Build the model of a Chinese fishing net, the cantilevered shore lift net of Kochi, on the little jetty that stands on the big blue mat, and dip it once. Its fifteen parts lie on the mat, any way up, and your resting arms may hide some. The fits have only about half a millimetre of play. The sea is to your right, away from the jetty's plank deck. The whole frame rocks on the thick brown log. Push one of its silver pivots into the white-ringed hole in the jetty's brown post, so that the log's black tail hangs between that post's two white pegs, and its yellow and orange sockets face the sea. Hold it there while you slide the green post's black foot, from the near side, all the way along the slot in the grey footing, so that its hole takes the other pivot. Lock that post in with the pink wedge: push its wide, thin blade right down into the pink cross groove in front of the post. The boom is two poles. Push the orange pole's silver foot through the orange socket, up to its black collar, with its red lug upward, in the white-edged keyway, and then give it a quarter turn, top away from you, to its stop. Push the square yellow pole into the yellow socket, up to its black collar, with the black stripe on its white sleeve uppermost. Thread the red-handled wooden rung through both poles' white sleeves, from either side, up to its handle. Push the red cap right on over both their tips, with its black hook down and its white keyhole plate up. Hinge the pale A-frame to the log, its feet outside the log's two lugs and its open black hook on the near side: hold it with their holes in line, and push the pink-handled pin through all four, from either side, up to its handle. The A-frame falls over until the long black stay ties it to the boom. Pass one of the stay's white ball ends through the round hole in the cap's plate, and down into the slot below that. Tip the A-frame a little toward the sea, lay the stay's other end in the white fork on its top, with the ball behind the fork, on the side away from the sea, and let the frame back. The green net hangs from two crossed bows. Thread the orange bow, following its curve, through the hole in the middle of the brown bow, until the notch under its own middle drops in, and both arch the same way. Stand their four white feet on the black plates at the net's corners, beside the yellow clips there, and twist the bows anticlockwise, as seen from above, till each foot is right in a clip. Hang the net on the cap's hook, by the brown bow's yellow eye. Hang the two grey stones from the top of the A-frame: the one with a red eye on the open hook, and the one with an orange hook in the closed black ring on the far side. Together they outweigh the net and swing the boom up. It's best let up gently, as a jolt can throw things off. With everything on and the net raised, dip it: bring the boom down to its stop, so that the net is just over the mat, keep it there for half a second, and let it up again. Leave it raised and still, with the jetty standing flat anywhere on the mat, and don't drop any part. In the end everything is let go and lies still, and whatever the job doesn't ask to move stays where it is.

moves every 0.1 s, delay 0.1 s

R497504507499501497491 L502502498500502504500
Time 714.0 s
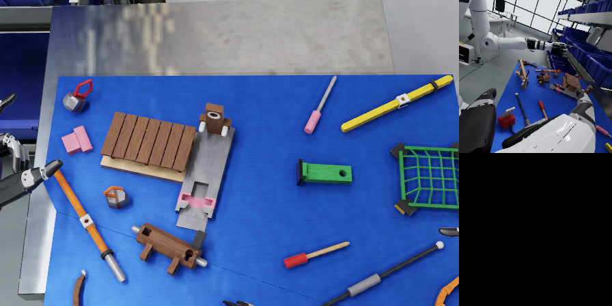C563 R560675294402519504497466594103e585701205 L434675345577463551444496583101e432705228

R495508514497501495491 L505505496500503508500
R489515529495502489478 L510510492499507518486
R484522543493504483482 L515515489498510526486
R481522551493504481472 L515516487499511531482
R481522555492504480479 L518518485499513533488
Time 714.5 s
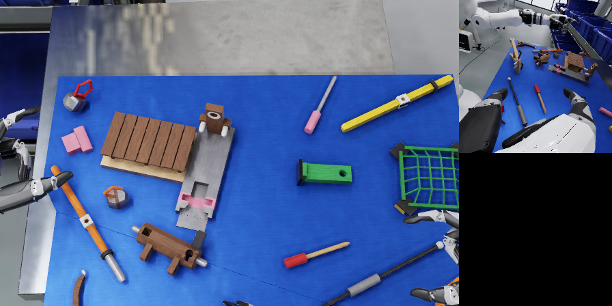C563 R553685308408538505496477597070e588700213 L439680342590489542457484589085e424702227

R482522557492505479482 L518517485499513534483
R482520558493505479491 L519515486499513533488
R484517556494505481500 L519514485499513533484
R486513554495505482500 L519515485499513533489
R488509544496504486500 L519515486499514533495
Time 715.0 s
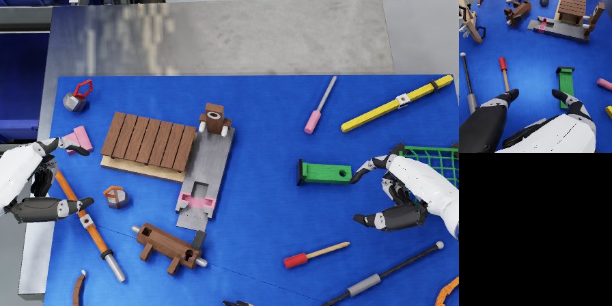C563 R541702334430571502498495600045e589695237 L449690335586546520493473596054e408694229

R490503535498503490500 L520515486499514534500
R492502523498502494500 L520513487499513533500
R494500516499501497500 L521513486499513533500
R497500510 L520511487500513530500
R498500505500500499500 L519510488500512528500
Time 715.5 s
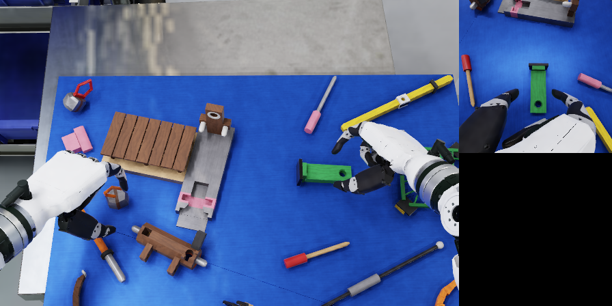C563 R537706346441581501502500600045e585691252 L459699327546589499529486595051e401684240

R499500502 L515508492500509522500
L515505493500508517500
L509504496500506511500
L508501497500504507500
L503501499500501504500
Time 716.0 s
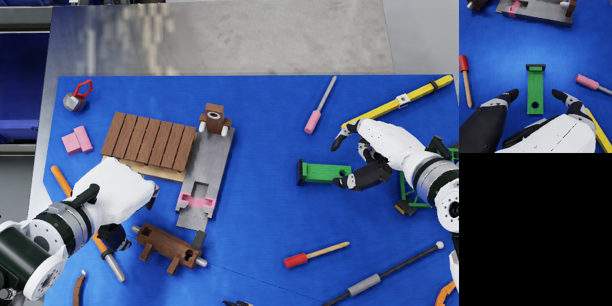C563 R537706347442581501502500600045e585690253 L465704324514599493545500590051e404679250

L503500499500501502500
hold
hold
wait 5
R497506500 L502506499
R495511500499500499500 L503512499
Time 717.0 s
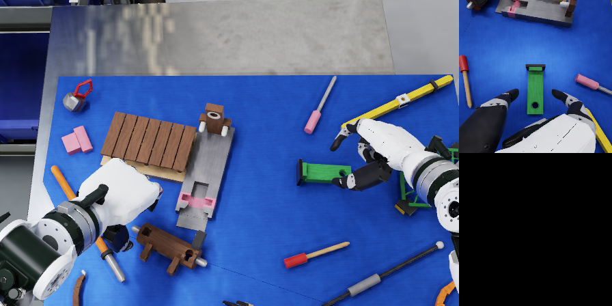C563 R536706347442581501502500600045e584690253 L466704323511599493545501589051e405679251

R494515500 L503517498
R494514501 L501518498500500499500
R494512500 L500515498
R495510499 L499513498
R497507499 L499509499
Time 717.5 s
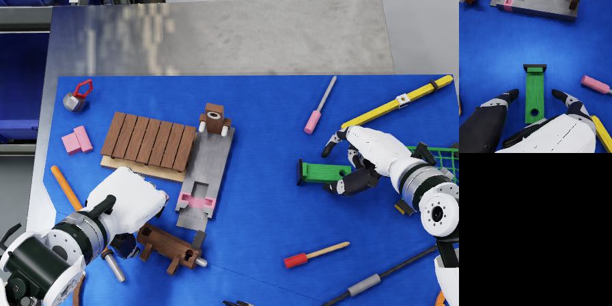C563 R533713348442582501502500600045e582692252 L467711323512599494546500589051e406682249

R498505499 L499507499
R499503500 L499504499
L499503499
R500501500500500500490 L499503500499500500489
R499502500500500500490 L499503500499500500489
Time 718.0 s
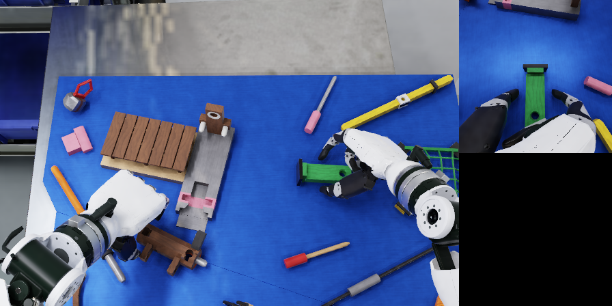C563 R533714347442582500502501600042e581693252 L467712323511599494546500589047e406682248

R499502500500500500484 L500503500499500500485
R499502500500500500488 L501502499500500500489
R500501500500500500475 L500501499500500500471
R500501499500500500478 L500501500500500500474
R500501499500500500478 L500501500500500500475
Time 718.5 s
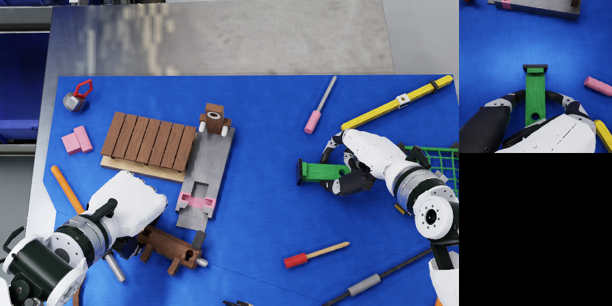C563 R533714348442582500502501600025e581693252 L467713323511599494546500589029e406682248

R500501499500500500478 L500501500500500500475
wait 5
R500492500 L499493500
R500484500 L499485500
R494474500505496494490 L500472501499499492490
R487468499510492489490 L500463504498498484490
R478471495515488483490 L497463506497497475490
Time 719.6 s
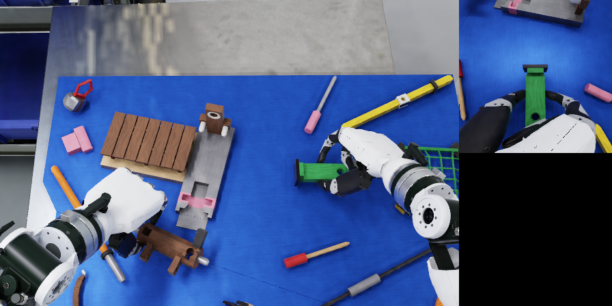C563 R530709346447585500497498600025e582691253 L468706322519598491546499589029e405682248

R474477493518485478490 L497466506496496469490
R471480492519482477490 L494470505494495467490
R473481493519483477490 L496471504494495467490
R472483493519483477490 L496471505494495467490
R471484493519483477490 L498471504494496467490
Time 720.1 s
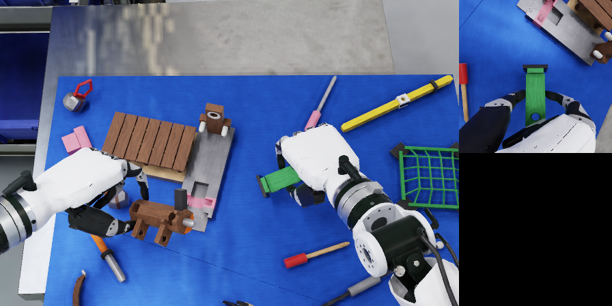C563 R516703340481596519463476590025e583687258 L468689324570570487535482592029e404685241

R471486493519483477490 L498471504494496467490
R470487493519483477490 L499471503494496466490
R469489493519482477490 L499471504494496466490
R467491492518482478490 L499471504494496466490
R468493492518483478490 L499470503494496466490
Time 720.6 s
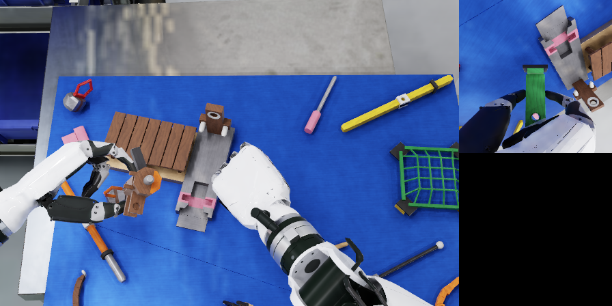C563 R501701334512586550426474562025e580684264 L468673325598515488515475596029e413694236

R467494492518483478490 L499471503494496466490
R469496493517484480490 L499474503495496469490
R472497494516485481490 L500476502495497472490
R478499496512488485490 L500480501496498478490
R482498498509491490490 L500483500497498483490
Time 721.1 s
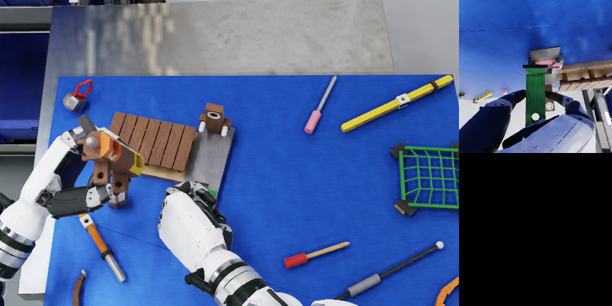C563 R487702328521560577405493532025e574681270 L467660327591460495496480598029e428702232

R488498499506494493490 L499488500499499488490
R491498500504496496490 L500491500500499493490
R495497501503498498490 L499494501500499496490
R497498501 L499495499e494499498
R498497501 L499496499e492499499
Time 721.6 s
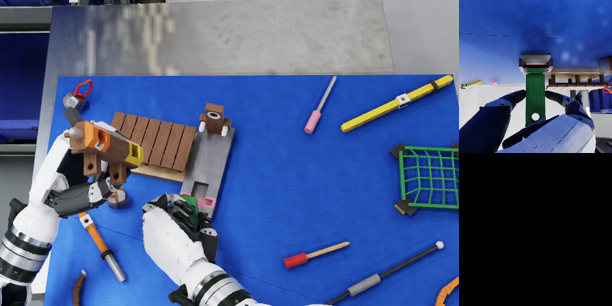C563 R483703327520552583403500524025e571680271 L468656327584446498491483598029e435704231

R499497501 L500498499
R499497501 L499497499
R499497501 L499497499
R499498501 L499498499
hold
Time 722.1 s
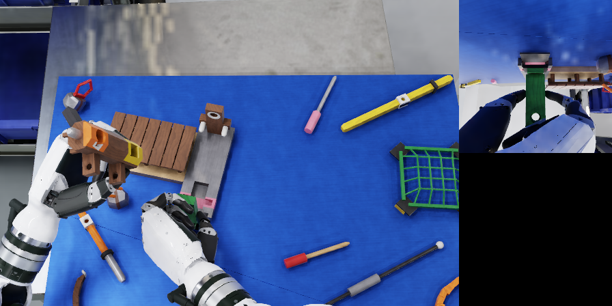C563 R482703327520551583403500524025e571680271 L468656327584446498491483598029e433704230

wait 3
R501504502501500499490
R502509503
R502511502
R501510500
R501508500
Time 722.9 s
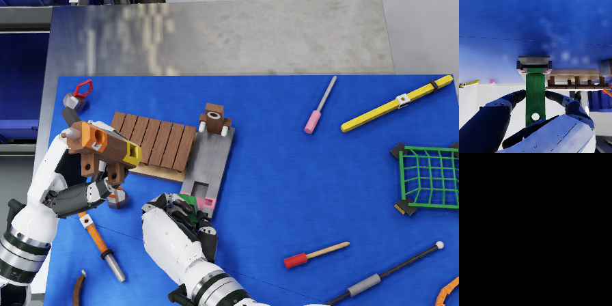C563 R482705328520550584403501523025e571680271 L467656327584446498491483598029e433704230

R501506500
R500503499
R500502499
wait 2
R501502500
R501503500
R500502500
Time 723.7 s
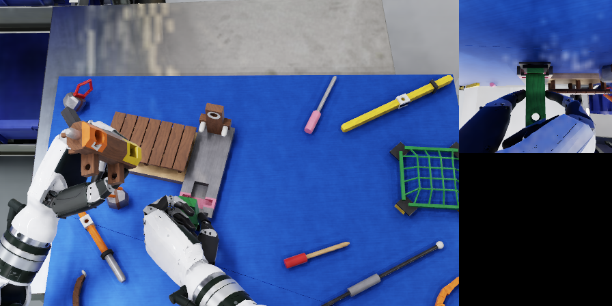C563 R482707328521550584403501523025e571681270 L467656327584446498491483598029e433704230

hold
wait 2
R500500499501500500516
R500500499501500500516
R500500499500500500513
R500500499500500500505
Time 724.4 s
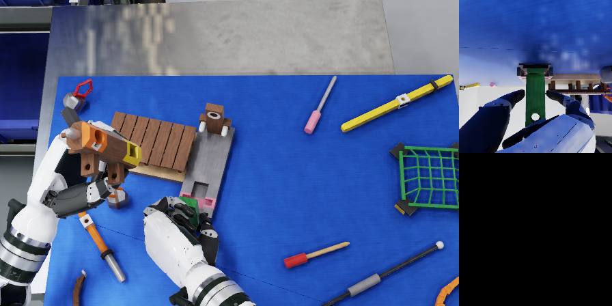C563 R483707328521549584403500524030e571682270 L467656327584446498491483598029e433704230

hold
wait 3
R498496493
R496492487
R495485481501497500505
R496480478503495499505
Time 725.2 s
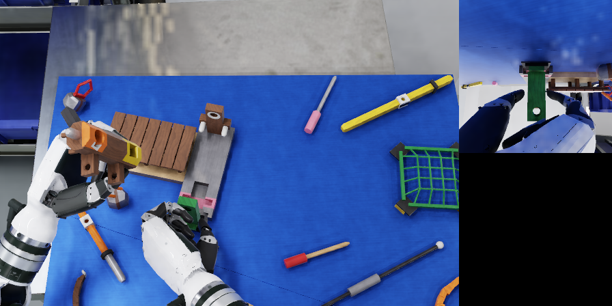C563 R482705324520549585403500523031e572681270 L467656327584446498491483598029e433704230

R507468484509485497508
R517458491514476495507
R530452499517475492509 Le492499499
R532451500518474492508 Le492498499
R532448501519474492510
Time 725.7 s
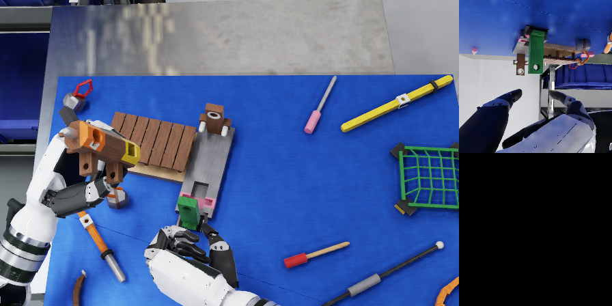C563 R485683315482528594402506480039e592666269 L467655327584446498491482598029e432704230

R534449501519475492508
R533448500519475492506
R532449501519475492500
R529453503517478493500 L508501500499500499490
R525457503515480494500 L516502499
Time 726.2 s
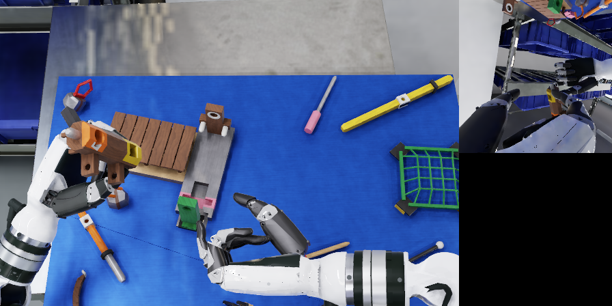C563 R496661312442506581422526443043e611646262 L468656327584445498491483598029e432704230

R518465502512484496500 L535503494499501500490e510503496
R514472502509488497500 L549504491e514504494
R509482501506492498500 L555501486
R506487502505496499500 L553498484
R504493501503498499500 L542495485
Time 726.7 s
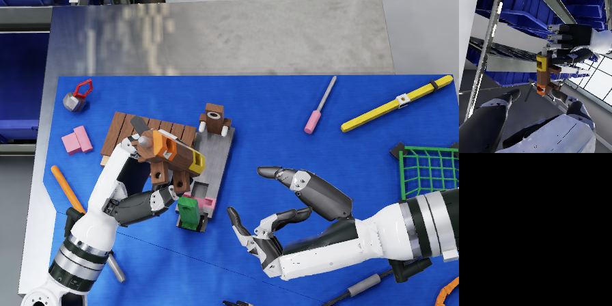C563 R503647311424497564440541431043e613639260 L488657324584446499491484598029e438706228

R503495501501499499500 L532495486500502499490e502501497
R502497502 L520496490e492499501
R502498502 L514498492501501500490
L507496496
L505497498e491498504
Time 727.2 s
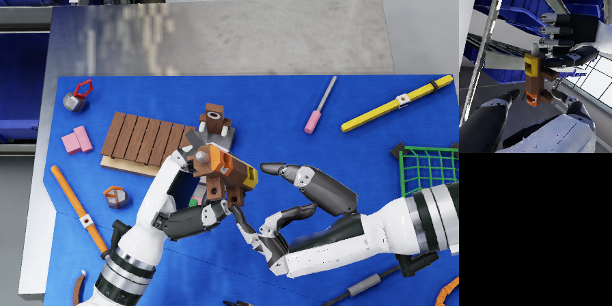C563 R504646311422497563442542431043e613638260 L500656320583445498492484598029e441706226

L502498499e489498504
L501499498
L500498499
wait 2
R495497503
R491494505
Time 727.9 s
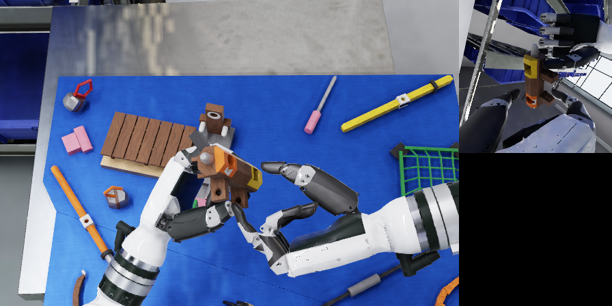C563 R504646312423497563442542431043e613638260 L501655319583445497492484598029e439706227

R487496507
R487499508
R489502508
R491503506
R494502504
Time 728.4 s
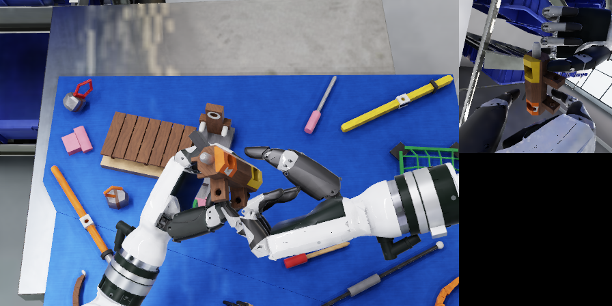C563 R499645316423497563441542431044e609639265 L501655319583445497492484598029e439706227

R496502502
R497502501
R498501500
R498501501500500500490
R498501501500500500490
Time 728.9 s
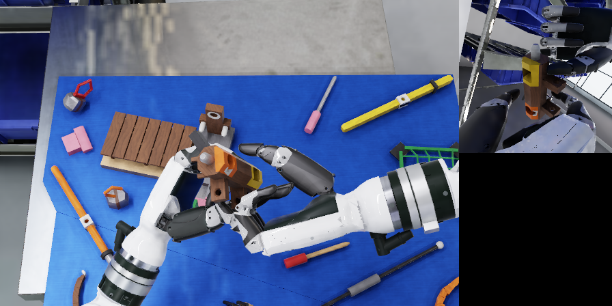C563 R498645317423497563441542431044e608639266 L501655319583445497492484598029e439706227

R497501501500500500484
R498501501500500500488
R498501500500500500471
R499501500500500500474
R499501500500500500474
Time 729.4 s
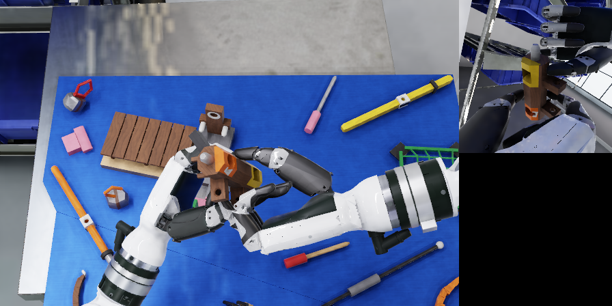C563 R498645317423497563441542431029e608639266 L501655319583445497492484598029e439706227

R499501500500500500474
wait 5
L500500500500500500516
L500501500500500500516
L500501500500500500513
L499501501500500500505e490498503
Le490498503
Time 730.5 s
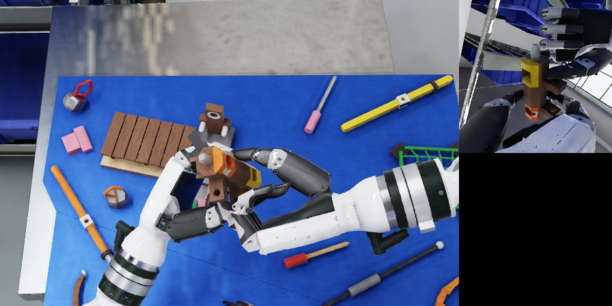C563 R497645317423497563441542431029e607639267 L501655319583444497492483598035e439706227

L499503501
hold
hold
hold
hold
hold
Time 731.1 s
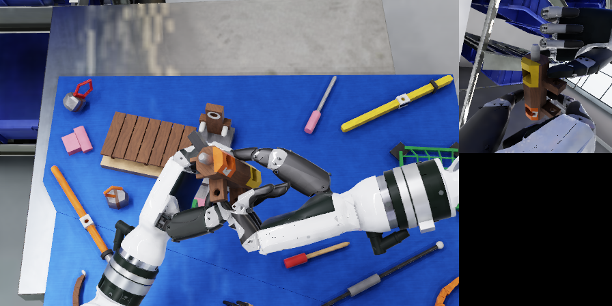C563 R497645317423497563441542431029e607639267 L501655319583445497492483598035e436706227

hold
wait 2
L493504501
L486509501
L479515502501499501500
L476517502502499503500
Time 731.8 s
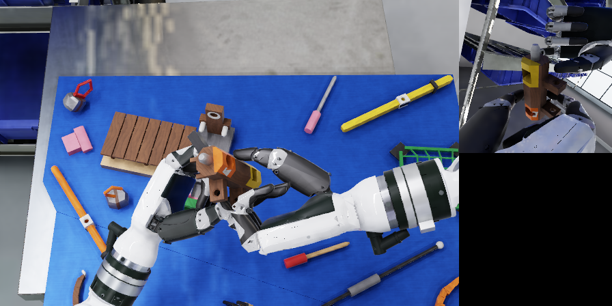C563 R497645317423497563441542431029e607639267 L497657319583445496493482598035e434705227

L482514503512498511505
L491509502522497518505
L494506503526497521505
L494507503527498521500
L494509504527497522505
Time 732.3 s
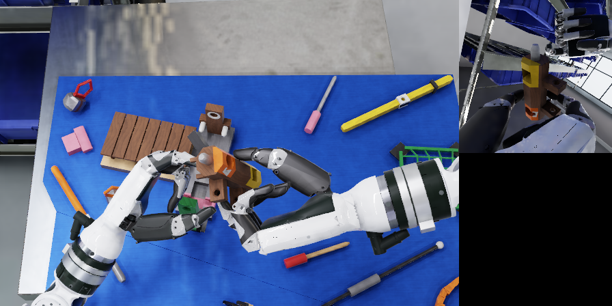C563 R497645317423497563441542431029e607639267 L491664319595472487498452588036e425701232

L494510504528497522500
L493509503528497521505
L493510504527497521500
L493510503527497521505
L492521499531497528500e439439525
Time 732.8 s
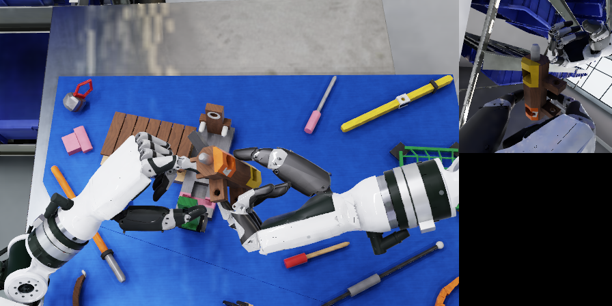C563 R497645317423497563441542431029e607639267 L490668320598515490518421558038e414692242

L489522499533497529505e464457514
L492515500530498525500
L496513501528498522500
L496512502527498521500
R499501503496502500490 L496514501527498521500e484481499
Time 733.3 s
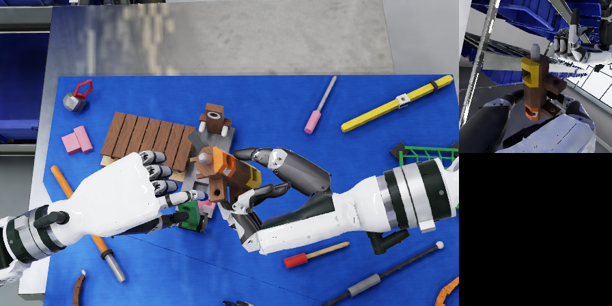C563 R497645317423497563441542431029e607640267 L486680320579560515558420516040e398675247

R498503505493504500490 L496515500528498521500e482479498
R496509511486509502490 L495518499528498522500
R495515516480514503490 L497518499528498521500
R493524518476516503490 L497519499527498521500
R492527518473516503490 L497522497526498521500
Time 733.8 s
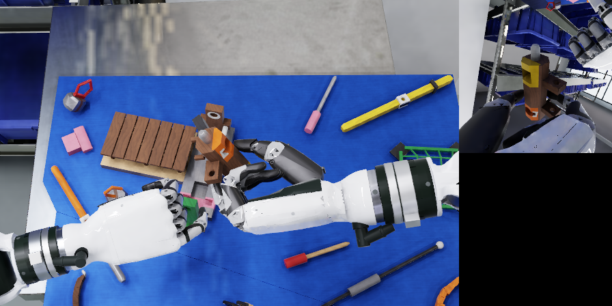C563 R497649323434512575429524434029e606641268 L483689321549570553586451485040e391669244

R491531519472517503490 L497521497525498520500
R491531521473517504490 L498521497523498518500
R491535520472517504490 L499518498518498514500
R491537520472517503490 L500515497513499511500
R490539519472517503490 L500510497509500507500
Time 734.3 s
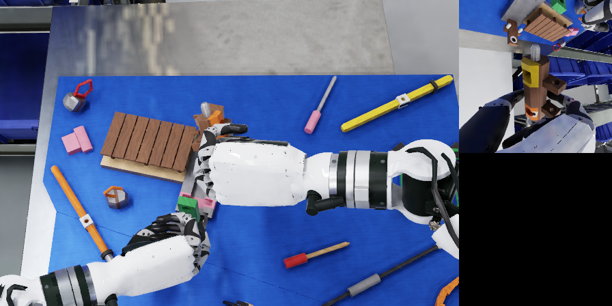C563 R494665334459550576410490458029e598647273 L481700322523555580597492478040e390670241

R489539519472517504490e477509514 L501506497506500504500
R489542519473517504490e476508514 L501504499503500502500
R491538522474517503490 L501502499
R490538519476515503490
R490539515478513503490
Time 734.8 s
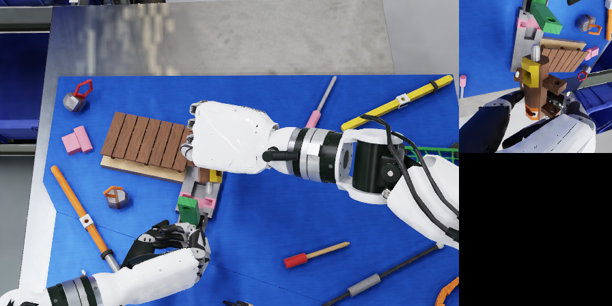C563 R491684345477582553403474498029e587653279 L481702321520551584597499477040e390670240

R491532511482510502490
R492526509486508501490
R493518505491505501490
R495513502495503501490
R497509501497502500490
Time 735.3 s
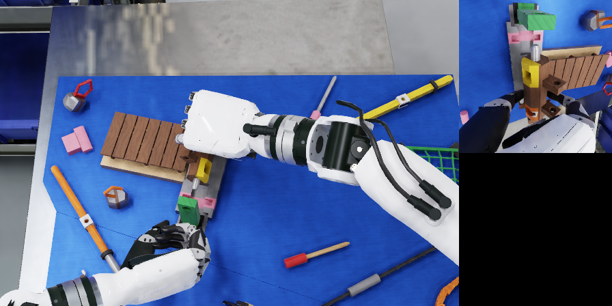C563 R488697350482592534406474520029e577657282 L481703321520551584597499477040e390671240

R498506500
R498503499
R498503499
R499503499
R499503499
R499502499
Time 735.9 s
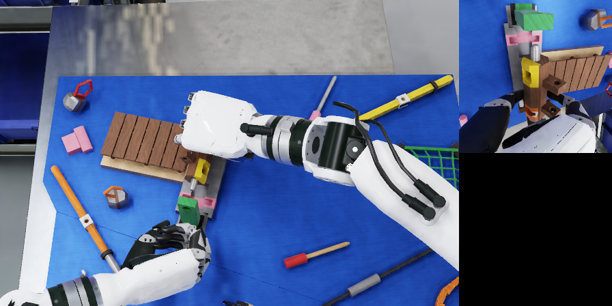C563 R488698350482593533406474522029e576658282 L481703321520551584597499477040e390671240

hold
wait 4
R500502500499500501490
R500503500
R500502500
R500500501
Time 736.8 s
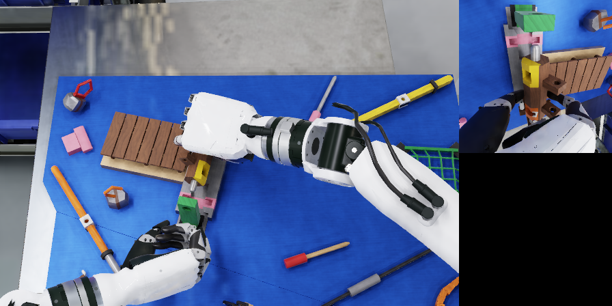C563 R488700350482593532406474522029e576658282 L481703321520551584597499477040e390671240

R501500502
R501499502
R501499502
R500500503
R500500503e499492503
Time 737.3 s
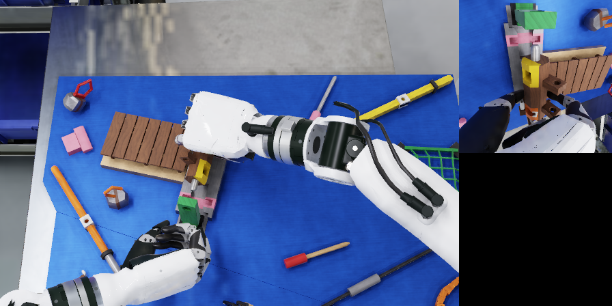C563 R488700351482593531406474522029e575658283 L481703321520551584597499477040e390671240

R499499502e499491503
R502493506
R503495506
R503498505
R504499506
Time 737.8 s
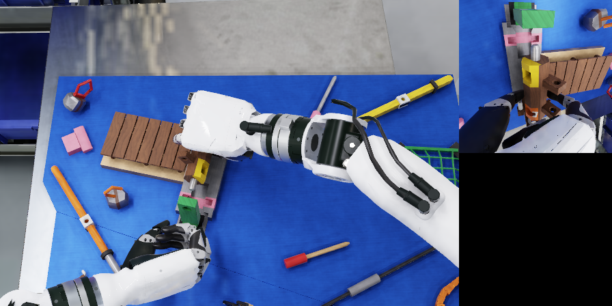C563 R487700351481593531406474521029e575656283 L481703321520551584597499477040e390671240

R504499507
R504499507
R503499506
R503500505
R502500505e499492503
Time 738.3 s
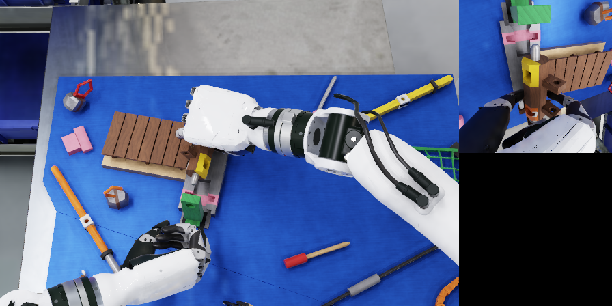C563 R488700353481593531406474522029e574655284 L481703321520551584597499477040e390671240

R502500505e499491503
R503497505
R502497504
R501498502
R501498502
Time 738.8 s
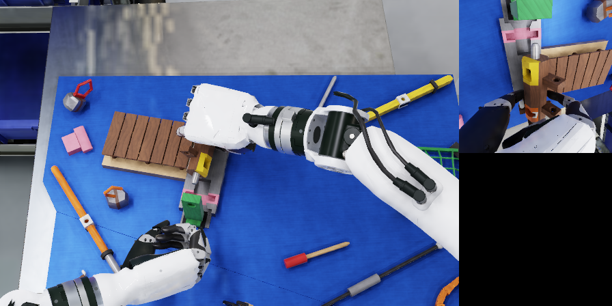C563 R488700354482593531406474522029e573653285 L481703321520551584597499477040e390671240

R501498502
R501498502
R501498502
R501498502
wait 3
R500500500498499501490
R500500499497497501490
R500500499497497501490
R500500498496497502490
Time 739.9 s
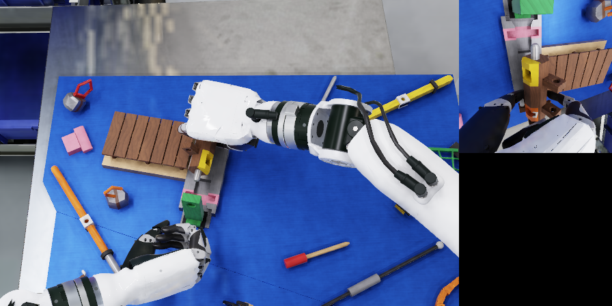C563 R489700355480594529406474520029e572652285 L481703321520551584597499477040e390671240

R500501499497498501490
R500501500e497492503
R499502500e498491503
R500500501
R499501502
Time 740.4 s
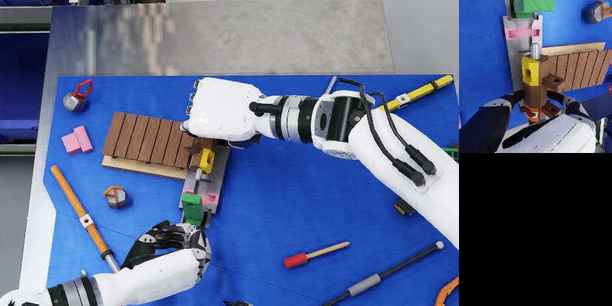C563 R489699355479594526406473519029e571650286 L481703321520551584597499477040e390671240

R499501501
R499501500
R499501500
R499501501e497492502
R500502501e498491502
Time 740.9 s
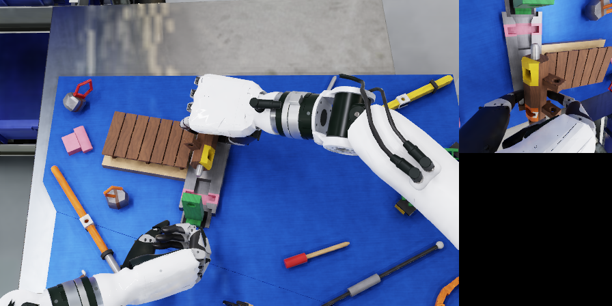C563 R489699356478594526406473520029e570649287 L481703321520551584597499477040e390671240

R500500500
hold
hold
hold
R500500500500498501490 L503504506501498501500
R500500500499497502490 L506509512501497501500
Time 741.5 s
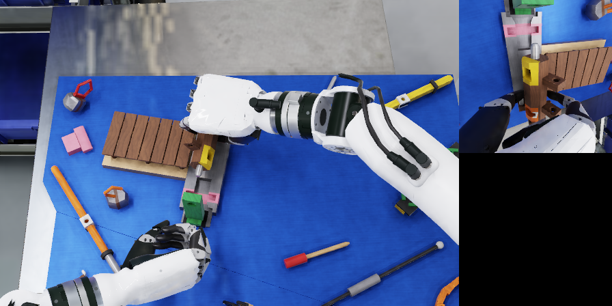C563 R489699356478594526406473519029e569647287 L481703322519550584598499478040e390671240

L508512514
L507512515500498501500
L505509513
Re499493501 L503508510
Re499492502 L501505507
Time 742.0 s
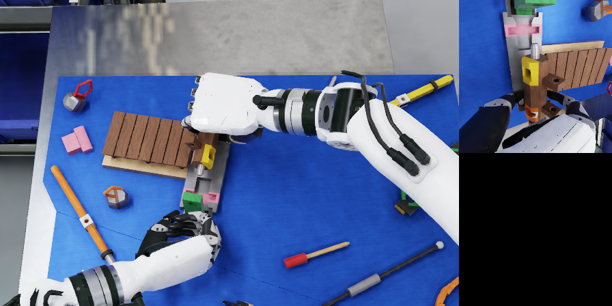C563 R489700357476594524406472518029e568647287 L484709328516551585598501481040e395675244

L501503504
L501500503
L501499502
L501499502501500500490
L500500502501500500490
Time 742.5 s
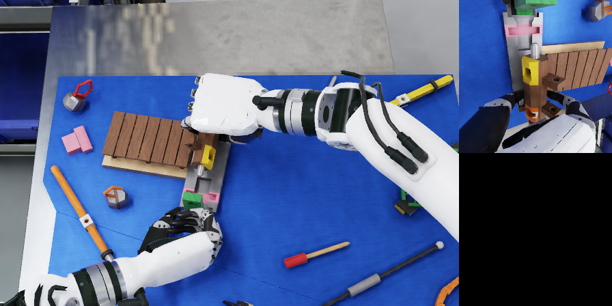C563 R489700357477594524406472517029e568645288 L484710329516550585598501481040e397676245

L500500502500500500484
Re499492501 L500500502500500500488
Re499492501 L500499501500500500475
L500499501500500500478
L500499501500500500479
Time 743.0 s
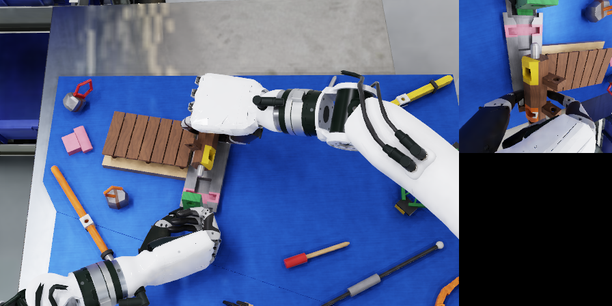C563 R489700357477594524405472517029e568644288 L484710330516550585598501481025e397676245

L500499501500500500479
hold
hold
hold
hold
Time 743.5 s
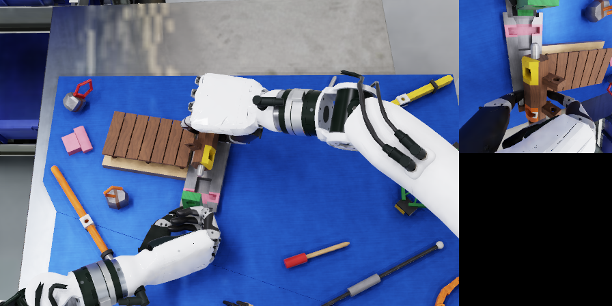C563 R489700357477594524406472517029e567643288 L484710330516550585598501481025e397676245

hold
R500500501499499502490 L501500500501499500490
R499501501498498504490 L502500501502497501490
R499502501 L503500501
R499502500 L503501501
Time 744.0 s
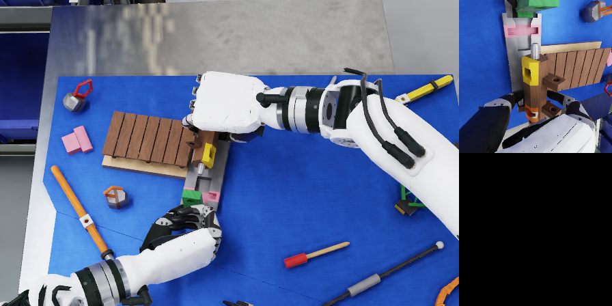C563 R489699357473594523406469516029e566644288 L485710331514549586599502483025e397676245

R499502499 L501501503
R499502499 L500500504
R500502499e497494501 L500499504
R500502498e498493501 L500499503
L500499504
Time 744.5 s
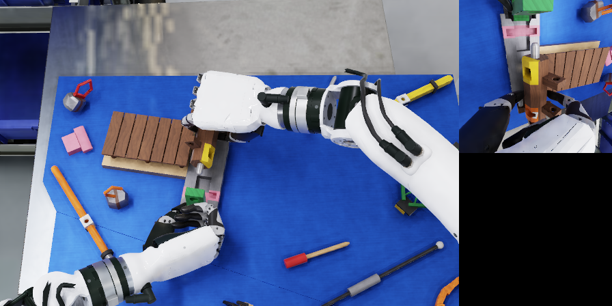C563 R489700357472593522407469516029e565643288 L485710332514549586599502483025e398677246

L500499504
L500499505
L500499506
L500499505
L500499504
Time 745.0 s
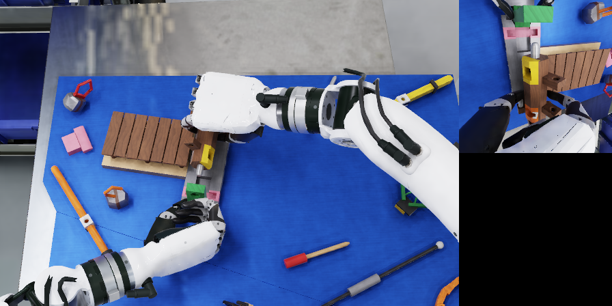C563 R489700357473594522406469516029e565642289 L486710333514549586599502483025e399676247

L500499505
Re497493501 L501499505
Re497493501 L501499505
L501499505
L500499504
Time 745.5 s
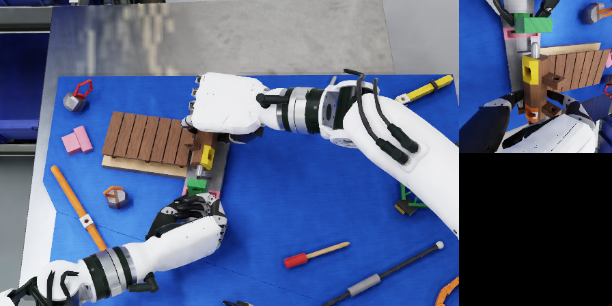C563 R489700357473594522406469516029e565641289 L486710335514549586599502483025e400677248

L500499504
L500499505
L500499504
L500499504
R500499501499500500490 L500499504
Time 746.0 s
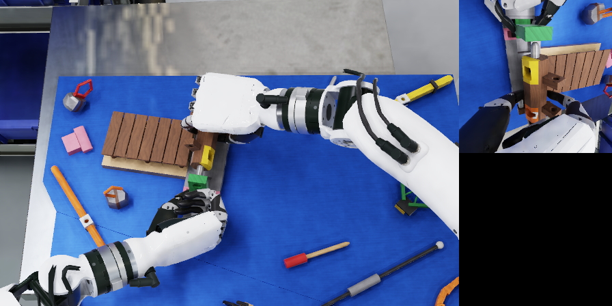C563 R489700357473594522406469516029e565641289 L486710337514549586599502483025e401677249

R501500501500499500490e495495501 L500499504
L500499504
R500500501501500499490 L500499504
R499500500501501499490 L500499504
R500500500500501500490 L500499504
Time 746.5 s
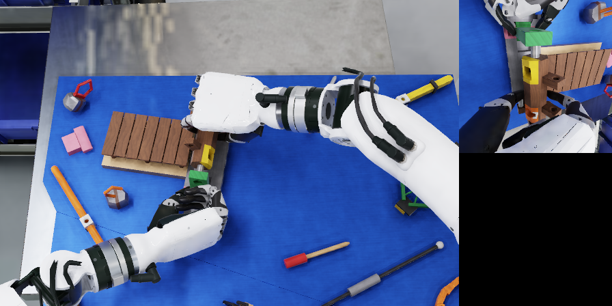C563 R489700357474594523406470516029e564640289 L486710338514549586599502483025e402677250

R500499499499501501490 L500499504
R500500500500500500490 L500500500
R500500500500500500490 L500500500
hold
hold
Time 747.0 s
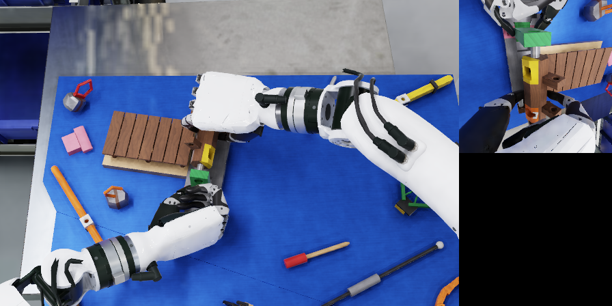C563 R489700357474594523406470517029e564639289 L487710339514549586599502483025e402677251

hold
R500500500498499501490 L499500499
R501499500496497501490 L499500497
R500500501497498500490 L499500498
hold
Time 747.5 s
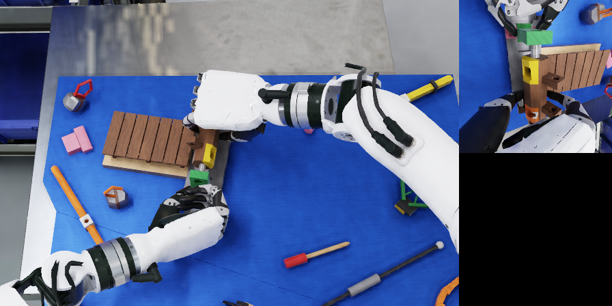C563 R490699357473594519406470515029e562640289 L487710338513549586599502484025e402677250

hold
hold
hold
L499499498
R500500500499501501490 L498498497
L499499500
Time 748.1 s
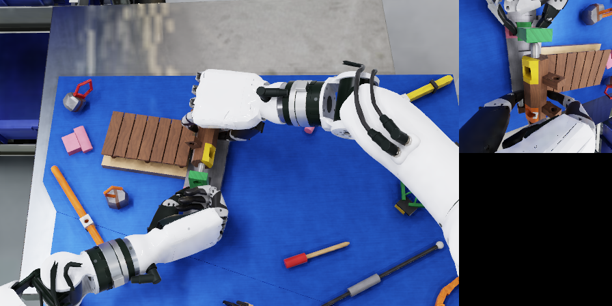C563 R489699357473594519406470515029e560640289 L486710338513549586599502484025e402677250

R502500501500500500490 L501499502
R502501501 L502499504
R502501501501501499490 L502499504
R501501501 L502499504
R501500501499502500490 L501499504
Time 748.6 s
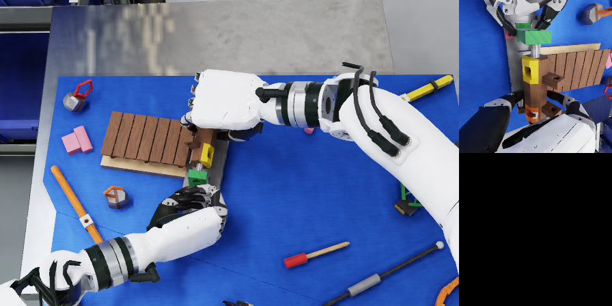C563 R489700357473594519406470516029e560640289 L486710338513549586599502484025e402677250

R501499501 L501499504
R502500500499500500490e495496501 L501499504
Re495495501 L502499505
R500500501502499498490 L501499506
L501499506
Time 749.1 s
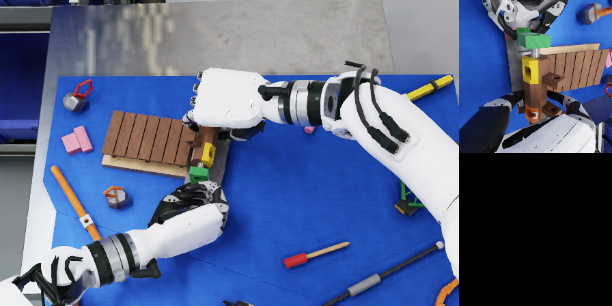C563 R489699357472594518406469517029e560639290 L487710340514549586599502483025e403677251

L501499506
L500499505
L500499504
L501499505
L501499506
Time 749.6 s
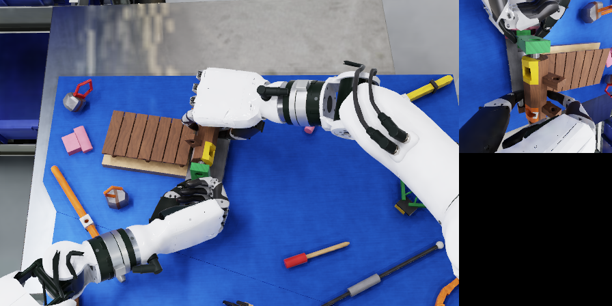C563 R489699358473594519406470517029e560639290 L487710341514549586599502483025e404676252

L501499505
L500499504
L500499503
L500499502
hold
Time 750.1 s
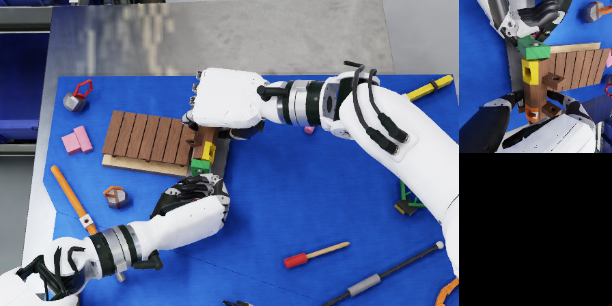C563 R489699358473594519406470517029e560638290 L487710342514549586599502483025e404676253

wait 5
R500500499499500500517 L500499500500499500516
R500499499499500500517 L500499500500499500516
R500499499500500500513 L500499499500500499513
R500498501500500501505 L500500498500501499505
R502498502 L499502498
R502498502 L498502499
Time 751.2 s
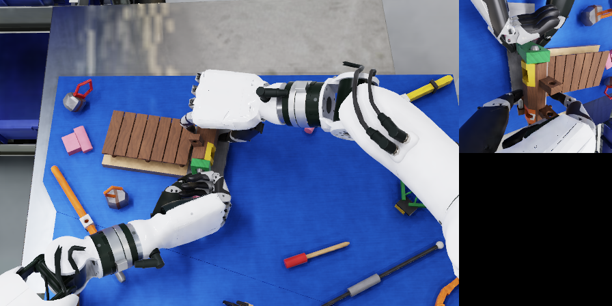C563 R489699357473594518406470516035e560638290 L487709343514548587599501484031e405676253

L499502499
hold
R501499502
hold
hold
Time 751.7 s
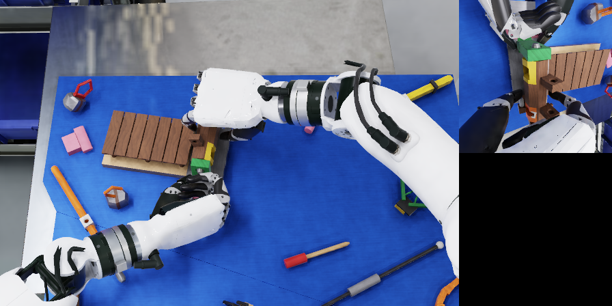C563 R490699357473594518406470517035e560638290 L487710343513549586599501484031e404676253

hold
hold
R501492498 L499496493
R504484496 L497492486
R513474496502503503500 L494488479498498499500
R520469495503505505500 L491486475497496497500
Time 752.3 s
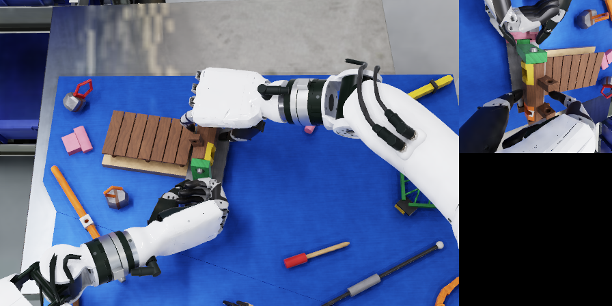C563 R489696355471594518407469516035e565636288 L486708339513549586599501485031e402676250

R536469491506511514500 L484487478493487491507
R547468488509517524500 L477490484488479486507
R559473484508521527500 L475492489487476484508
R561476484507522527500 L474493493487476483506
R559477482507521528500 L474495495486476482507
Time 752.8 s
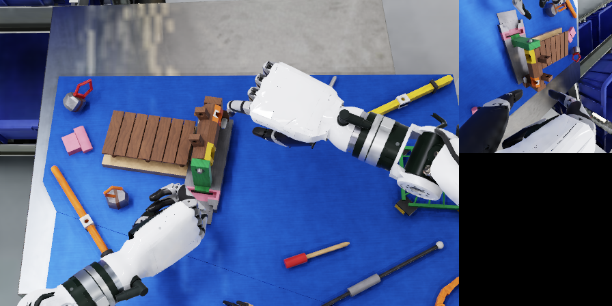C563 R505678350447575538430435530035e594633277 L476702331498562579596479518036e396679239

R558479481507521528500e544528454 L474496499486475482506
R556482480507520527500e534528457 L476496502486475482508
R556490478505520527500 L477496505486475482507
R552487478505520527500 L477496509487475482507
R549484479506519527500 L477497512487475482506
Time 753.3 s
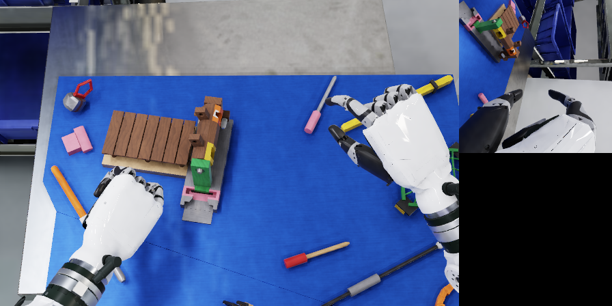C563 R532662342436533569487407533035e613645258 L461700332490581557565462566042e400686234

R547482479507519527500e508545464 L477499516486475482506
R545483479506519527500e501566453 L476500519487475482505
R548501476502519527500e491578446 L476499523488475482500
R549505475501519529500e480580448 L476501526487475482500
R543508479500517526500e476568457 L477501530487475482500
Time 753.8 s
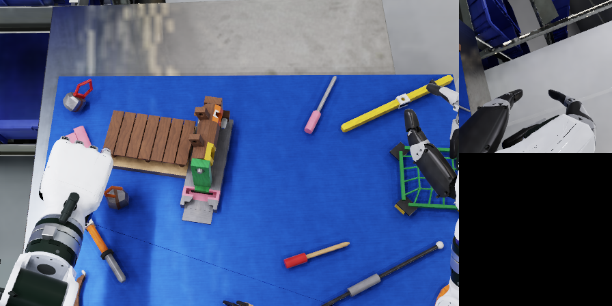C563 R553643335452493588537408513035e614664245 L447702340498595532515469594045e410690242

R531515484498513521500e474552469 L478502532487475482500
R514513491498506513500 L480503532488477483500
R505504495500503507500 L482502532489479485500
R504499497501502504500e487516492 L486502527491484489500
R502499498e486517491 L491501523494488491500
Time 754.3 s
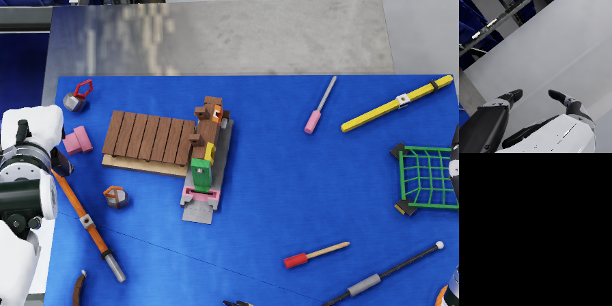C563 R565643330471482594561421503035e607683234 L434705354517598514468493595045e421684257

R498506499 L495501517496492494500
R499503499 L498500513498495496500
Re490511494 L500499508499497497500
Re486514493 L501499505
R497506500 L501498503
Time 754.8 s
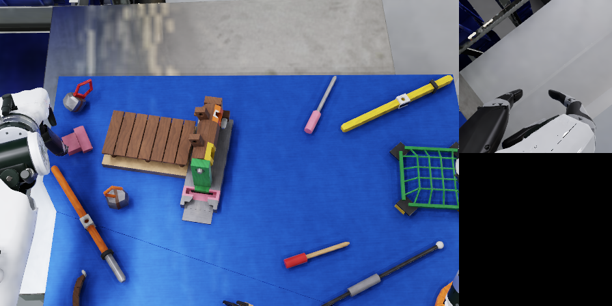C563 R566642330472481594561421503035e603688231 L431706360524596510457501590045e425679264

R498503500 L502498502
L502499501
L502499501
L502499501
L502499501
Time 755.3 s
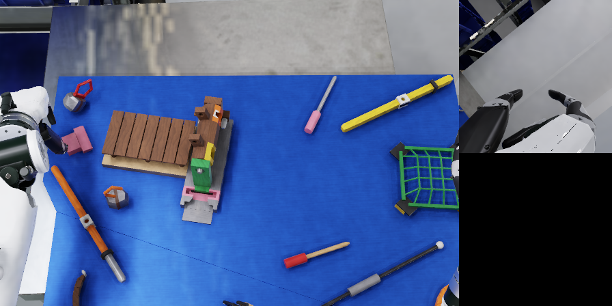C563 R566643330471482594562422504035e601690230 L431706361524596511457501590045e426678265

L502499501
hold
hold
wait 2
L501506500
L502512500
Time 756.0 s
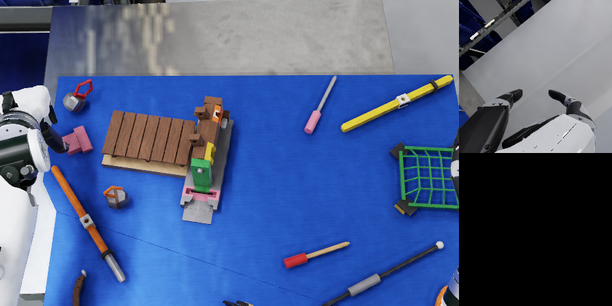C563 R565643330471482594562422504035e601690229 L431706361525596511457501590045e426678265

L503517498499499499500
L503518498
L502516499
L502513499
L501509499
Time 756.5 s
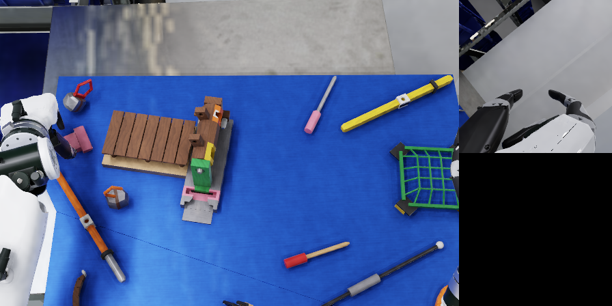C563 R565643330471482594562422504035e601690229 L433713362525596511456501590045e428680264

L501506499
L500504499
L500503499
L500503499499500500490
L500504499499500500490
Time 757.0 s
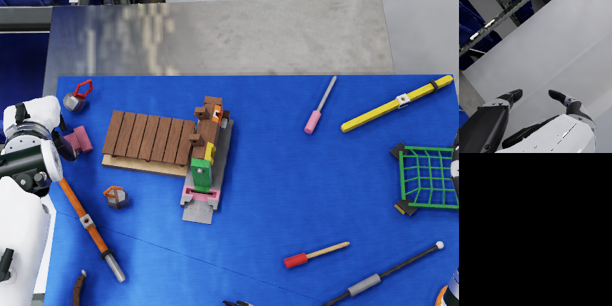C563 R565643330471482594562422504035e601690229 L433714362525596511456501590045e428681264

L500503499500500500485
L500502500500500500488
L500501499500500500470
L500501499500500500474
L500501499500500500475
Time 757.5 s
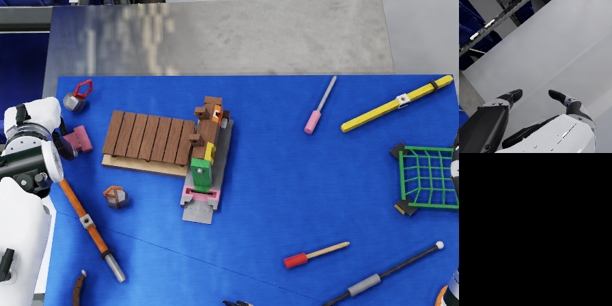C563 R565643330471482594562422504036e601690229 L433715362525596511456501590029e428681263

L500501499500500500475
L500501499499500500475
hold
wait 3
L500493500
L500485500
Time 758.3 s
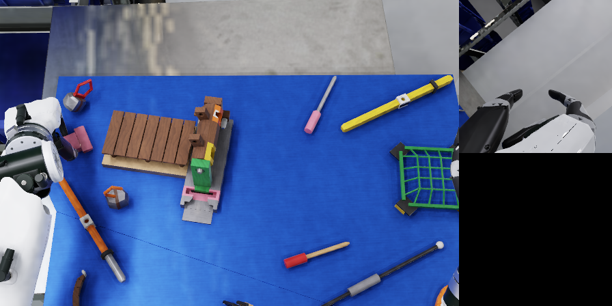C563 R565643330471482594562422504036e601690229 L433715361526596510456502590029e427681263

L495472492505505505490
L491463483510510510490
L492471472513516515490
L496479467515521519490
L500485467516523520490
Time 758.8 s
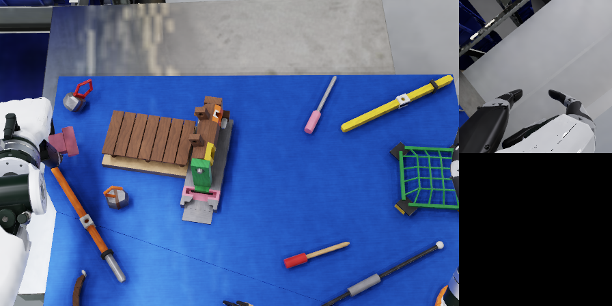C563 R565643330471482594562422504036e601690229 L432701353512597519474484595029e418684255

L503487469517523520490
L508489472516523520490
L511492473516523520490
L515494477516523520490
L518497478515523520490
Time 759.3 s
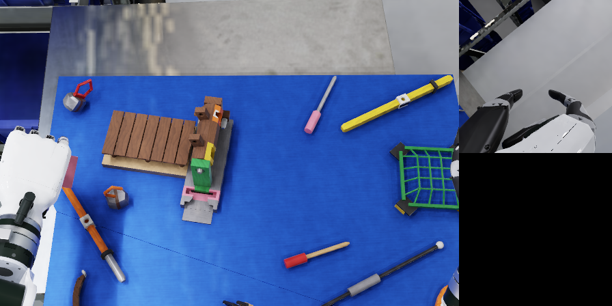C563 R565643330471482594562422504036e601690229 L436694340491588547525456586029e401687234

L522499482515523520490
L524501484516523520490
L529504487516523520490
L531505490515523520490
L534508494515522520490
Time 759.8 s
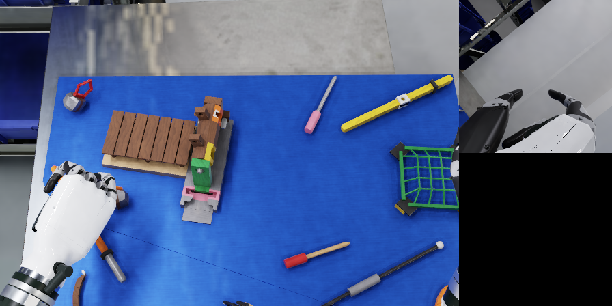C563 R565643330471482594562422504036e601690229 L449693333487565575573455551029e392682225

L537507497516522519490
L542510500515523519490
L545510503516523519490
L544511506515521517490
L543511507513519515490
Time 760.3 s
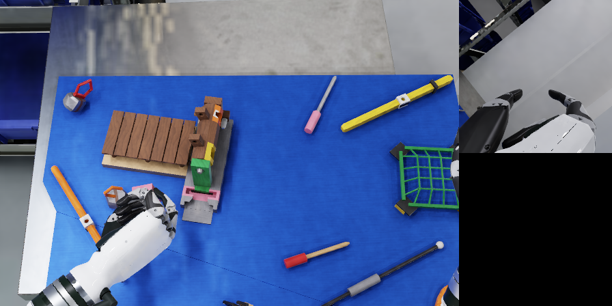C563 R565643330471482594562422504036e601690229 L470699333502539592598480506029e394682231

L536508508510514512490
L530506509508511508490
L521503507505507505490
L514502505503504503490
L509500502502502501490
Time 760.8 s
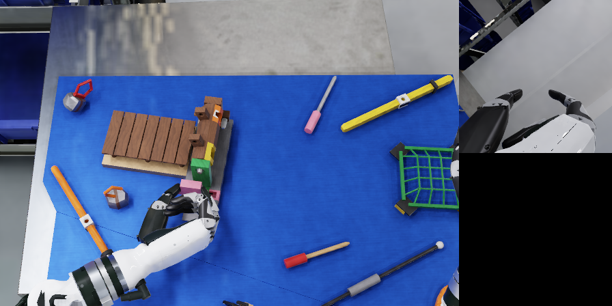C563 R565643330471482594562422504036e601690229 L484704337515528595599498485029e401683242

L506500501501502501490
L504499500
L502498500
L502498500
L502498500
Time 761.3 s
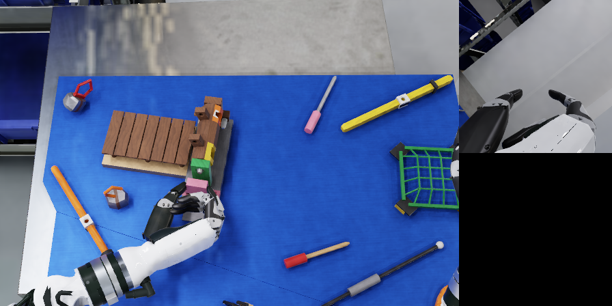C563 R565643330471482594562422504036e601690229 L485705337517527595599499483029e402683243

L502498500
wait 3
L501502500501499500490
L502505501502498500490
L501508500
L500510499
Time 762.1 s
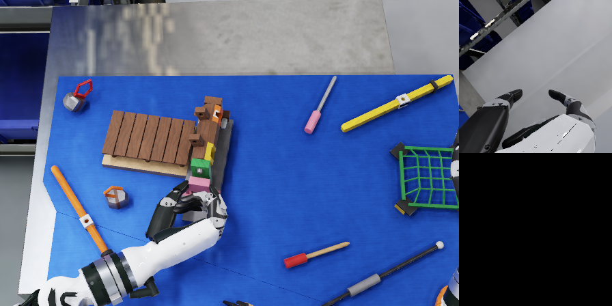C563 R565643330471482594562422504036e601690229 L486705338516525595599500484029e403684243

L499507499
L500507499
L500508499
L500507499
L500506499
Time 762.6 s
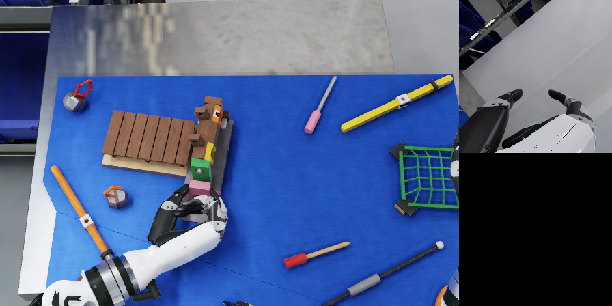C563 R565643330471482594562422504036e601690229 L486708338515525596599500484029e404685243

L500506498
L500504498
L500503498
L500503498
L500503498
L500503498
L500503499
L500503499
L500502499
L500502499
hold
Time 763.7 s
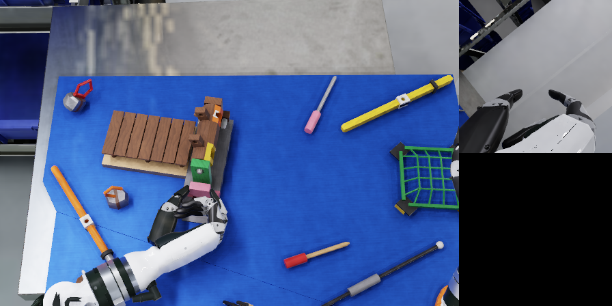C563 R565643330471482594562422504036e601690229 L486709338515525596599500484029e405685243

L500501499499500501516
L500501498499500501516
L500500498500500500513
L499499499500500499505
L499498500
L499498501
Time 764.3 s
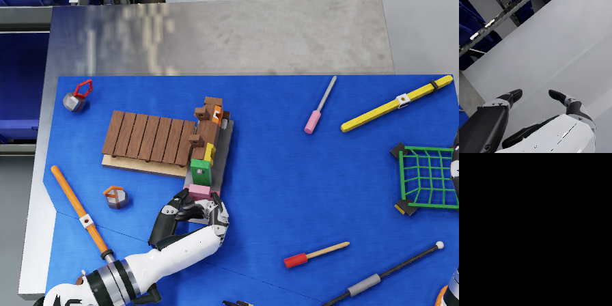C563 R565643330471482594562422504036e601690229 L486710337516526595599500484034e404685242

L499498501
L499498501
L499498501
L499498501
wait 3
L499498494
L497496487
L494496479499499500500
L491496475497498500500
L481498484487493498500
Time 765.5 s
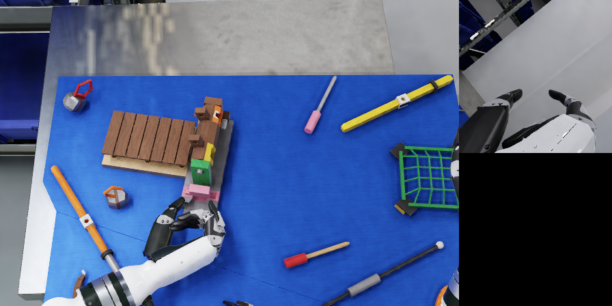C563 R565643330471482594562422504036e601690229 L484707330514528595599499486034e400683238

L472499494479487496500
L467497499477484496496
L466498498475484495500
L465497499474484495500
L464496501475483496500
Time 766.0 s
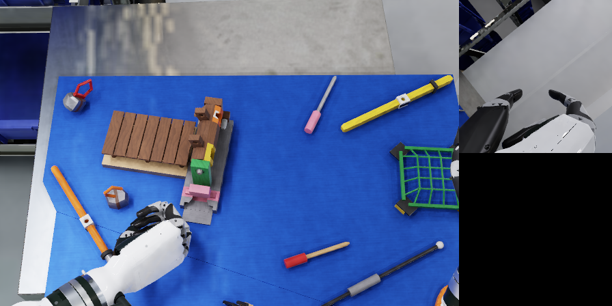C563 R565643330471482594562422504036e601690229 L469708327496564577598489514034e393679234

L465494502476483496500
L465494502476483495500
L468494504479485496500
L470495505481486497500e493478515
L477496504486489498500e492477513
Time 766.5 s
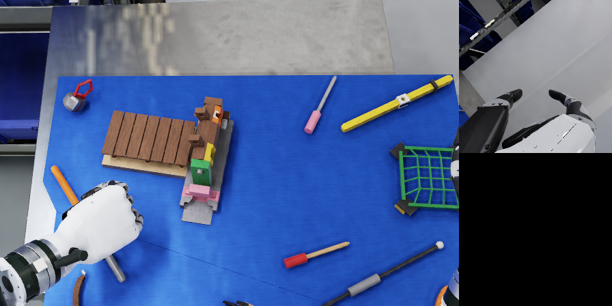C563 R565643330471482594562422504036e601690229 L453707326487592538589493546034e391674237

L481497505490492500500
L489499502493495499500
L492499502496497499500
L495500502497498500500e496489503
L496499502e495488504
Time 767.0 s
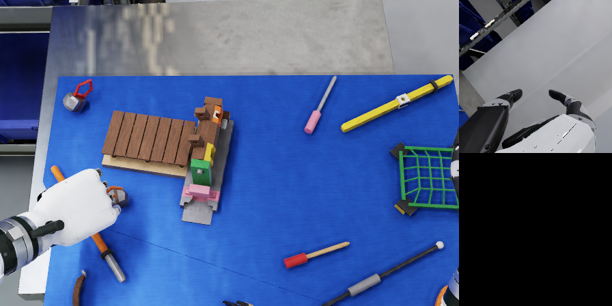C563 R565643330471482594562422504036e601690229 L446706326487597522583499556034e389668241

L498499501
hold
hold
hold
L499506502
L499512503
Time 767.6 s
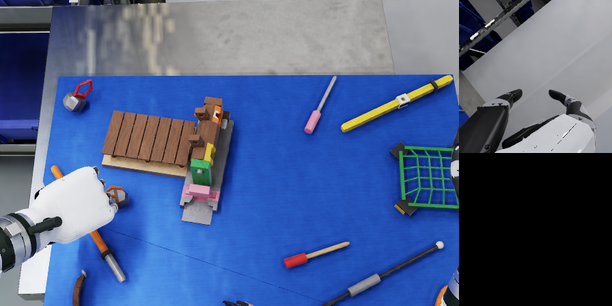C563 R565643330471482594562422504036e601690229 L445706327486597521583499556034e388665242

L498517502
L499519501499500499500
L499516500
L500513500e499497501
L500509500e498494503
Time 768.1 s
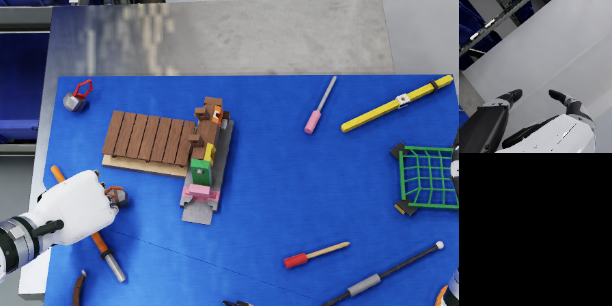C563 R565643330471482594562422504036e601690229 L445713328487597521583499556034e388667241

L497505501
L498502501
hold
L499502501500499500490
L499503501500499500490
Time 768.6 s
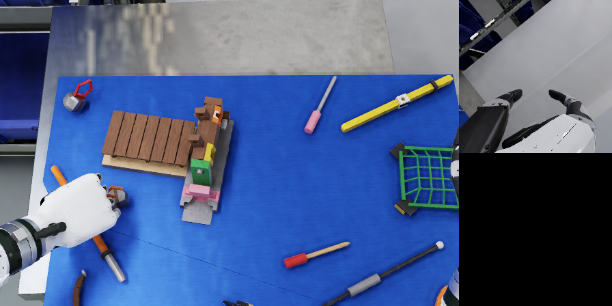C563 R565643330471482594562422504036e601690229 L444715328487597521582499557030e388666242

L500503500499500500484
L501503500499500500488e499495502
L501502500500500500485e498495502
L499501499500500501489
L499501499500500501489
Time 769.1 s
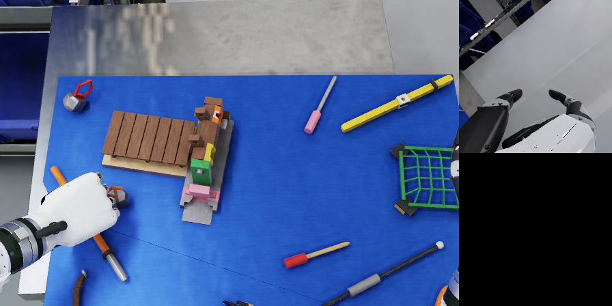C563 R565643330471482594562422504036e601690229 L445715328487597521582499557014e388665242

L499501499500500500489
hold
hold
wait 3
R493502498499498501500 L500492500
R486503497498496502500 L500484500
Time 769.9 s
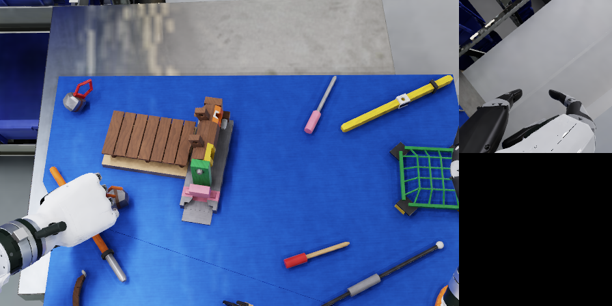C563 R565643330471482594562422504036e600691229 L444715328487597520582499557014e387664242

R469507493496490503496e485513491 L507467500497499493490
R456509490494485504500e482516488 L514456500494498485490
R447513487492481506494 L520451501491497477490
R443512485493480506495 L524453499487496472490
R442511485493480506495 L524455499486495470490
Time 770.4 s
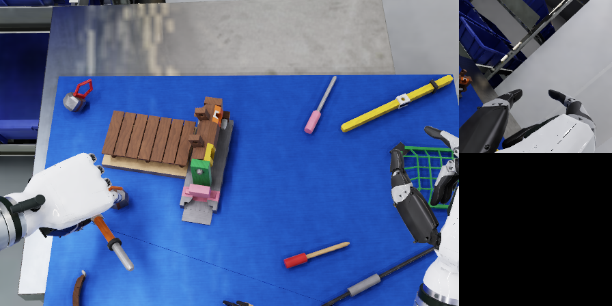C563 R544648324450489586562427527035e595695226 L452699326513599507578485561014e386660244

R442510486493479506500 L526458498487495470490
R448507487494481506500e482511500 L527460497487495470490
R454506489495484505500e480511500 L527463496486495469490
R464506491495488504500 L527465496485495469490
R473504494496491503500 L527467495485496469490
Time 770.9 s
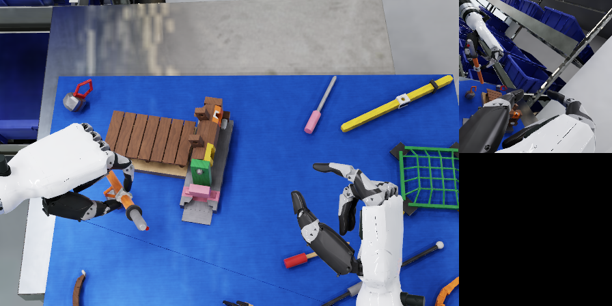C563 R518654317425493565554437556031e588699226 L466677324565575488557463574014e388663244

R482501496498494502500 L528469495485496469490
R488500498499496502500 L529470494485496469490
R493500499 L529471493485496469490
R495501499 L529472492485496469490
R498500500 L530474492485496469490
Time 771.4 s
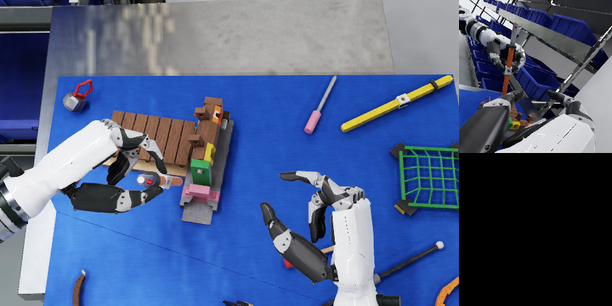C563 R510655315420493559551440562031e585700227 L480661322596522482526459588014e393674242

L530475492485496469490
L527478492486497471490
L525480492488497473490
L519484494490498479490
L516488495492499483490
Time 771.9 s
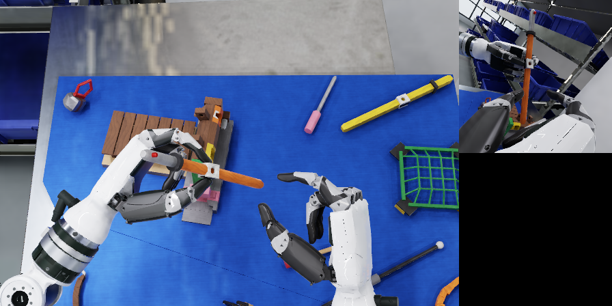C563 R510655314420493559551440562031e585701227 L493650319595469490501474596014e406689238

L510492497495499489490e522516494
L507496497497499493490
L503496499498499496490
L502497500499500497490
L501497500
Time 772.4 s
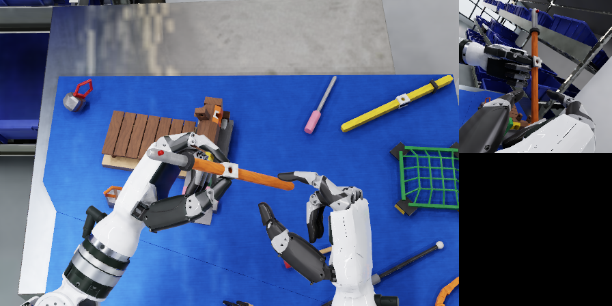C563 R510655315420493559551440562031e585701227 L497647318589455494496481598014e415695236

hold
hold
hold
R495498502500500499500
R491496503501500498500
R489495506
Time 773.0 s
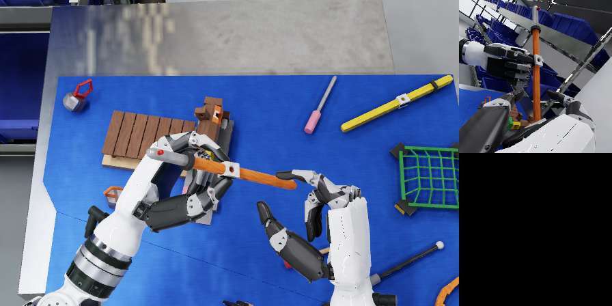C563 R509655315420494559550440562031e584701228 L498647318588454494496481598014e415696236

R489498509
R491499508
R493499506
R495499503
R496499502
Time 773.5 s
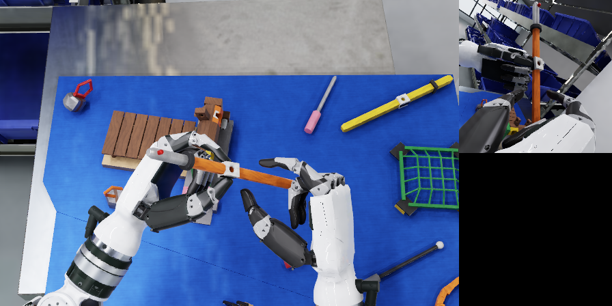C563 R505654319420494559550439562031e580702232 L498647318588453494496481598014e415696236

R498500501
hold
R498500500501500500490
R497499500501500500490
R497499500500500500486
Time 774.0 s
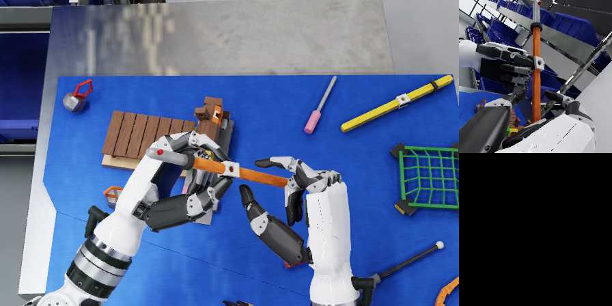C563 R504654319420494559550439561023e579702233 L497647318588453494496481598014e415696236

R498499501500500500490
R498499500500499500489
R498500499500499500492
R498500499500500500493
R498500499500500500493
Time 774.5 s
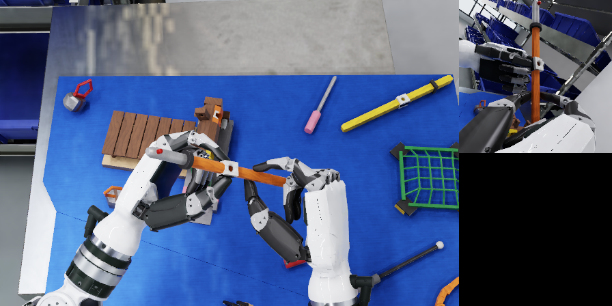C563 R504654320420494560550439561010e579702233 L497647318588453494496481598014e415696236

hold
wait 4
L500501499500500500516
L499501500500500500516
L499501500500500500513
L498501500500500500505
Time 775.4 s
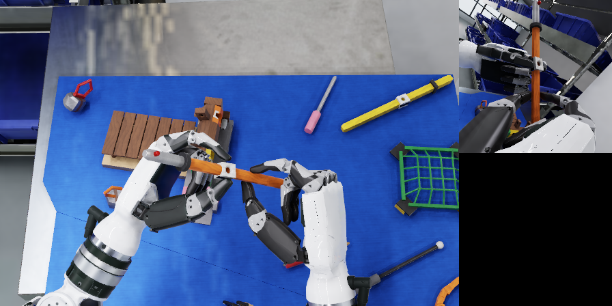C563 R503654319420494559550439562010e579702233 L497647318588453494496481598019e415696236

hold
L499501501
L499501501
L499501501
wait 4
L492504501
L486507502
L478513504500499502500
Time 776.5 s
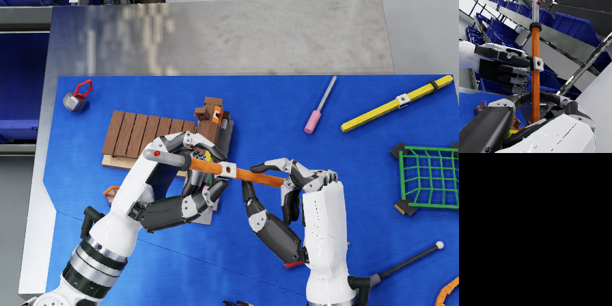C563 R503654319420494559550439561010e579702233 L495648318588453494496480598020e414695236

L474516504
L480525514503499514496
L489531523506498525500
L490531530509497530492
L491533531509498532493
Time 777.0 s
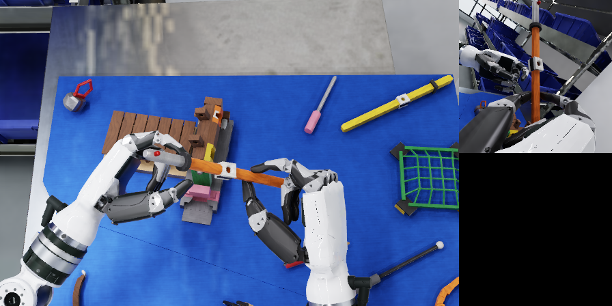C563 R503654320420494559550439561010e579702233 L486660325597477495499475597019e406689236

R504504504499501497493 L491533532509498533492
R507509508498503493493 L491532532509498533495
R515520517495506483493 L491532531509498532493
R522528525493509476493 L491532531509498532500e504481524
R528531530492511472493 L492533531509498533500
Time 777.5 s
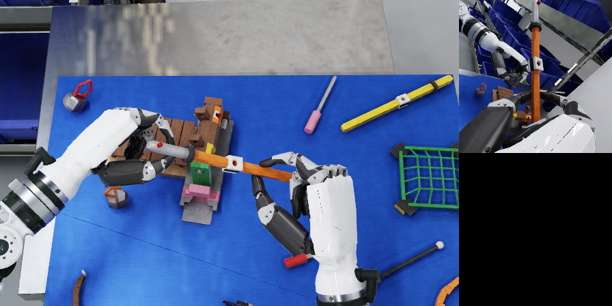C563 R508662326426514566542433561010e584698237 L479682342590544501516465593000e402676250

R529534532491512469493 L494532531509498532500
R531534534491512468493 L495530529509498530500
R532532536492512469493e513479527 L496529528508498529500
R530527534493512472493e506482526 L498525522506499524500
R525528529492510475493 L500520517505500518500
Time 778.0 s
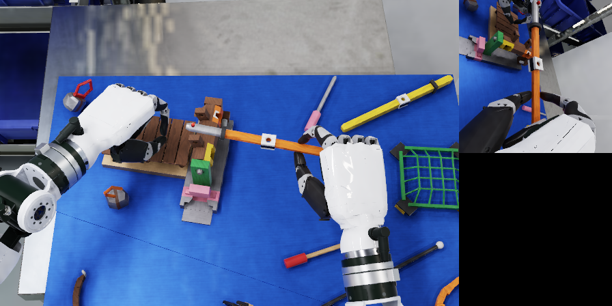C563 R521679341458554573518427566010e592690247 L474698356557581512529466589000e405670259

R521518525495508480493 L501519509502500509500
R520509522497507484493e493498511 L503520502
R509511512496504491493 L501518499
R503510507497502495493 L500517496498500502500
R503504505499502496493 L500512495498500502500
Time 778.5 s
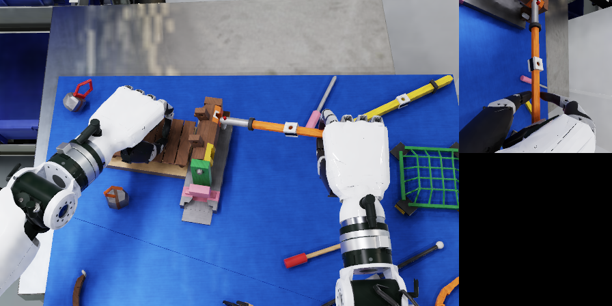C563 R529688351485569571505429570010e590686254 L473707359548587514533468589000e409670262

R503502503e492509495 L499514494497501502500
R500503501e491512492 L499515494497501502500
R497510498 L499516493496500503500
R499506499 L499516493496500503500
R501502500e497504497 L499515493497500502500
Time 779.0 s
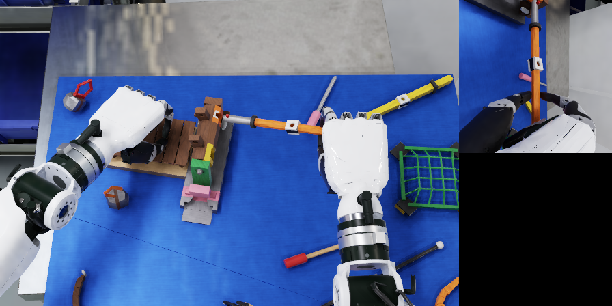C563 R530689352487569571504429570010e588688253 L473707359547587514533468589000e409670262

R500503500e497504497 L499515493497501502500
R499504499 L499515493497501502500
L499515494496501503500
L499515494496500503500
L499515494497500502500
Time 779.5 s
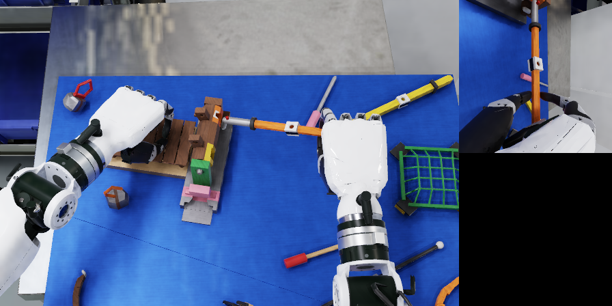C563 R529689352487570571504429570010e588689252 L473707359547587514533468589000e409670262

L499515493497500502500
L499515493497500502500
L499515493497501502500
L499515493497501502500
L499515493497501502500
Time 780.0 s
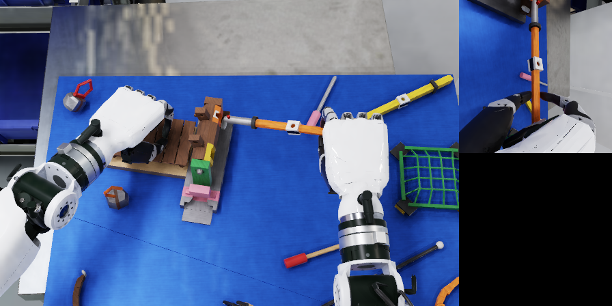C563 R530689352488569571504429570010e588689252 L473707359547587514533468589000e409670262

L499515493497500502500
R498501500 L499515493497500502500
R496502500500501500493 L499515493497501502500
R495503500 L499515493497501503500
R496501501e485512494 L499515493496501503500
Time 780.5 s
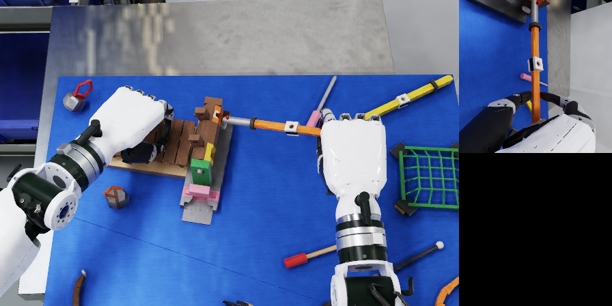C563 R529690352488569571504429570010e587690252 L473707359547587514533468589000e409670262

R497500502499501500493e484514492 L499515493496501502500
R492508498 L499515494497500502500
R493504499499500500493 L499515494497500502500
R496500501e488509495 L499515493497500502500
R496500502500500499493e485511494 L499515493497501502500
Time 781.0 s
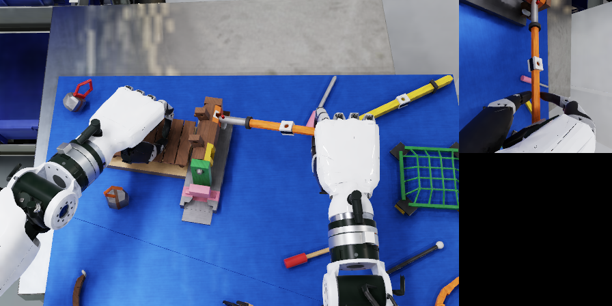C563 R528689353490570571504429570010e582693251 L473707359547587514533468589000e409670262

R492505499 L499515493497501502500
R491505499498499499493 L499515493497500503500
R491504500498498499493 L499515493497500503500
R500500500500500500493 L499515493496501502500
R500500500 L499515493496501502500
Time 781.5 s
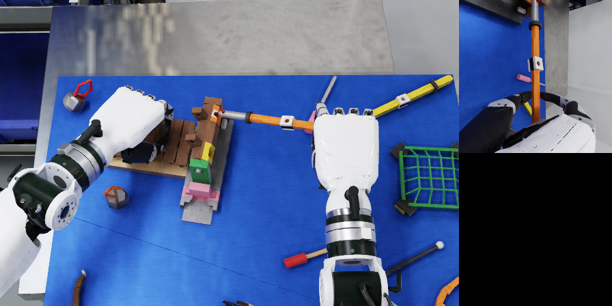C563 R528688354492569572504428570010e578695250 L473707359547587514533468589000e409670262

L499515493497501502500
L499515493497500502500
L499515493497500502500
R500500499 L499515493497501502500
R502501498499500500493 L499515493497501502500
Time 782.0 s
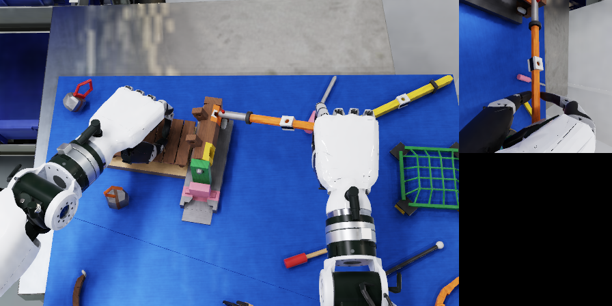C563 R528688353492569572504428570010e578696249 L473707359547587514532468589000e409670262

R503501497 L499515493496501502500
R504501497499501499493e490509490 L499515493496500502500
R504501497e487511488 L499515494496500503500
R496506494 L499515493497501503500
R499503497 L499515493497501502500
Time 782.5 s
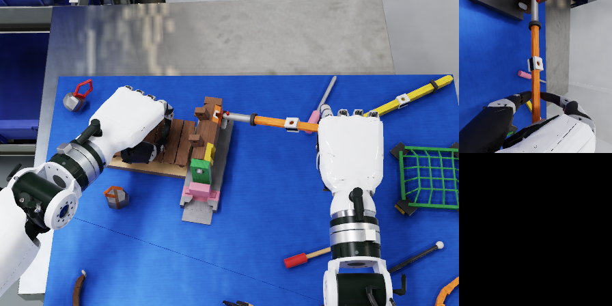C563 R529689352493570571504429571010e576698247 L473707359547587514533468589000e409670262

L499515493497501502500
L499515493497500502500
L499515493497500502500
L499515493497501502500
L499515493497501502500
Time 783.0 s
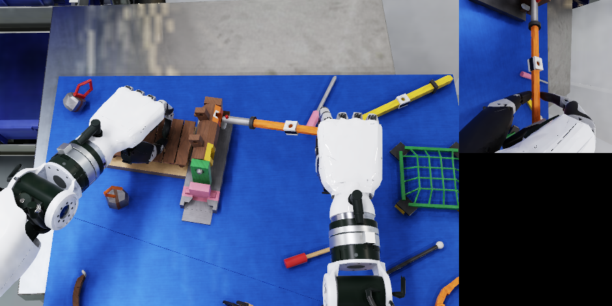C563 R529689352493571571504430571010e576698246 L473707359547587514533468589000e409670262

L499515493496501502500
L499515493496500502500
R500500500499500501493 L499515494497500502500
R501502500499500502493 L499515493497501503500
R499502500 L499515493497501502500
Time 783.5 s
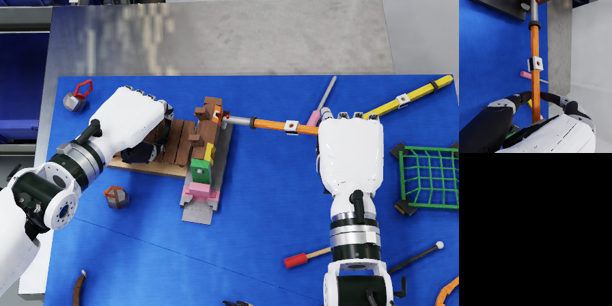C563 R529689352492571570505430571010e576698246 L473707359547587514533468589000e409670262

R498501499e488507494 L499515493497500502500
R498501500e486507494 L499515494496500502500
R494504499 L499515493496501502500
R497503501 L499515493497501502500
R499502502 L499515494497500503500
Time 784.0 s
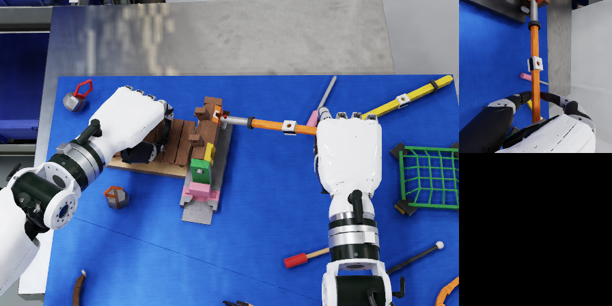C563 R528689352491571570505430571010e573700244 L473707359547587514533468589000e409670262

R499502502 L499515493497500503500
R499501501 L499515493497500502500
R498501500e492504497 L499515493497501502500
R497501500e491504496 L499515493497501502500
R495503499 L499515494496501502500
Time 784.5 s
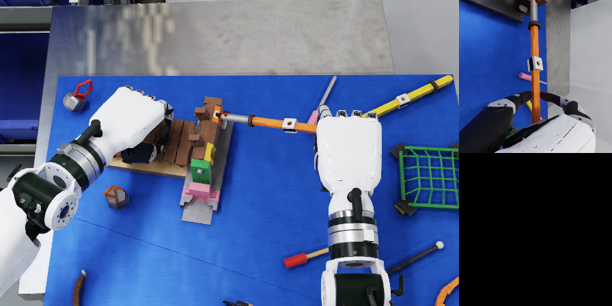C563 R528689353492570571505430571010e571701244 L473707359547587514533468589000e409670262

R497502499 L499515494496501502500
R498500500499500499493 L499515493497500502500
R498500501 L499515493497500502500
R498499502 L499515493497500502500
R498501502 L499515494497500502500
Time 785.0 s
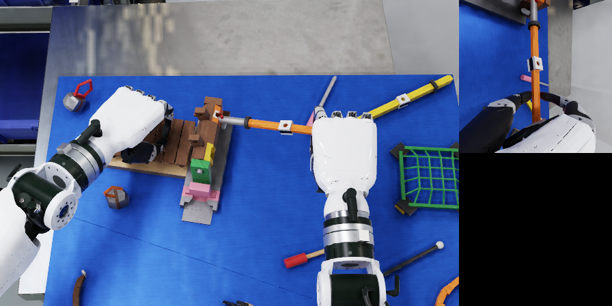C563 R527689352492571570505430572010e570701244 L473707359547587514533468589000e409670262

R498501501500500499493 L499515493497501502500
R497501500 L499515493496501502500
R497500500 L499515494496500502500
R497500501499499499493 L499515494497500503500
R496500501 L499515493497500503500
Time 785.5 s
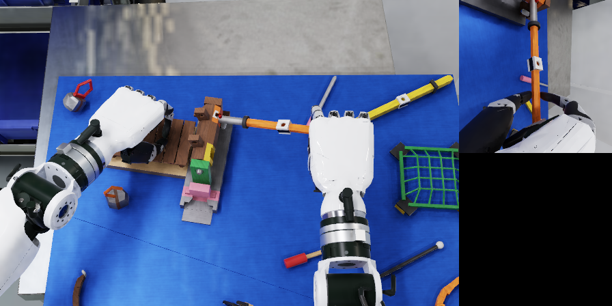C563 R526689353493571570504430571010e569701244 L473707359547587514533468589000e409670262

R495500501 L499515493497501502500
R496501501499500499493 L499515493497501502500
R495502501 L499515494496500502500
R494503502 L499515494496500502500
R495503501 L499515493497500502500
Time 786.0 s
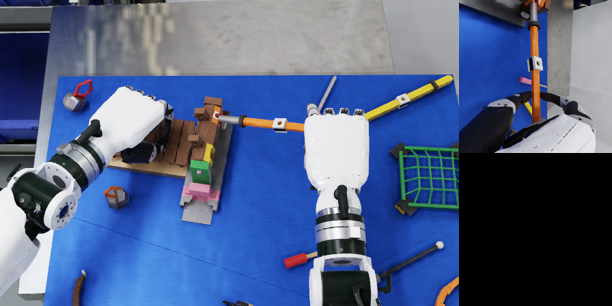C563 R525689353494571570503430572010e568701246 L473707359547587514533468589000e409670262

R496502501 L499515493497501502500
R495502501 L499515493497501502500
R496502501e493502499 L499515494496500502500
R496503501e493502499 L499515494496500503500
R495504501 L499515493497500503500
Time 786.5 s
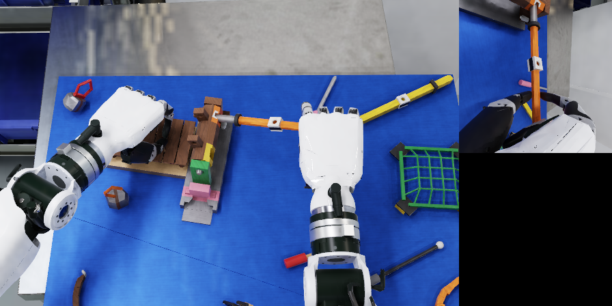C563 R523689354494571570503430572010e566701246 L473707359547587514533468589000e409670262

R496503501 L499515493497501502500
R496503501 L499515493497501502500
R495503501 L499515494496500502500
R496503501 L499515494496500502500
R496503501 L499515493497501502500
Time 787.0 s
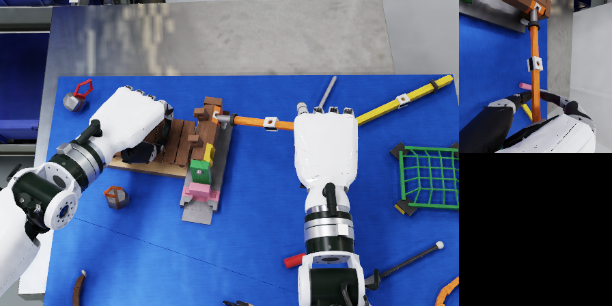C563 R522690354494571570503430572010e565701246 L473707359547587514533468589000e409670262

R495503501 L499515493497501502500
R496503501 L499515494497500502500
R496503501 L499515494497500502500
R495503501 L499515493497500502500
R496502501 L499515493497500502500
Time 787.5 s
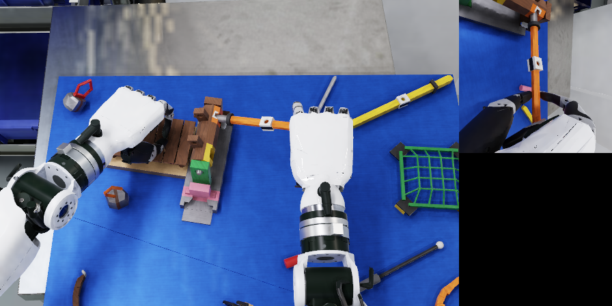C563 R520690355494571570503430572010e563701246 L473707359547587514533468589000e409670262

R496502501 L499515493497501502500
R495503501 L499515493496501502500
R495503501 L499515494496501503500
R495503501 L499515494496500503500
R495502501 L499515494497500502500
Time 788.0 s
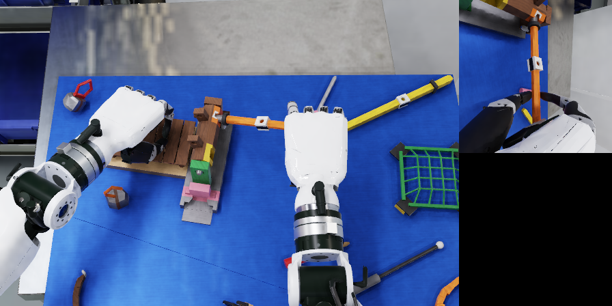C563 R519691355494571570503430572010e562701247 L473707359547587514533468589000e409670262

R496502501 L499515493497500502500
R497502501 L499515493497500502500
R498502501 L499515493497501502500
R498502500 L499515493497501502500
L499515494497501502500
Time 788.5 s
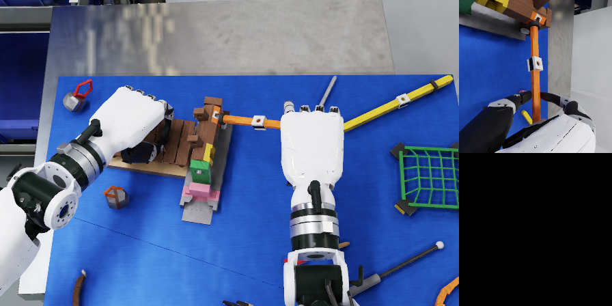C563 R518691355494571570503430572010e561701247 L473707359547587514533468589000e409670262

L499515494497500502500
L499515493497500503500
L499515493497500503500
L499515493497501502500
L499515493497501502500
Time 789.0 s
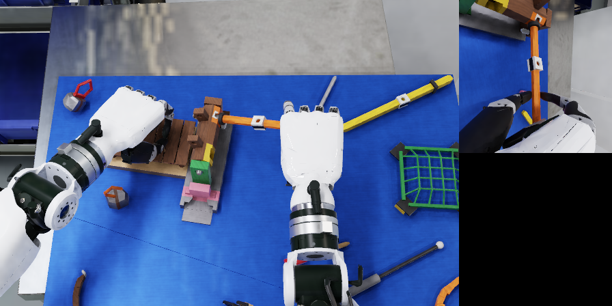C563 R518691356494571570503430572010e561701247 L473707359547587514533468589000e409670262

L499515494496500502500
L499515494496500502500
L499515493497500502500
R500501500498501501493 L499515493497501502500
R500501500496501502493 L499515493497501502500
R500501499491503504493 L499515494496500502500
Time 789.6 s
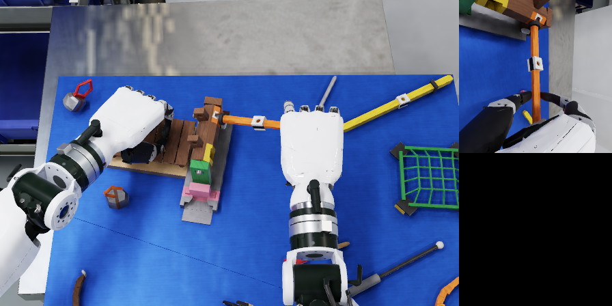C563 R518692356494573568504432573010e560701248 L473707359547587514533468589000e409670262

R499501499487505507493 L499515494496500502500
R499499500485506509493 L499515493497500502500
R499497501484505509493 L499515493497501503500
R499497501483505509493 L499515493497501503500
R499497501483505509493 L499515494496501502500
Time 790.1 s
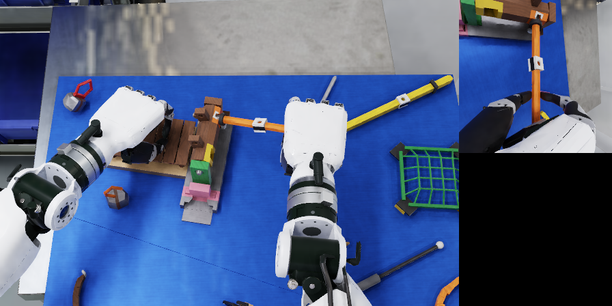C563 R518693355490588547518455588010e555697256 L473707359547587514533468589000e409670262

R499497501482506508493 L499515494496501502500
R499497501482506508493 L499515494497500502500
R499497501484505507493 L499515493497500503500
R499497501486504506493 L499515493497500503500
R499498501489503505493 L499515493497500502500
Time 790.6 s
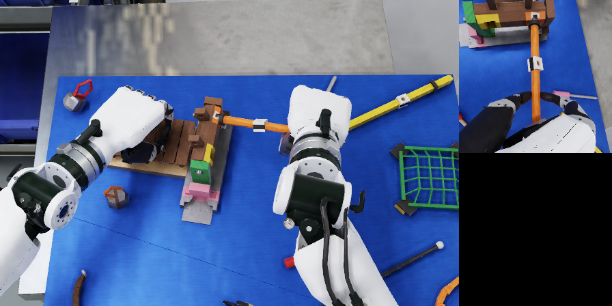C563 R518693355481597516531490595010e549687268 L473707359547587514533468589000e409670262

R499498501491503504493 L499515493497501502500
R499498501494502503493 L499515493497501502500
R499498501497501502493 L499515494496500502500
R499498501 L499515494496500502500
R499498500499500501493 L499515493497500502500
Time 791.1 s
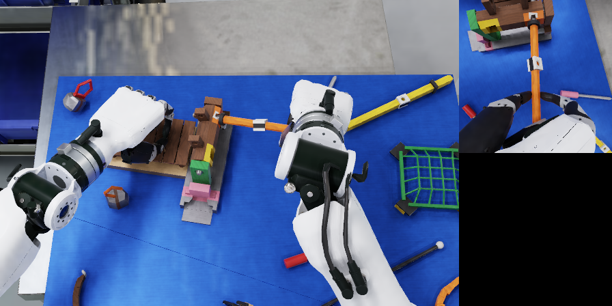C563 R518693355479597507533500594010e547682272 L473707359547587514533468589000e409670262

L499515493497501502500
L499515493497501502500
L499515494496501502500
L499515494496500503500
L499515494497500503500
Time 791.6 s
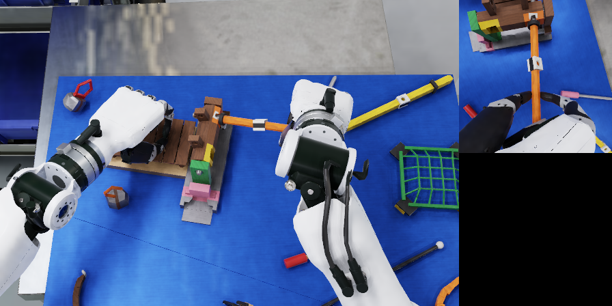C563 R518693355478597507534501594010e547682272 L473707359547587514533468589000e409670262

L499515493497500502500
L499515493497500502500
L499515493497501502500
L499515493497501502500
L499515494497501502500
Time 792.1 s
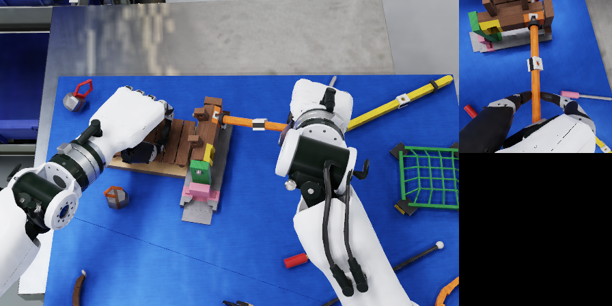C563 R518693355478597506534501594010e547682272 L473707359547587514533468589000e409670262

L499515494497500502500
L499515493496500502500
L499515493496500502500
R500500500500500500517 L499515494497500503500
R500499500500500500517 L499515493497501503500
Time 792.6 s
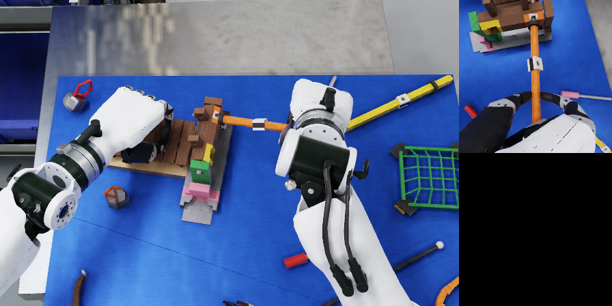C563 R518693355478597507534501594010e547682273 L473707359547587514533468589000e409670262

R500499500500500500509 L499515493497501502500
R503498502 L499515494497500502500
R504499502 L499515494496500502500
R503499501 L499515493496500502500
R503500501 L499515493497500502500
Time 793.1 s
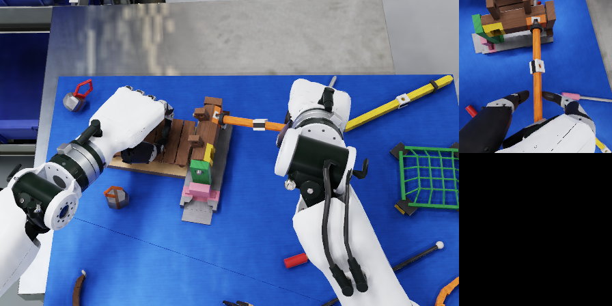C563 R517692354477597506533502594016e547681273 L473707359547587514533468589000e409670262

R503500501 L499515493497501503500
R503500501 L499515493497501502500
R502500501 L499515494496501502500
L499515494496500502500
L499515494497500503500
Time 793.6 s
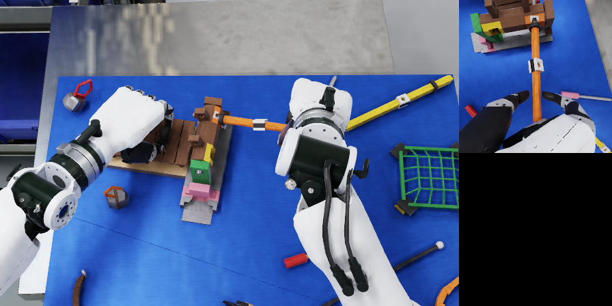C563 R517692355478597506533501594016e547681273 L473707359547587514533468589000e409670262

L499515493497500503500
L499515493497500502500
L499515493497501502500
L499515493497501502500
L499515494497501502500
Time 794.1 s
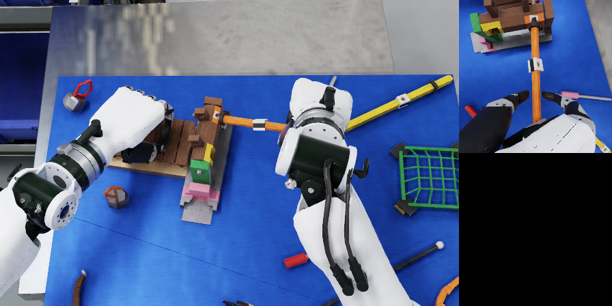C563 R518692355478597506533501594017e547681273 L473707359547587514533468589000e409670262

L499515494496500502500
L499515493496500502500
L499515493497500502500
R502493499 L500507495498501502500
R503486499 L501499496
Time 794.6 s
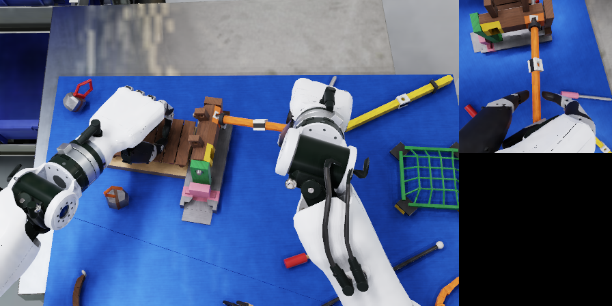C563 R518692355478597506533502594017e548681273 L473707359547587514533468589000e409670262

R510476499504498502500 L502485498500501500500
R516469499508496503500 L505471501502500498500
R532469498517493505500 L512454502504500495514
R543471497524489507500 L518445499505500493509
R552484494526489506500 L527441496507500490514
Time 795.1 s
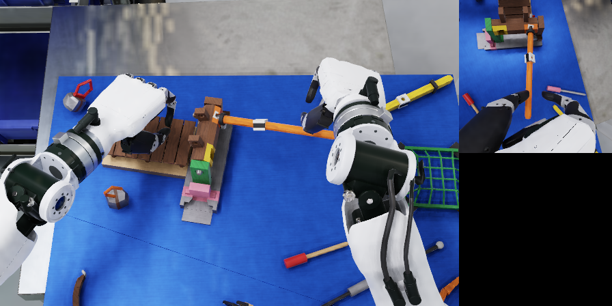C563 R526677355468592522525486596017e556683270 L476695358550585515531465588003e408668263

R551493493525489506500 L533440494508500488513
R545505493521490505500 L547457491510500483521
R539512494518491504500 L558473489512500478517
R527516494512493503500 L553511487509501481509e534544487
R522517495508495502500 L544533489507500484500e535545482
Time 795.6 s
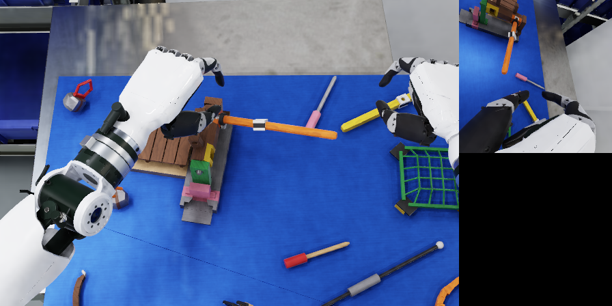C563 R548670355450571550512448585017e573696251 L497673357571563531517442580025e414673263

R512512497506496502500 L529541492503499489500
R509511498503498501500 L520536493501500494500
R504507499 L511523497501501497500
R503505499501499501500 L508516497500501498500
R500502499 L504508498
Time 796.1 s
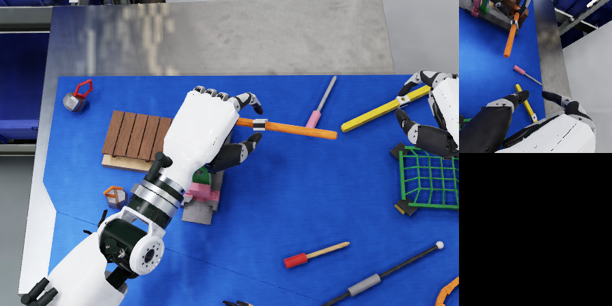C563 R554674354445565553509441581017e577698245 L508688354579550535507435576025e425686257

R500503499 L504505498
L503501499
L503500499
L503500499
L503500499
L503500498
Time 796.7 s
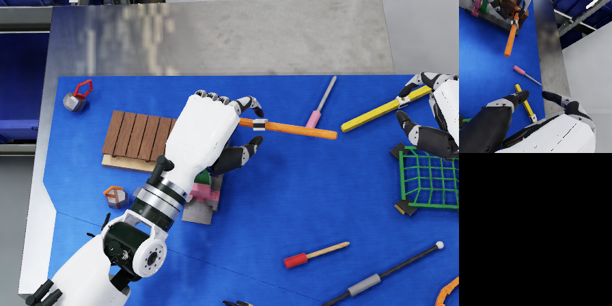C563 R554675354445564553509441580017e577699244 L508690354579549535507435576025e426687257

L502499499
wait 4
L503503501503499500500
L506506502504499500500
L509510503
L509510506
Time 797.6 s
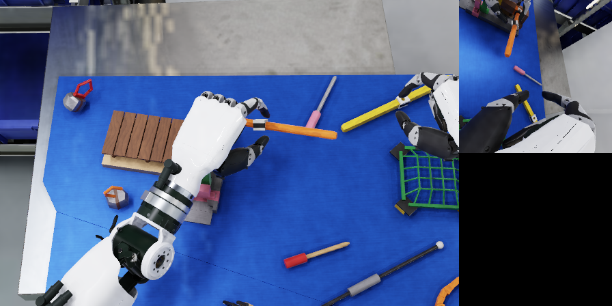C563 R554675354445564553509441580017e577699244 L510691355579548537507432573025e428688257

L506506505
L503503504
L501501502
L501500501
L501500501500500500491
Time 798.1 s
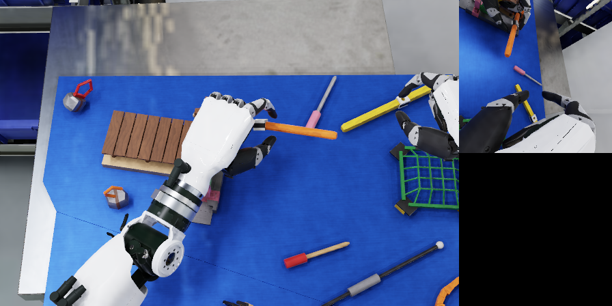C563 R554675354445564553509441580017e577699244 L513693356579548537507432573025e432688258

L501501502500500500491
L501501502500500500485
L501501502500500500489
L501500501501500500490
L500500501500499500493
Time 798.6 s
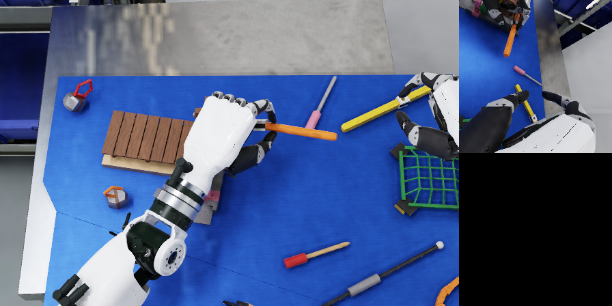C563 R554675354445564553509441580017e577699244 L514694357579548537507432573010e432688258

L499500501500500500493
L499500500500500500493
hold
hold
hold
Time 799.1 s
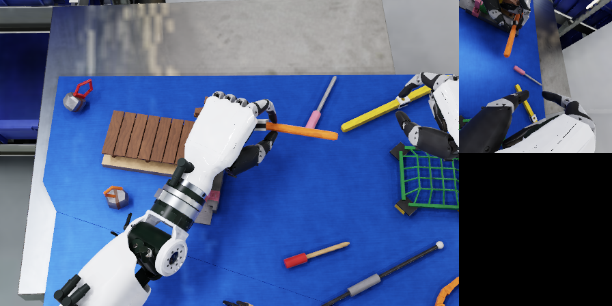C563 R554675354445564553509441580017e577699244 L514693357579548538506432573010e432687259

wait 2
L499500501497500501494
L499500501495501501494
L499499501490503503494
L499499501485505504494
L499498501483505506494
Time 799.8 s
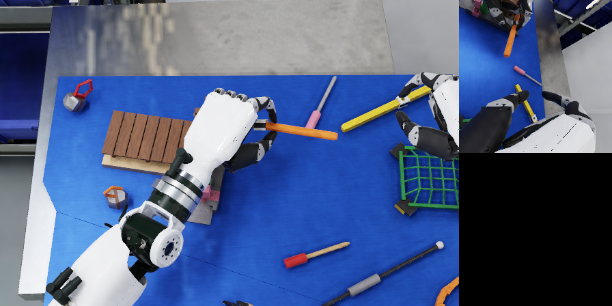C563 R554675354445564553509441580017e577699244 L514694357579554529510442581010e431685261

L499499501482505508494
L499499501482505508494
L499499501482505508494
L500499501481505508494
L500499502481505508494
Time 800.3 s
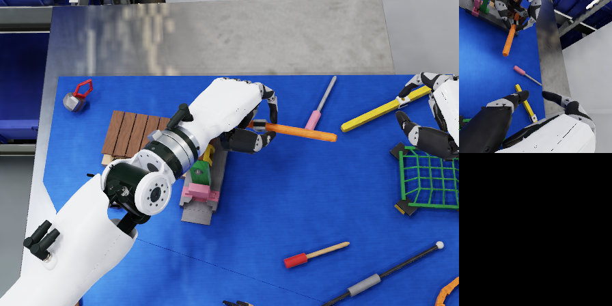C563 R554675354445564553509441580017e577699244 L514694356574568500524475594010e432674270

L500499502483505507494
L500499502484504507494
L501500502493502504494
L501499502502500500494
L501500500504499499494
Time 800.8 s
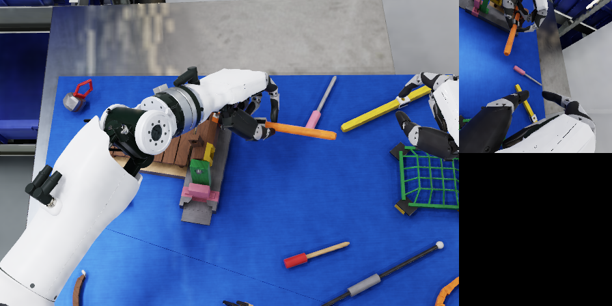C563 R554675354445564553509441580017e577699244 L513694357567571479531499595010e438662277

L501501499504499499494
hold
hold
hold
hold
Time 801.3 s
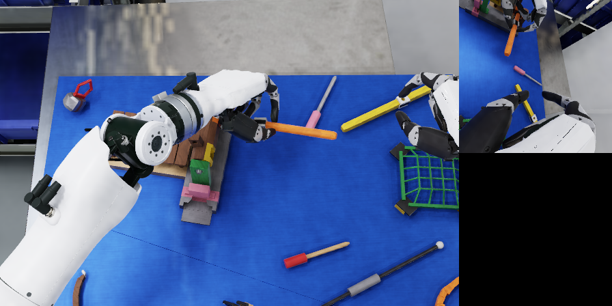C563 R554675354445564553509441580017e577699244 L514694357568571482530495595010e437664276

hold
hold
L500499500500500499517
L500499500500500499517
L499499500500500500512
L499498500
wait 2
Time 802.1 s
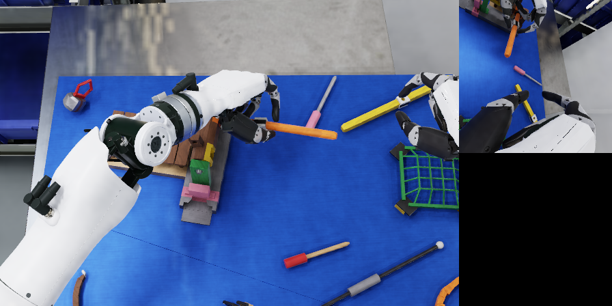C563 R554675354445564553509441580017e577699244 L514694357568571483530495595017e436664276

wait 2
R501503502499500496500 L494493502
R502506504498500492500 L489487504
R506510510497501483506 L475481505502499501500
R510514515497501476506 L464478504502498501500
R513516518496501471507 L447479505503496503494
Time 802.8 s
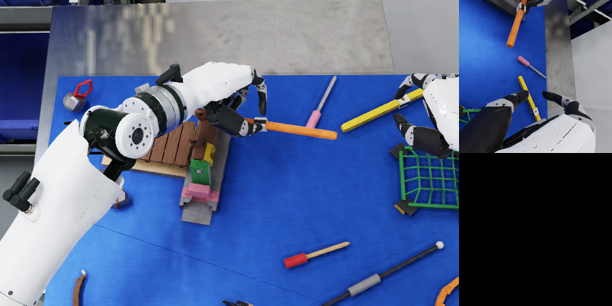C563 R554680357457575551499443582018e580696247 L506688357568572483529495595017e431663275

R515518519495501468506 L437481505505494505494
R515516521495501468507 L432489505507492508490
R516515521495501468506 L431498504507491509492
R515514521496501468506 L451524502508489511494
R515514522496502468505 L470546503510486513500
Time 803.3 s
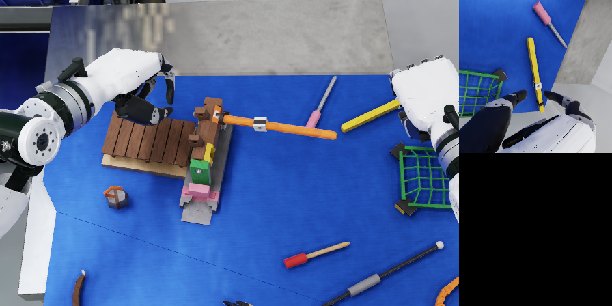C563 R560693366508590543470461587023e585687257 L475683359559581501517487598002e412661269

R513515522495501469505 L500553495506492509500
R511514522495501470500 L514546495503496505500
R509512520496501473500 L515536497
R505511518497500477500 L509531497
R503508514498500482500 L501523498498499501500
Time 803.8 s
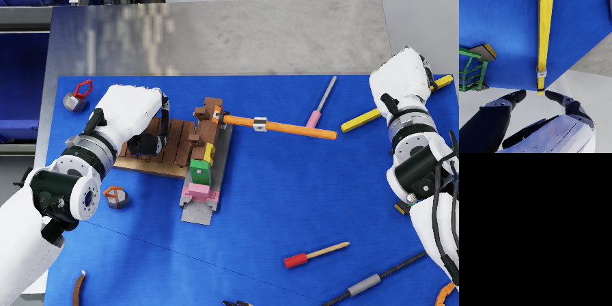C563 R566704375556575536457490590025e581680267 L474703359548587514508479598000e412670264

R501505511498500487500 L500518496
R500502509499500492500 L499513495497500501500
R499500506500500495500 L499514494496500501500
R499500504500500497500 L499515494496500501500e503507497
R499500503 L498515493496500501500
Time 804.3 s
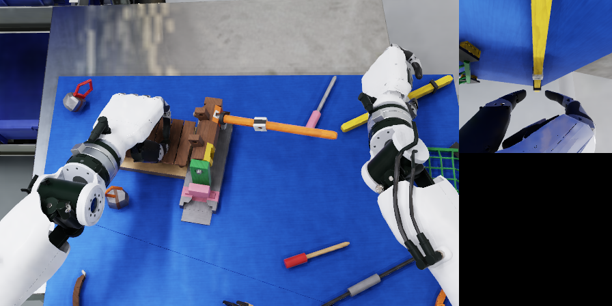C563 R568708379570563533456500590025e576677272 L474707359547587513507481598000e413672263

R498498502 L498515493496500501500
R498498501 L499515493496500501500
R498498501 L499515493496500501500
R498498501 L498515493496500501500
R498498501 L498515493496500501500
R499498501 L499515493496500501500
L499515493496500501500
L498515493496500501500
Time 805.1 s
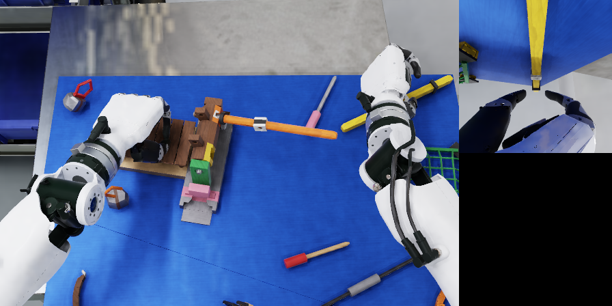C563 R567708380570563534456500590025e575677272 L474707359548587513507481598000e414673263

L498515493496500501500
L499515493496500501500
R503505502500500499500 L499515493496500501500
R506510504 L498515493496500501500
R509513503 L498515493496500501500
R509513503 L499515493496500501500
R508512502 L499515493496500501500
R507510502 L498515493496500501500
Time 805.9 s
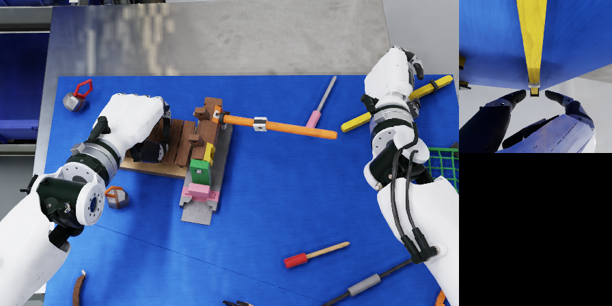C563 R570713382571562534456500590025e575677273 L474707359548587513507481598000e414673263

R505507501 L498515493496500501500
R503504500 L499515493496500501500
R502502500 L499515493496500501500
R502502500 L498515493496500501500
R502502500501500499490 L498515493496500501500
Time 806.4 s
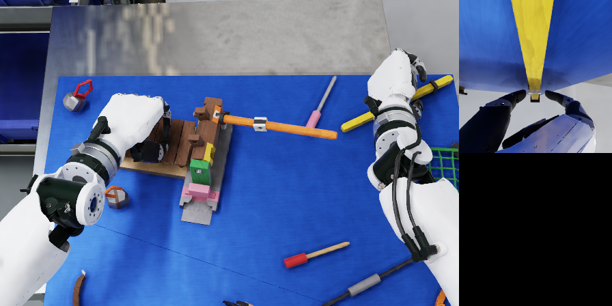C563 R572714382571562534456501590025e575677273 L474707359548587513507481598000e414673263

R502503501501500499490 L499515493496500501500
R502504500499500500486 L499515493496500501500
R502503500499500500489 L498515493496500501500
R501501500500500500489 L498515493496500501500
R501500500500500500493 L499515493496500501500
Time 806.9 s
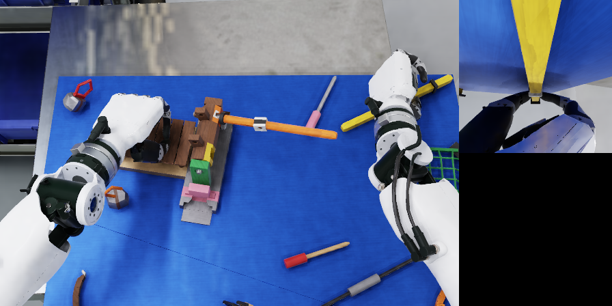C563 R572715382571562534456501590010e574677273 L474707359548587513507481598000e414673263

R501500500500500500493 L499515493496500501500
R501500500500500500493 L498515493497500501500
L498515493496500501500
L499515493496500502500
L499515493496500502500
L499515493496500502500
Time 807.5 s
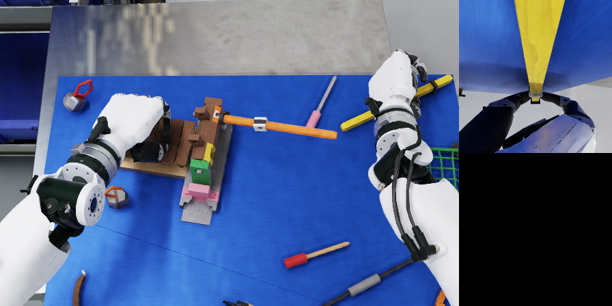C563 R572715382571562534456501590010e574677273 L474707359548587513507481598000e414673263

L499515493496500501500
L498515493497500501500
L498515493497500501500
L499515493496500501500
L499515493496500502500
L498515493496500502500
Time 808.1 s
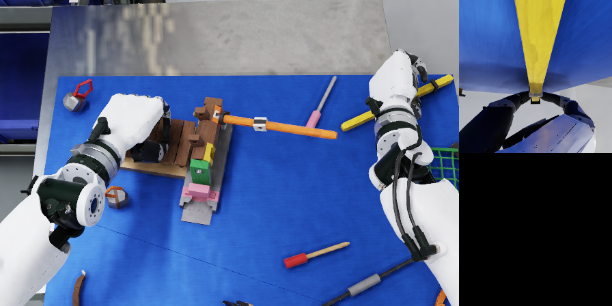C563 R572715382571562534456501590010e575677273 L474707359548587514507481598000e414673263

R500492500 L498516493496500502500
R500484500 L498516493496500501500
R498476498505500508493 L498517493496500502500
R496474495508499515493 L498517493496500502500
R497483487511498522493 L498518492495500502500
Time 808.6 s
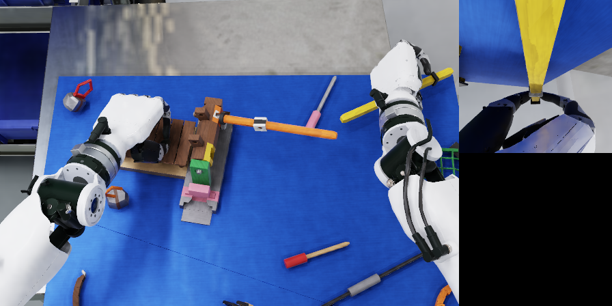C563 R571708382565566537456493589010e578677271 L474707359548587514507481598000e414673263

R495489482513496528493 L498519492495500502500
R495494475511493529493 L498519492495500502500
R494496471509492529493 L498519492495500502500
R493495467507491529493 L498519492495500502500
R490495464506490529493 L498519492496500502500
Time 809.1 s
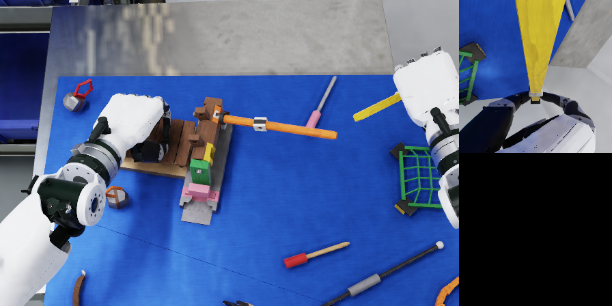C563 R566697373517580557462452579010e590685255 L474707359548587514507481598000e414673263

R489494460503489529493 L498519492496500502500
R486495457499488530493 L498519492496500502500
R484494456496488530493 L498519492496500502500
R481494456493488529493 L498519492495500502500
R479495459489489529493 L498519492495500501500
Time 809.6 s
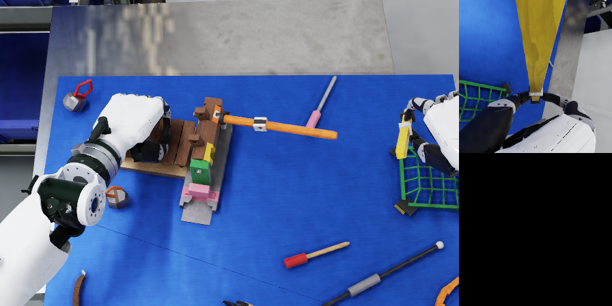C563 R559689353459573555480434573010e596691238 L474707359547587514507481598000e414673263

R478496462486491529493 L498519492496500502500
R477497468483493528493 L498519492496500502500
R476498473481494528493 L498519492496500502500
R476497479481497528493 L498519492496500502500
R476498483480499527493 L498519492495500502500
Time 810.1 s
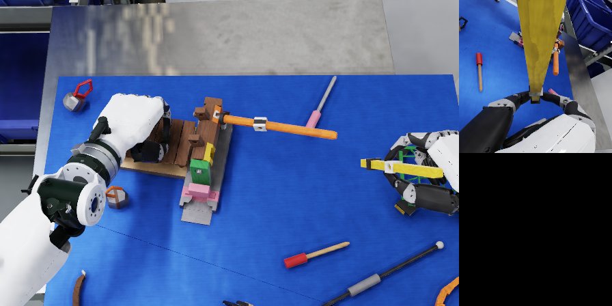C563 R548685336419552527500453589010e594695229 L474707359547587514507481598000e414673263

R475499488479502527493 L498519492495500501500
R476499491478504526493 L498519492496500502500
R476499494478505525493 L498519492496500502500
R477499497479506523493 L498519492496500502500
R480499499481507519493 L498519492496500502500
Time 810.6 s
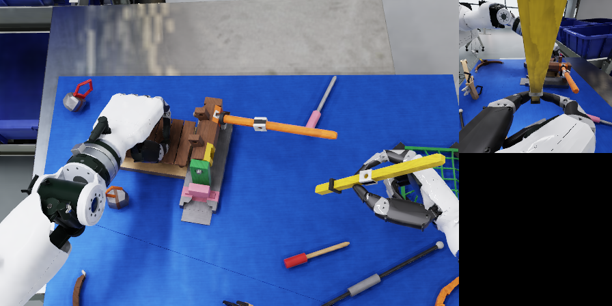C563 R538685331404520519519498598010e583702226 L474707359547587514507481598000e414673263

R482499501483508516493 L498519492496500502500
R483497503484508515493 L498519492495500502500
R483497503484508515493 L498519492495500501500
R484496504484509514493 L498519492496500501500
R483496504484509514493 L498518492496500502500
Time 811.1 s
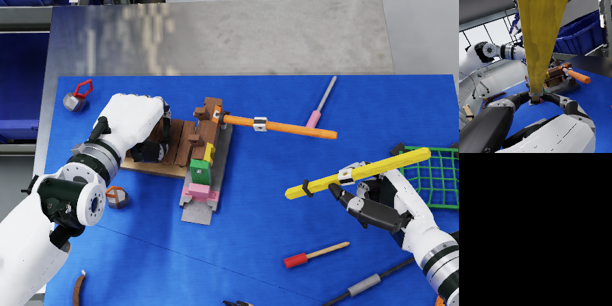C563 R529685331405502530528536589010e570706228 L474707359548587513507481598000e414673263

R490503506480511510493e540485514 L498519492496500502500
R492506506477512509493e532484521 L498519492495500502500
R489507506474513510493e511489528 L498519492495500502500
R487506507473514510493e489495532 L498519492495500502500
R484505507472514510493e516480541 L498519492496500502500
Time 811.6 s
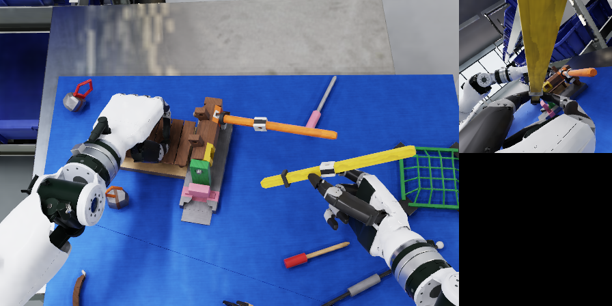C563 R524685334411495545532563570010e579700235 L474707359548587514507481598000e414673263

R481502507472513511493e572434559 L498519492496500502500
R492503510473514507493e591397572 L498519492495500502500
R510506516472518503493e577380574 L498519492495500502500
R522504522472521501493e548384568 L498518492496500502500
R526493530475523501493e521400557 L498518492496500502500
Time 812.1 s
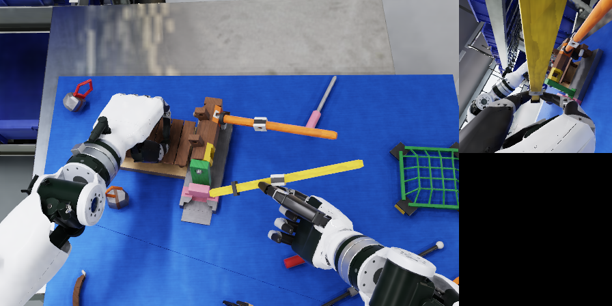C563 R508690331416504555525591533010e594679257 L474707359548587514507481598000e414673263

R519478532484519502493e502427541 L498519492496500502500
R503470527492512503493 L498519492495500501500
R495481514495506503493 L498519492495500501500
R493492506496502502493 L498519492496500502500
R495496503e497484507 L498518492496500502500
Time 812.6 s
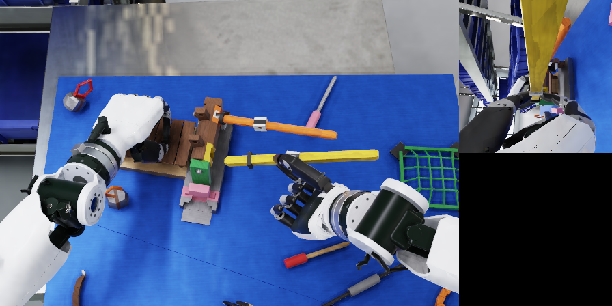C563 R513688340431520570526596499010e596652274 L474707359548587513507481598000e414673263

R497498502499501500493e498483506 L498518492496500502500
R499492505 L498519492496500502500
R499494504 L498519492496500502500
R499498501 L498519492495500502500
L498518492495500502500
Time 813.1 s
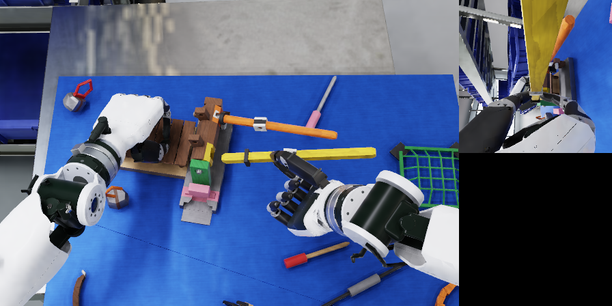C563 R512687341432521570526596497010e595647276 L474707359547587514507481598000e414673263

L498518492496500502500
L498519492496500502500
L498519492496500501500
L498518492496500501500
L498518492495500502500
R499505503499499500493 L498519492495500502500
R498509507 L498519492495500502500
R498513509498499500493 L498518492496500502500
R497516510 L498518492496500502500
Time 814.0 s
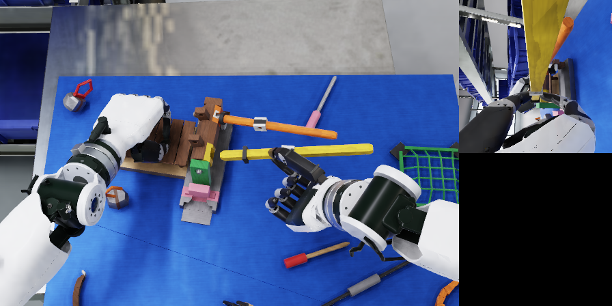C563 R512689343431521569526596497010e594647276 L474707359548587514507481598000e414673263

R498513507e495497504 L498519492496500502500
R498509504498500500493e496494504 L498519492496500502500
R499499506 L498518492495500502500
R499500504 L498518492495500501500
L498519492496500501500
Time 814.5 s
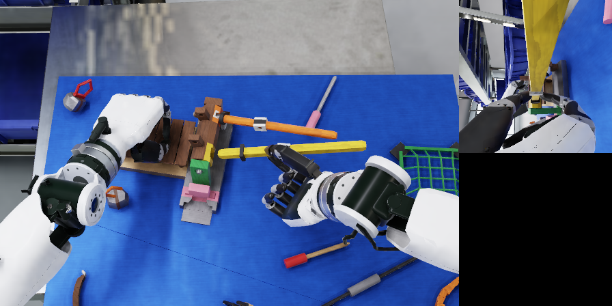C563 R511693346431523569526596494010e592647278 L474707359547587514507481598000e414673263

L498519492496500502500
L498518492496500502500
L498518492495500502500
L498519492495500502500
L498519492495500502500
L498518492496500502500
L498518492496500502500
R499500501499499500493 L498519492495500502500
R497500501498498500493 L498519492495500501500
R496500502497498500493 L498518492496500501500
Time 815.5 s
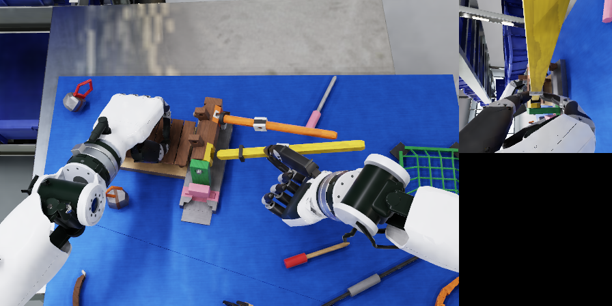C563 R510694346430524568526596494010e592647278 L474707359547587514507481598000e414673263

R496499502498498500493 L498518492496500502500
R496499502 L498519492496500502500
R496499501499500499493 L498519492495500502500
R495499500 L498518492495500502500
R494499500 L498518492495500502500
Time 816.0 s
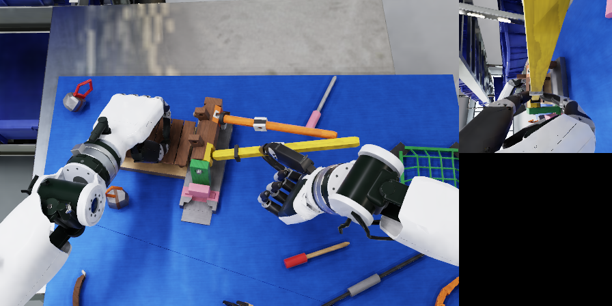C563 R509694347429526566527596492009e590647279 L474707359548587514507481598000e414673263

R497500500 L498519492496500502500
R498500500500499499493 L498519492496500502500
R497499501 L498518492496500502500
R495499501500500498493 L498518492496500501500
R495499500 L498519492496500501500
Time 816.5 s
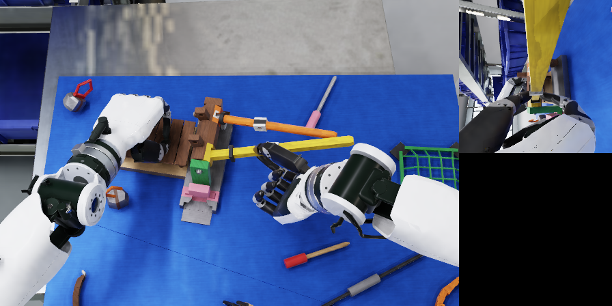C563 R507694347429527565528596492009e588647280 L474707359547587514507481598000e414673263

R496500499 L498519492495500502500
R497500500 L498518492495500502500
R497501500e497494503 L498518492495500502500
R496501500e496494503 L498519492496500502500
R496499501 L498518492496500502500
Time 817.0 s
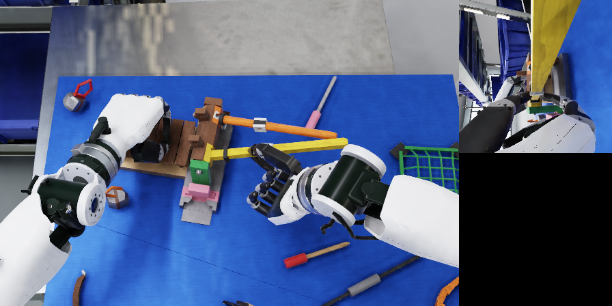C563 R505695346430527566529595492009e586646281 L474707359548587514507481598000e414673263

R497499501 L498518492496500502500
R497499500 L498519492495500502500
R496500500499500499493 L498519492495500501500
R495500501 L498518492496500501500
R495500501 L498518492496500502500
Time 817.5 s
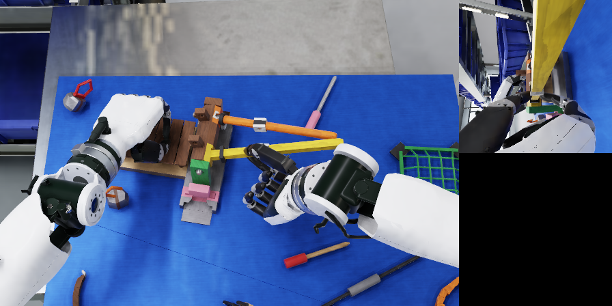C563 R503695347430528565530595491009e585645282 L474707359548587514507481598000e414673263

R497500500 L498518492496500502500
R497500500 L498518492495500502500
R496500500 L498519492495500502500
R496501500 L498518492495500502500
R496501501 L498518492496500502500
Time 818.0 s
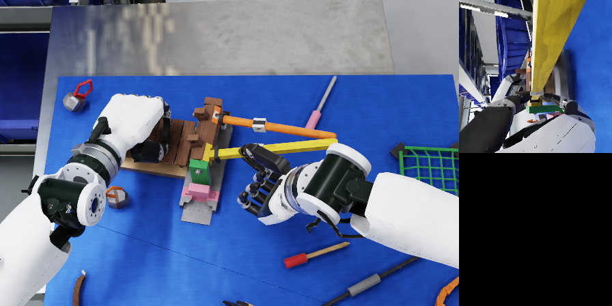C563 R502695347430529565530595491009e583645283 L474707359547587514507481598000e414673263

R496501501 L498518492496500502500
R496500500 L498518492496501502500
R497500500 L498518492496501501500
R500500500 L498519492495500501500
L498519492495500501500
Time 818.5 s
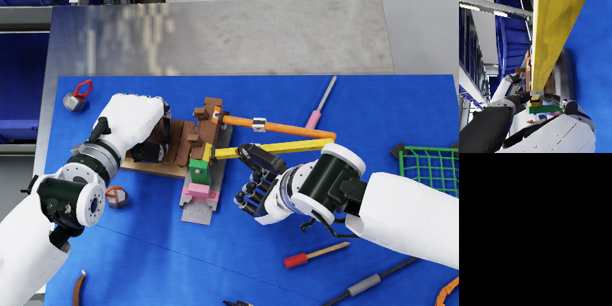C563 R501696347430529566530595491009e582646283 L474707359547587513507481598000e414673263

L498518492495500502500
L498518492495500502500
R500500499500500500522 L498518492496500502500
R501499499500500500522 L498518492496500502500
R501499498500500500514 L498518492496500502500
R503499499500500500505 L498518492496500502500
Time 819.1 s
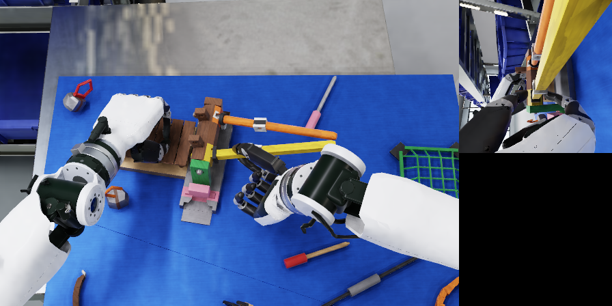C563 R500696346430529565530595491021e582646283 L474707359548587513507481598000e414673263

R502500500 L498518492495500502500
L498518492495500501500
L498518492496500501500
L498518492496500502500
L498518492496500502500
L498518492495500502500
L498518492495500502500
L498518492496500502500
R506498495 L498518492496500502500
R511495489 L498518492496500501500
R516492484501498500500 L498518492496500501500
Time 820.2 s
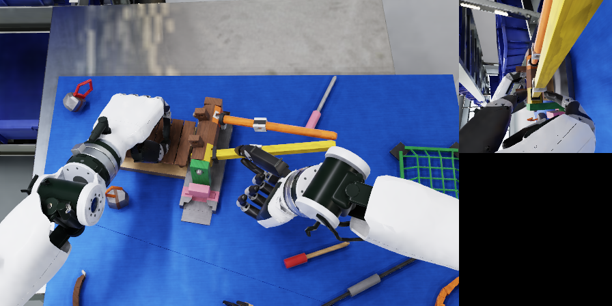C563 R502695345430529565530595491021e585645282 L474707359547587513507481598000e414673263

R518490482503496500500 L498518492495500502500
R513485485510487502500 L498518492495500502500
R506481489516478503500 L498518492495500502500
R507481490518475501505 L498518492496500502500
R507481490519475501505 L498518492496500502500
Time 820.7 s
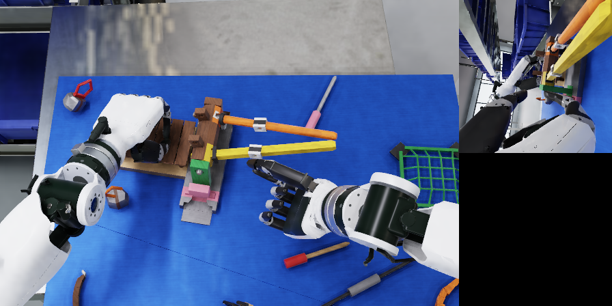C563 R506687337414516549526595515022e597643275 L474707359548587513507481598000e414673263

R508480492520475500505 L498518492496500502500
R508481493520476498500 L498518492496500501500
R509480497522478496500 L498518492496500501500
R508479500524479495500 L498518492495500501500
R508481503525482494505 L498518492495500502500
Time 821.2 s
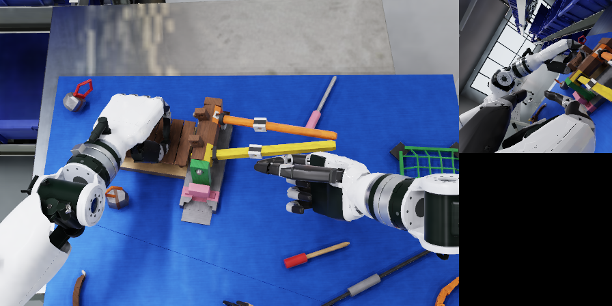C563 R507677333401506508510579560023e607640267 L474707359548587514507481598000e414673263

R507482504526484492505 L498518492495500502500
R507484506527486490505 L498518492496500502500
R508485509529488490500e503503496 L498518492496500502500
R508488511529489489500e502505497 L498518492496500502500
R509498511527491488500 L498518492496500502500
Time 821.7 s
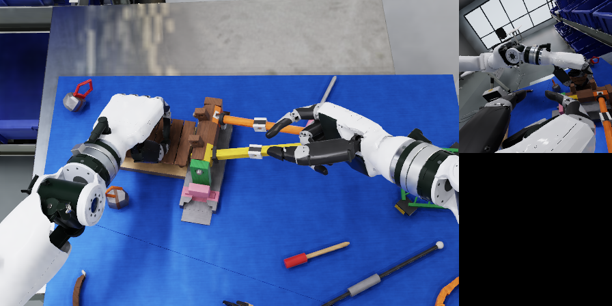C563 R511667337404524488498536593025e609639265 L474707359547587513507481598000e414673263

R509498513527491487505 L498518492496500501500
R509497514528491486505 L498518492495500501500
R508498516528491485500 L498518492495500502500
R507501516527490484500 L498518492495500502500
R507503517526489483500 L498518492496500502500
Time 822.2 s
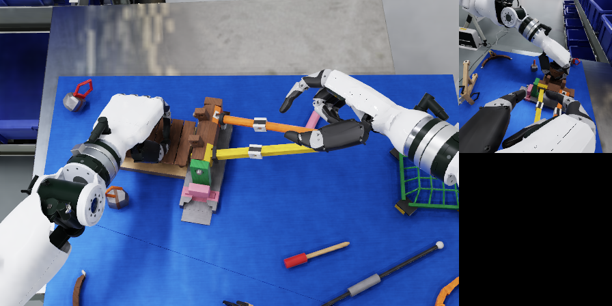C563 R516668345417556494481481596027e608639266 L474707359548587513507481598000e414673263

R507504517525489482500e492504508 L498518492496500502500
R506507518523489480500e490504510 L498518492496500502500
R506514517521489479500 L498518492496500501500
R506516518520488477500 L498518492496500501500
R506513519519488476500 L498518492495500502500
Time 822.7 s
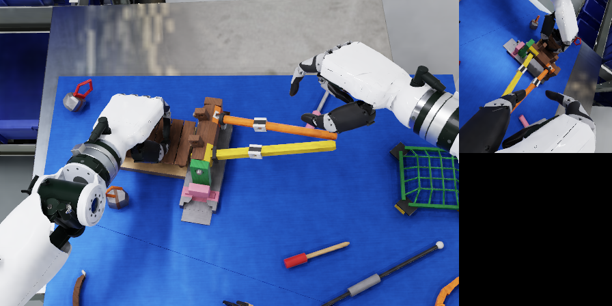C563 R521673353440580509453457577027e604639270 L474707359547587514507481598000e414673263

R506516520516489474500 L498518492495500502500
R505519520515489473500 L498518492495500502500
R504524519513489472500 L498518492496500502500
R504528519511490471500 L498518492496500502500
R503533517507492472500 L498518492496500502500
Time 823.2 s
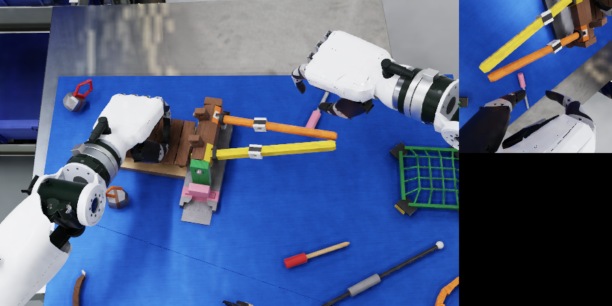C563 R527686364482595526421470553027e595636277 L474707359547587514507481598000e414673263

R501536515505494475500e472508517 L498518492496500501500
R499532511503496481500e476512513 L498518492495500501500
R499534504499497487500 L498518492495500502500
R499524502499498492500 L498518492496500502500
R497514501500499496500 L498518492496500502500
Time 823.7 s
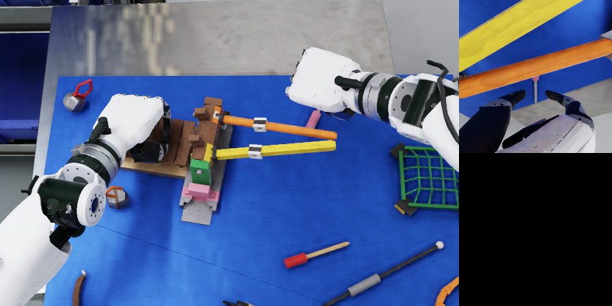C563 R530703370514593533411498545027e584639283 L474707359548587514507481598000e414673263

R497507501 L498518492496501502500
R499505501 L498518492495501501500
R499503500 L498518492495500501500
R499502499 L498518493495500502500
L498518492496500502500
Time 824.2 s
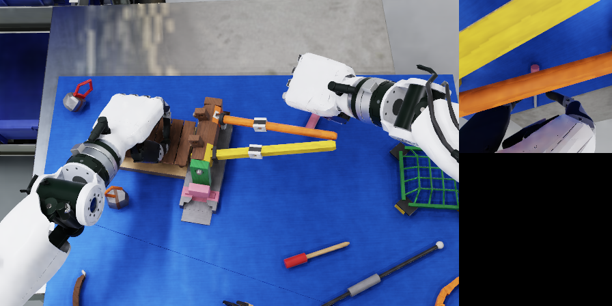C563 R530706370516593533411499545027e582640284 L474707359548587513507481598000e414673263

L498518492496500502500
L498518492496500502500
L498518492496500502500
L498518492496500502500
L498518492496500502500
R500507502500499499500 L498518492496500502500
R501514504 L498518492496500501500
R501518504 L498518492496500501500
R501518503 L498518492496500502500
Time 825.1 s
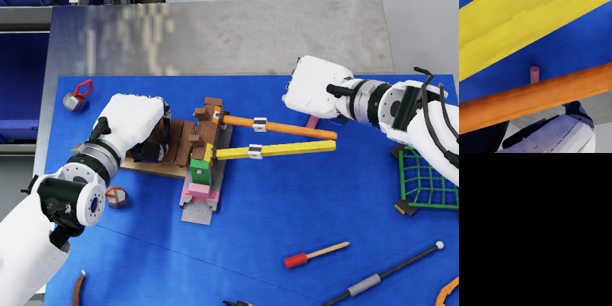C563 R530709371517592534410500544027e580642284 L474707359548587513507481598000e414673263

R500516502 L498518492495500502500
R500513501 L498518492495500502500
R500509501 L498518492496500502500
R501505501 L498518492496500502500
R500503500 L498518492496500501500
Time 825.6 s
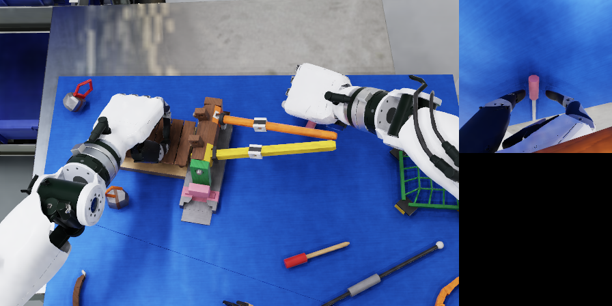C563 R531715372517593534410500544027e577645285 L474707359547587513507481598000e414673263

L498518492496500501500
R501502500500500499491 L498518492495500502500
R501502501500500499491 L498518492495500502500
R501502501500500500485 L498518493495500502500
R501502501500500500487 L498518493496500502500
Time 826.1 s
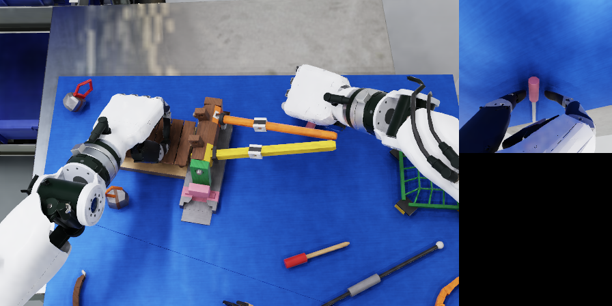C563 R531716373517592534410501544020e577646285 L474707359547587513507481598000e414673263

R501502500499500500487 L498518492496500501500
R500501500499500500491 L498518492496500501500
R500501500500501500491 L498518492496500502500
R500501499500501500491 L498518492496500502500
L498518492496500502500
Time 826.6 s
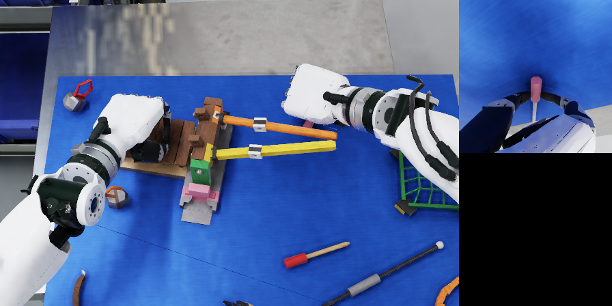C563 R530716373518592534410501544012e576646286 L474707359548587513507481598000e414673263

R502501499 L498518492496500502500
L498518492496500501500
L498518492496500501500
L498518492495500502500
L498518493495500502500
L498518493495500502500
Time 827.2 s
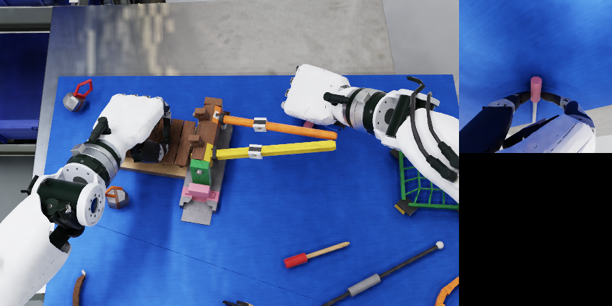C563 R531716373517593534410501544012e576646285 L474707359548587513507481598000e414673263

L498518492496500501500
L498518492496500501500
R501493500 L498518492496500502500
R500486500 L498518493496500502500
R504467498 L498518493496500502500
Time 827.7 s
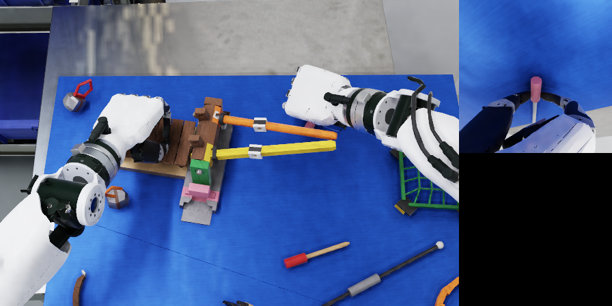C563 R531716372518593533411502545012e578644285 L474707359548587513507481598000e414673263

R508451497 L498518492496500502500
R520441493 L498518492496500502500
R527438488502502500491 L498518492496500502500
R531436482502503500491 L498518492496500501500
R530437478503503501491 L498518493496500501500
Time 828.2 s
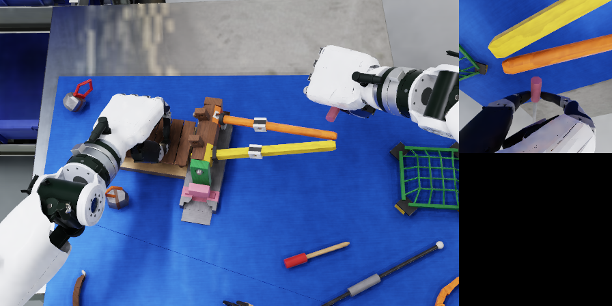C563 R539694366519593531411503545012e591634280 L474707359547587513507481598000e414673263

R526447468503504501491 L498518493495500502500
R522455459503505501491 L498518492495500502500
R506488456502505501491 L498518492496500501500
R493517457502505500491 L498518493496500501500
R481541461500503500491e512524488 L498518492496500502500
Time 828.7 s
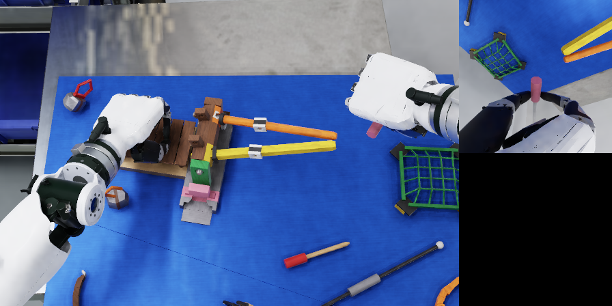C563 R547679347521592532415502553012e608626266 L474707359548587513507481598000e414673263

R476548469e504530498 L498518492496500502500
R475559473498501501491 L498518493496500502500
R473555478498501500491 L498518493495500502500
R473542485 L498518492495500502500
R476534489 L498518492496500501500
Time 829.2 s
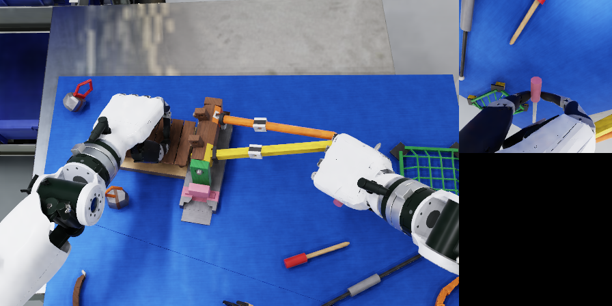C563 R538703334524592531418502557011e609638265 L474707359547587513507481598000e414673263

R483525495 L498518493496500501500
R489519497 L498518493496500502500
R494513501e497513501 L498518492496500502500
R495509501e498511500 L498518492496500502500
R497508499 L498518493496500502500
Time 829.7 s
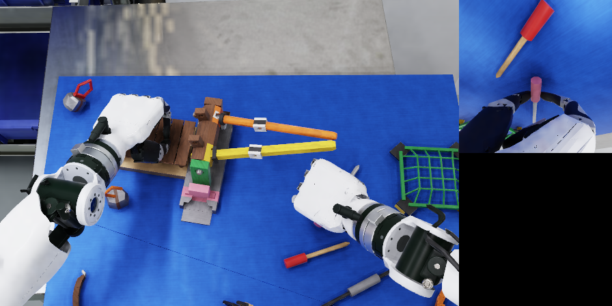C563 R533714331523592531417502556011e606645268 L474707359548587513507481598000e414673263

R497503501 L498518493496500501500
R497500503 L498518492496500501500
R497499502 L498518492496500502500
R497499501 L498518493495500502500
R498499501 L498518493495500502500
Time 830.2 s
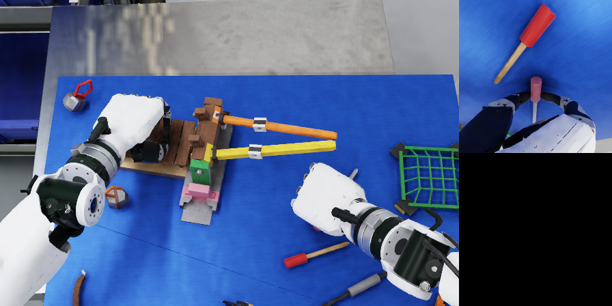C563 R533716331523592531417502556011e605646267 L474707358548587513508481598000e414673263

R498499501 L497518493496499502500
R498499501 L497518493496499501500
R498499501 L498518493496500501500
L498518493496500502500
L497518493496500502500
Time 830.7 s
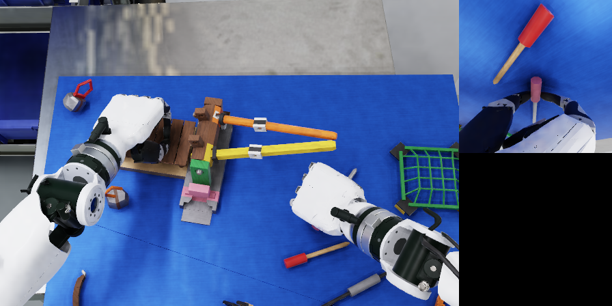C563 R532716331523592531417502556011e605646268 L474707358548587513507482598000e414673263

L497518493496500502500
L498518493496500502500
R500499500500501500517 L498518493496500502500
R500498500500501500517 L497518493496500502500
R499498500500500501511 L497518493496500502500
L498518493496500502500
L498518493496500502500
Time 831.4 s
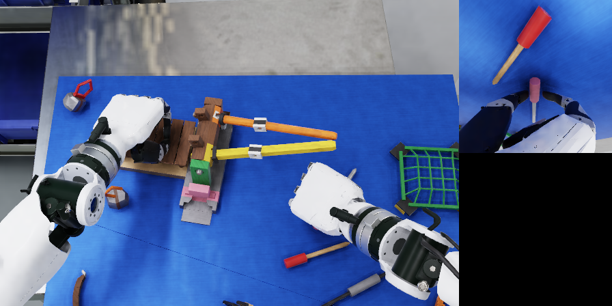C563 R532716331522593531417502556018e605646268 L474707358548587513507482598000e414673263

L497518493496500502500
L497518493496500502500
L498518493496500502500
L498518493496500502500
L497518493496500502500
L497518493496500502500
L498518493496500502500
R498492497 L498518493496500502500
R496485495 L497518493496500502500
R493479493502497498500 L497518493496500502500
R491477491503495497500 L498518493496500502500
R484485483513491495510 L498518493496500502500
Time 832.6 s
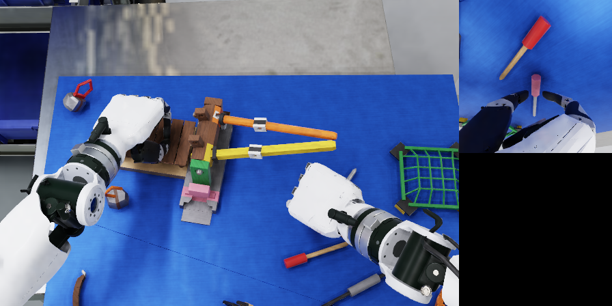C563 R530710328523592531416503554018e605645268 L474707358548587513508482598000e414673263

R478495477522488494510 L497518493496500502500
R476505471515503501509 L497518493496500502500
R478505475510519508507 L498518493496500502500
R479507478504519508505e471541513 L498518493496500502500
R479508481498514506500e472538510 L497518493496500502500
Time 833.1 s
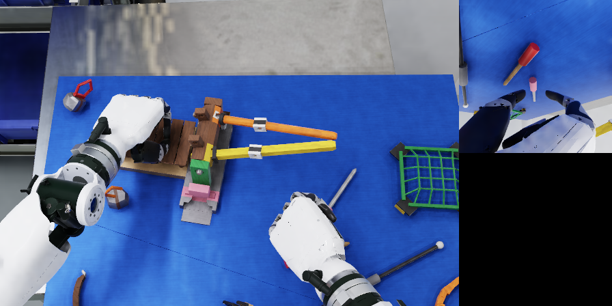C563 R523706320530579553425485564027e599653270 L474707358548587513508482598000e414673263

R486508485496513504500 L497518493496500502500
R487506488496513504500 L498518493496500502500
R488502492497513504500e474530503 L498518493496500502500
R488502493497512503500e474534498 L497518493496500502500
R491510488494512502500 L497518493496500502500
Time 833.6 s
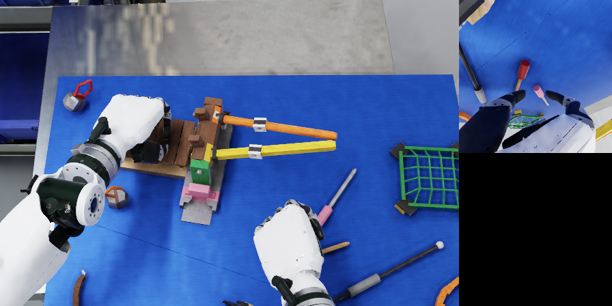C563 R520706316537583542443484581027e587668272 L474707358548587513508482598000e414673263

R490507490494513502500 L498518493496500502500
R489502494495512502500e448591440 L498518493496500502500
R492523479488512501500e432588427 L497518493496499502500
R487528475488508502500 L497518493496499502500
R483517482492504503500 L498518493496500502500
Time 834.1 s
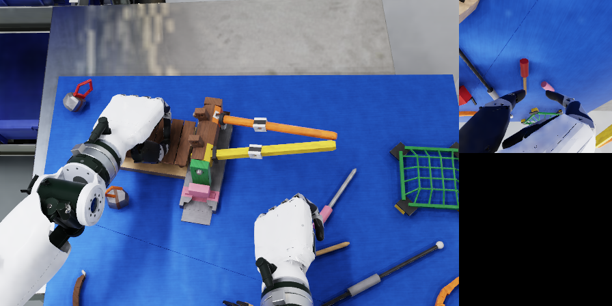C563 R519706315544586527464489593027e568695255 L474707358548587513507482598000e414673263

R492504494497503502500e472514481 L497518493496500502500
R493503496498502502500e478510484 L497518493496500501500
R494503496 L498518493496500501500
R496501498 L497518493496500502500
L497518493496500502500
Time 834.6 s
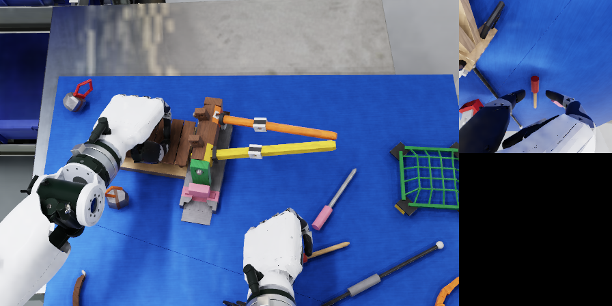C563 R517708312543588520469493595027e557702246 L474707358548587513507481598000e414673263

L497517493496500502500
L498517493496500502500
L498518493496500502500
L497518493496500502500
L497517493496500502500
R503504502500499499500 L498517493496500502500
R507509503 L498518493496500502500
R510513502e503506485 L497518493496500502500
R510515502e500507482 L497517493496500502500
R504516498 L498517493496500502500
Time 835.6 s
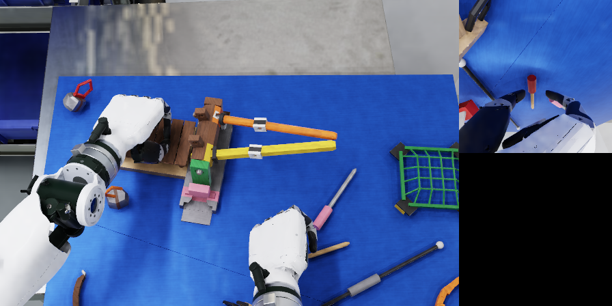C563 R519711314543587522468492594027e559703243 L474707358548587513508481598000e414673263

R503512499 L498518493496500502500
R503507500 L497518493496500502500
R503505500 L497517493496500502500
R503503500e495503492 L498517493496500502500
R503502500e493503492 L498518493496500502500
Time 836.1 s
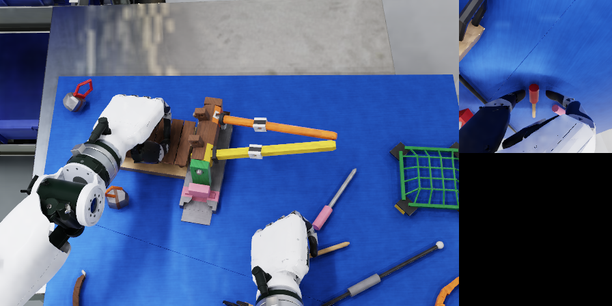C563 R521715314544587521468493595027e559704240 L474707358548587513508481598000e414673263

R499504498499500500490 L497518494496500502500
R499503499499500500490 L497517494496500502500
R500503499499500500485 L497517493496499501500
R500503499499500500488 L497518493496499501500
R500502500500500500487 L497517493496500502500
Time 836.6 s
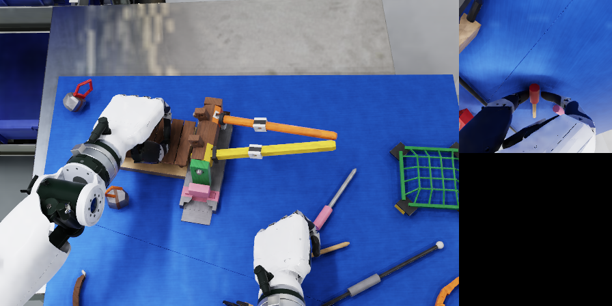C563 R521716314544587521468494595013e558705238 L474707358548587513508481598000e414673263

R500502500500500500491 L497517494496500502500
R500502499500500500492 L497517494496500502500
R500501499499500500492 L497517494496499502500
L497517494496499502500
L497517494496500502500
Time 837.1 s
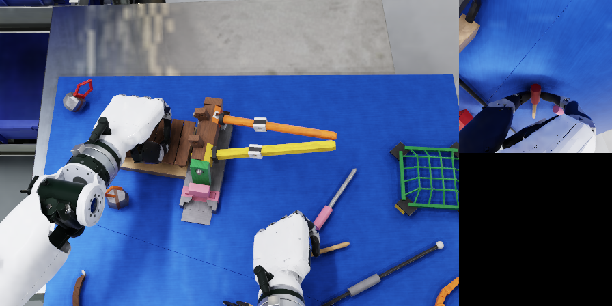C563 R520716314544587521468493595011e558705238 L474707358548587513507482598000e414673263

L497517494496500502500
L497517494496500502500
L497517494496499502500
L497517494496499502500
L497517494496500502500
L497517494496500502500
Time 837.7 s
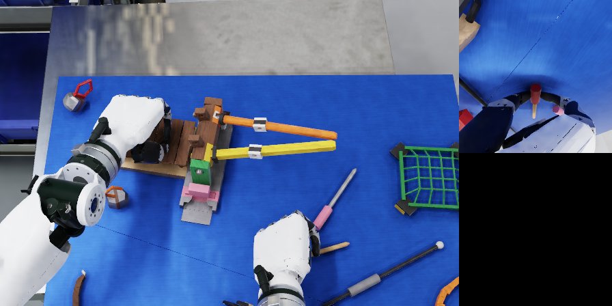C563 R520716314544587521468493595011e558705238 L474707358548587513507482598000e414673263

L497517494496500502500
R502494500 L497517494496500501500
R504487502 L497517494496499501500
R500479506504493503492 L497517494496499502500
R494474509507486506492 L497517494497499502500
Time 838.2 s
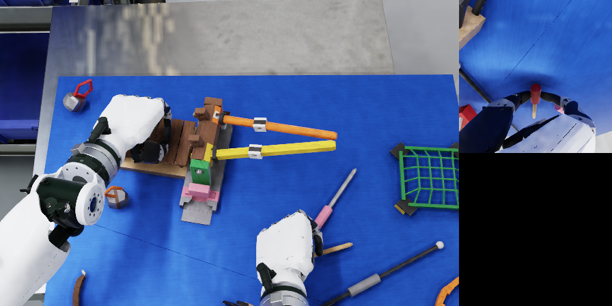C563 R521714314543588520466495594011e559704239 L474707358548587512508482598000e414673263

R492478510509478507492 L497517494497500502500
R488480511511472508492e543494492 L497517494496500502500
R490484510512472508492e548490490 L497517494496500502500
R489486508511471508492 L497517494496499502500
R492487509510472508492 L497517494496499502500
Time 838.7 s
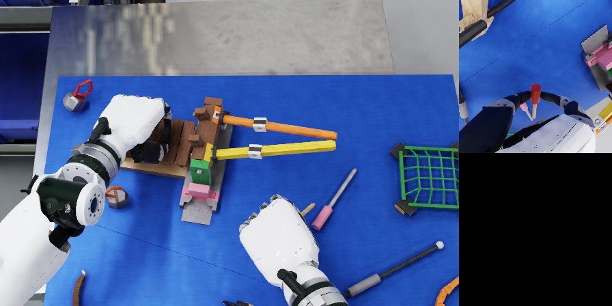C563 R511703318510588547431472567011e576701238 L474707358548587513508482598000e414673263

R492487511511472507492 L497517494496500502500
R492488511510475506492 L497517494496500502500
R494488511509478506492 L497517494496500502500
R495489509507482505492 L497517494496499501500
R497491508506487504492 L497517494496499501500
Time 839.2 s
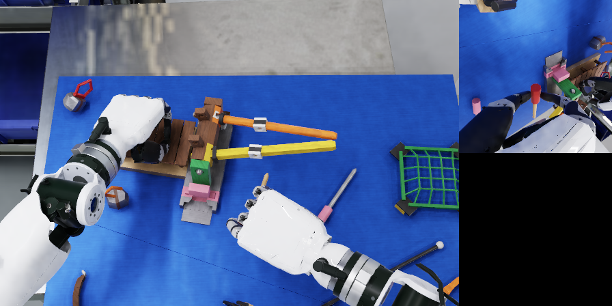C563 R504698321471578555415452523011e592693241 L474707358548587512508482598000e414673263

R497492507504492502492 L497517494497500502500
R498495505503495501492 L497517494497500502500
R498495503503496501492e510488509 L497517494496499502500
R499497502e512487508 L497517494496499502500
R504494505 L497517494496500502500
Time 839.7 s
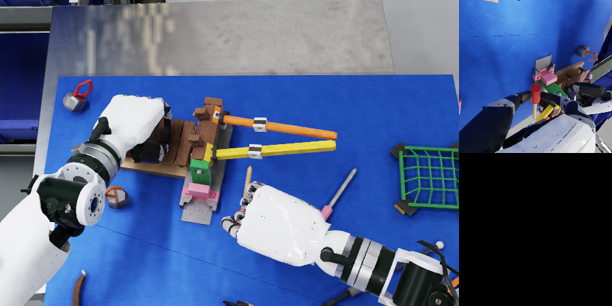C563 R501697322461575554415448511011e594689246 L474707358548587512507482598000e414673263

R502495502 L497517494497500502500
R500497501 L497517494497500502500
R500497500 L497517494496499502500
R500497500 L497517493496499501500
L497517493496500501500
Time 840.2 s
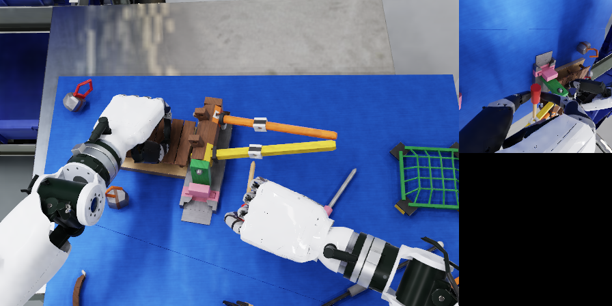C563 R502696323461574555415448510011e596687247 L474707358548587513507482598000e414673263

L497517494496500502500
L497517494496500502500
L497517494496499502500
R500499501501499504492 L497517494497499502500
R501499501501499508492 L497517494497500502500
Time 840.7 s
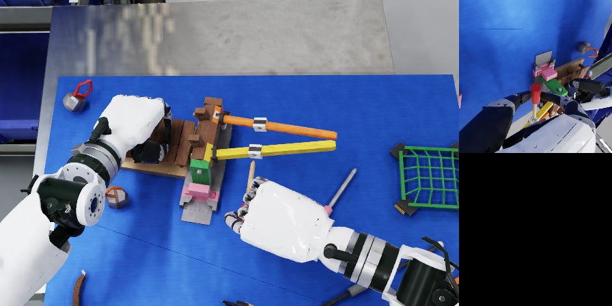C563 R502695323460573555416447509011e596687246 L474707358548587512507482598000e414673263

R503504502501500511492 L497517494496500501500
R502504501501500513492 L497517494496500501500
R501505500500500510492 L497517494496499502500
R501505500500500507492 L497517494496499502500
R500503500500500504492 L497517494496499502500
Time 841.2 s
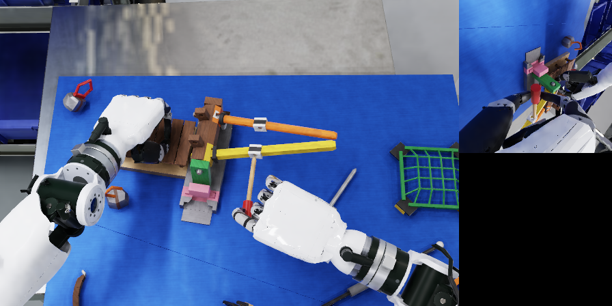C563 R503694324447563557427432506011e595689243 L474707358548587512508482598000e414673263

R500503500e502499500 L497517494496500502500
Re503498501 L497517494497500502500
L497517494497500502500
L497517494496500502500
L497517494496500502500
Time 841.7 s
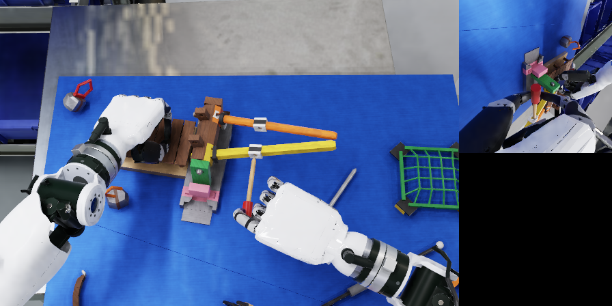C563 R503695324445562557428431506011e595689242 L474707358548587512508482598000e414673263

L497517494496499502500
L497517494496499502500
L497517494496500502500
L497517494497500502500
R500500501 L497517494497500502500
R500500502500501501492 L497517494496499502500
R500500502 L497517493496499501500
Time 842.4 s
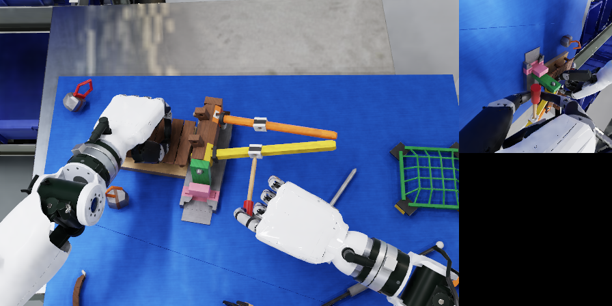C563 R503695324445562557429430507011e595689242 L474707358548587512508482598000e414673263

R500501503 L497517493496500501500
R500501504 L497517493496500502500
R500500503 L497517494496500502500
R500499503 L497517494496499502500
R500500503 L497517494496499502500
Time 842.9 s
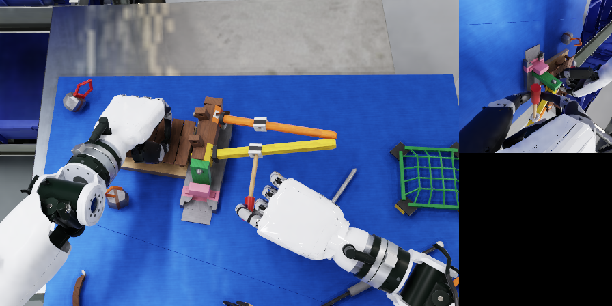C563 R504695326445561557429430508011e595689243 L474708358548587512508482598000e414673263

R499499503 L497517494496500502500
R499500503 L497517494497500502500
R500500504 L497517494497500502500
R500500505 L497517494496499502500
R499499503 L497517494496499502500
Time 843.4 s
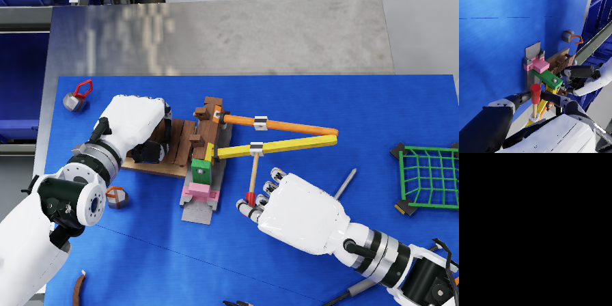C563 R504695327445561557429430507011e595689244 L474708358548587512508482598000e414673263

R499499503 L497517494496500502500
R500500504e502496505 L497517494497500502500
R500500504e502495506 L497517494497500502500
R502499506 L497517494496500501500
R501499505 L497517493496499501500
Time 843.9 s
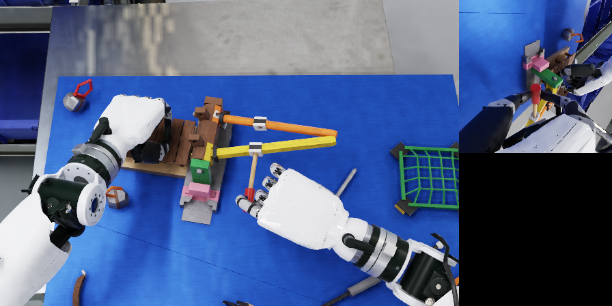C563 R504695329445561557429430507011e595688246 L474708358548587512508482598000e414673263

R501499505 L497517494496499502500
R500499503 L497517494496500502500
R500499504 L497516494496500502500
R500500505 L497516494496499502500
R500500500 L497516494496499502500
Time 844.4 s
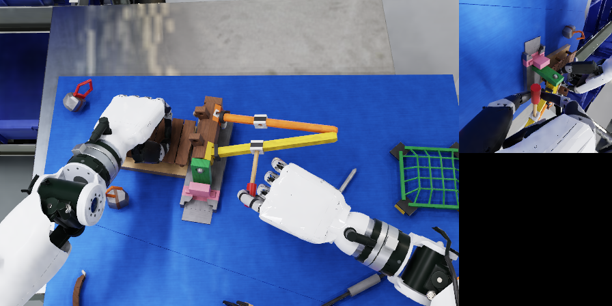C563 R504695331445561557429430507011e594688247 L474708358548587512507482598000e414673263

R500500500 L497516493497500502500
L497516493497500502500
L497516493496500501500
L497516493496500501500
L497516493496500501500
R501500501500499500492 L497516493496500502500
R502500500499498500492 L497516493496500502500
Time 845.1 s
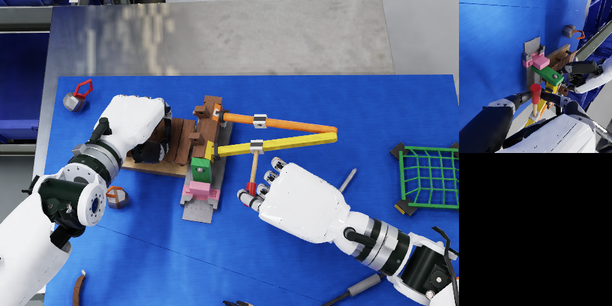C563 R504695331445561557429430507011e594688247 L474708358547587513507482598000e414673263

R501499501 L497516493496500501500
L497516493496500501500
R500500501 L497516493496500502500
R500500501 L497516493496500502500
R500500503e503494505 L497516493496500501500
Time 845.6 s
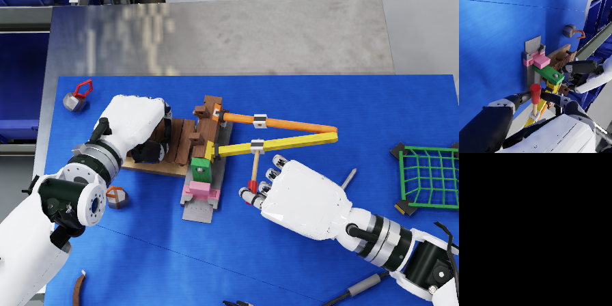C563 R505695332445562556429430507011e595687248 L474708358548587513507482598000e414673263

R500500504e503494506 L497516493496500501500
R503499506 L497516493496500502500
R500500500 L497516493496500502500
R500500500 L497516493496500501500
L497516493496500501500
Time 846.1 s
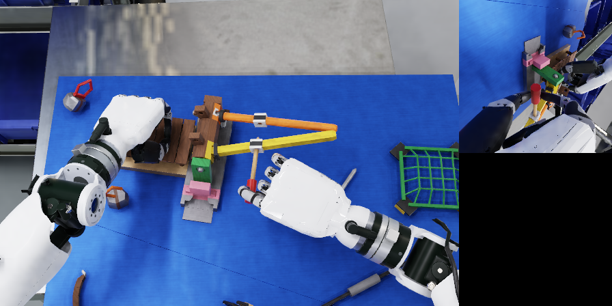C563 R504695332444562555429430506011e595686250 L474708358547587513507482598000e414673263

L497516493496500502500
L497516493496500502500
R501500500500499500492 L497516493496500501500
L497516493496500501500
R501500501 L497516493496499502500
R501500501 L497516493496499502500
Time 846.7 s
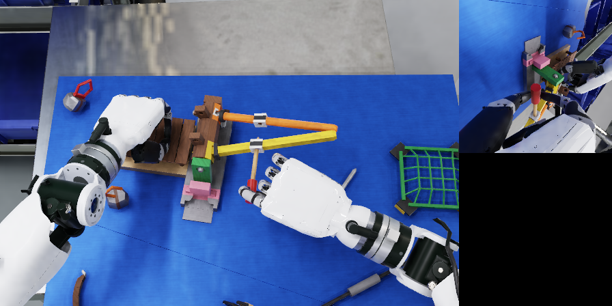C563 R504695332444562555429430506011e595685250 L474708358548587513507482598000e414673263

R501500503 L497516493496500501500
R501500504 L497516493496500501500
R500500500 L497516493496500501500
R500500500 L497516493496500502500
L497516493496500502500
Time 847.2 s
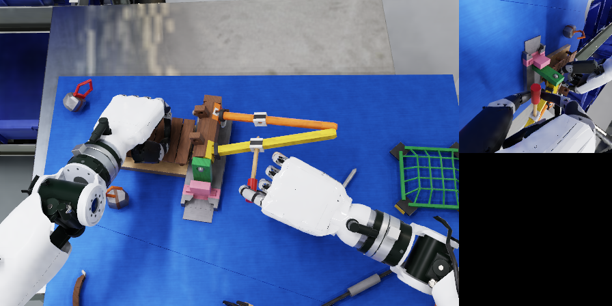C563 R505695332444562555429430506011e595685250 L474708358548587513507482598000e414673263

L497516493496500501500
L497516493496500501500
R501499499498498500492 L497516493496500502500
R502497499496497501492 L497516493496500502500
R502498500497498500492 L497516493496500501500
L497516493496500501500
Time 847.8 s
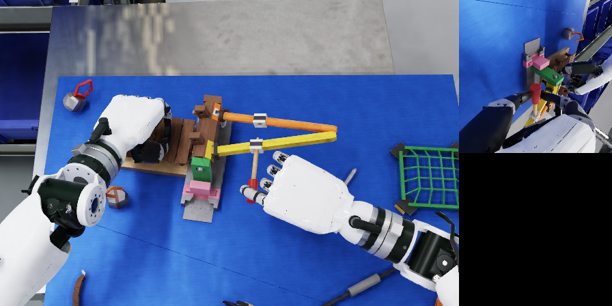C563 R505695332442563552429430507011e595684251 L474708358548587513507482598000e414673263

L497516493496500502500
R500501501501500500492 L497516493496500502500
R500500502 L497516493496500501500
R499499502499501500492e503494504 L497516493496500501500
R499499502e504493506 L497516493496500502500
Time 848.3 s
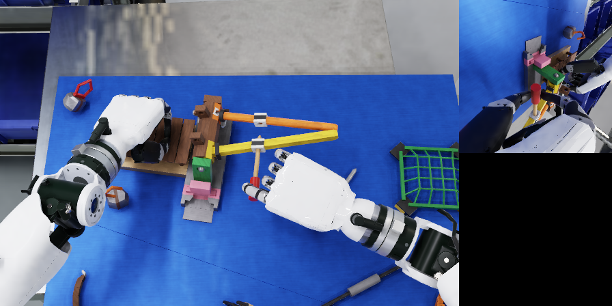C563 R505695333442563552429430507011e595684251 L474708358548587513508481598000e414673263

R502498504499499500492 L497516493496499502500
R502499505500498500492 L497516493496499501500
R501500504502498500492 L497516493496500501500
R500500502 L497516493496500502500
R498500502500500500492 L497516493496500502500
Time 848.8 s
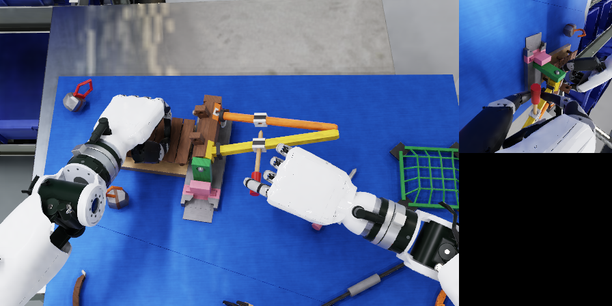C563 R506695335442563551429430506011e596682254 L474708358548587513507481598000e414673263

R497500503500501500492e501496503 L497516493496500501500
R497500502e502496503 L497516493496500501500
R500498503 L497516493496500502500
R500498504499501500492 L497516493496500502500
R500498503 L497516493496500501500
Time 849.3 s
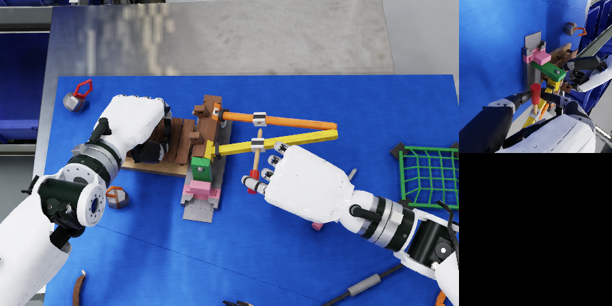C563 R505695335442564551429430507011e596681255 L474708358547587513507481598000e414673263

R500500500 L498516493496500501500
L498516493496500501500
L497516493496500501500
L497516493496500501500
L498516493496500502500
R500500499 L498516493496500502500
R500500498 L498516493496500501500
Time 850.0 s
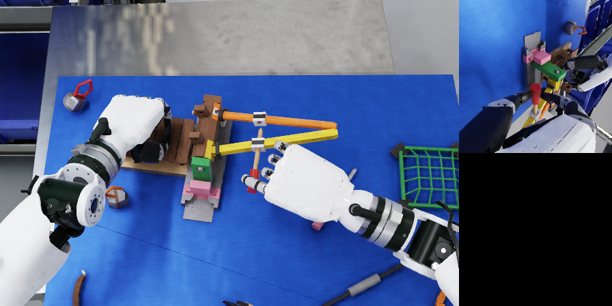C563 R505695336443564551429430508011e596681255 L474708358548587513508481598000e414673263

R500500498499498500492 L498516493496500501500
R500500499499497500492 L498516493496500502500
R499500500499497500492 L497516493496500502500
R499500499499497500492 L498516493496500501500
R498500499 L498516493496500501500
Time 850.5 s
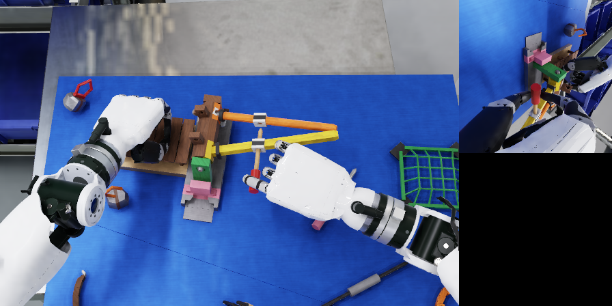C563 R506695336442565549429430507011e596680256 L474708358548587513508481598000e414673263

R498500499499498501492e503492505 L498516493496500502500
R498500498e503493505 L497516493496500502500
L498516493496500501500
L498516493496500501500
R498501498 L498516493496500502500
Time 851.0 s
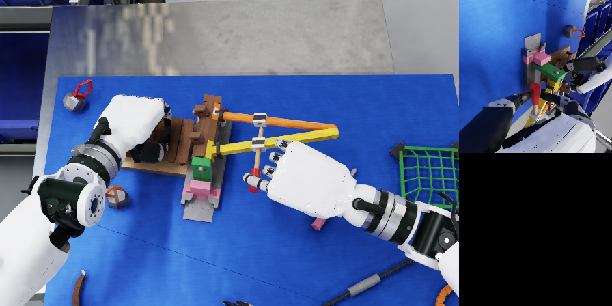C563 R506695336440565548429430506011e597678257 L474708358548587513508481598000e414673263

R498500499 L497516493496500502500
L498516493496500501500
L498516493496500501500
L498516493496500502500
L497516493496500502500
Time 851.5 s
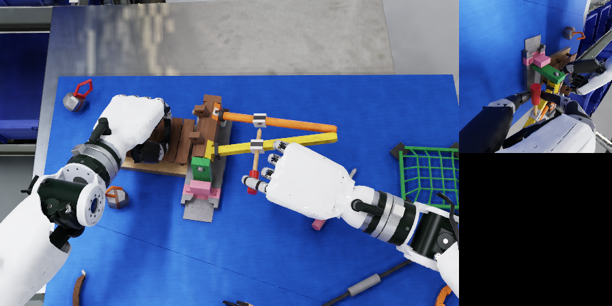C563 R505695335440565547429430506011e597678257 L474708358548587513508481598000e414673263

L498516493496500501500
R502500500497499500492 L498516493496500501500
R503499500495497500492 L498516493496500502500
R503500501497498500492 L498516493496500502500
L498516493496500501500
R500501501 L498516493496500501500
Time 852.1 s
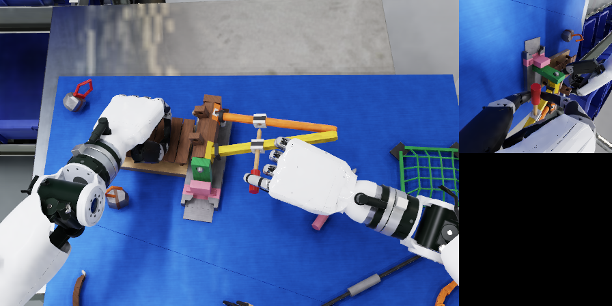C563 R506695335439566543429430507011e597677259 L474708358548587513508481598000e414673263

R500501502 L498516493496500502500
R500500502e503493505 L497516493496500502500
R500500502e503492505 L498516493496500501500
R503499505 L498516493496500501500
R502499505 L497516493496500502500
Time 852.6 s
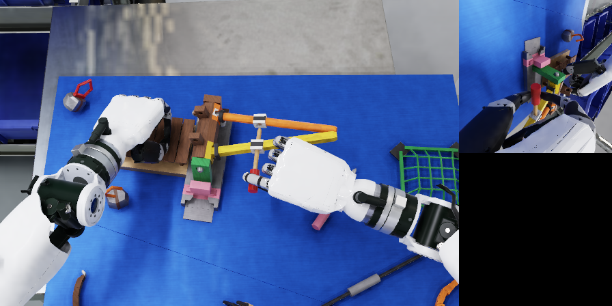C563 R506695336438566543429430507011e597675260 L474708358548587513508481598000e414673263

R501500503 L497516493496500502500
R500500502 L498516493496500501500
R500501502e501493505 L498516493496500501500
R499501503e502492505 L498516493496500502500
R500500500500500500492 L497516493496500502500
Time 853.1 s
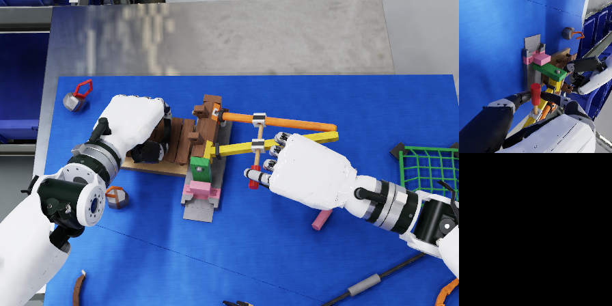C563 R506695337438566542430429508011e597674261 L474708358548587513508481598000e414673263

R500500500 L498516493496500501500
L498516493496500501500
L498516493496500502500
L497516493496500502500
R500501499 L498516493496500501500
R500501498 L498516493496500501500
R500501498499499500492 L498516493496500502500
R499501498 L498516493496500502500
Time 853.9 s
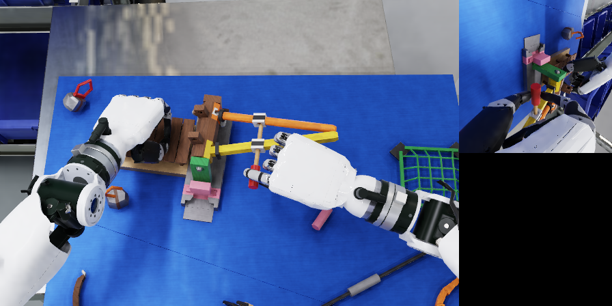C563 R506695337438566542430429508011e597673262 L474708358548587513508481598000e414673263

R499501499500498499492 L498516493496500501500
Re501493505 L498516493496500501500
R498501500499498500492e501492506 L498516493496500502500
L497516493496500502500
R499500501 L498516493496500501500
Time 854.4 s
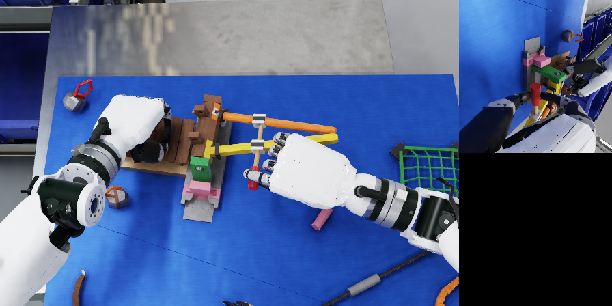C563 R505695337437566540430429507011e597671263 L474708358548587513508481598000e414673263

R499500502 L498516493496500501500
R500500502 L498516493496500502500
R500500502500498500492 L497516493496500502500
R500500503e499493507 L498516493496500501500
R499500504500500500492e500492506 L498516493496500501500
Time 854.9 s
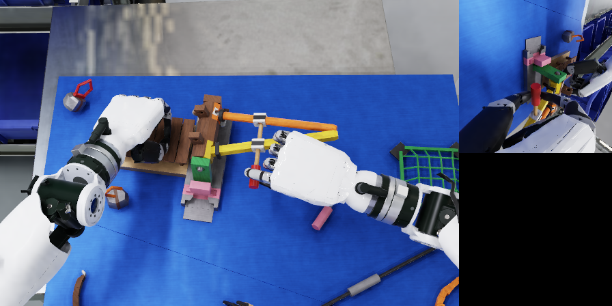C563 R506695337436567539430429506011e597670264 L474708358548587513508481598000e414673263

R500500500500500500492 L498516493496500502500
R500500500 L498516493496500502500
L498516493496500501500
L498516493496500501500
L498516493496500502500
R501500499 L498516493496500502500
R501500498 L498516493496500501500
R500501497 L498516493496500501500
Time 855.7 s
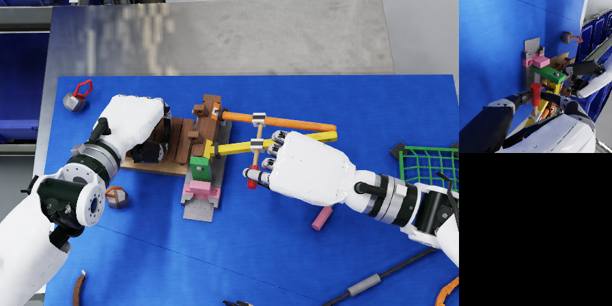C563 R505695337436566538430429506011e597669265 L474708358548587513507481598000e414673263

R500501497 L498516493496500502500
R500501498 L498516493496500502500
R499501498 L498516493496500501500
R498501498 L498516493496500501500
R498501498e502494502 L498516493496500502500
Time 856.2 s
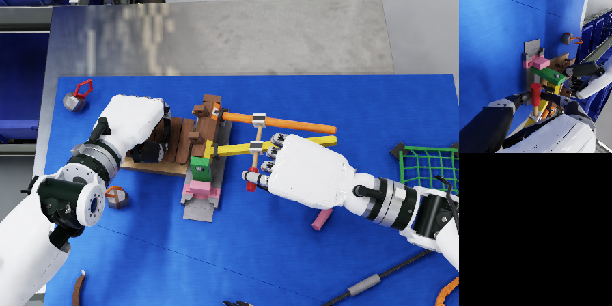C563 R505695336436566539430429506011e597669264 L474708358548587513507481598000e414673263

R498501499e501494503 L498516493496500502500
L498516493496500501500
R499501499 L498516493496500501500
R499501499 L498516493496500502500
R499501499 L498516493496500502500
R499501499 L498516493496500501500
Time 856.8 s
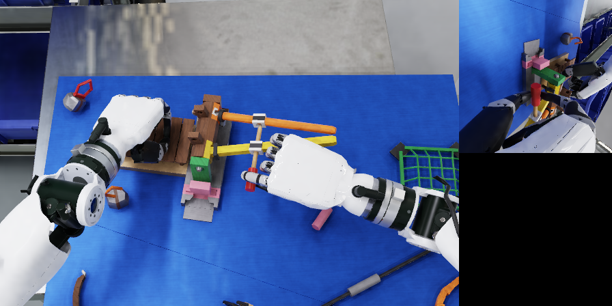C563 R505696336436566539430429506011e598667265 L474708358548587513507481598000e414673263

R499501499 L498516493496500501500
R499501499 L498516493496500502500
L498516493496500502500
L498516493496500501500
L498516493496500501500
R499500500498500500492 L498516493496500502500
R500499501497500500492 L498516493496500502500
R500499501497500500492 L498516493496500501500
R500499501496499501492 L498516493496500501500
R500499501497498501492 L498516493496500502500
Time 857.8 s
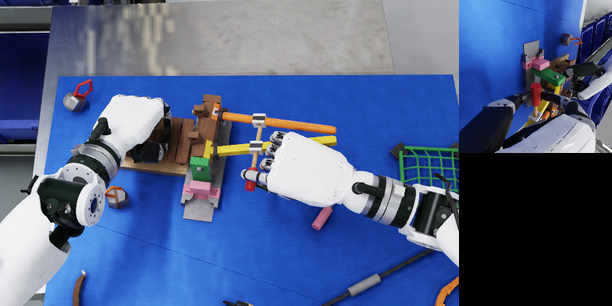C563 R505695336436568535430429509011e597667266 L474708358548587513507481598000e414673263

R501499502499498500492 L498516493496500502500
R501499502500498500492 L498516493496500501500
L498516493496500501500
Re500492505 L498516493496500502500
Re501492504 L498516493496500502500
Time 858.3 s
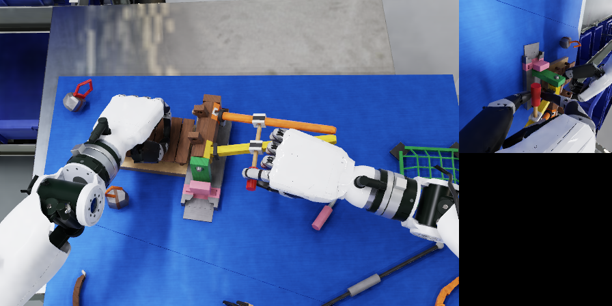C563 R505695336434568532430429508011e596666267 L474708358548587513507481598000e414673263

R502497502 L498516493496500501500
R502498502 L498516493496500501500
R502498502 L498516493496500502500
R502498501 L498516493496500502500
R502499501 L498516493496500501500
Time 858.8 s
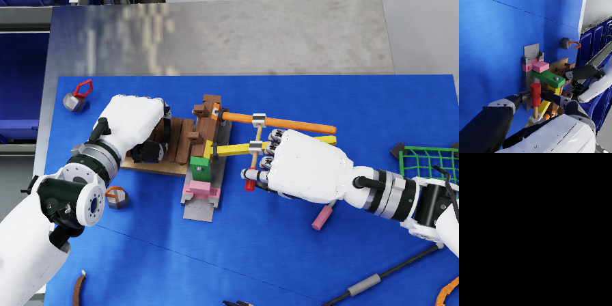C563 R504695336434568532430429508011e596665268 L474708358548587513507481598000e414673263

R501499501 L498516493496500501500
L498516493496500502500
L498516493496500502500
L498516493496500501500
L498516493496500501500
R501499500500499500518 L498516493496500502500
R501499500500499500518 L498516493496500502500
R501499500500500500510 L498516493496500501500
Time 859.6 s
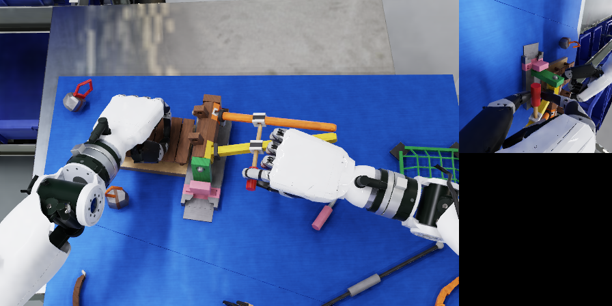C563 R505695336434568532430429507015e597664268 L474708358548587513507481598000e414673263

L498516493496500501500
L498516493496500502500
Re500495502 L498516493496500502500
Re500495502 L498516493496500501500
R501497502 L498516493496500501500
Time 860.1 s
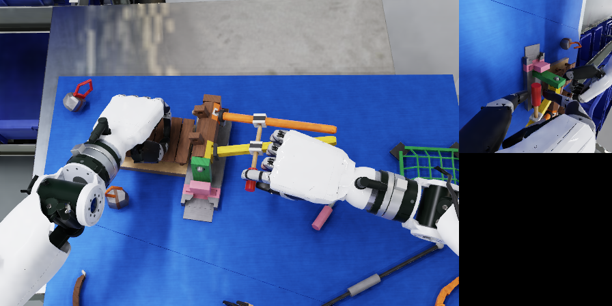C563 R505695336434568532430429508019e597664268 L474708358548587513507482598000e414673263

L498516493496500502500
R500503499 L498516493496500502500
R500502499 L498516493496500501500
L498516493496500501500
L498516493496500502500
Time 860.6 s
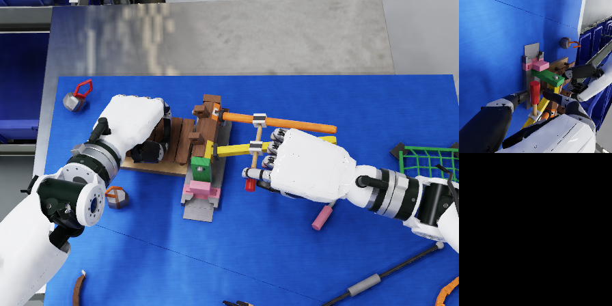C563 R505695336434568532430429507019e597663268 L474708358548587513507482598000e414673263

L498516493496500502500
L498516493496500501500
L498516493496500501500
R499501500501502499500 L498516493496500502500
R498502499502503498500 L498516493496500502500
R498503496502504498500 L498516493496500501500
R498503497503505497500 L498516493496500501500
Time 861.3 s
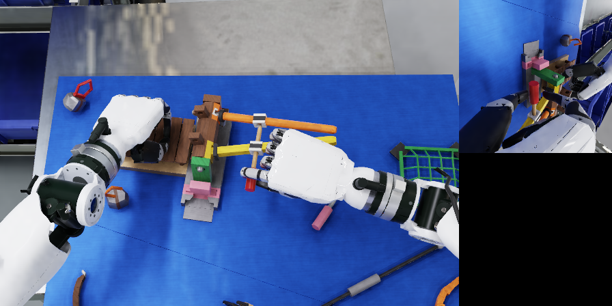C563 R505695337436568536429430508019e598663268 L474708358548587513507482598000e414673263

R499504497502504497496 L498516493496500502500
R499503497502503498500 L498516493496500502500
R499502498501501499494 L498516493496500501500
R499502498500500500495 L498516493496500501500
L498516493496500502500
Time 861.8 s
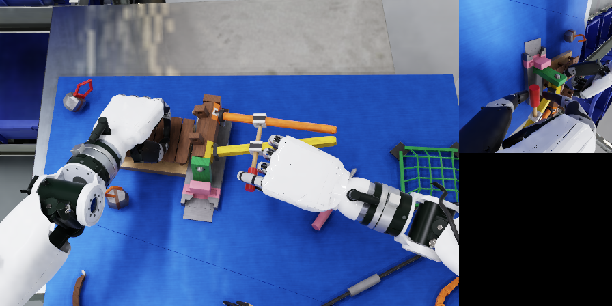C563 R504696336440569541428432510017e600664266 L474708358548587513507482598000e414673263

L498516493496500502500
L498516493496500501500
L498516493496500501500
R500500499500500500495 L498516493496500502500
R500500499500500500495 L498516493496500502500
L498516493496500501500
L498516493496500501500
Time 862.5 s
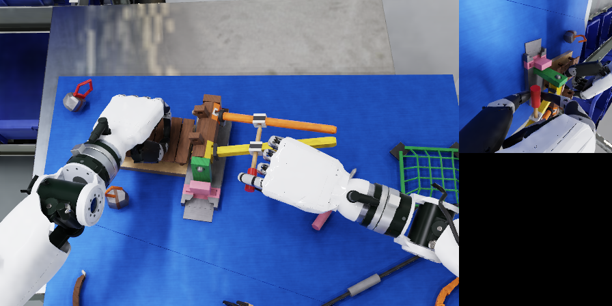C563 R504696336440569541428431510012e600664266 L474708358548587513507482598000e414673263

L498516493496500502500
L498516493496500502500
L498516493496500501500
L498516493496500501500
L498516493496500502500
L498516493496500502500
L498516493496500501500
L498516493496500501500
L498516493496500502500
L498516493496500502500
L498516493496500501500
L498516493496500501500
R500499500498498500500 L498516493496500502500
R501499500497497501500 L498516493496500502500
R501498502497497501500 L498516493496500501500
R500498501496497501500 L498516493496500501500
L498516493496500502500
L498516493496500502500
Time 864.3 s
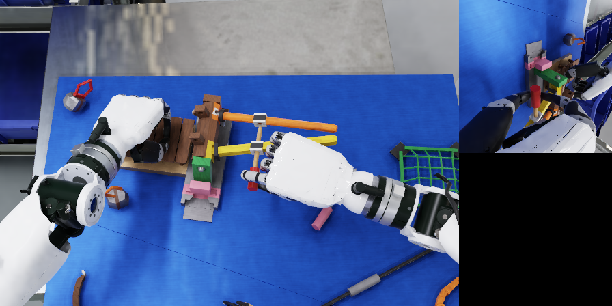C563 R505695336438570536428431510012e599663267 L474708358548587513507482598000e414673263

L498516493496500501500
R498500499 L498516493496500501500
L498516493496500502500
L498516493496500502500
L498516493496500501500
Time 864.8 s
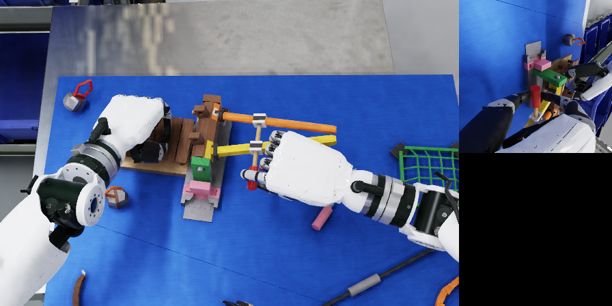C563 R505695336438570535428431510011e599663267 L474708358548587513507482598000e414673263

L498516493496500501500
R500500500 L498516493496500502500
R500500501 L498516493496500502500
R500500503 L498516493496500501500
R501500503 L498516493496500501500
R501500504 L498516493496500502500
R501500504 L498516493496500502500
R501500505 L498516493496500502500
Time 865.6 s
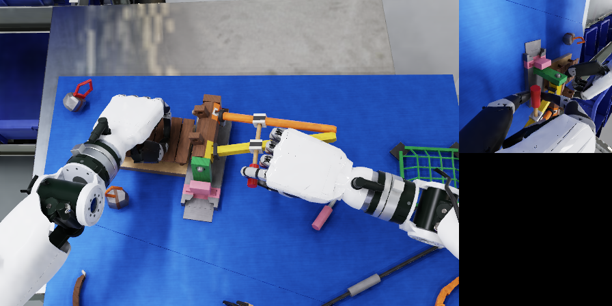C563 R505695337438570535428431510011e598663268 L474708358548587513507482598000e414673263

R501500505 L498516493496500501500
R500500503 L498516493496500501500
R500500503 L498516493496500502500
R501500504 L498516493496500502500
R501500503 L498516493496500501500
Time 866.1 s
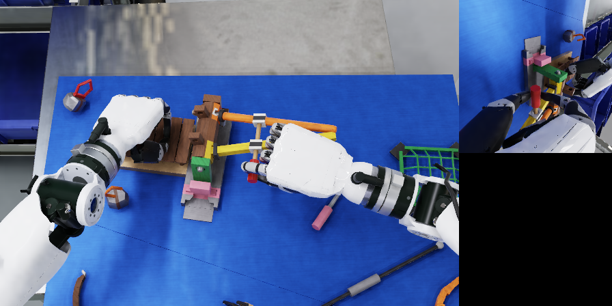C563 R505695339438570535428431511011e597663269 L474708358548587513507482598000e414673263

R501500503 L498516493496500501500
R501500504 L498516493496500502500
R501500504 L498516493496500502500
R500500504 L498516493496500501500
R501500504e498494505 L498516493496500501500
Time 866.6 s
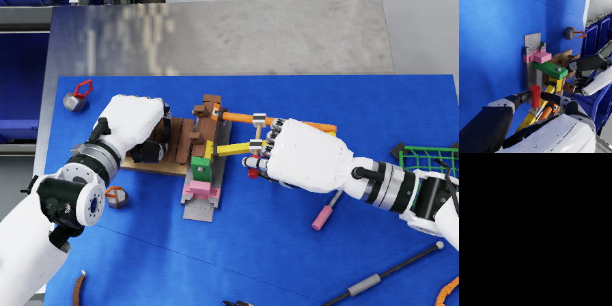C563 R505695341438570535428431511011e596662270 L474708358548587513507482598000e414673263

R501500503e499493504 L498516493496500502500
R502499505 L498516493496500502500
R502499506 L498516493496500501500
R501499504 L498516493496500501500
R501499504 L498516493496500502500
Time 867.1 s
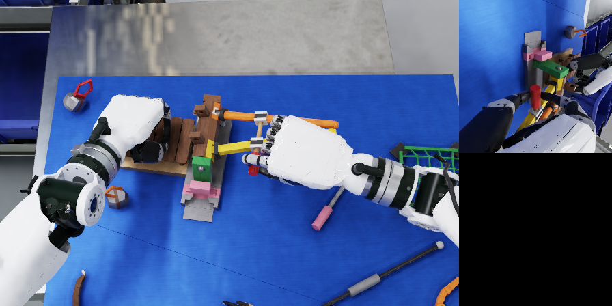C563 R505696342438570534428431510011e595661271 L474708358548587513507482598000e414673263

R500500500 L498516493496500502500
R500500500500500500500 L498516493496500501500
L498516493496500501500
L498516493496500502500
L498516493496500502500
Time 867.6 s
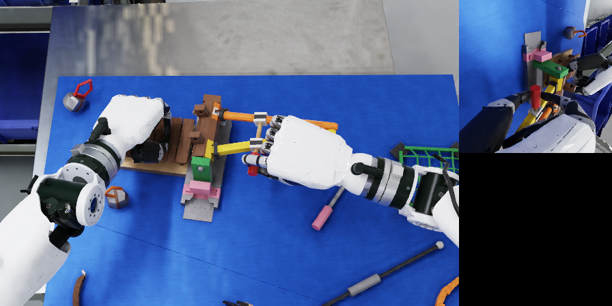C563 R505696342438570534428431510011e595661271 L474708358548587513507482598000e414673263

L498516493496500501500
R501500500500499500500 L498516493496500501500
R502500500500498500500 L498516493496500502500
R502499500499498500500 L498516493496500502500
R501499500499497500500 L498516493496500501500
R501500502 L498516493496500501500
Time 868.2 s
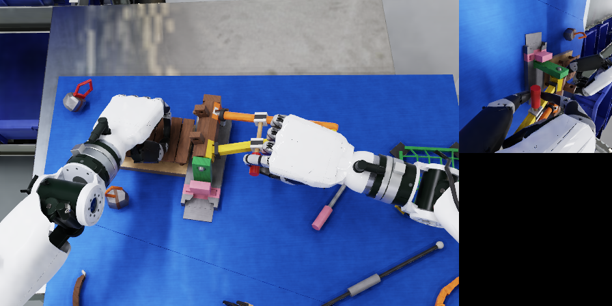C563 R506696341437570532428431509011e594660272 L474708358548587513507482598000e414673263

R501500503 L498516493496500502500
R500500503e498493505 L498516493496500502500
R501500503e498492505 L498516493496500501500
R501498505 L498516493496500501500
R501499505 L498516493496500502500
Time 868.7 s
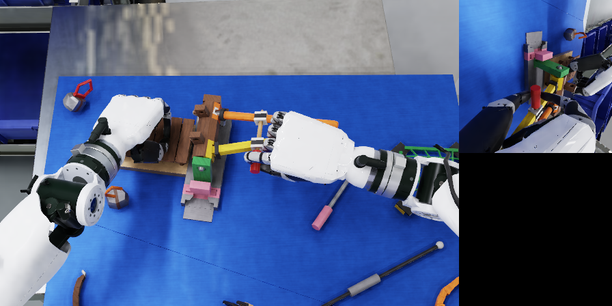C563 R506696343436571531428431508011e593659274 L474708358548587513507482598000e414673263

R501499504 L498516493496500502500
R501500503 L498516493496500501500
R501500503 L498516493496500501500
R500500500 L498516493496500502500
L498516493496500502500
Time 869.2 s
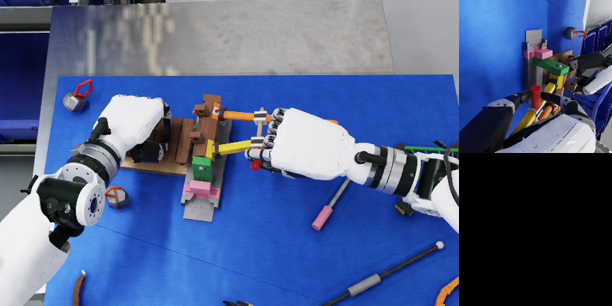C563 R506696343436570530428431508011e592658275 L474708358548587513507482598000e414673263

L498516493496500502500
L498516493496500502500
L498516493496500501500
R502500501500500500516 L498516493496500501500
R502499500500500500516 L498516493496500502500
R501499500500500500509 L498516493496500502500
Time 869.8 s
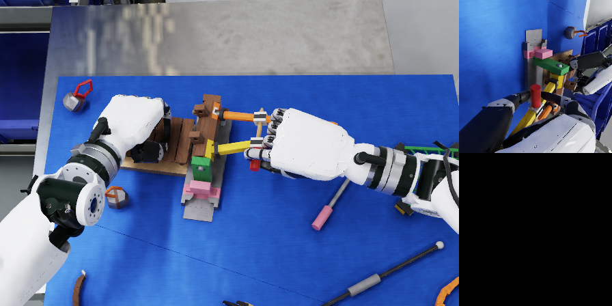C563 R506696344436570531428431508015e592658274 L474708358548587513507482598000e414673263

R500499499499499500505 L498516493496500501500
L498516493496500501500
L498516493496500502500
L498516493496500502500
L498516493496500501500
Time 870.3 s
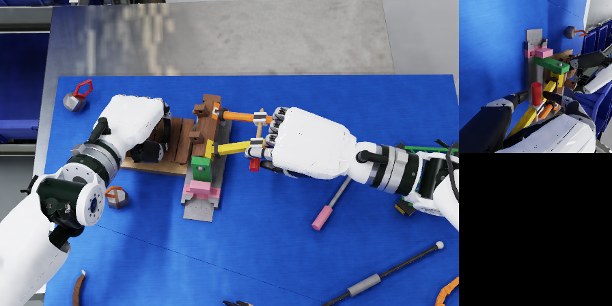C563 R506695344436571530428431508019e592659274 L474708358548587513507482598000e414673263

L498516493496500501500
L498516493496500502500
L498516493496500502500
L498516493496500501500
Re499514494 L498516493496500501500
Re497528489 L498516493496500502500
R501512495e493535486 L498516493496500502500
R500514494e491531488 L498516493496500501500
R500520492497499497500 L498516493496500501500
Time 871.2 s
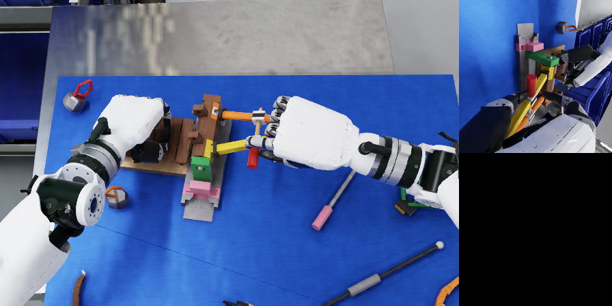C563 R506690346434568532430429507019e590666272 L474708358548587513507482598000e414673263

R501524491497499495500 L498516493496500502500
R503516494498499496500 L498516493496500502500
R502509496 L498516493496500501500
R503505499 L498516493496500501500
R502502501 L498516493496500502500
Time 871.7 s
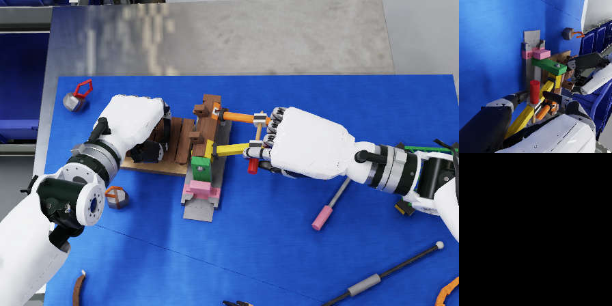C563 R506695343435570530428431507019e589669270 L474708358548587513507482598000e414673263

R502500501 L498516493496500502500
L498516493496500501500
L498516493496500501500
L498516493496500502500
R505494498 L498516493496500502500
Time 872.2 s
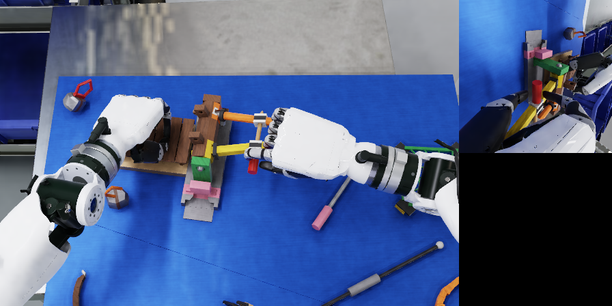C563 R506695343436571530428431508019e591669269 L474708358548587513507482598000e414673263

R510489495 L498516493496500501500
R519486489498502499506 L498516493496500501500
R524486484496503498506e534479484 L498516493496500502500
R532500469487507494514e546473472 L498516493496500502500
R540506461480511490513 L498516493496500501500
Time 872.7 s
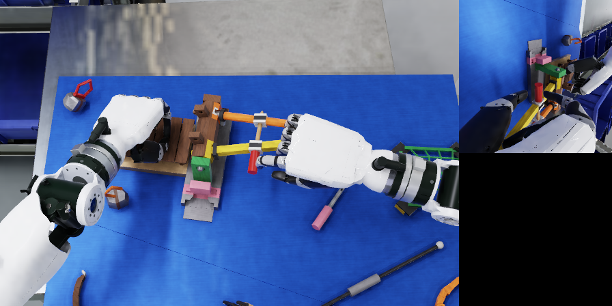C563 R512691337437574526427433515023e599665265 L474708358548587513507482598000e414673263

R544516450476512488519 L498516493496500501500
R544520446474512487516 L498516493496500502500
R544519446474512487513 L498516493496500502500
R543517447475513487509 L498516493496500501500
R540516451477512488506 L498516493496500501500
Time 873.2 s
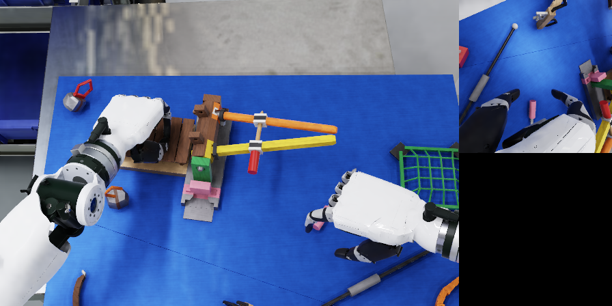C563 R531698312457591499424465554044e619651246 L474708358548587513507482598000e414673263

R536514455478511490500 L498516493496500502500
R528510466483508492500 L498516493496500502500
R522508474488506493500 L498516493496500502500
R515505483492505496500 L498516493496500501500
R510503488494503498500 L498516493496500501500
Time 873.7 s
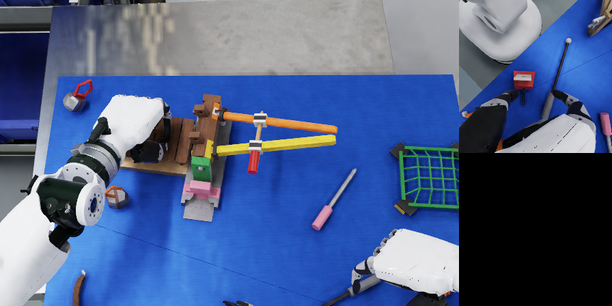C563 R545704293470592475430497572046e625640235 L474708358548587513507482598000e414673263

R506502494497502498500 L498516493496500502500
R504501496 L498516493496500502500
R502500497 L498516493496500501500
L498516493496500501500
L498516493496500502500
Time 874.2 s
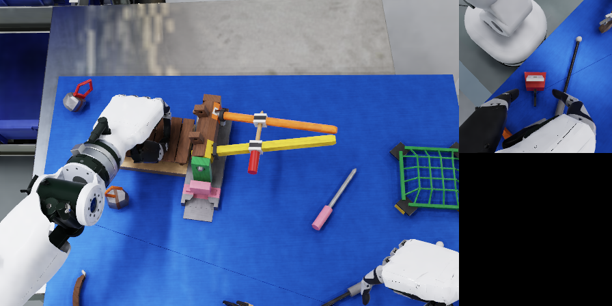C563 R547705292471592473432500573046e626638233 L474708358548587513507482598000e414673263

L498516493496500502500
L498516493496500501500
L498516493496500501500
L498516493496500502500
L498516493496500502500
R498506499 L498516493496500501500
R496512498 L498516493496500501500
R494515497 L498516493496500502500
R494515497499500501500 L498516493496500502500
R496513498 L498516493496500501500
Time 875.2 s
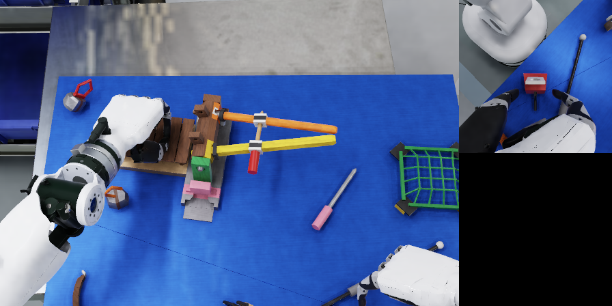C563 R546709291472592473432500573046e626640234 L474708358548587513507482598000e414673263

R497511498 L498516493496500501500
R498507499 L498516493496500502500
R498505499 L498516493496500502500
R499503500 L498516493496500501500
L498516493496500501500
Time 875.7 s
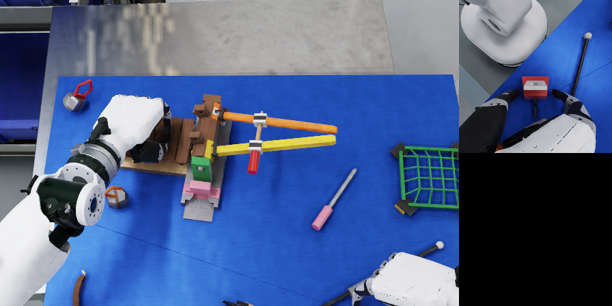C563 R545713290471592473432500573046e625642234 L474708358548587513507482598000e414673263

R499501501500500500491 L498516493496500502500
R499501501500500500491 L498516493496500502500
R499501500499500500484 L498516493496500501500
R500501500499500500487 L498516493496500501500
R499500500500500500468 L498516493496500502500
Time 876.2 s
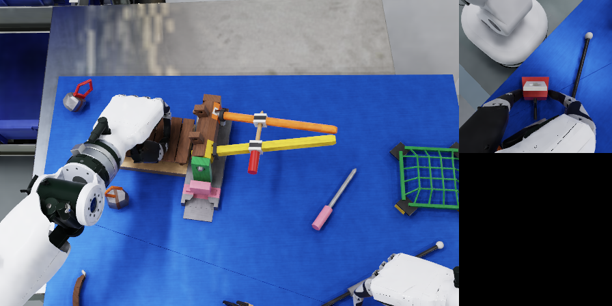C563 R545713290471592472432501573033e625642235 L474708358548587513507482598000e414673263

R499500500500500500471 L498516493496500502500
R500500500500500500472 L498516493496500501500
R500500500500500500472 L498516493496500501500
L498516493496500502500
L498516493496500502500
L498516493496500501500
L498516493496500501500
L498516493496500502500
L498516493496500502500
L498516493496500501500
L498516493496500501500
L498516493496500502500
Re500513494 L498516493496500502500
Re498527487 L498516493496500502500
R499517483494500500490e496535484 L498516493496500501500
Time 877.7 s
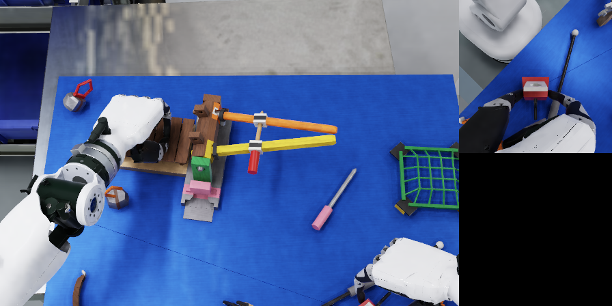C563 R545709294471593478432496573031e625645234 L474708358548587513507482598000e414673263

R499520480493500500490e494538483 L498516493496500501500
R500517482493499499490e492539483 L498516493496500502500
R501517483493499499490e489542482 L498516493496500502500
R503515487495501499490e486544480 L498516493496500502500
R506510492497502499490e483545480 L498516493496500501500
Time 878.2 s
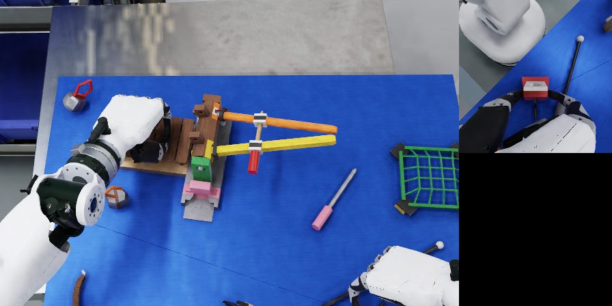C563 R544712292471592474431499572031e622659229 L474708358548587513507482598000e414673263

R506507493e480545481 L498516493496500501500
R506503497e477544484 L498516493496500502500
R506502500e475543486 L498516493496500502500
R506502500e472542489 L498516493496500501500
R505501500e469541491 L498516493496500501500
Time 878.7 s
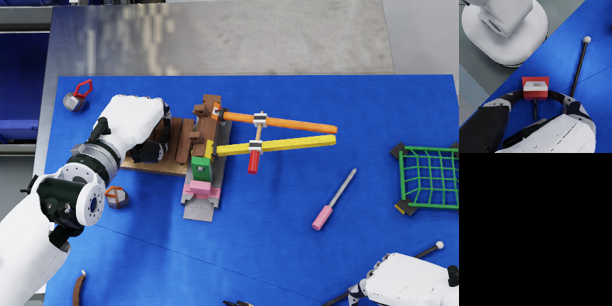C563 R544713290472592472431500572031e615675224 L474708358548587513507482598000e414673263

R505501500e467540494 L498516493496500502500
R504501500e465538497 L498516493496500502500
R503501500e463536499 L498516493496500501500
R503501500e461534502 L498516493496500501500
R502501501e459532504 L498516493496500502500
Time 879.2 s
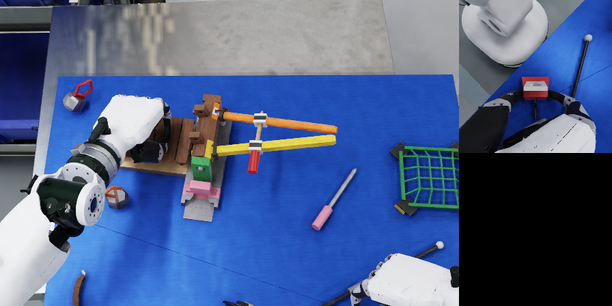C563 R544713290471592472431501573031e603689222 L474708358548587513507482598000e414673263

R502501500e458530506 L498516493496500502500
Re462525507 L498516493496500501500
R501502500 L498516493496500501500
R503502500 L498516493496500502500
R505502499 L498516493496500502500
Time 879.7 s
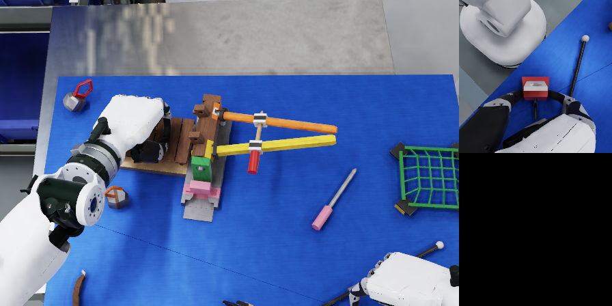C563 R544713290471592473432500573031e592698223 L474708358548587513507482598000e414673263

R503501499 L498516493496500501500
L498516493496500501500
L498516493496500502500
L498517493496500502500
L498516493496500501500
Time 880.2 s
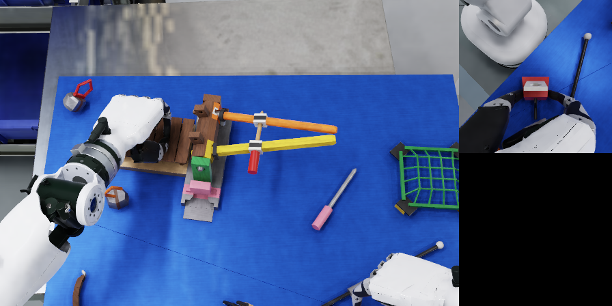C563 R545713290471592472432501573031e589699223 L474708358548587513507482598000e414673263

L498516493496500502500
L498516493496500502500
R501493500 L498516493496500501500
R501486500 L498517493496500501500
R500477513501505501490e520486510 L498516493496500502500
R500472525500510502490e523483516 L498516493496500502500
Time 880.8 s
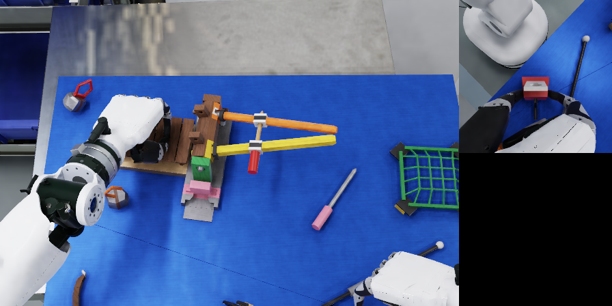C563 R544710290470591472433501574031e590698226 L474708358548587513507482598000e414673263

R503474542500517501490 L498517493496500501500
R501477557501523503490 L498516493496500501500
R496476562501525506490e494494535 L498516493496500502500
R494476561501525506490e493492537 L498517493496500502500
R499475562501525504490 L498516493496500501500
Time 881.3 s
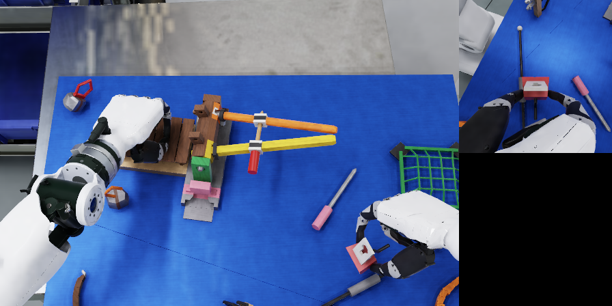C563 R544699317456589486470501595031e590693241 L474708358548587513507482598000e414673263

R497474561501524505490 L498516493496500501500
R495475555501521505490 L498516493496500502500
R494477549501519505490 L498516493496500502500
R495481539501515504490 L498517493496500501500
R495485529501510504490 L498517493496500501500
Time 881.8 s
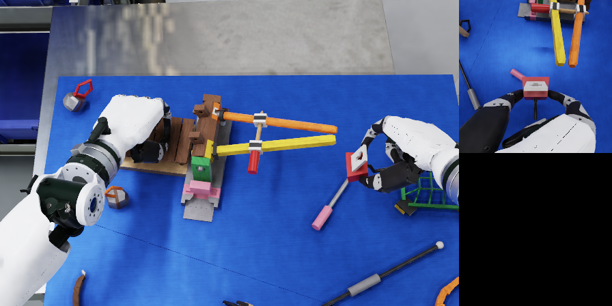C563 R543691341449586502505501600031e583689256 L474708358548587513507482598000e414673263

R497490519501507503490 L498516493496500502500
R497493513501504501490 L498516493496500502500
R498496508500502501490 L498516493496500502500
R499497505500502501490 L498516493496500501500
R499498502 L498517493496500501500
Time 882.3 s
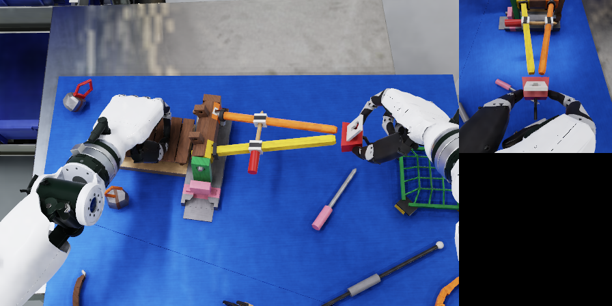C563 R542688349447585507515501599031e579687261 L474708358548587513508482598000e414673263

L498517493496500502500
L498516493496499502500
L498516493496499501500
L498517493496500501500
L498516493497500502500
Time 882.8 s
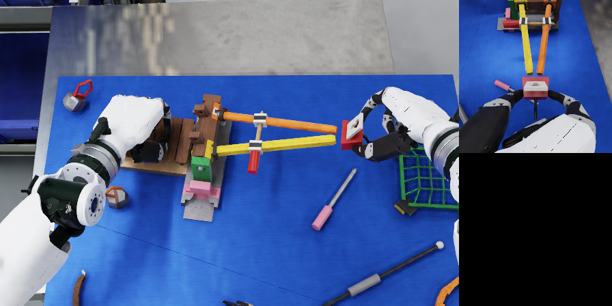C563 R542688349447585507515501599031e578687262 L474708358547587513507482598000e414673263

L498516493496500502500
L498517493496500501500
L498516493496500501500
L498516493496500501500
R499499501501500497490 L498516493496500501500
R497498501501500494490 L498516493496500501500
R498497501501500496490 L498516493496500501500
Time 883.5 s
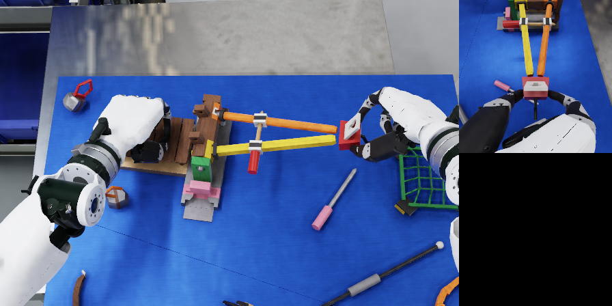C563 R540688349450586508515500599031e578687262 L474708358547587513507482598000e414673263

R499498501 L498517493496500501500
R500500501 L498516493496500501500
R499501501 L498516493496500501500
R499501501 L498517493496500501500
R499502501 L498516493496500501500
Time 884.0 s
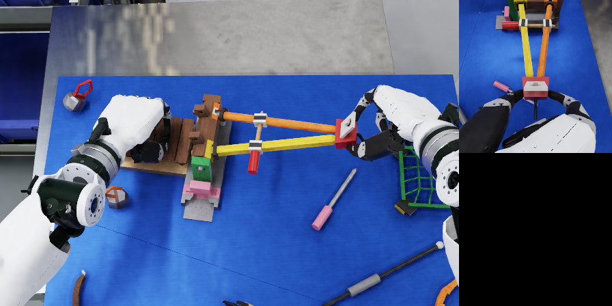C563 R539687349451587508515499599031e578686263 L474708358547587513507482598000e414673263

R499502501 L498516493496500501500
R500502500 L498517493496500501500
R500503500 L498516493496500501500
R500503500 L498516493496500501500
R500503500 L498517493496500501500
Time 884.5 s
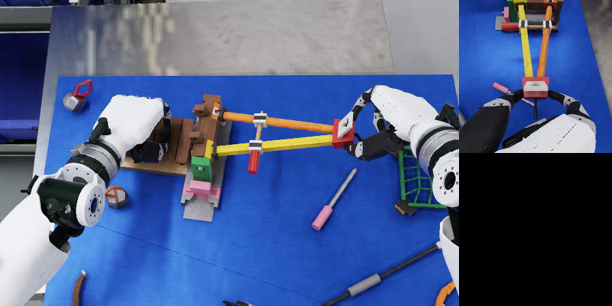C563 R539687350451587509515499599031e577686263 L474708358547587513507482598000e414673263

R500503500 L498517493496500501500
R499502500 L498516493496500502500
R497502500 L498516493496500502500
R496501501 L498516493496500501500
R496501501 L498517493496500501500
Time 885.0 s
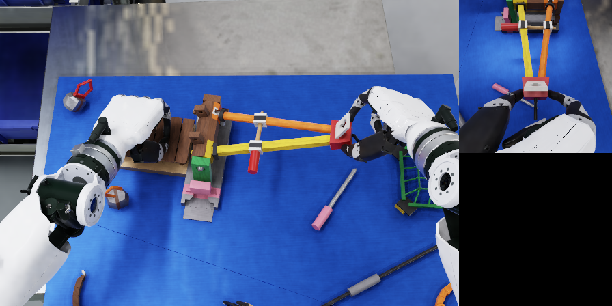C563 R537688350452587509515499599031e577687263 L474708358547587513507482598000e414673263

R497501501 L498516493496500502500
R497502501 L498516493496500502500
R497502501 L498516493496500501500
R497502501 L498516493496500501500
R497502501 L498516493496500502500
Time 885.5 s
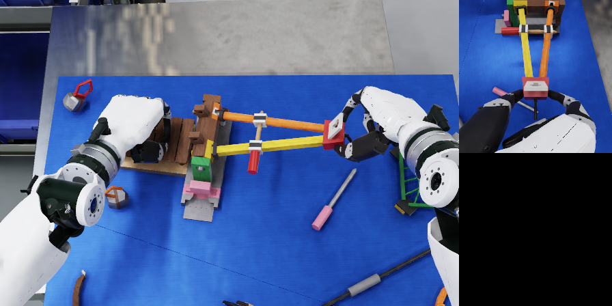C563 R535688350452587508515499599031e576687263 L474708358547587513507482598000e414673263

R497502501 L498517493496500502500
R497502502 L498516493496500501500
R497502501 L498516493496500501500
R497501501 L498516493496500502500
R497501500 L498516493496500502500
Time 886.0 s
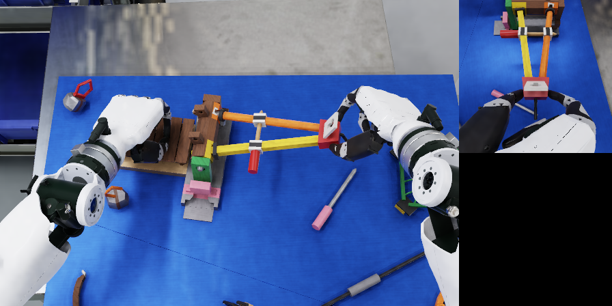C563 R534689350452587509515498599031e574687264 L474708358547587513507482598000e414673263

R498502500 L498517493496500501500
R498502500 L498517493496500501500
R498502499 L498516493496500502500
R498502499 L498516493496500502500
R498502499 L498516493496500501500
R498502499 L498517493496500501500
R498502499 L498517493496500502500
R499502499499499500517 L498516493496500502500
R499501499499499500517 L498516493496500501500
R499501499499499501513 L498517493496500501500
R501500500500500500505 L498516493496500502500
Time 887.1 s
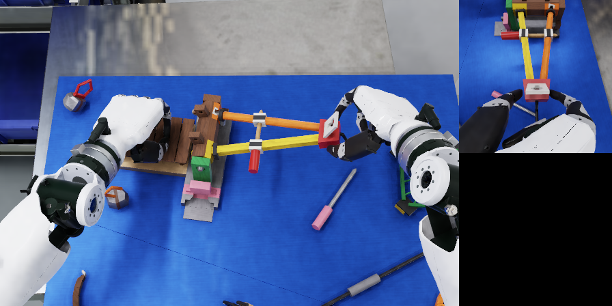C563 R533689350451587508515499599036e574687264 L474708358547587513508482598000e414673263

L498516493496500502500
L498517493496500501500
L498517493496500501500
L498516493496499502500
L498516493496499502500
L498517493496500501500
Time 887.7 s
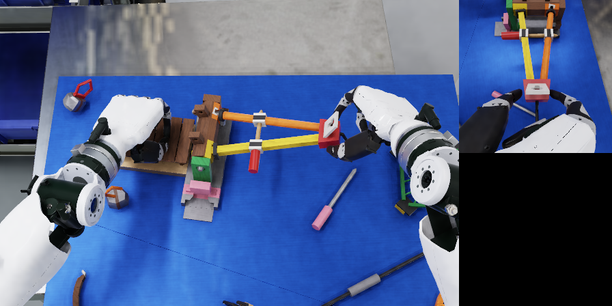C563 R533689350451587508515499599037e574687264 L474708358547587513507482598000e414673263

L498517493496500501500
L498516493496500501500
L498516493496500501500
L498516493496500501500
R504493499 L498517493496500501500
R508486498 L498517493496500501500
R515480495500499501500 L498516493496500501500
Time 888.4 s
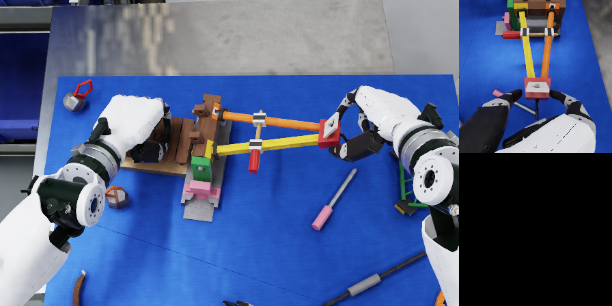C563 R534687350452587508515499599037e575687263 L474708358547587513507482598000e414673263

R519480491 L498516493496500502500
R519496471502492503496 L498517493496500502500
R515511451502486505500 L498517493496500501500
R503528440500484505493 L498516493496500501500
R488530438499483506494 L498516493496500502500
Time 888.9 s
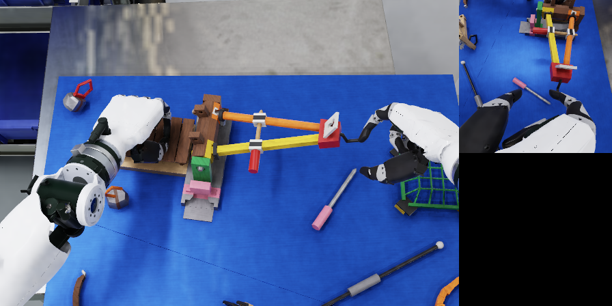C563 R542683336444583503500496600036e583689255 L474708358547587513507482598000e414673263

R472529442499484506495e501524451 L498517493496500502500
R462526446500485506500e494521455 L498517493496500501500
R456522451500487506500 L498516493496500501500
R450519455499488506500 L498516493496500502500
R449515462499489506500 L498517493496500502500
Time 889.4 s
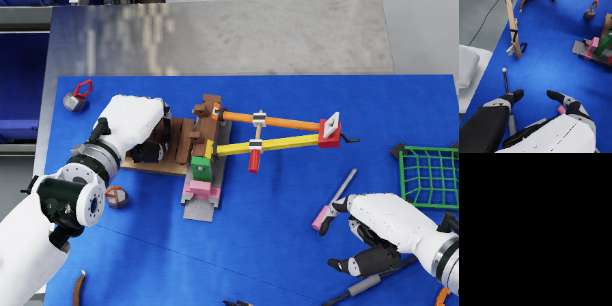C563 R526694309438577488474494596031e583700234 L474708358547587513507482598000e414673263

R453511469500491505500 L498516493496500501500
R462507478500494504500 L498516493496500501500
R470504484500496503500 L498517493496500502500
R480502491500497502500 L498517493496500502500
R486501495 L498516493496500501500
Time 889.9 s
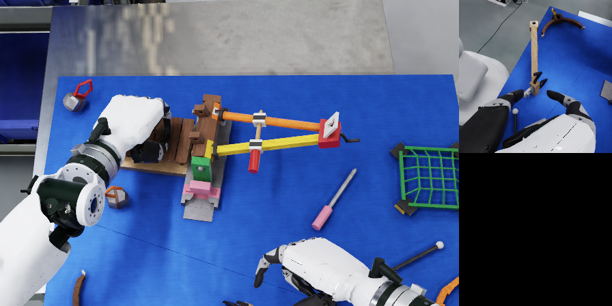C563 R507698295436574480462492592031e575705226 L474708358547587513507482598000e414673263

R491500498 L498516493496500501500
R494499498 L498517493496500502500
R497499499 L498517493496500502500
L498516493496500501500
L498516493496500501500
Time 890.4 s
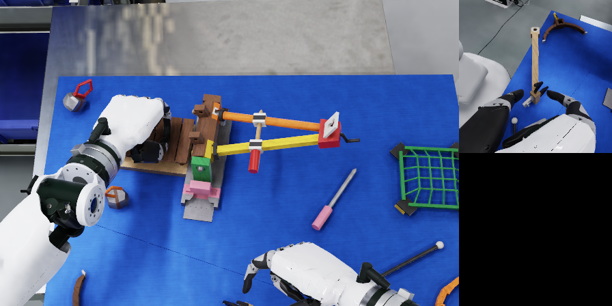C563 R504698294435573479461492592031e573705225 L474708358547587513507482598000e414673263

L498517493496500502500
L498517493496500502500
L498516493496500501500
L498516493496500501500
L498517493496500502500
R496506499500499501500 L498517493496500502500
R493513499 L498516493496500501500
R492517497 L498516493496500501500
R492517497 L498517493496500502500
R493514497 L498517493496500502500
R495511498 L498516493496500501500
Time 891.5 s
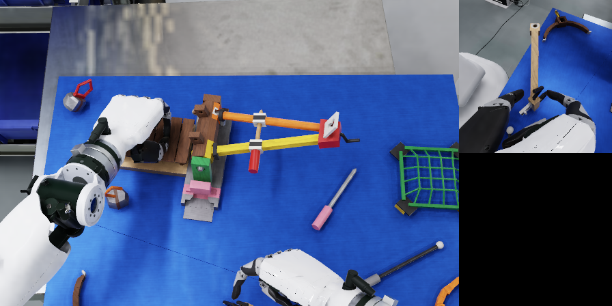C563 R500705293435573479460491591031e571706221 L474708358547587513507482598000e414673263

R497507499 L498516493496500501500
R498505499 L498517493496500502500
R498503500 L498517493496500502500
R499502500 L498516493496500501500
R499502500500500500490 L498516493496500501500
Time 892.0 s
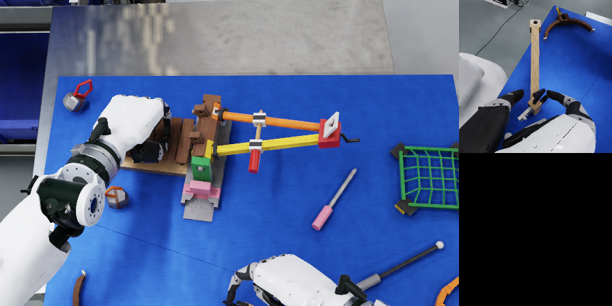C563 R499707293435573478460492591031e570707220 L474708358547587513507482598000e414673263

R499503500501500500490 L498517493496500502500
R499503499500500500486 L498517493496500502500
R499502499500500500490 L498516493496500501500
R499501500500500500490 L498516493496500501500
R500501500500500500493 L498517493496500502500
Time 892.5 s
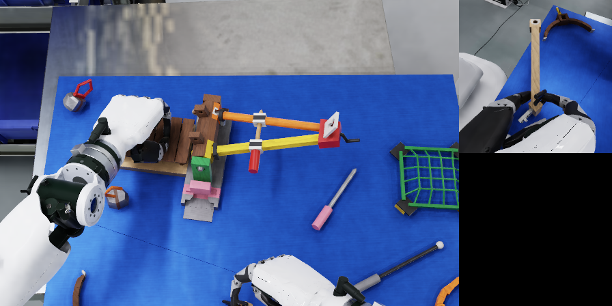C563 R499707293434573479461491591009e569707219 L474708358548587513507482598000e414673263

R500501500499500499494 L498517493496500502500
R500501500499500499494 L498516493496500501500
R500501500500500500494 L498516493496500501500
R501501499 L498517493496500502500
L498517493496500502500
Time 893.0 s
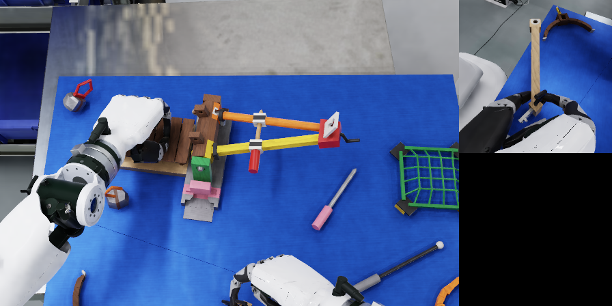C563 R499707293434573479461491591009e569707219 L474708358548587513507482598000e414673263

L498516493496500501500
L498516493496500501500
L498517493496500502500
L498517493496500502500
L498516493496500501500
L498516493496500501500
R500492500 L499508495497500501500
R500484500 L500500497498500501500
R501469507507497494494 L501486499500500500500
R502459512514495488494 L502472502502501500500
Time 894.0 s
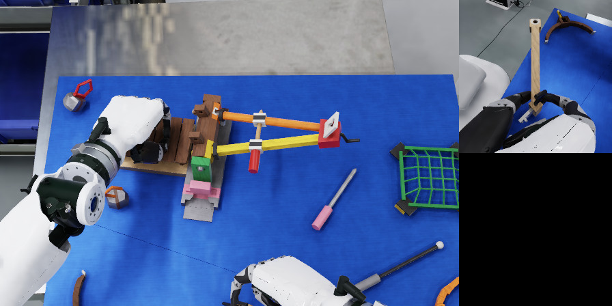C563 R499704292436574478460493591009e570706223 L474707358547587511507483598000e414672263

R504453520522492482494 L505461486494503500514
R505452523526491477494 L508458467484505500510
R506450526528490475494 L511455455478507500517
R505448526528490476494 L511455451476507501514
R506451524527491478494 L512458448474508501518
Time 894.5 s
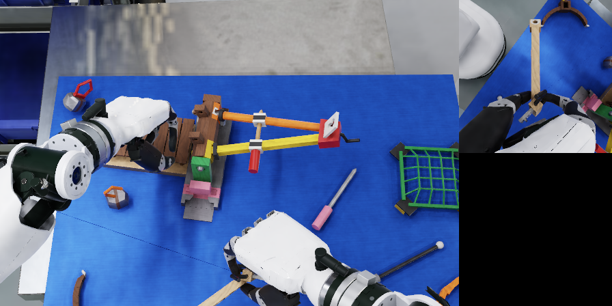C563 R501686300469595501441480578009e574696250 L478690342548586483515511598012e411661268

R505454522525491480494e515450552 L513463445473508501513
R503463517520493484494e517453541 L513472447474507501508
R506467517517496487494 L513478450475507501500
R504478511511497491494 L511487459479506501500
R501485507507498495494 L509492467483505500500
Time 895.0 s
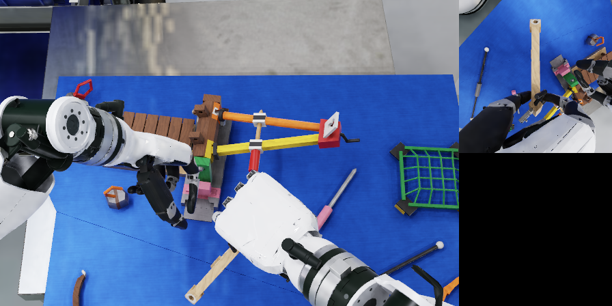C563 R503669308497594533425476561009e578677271 L486675312542564436528558577024e414647274

R500491504504498497494e513479509 L506497478489503500500e500486502
R500494503503499498494e516478507 L504500487493502501500e497485501
R504492505503501499494 L499501496497501502500
R501495503 L500501498
R499497501 L501501498
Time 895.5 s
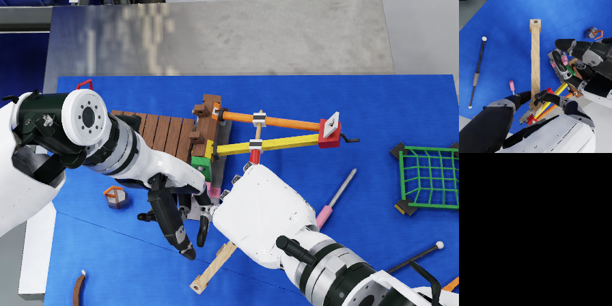C563 R503667309499593536423477560009e581670274 L488674305540556427531567568024e415642275

R499498500e506493501 Le498494500
R499498500e506493501 Le498494500
R501496502 L499500502
hold
hold
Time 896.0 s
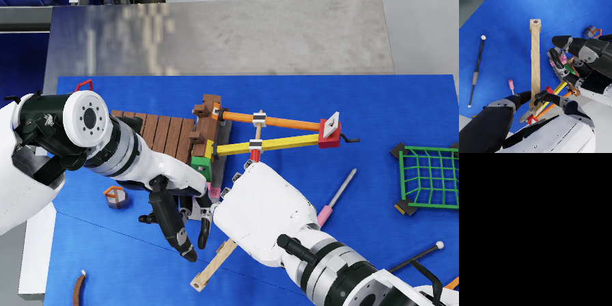C563 R503666309499593537423476560009e582669275 L488674304539556427531567567024e415641275

hold
hold
hold
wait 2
L503502497499501500500
L507504494498502500500
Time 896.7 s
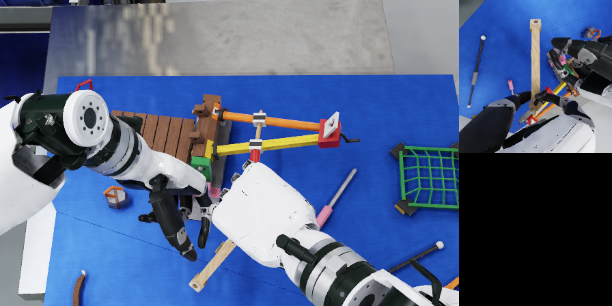C563 R502666309499593537423476559009e582669275 L488674304539556427531567567024e415641275

L507507491
L504509489e495496498
L502509490e492494497
L498506495
L500503496
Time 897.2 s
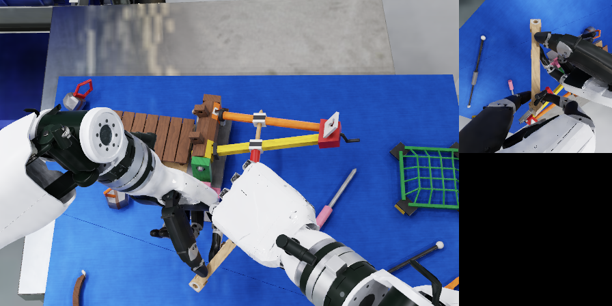C563 R502666309499593537423476559008e582668275 L491678300538554425533568566024e414640275

L500503497
L499503498
L499502498e496493499
L500502498500500500490e496492499
L498501499501500501490
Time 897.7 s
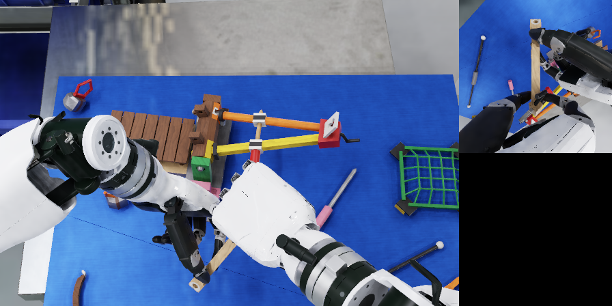C563 R502666309499593537423476559008e582668275 L492679299538554425533568566024e414640275

L499501498500500500487
L499501499500500500490
L499501499500500500491
L499501499500500500495
L499501499500500500495
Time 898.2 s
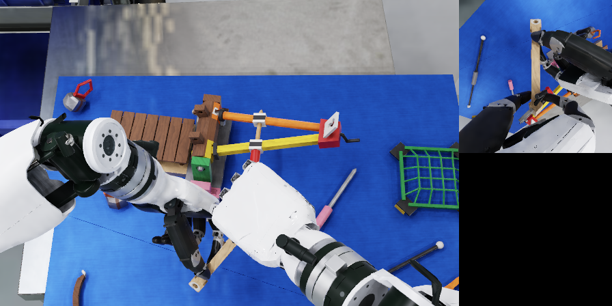C563 R502666309499593537423476559008e582668275 L492679299538555425533568566009e413639275

L499501499500500500495
hold
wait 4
R500499499500500500520
R500498499500500500520
R500498499501500500512
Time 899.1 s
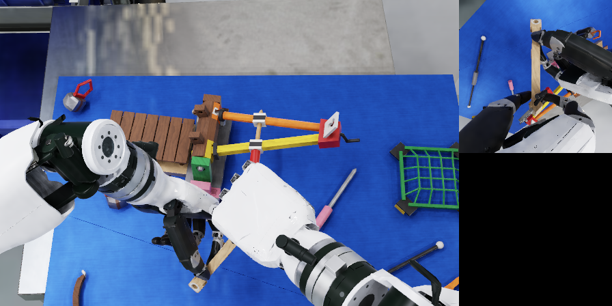C563 R502666309499593536423476559013e582668275 L491679299538555425533567566009e413639275

R500499499500500500505e509488502
Re509488502
R503496502
hold
hold
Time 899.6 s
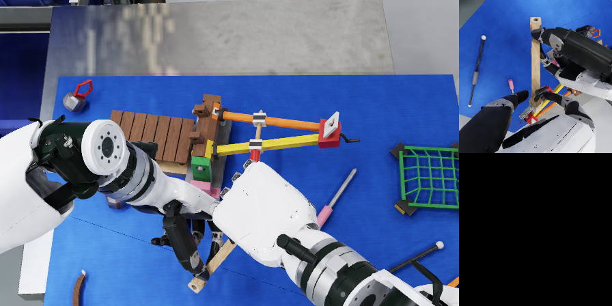C563 R503666309499593537423476560018e584665276 L491679298538554425533568566009e413639275

R499501498
R499501499
hold
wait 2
R500492497
R501484495
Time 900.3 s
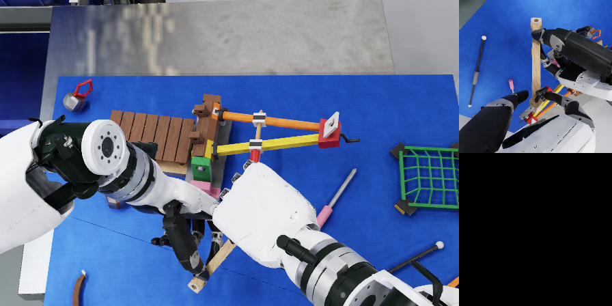C563 R503666309499593536423476560018e585664276 L491679298538555425533568566009e413639275

R504474494
R507470493e510465509
R528481501501499498506e535471490
R553491512502500495506
R566516518499503493508 Le500493500
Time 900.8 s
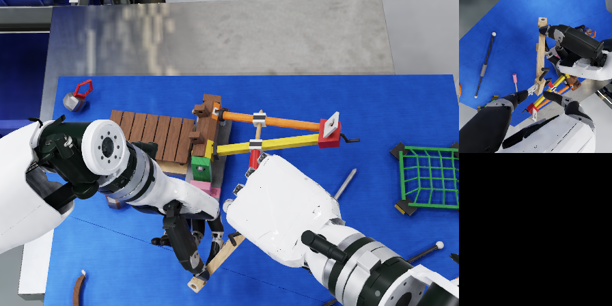C563 R509655306499593536421477557020e591655276 L491679298538554425533568566009e413639275

R567531521498503492507 Le499493500
R556548521496502490508 L498496508501498498495
R546559521495502490507 L498493513501496495495
R526566519495501491505 L496490529503491488495
R512570518496501492500 L494488541504487483495
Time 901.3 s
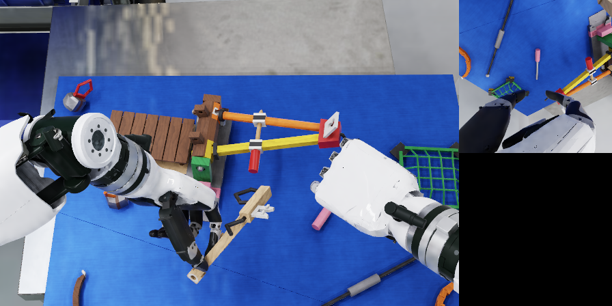C563 R533673318512593535419489557027e609659258 L491677303544554428534564569009e411639274

R496564514496500495500 L491491552505484478495
R488558511496500496500 L491495558506483476495
R484544508498499497500e479528504 L490503559505482475495
R483533505e481525503 L491507558505482475495
R486523502 L492512550504485478495
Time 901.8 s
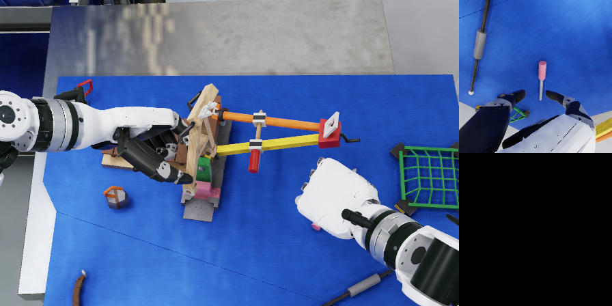C563 R532701326522592532419499558027e604670257 L486674331579538452533540586009e407651269

R490515500498500500500 L495514543503487481495
R495508501 L497513533502490485495
R497505501 L498510524501492489495
R500502501 L500506517501495493495
L501504511501497495495
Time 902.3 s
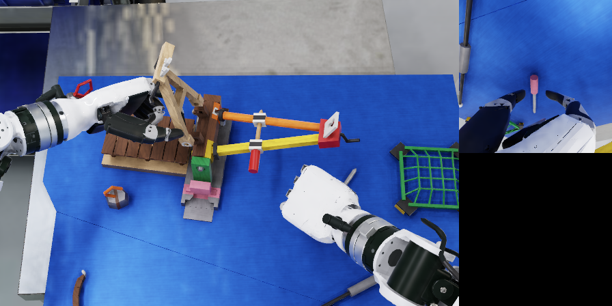C563 R528706326522593531418500558027e600674257 L482680349594518470525527593009e412662268

L501501507501498496495
L500500505500498497495
L501498503
L502497502
L502497502
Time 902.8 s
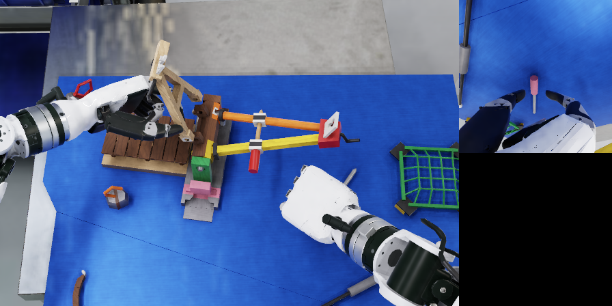C563 R528707326522593531418500558027e600674257 L482682351595515472524525594009e414664268

L502497501
L501497501
L501498501
hold
hold
hold
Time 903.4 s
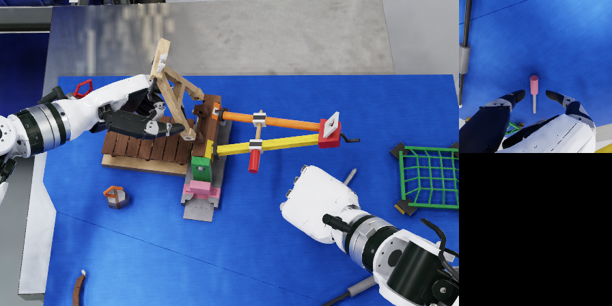C563 R528707326522593531418500558027e600674257 L482681351595514473523525594009e414664268

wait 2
L500503500
L501506500499500499495
L502506500
L503507499
L503508499
L502508499
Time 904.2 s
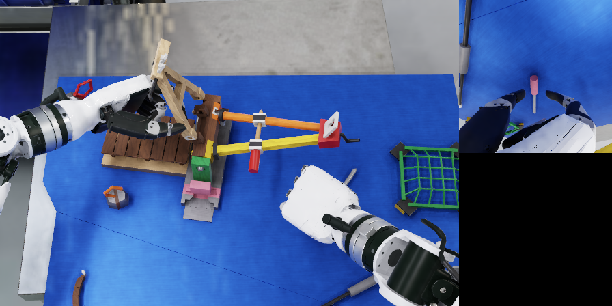C563 R528707326522593531418500558027e600674257 L483682352595513473523525594009e415664269

L502509498
L502509498
L502508499
L502507499
L502506499
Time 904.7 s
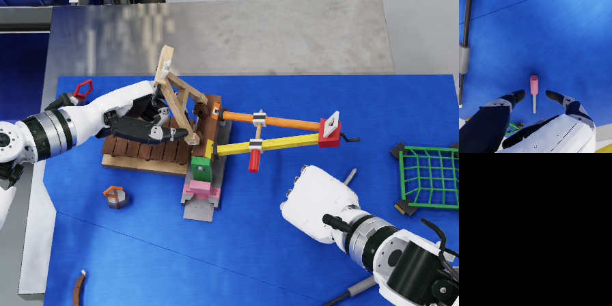C563 R528707326522593531418500558027e600674257 L483685351595513473524525594009e416665269

L501505499
L501503499
L501502500
L501502500
L501502499
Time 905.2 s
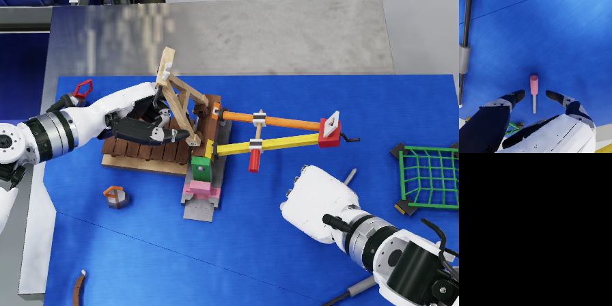C563 R528707326522593531418500558027e600674257 L484686351595513473524525594009e416666269

hold
hold
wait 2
R502505502
R503511504500500499500
R504516503
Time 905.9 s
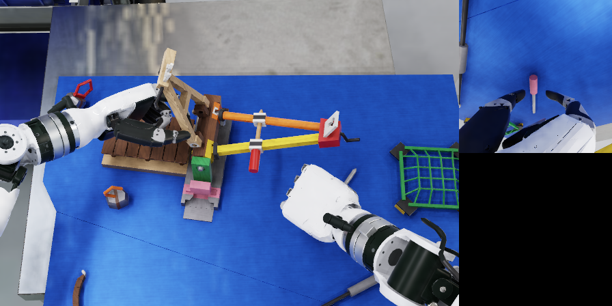C563 R528708327522592531419500558027e600675257 L484686351595513473524525594009e416666268

R503516502
R501514501
R501512501
R499508500
R499505499
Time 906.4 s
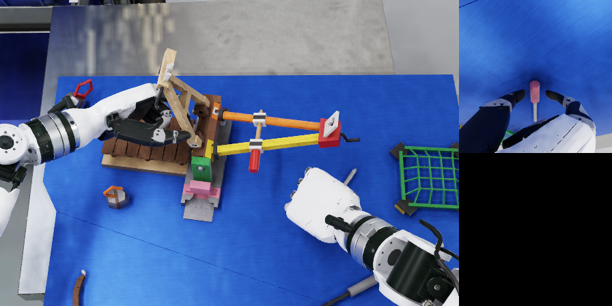C563 R530714329523592531419500558027e600676256 L484686351595513473524525594009e416666268

R498503499
R499502499
R499502500500499500490
R499503500500499500490
R499503500500500500485
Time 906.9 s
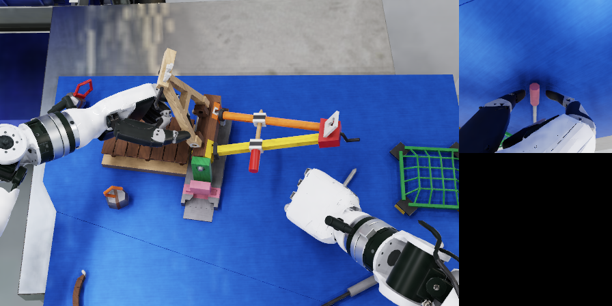C563 R530715329522592531418500558025e600676255 L484686351595513473524525594009e416666268

R499503499500500500488
R499502499500500500487
R499501499499500500491
R498501499499499500491
R498501499500499500491
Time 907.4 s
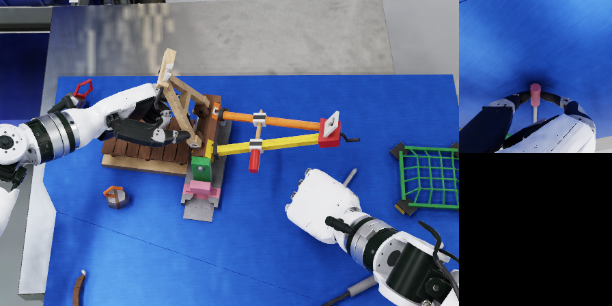C563 R530716329523592531418500558011e600676255 L484686351595513473524525594009e416666268

R499501499
R499501499
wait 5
R500493499
R500486499
R495474493501499501492
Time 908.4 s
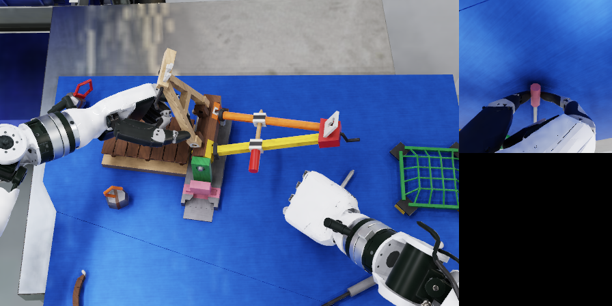C563 R530715328522593531418501557011e600676255 L484686351595513473524525594009e416666268

R489465485503498502492
R474465474505494504492
R463468468506490506492
R454472470506488508492
R449475475506487509492
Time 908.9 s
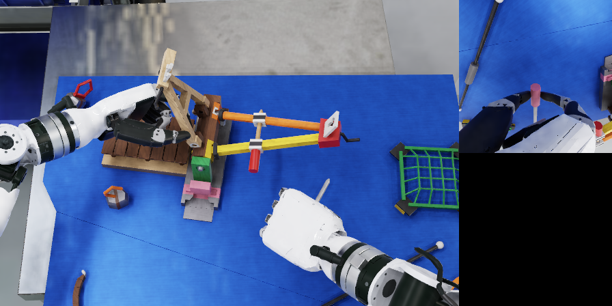C563 R518701315512592537412492547011e599676256 L484686351595513473524525594009e416666268

R443478490506486510492
R438480502507484511492e466516516
R445485515507487510492e466514516
R452492521505489509492
R467496524504492506492
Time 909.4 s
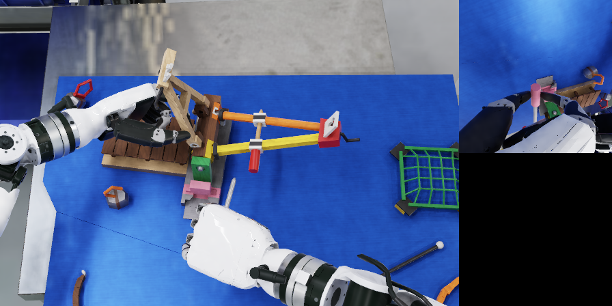C563 R490694312486588545406474522011e587682262 L484686351595513473524525594009e416666268

R477497523504495504492
R487498518503497503492
R493498513
R497498510
R498497507
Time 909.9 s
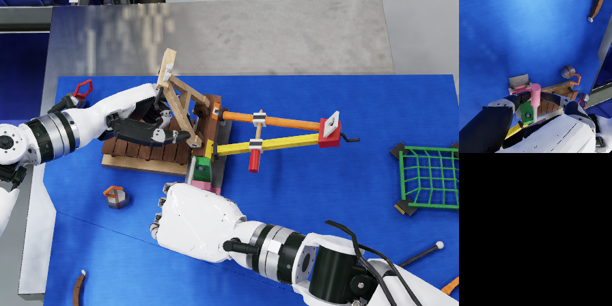C563 R480694319477586546406468514011e581682266 L484686351595513473524525594009e416666268

R500496505
R501497504
R501497503
R501497503
R501497503
R501497503
R501498502
hold
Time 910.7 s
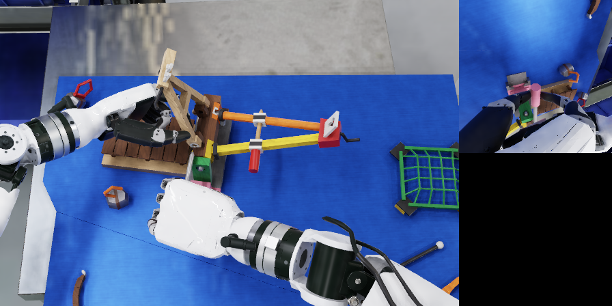C563 R480694320477585547406468513011e580681266 L484686351595513473524525594009e416666268

hold
hold
L499501501500499500495
L499502502499498500495
hold
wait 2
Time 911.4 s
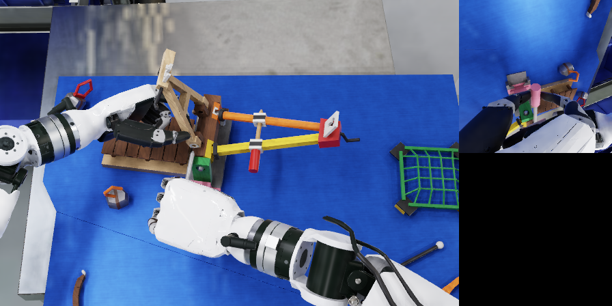C563 R480694320477585547406468514011e580681266 L484687351596513474522526594009e416666268

hold
L500498501
L501498501
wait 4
R500500502
R501500503
R501499504
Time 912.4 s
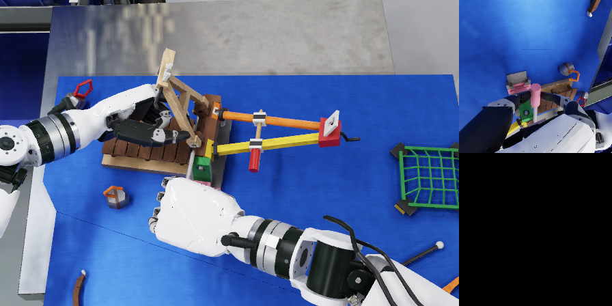C563 R480694321477585547406468514011e580681266 L484687351596513474522526594009e416666268

R500500503501499500492
R500499503
R501500503
R501500503
R501500503
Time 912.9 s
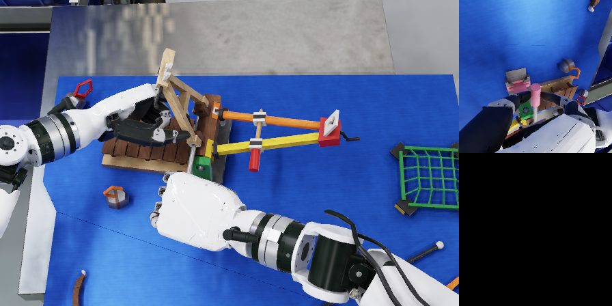C563 R481693323477585548406467513011e580681267 L484687352596512474522526594009e416666268

R501500503
R501500504
R500500504
R500499504
R500499504
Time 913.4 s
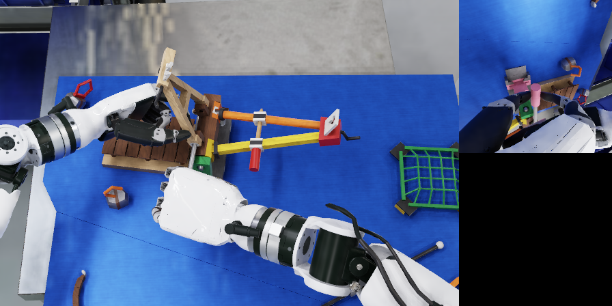C563 R481694325477585548406468513011e580680268 L484687352596512474522526594009e416666268

R500499504
R500499504
R501499504
R500499504
R500500504
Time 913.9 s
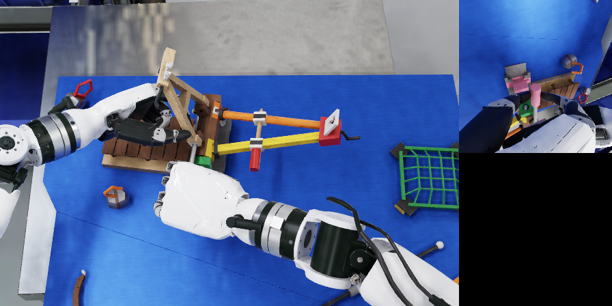C563 R482694326477585548406468513011e580680268 L484687352596512474522526594009e416666268

R500500504
R500499504
R500499505
R500499505
R500499505
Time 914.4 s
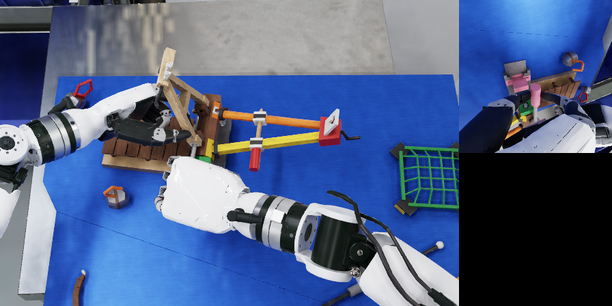C563 R482694328477585548406468513011e580679269 L484687352596512474522526594009e416666268

R500499505
R500499505
R500499505
R500500500
R500500500
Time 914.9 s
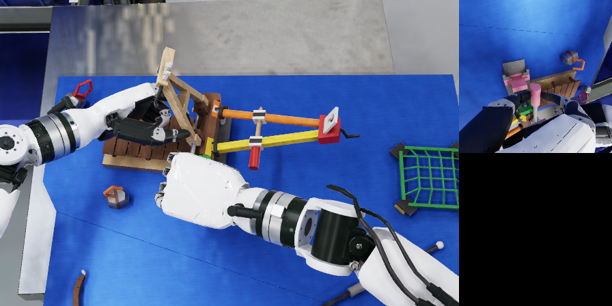C563 R482694329477585547406468512011e579678269 L484687352596513475522526594009e416666268

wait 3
R500500500 L500500499
R500500499 L500501499
R500500501
R501500503
R501499504
R502499505
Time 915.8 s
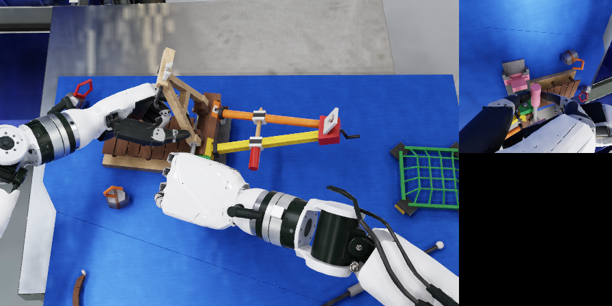C563 R482694329477585548406467512011e579679269 L484687352596513474522526594009e416666268

R502499506
R502500507
R501500507
R501500506
R502500506e502493504
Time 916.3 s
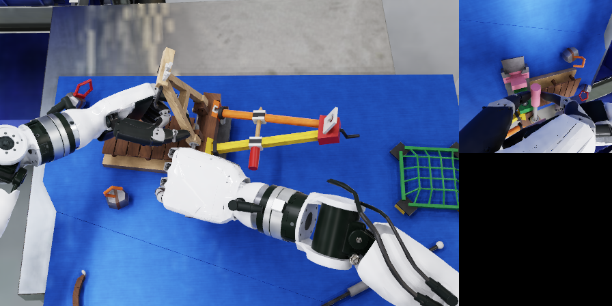C563 R482694331477585547406467512011e579678270 L483687352596513474522526594009e416666268

R502500506e503492505
R500500500 L500500500
R500500500500500500492
hold
hold
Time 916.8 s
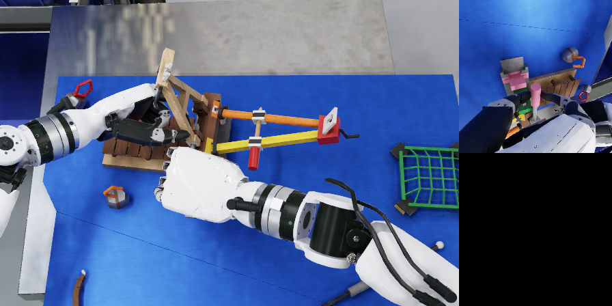C563 R481694331476585547406467512011e580676271 L483687352596513474522526594009e416666268

hold
hold
R502499500
R503498500
R503498500
R503498502500501500492
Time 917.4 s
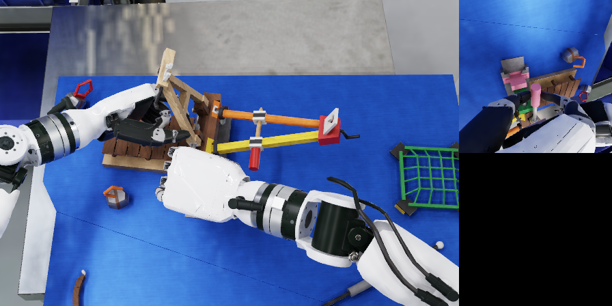C563 R482694331476585547406467512011e580676271 L484687352596512474522526594009e416666268

R503499503
R503499505
R503499506
R503499507
R503499507
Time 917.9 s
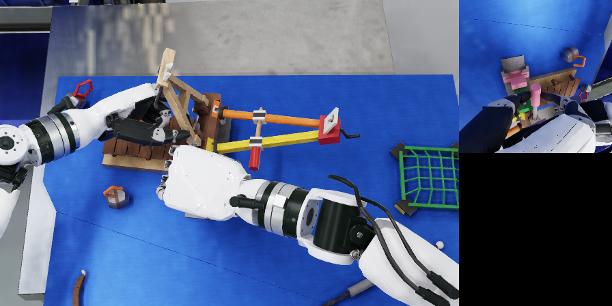C563 R482694332476585546406467512011e580676271 L484687352596512474522526594009e416666268

R503499507
R503499508
R503499508
R503499507
R502500507
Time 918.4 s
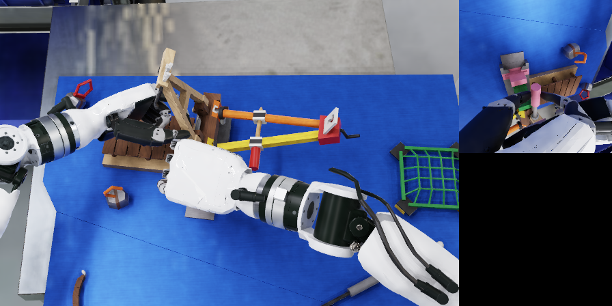C563 R482694334476585546406467512011e580675272 L484687352596512474522526594009e416666268

R502500507
R503500507
R503499506e502494503
R502499506e502493504
R503499507
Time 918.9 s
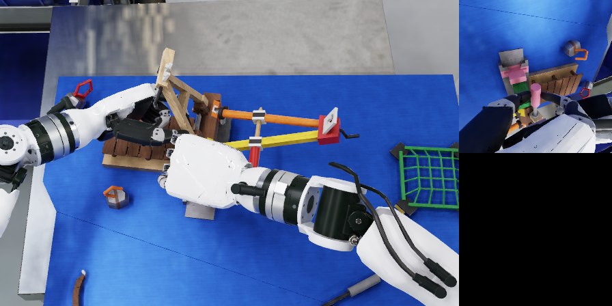C563 R482694336476585546406467512011e579674273 L483687352596512474522526594009e416666268

R504499507
R504499507
R504500508
R504500509
R503500508
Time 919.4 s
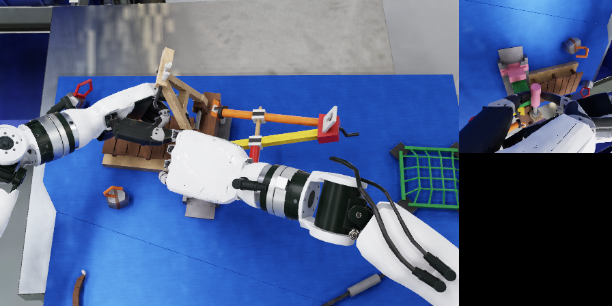C563 R483694337475585546406467511011e579673274 L483687352596512475522526594009e416666268

R503500508
R503500508
R500500500500500500492 L500500500
R500500500 L500500500
hold
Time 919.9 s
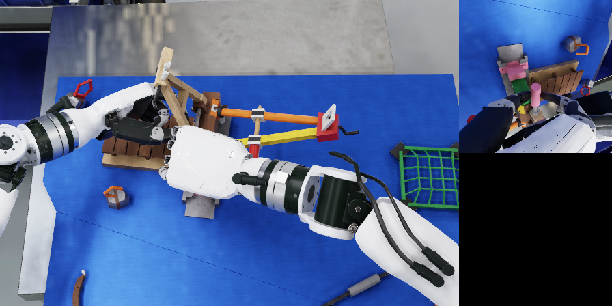C563 R483693338475585546406467511011e579672274 L483687352596512475522526594009e416666268

hold
hold
L501500500500499500495
R501501500500499500492 L501500500499498500495
R502500501
R502500503
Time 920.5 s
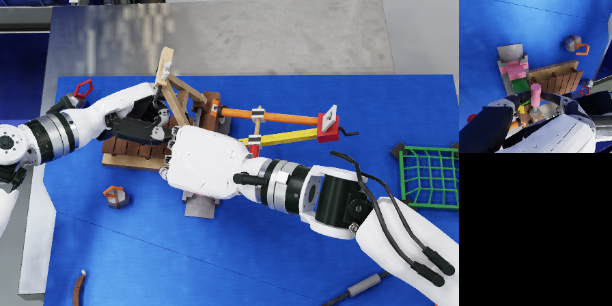C563 R483693338475585546406467511011e579672274 L483687352596513475521527594009e416666268

R502500503
R502500504e503492503
R502500505e504491504
R500500500 L500500500
R500500500500500500492
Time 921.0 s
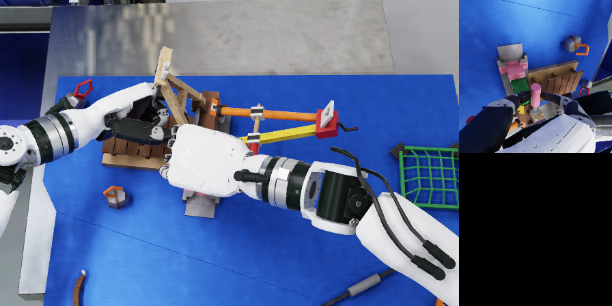C563 R483693339474585546406467510011e580670275 L483687352596512476520527594009e415666268

hold
hold
hold
hold
R501500499499499500492
R503499498498498500492
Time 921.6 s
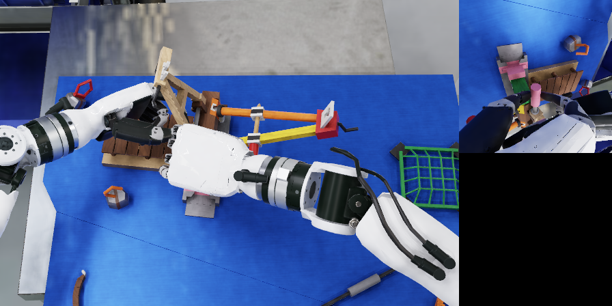C563 R483693339474585545406466510011e580670275 L483687352596512476520527594009e415666268

R502499498
hold
R500500500
R501500501
R502500503e504492503
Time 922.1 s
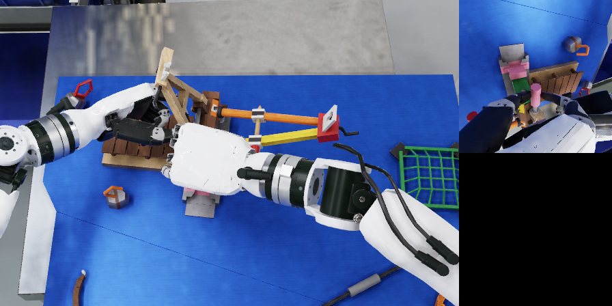C563 R483693339474586544406467509011e580669276 L483687352596512476521527594009e416666268

R502500503e504492503
R503499504
R502500505
R502500506
R502500507
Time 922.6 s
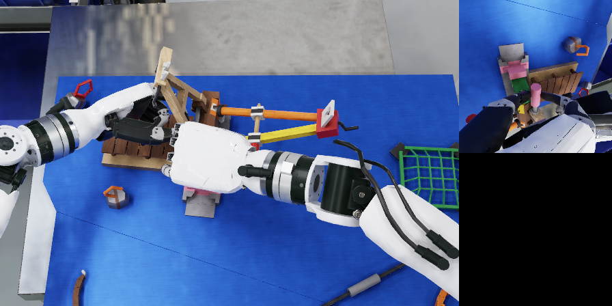C563 R483693339473586543406466508011e581667276 L483687352596512476520527594009e416666268

R502500505
R501500504
R501500505
R502500506e502492503
R502500505e502492503
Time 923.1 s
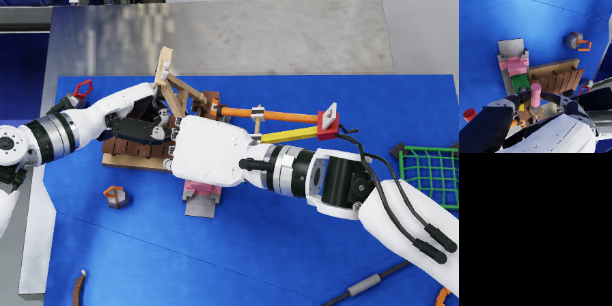C563 R483693341473586543406466508011e580666277 L483687352596512476520527594009e416666268

R503499507
R504499508
R503500505
R502500504
R502500505
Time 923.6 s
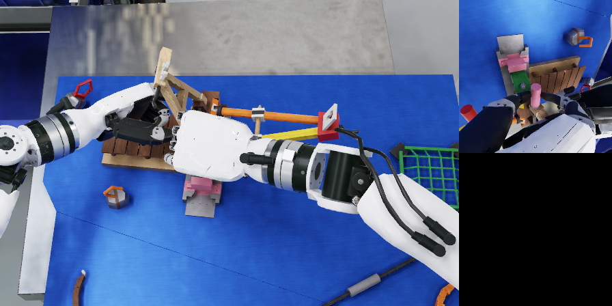C563 R484693343473586543406466508011e580664278 L483687352596512476520527594009e416666268

R502500505
R501500505
R501500504e502494502
R501500503e503494502
R503499503
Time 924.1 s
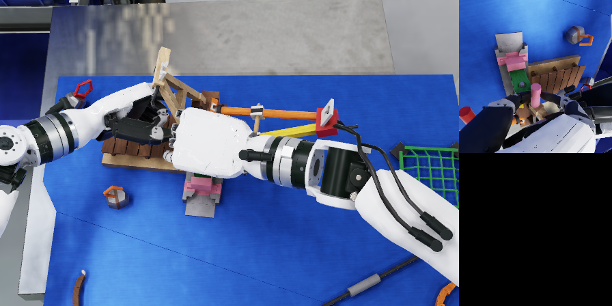C563 R483693344473586543406466508011e579663279 L483687352596512476520527594009e416666268

R503499503
R503500503
R503500503
R503499503
R503499503
R502499501500502500514
R502499500500502500513 L501500499
R501499500500501500510 L502500499
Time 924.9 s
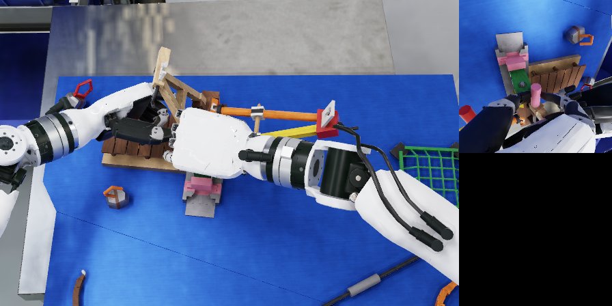C563 R484693344474586544406467509013e580662279 L483687352596512476520527594009e416666268

R499500496
R498500496
R498500497
R499500498
R499500498
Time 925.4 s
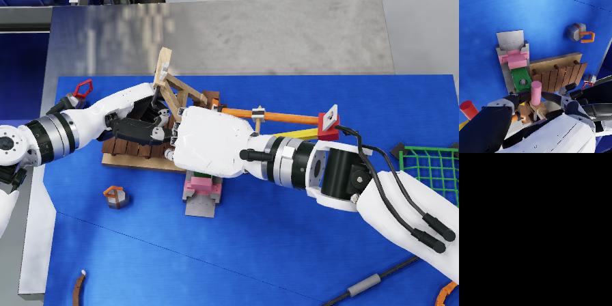C563 R484693344474586544406467510015e580662279 L483687352596512476520527594009e416666268

R499500498
R499500498
hold
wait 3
R501494496
R503487493
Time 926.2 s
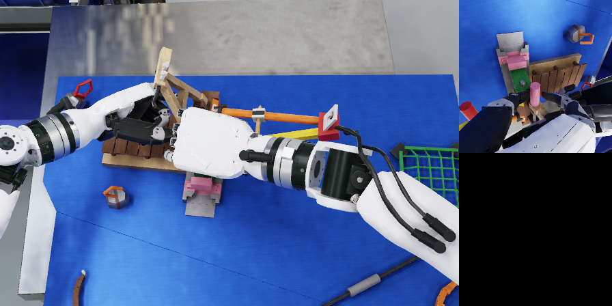C563 R484692343474586544406467509015e581662279 L483687352596512476520527594009e416666268

R510483490499502500500
R515481487498503501500
R532497480489510504507
R546514475481516505507
R557526471477518505509
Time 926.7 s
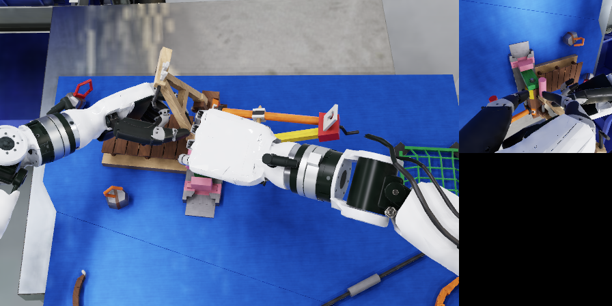C563 R492686336473589536409464522017e590661274 L483687352596512476520527594009e416666268

R559526469476519506508
R561528469475520505509
R560528468475520505507
R560527468476519505505e534496452
R560528467475519505500e530491452
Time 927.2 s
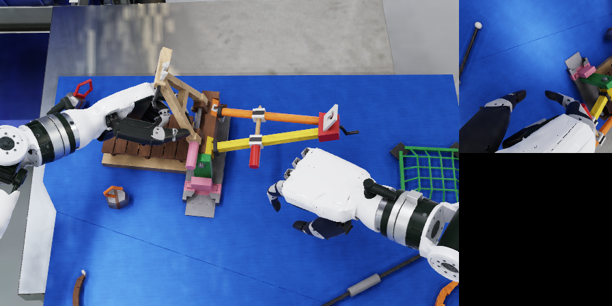C563 R519695321468595504428473564025e610662255 L483687352596512476520527594009e416666268

R554531467476518505500
R550526472479516504500
R540519478484512502500
R532515484488510501500
R521510490492507501500
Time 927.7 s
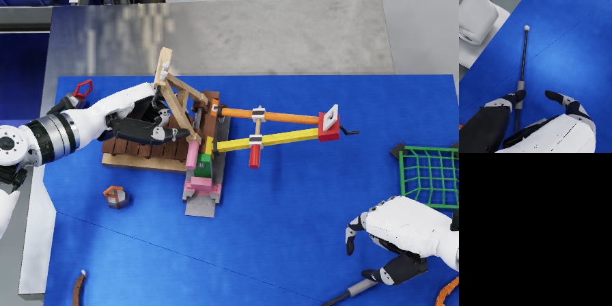C563 R542705309458588481449494586025e621655238 L483687352596512476520527594009e416666268

R515508493495504500500
R509504497497503500500
R506502499
R504501500
R502501501
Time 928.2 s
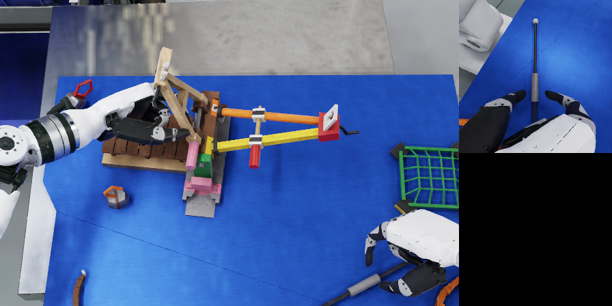C563 R547707306456587477454500589025e623651235 L483687352596512476520527594009e416666268

hold
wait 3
R498506500
R496512499
R494516497
R494517497
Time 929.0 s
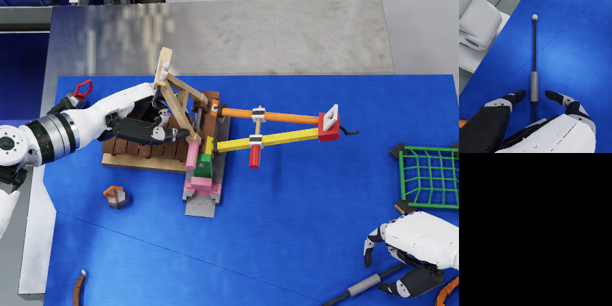C563 R547710306456587478455500589025e623653235 L483687352596512476520527594009e416666268

R495514497
R496511497
R497507498
R498505499
R499503500
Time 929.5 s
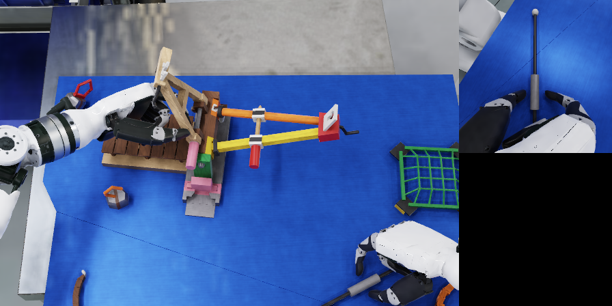C563 R545715305456587477455500589025e622656235 L483687352596512476520527594009e416666268

R499503500
R499503499500500500490
R499503499500500500490
R499503499499500500485
R499502499499500500489
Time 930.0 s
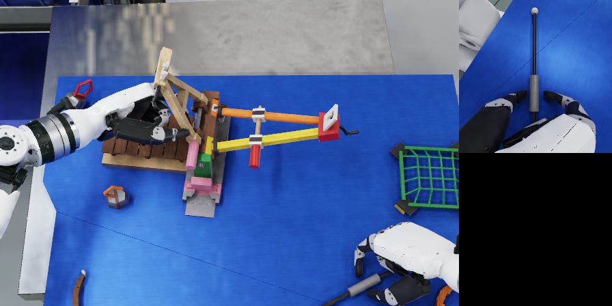C563 R544716305456587477455500589017e622657235 L483687352596512476520527594009e416666268

R499501499500500500489
R500501499500500500492
R500501499500500500492
R500501499500500500492
hold
hold
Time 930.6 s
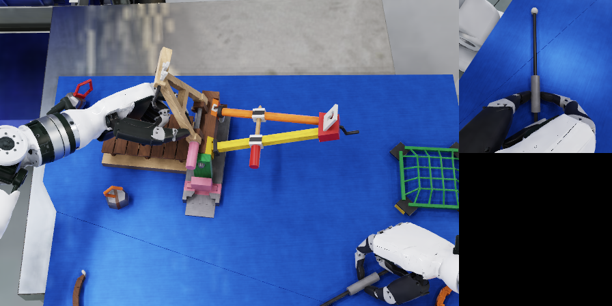C563 R544716305456587477455500589011e622657235 L483687352596512476520527594009e416666268

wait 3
R500493500
R500486500
R491472507499502501492
R482463511499503502492
R466457520498503504492
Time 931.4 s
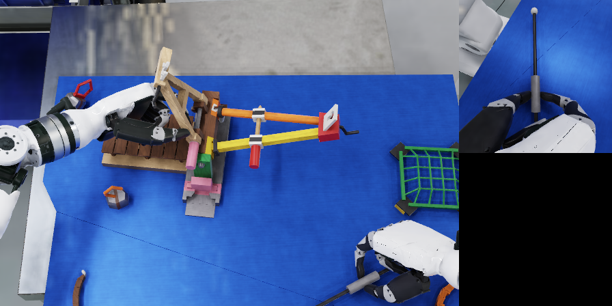C563 R541708305455586475457503590011e620657239 L483687352596512476520527594009e416666268

R455457526495504505492
R448453532495505507492
R447451534495505507492
R449452536495506507492
R449451537494506508492e456504554
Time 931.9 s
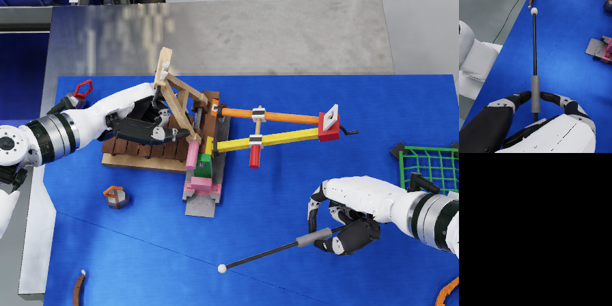C563 R523693317447579469467514593011e609661255 L483687352596512476520527594009e416666268

R452453539492507509492e453497551
R452454541491507509492
R458457544490509509492
R462457548489510510492
R473467547487510510492
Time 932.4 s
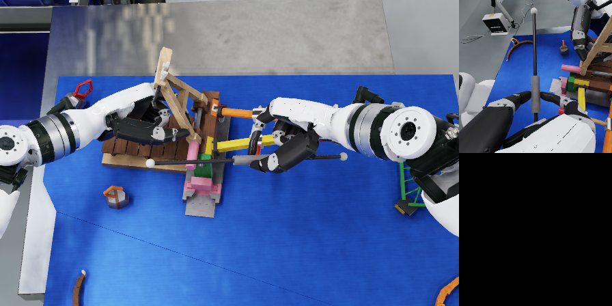C563 R503675337433565465480529594011e587658277 L483687352596512476520527594009e416666268

R481473545488510510492
R492483536490508508492
R498489527492506507492
R502495518495504504492
R503497510498502503492
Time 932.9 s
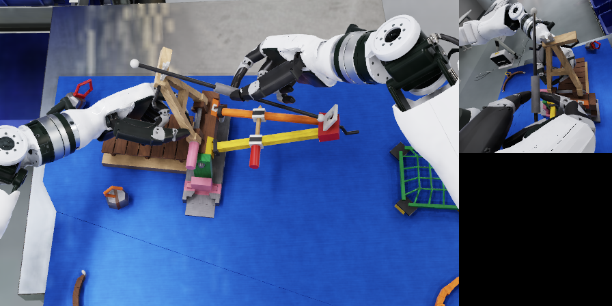C563 R499668356420549466490546588011e572650286 L483687352596512476520527594009e416666268

R501497505
R501497503
R499497501
R499497500
R498497500
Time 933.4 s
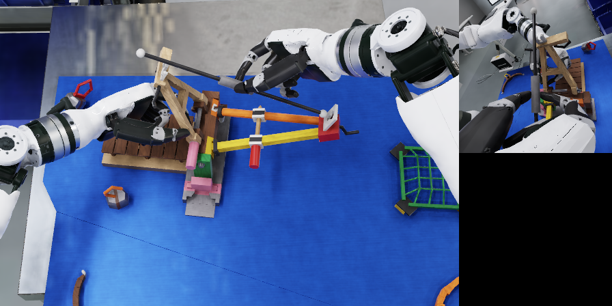C563 R500668357419548466490547588011e571649286 L483687352596512476520527594009e416666268

R498497500
R499497501
R499497501
R499497500
R499497500
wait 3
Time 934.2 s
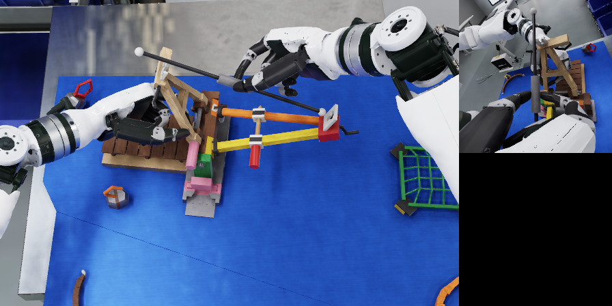C563 R499667357419547466490546588010e571649286 L483687352596512476520527594009e416666268

hold
R502501499499501499492
R504502499
R504502499
R505502499500501499492
R503502499
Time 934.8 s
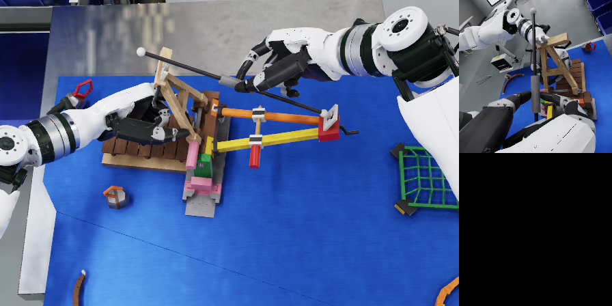C563 R500667357419548466491547588010e571649286 L483687352596512476520527594009e416666268

R503502500
R502501500
R502501501
R502501501
R502501501
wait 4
R502501500
R503502500499500499493
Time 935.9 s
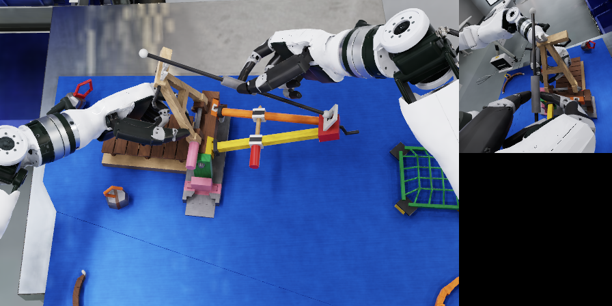C563 R501668357419548467492547588010e572649286 L483687352596512476520527594009e416666268

R503502499
R502499499
R502499499
hold
R501500499
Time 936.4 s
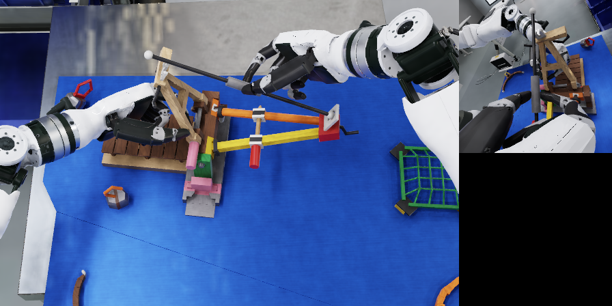C563 R502669357419549467493548588010e573649286 L483687352596512476520527594009e416666268

hold
R501500499
R501500499500500499493
R502500499
R502500499
R502500499
R502500498e505495499
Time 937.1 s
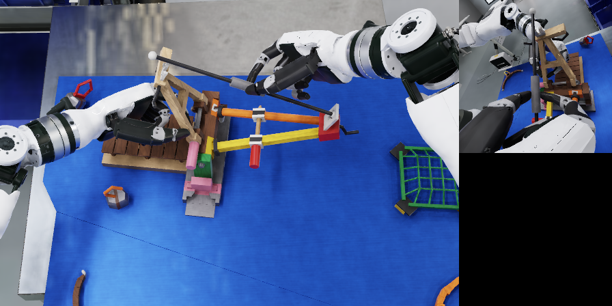C563 R504669357420549467493548588010e574649286 L483687352596512476520527594009e416666268

R502501498e506495499
R504498501
R502498500
hold
R499499499
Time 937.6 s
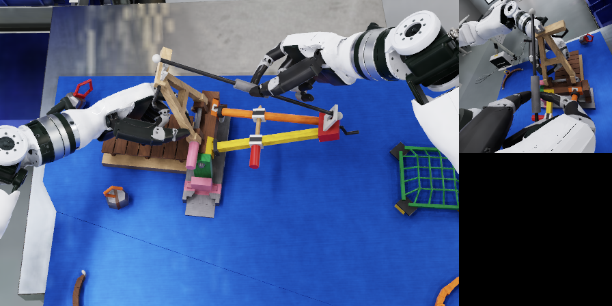C563 R505670357420550467493548588010e575648285 L483687352596512476520527594009e416666268

R498499499
R498499499
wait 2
R500502499500501501493
R500505499
R500509500
R498509501499501500493
R496508501498501498493
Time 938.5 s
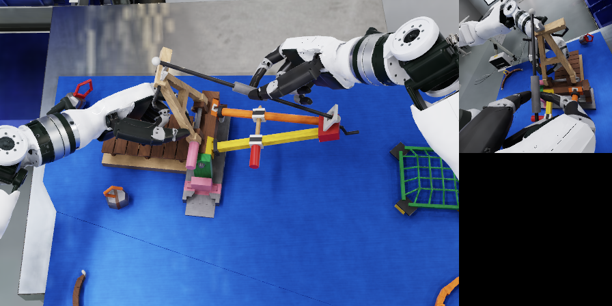C563 R504671356419549467494548588010e576649285 L483687352596512476520527594009e416666268

R496508500498500495493
R496503500499500496493
R496501501500500497493
R498501500
hold
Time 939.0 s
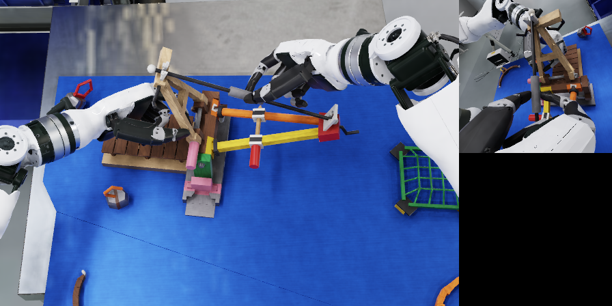C563 R503674357422553467497549587010e574648286 L483687352596512476520527594009e416666268

hold
hold
L500500500500500497495
L499500500499500494495
L499500500499500494495
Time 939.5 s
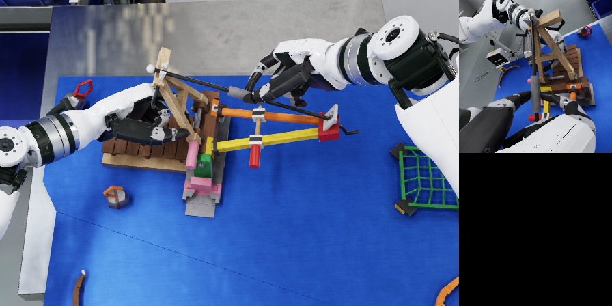C563 R503674357422554467497549587010e573648286 L483687352597510476521526594009e416667268

L499500501499500495495
hold
hold
hold
hold
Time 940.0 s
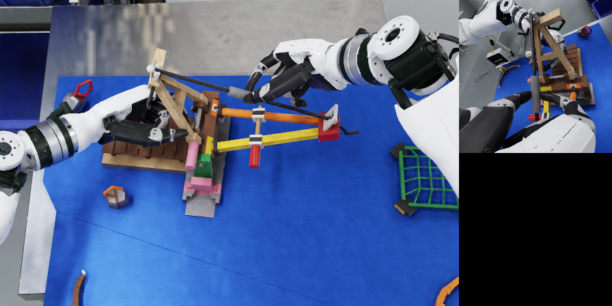C563 R503674357422554467497549587010e573648286 L483687352597504476523526594009e417668268

R500500500500500501517
R501499501500500500517
R501500501500500500509
R501499501
hold
hold
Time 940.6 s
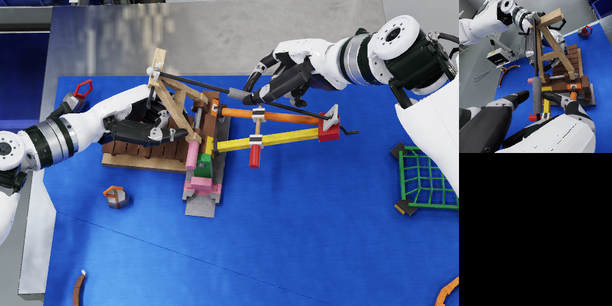C563 R503674356422553467497549587017e573648286 L483687352597504476522526594009e417668268

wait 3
L500500500500500500517
L499500500500500500517
L499500500500500500510
L498501500
hold
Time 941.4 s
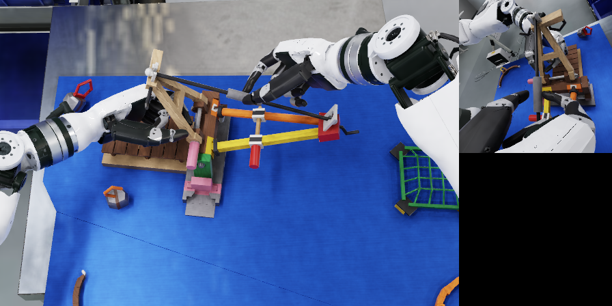C563 R503673357422553467497549587017e573648286 L483687352597504476523526594015e417668268

hold
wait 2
R507496503 L491500502
R512492505 L484500504
R521485507501499498500 L477497503501500503500
R526482507502498497500 L473495498502500504500
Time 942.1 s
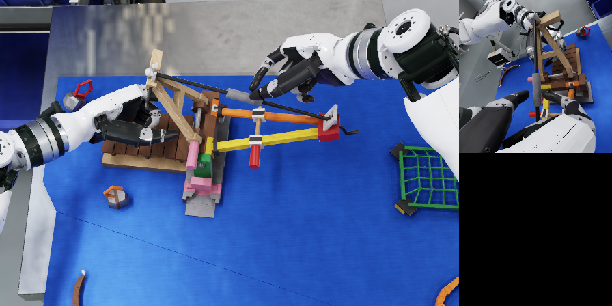C563 R506672358422553466496550587017e574646286 L479687353597504475523526594015e416667268

R537484504509492489508 L474497476506502512506
R525492501508493490508 L487501475505502511506
R529491500510492489505 L487504463506504514505
R539500496514486481508 L484509448509505521507
R550501496517484478508 L477510438512506525507
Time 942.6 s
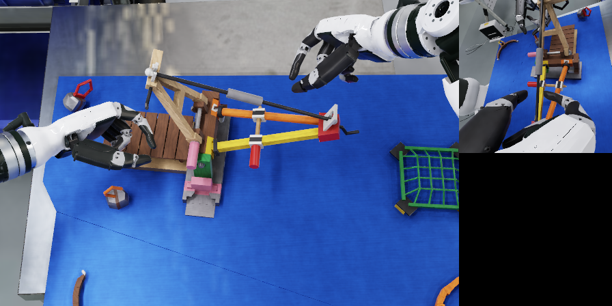C563 R521669359439572465491537592022e580638285 L469686340592527473521522595018e401665258

R552506495517483478509 L479516436511506525507
R553511495516484477507 L479518437510506524506e464485457
R553517495517484477509 L480523438510506523505e470485458
R552522494517484477508 L481524439510506523500
R554530492515484477506 L482525444508505521500
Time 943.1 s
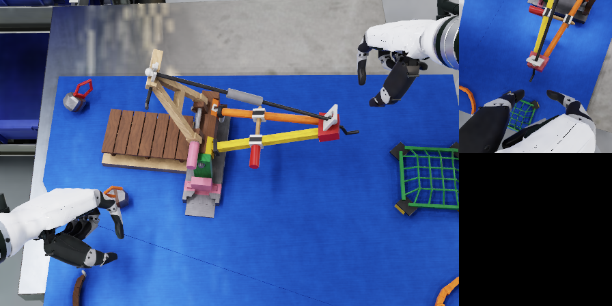C563 R546675358484597482471513595031e595636277 L459695309567570475523513597023e381657236

R554533492515484477500 L485524450507505518500
R553538491515484478500e530517468 L489522461505504514500
R552542490515484478500e528518466 L492518469503503510500
R547548488511487480500 L495512480502502507500
R540543488509489483500 L497509486501501504500
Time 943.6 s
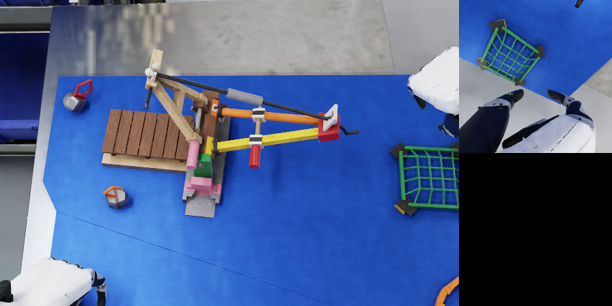C563 R571691357524596516446500584033e610642264 L454705290544587479526509596023e375649224

R530532492507492488500 L499505492
R522527492505494491500 L499504495500500501500
R513518496503496494500 L499502498
R508513496501498497500 L500501498
R504507499
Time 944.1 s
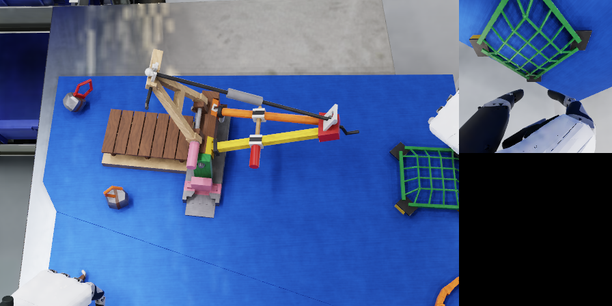C563 R583704355537588531436501577033e615645256 L453707287542589480526510596023e375648222

R504505499500499499500
R502502499
hold
hold
hold
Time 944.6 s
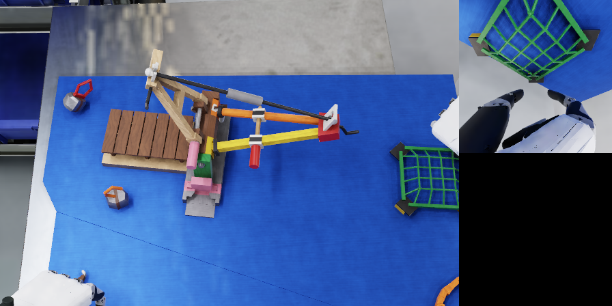C563 R584706355538587532435501576033e615645256 L453707286542589480526510596023e375649222

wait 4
R501506502 L501506499
R503512504 L503512498
R503516504501500499500 L505516497
R502517504 L505516497
R501515502 L504513497
R501511502 L503511498
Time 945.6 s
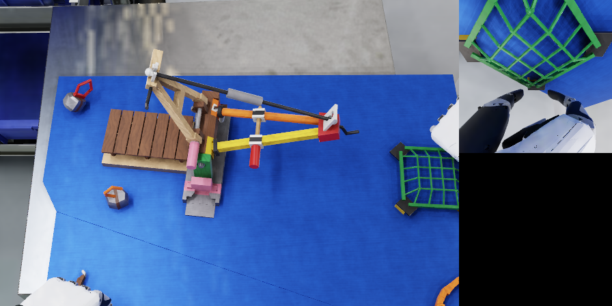C563 R586712356539586533435501576033e614648256 L454713285541589480526509596023e375651223

R500507502 L502507499
R500505502 L502505499
R499502502 L501503500
L501502501
R499501501500500501496 L501502501501500500490
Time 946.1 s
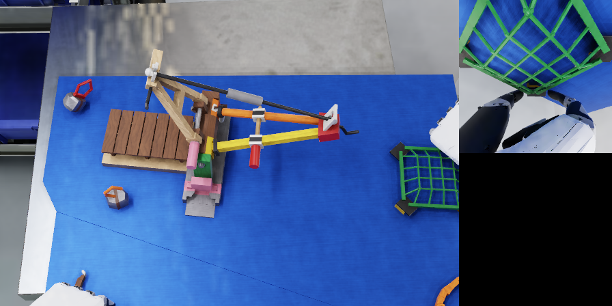C563 R587714357539586532435501576033e613649257 L455715285541589480526509596023e376653223

L502502500501500500490
R499502501500500500488 L502502499500500500487
R499501501500500500489 L503501499500500500491
R500501500500500500474 L502501499499500500493
R500501500500500500478
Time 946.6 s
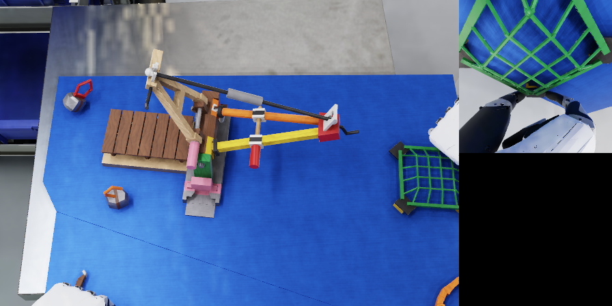C563 R586715357539586533435501576025e613649257 L455716285541589481526509596007e376654223

R500500500500500500479
R500500500500500500479
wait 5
R496496496 L500494502500503500497
R491491491 L500488503500505500497
R481487482500500501490 L497488512502511500497
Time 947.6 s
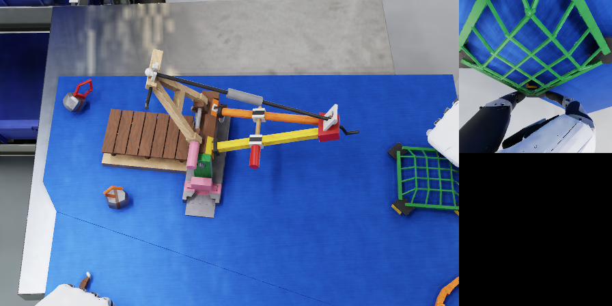C563 R585714356539586532435501576025e614649257 L456715284541589478529510595007e376654224

R473485475501501502490 L496493517502518500497
R472491474502503509490 L495496521501521501497
R476496476503505515490 L497496523501523500497
R480500478504507516490 L497496523502522500497
R480500479504507516490 L497497522502521500497
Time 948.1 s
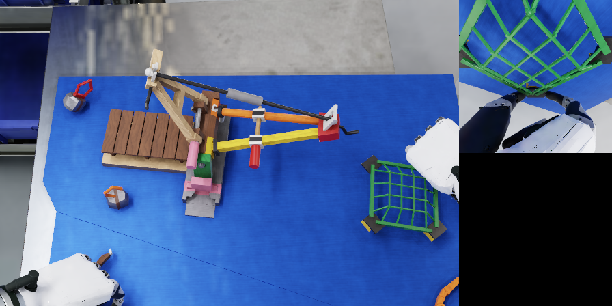C563 R572709345527590534440488579025e618648250 L455713291530589465561510578007e378654230

R479502480503506516490 L499499518501517500497
R479502481503506516490 L499500515501512500497
R478502483504506516490 L500504509501508500497
R478503485504506516490 L500507506501504500497
R477504487503506517490 L500506503
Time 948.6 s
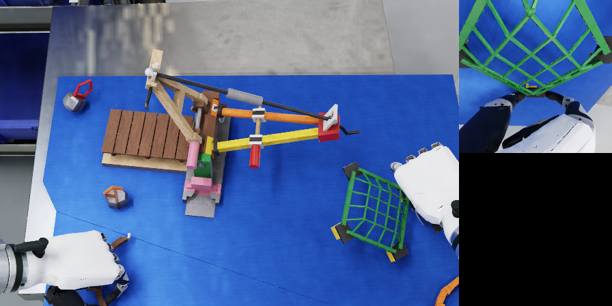C563 R560708336501592540459464584025e619653244 L454715297520589459579509560007e383657240

R475504488503506517490 L500504502
R474504490503506517490e494527493 L500502501
R473505491503506518490e491531492
R473512489502506518490 L500499501500501500522
R473509492502505518490 L500498502500501500522
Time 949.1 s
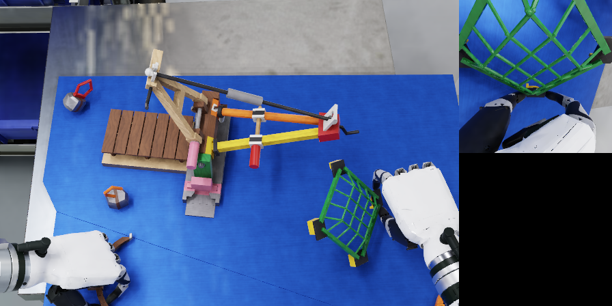C563 R549707333480586547481449584025e617662241 L454716297520589459579509560008e384658241

R472505496503505518490 L500497502500500500512
R473505497503506517490 L500497502500500500505
R473505498503506517490 L500498501
R473504500503506518490e473540489
R477505500502505516490e473536488 L499493503
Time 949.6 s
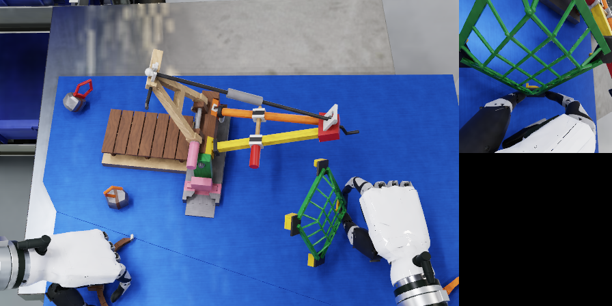C563 R538708333461573556507442581024e609677239 L454715298520589459580510560018e384657241

R478508497501504513490 L498487505
R486504499501503509490 L497481507
R490501500501502506490 L496478508
R495500500501501503490 L497483507
R497500500 L498488506
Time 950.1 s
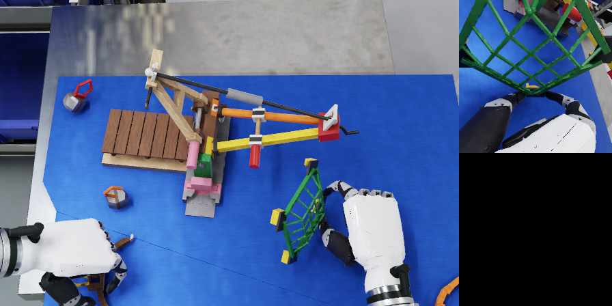C563 R530709332453565560521442579024e601688235 L453708299520589459580510559018e384655242

L498493503
L498495503
R500498501 L498497502
R500498501 L499498501
hold
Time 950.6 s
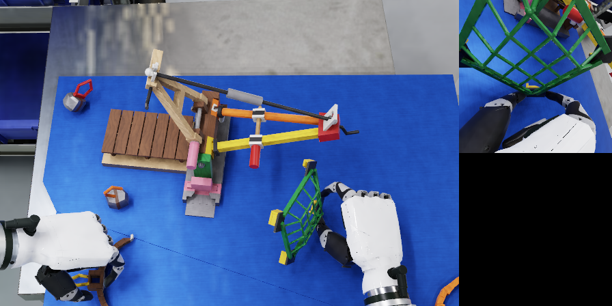C563 R530709333453564560522442579024e600689235 L453706301520589459580510560019e384655243

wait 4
L506497503500499495505
L513494505500497491505
L528490508499495482509
L542485511499493475509
L549483514498491470512
L553481514497491467510
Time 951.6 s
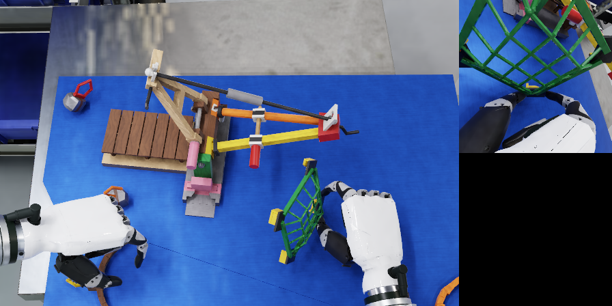C563 R530709333453564560522442579024e600689235 L466698306549579464573485566026e386659243

L554482514497491467509
L555482514498491467506
L551484513497492469505
L547486511497493472500e541545499
L538489509498494478500e538537498
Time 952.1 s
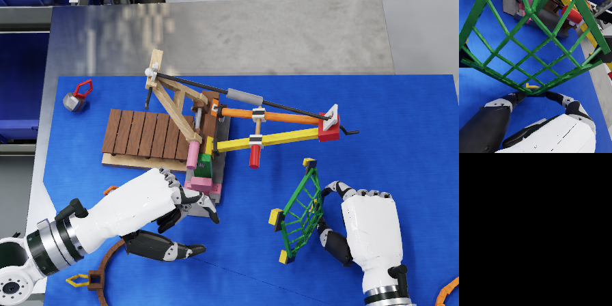C563 R530709333453564560522442579024e600689235 L493687315589537475542450576033e398677245

L530491506498495482500
L519495505499497488500
L513498503499498492500
L507500502499498496500
L505501500
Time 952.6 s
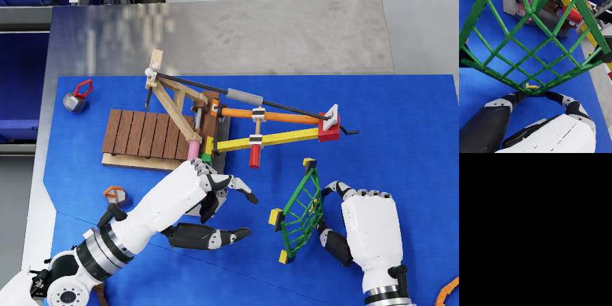C563 R530709333453564560522442579024e600689235 L504683319597514481524443578033e411688245

L502501500
hold
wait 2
L506499497500500499500
L510498495
L514500495
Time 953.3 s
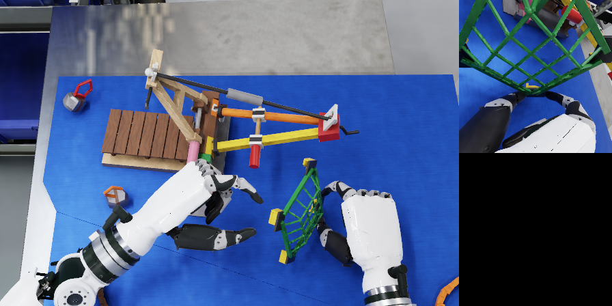C563 R530709333453564560522442579024e600689235 L506683318597513482522443579033e412689245

L514503496
L512504497
L510504498
L507504500
L504503500
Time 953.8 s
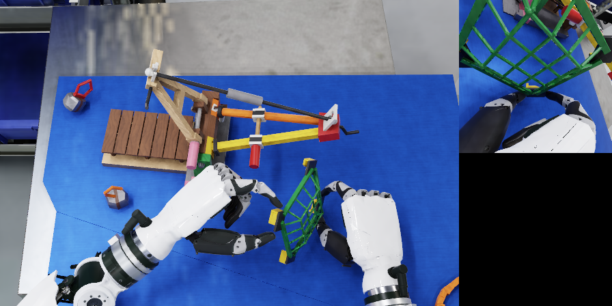C563 R530709333453564560522442579024e600689235 L512683317597512481522442579033e415691246

L502502500
L501502500
L501502500500500500496
L502502500
L502501499499501500488
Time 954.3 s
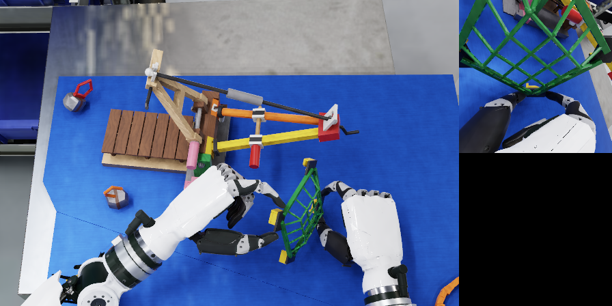C563 R530709333453564560522442579024e600689235 L513684317597512481522442579033e416691246

L501501499500500500489
L500501500500500500475
L500501500500500500478
L500501500500500500479
L500501500500500500479
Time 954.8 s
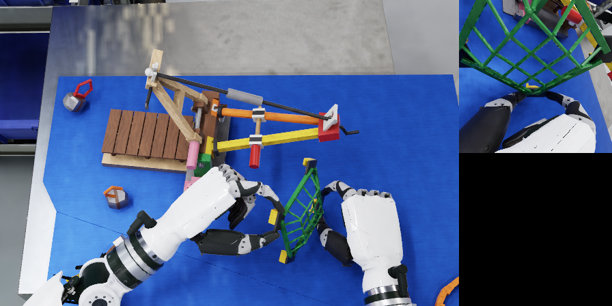C563 R530709333453564560522442579024e600689235 L513684317597512481522442579025e416691246

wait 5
R501500500500500501517
R501500499500500501517
R501499499500500500513
hold
R503496496
R506492492
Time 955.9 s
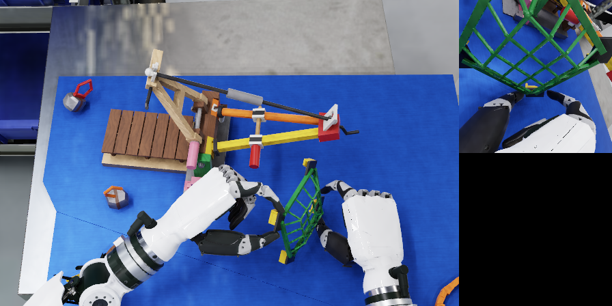C563 R530709332452564560522442579031e600689234 L513684317597512481522442579025e417691246

R510487487
R512483483
R511490487e509495485
R508497492e504499488
R502503494
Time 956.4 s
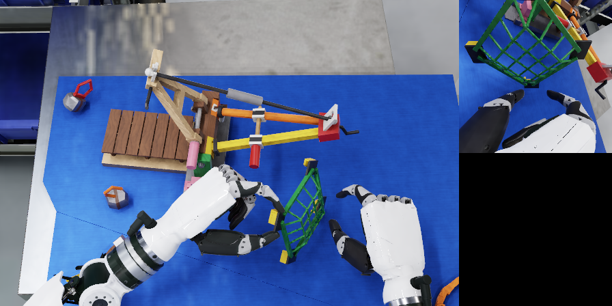C563 R535702327453563561522441578031e605686230 L513684317597512481522442579025e417691246

R501502497
hold
hold
Re493509490
Re484518481
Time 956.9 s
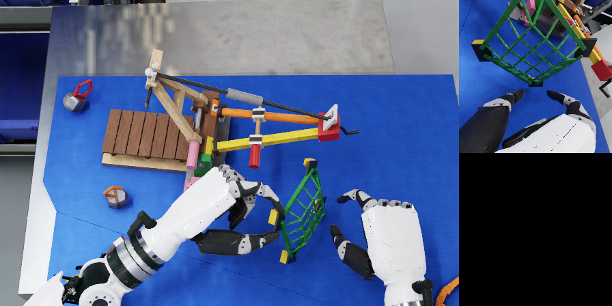C563 R535702327453564561522441578031e605687228 L513684317597512481522442579025e417691246

R496507496e478523477
R499505498e475523477
R502502499e472523476
R503503499e468523475
R504505499e464523475
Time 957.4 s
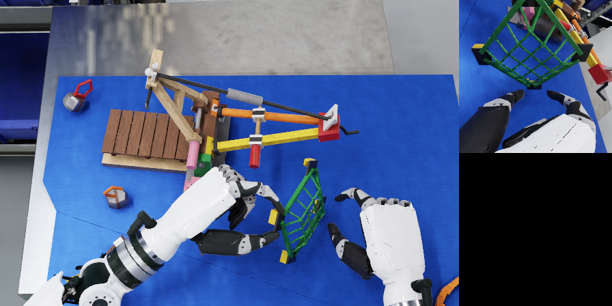C563 R534701326451563561522442578031e596695219 L513684317597512481522442579025e417691246

R505505499e461522475
R505505499e459520476
R506505499e457519479
R506505499e455517481
R505506499e453515483
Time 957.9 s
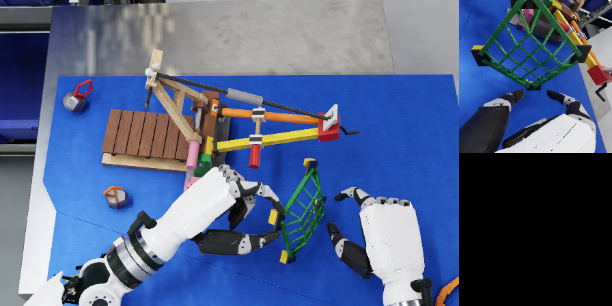C563 R534701326451562561522441578031e583702211 L513684317597512481522442579024e417691246

R504506499e454513486
R504506498
R505505499
R506503500
R503502500
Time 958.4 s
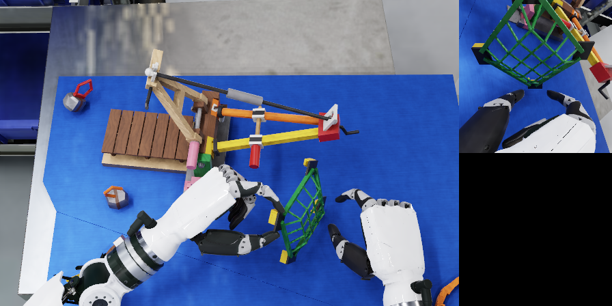C563 R534702326452563561523442578031e572706207 L513684317597512481522442579024e417691246

R502502499
R502501500
hold
hold
hold
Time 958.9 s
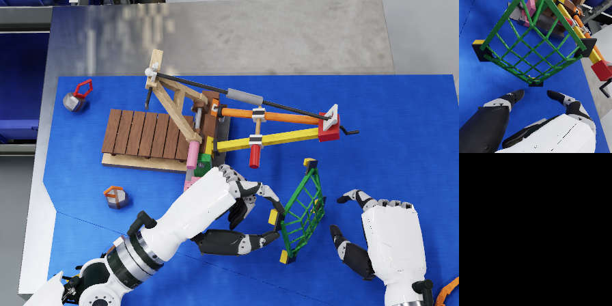C563 R535702326452564560522442579031e571706206 L513684317597512481522442579024e417691246

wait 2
R507501497497498498500
R514501493494495496500
R532501486489488491496 L501503500502500503490
R545503479484483486500 L501505499504500506490
R556503476482480481494 L502498498507500511490
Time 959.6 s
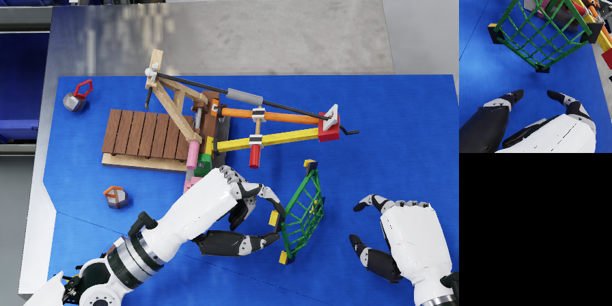C563 R544704322451574545509453588031e582701208 L513685317597515481524442578024e416690246

R559505474480477481495 L502491497510500515490
R559506476481479481500 L502489497512501517490
R557504480482482482500 L502493497512501517490
R545502485486486485500 L503496497512501517490
R538499490490489488500 L503499496511501517490
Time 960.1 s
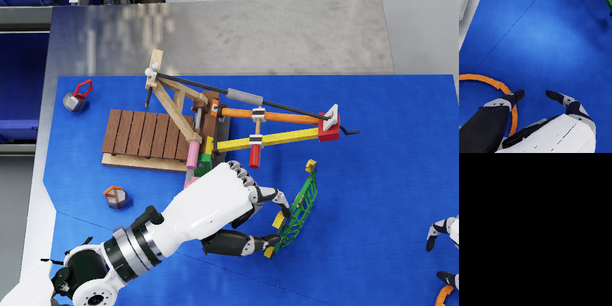C563 R570707310466594501466487593028e612680215 L514684315588546486542440568024e411685250

R524499493493492493500 L503500496511500517490
R517498497496496495500 L503501496512500517490
R509499498498498497500 L503503496512501517490
R505499499499498498500 L503505497512501517490
L504506497511501517490
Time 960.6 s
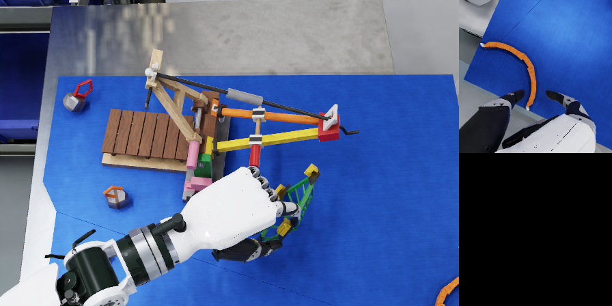C563 R580707307477597489456499590028e618670219 L516687314568574497562445556024e409678255

L504507495511501517490
L505508495512501517490
L506510495511501516490
L506512495511501516490
L506513494511502517490
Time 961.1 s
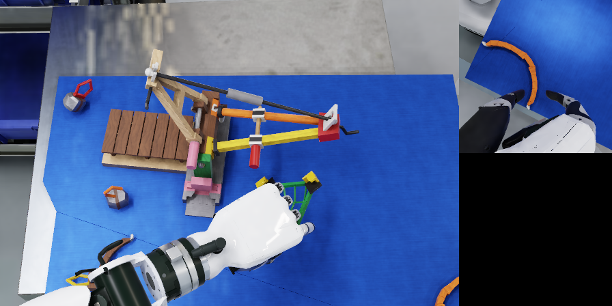C563 R580707307477597489455500589028e619670220 L517694312537592515579460546024e412673262

L506513494511502517490
L506513495511501517490e519498511
L506513494511501517490e522499511
L508512493511502516490
L507513494511502517490
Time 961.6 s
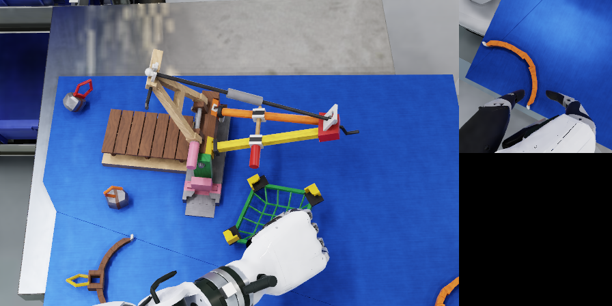C563 R580707307477597489455500589028e619670220 L518702310506594533590481539024e421671268

L506514494511501517490
L506513496509501514490
L505512496507501511490
L503508498505501508490
L503505498503501505490
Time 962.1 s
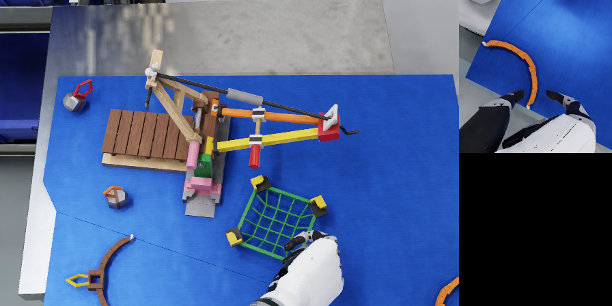C563 R580707307477597489455500589028e619670220 L520709308485588545593497537024e430670272

L502501501502500503490
L501501500
hold
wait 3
L501503500
L501507500501500500490
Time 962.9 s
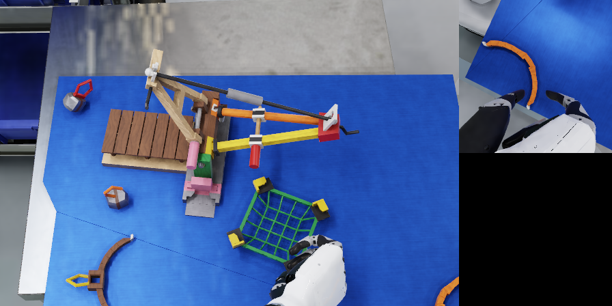C563 R580707307477597489455500589028e619670220 L520710308482586547593500537024e433670272

L501508499
L501508498
L501505499
L500504499
L500502499
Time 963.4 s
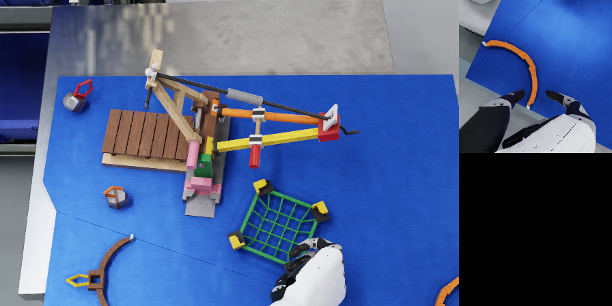C563 R580707307477597489455500589028e619670220 L521712308482586548593500537024e433671272

hold
L500500500500500500516
L500500499500500500516
L500500499500500500513
L501500499500500500505
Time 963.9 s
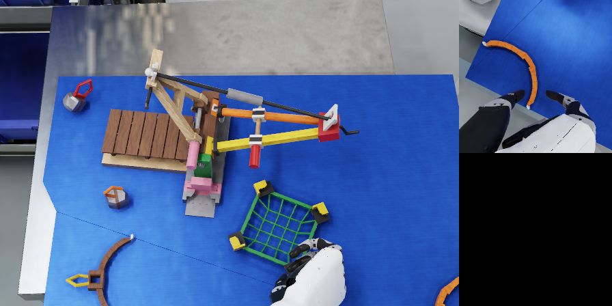C563 R580707307477597489455500589028e619670220 L521713308482586548593500537029e433671272

hold
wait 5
L501492495
L502485491
L499479491499498497505
L492478492498495495505
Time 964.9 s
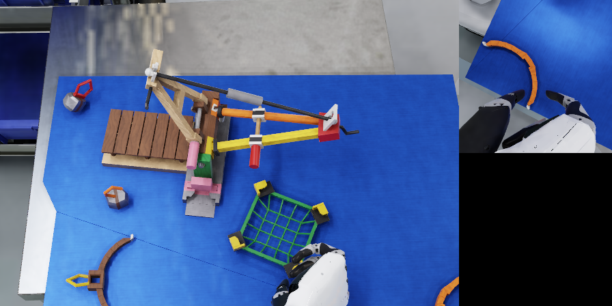C563 R580707307477597489455500589028e619670220 L521709305482586547593499537030e432671271

L467487498493486489507
L446496503488478483506
L433503506485473482508
L433503505485473482507
L433502506485473481508
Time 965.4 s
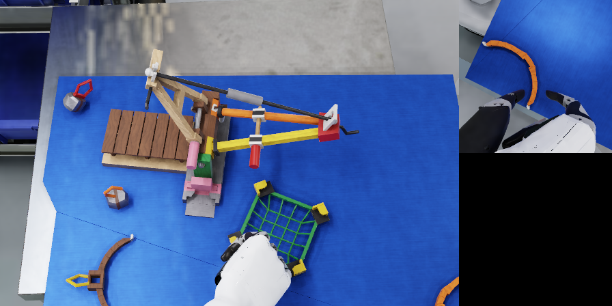C563 R580707307477597489455500589028e619670220 L500705304493596527574486566036e416674262

L433502506486473481507e450506455
L432501506486473482505e454503452
L432502505486473482500
L436501507488474483500
L440501506488476484500
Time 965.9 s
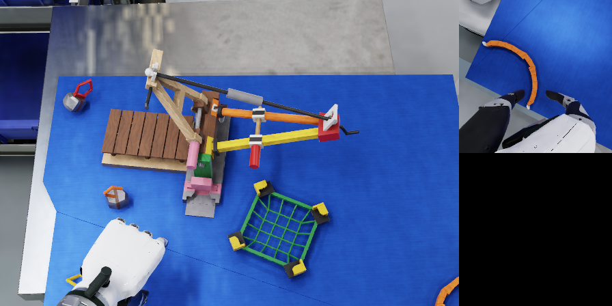C563 R580707307477597489455500589028e619670220 L467705306521598505529489595040e394675240

L451501505490481488500
L459501505493485491500
L474501503495490494500e496503482
L481501502497493497500e500506489
L492500501499496498500
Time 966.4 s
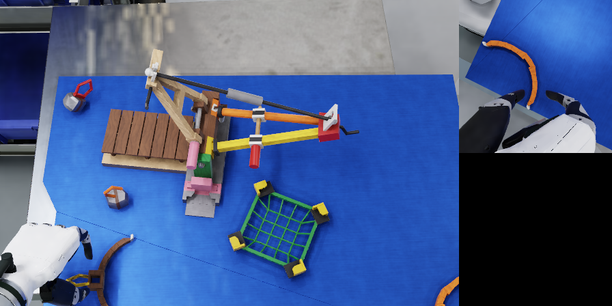C563 R580707307477597489455500589028e619670220 L448706307539592500501499600040e386673227

L494501501499498499500
L497500501
L498500501
L498499501
hold
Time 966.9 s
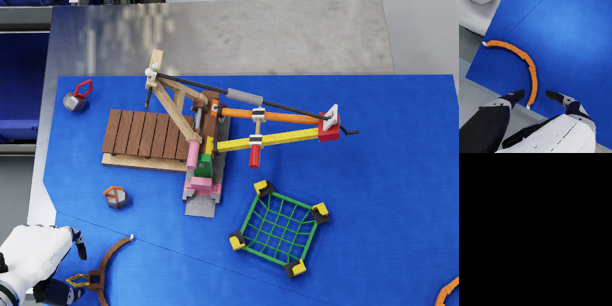C563 R580707307477597489455500589028e619670220 L446706307540591500499500600040e386674225

hold
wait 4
R499506500 L501506500
R498512499 L503512500
R496515499 L505517499
R496516498 L506517498
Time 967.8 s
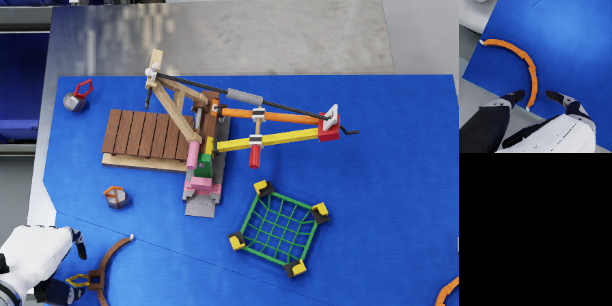C563 R580710307478597489455500589028e618671219 L446708307540592501498500600040e387675225

R497514499 L505514498
R497511499 L504511498
R498507499 L503508499e507510497
R499505499 L503506499e507510498
R499504500 L503503499
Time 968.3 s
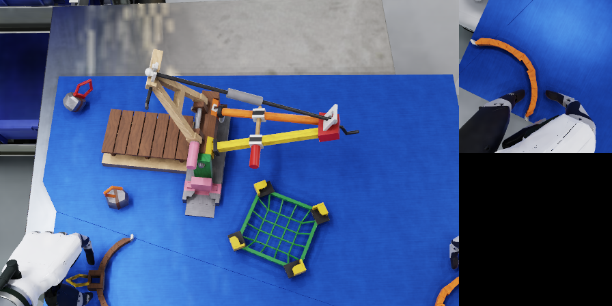C563 R579715307478597489455500589028e617673219 L447714307540592500499500600040e389679223

R499503500
R499502500499501500489 L501502500500499500491
R499502500499501500489 L501502500500499500491
R499502500500500500488 L502503499499500499483
R499502500501500500492 L501502499499500500487
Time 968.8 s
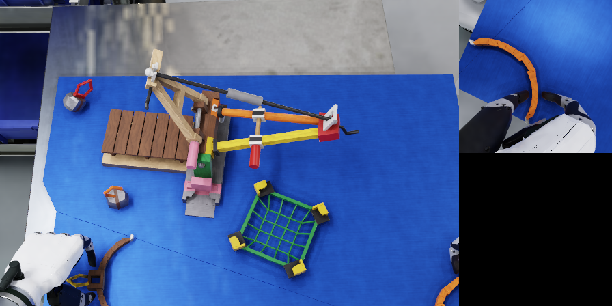C563 R579716307478597488455501590014e617674219 L448714307540592500498500600033e390680223

R498501500500500501492 L501501500500500500475
R499501500500500501495 L501500500500500500479
R499501500 L501500500500500500479
L501500500500500500479
hold
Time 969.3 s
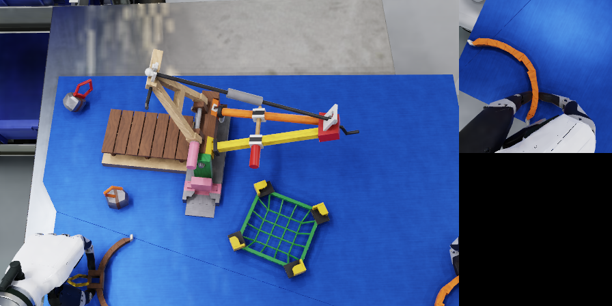C563 R579716307477597488455500589007e617673219 L448715307540592500498501600025e390680223

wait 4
R500493499 L500492500
R500485499 L500484500
R503466502501501502496 L504473501508502503490
R505452504502502505496 L509467501516504506490
R503443507504505510496 L518469497523507509490
R499439509505507514496 L522471497529509512490e505510488
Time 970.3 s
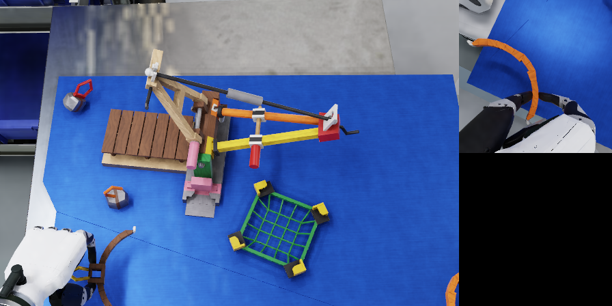C563 R579701308469595491459495591007e619670219 L451704307534593513502486599025e389678224

R491440510506508517496 L525475493529510512490e508516484
R486439511507509519496 L527477491528510511490
R477442512508509522496 L526477491528510512490
R470444514508510523496 L525478492528510512490
R461450515509511525496 L525479493528510512490
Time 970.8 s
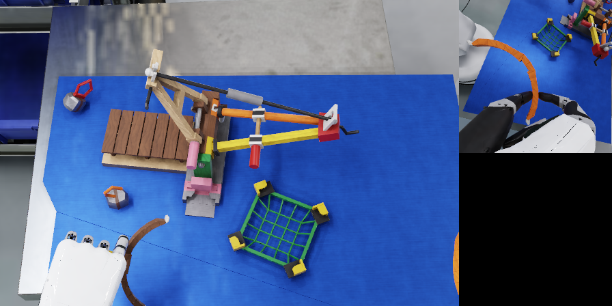C563 R572670314438578508481475595006e617672220 L463688306517579559527439574025e392683219

R454454516510511525496 L524480494528510512490
R444465515510510526496 L523479495528510512490
R440470515510511526496 L522478496528509513490e505506496
R437480513510510525496 L522478497529509513490e506506500
R436484512510509524496 L522477497529509512490
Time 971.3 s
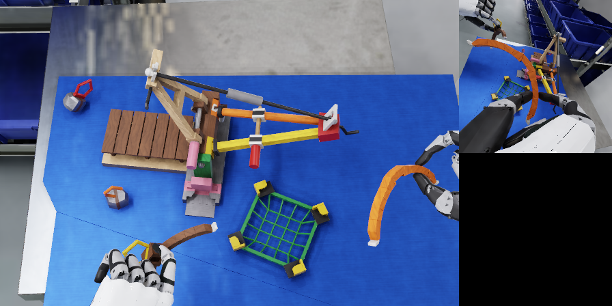C563 R546654322416543532516462591006e601689226 L476674303515542590555421528025e394686217

R441492511508508521496 L522477498530508513490
R447495509507507519496 L522474499530508513490
R460500507504505514496 L521474499530509512490
R470504505502503511496 L521472499531509512490
R482505504501502506496 L519475500528508512490
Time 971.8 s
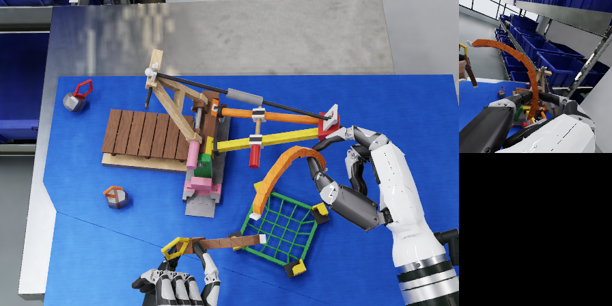C563 R519653326412513546538461584006e573705229 L488661302527495596573436476025e396687224

R489505502501501504497 L518476500525507511490
R495502501 L514481500520505508490
R496502501 L511484501516504506490
L507490501511503504490
L503492501507502503490
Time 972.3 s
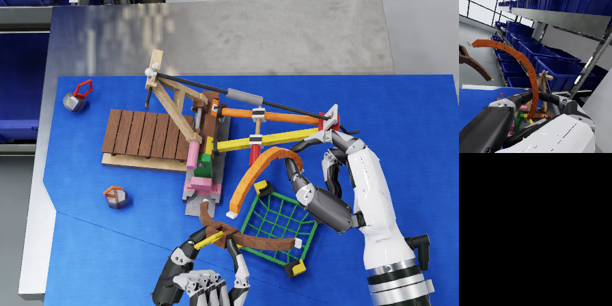C563 R514655326412508548541462583006e567707227 L496652301540466585578464448025e398684235

L502496501504501502490
L501498501e503503500
Le503504498
hold
hold
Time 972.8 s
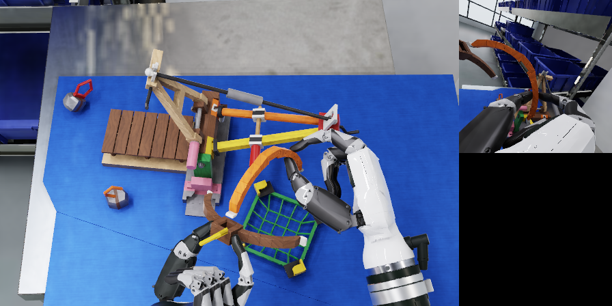C563 R514655326412508548541462583006e566707227 L497651301542464583578467447025e399684237

hold
R500499500501501499497 L500499501500500501490
R500498499501502498497 L500498501498501502490
R500497498502500498497 L499497501498501502490
R501496498503499498497 L500497501499501502490
R500499500 L500498501499501501490
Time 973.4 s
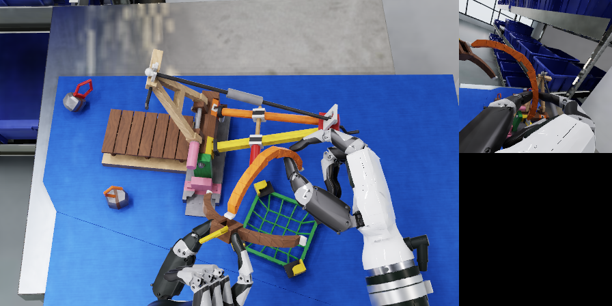C563 R514654326413509549541459581006e567707227 L497650302543467584578467447025e398683237

R499501500501500498497 L500498501499501501490
R498500500
R499500501 L500499500499500501490
R500500501501500499497
L500499501499501501490
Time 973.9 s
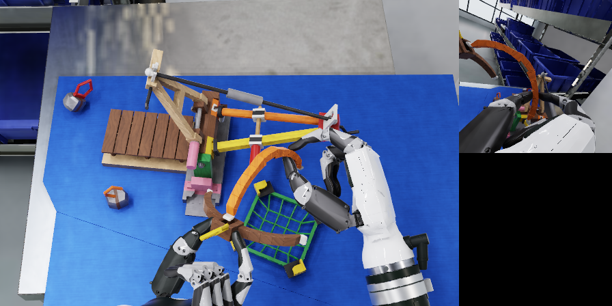C563 R514653326413509548540457581006e568706227 L497650302544468584578467447025e397682237

R501500499
R501500499501500499497
L500500501499500501490
R501500500501499499497 L500500501498500502490
R500500500
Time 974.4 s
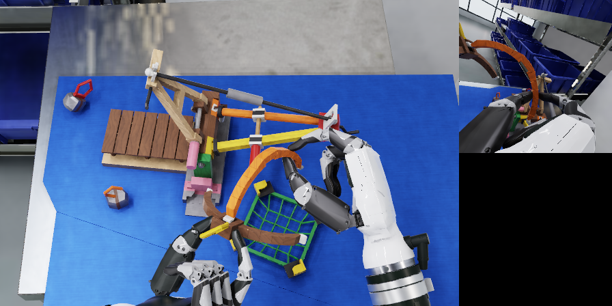C563 R514653326413509548540455580006e568706227 L497650302545470584578468446025e397681238

R498500500501499499497
R498499500502499498497 L500498501498501501490
R499499499502499498497 L500498501
hold
hold
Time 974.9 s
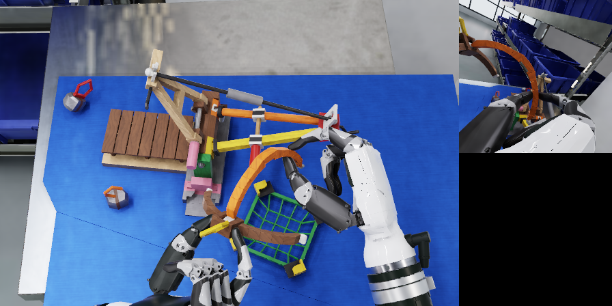C563 R514653326413510548538453580006e569706228 L497649303546472584578468446025e396680238

hold
hold
hold
hold
L500499501499500501490
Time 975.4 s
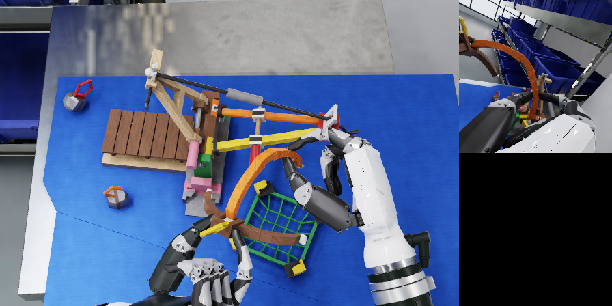C563 R514653326412510547538453580006e569706228 L497649303546473584578468446025e395679238

R499499500500500501497
R499498499502500500497 L500498502498501502490
R498497499504499498497 L501498502497502503490
R498497499504498497497 L501497503497502504490
R498498499504498497497 L501497503496502504490
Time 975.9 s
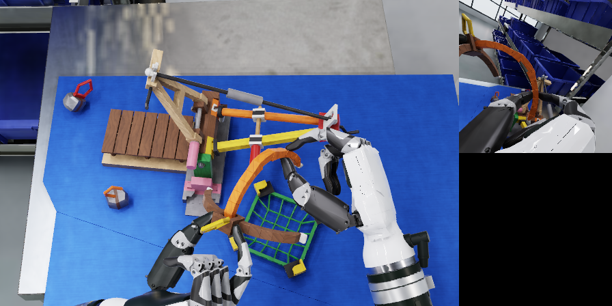C563 R513652325412509546536450579006e570706228 L497649303549477584578468446025e394677239

R498497499504498497497 L501498502496502503490
R498497500504499497497 L501498502496501503490
R498497500505499496497 L501498502496501504490
R498497499505498496497 L501497502496502504490
R499497499504498497497 L501497502496502503490
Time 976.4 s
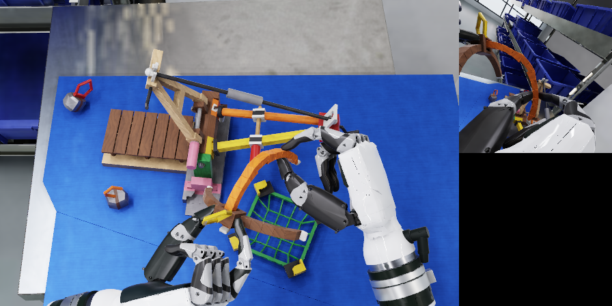C563 R512651325411511544530442575006e573705229 L497648305552487584578468447025e392673241

R499497499504498497497 L501497502497502503490
R499497499504498497497 L501498502497502503490
R499497499504499497497 L501497503496502503490
R498497499505499497497 L501497503496502504490
R498497499505498496497 L501497503497501504490
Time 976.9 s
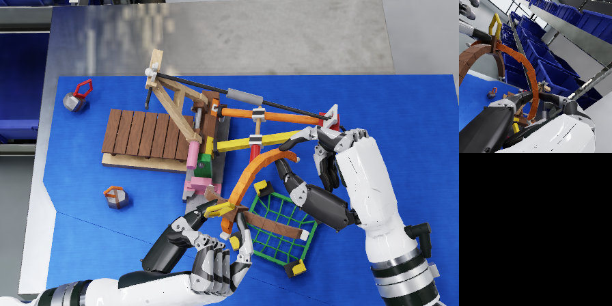C563 R511650324410512542525435572006e576704230 L498647306556496583578468446025e391669243

R498498499504498496497 L501498503497501503490
R498497499504499497497 L502498503496502503490
R498497499504499497497 L501498503496502504490
R498498499504498497497 L501498503496502504490
R498498499505498496497 L501498503496502503490
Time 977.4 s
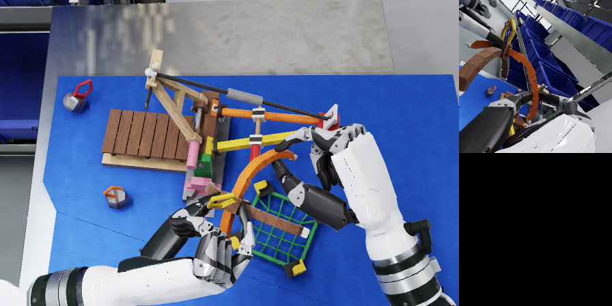C563 R510648323409514540519428567006e578702232 L499646307558505581578468446025e390666245

R498498499505498496497 L501498503496501503490
R498498499504499497497 L501498503496501504490
R499498499504499497497 L502498503497502504490
R498499498504498497497 L502498503497502503490
R499499499504498496497 L502499503496502503490
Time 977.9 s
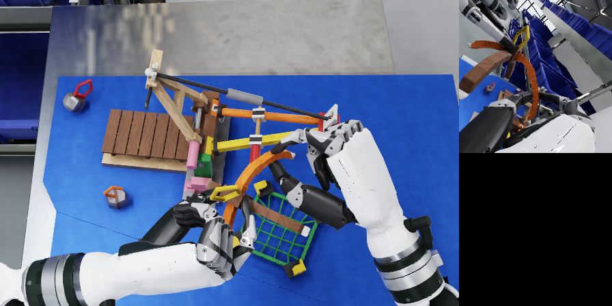C563 R509648322409516538513422562006e580701234 L499645309560514579578469446025e390662248

R498498499505499496497 L502499503496502503490
R498498499505499497497 L502498503496502503490
R498498498504498497497 L502498502496502503490
R498498498504498497497 L502498502496502503490
R498498498505498497497 L502498503497501503490
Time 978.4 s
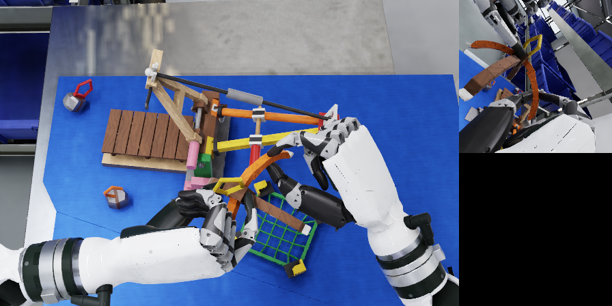C563 R508647321409518536506417555006e583700235 L500644310562524575578468446025e390659251

R498499499504499497497 L502498503497501503490
R499500500503500498497 L502499502497501502490
R500501499 L501499501
R500502499500499499497 L501500501
L501500501499501501490
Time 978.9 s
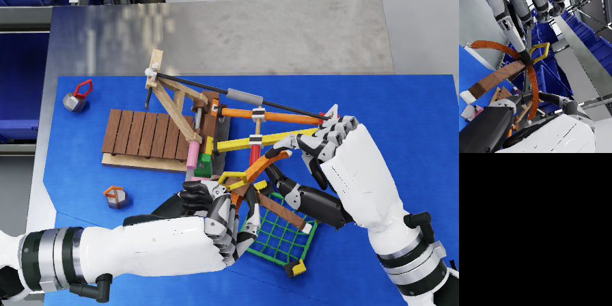C563 R507647320409518536503414551006e584699236 L501644311562528573578468446025e391657252

R499501500501500498497
hold
R500501500 L501500501499500501490
R500500500501499499497
R500501500
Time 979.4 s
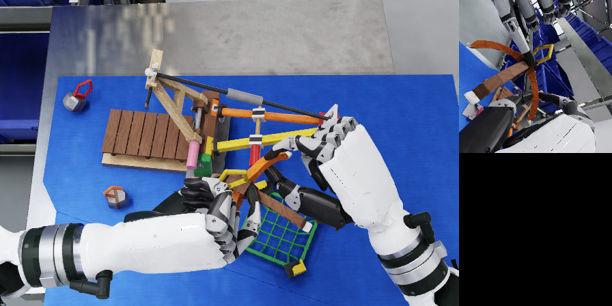C563 R507647320409520536501414551006e584699236 L501644312562529573578469446025e391656253

R500501500500500500497
L500500500
L500500499
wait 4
R501500500500500501517
R502500500500500501517
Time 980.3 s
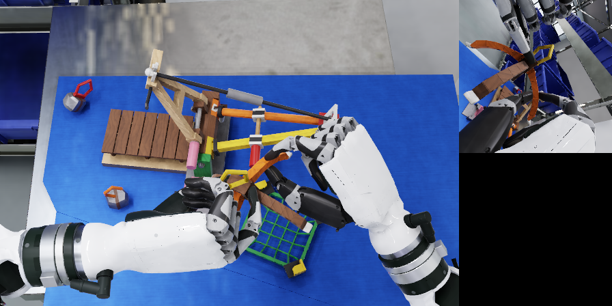C563 R507647320409520536501414550006e585698236 L501644311562530573578469446025e391656253

R502500500499500500510
R502499499
R506497497
R511496495
R516496492
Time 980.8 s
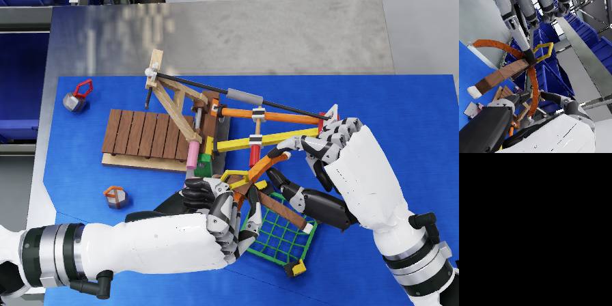C563 R509647320409519536502414551013e586698235 L501644311562529572578469446025e391656253

R520496490
R515498493
R508500495
R503499497
R501499498
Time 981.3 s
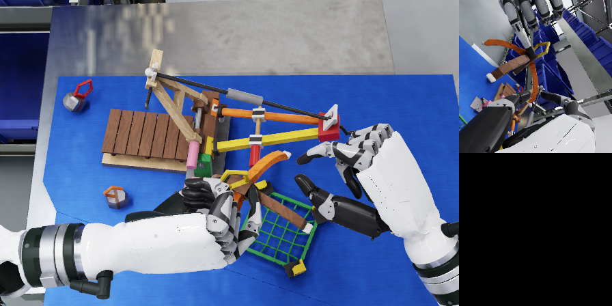C563 R516646317409520536502414551013e591696232 L501644311562529573578469446025e391656253

hold
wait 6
R502500502498500498505
R504500503495500496505
R509505507489500491509
R512512509484500487509
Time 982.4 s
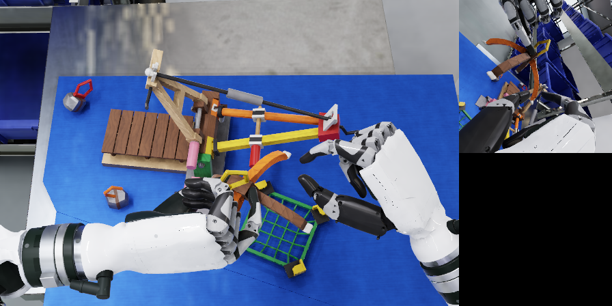C563 R517647318409526533497418557016e594694233 L501644311562529573578469446025e391656253

R515520511483500484512
R515525511483499483510
R517531513482500483512
R517535514481501483509
R517541514481500484508 L502507502500497501490
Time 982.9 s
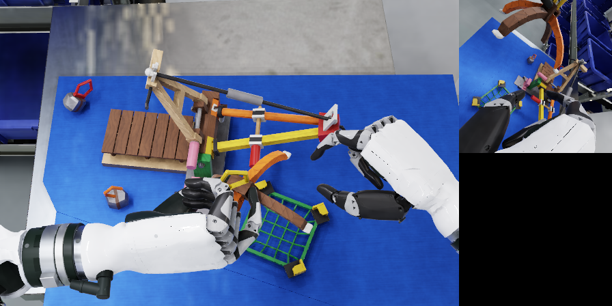C563 R524663323424563515474449582030e605682240 L501644311562529573578469446025e392657253

R517543514483500485506 L504514504500494503490
R517547514483501485500 L511530506498488507490
R516548514484501486500 L516542509497483510490
R514545514486501488500 L519549507496482511490
R512543513487500489500 L520550507496481511490
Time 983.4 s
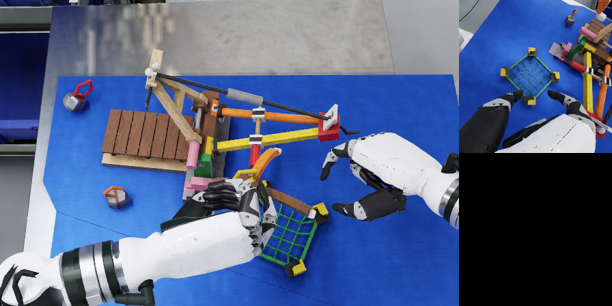C563 R531688328442581494465482592033e607676247 L504657317540537584592478467025e396661255

R507534510491500492500 L522550507496481511490
R504526509494500495500 L523550507496482511490
R502518505496500497500 L521547507496483510490
R501511503497500498500 L519545507496483509490
R500506502 L515537504497489506490
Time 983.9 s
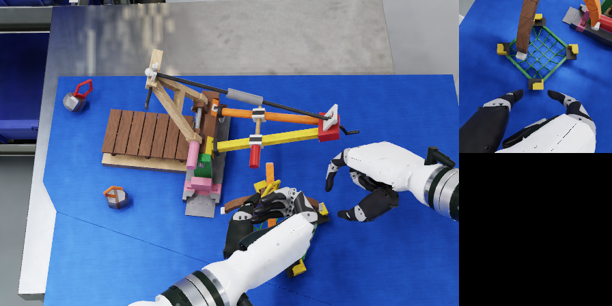C563 R535703331453586482463499593033e604675252 L511682324498547588600496504025e414673263

R499504502 L512530500498494504490
R499502501 L505521501499497502490
R499502501 L504515498
L501509499
L501507499
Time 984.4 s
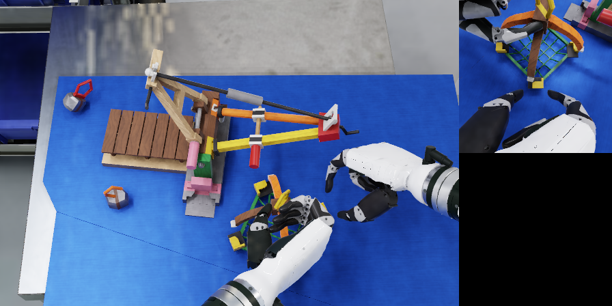C563 R535704332453586481463500593033e603675253 L515693325489548587599501512025e423679263

L500503499
L500502499
hold
L501501499
L501501499
L501501499
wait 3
R498505499
R496511499
R494514498
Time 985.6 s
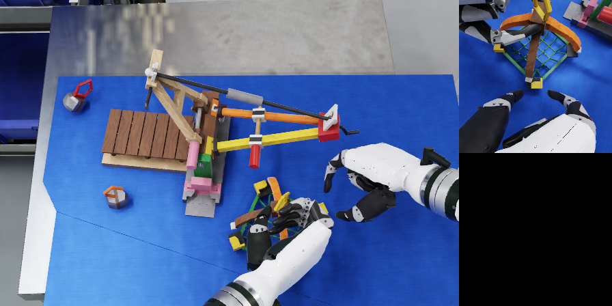C563 R534706332453586481463500593033e602676253 L515694325489548587599501512025e423679263

R494515498
R495512498
R496510497
R498506498
R499504499
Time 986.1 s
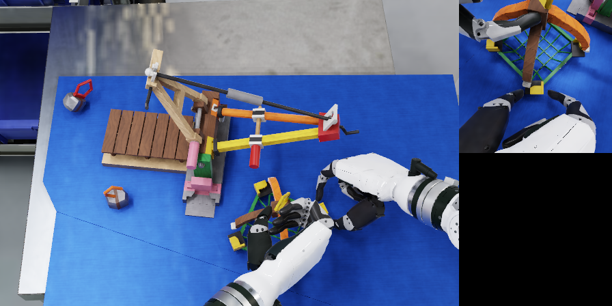C563 R532712331453586481463500593033e601679252 L515694325489548587599501512025e423679263

R499502500
hold
R499501500500500500496
hold
R500501500500500500488
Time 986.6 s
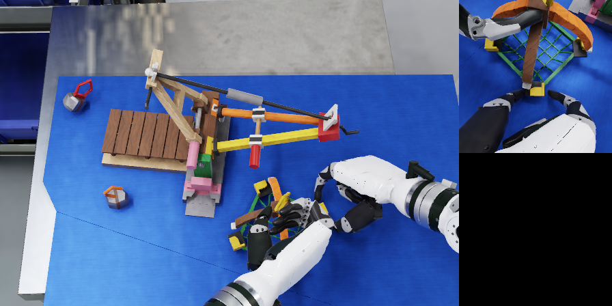C563 R532713331453586481463500593033e601679251 L515694325489548587599501512025e423679263

R500501500500500500489
R500500500500500500474
R500500500500500500478
R500500500500500500479
R500500500500500500479
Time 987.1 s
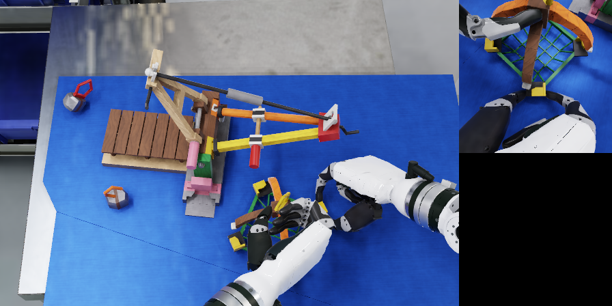C563 R531713331453586481463500593025e601679251 L515694325489548587599501512025e423679263

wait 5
L500504499
L501508499499498500490
L501510499
L501509499
L499507500
L499504500
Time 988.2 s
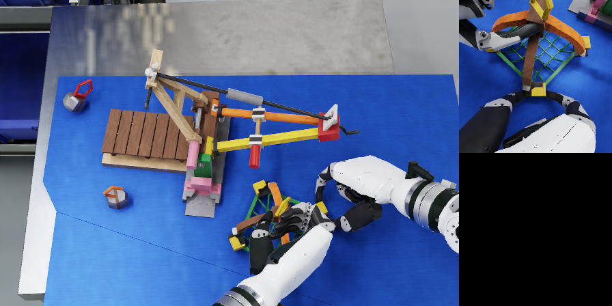C563 R531713331453586481463500593024e601679251 L515698325487549586599501514025e424681262

L499502501500499499490
L499502501500498500490
L500501500500497500490
L501501499500497500490
L500501500500497500490
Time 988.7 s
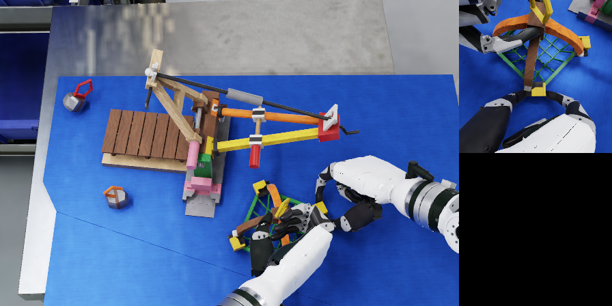C563 R532713331453586481463500593024e601679251 L515699325485549586599501517025e425682261

L500501501500497500490
L500501501500497500490
L499501502500497500490
L498500501500497500490
L497501500500496500490
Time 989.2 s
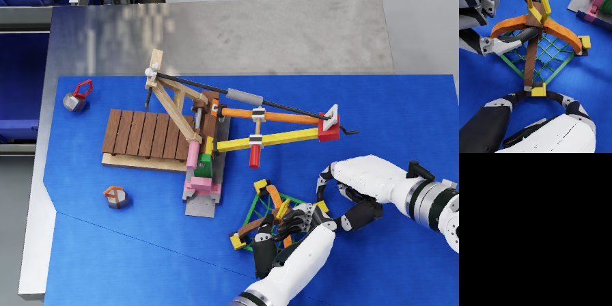C563 R532713331453586481463500593024e601679251 L516699325481549585598500521025e428683261

L499501500500496500490
L500501500500497501490
L501500500500497501490
L500500501500497500490
L500501501500497500490
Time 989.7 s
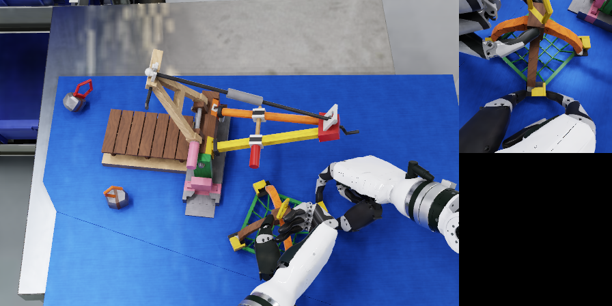C563 R532713331453586481463500593024e601679251 L516699325476549584596501527025e431685261

L499501502500497500490
L499501501500497500490
L498501500500497500490
L499501499500495500490
L499500499500494500490
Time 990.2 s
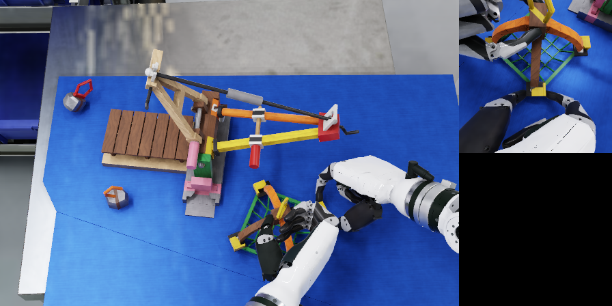C563 R531713331453586481463500593024e601679251 L515699325472549583595500532025e433686261

L501501499499495500490
L501501501500496500490
L501500501500497500490
L500501501500497500490
L500501501500496500490
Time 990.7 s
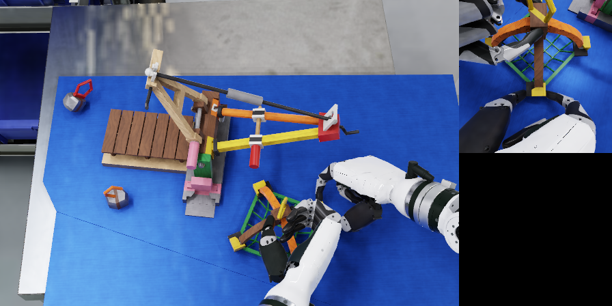C563 R531713331453586481463500593024e601679251 L515699325465549580592500540025e438687260

L500500500499496500490
L499500499
hold
hold
hold
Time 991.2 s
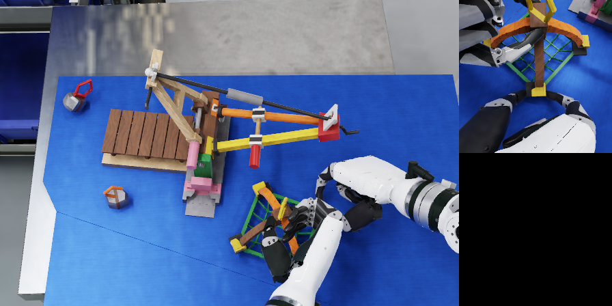C563 R532713331453586481463500593024e601679251 L516699325462549578590501543025e440688260

R500500500500501500517 L499500500500500500516
R500499500500501500517 L500500499500500500516
R501499500500500500513 L500500499500500500513
R501499500500500500505 L500499499500500500505
hold
hold
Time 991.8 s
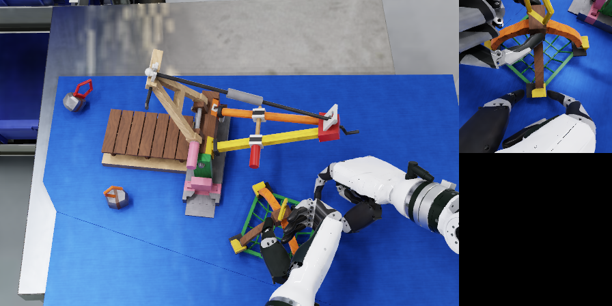C563 R531713331453586481463500593031e601679251 L515699325462549578590501543030e440688260

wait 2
L503496494
L506492487
R504494502 L509488481500501496500
R507488503 L508486479500501492500
R509480504501500498500 L497487485499500480505
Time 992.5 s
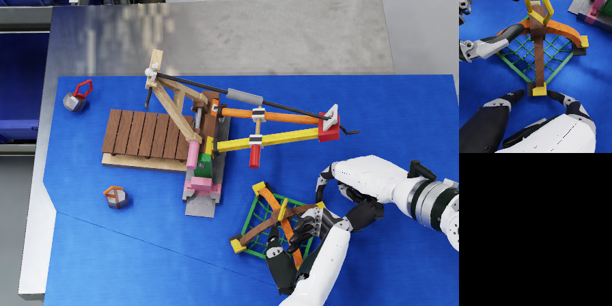C563 R532711331453586481463501593031e601678252 L517695319464550578590498543030e441689258

R510476504502500497500 L488489492498500470505
R495474501506498488496 L473493499498497467507e459513474
R480477496508497478500 L467493501498495466507
R472473495510496478500 L455495507497491468508
R472470499510496481500 L445497512496488469507
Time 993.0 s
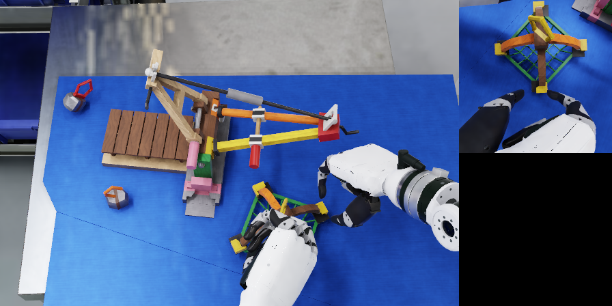C563 R530702329479597488462503592031e600672259 L506688317496564577569446548036e426695245

R476475499508496485500 L438502519494485474509
R479478501507497489500 L435506523492483478507
R486485500505498493500 L435507525489482481507e485501482
R489489500504498496500 L436509526487483484506e488499489
R494495500502499497500 L439513526483484482505
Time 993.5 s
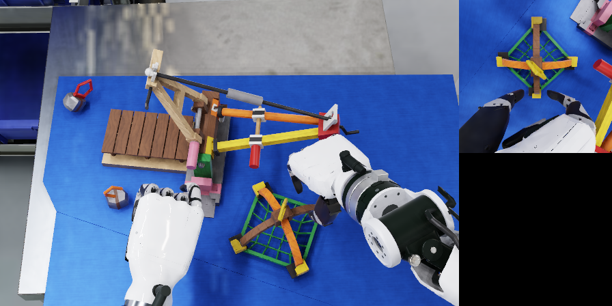C563 R523695328498600497459502591031e595666269 L477690326504574567530435570042e415697234

R495496500 L441517526480484479500
R496497501 L452515521480486477500
R497499500 L463513517481488475500
L474513512483489472500
L482513508484489471500
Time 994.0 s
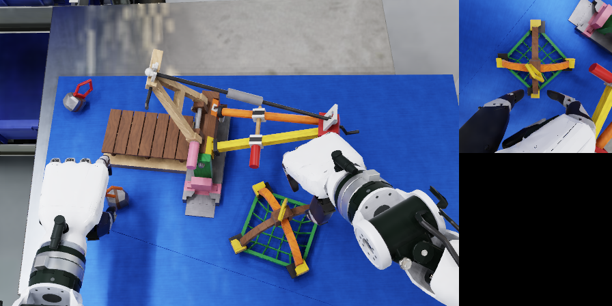C563 R522694328499600498459502591031e593665270 L454700335527587541488461591043e412695234

L489514503485489473500
L493512501487489475500
L498509500490492480500
L498508499492493484500
L499506499494495490500
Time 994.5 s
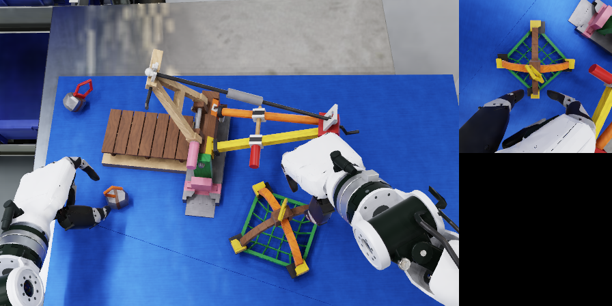C563 R521694328499600498458502591031e593665270 L450705336559575530462493592043e418698234

L500504500496497494500
L500502500498498496500e513505501
L500500501499498498500e513505500
hold
hold
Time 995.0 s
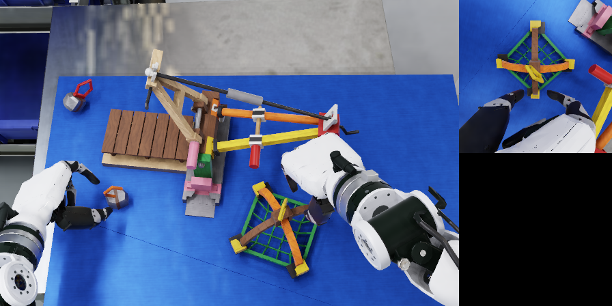C563 R521694328499600498458502591031e593665270 L450706335564571529457501591043e423700234

hold
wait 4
R501506500 L502506501
R501512500501500499500 L505511503
R501517499 L508515502
R500518499 L509515501
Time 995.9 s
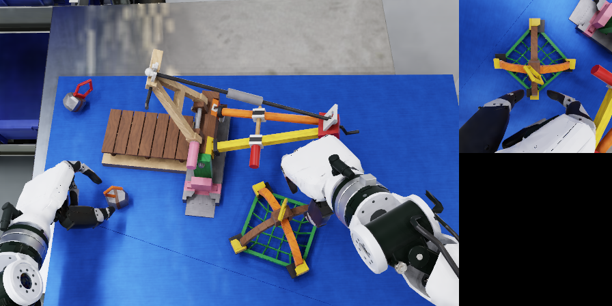C563 R522696328500600499458501591031e593666269 L451709336564571530457501590043e424701234

R500515499 L507513501
R501513499 L506511501
R501508500 L505508500
R500506500 L504505499
R500504500 L502503499
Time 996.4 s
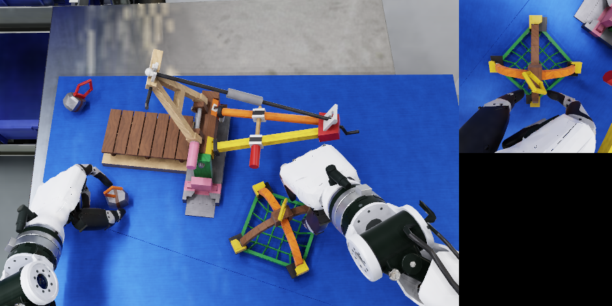C563 R521702328500600499458501591031e593669268 L453714337564571530457501590043e427702233

R500503500 L502502499
R501503500500500500487 L502502499499501499490
R501503501500500500487 L502503500499501499490
R501504500500500500486 L501502500500500500485e506502499
R501503500500500500491 L501500500500500500488e506502499
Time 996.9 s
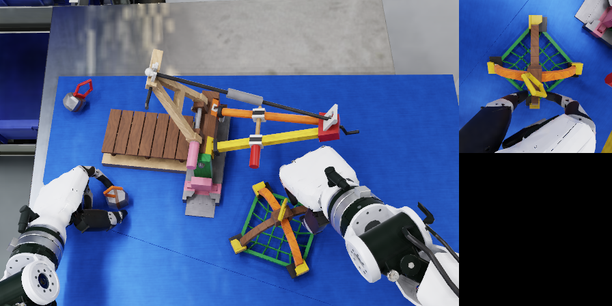C563 R521703328500600499458501591015e593670267 L454715337564571529457502590035e428702233

R501502500500500500490 L502501499500500500472
R501502500500500500493 L501501500500500500475
R501502500500500500494 L501501499500501500476
R501502500499500500494 L501501499500501500476
hold
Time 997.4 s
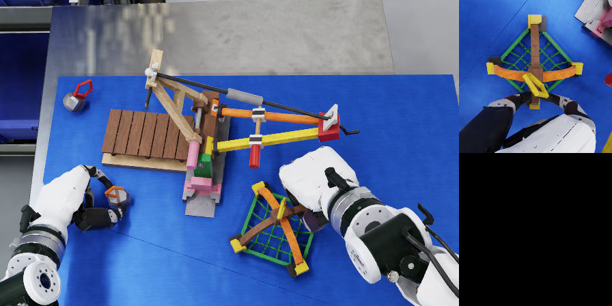C563 R521703328500600499458500591009e593670267 L454714337564571529457502590028e429702233

hold
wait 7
R501495500 L500492500
R501489499 L500484500
R512488501501499500494 L502471510501502500490
R523489502502498500494 L505462520502505500490
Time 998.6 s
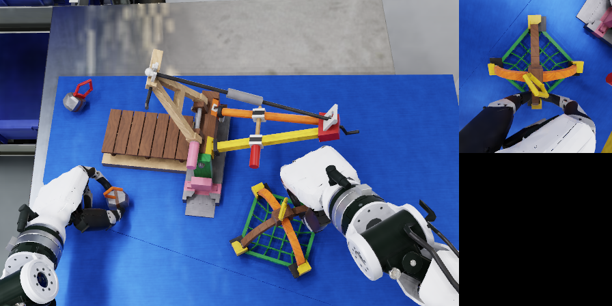C563 R522701327500600498458502591009e594669267 L454712337565571527458504591028e428701235

R538495505501497500494 L508461530502508500490
R545498507501496500494 L510465534502510500490
R550502512501498499494 L510466536503510500490
R548502514500498499494 L509465536503510500490
R545501520500497499494 L509465535502510499490
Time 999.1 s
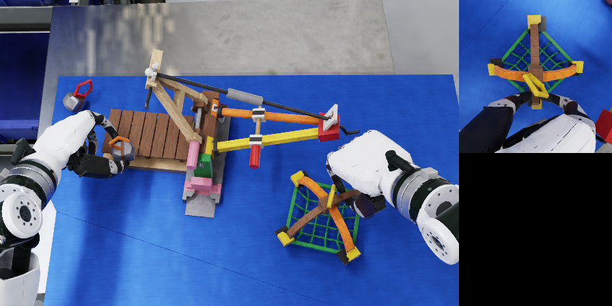C563 R539698332499600500451499587009e605665260 L458697351569571517473503596028e426690253

R542500526501496499494 L509464535502510499490
R534498533501495500494 L509468532502508500490
R527496539502495500494 L509470528502507500490
R510495539502495501494 L508478519502505499490
R496495537502495502494 L505483513502503499490
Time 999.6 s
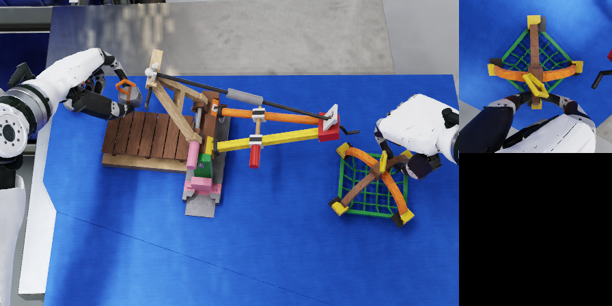C563 R557700347500600500443500582008e606661261 L461685366571570508487502599028e428675268

R488494527502496502494 L504489508
R487495517502497501494 L503490506501502500490
R491496510 L503493503
R494497506 L503494502
R497497504 L503495501
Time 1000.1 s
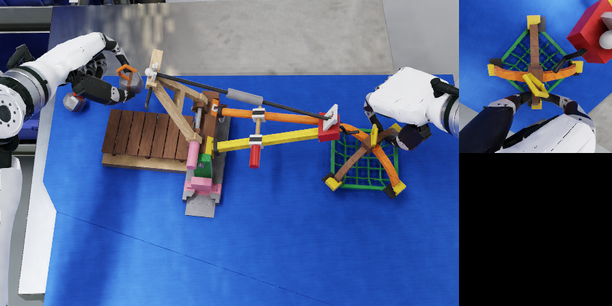C563 R553700356499600502438498579008e599660269 L462683368571570506490502599028e429670271

R498498502 L503495501
R499498501 L503495501
R499498501 L502496501
R499498501 L501497500
R499498501
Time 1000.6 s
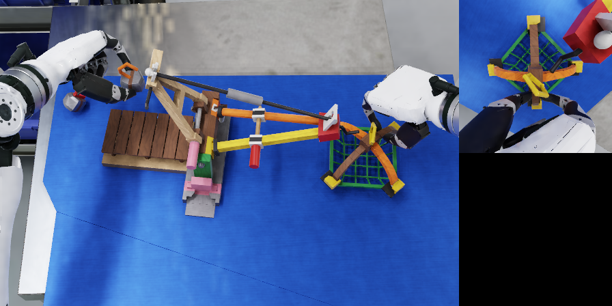C563 R553699356499600502438498579008e598660269 L463682369572570506491501600028e429670271

R499498501
hold
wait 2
R495499501501501501495
R491499501
R489503500
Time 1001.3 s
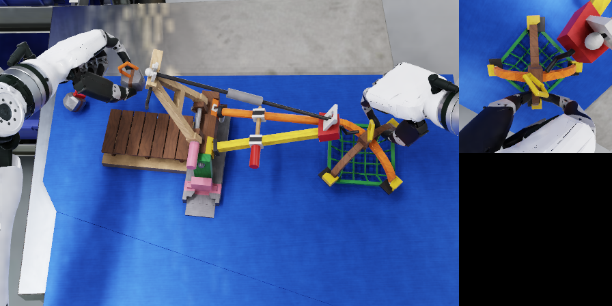C563 R552698357498600503439496579008e598660269 L463681369572570506491501600028e429670271

R488505501
R488507500
R488508500
R490509500
R491509500
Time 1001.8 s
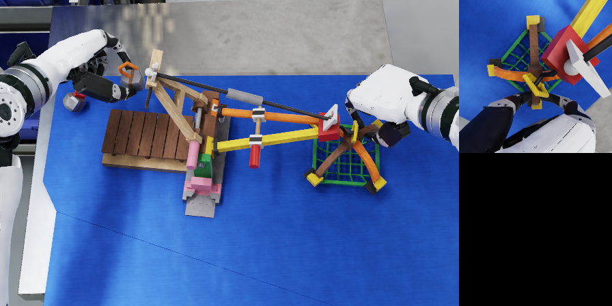C563 R546700357498600504439496579008e596662270 L463681369572570506491501600028e429670271

R495508500
R498507500
R500505499
R500503499
R501502499
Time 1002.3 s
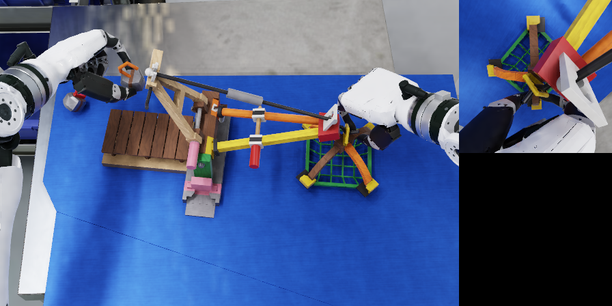C563 R544702357498600504439496579008e594663271 L463681369572570506491501600028e429670271

R501502499
R501502499
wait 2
R500500500500500501517
R500500499500500501517
R501499499500500500509
R501498500
R501492501
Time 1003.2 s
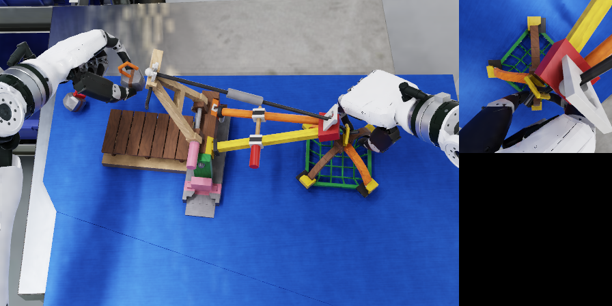C563 R544703357498600503439496579015e594663270 L463681369572570506491501600028e429670271

R501487501
R501479501
R502475500
R502479501
R501486502
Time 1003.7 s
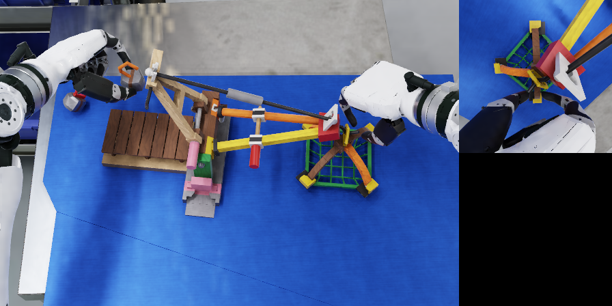C563 R544696357498600503439496579015e595661271 L463681369572570506491501600028e429670271

R501493501
R500496501
R501498500
R501498500
R501498500
R500498500
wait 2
L504500500500499501490
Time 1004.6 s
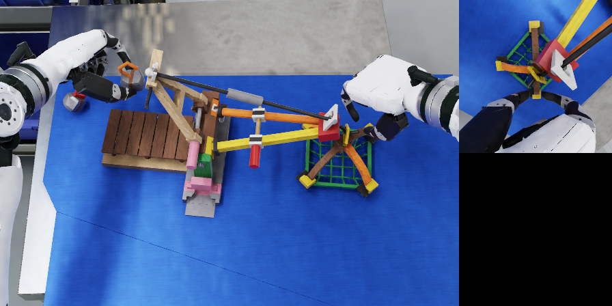C563 R545694357498600503439496579015e595660271 L463681369572570506491501600028e429670271

L507499499
L512499498
L512500498501500501490
L512502498
L511503499
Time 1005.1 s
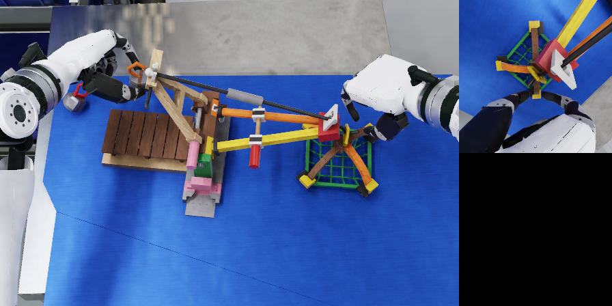C563 R545694357498600504439496579015e595660271 L466681368571571507489500599028e430671271

L510505499
L509506499
L506507499
L503507500
L500505501
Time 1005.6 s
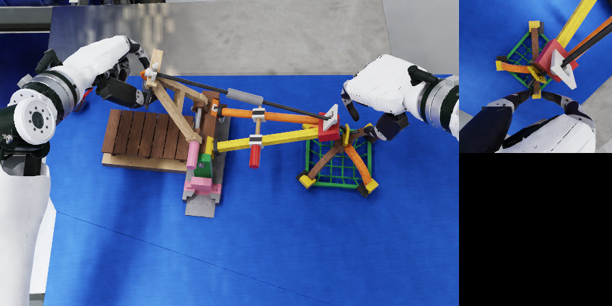C563 R545694357498600504439496579015e595660271 L470684368571570507489500599028e432673270

L500505501
L500503500
hold
hold
hold
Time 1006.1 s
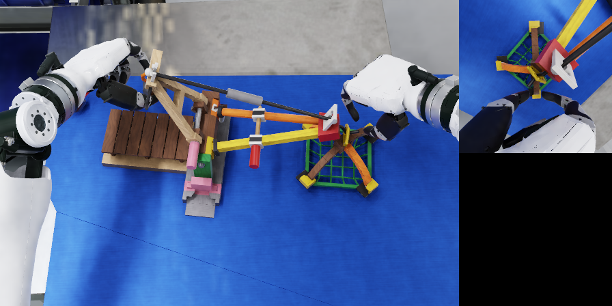C563 R545694357498600504439496579015e595660271 L470685368570571507489500599028e432673270

L500500500500500500516
L499499500500500500516
L499499500500500500513
L499499500500500500505
hold
hold
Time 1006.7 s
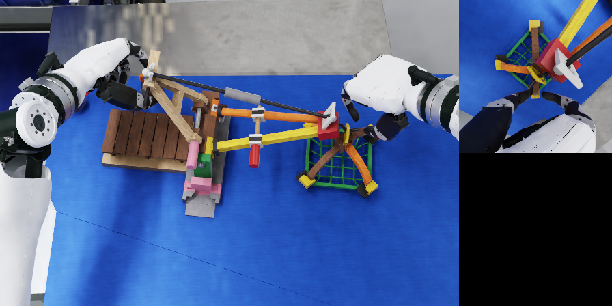C563 R545694357498600504439496579015e596660271 L470685368570571507490500599034e432673270

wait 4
R505494499 L495495500
R510488497 L490490500
R518489477509502496496 L482486501500498500505
R523493456518503492500 L478485501500497501505
R514504448524505487490 L468504506500487504508
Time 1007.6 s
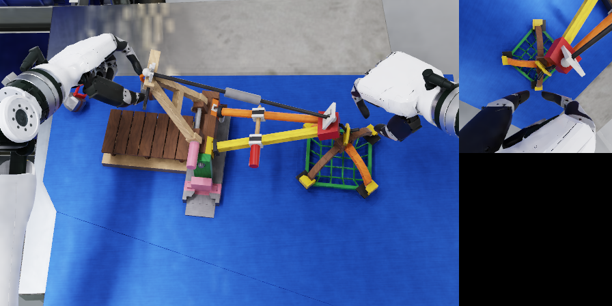C563 R548687352499599515440488579016e601660266 L465681367570571508488501599034e430672270

R501507452527506485491 L461524511500479507508
R468506472527503487493 L460539510498476508509
R450505492525503487500 L458541511498474508508
R454500499515500496500 L478526506499486504506
R452496509512499499500 L484524504499489503500
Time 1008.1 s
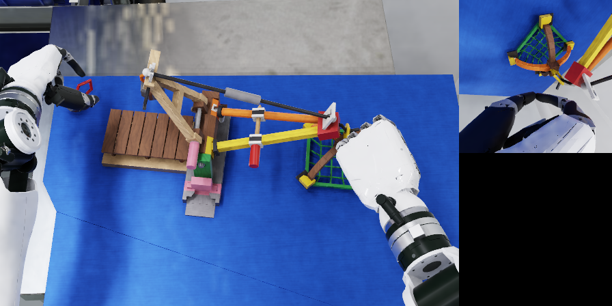C563 R541686340525578558442464573000e606671253 L444692372554578531453498588043e429676267

R450496520515502495500 L474526508499483505500
R447498519511501498500 L477528506498485504500
R456496517507500500500 L484521505499489503500
R471498512504500499500 L489514503499492503500
R480498508503499500500 L494510502499495502500
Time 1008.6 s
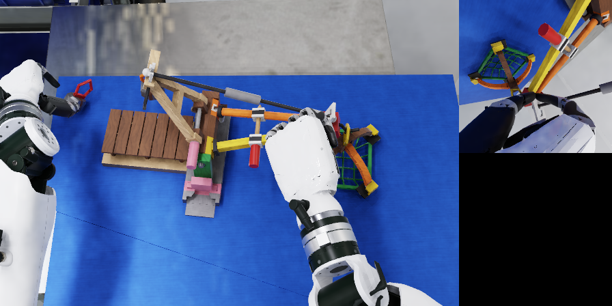C563 R521685347530563571441454566000e588681262 L433702375540582541434495575043e433678267

R489499505 L497504502
R493500502 L499503501500498500500
R496500501
R497501500
R499501500
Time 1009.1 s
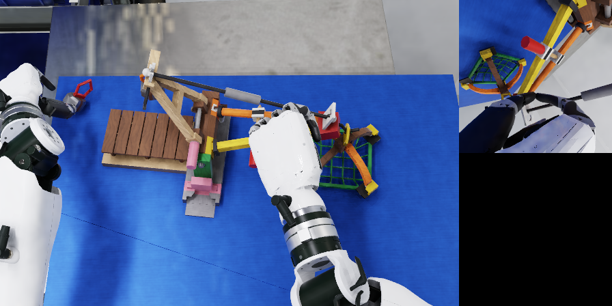C563 R517684349530562573441452565000e583682264 L431704376537583543431494572043e434678268

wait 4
R500503503 L501506502
R501505505 L503512503
R503507506500501499500 L505515504
R503508507 L505515504
R502507507 L504512503
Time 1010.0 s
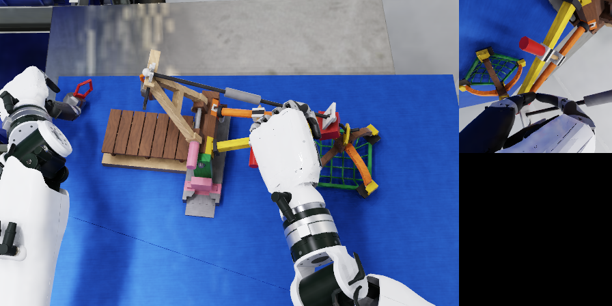C563 R518686351531561573441452565000e583682264 L432709377536583543430494571043e436678268

R502506506 L504510503
R502504504 L503507502
R501503503 L503504501
R501502501 L502501500
L501501500
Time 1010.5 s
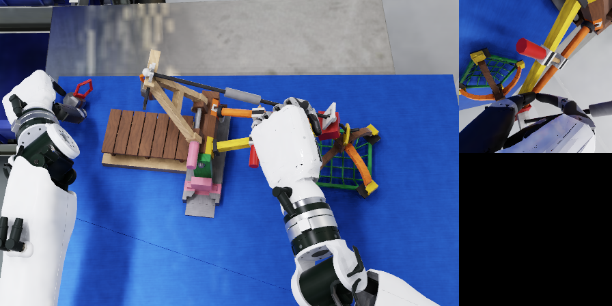C563 R519689353531561573441453565000e583683264 L433713378537583543430494571043e438677269

L501501501500501500490
L501502501499501500490
L501501500499501500485
L502500500500500500488
L501500500500500500472
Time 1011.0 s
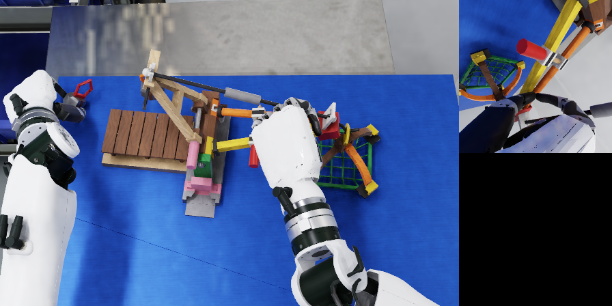C563 R519689353531561573441453565000e583683264 L433713379537583542431494572030e438677269

L501500500500500500476
L501500500500500500476
L500500500500500500476
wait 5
L500492500
L500484500
L502472490502502497490
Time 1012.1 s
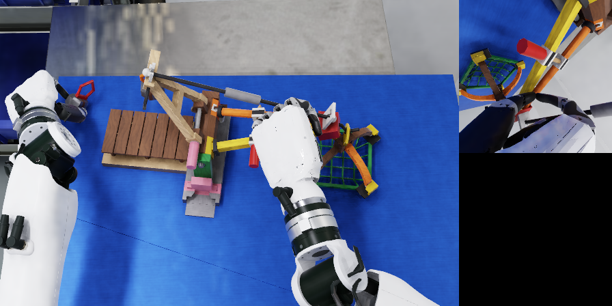C563 R519689353531562573441453565000e583683264 L434712378537583541431495572028e438678268

L505465478504504494490
L509469464505507490490
L514474456505510487490
L516474455506511484490
L518473456507512482490e496526469
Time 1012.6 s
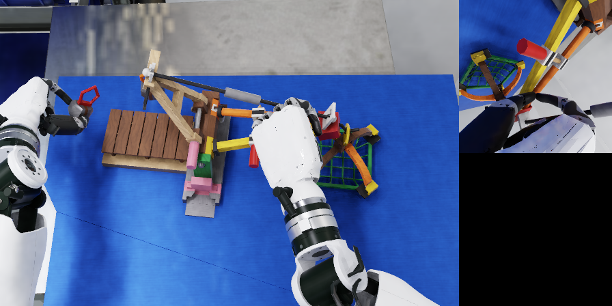C563 R519689353531562573441453565000e583683264 L442695363557571541441501581028e430686259

L521474459507513480490e505524472
L525474462507514477490
L526476471508515477490
L526480478508515477490
L526485488507514477490
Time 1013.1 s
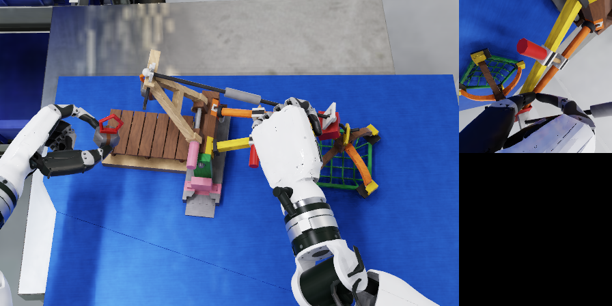C563 R519689353531562573441453565000e583683264 L456681345588537528467506594028e432696247

L525488496507513478490
L520493502505511482490e505500501
L516497506504508486490e498498504
L509500508503505492490
L507501508501504495490
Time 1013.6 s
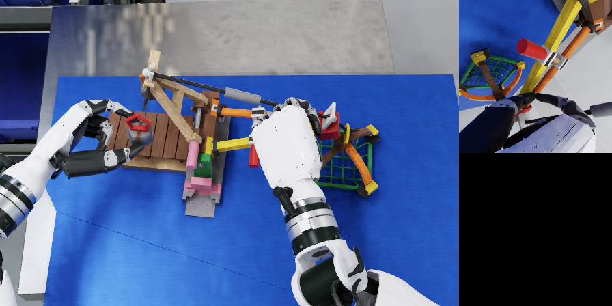C563 R519689353531562573441453565000e583683264 L468676345599503510490501599028e437697247

L504499506501502497490
L502499505501501498490
L500499503e493499500
Le492499499
hold
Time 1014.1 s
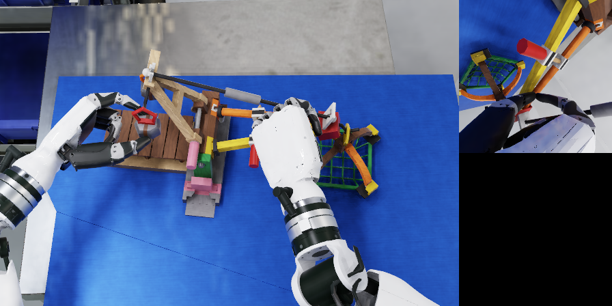C563 R519689353531562573441453565000e583683264 L470676347600499508492500600028e436696248

hold
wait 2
L499501502
L499501504500498501490
L500501507
L501501508
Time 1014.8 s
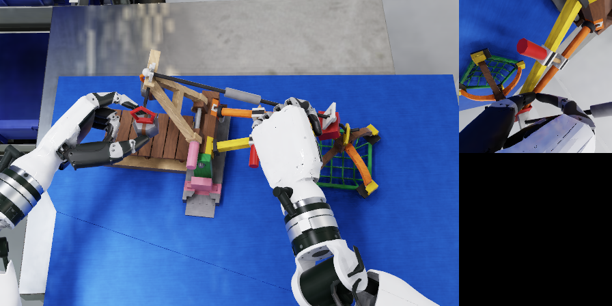C563 R519689353531562573441453565000e583683264 L469677348600500510490500600028e435696249

L501502509e492495505
L501503508e491495505
L499506507
L500506507
L500505505
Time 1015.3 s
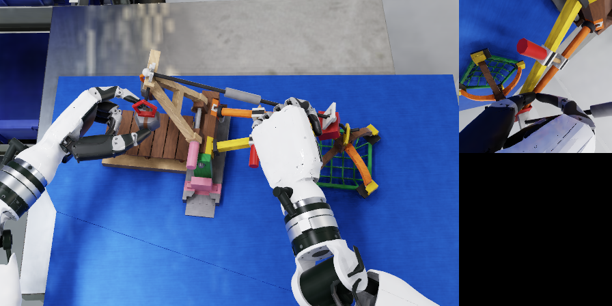C563 R519689353531562573441453565000e583683264 L469679352600500510490500600028e433694250

L500505503
L500504502
L500502501
Le494499500
Le494499500
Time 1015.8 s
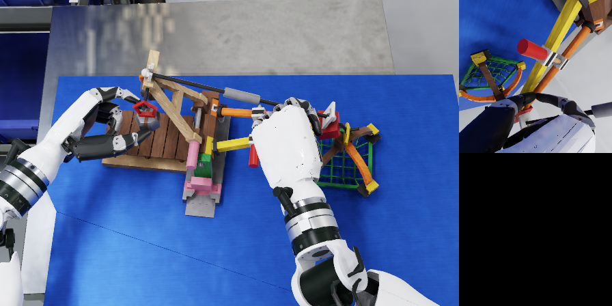C563 R519689353531562573441453565000e583683264 L469681353600500509491500600028e433694251

hold
hold
hold
L499501500500500500516
L499501500500500500516
L499500500500500500515
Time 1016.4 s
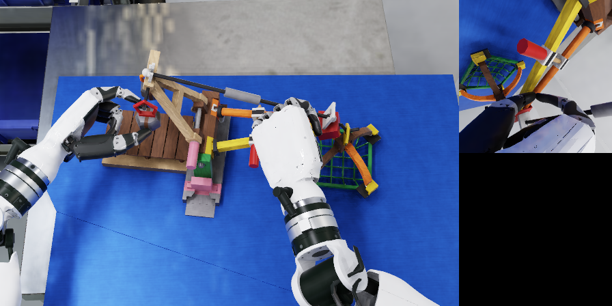C563 R519689353531562573441453565000e583683264 L469682353600500509491500600030e432694251

L499500500500500500505
hold
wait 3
L492500500
L486500499
L475498499
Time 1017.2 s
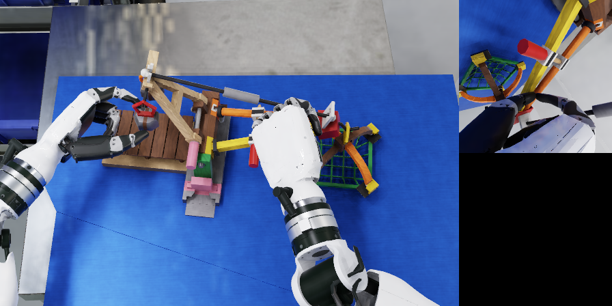C563 R519689353531562573441452565000e583683264 L467682353600500509491500600033e430693250

L470497498
L459490495500500500508
L454484492500500500508
L453482493501499501509
L457484493500499501507
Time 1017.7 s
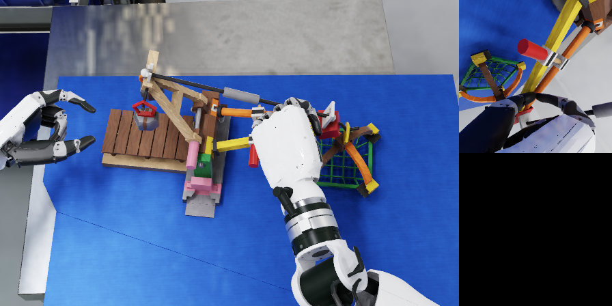C563 R519689353531562573441452565000e583683264 L449677349600500508492500600038e421691249

R499499500500499498500 L467487494500499500507
R499498501499499496500 L474489496500499500506
R498496501499500495500 L484493497500500500505
R498494501500500496500 L489495499
R496492501500500495500 L494497500
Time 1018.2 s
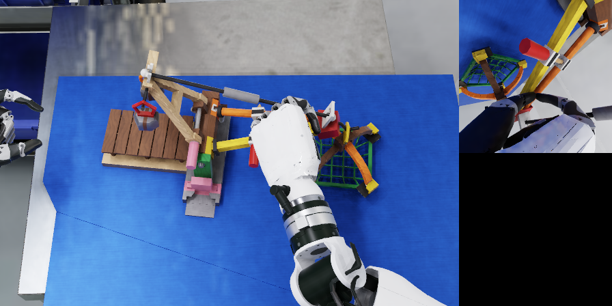C563 R519688353534561572439456566000e582681265 L435672346600500509491500600043e413687248

R495492500499500494500 L496497500
R493490501499499493500 L499498500
R493488501500499493500
R492487501500499492500
R492487501499499491500
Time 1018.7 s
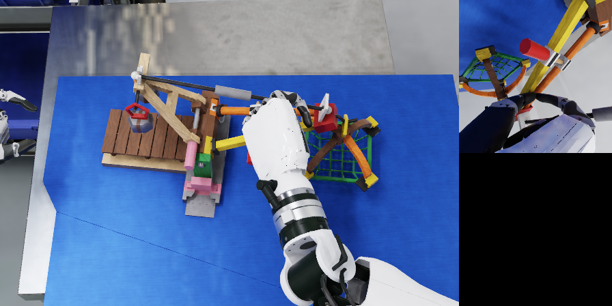C563 R517685353541557571434465566000e580678269 L433672345600500509491500600043e412687248

R491487502499499490500
R490487502499500490500
R489487502499500490500
R488486502499499490500
R489487502499499489500
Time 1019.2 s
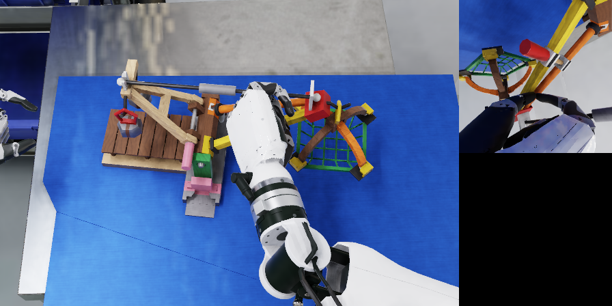C563 R514680354551551570429479567000e575673275 L433672345600500509491500600043e412687249

R489488502499500489500
R489489502499500490500
R488489502499499491500
R489491502499499492500
R490492502499500492500
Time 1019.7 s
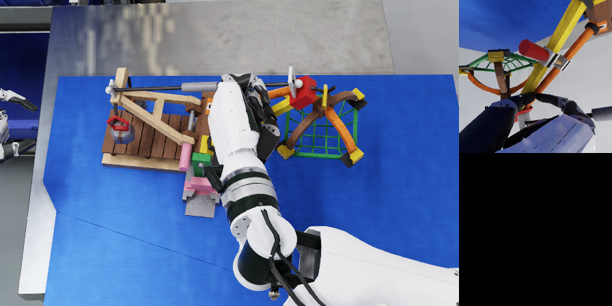C563 R510675354559542569426494567000e568668280 L433672345600500509491500600043e412687249

R491494501499500492500
R491494501499499493500
R493495501499499495500
R494494501500500496500
R495496500
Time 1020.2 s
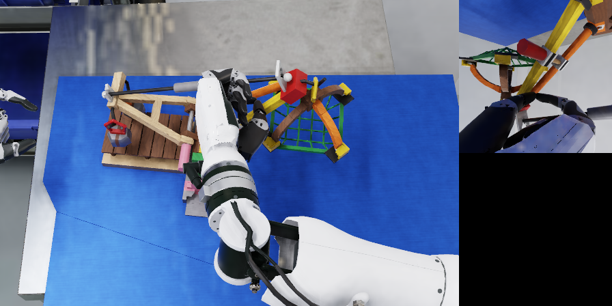C563 R507673355564536568426504567000e563665283 L434672345600500509491500600043e412687249

R495497500
R498499500
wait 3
R500500500500500501500
R500500499501500503500
R503502499501500505500
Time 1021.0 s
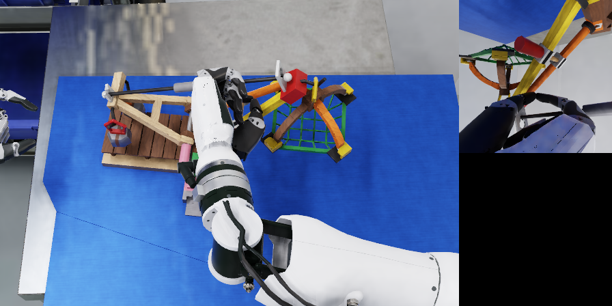C563 R506672355564535569426504567000e562664283 L434672345600500509491500600043e412687249

R506504499501500505500
R509506499501500507500
R509507499501500508500
R512509499501501509500
R512510499502501511500
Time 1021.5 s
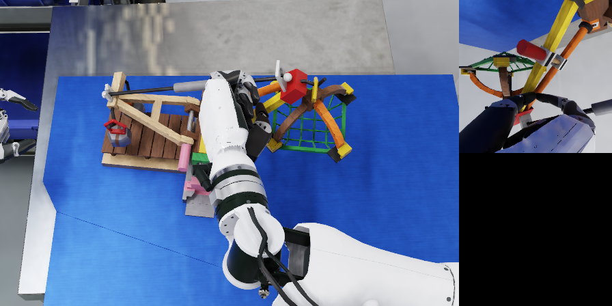C563 R508674354558542570426493567000e567668280 L434672345600500509491500600043e412687249

R514513498502501512500
R515516498501500512500
R515517498501500512500
R515518497501501512500
R514519497500501512500
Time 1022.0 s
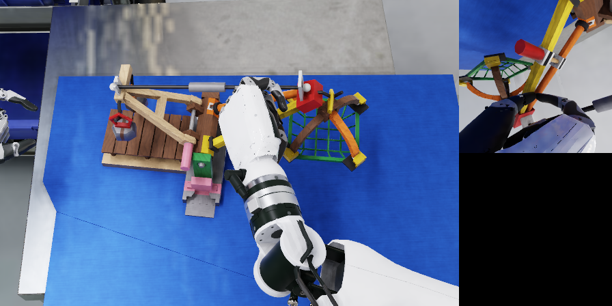C563 R513678354547551572429474566000e575674274 L434672345600500509491500600043e412687249

R513519497500501512500
R511518498501501511500
R510518498501500510500
R509516498501500510500
R509516498500501509500
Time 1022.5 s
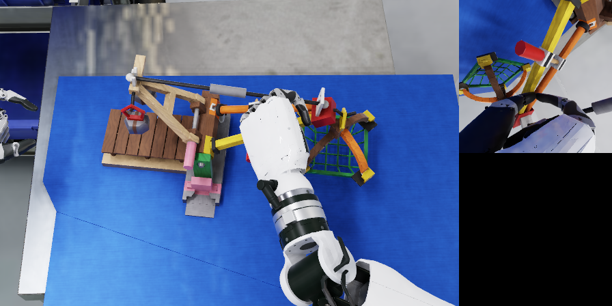C563 R517685354534559573437456564000e580681266 L434672345600500509491500600043e412687249

R507513498500501507500
R506511499500501505500
R504508499500500503500
R503506499500500502500
R503503500
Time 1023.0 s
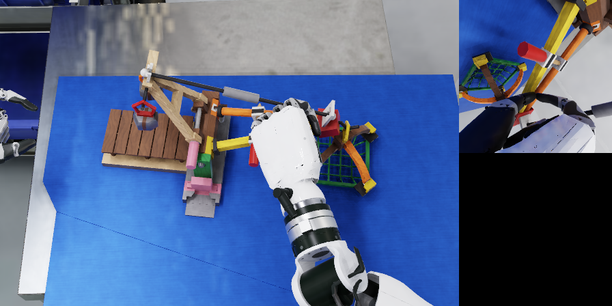C563 R518689353529562573441451564000e582684262 L434672345600500509491500600043e412687249

R503502500
R503501500
R503501500
R502501501
hold
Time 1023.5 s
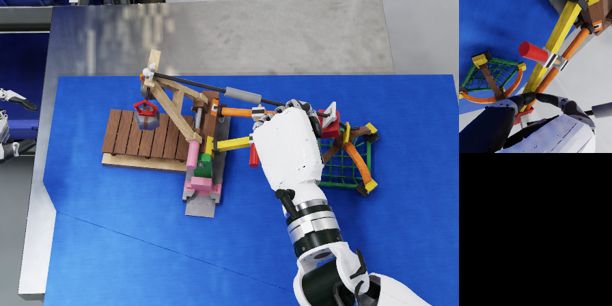C563 R519689353529562573442451564000e582685262 L434672345600500509491500600043e412687249

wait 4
R500499500
R500499500499500499500
R499497500499500497500
R498494500500500496500
R496492500500500495500
R495491500499499494500
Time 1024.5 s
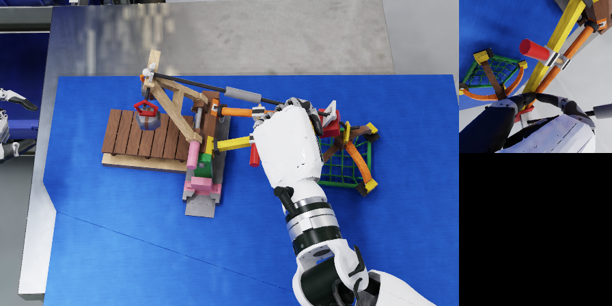C563 R519689353532561572440454566000e582684263 L434672345600500509491500600043e412687249

R493488500499499493500
R492487501500499492500
R491485501500499491500
R491485501499499491500
R489484501500499491500
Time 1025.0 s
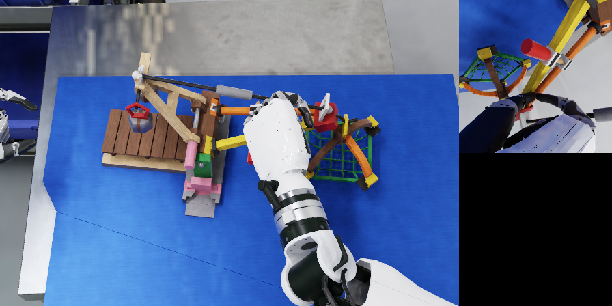C563 R518685354541558571434465567000e580680268 L434672345600500509491500600043e412687249

R488484501500499490500
R488485502499499489500
R488485502499499489500
R488486502499499489500
R487486501499500489500
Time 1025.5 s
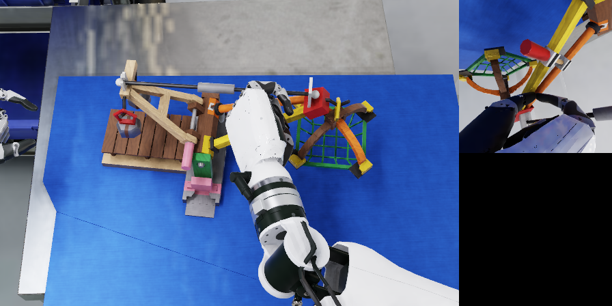C563 R514680354551550570429480567000e574674274 L434672345600500509491500600043e412687249

R487487501499500490500
R486487502499499491500
R488489501499499491500
R488490501499499491500
R489492501499499492500
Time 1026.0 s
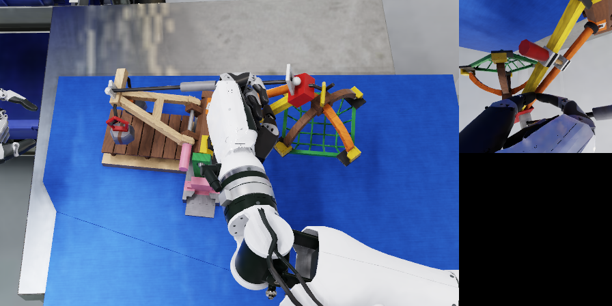C563 R510675355560541569426495567000e567669280 L434672345600500509491500600043e412687249

R490493501500499493500
R492494500500500495500
R492494500500500496500
R493495500500499497500
R495496500
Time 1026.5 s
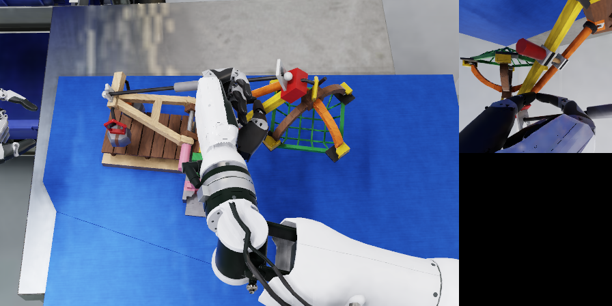C563 R507673355564536568426503568000e562666282 L434672345600500509491500600043e412687249

R497497499
R497498499
R497499499
R497499499
hold
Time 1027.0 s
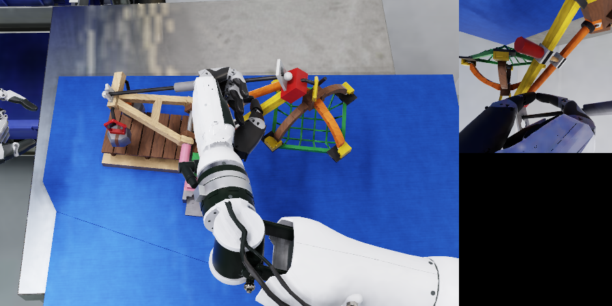C563 R506672355564535568426503567000e562666282 L434672345600500509491500600043e412687249

hold
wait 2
R496494496
R491490492
R491485486500499502514
R495483482500499504507
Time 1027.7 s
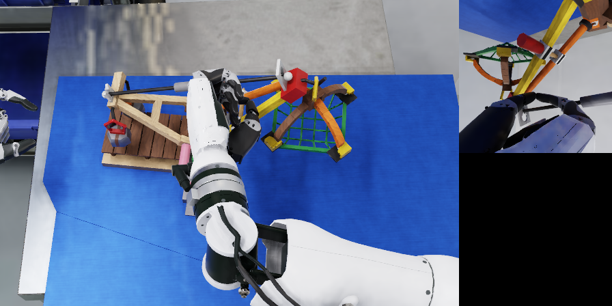C563 R504670352564535568426503567000e562666282 L434672345600500509491500600043e412687249

R520486477501500511514
R543492472501500517513
R562499470500501518524
R566501469499501519520
R566501469499502519517
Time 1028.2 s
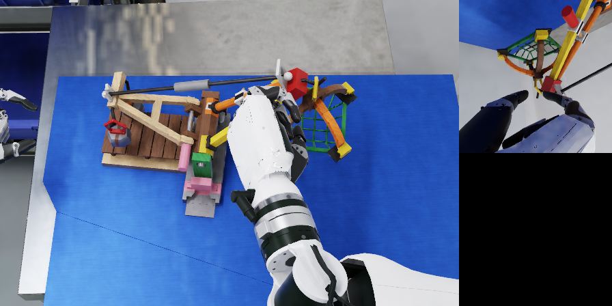C563 R519662339550551570427482566022e578669275 L434672345600500509491500600043e412687249

R566501468499502518511
R560503470499501516507
R556505473499502513500e557491434
R545507478498502509500e544488442
R534510481497501507500
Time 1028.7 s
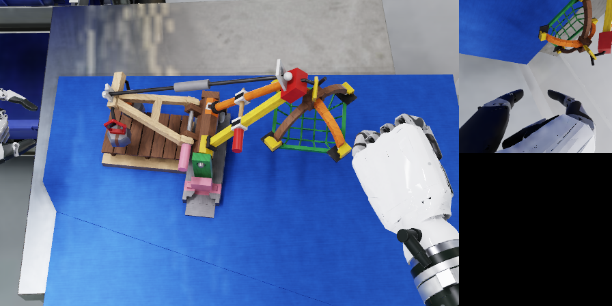C563 R548658326529565570438457565033e609668250 L434672345600500509491500600044e412687249

R523508487498501504500
R516509491498501501500
R509505495
R506504497499501501500
R503502499
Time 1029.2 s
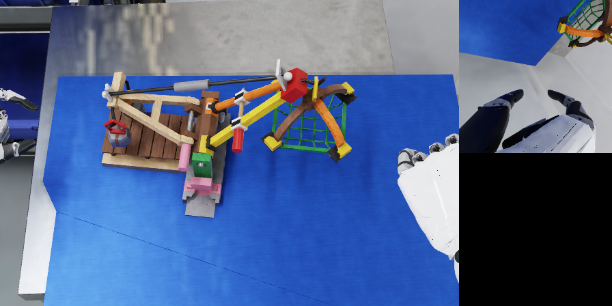C563 R555659322526567569441455567033e618664237 L434672345600500509491500600044e412687249

hold
hold
hold
hold
hold
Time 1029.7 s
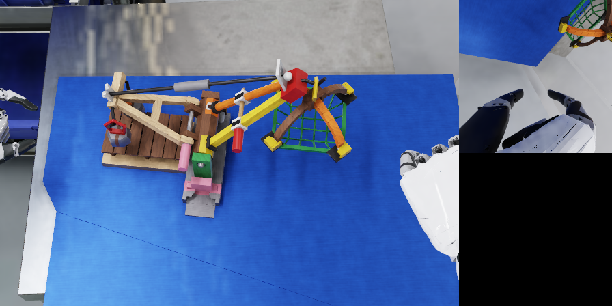C563 R555660322526568569441455567033e619663236 L434672345600500509491500600044e412687249

hold
hold
hold
hold
hold
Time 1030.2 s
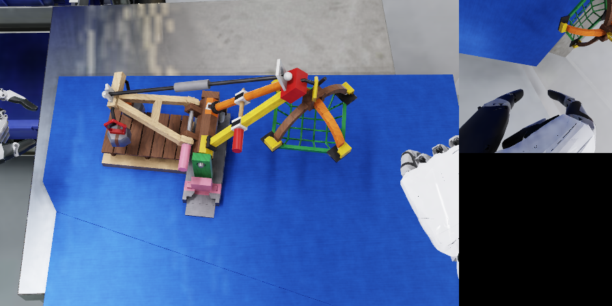C563 R555660322526568569441455567033e619663236 L434672345600500509491500600044e412687249

hold
hold
hold
hold
hold
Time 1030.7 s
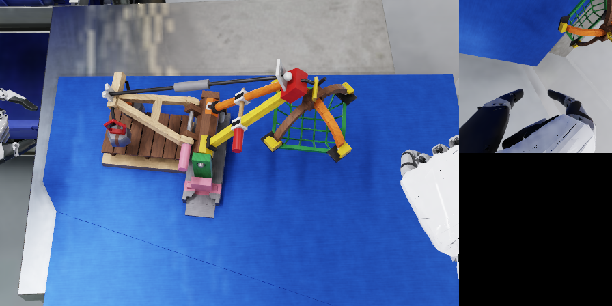C563 R555660322526568569441455567033e619663236 L434672345600500509491500600044e412687249

done
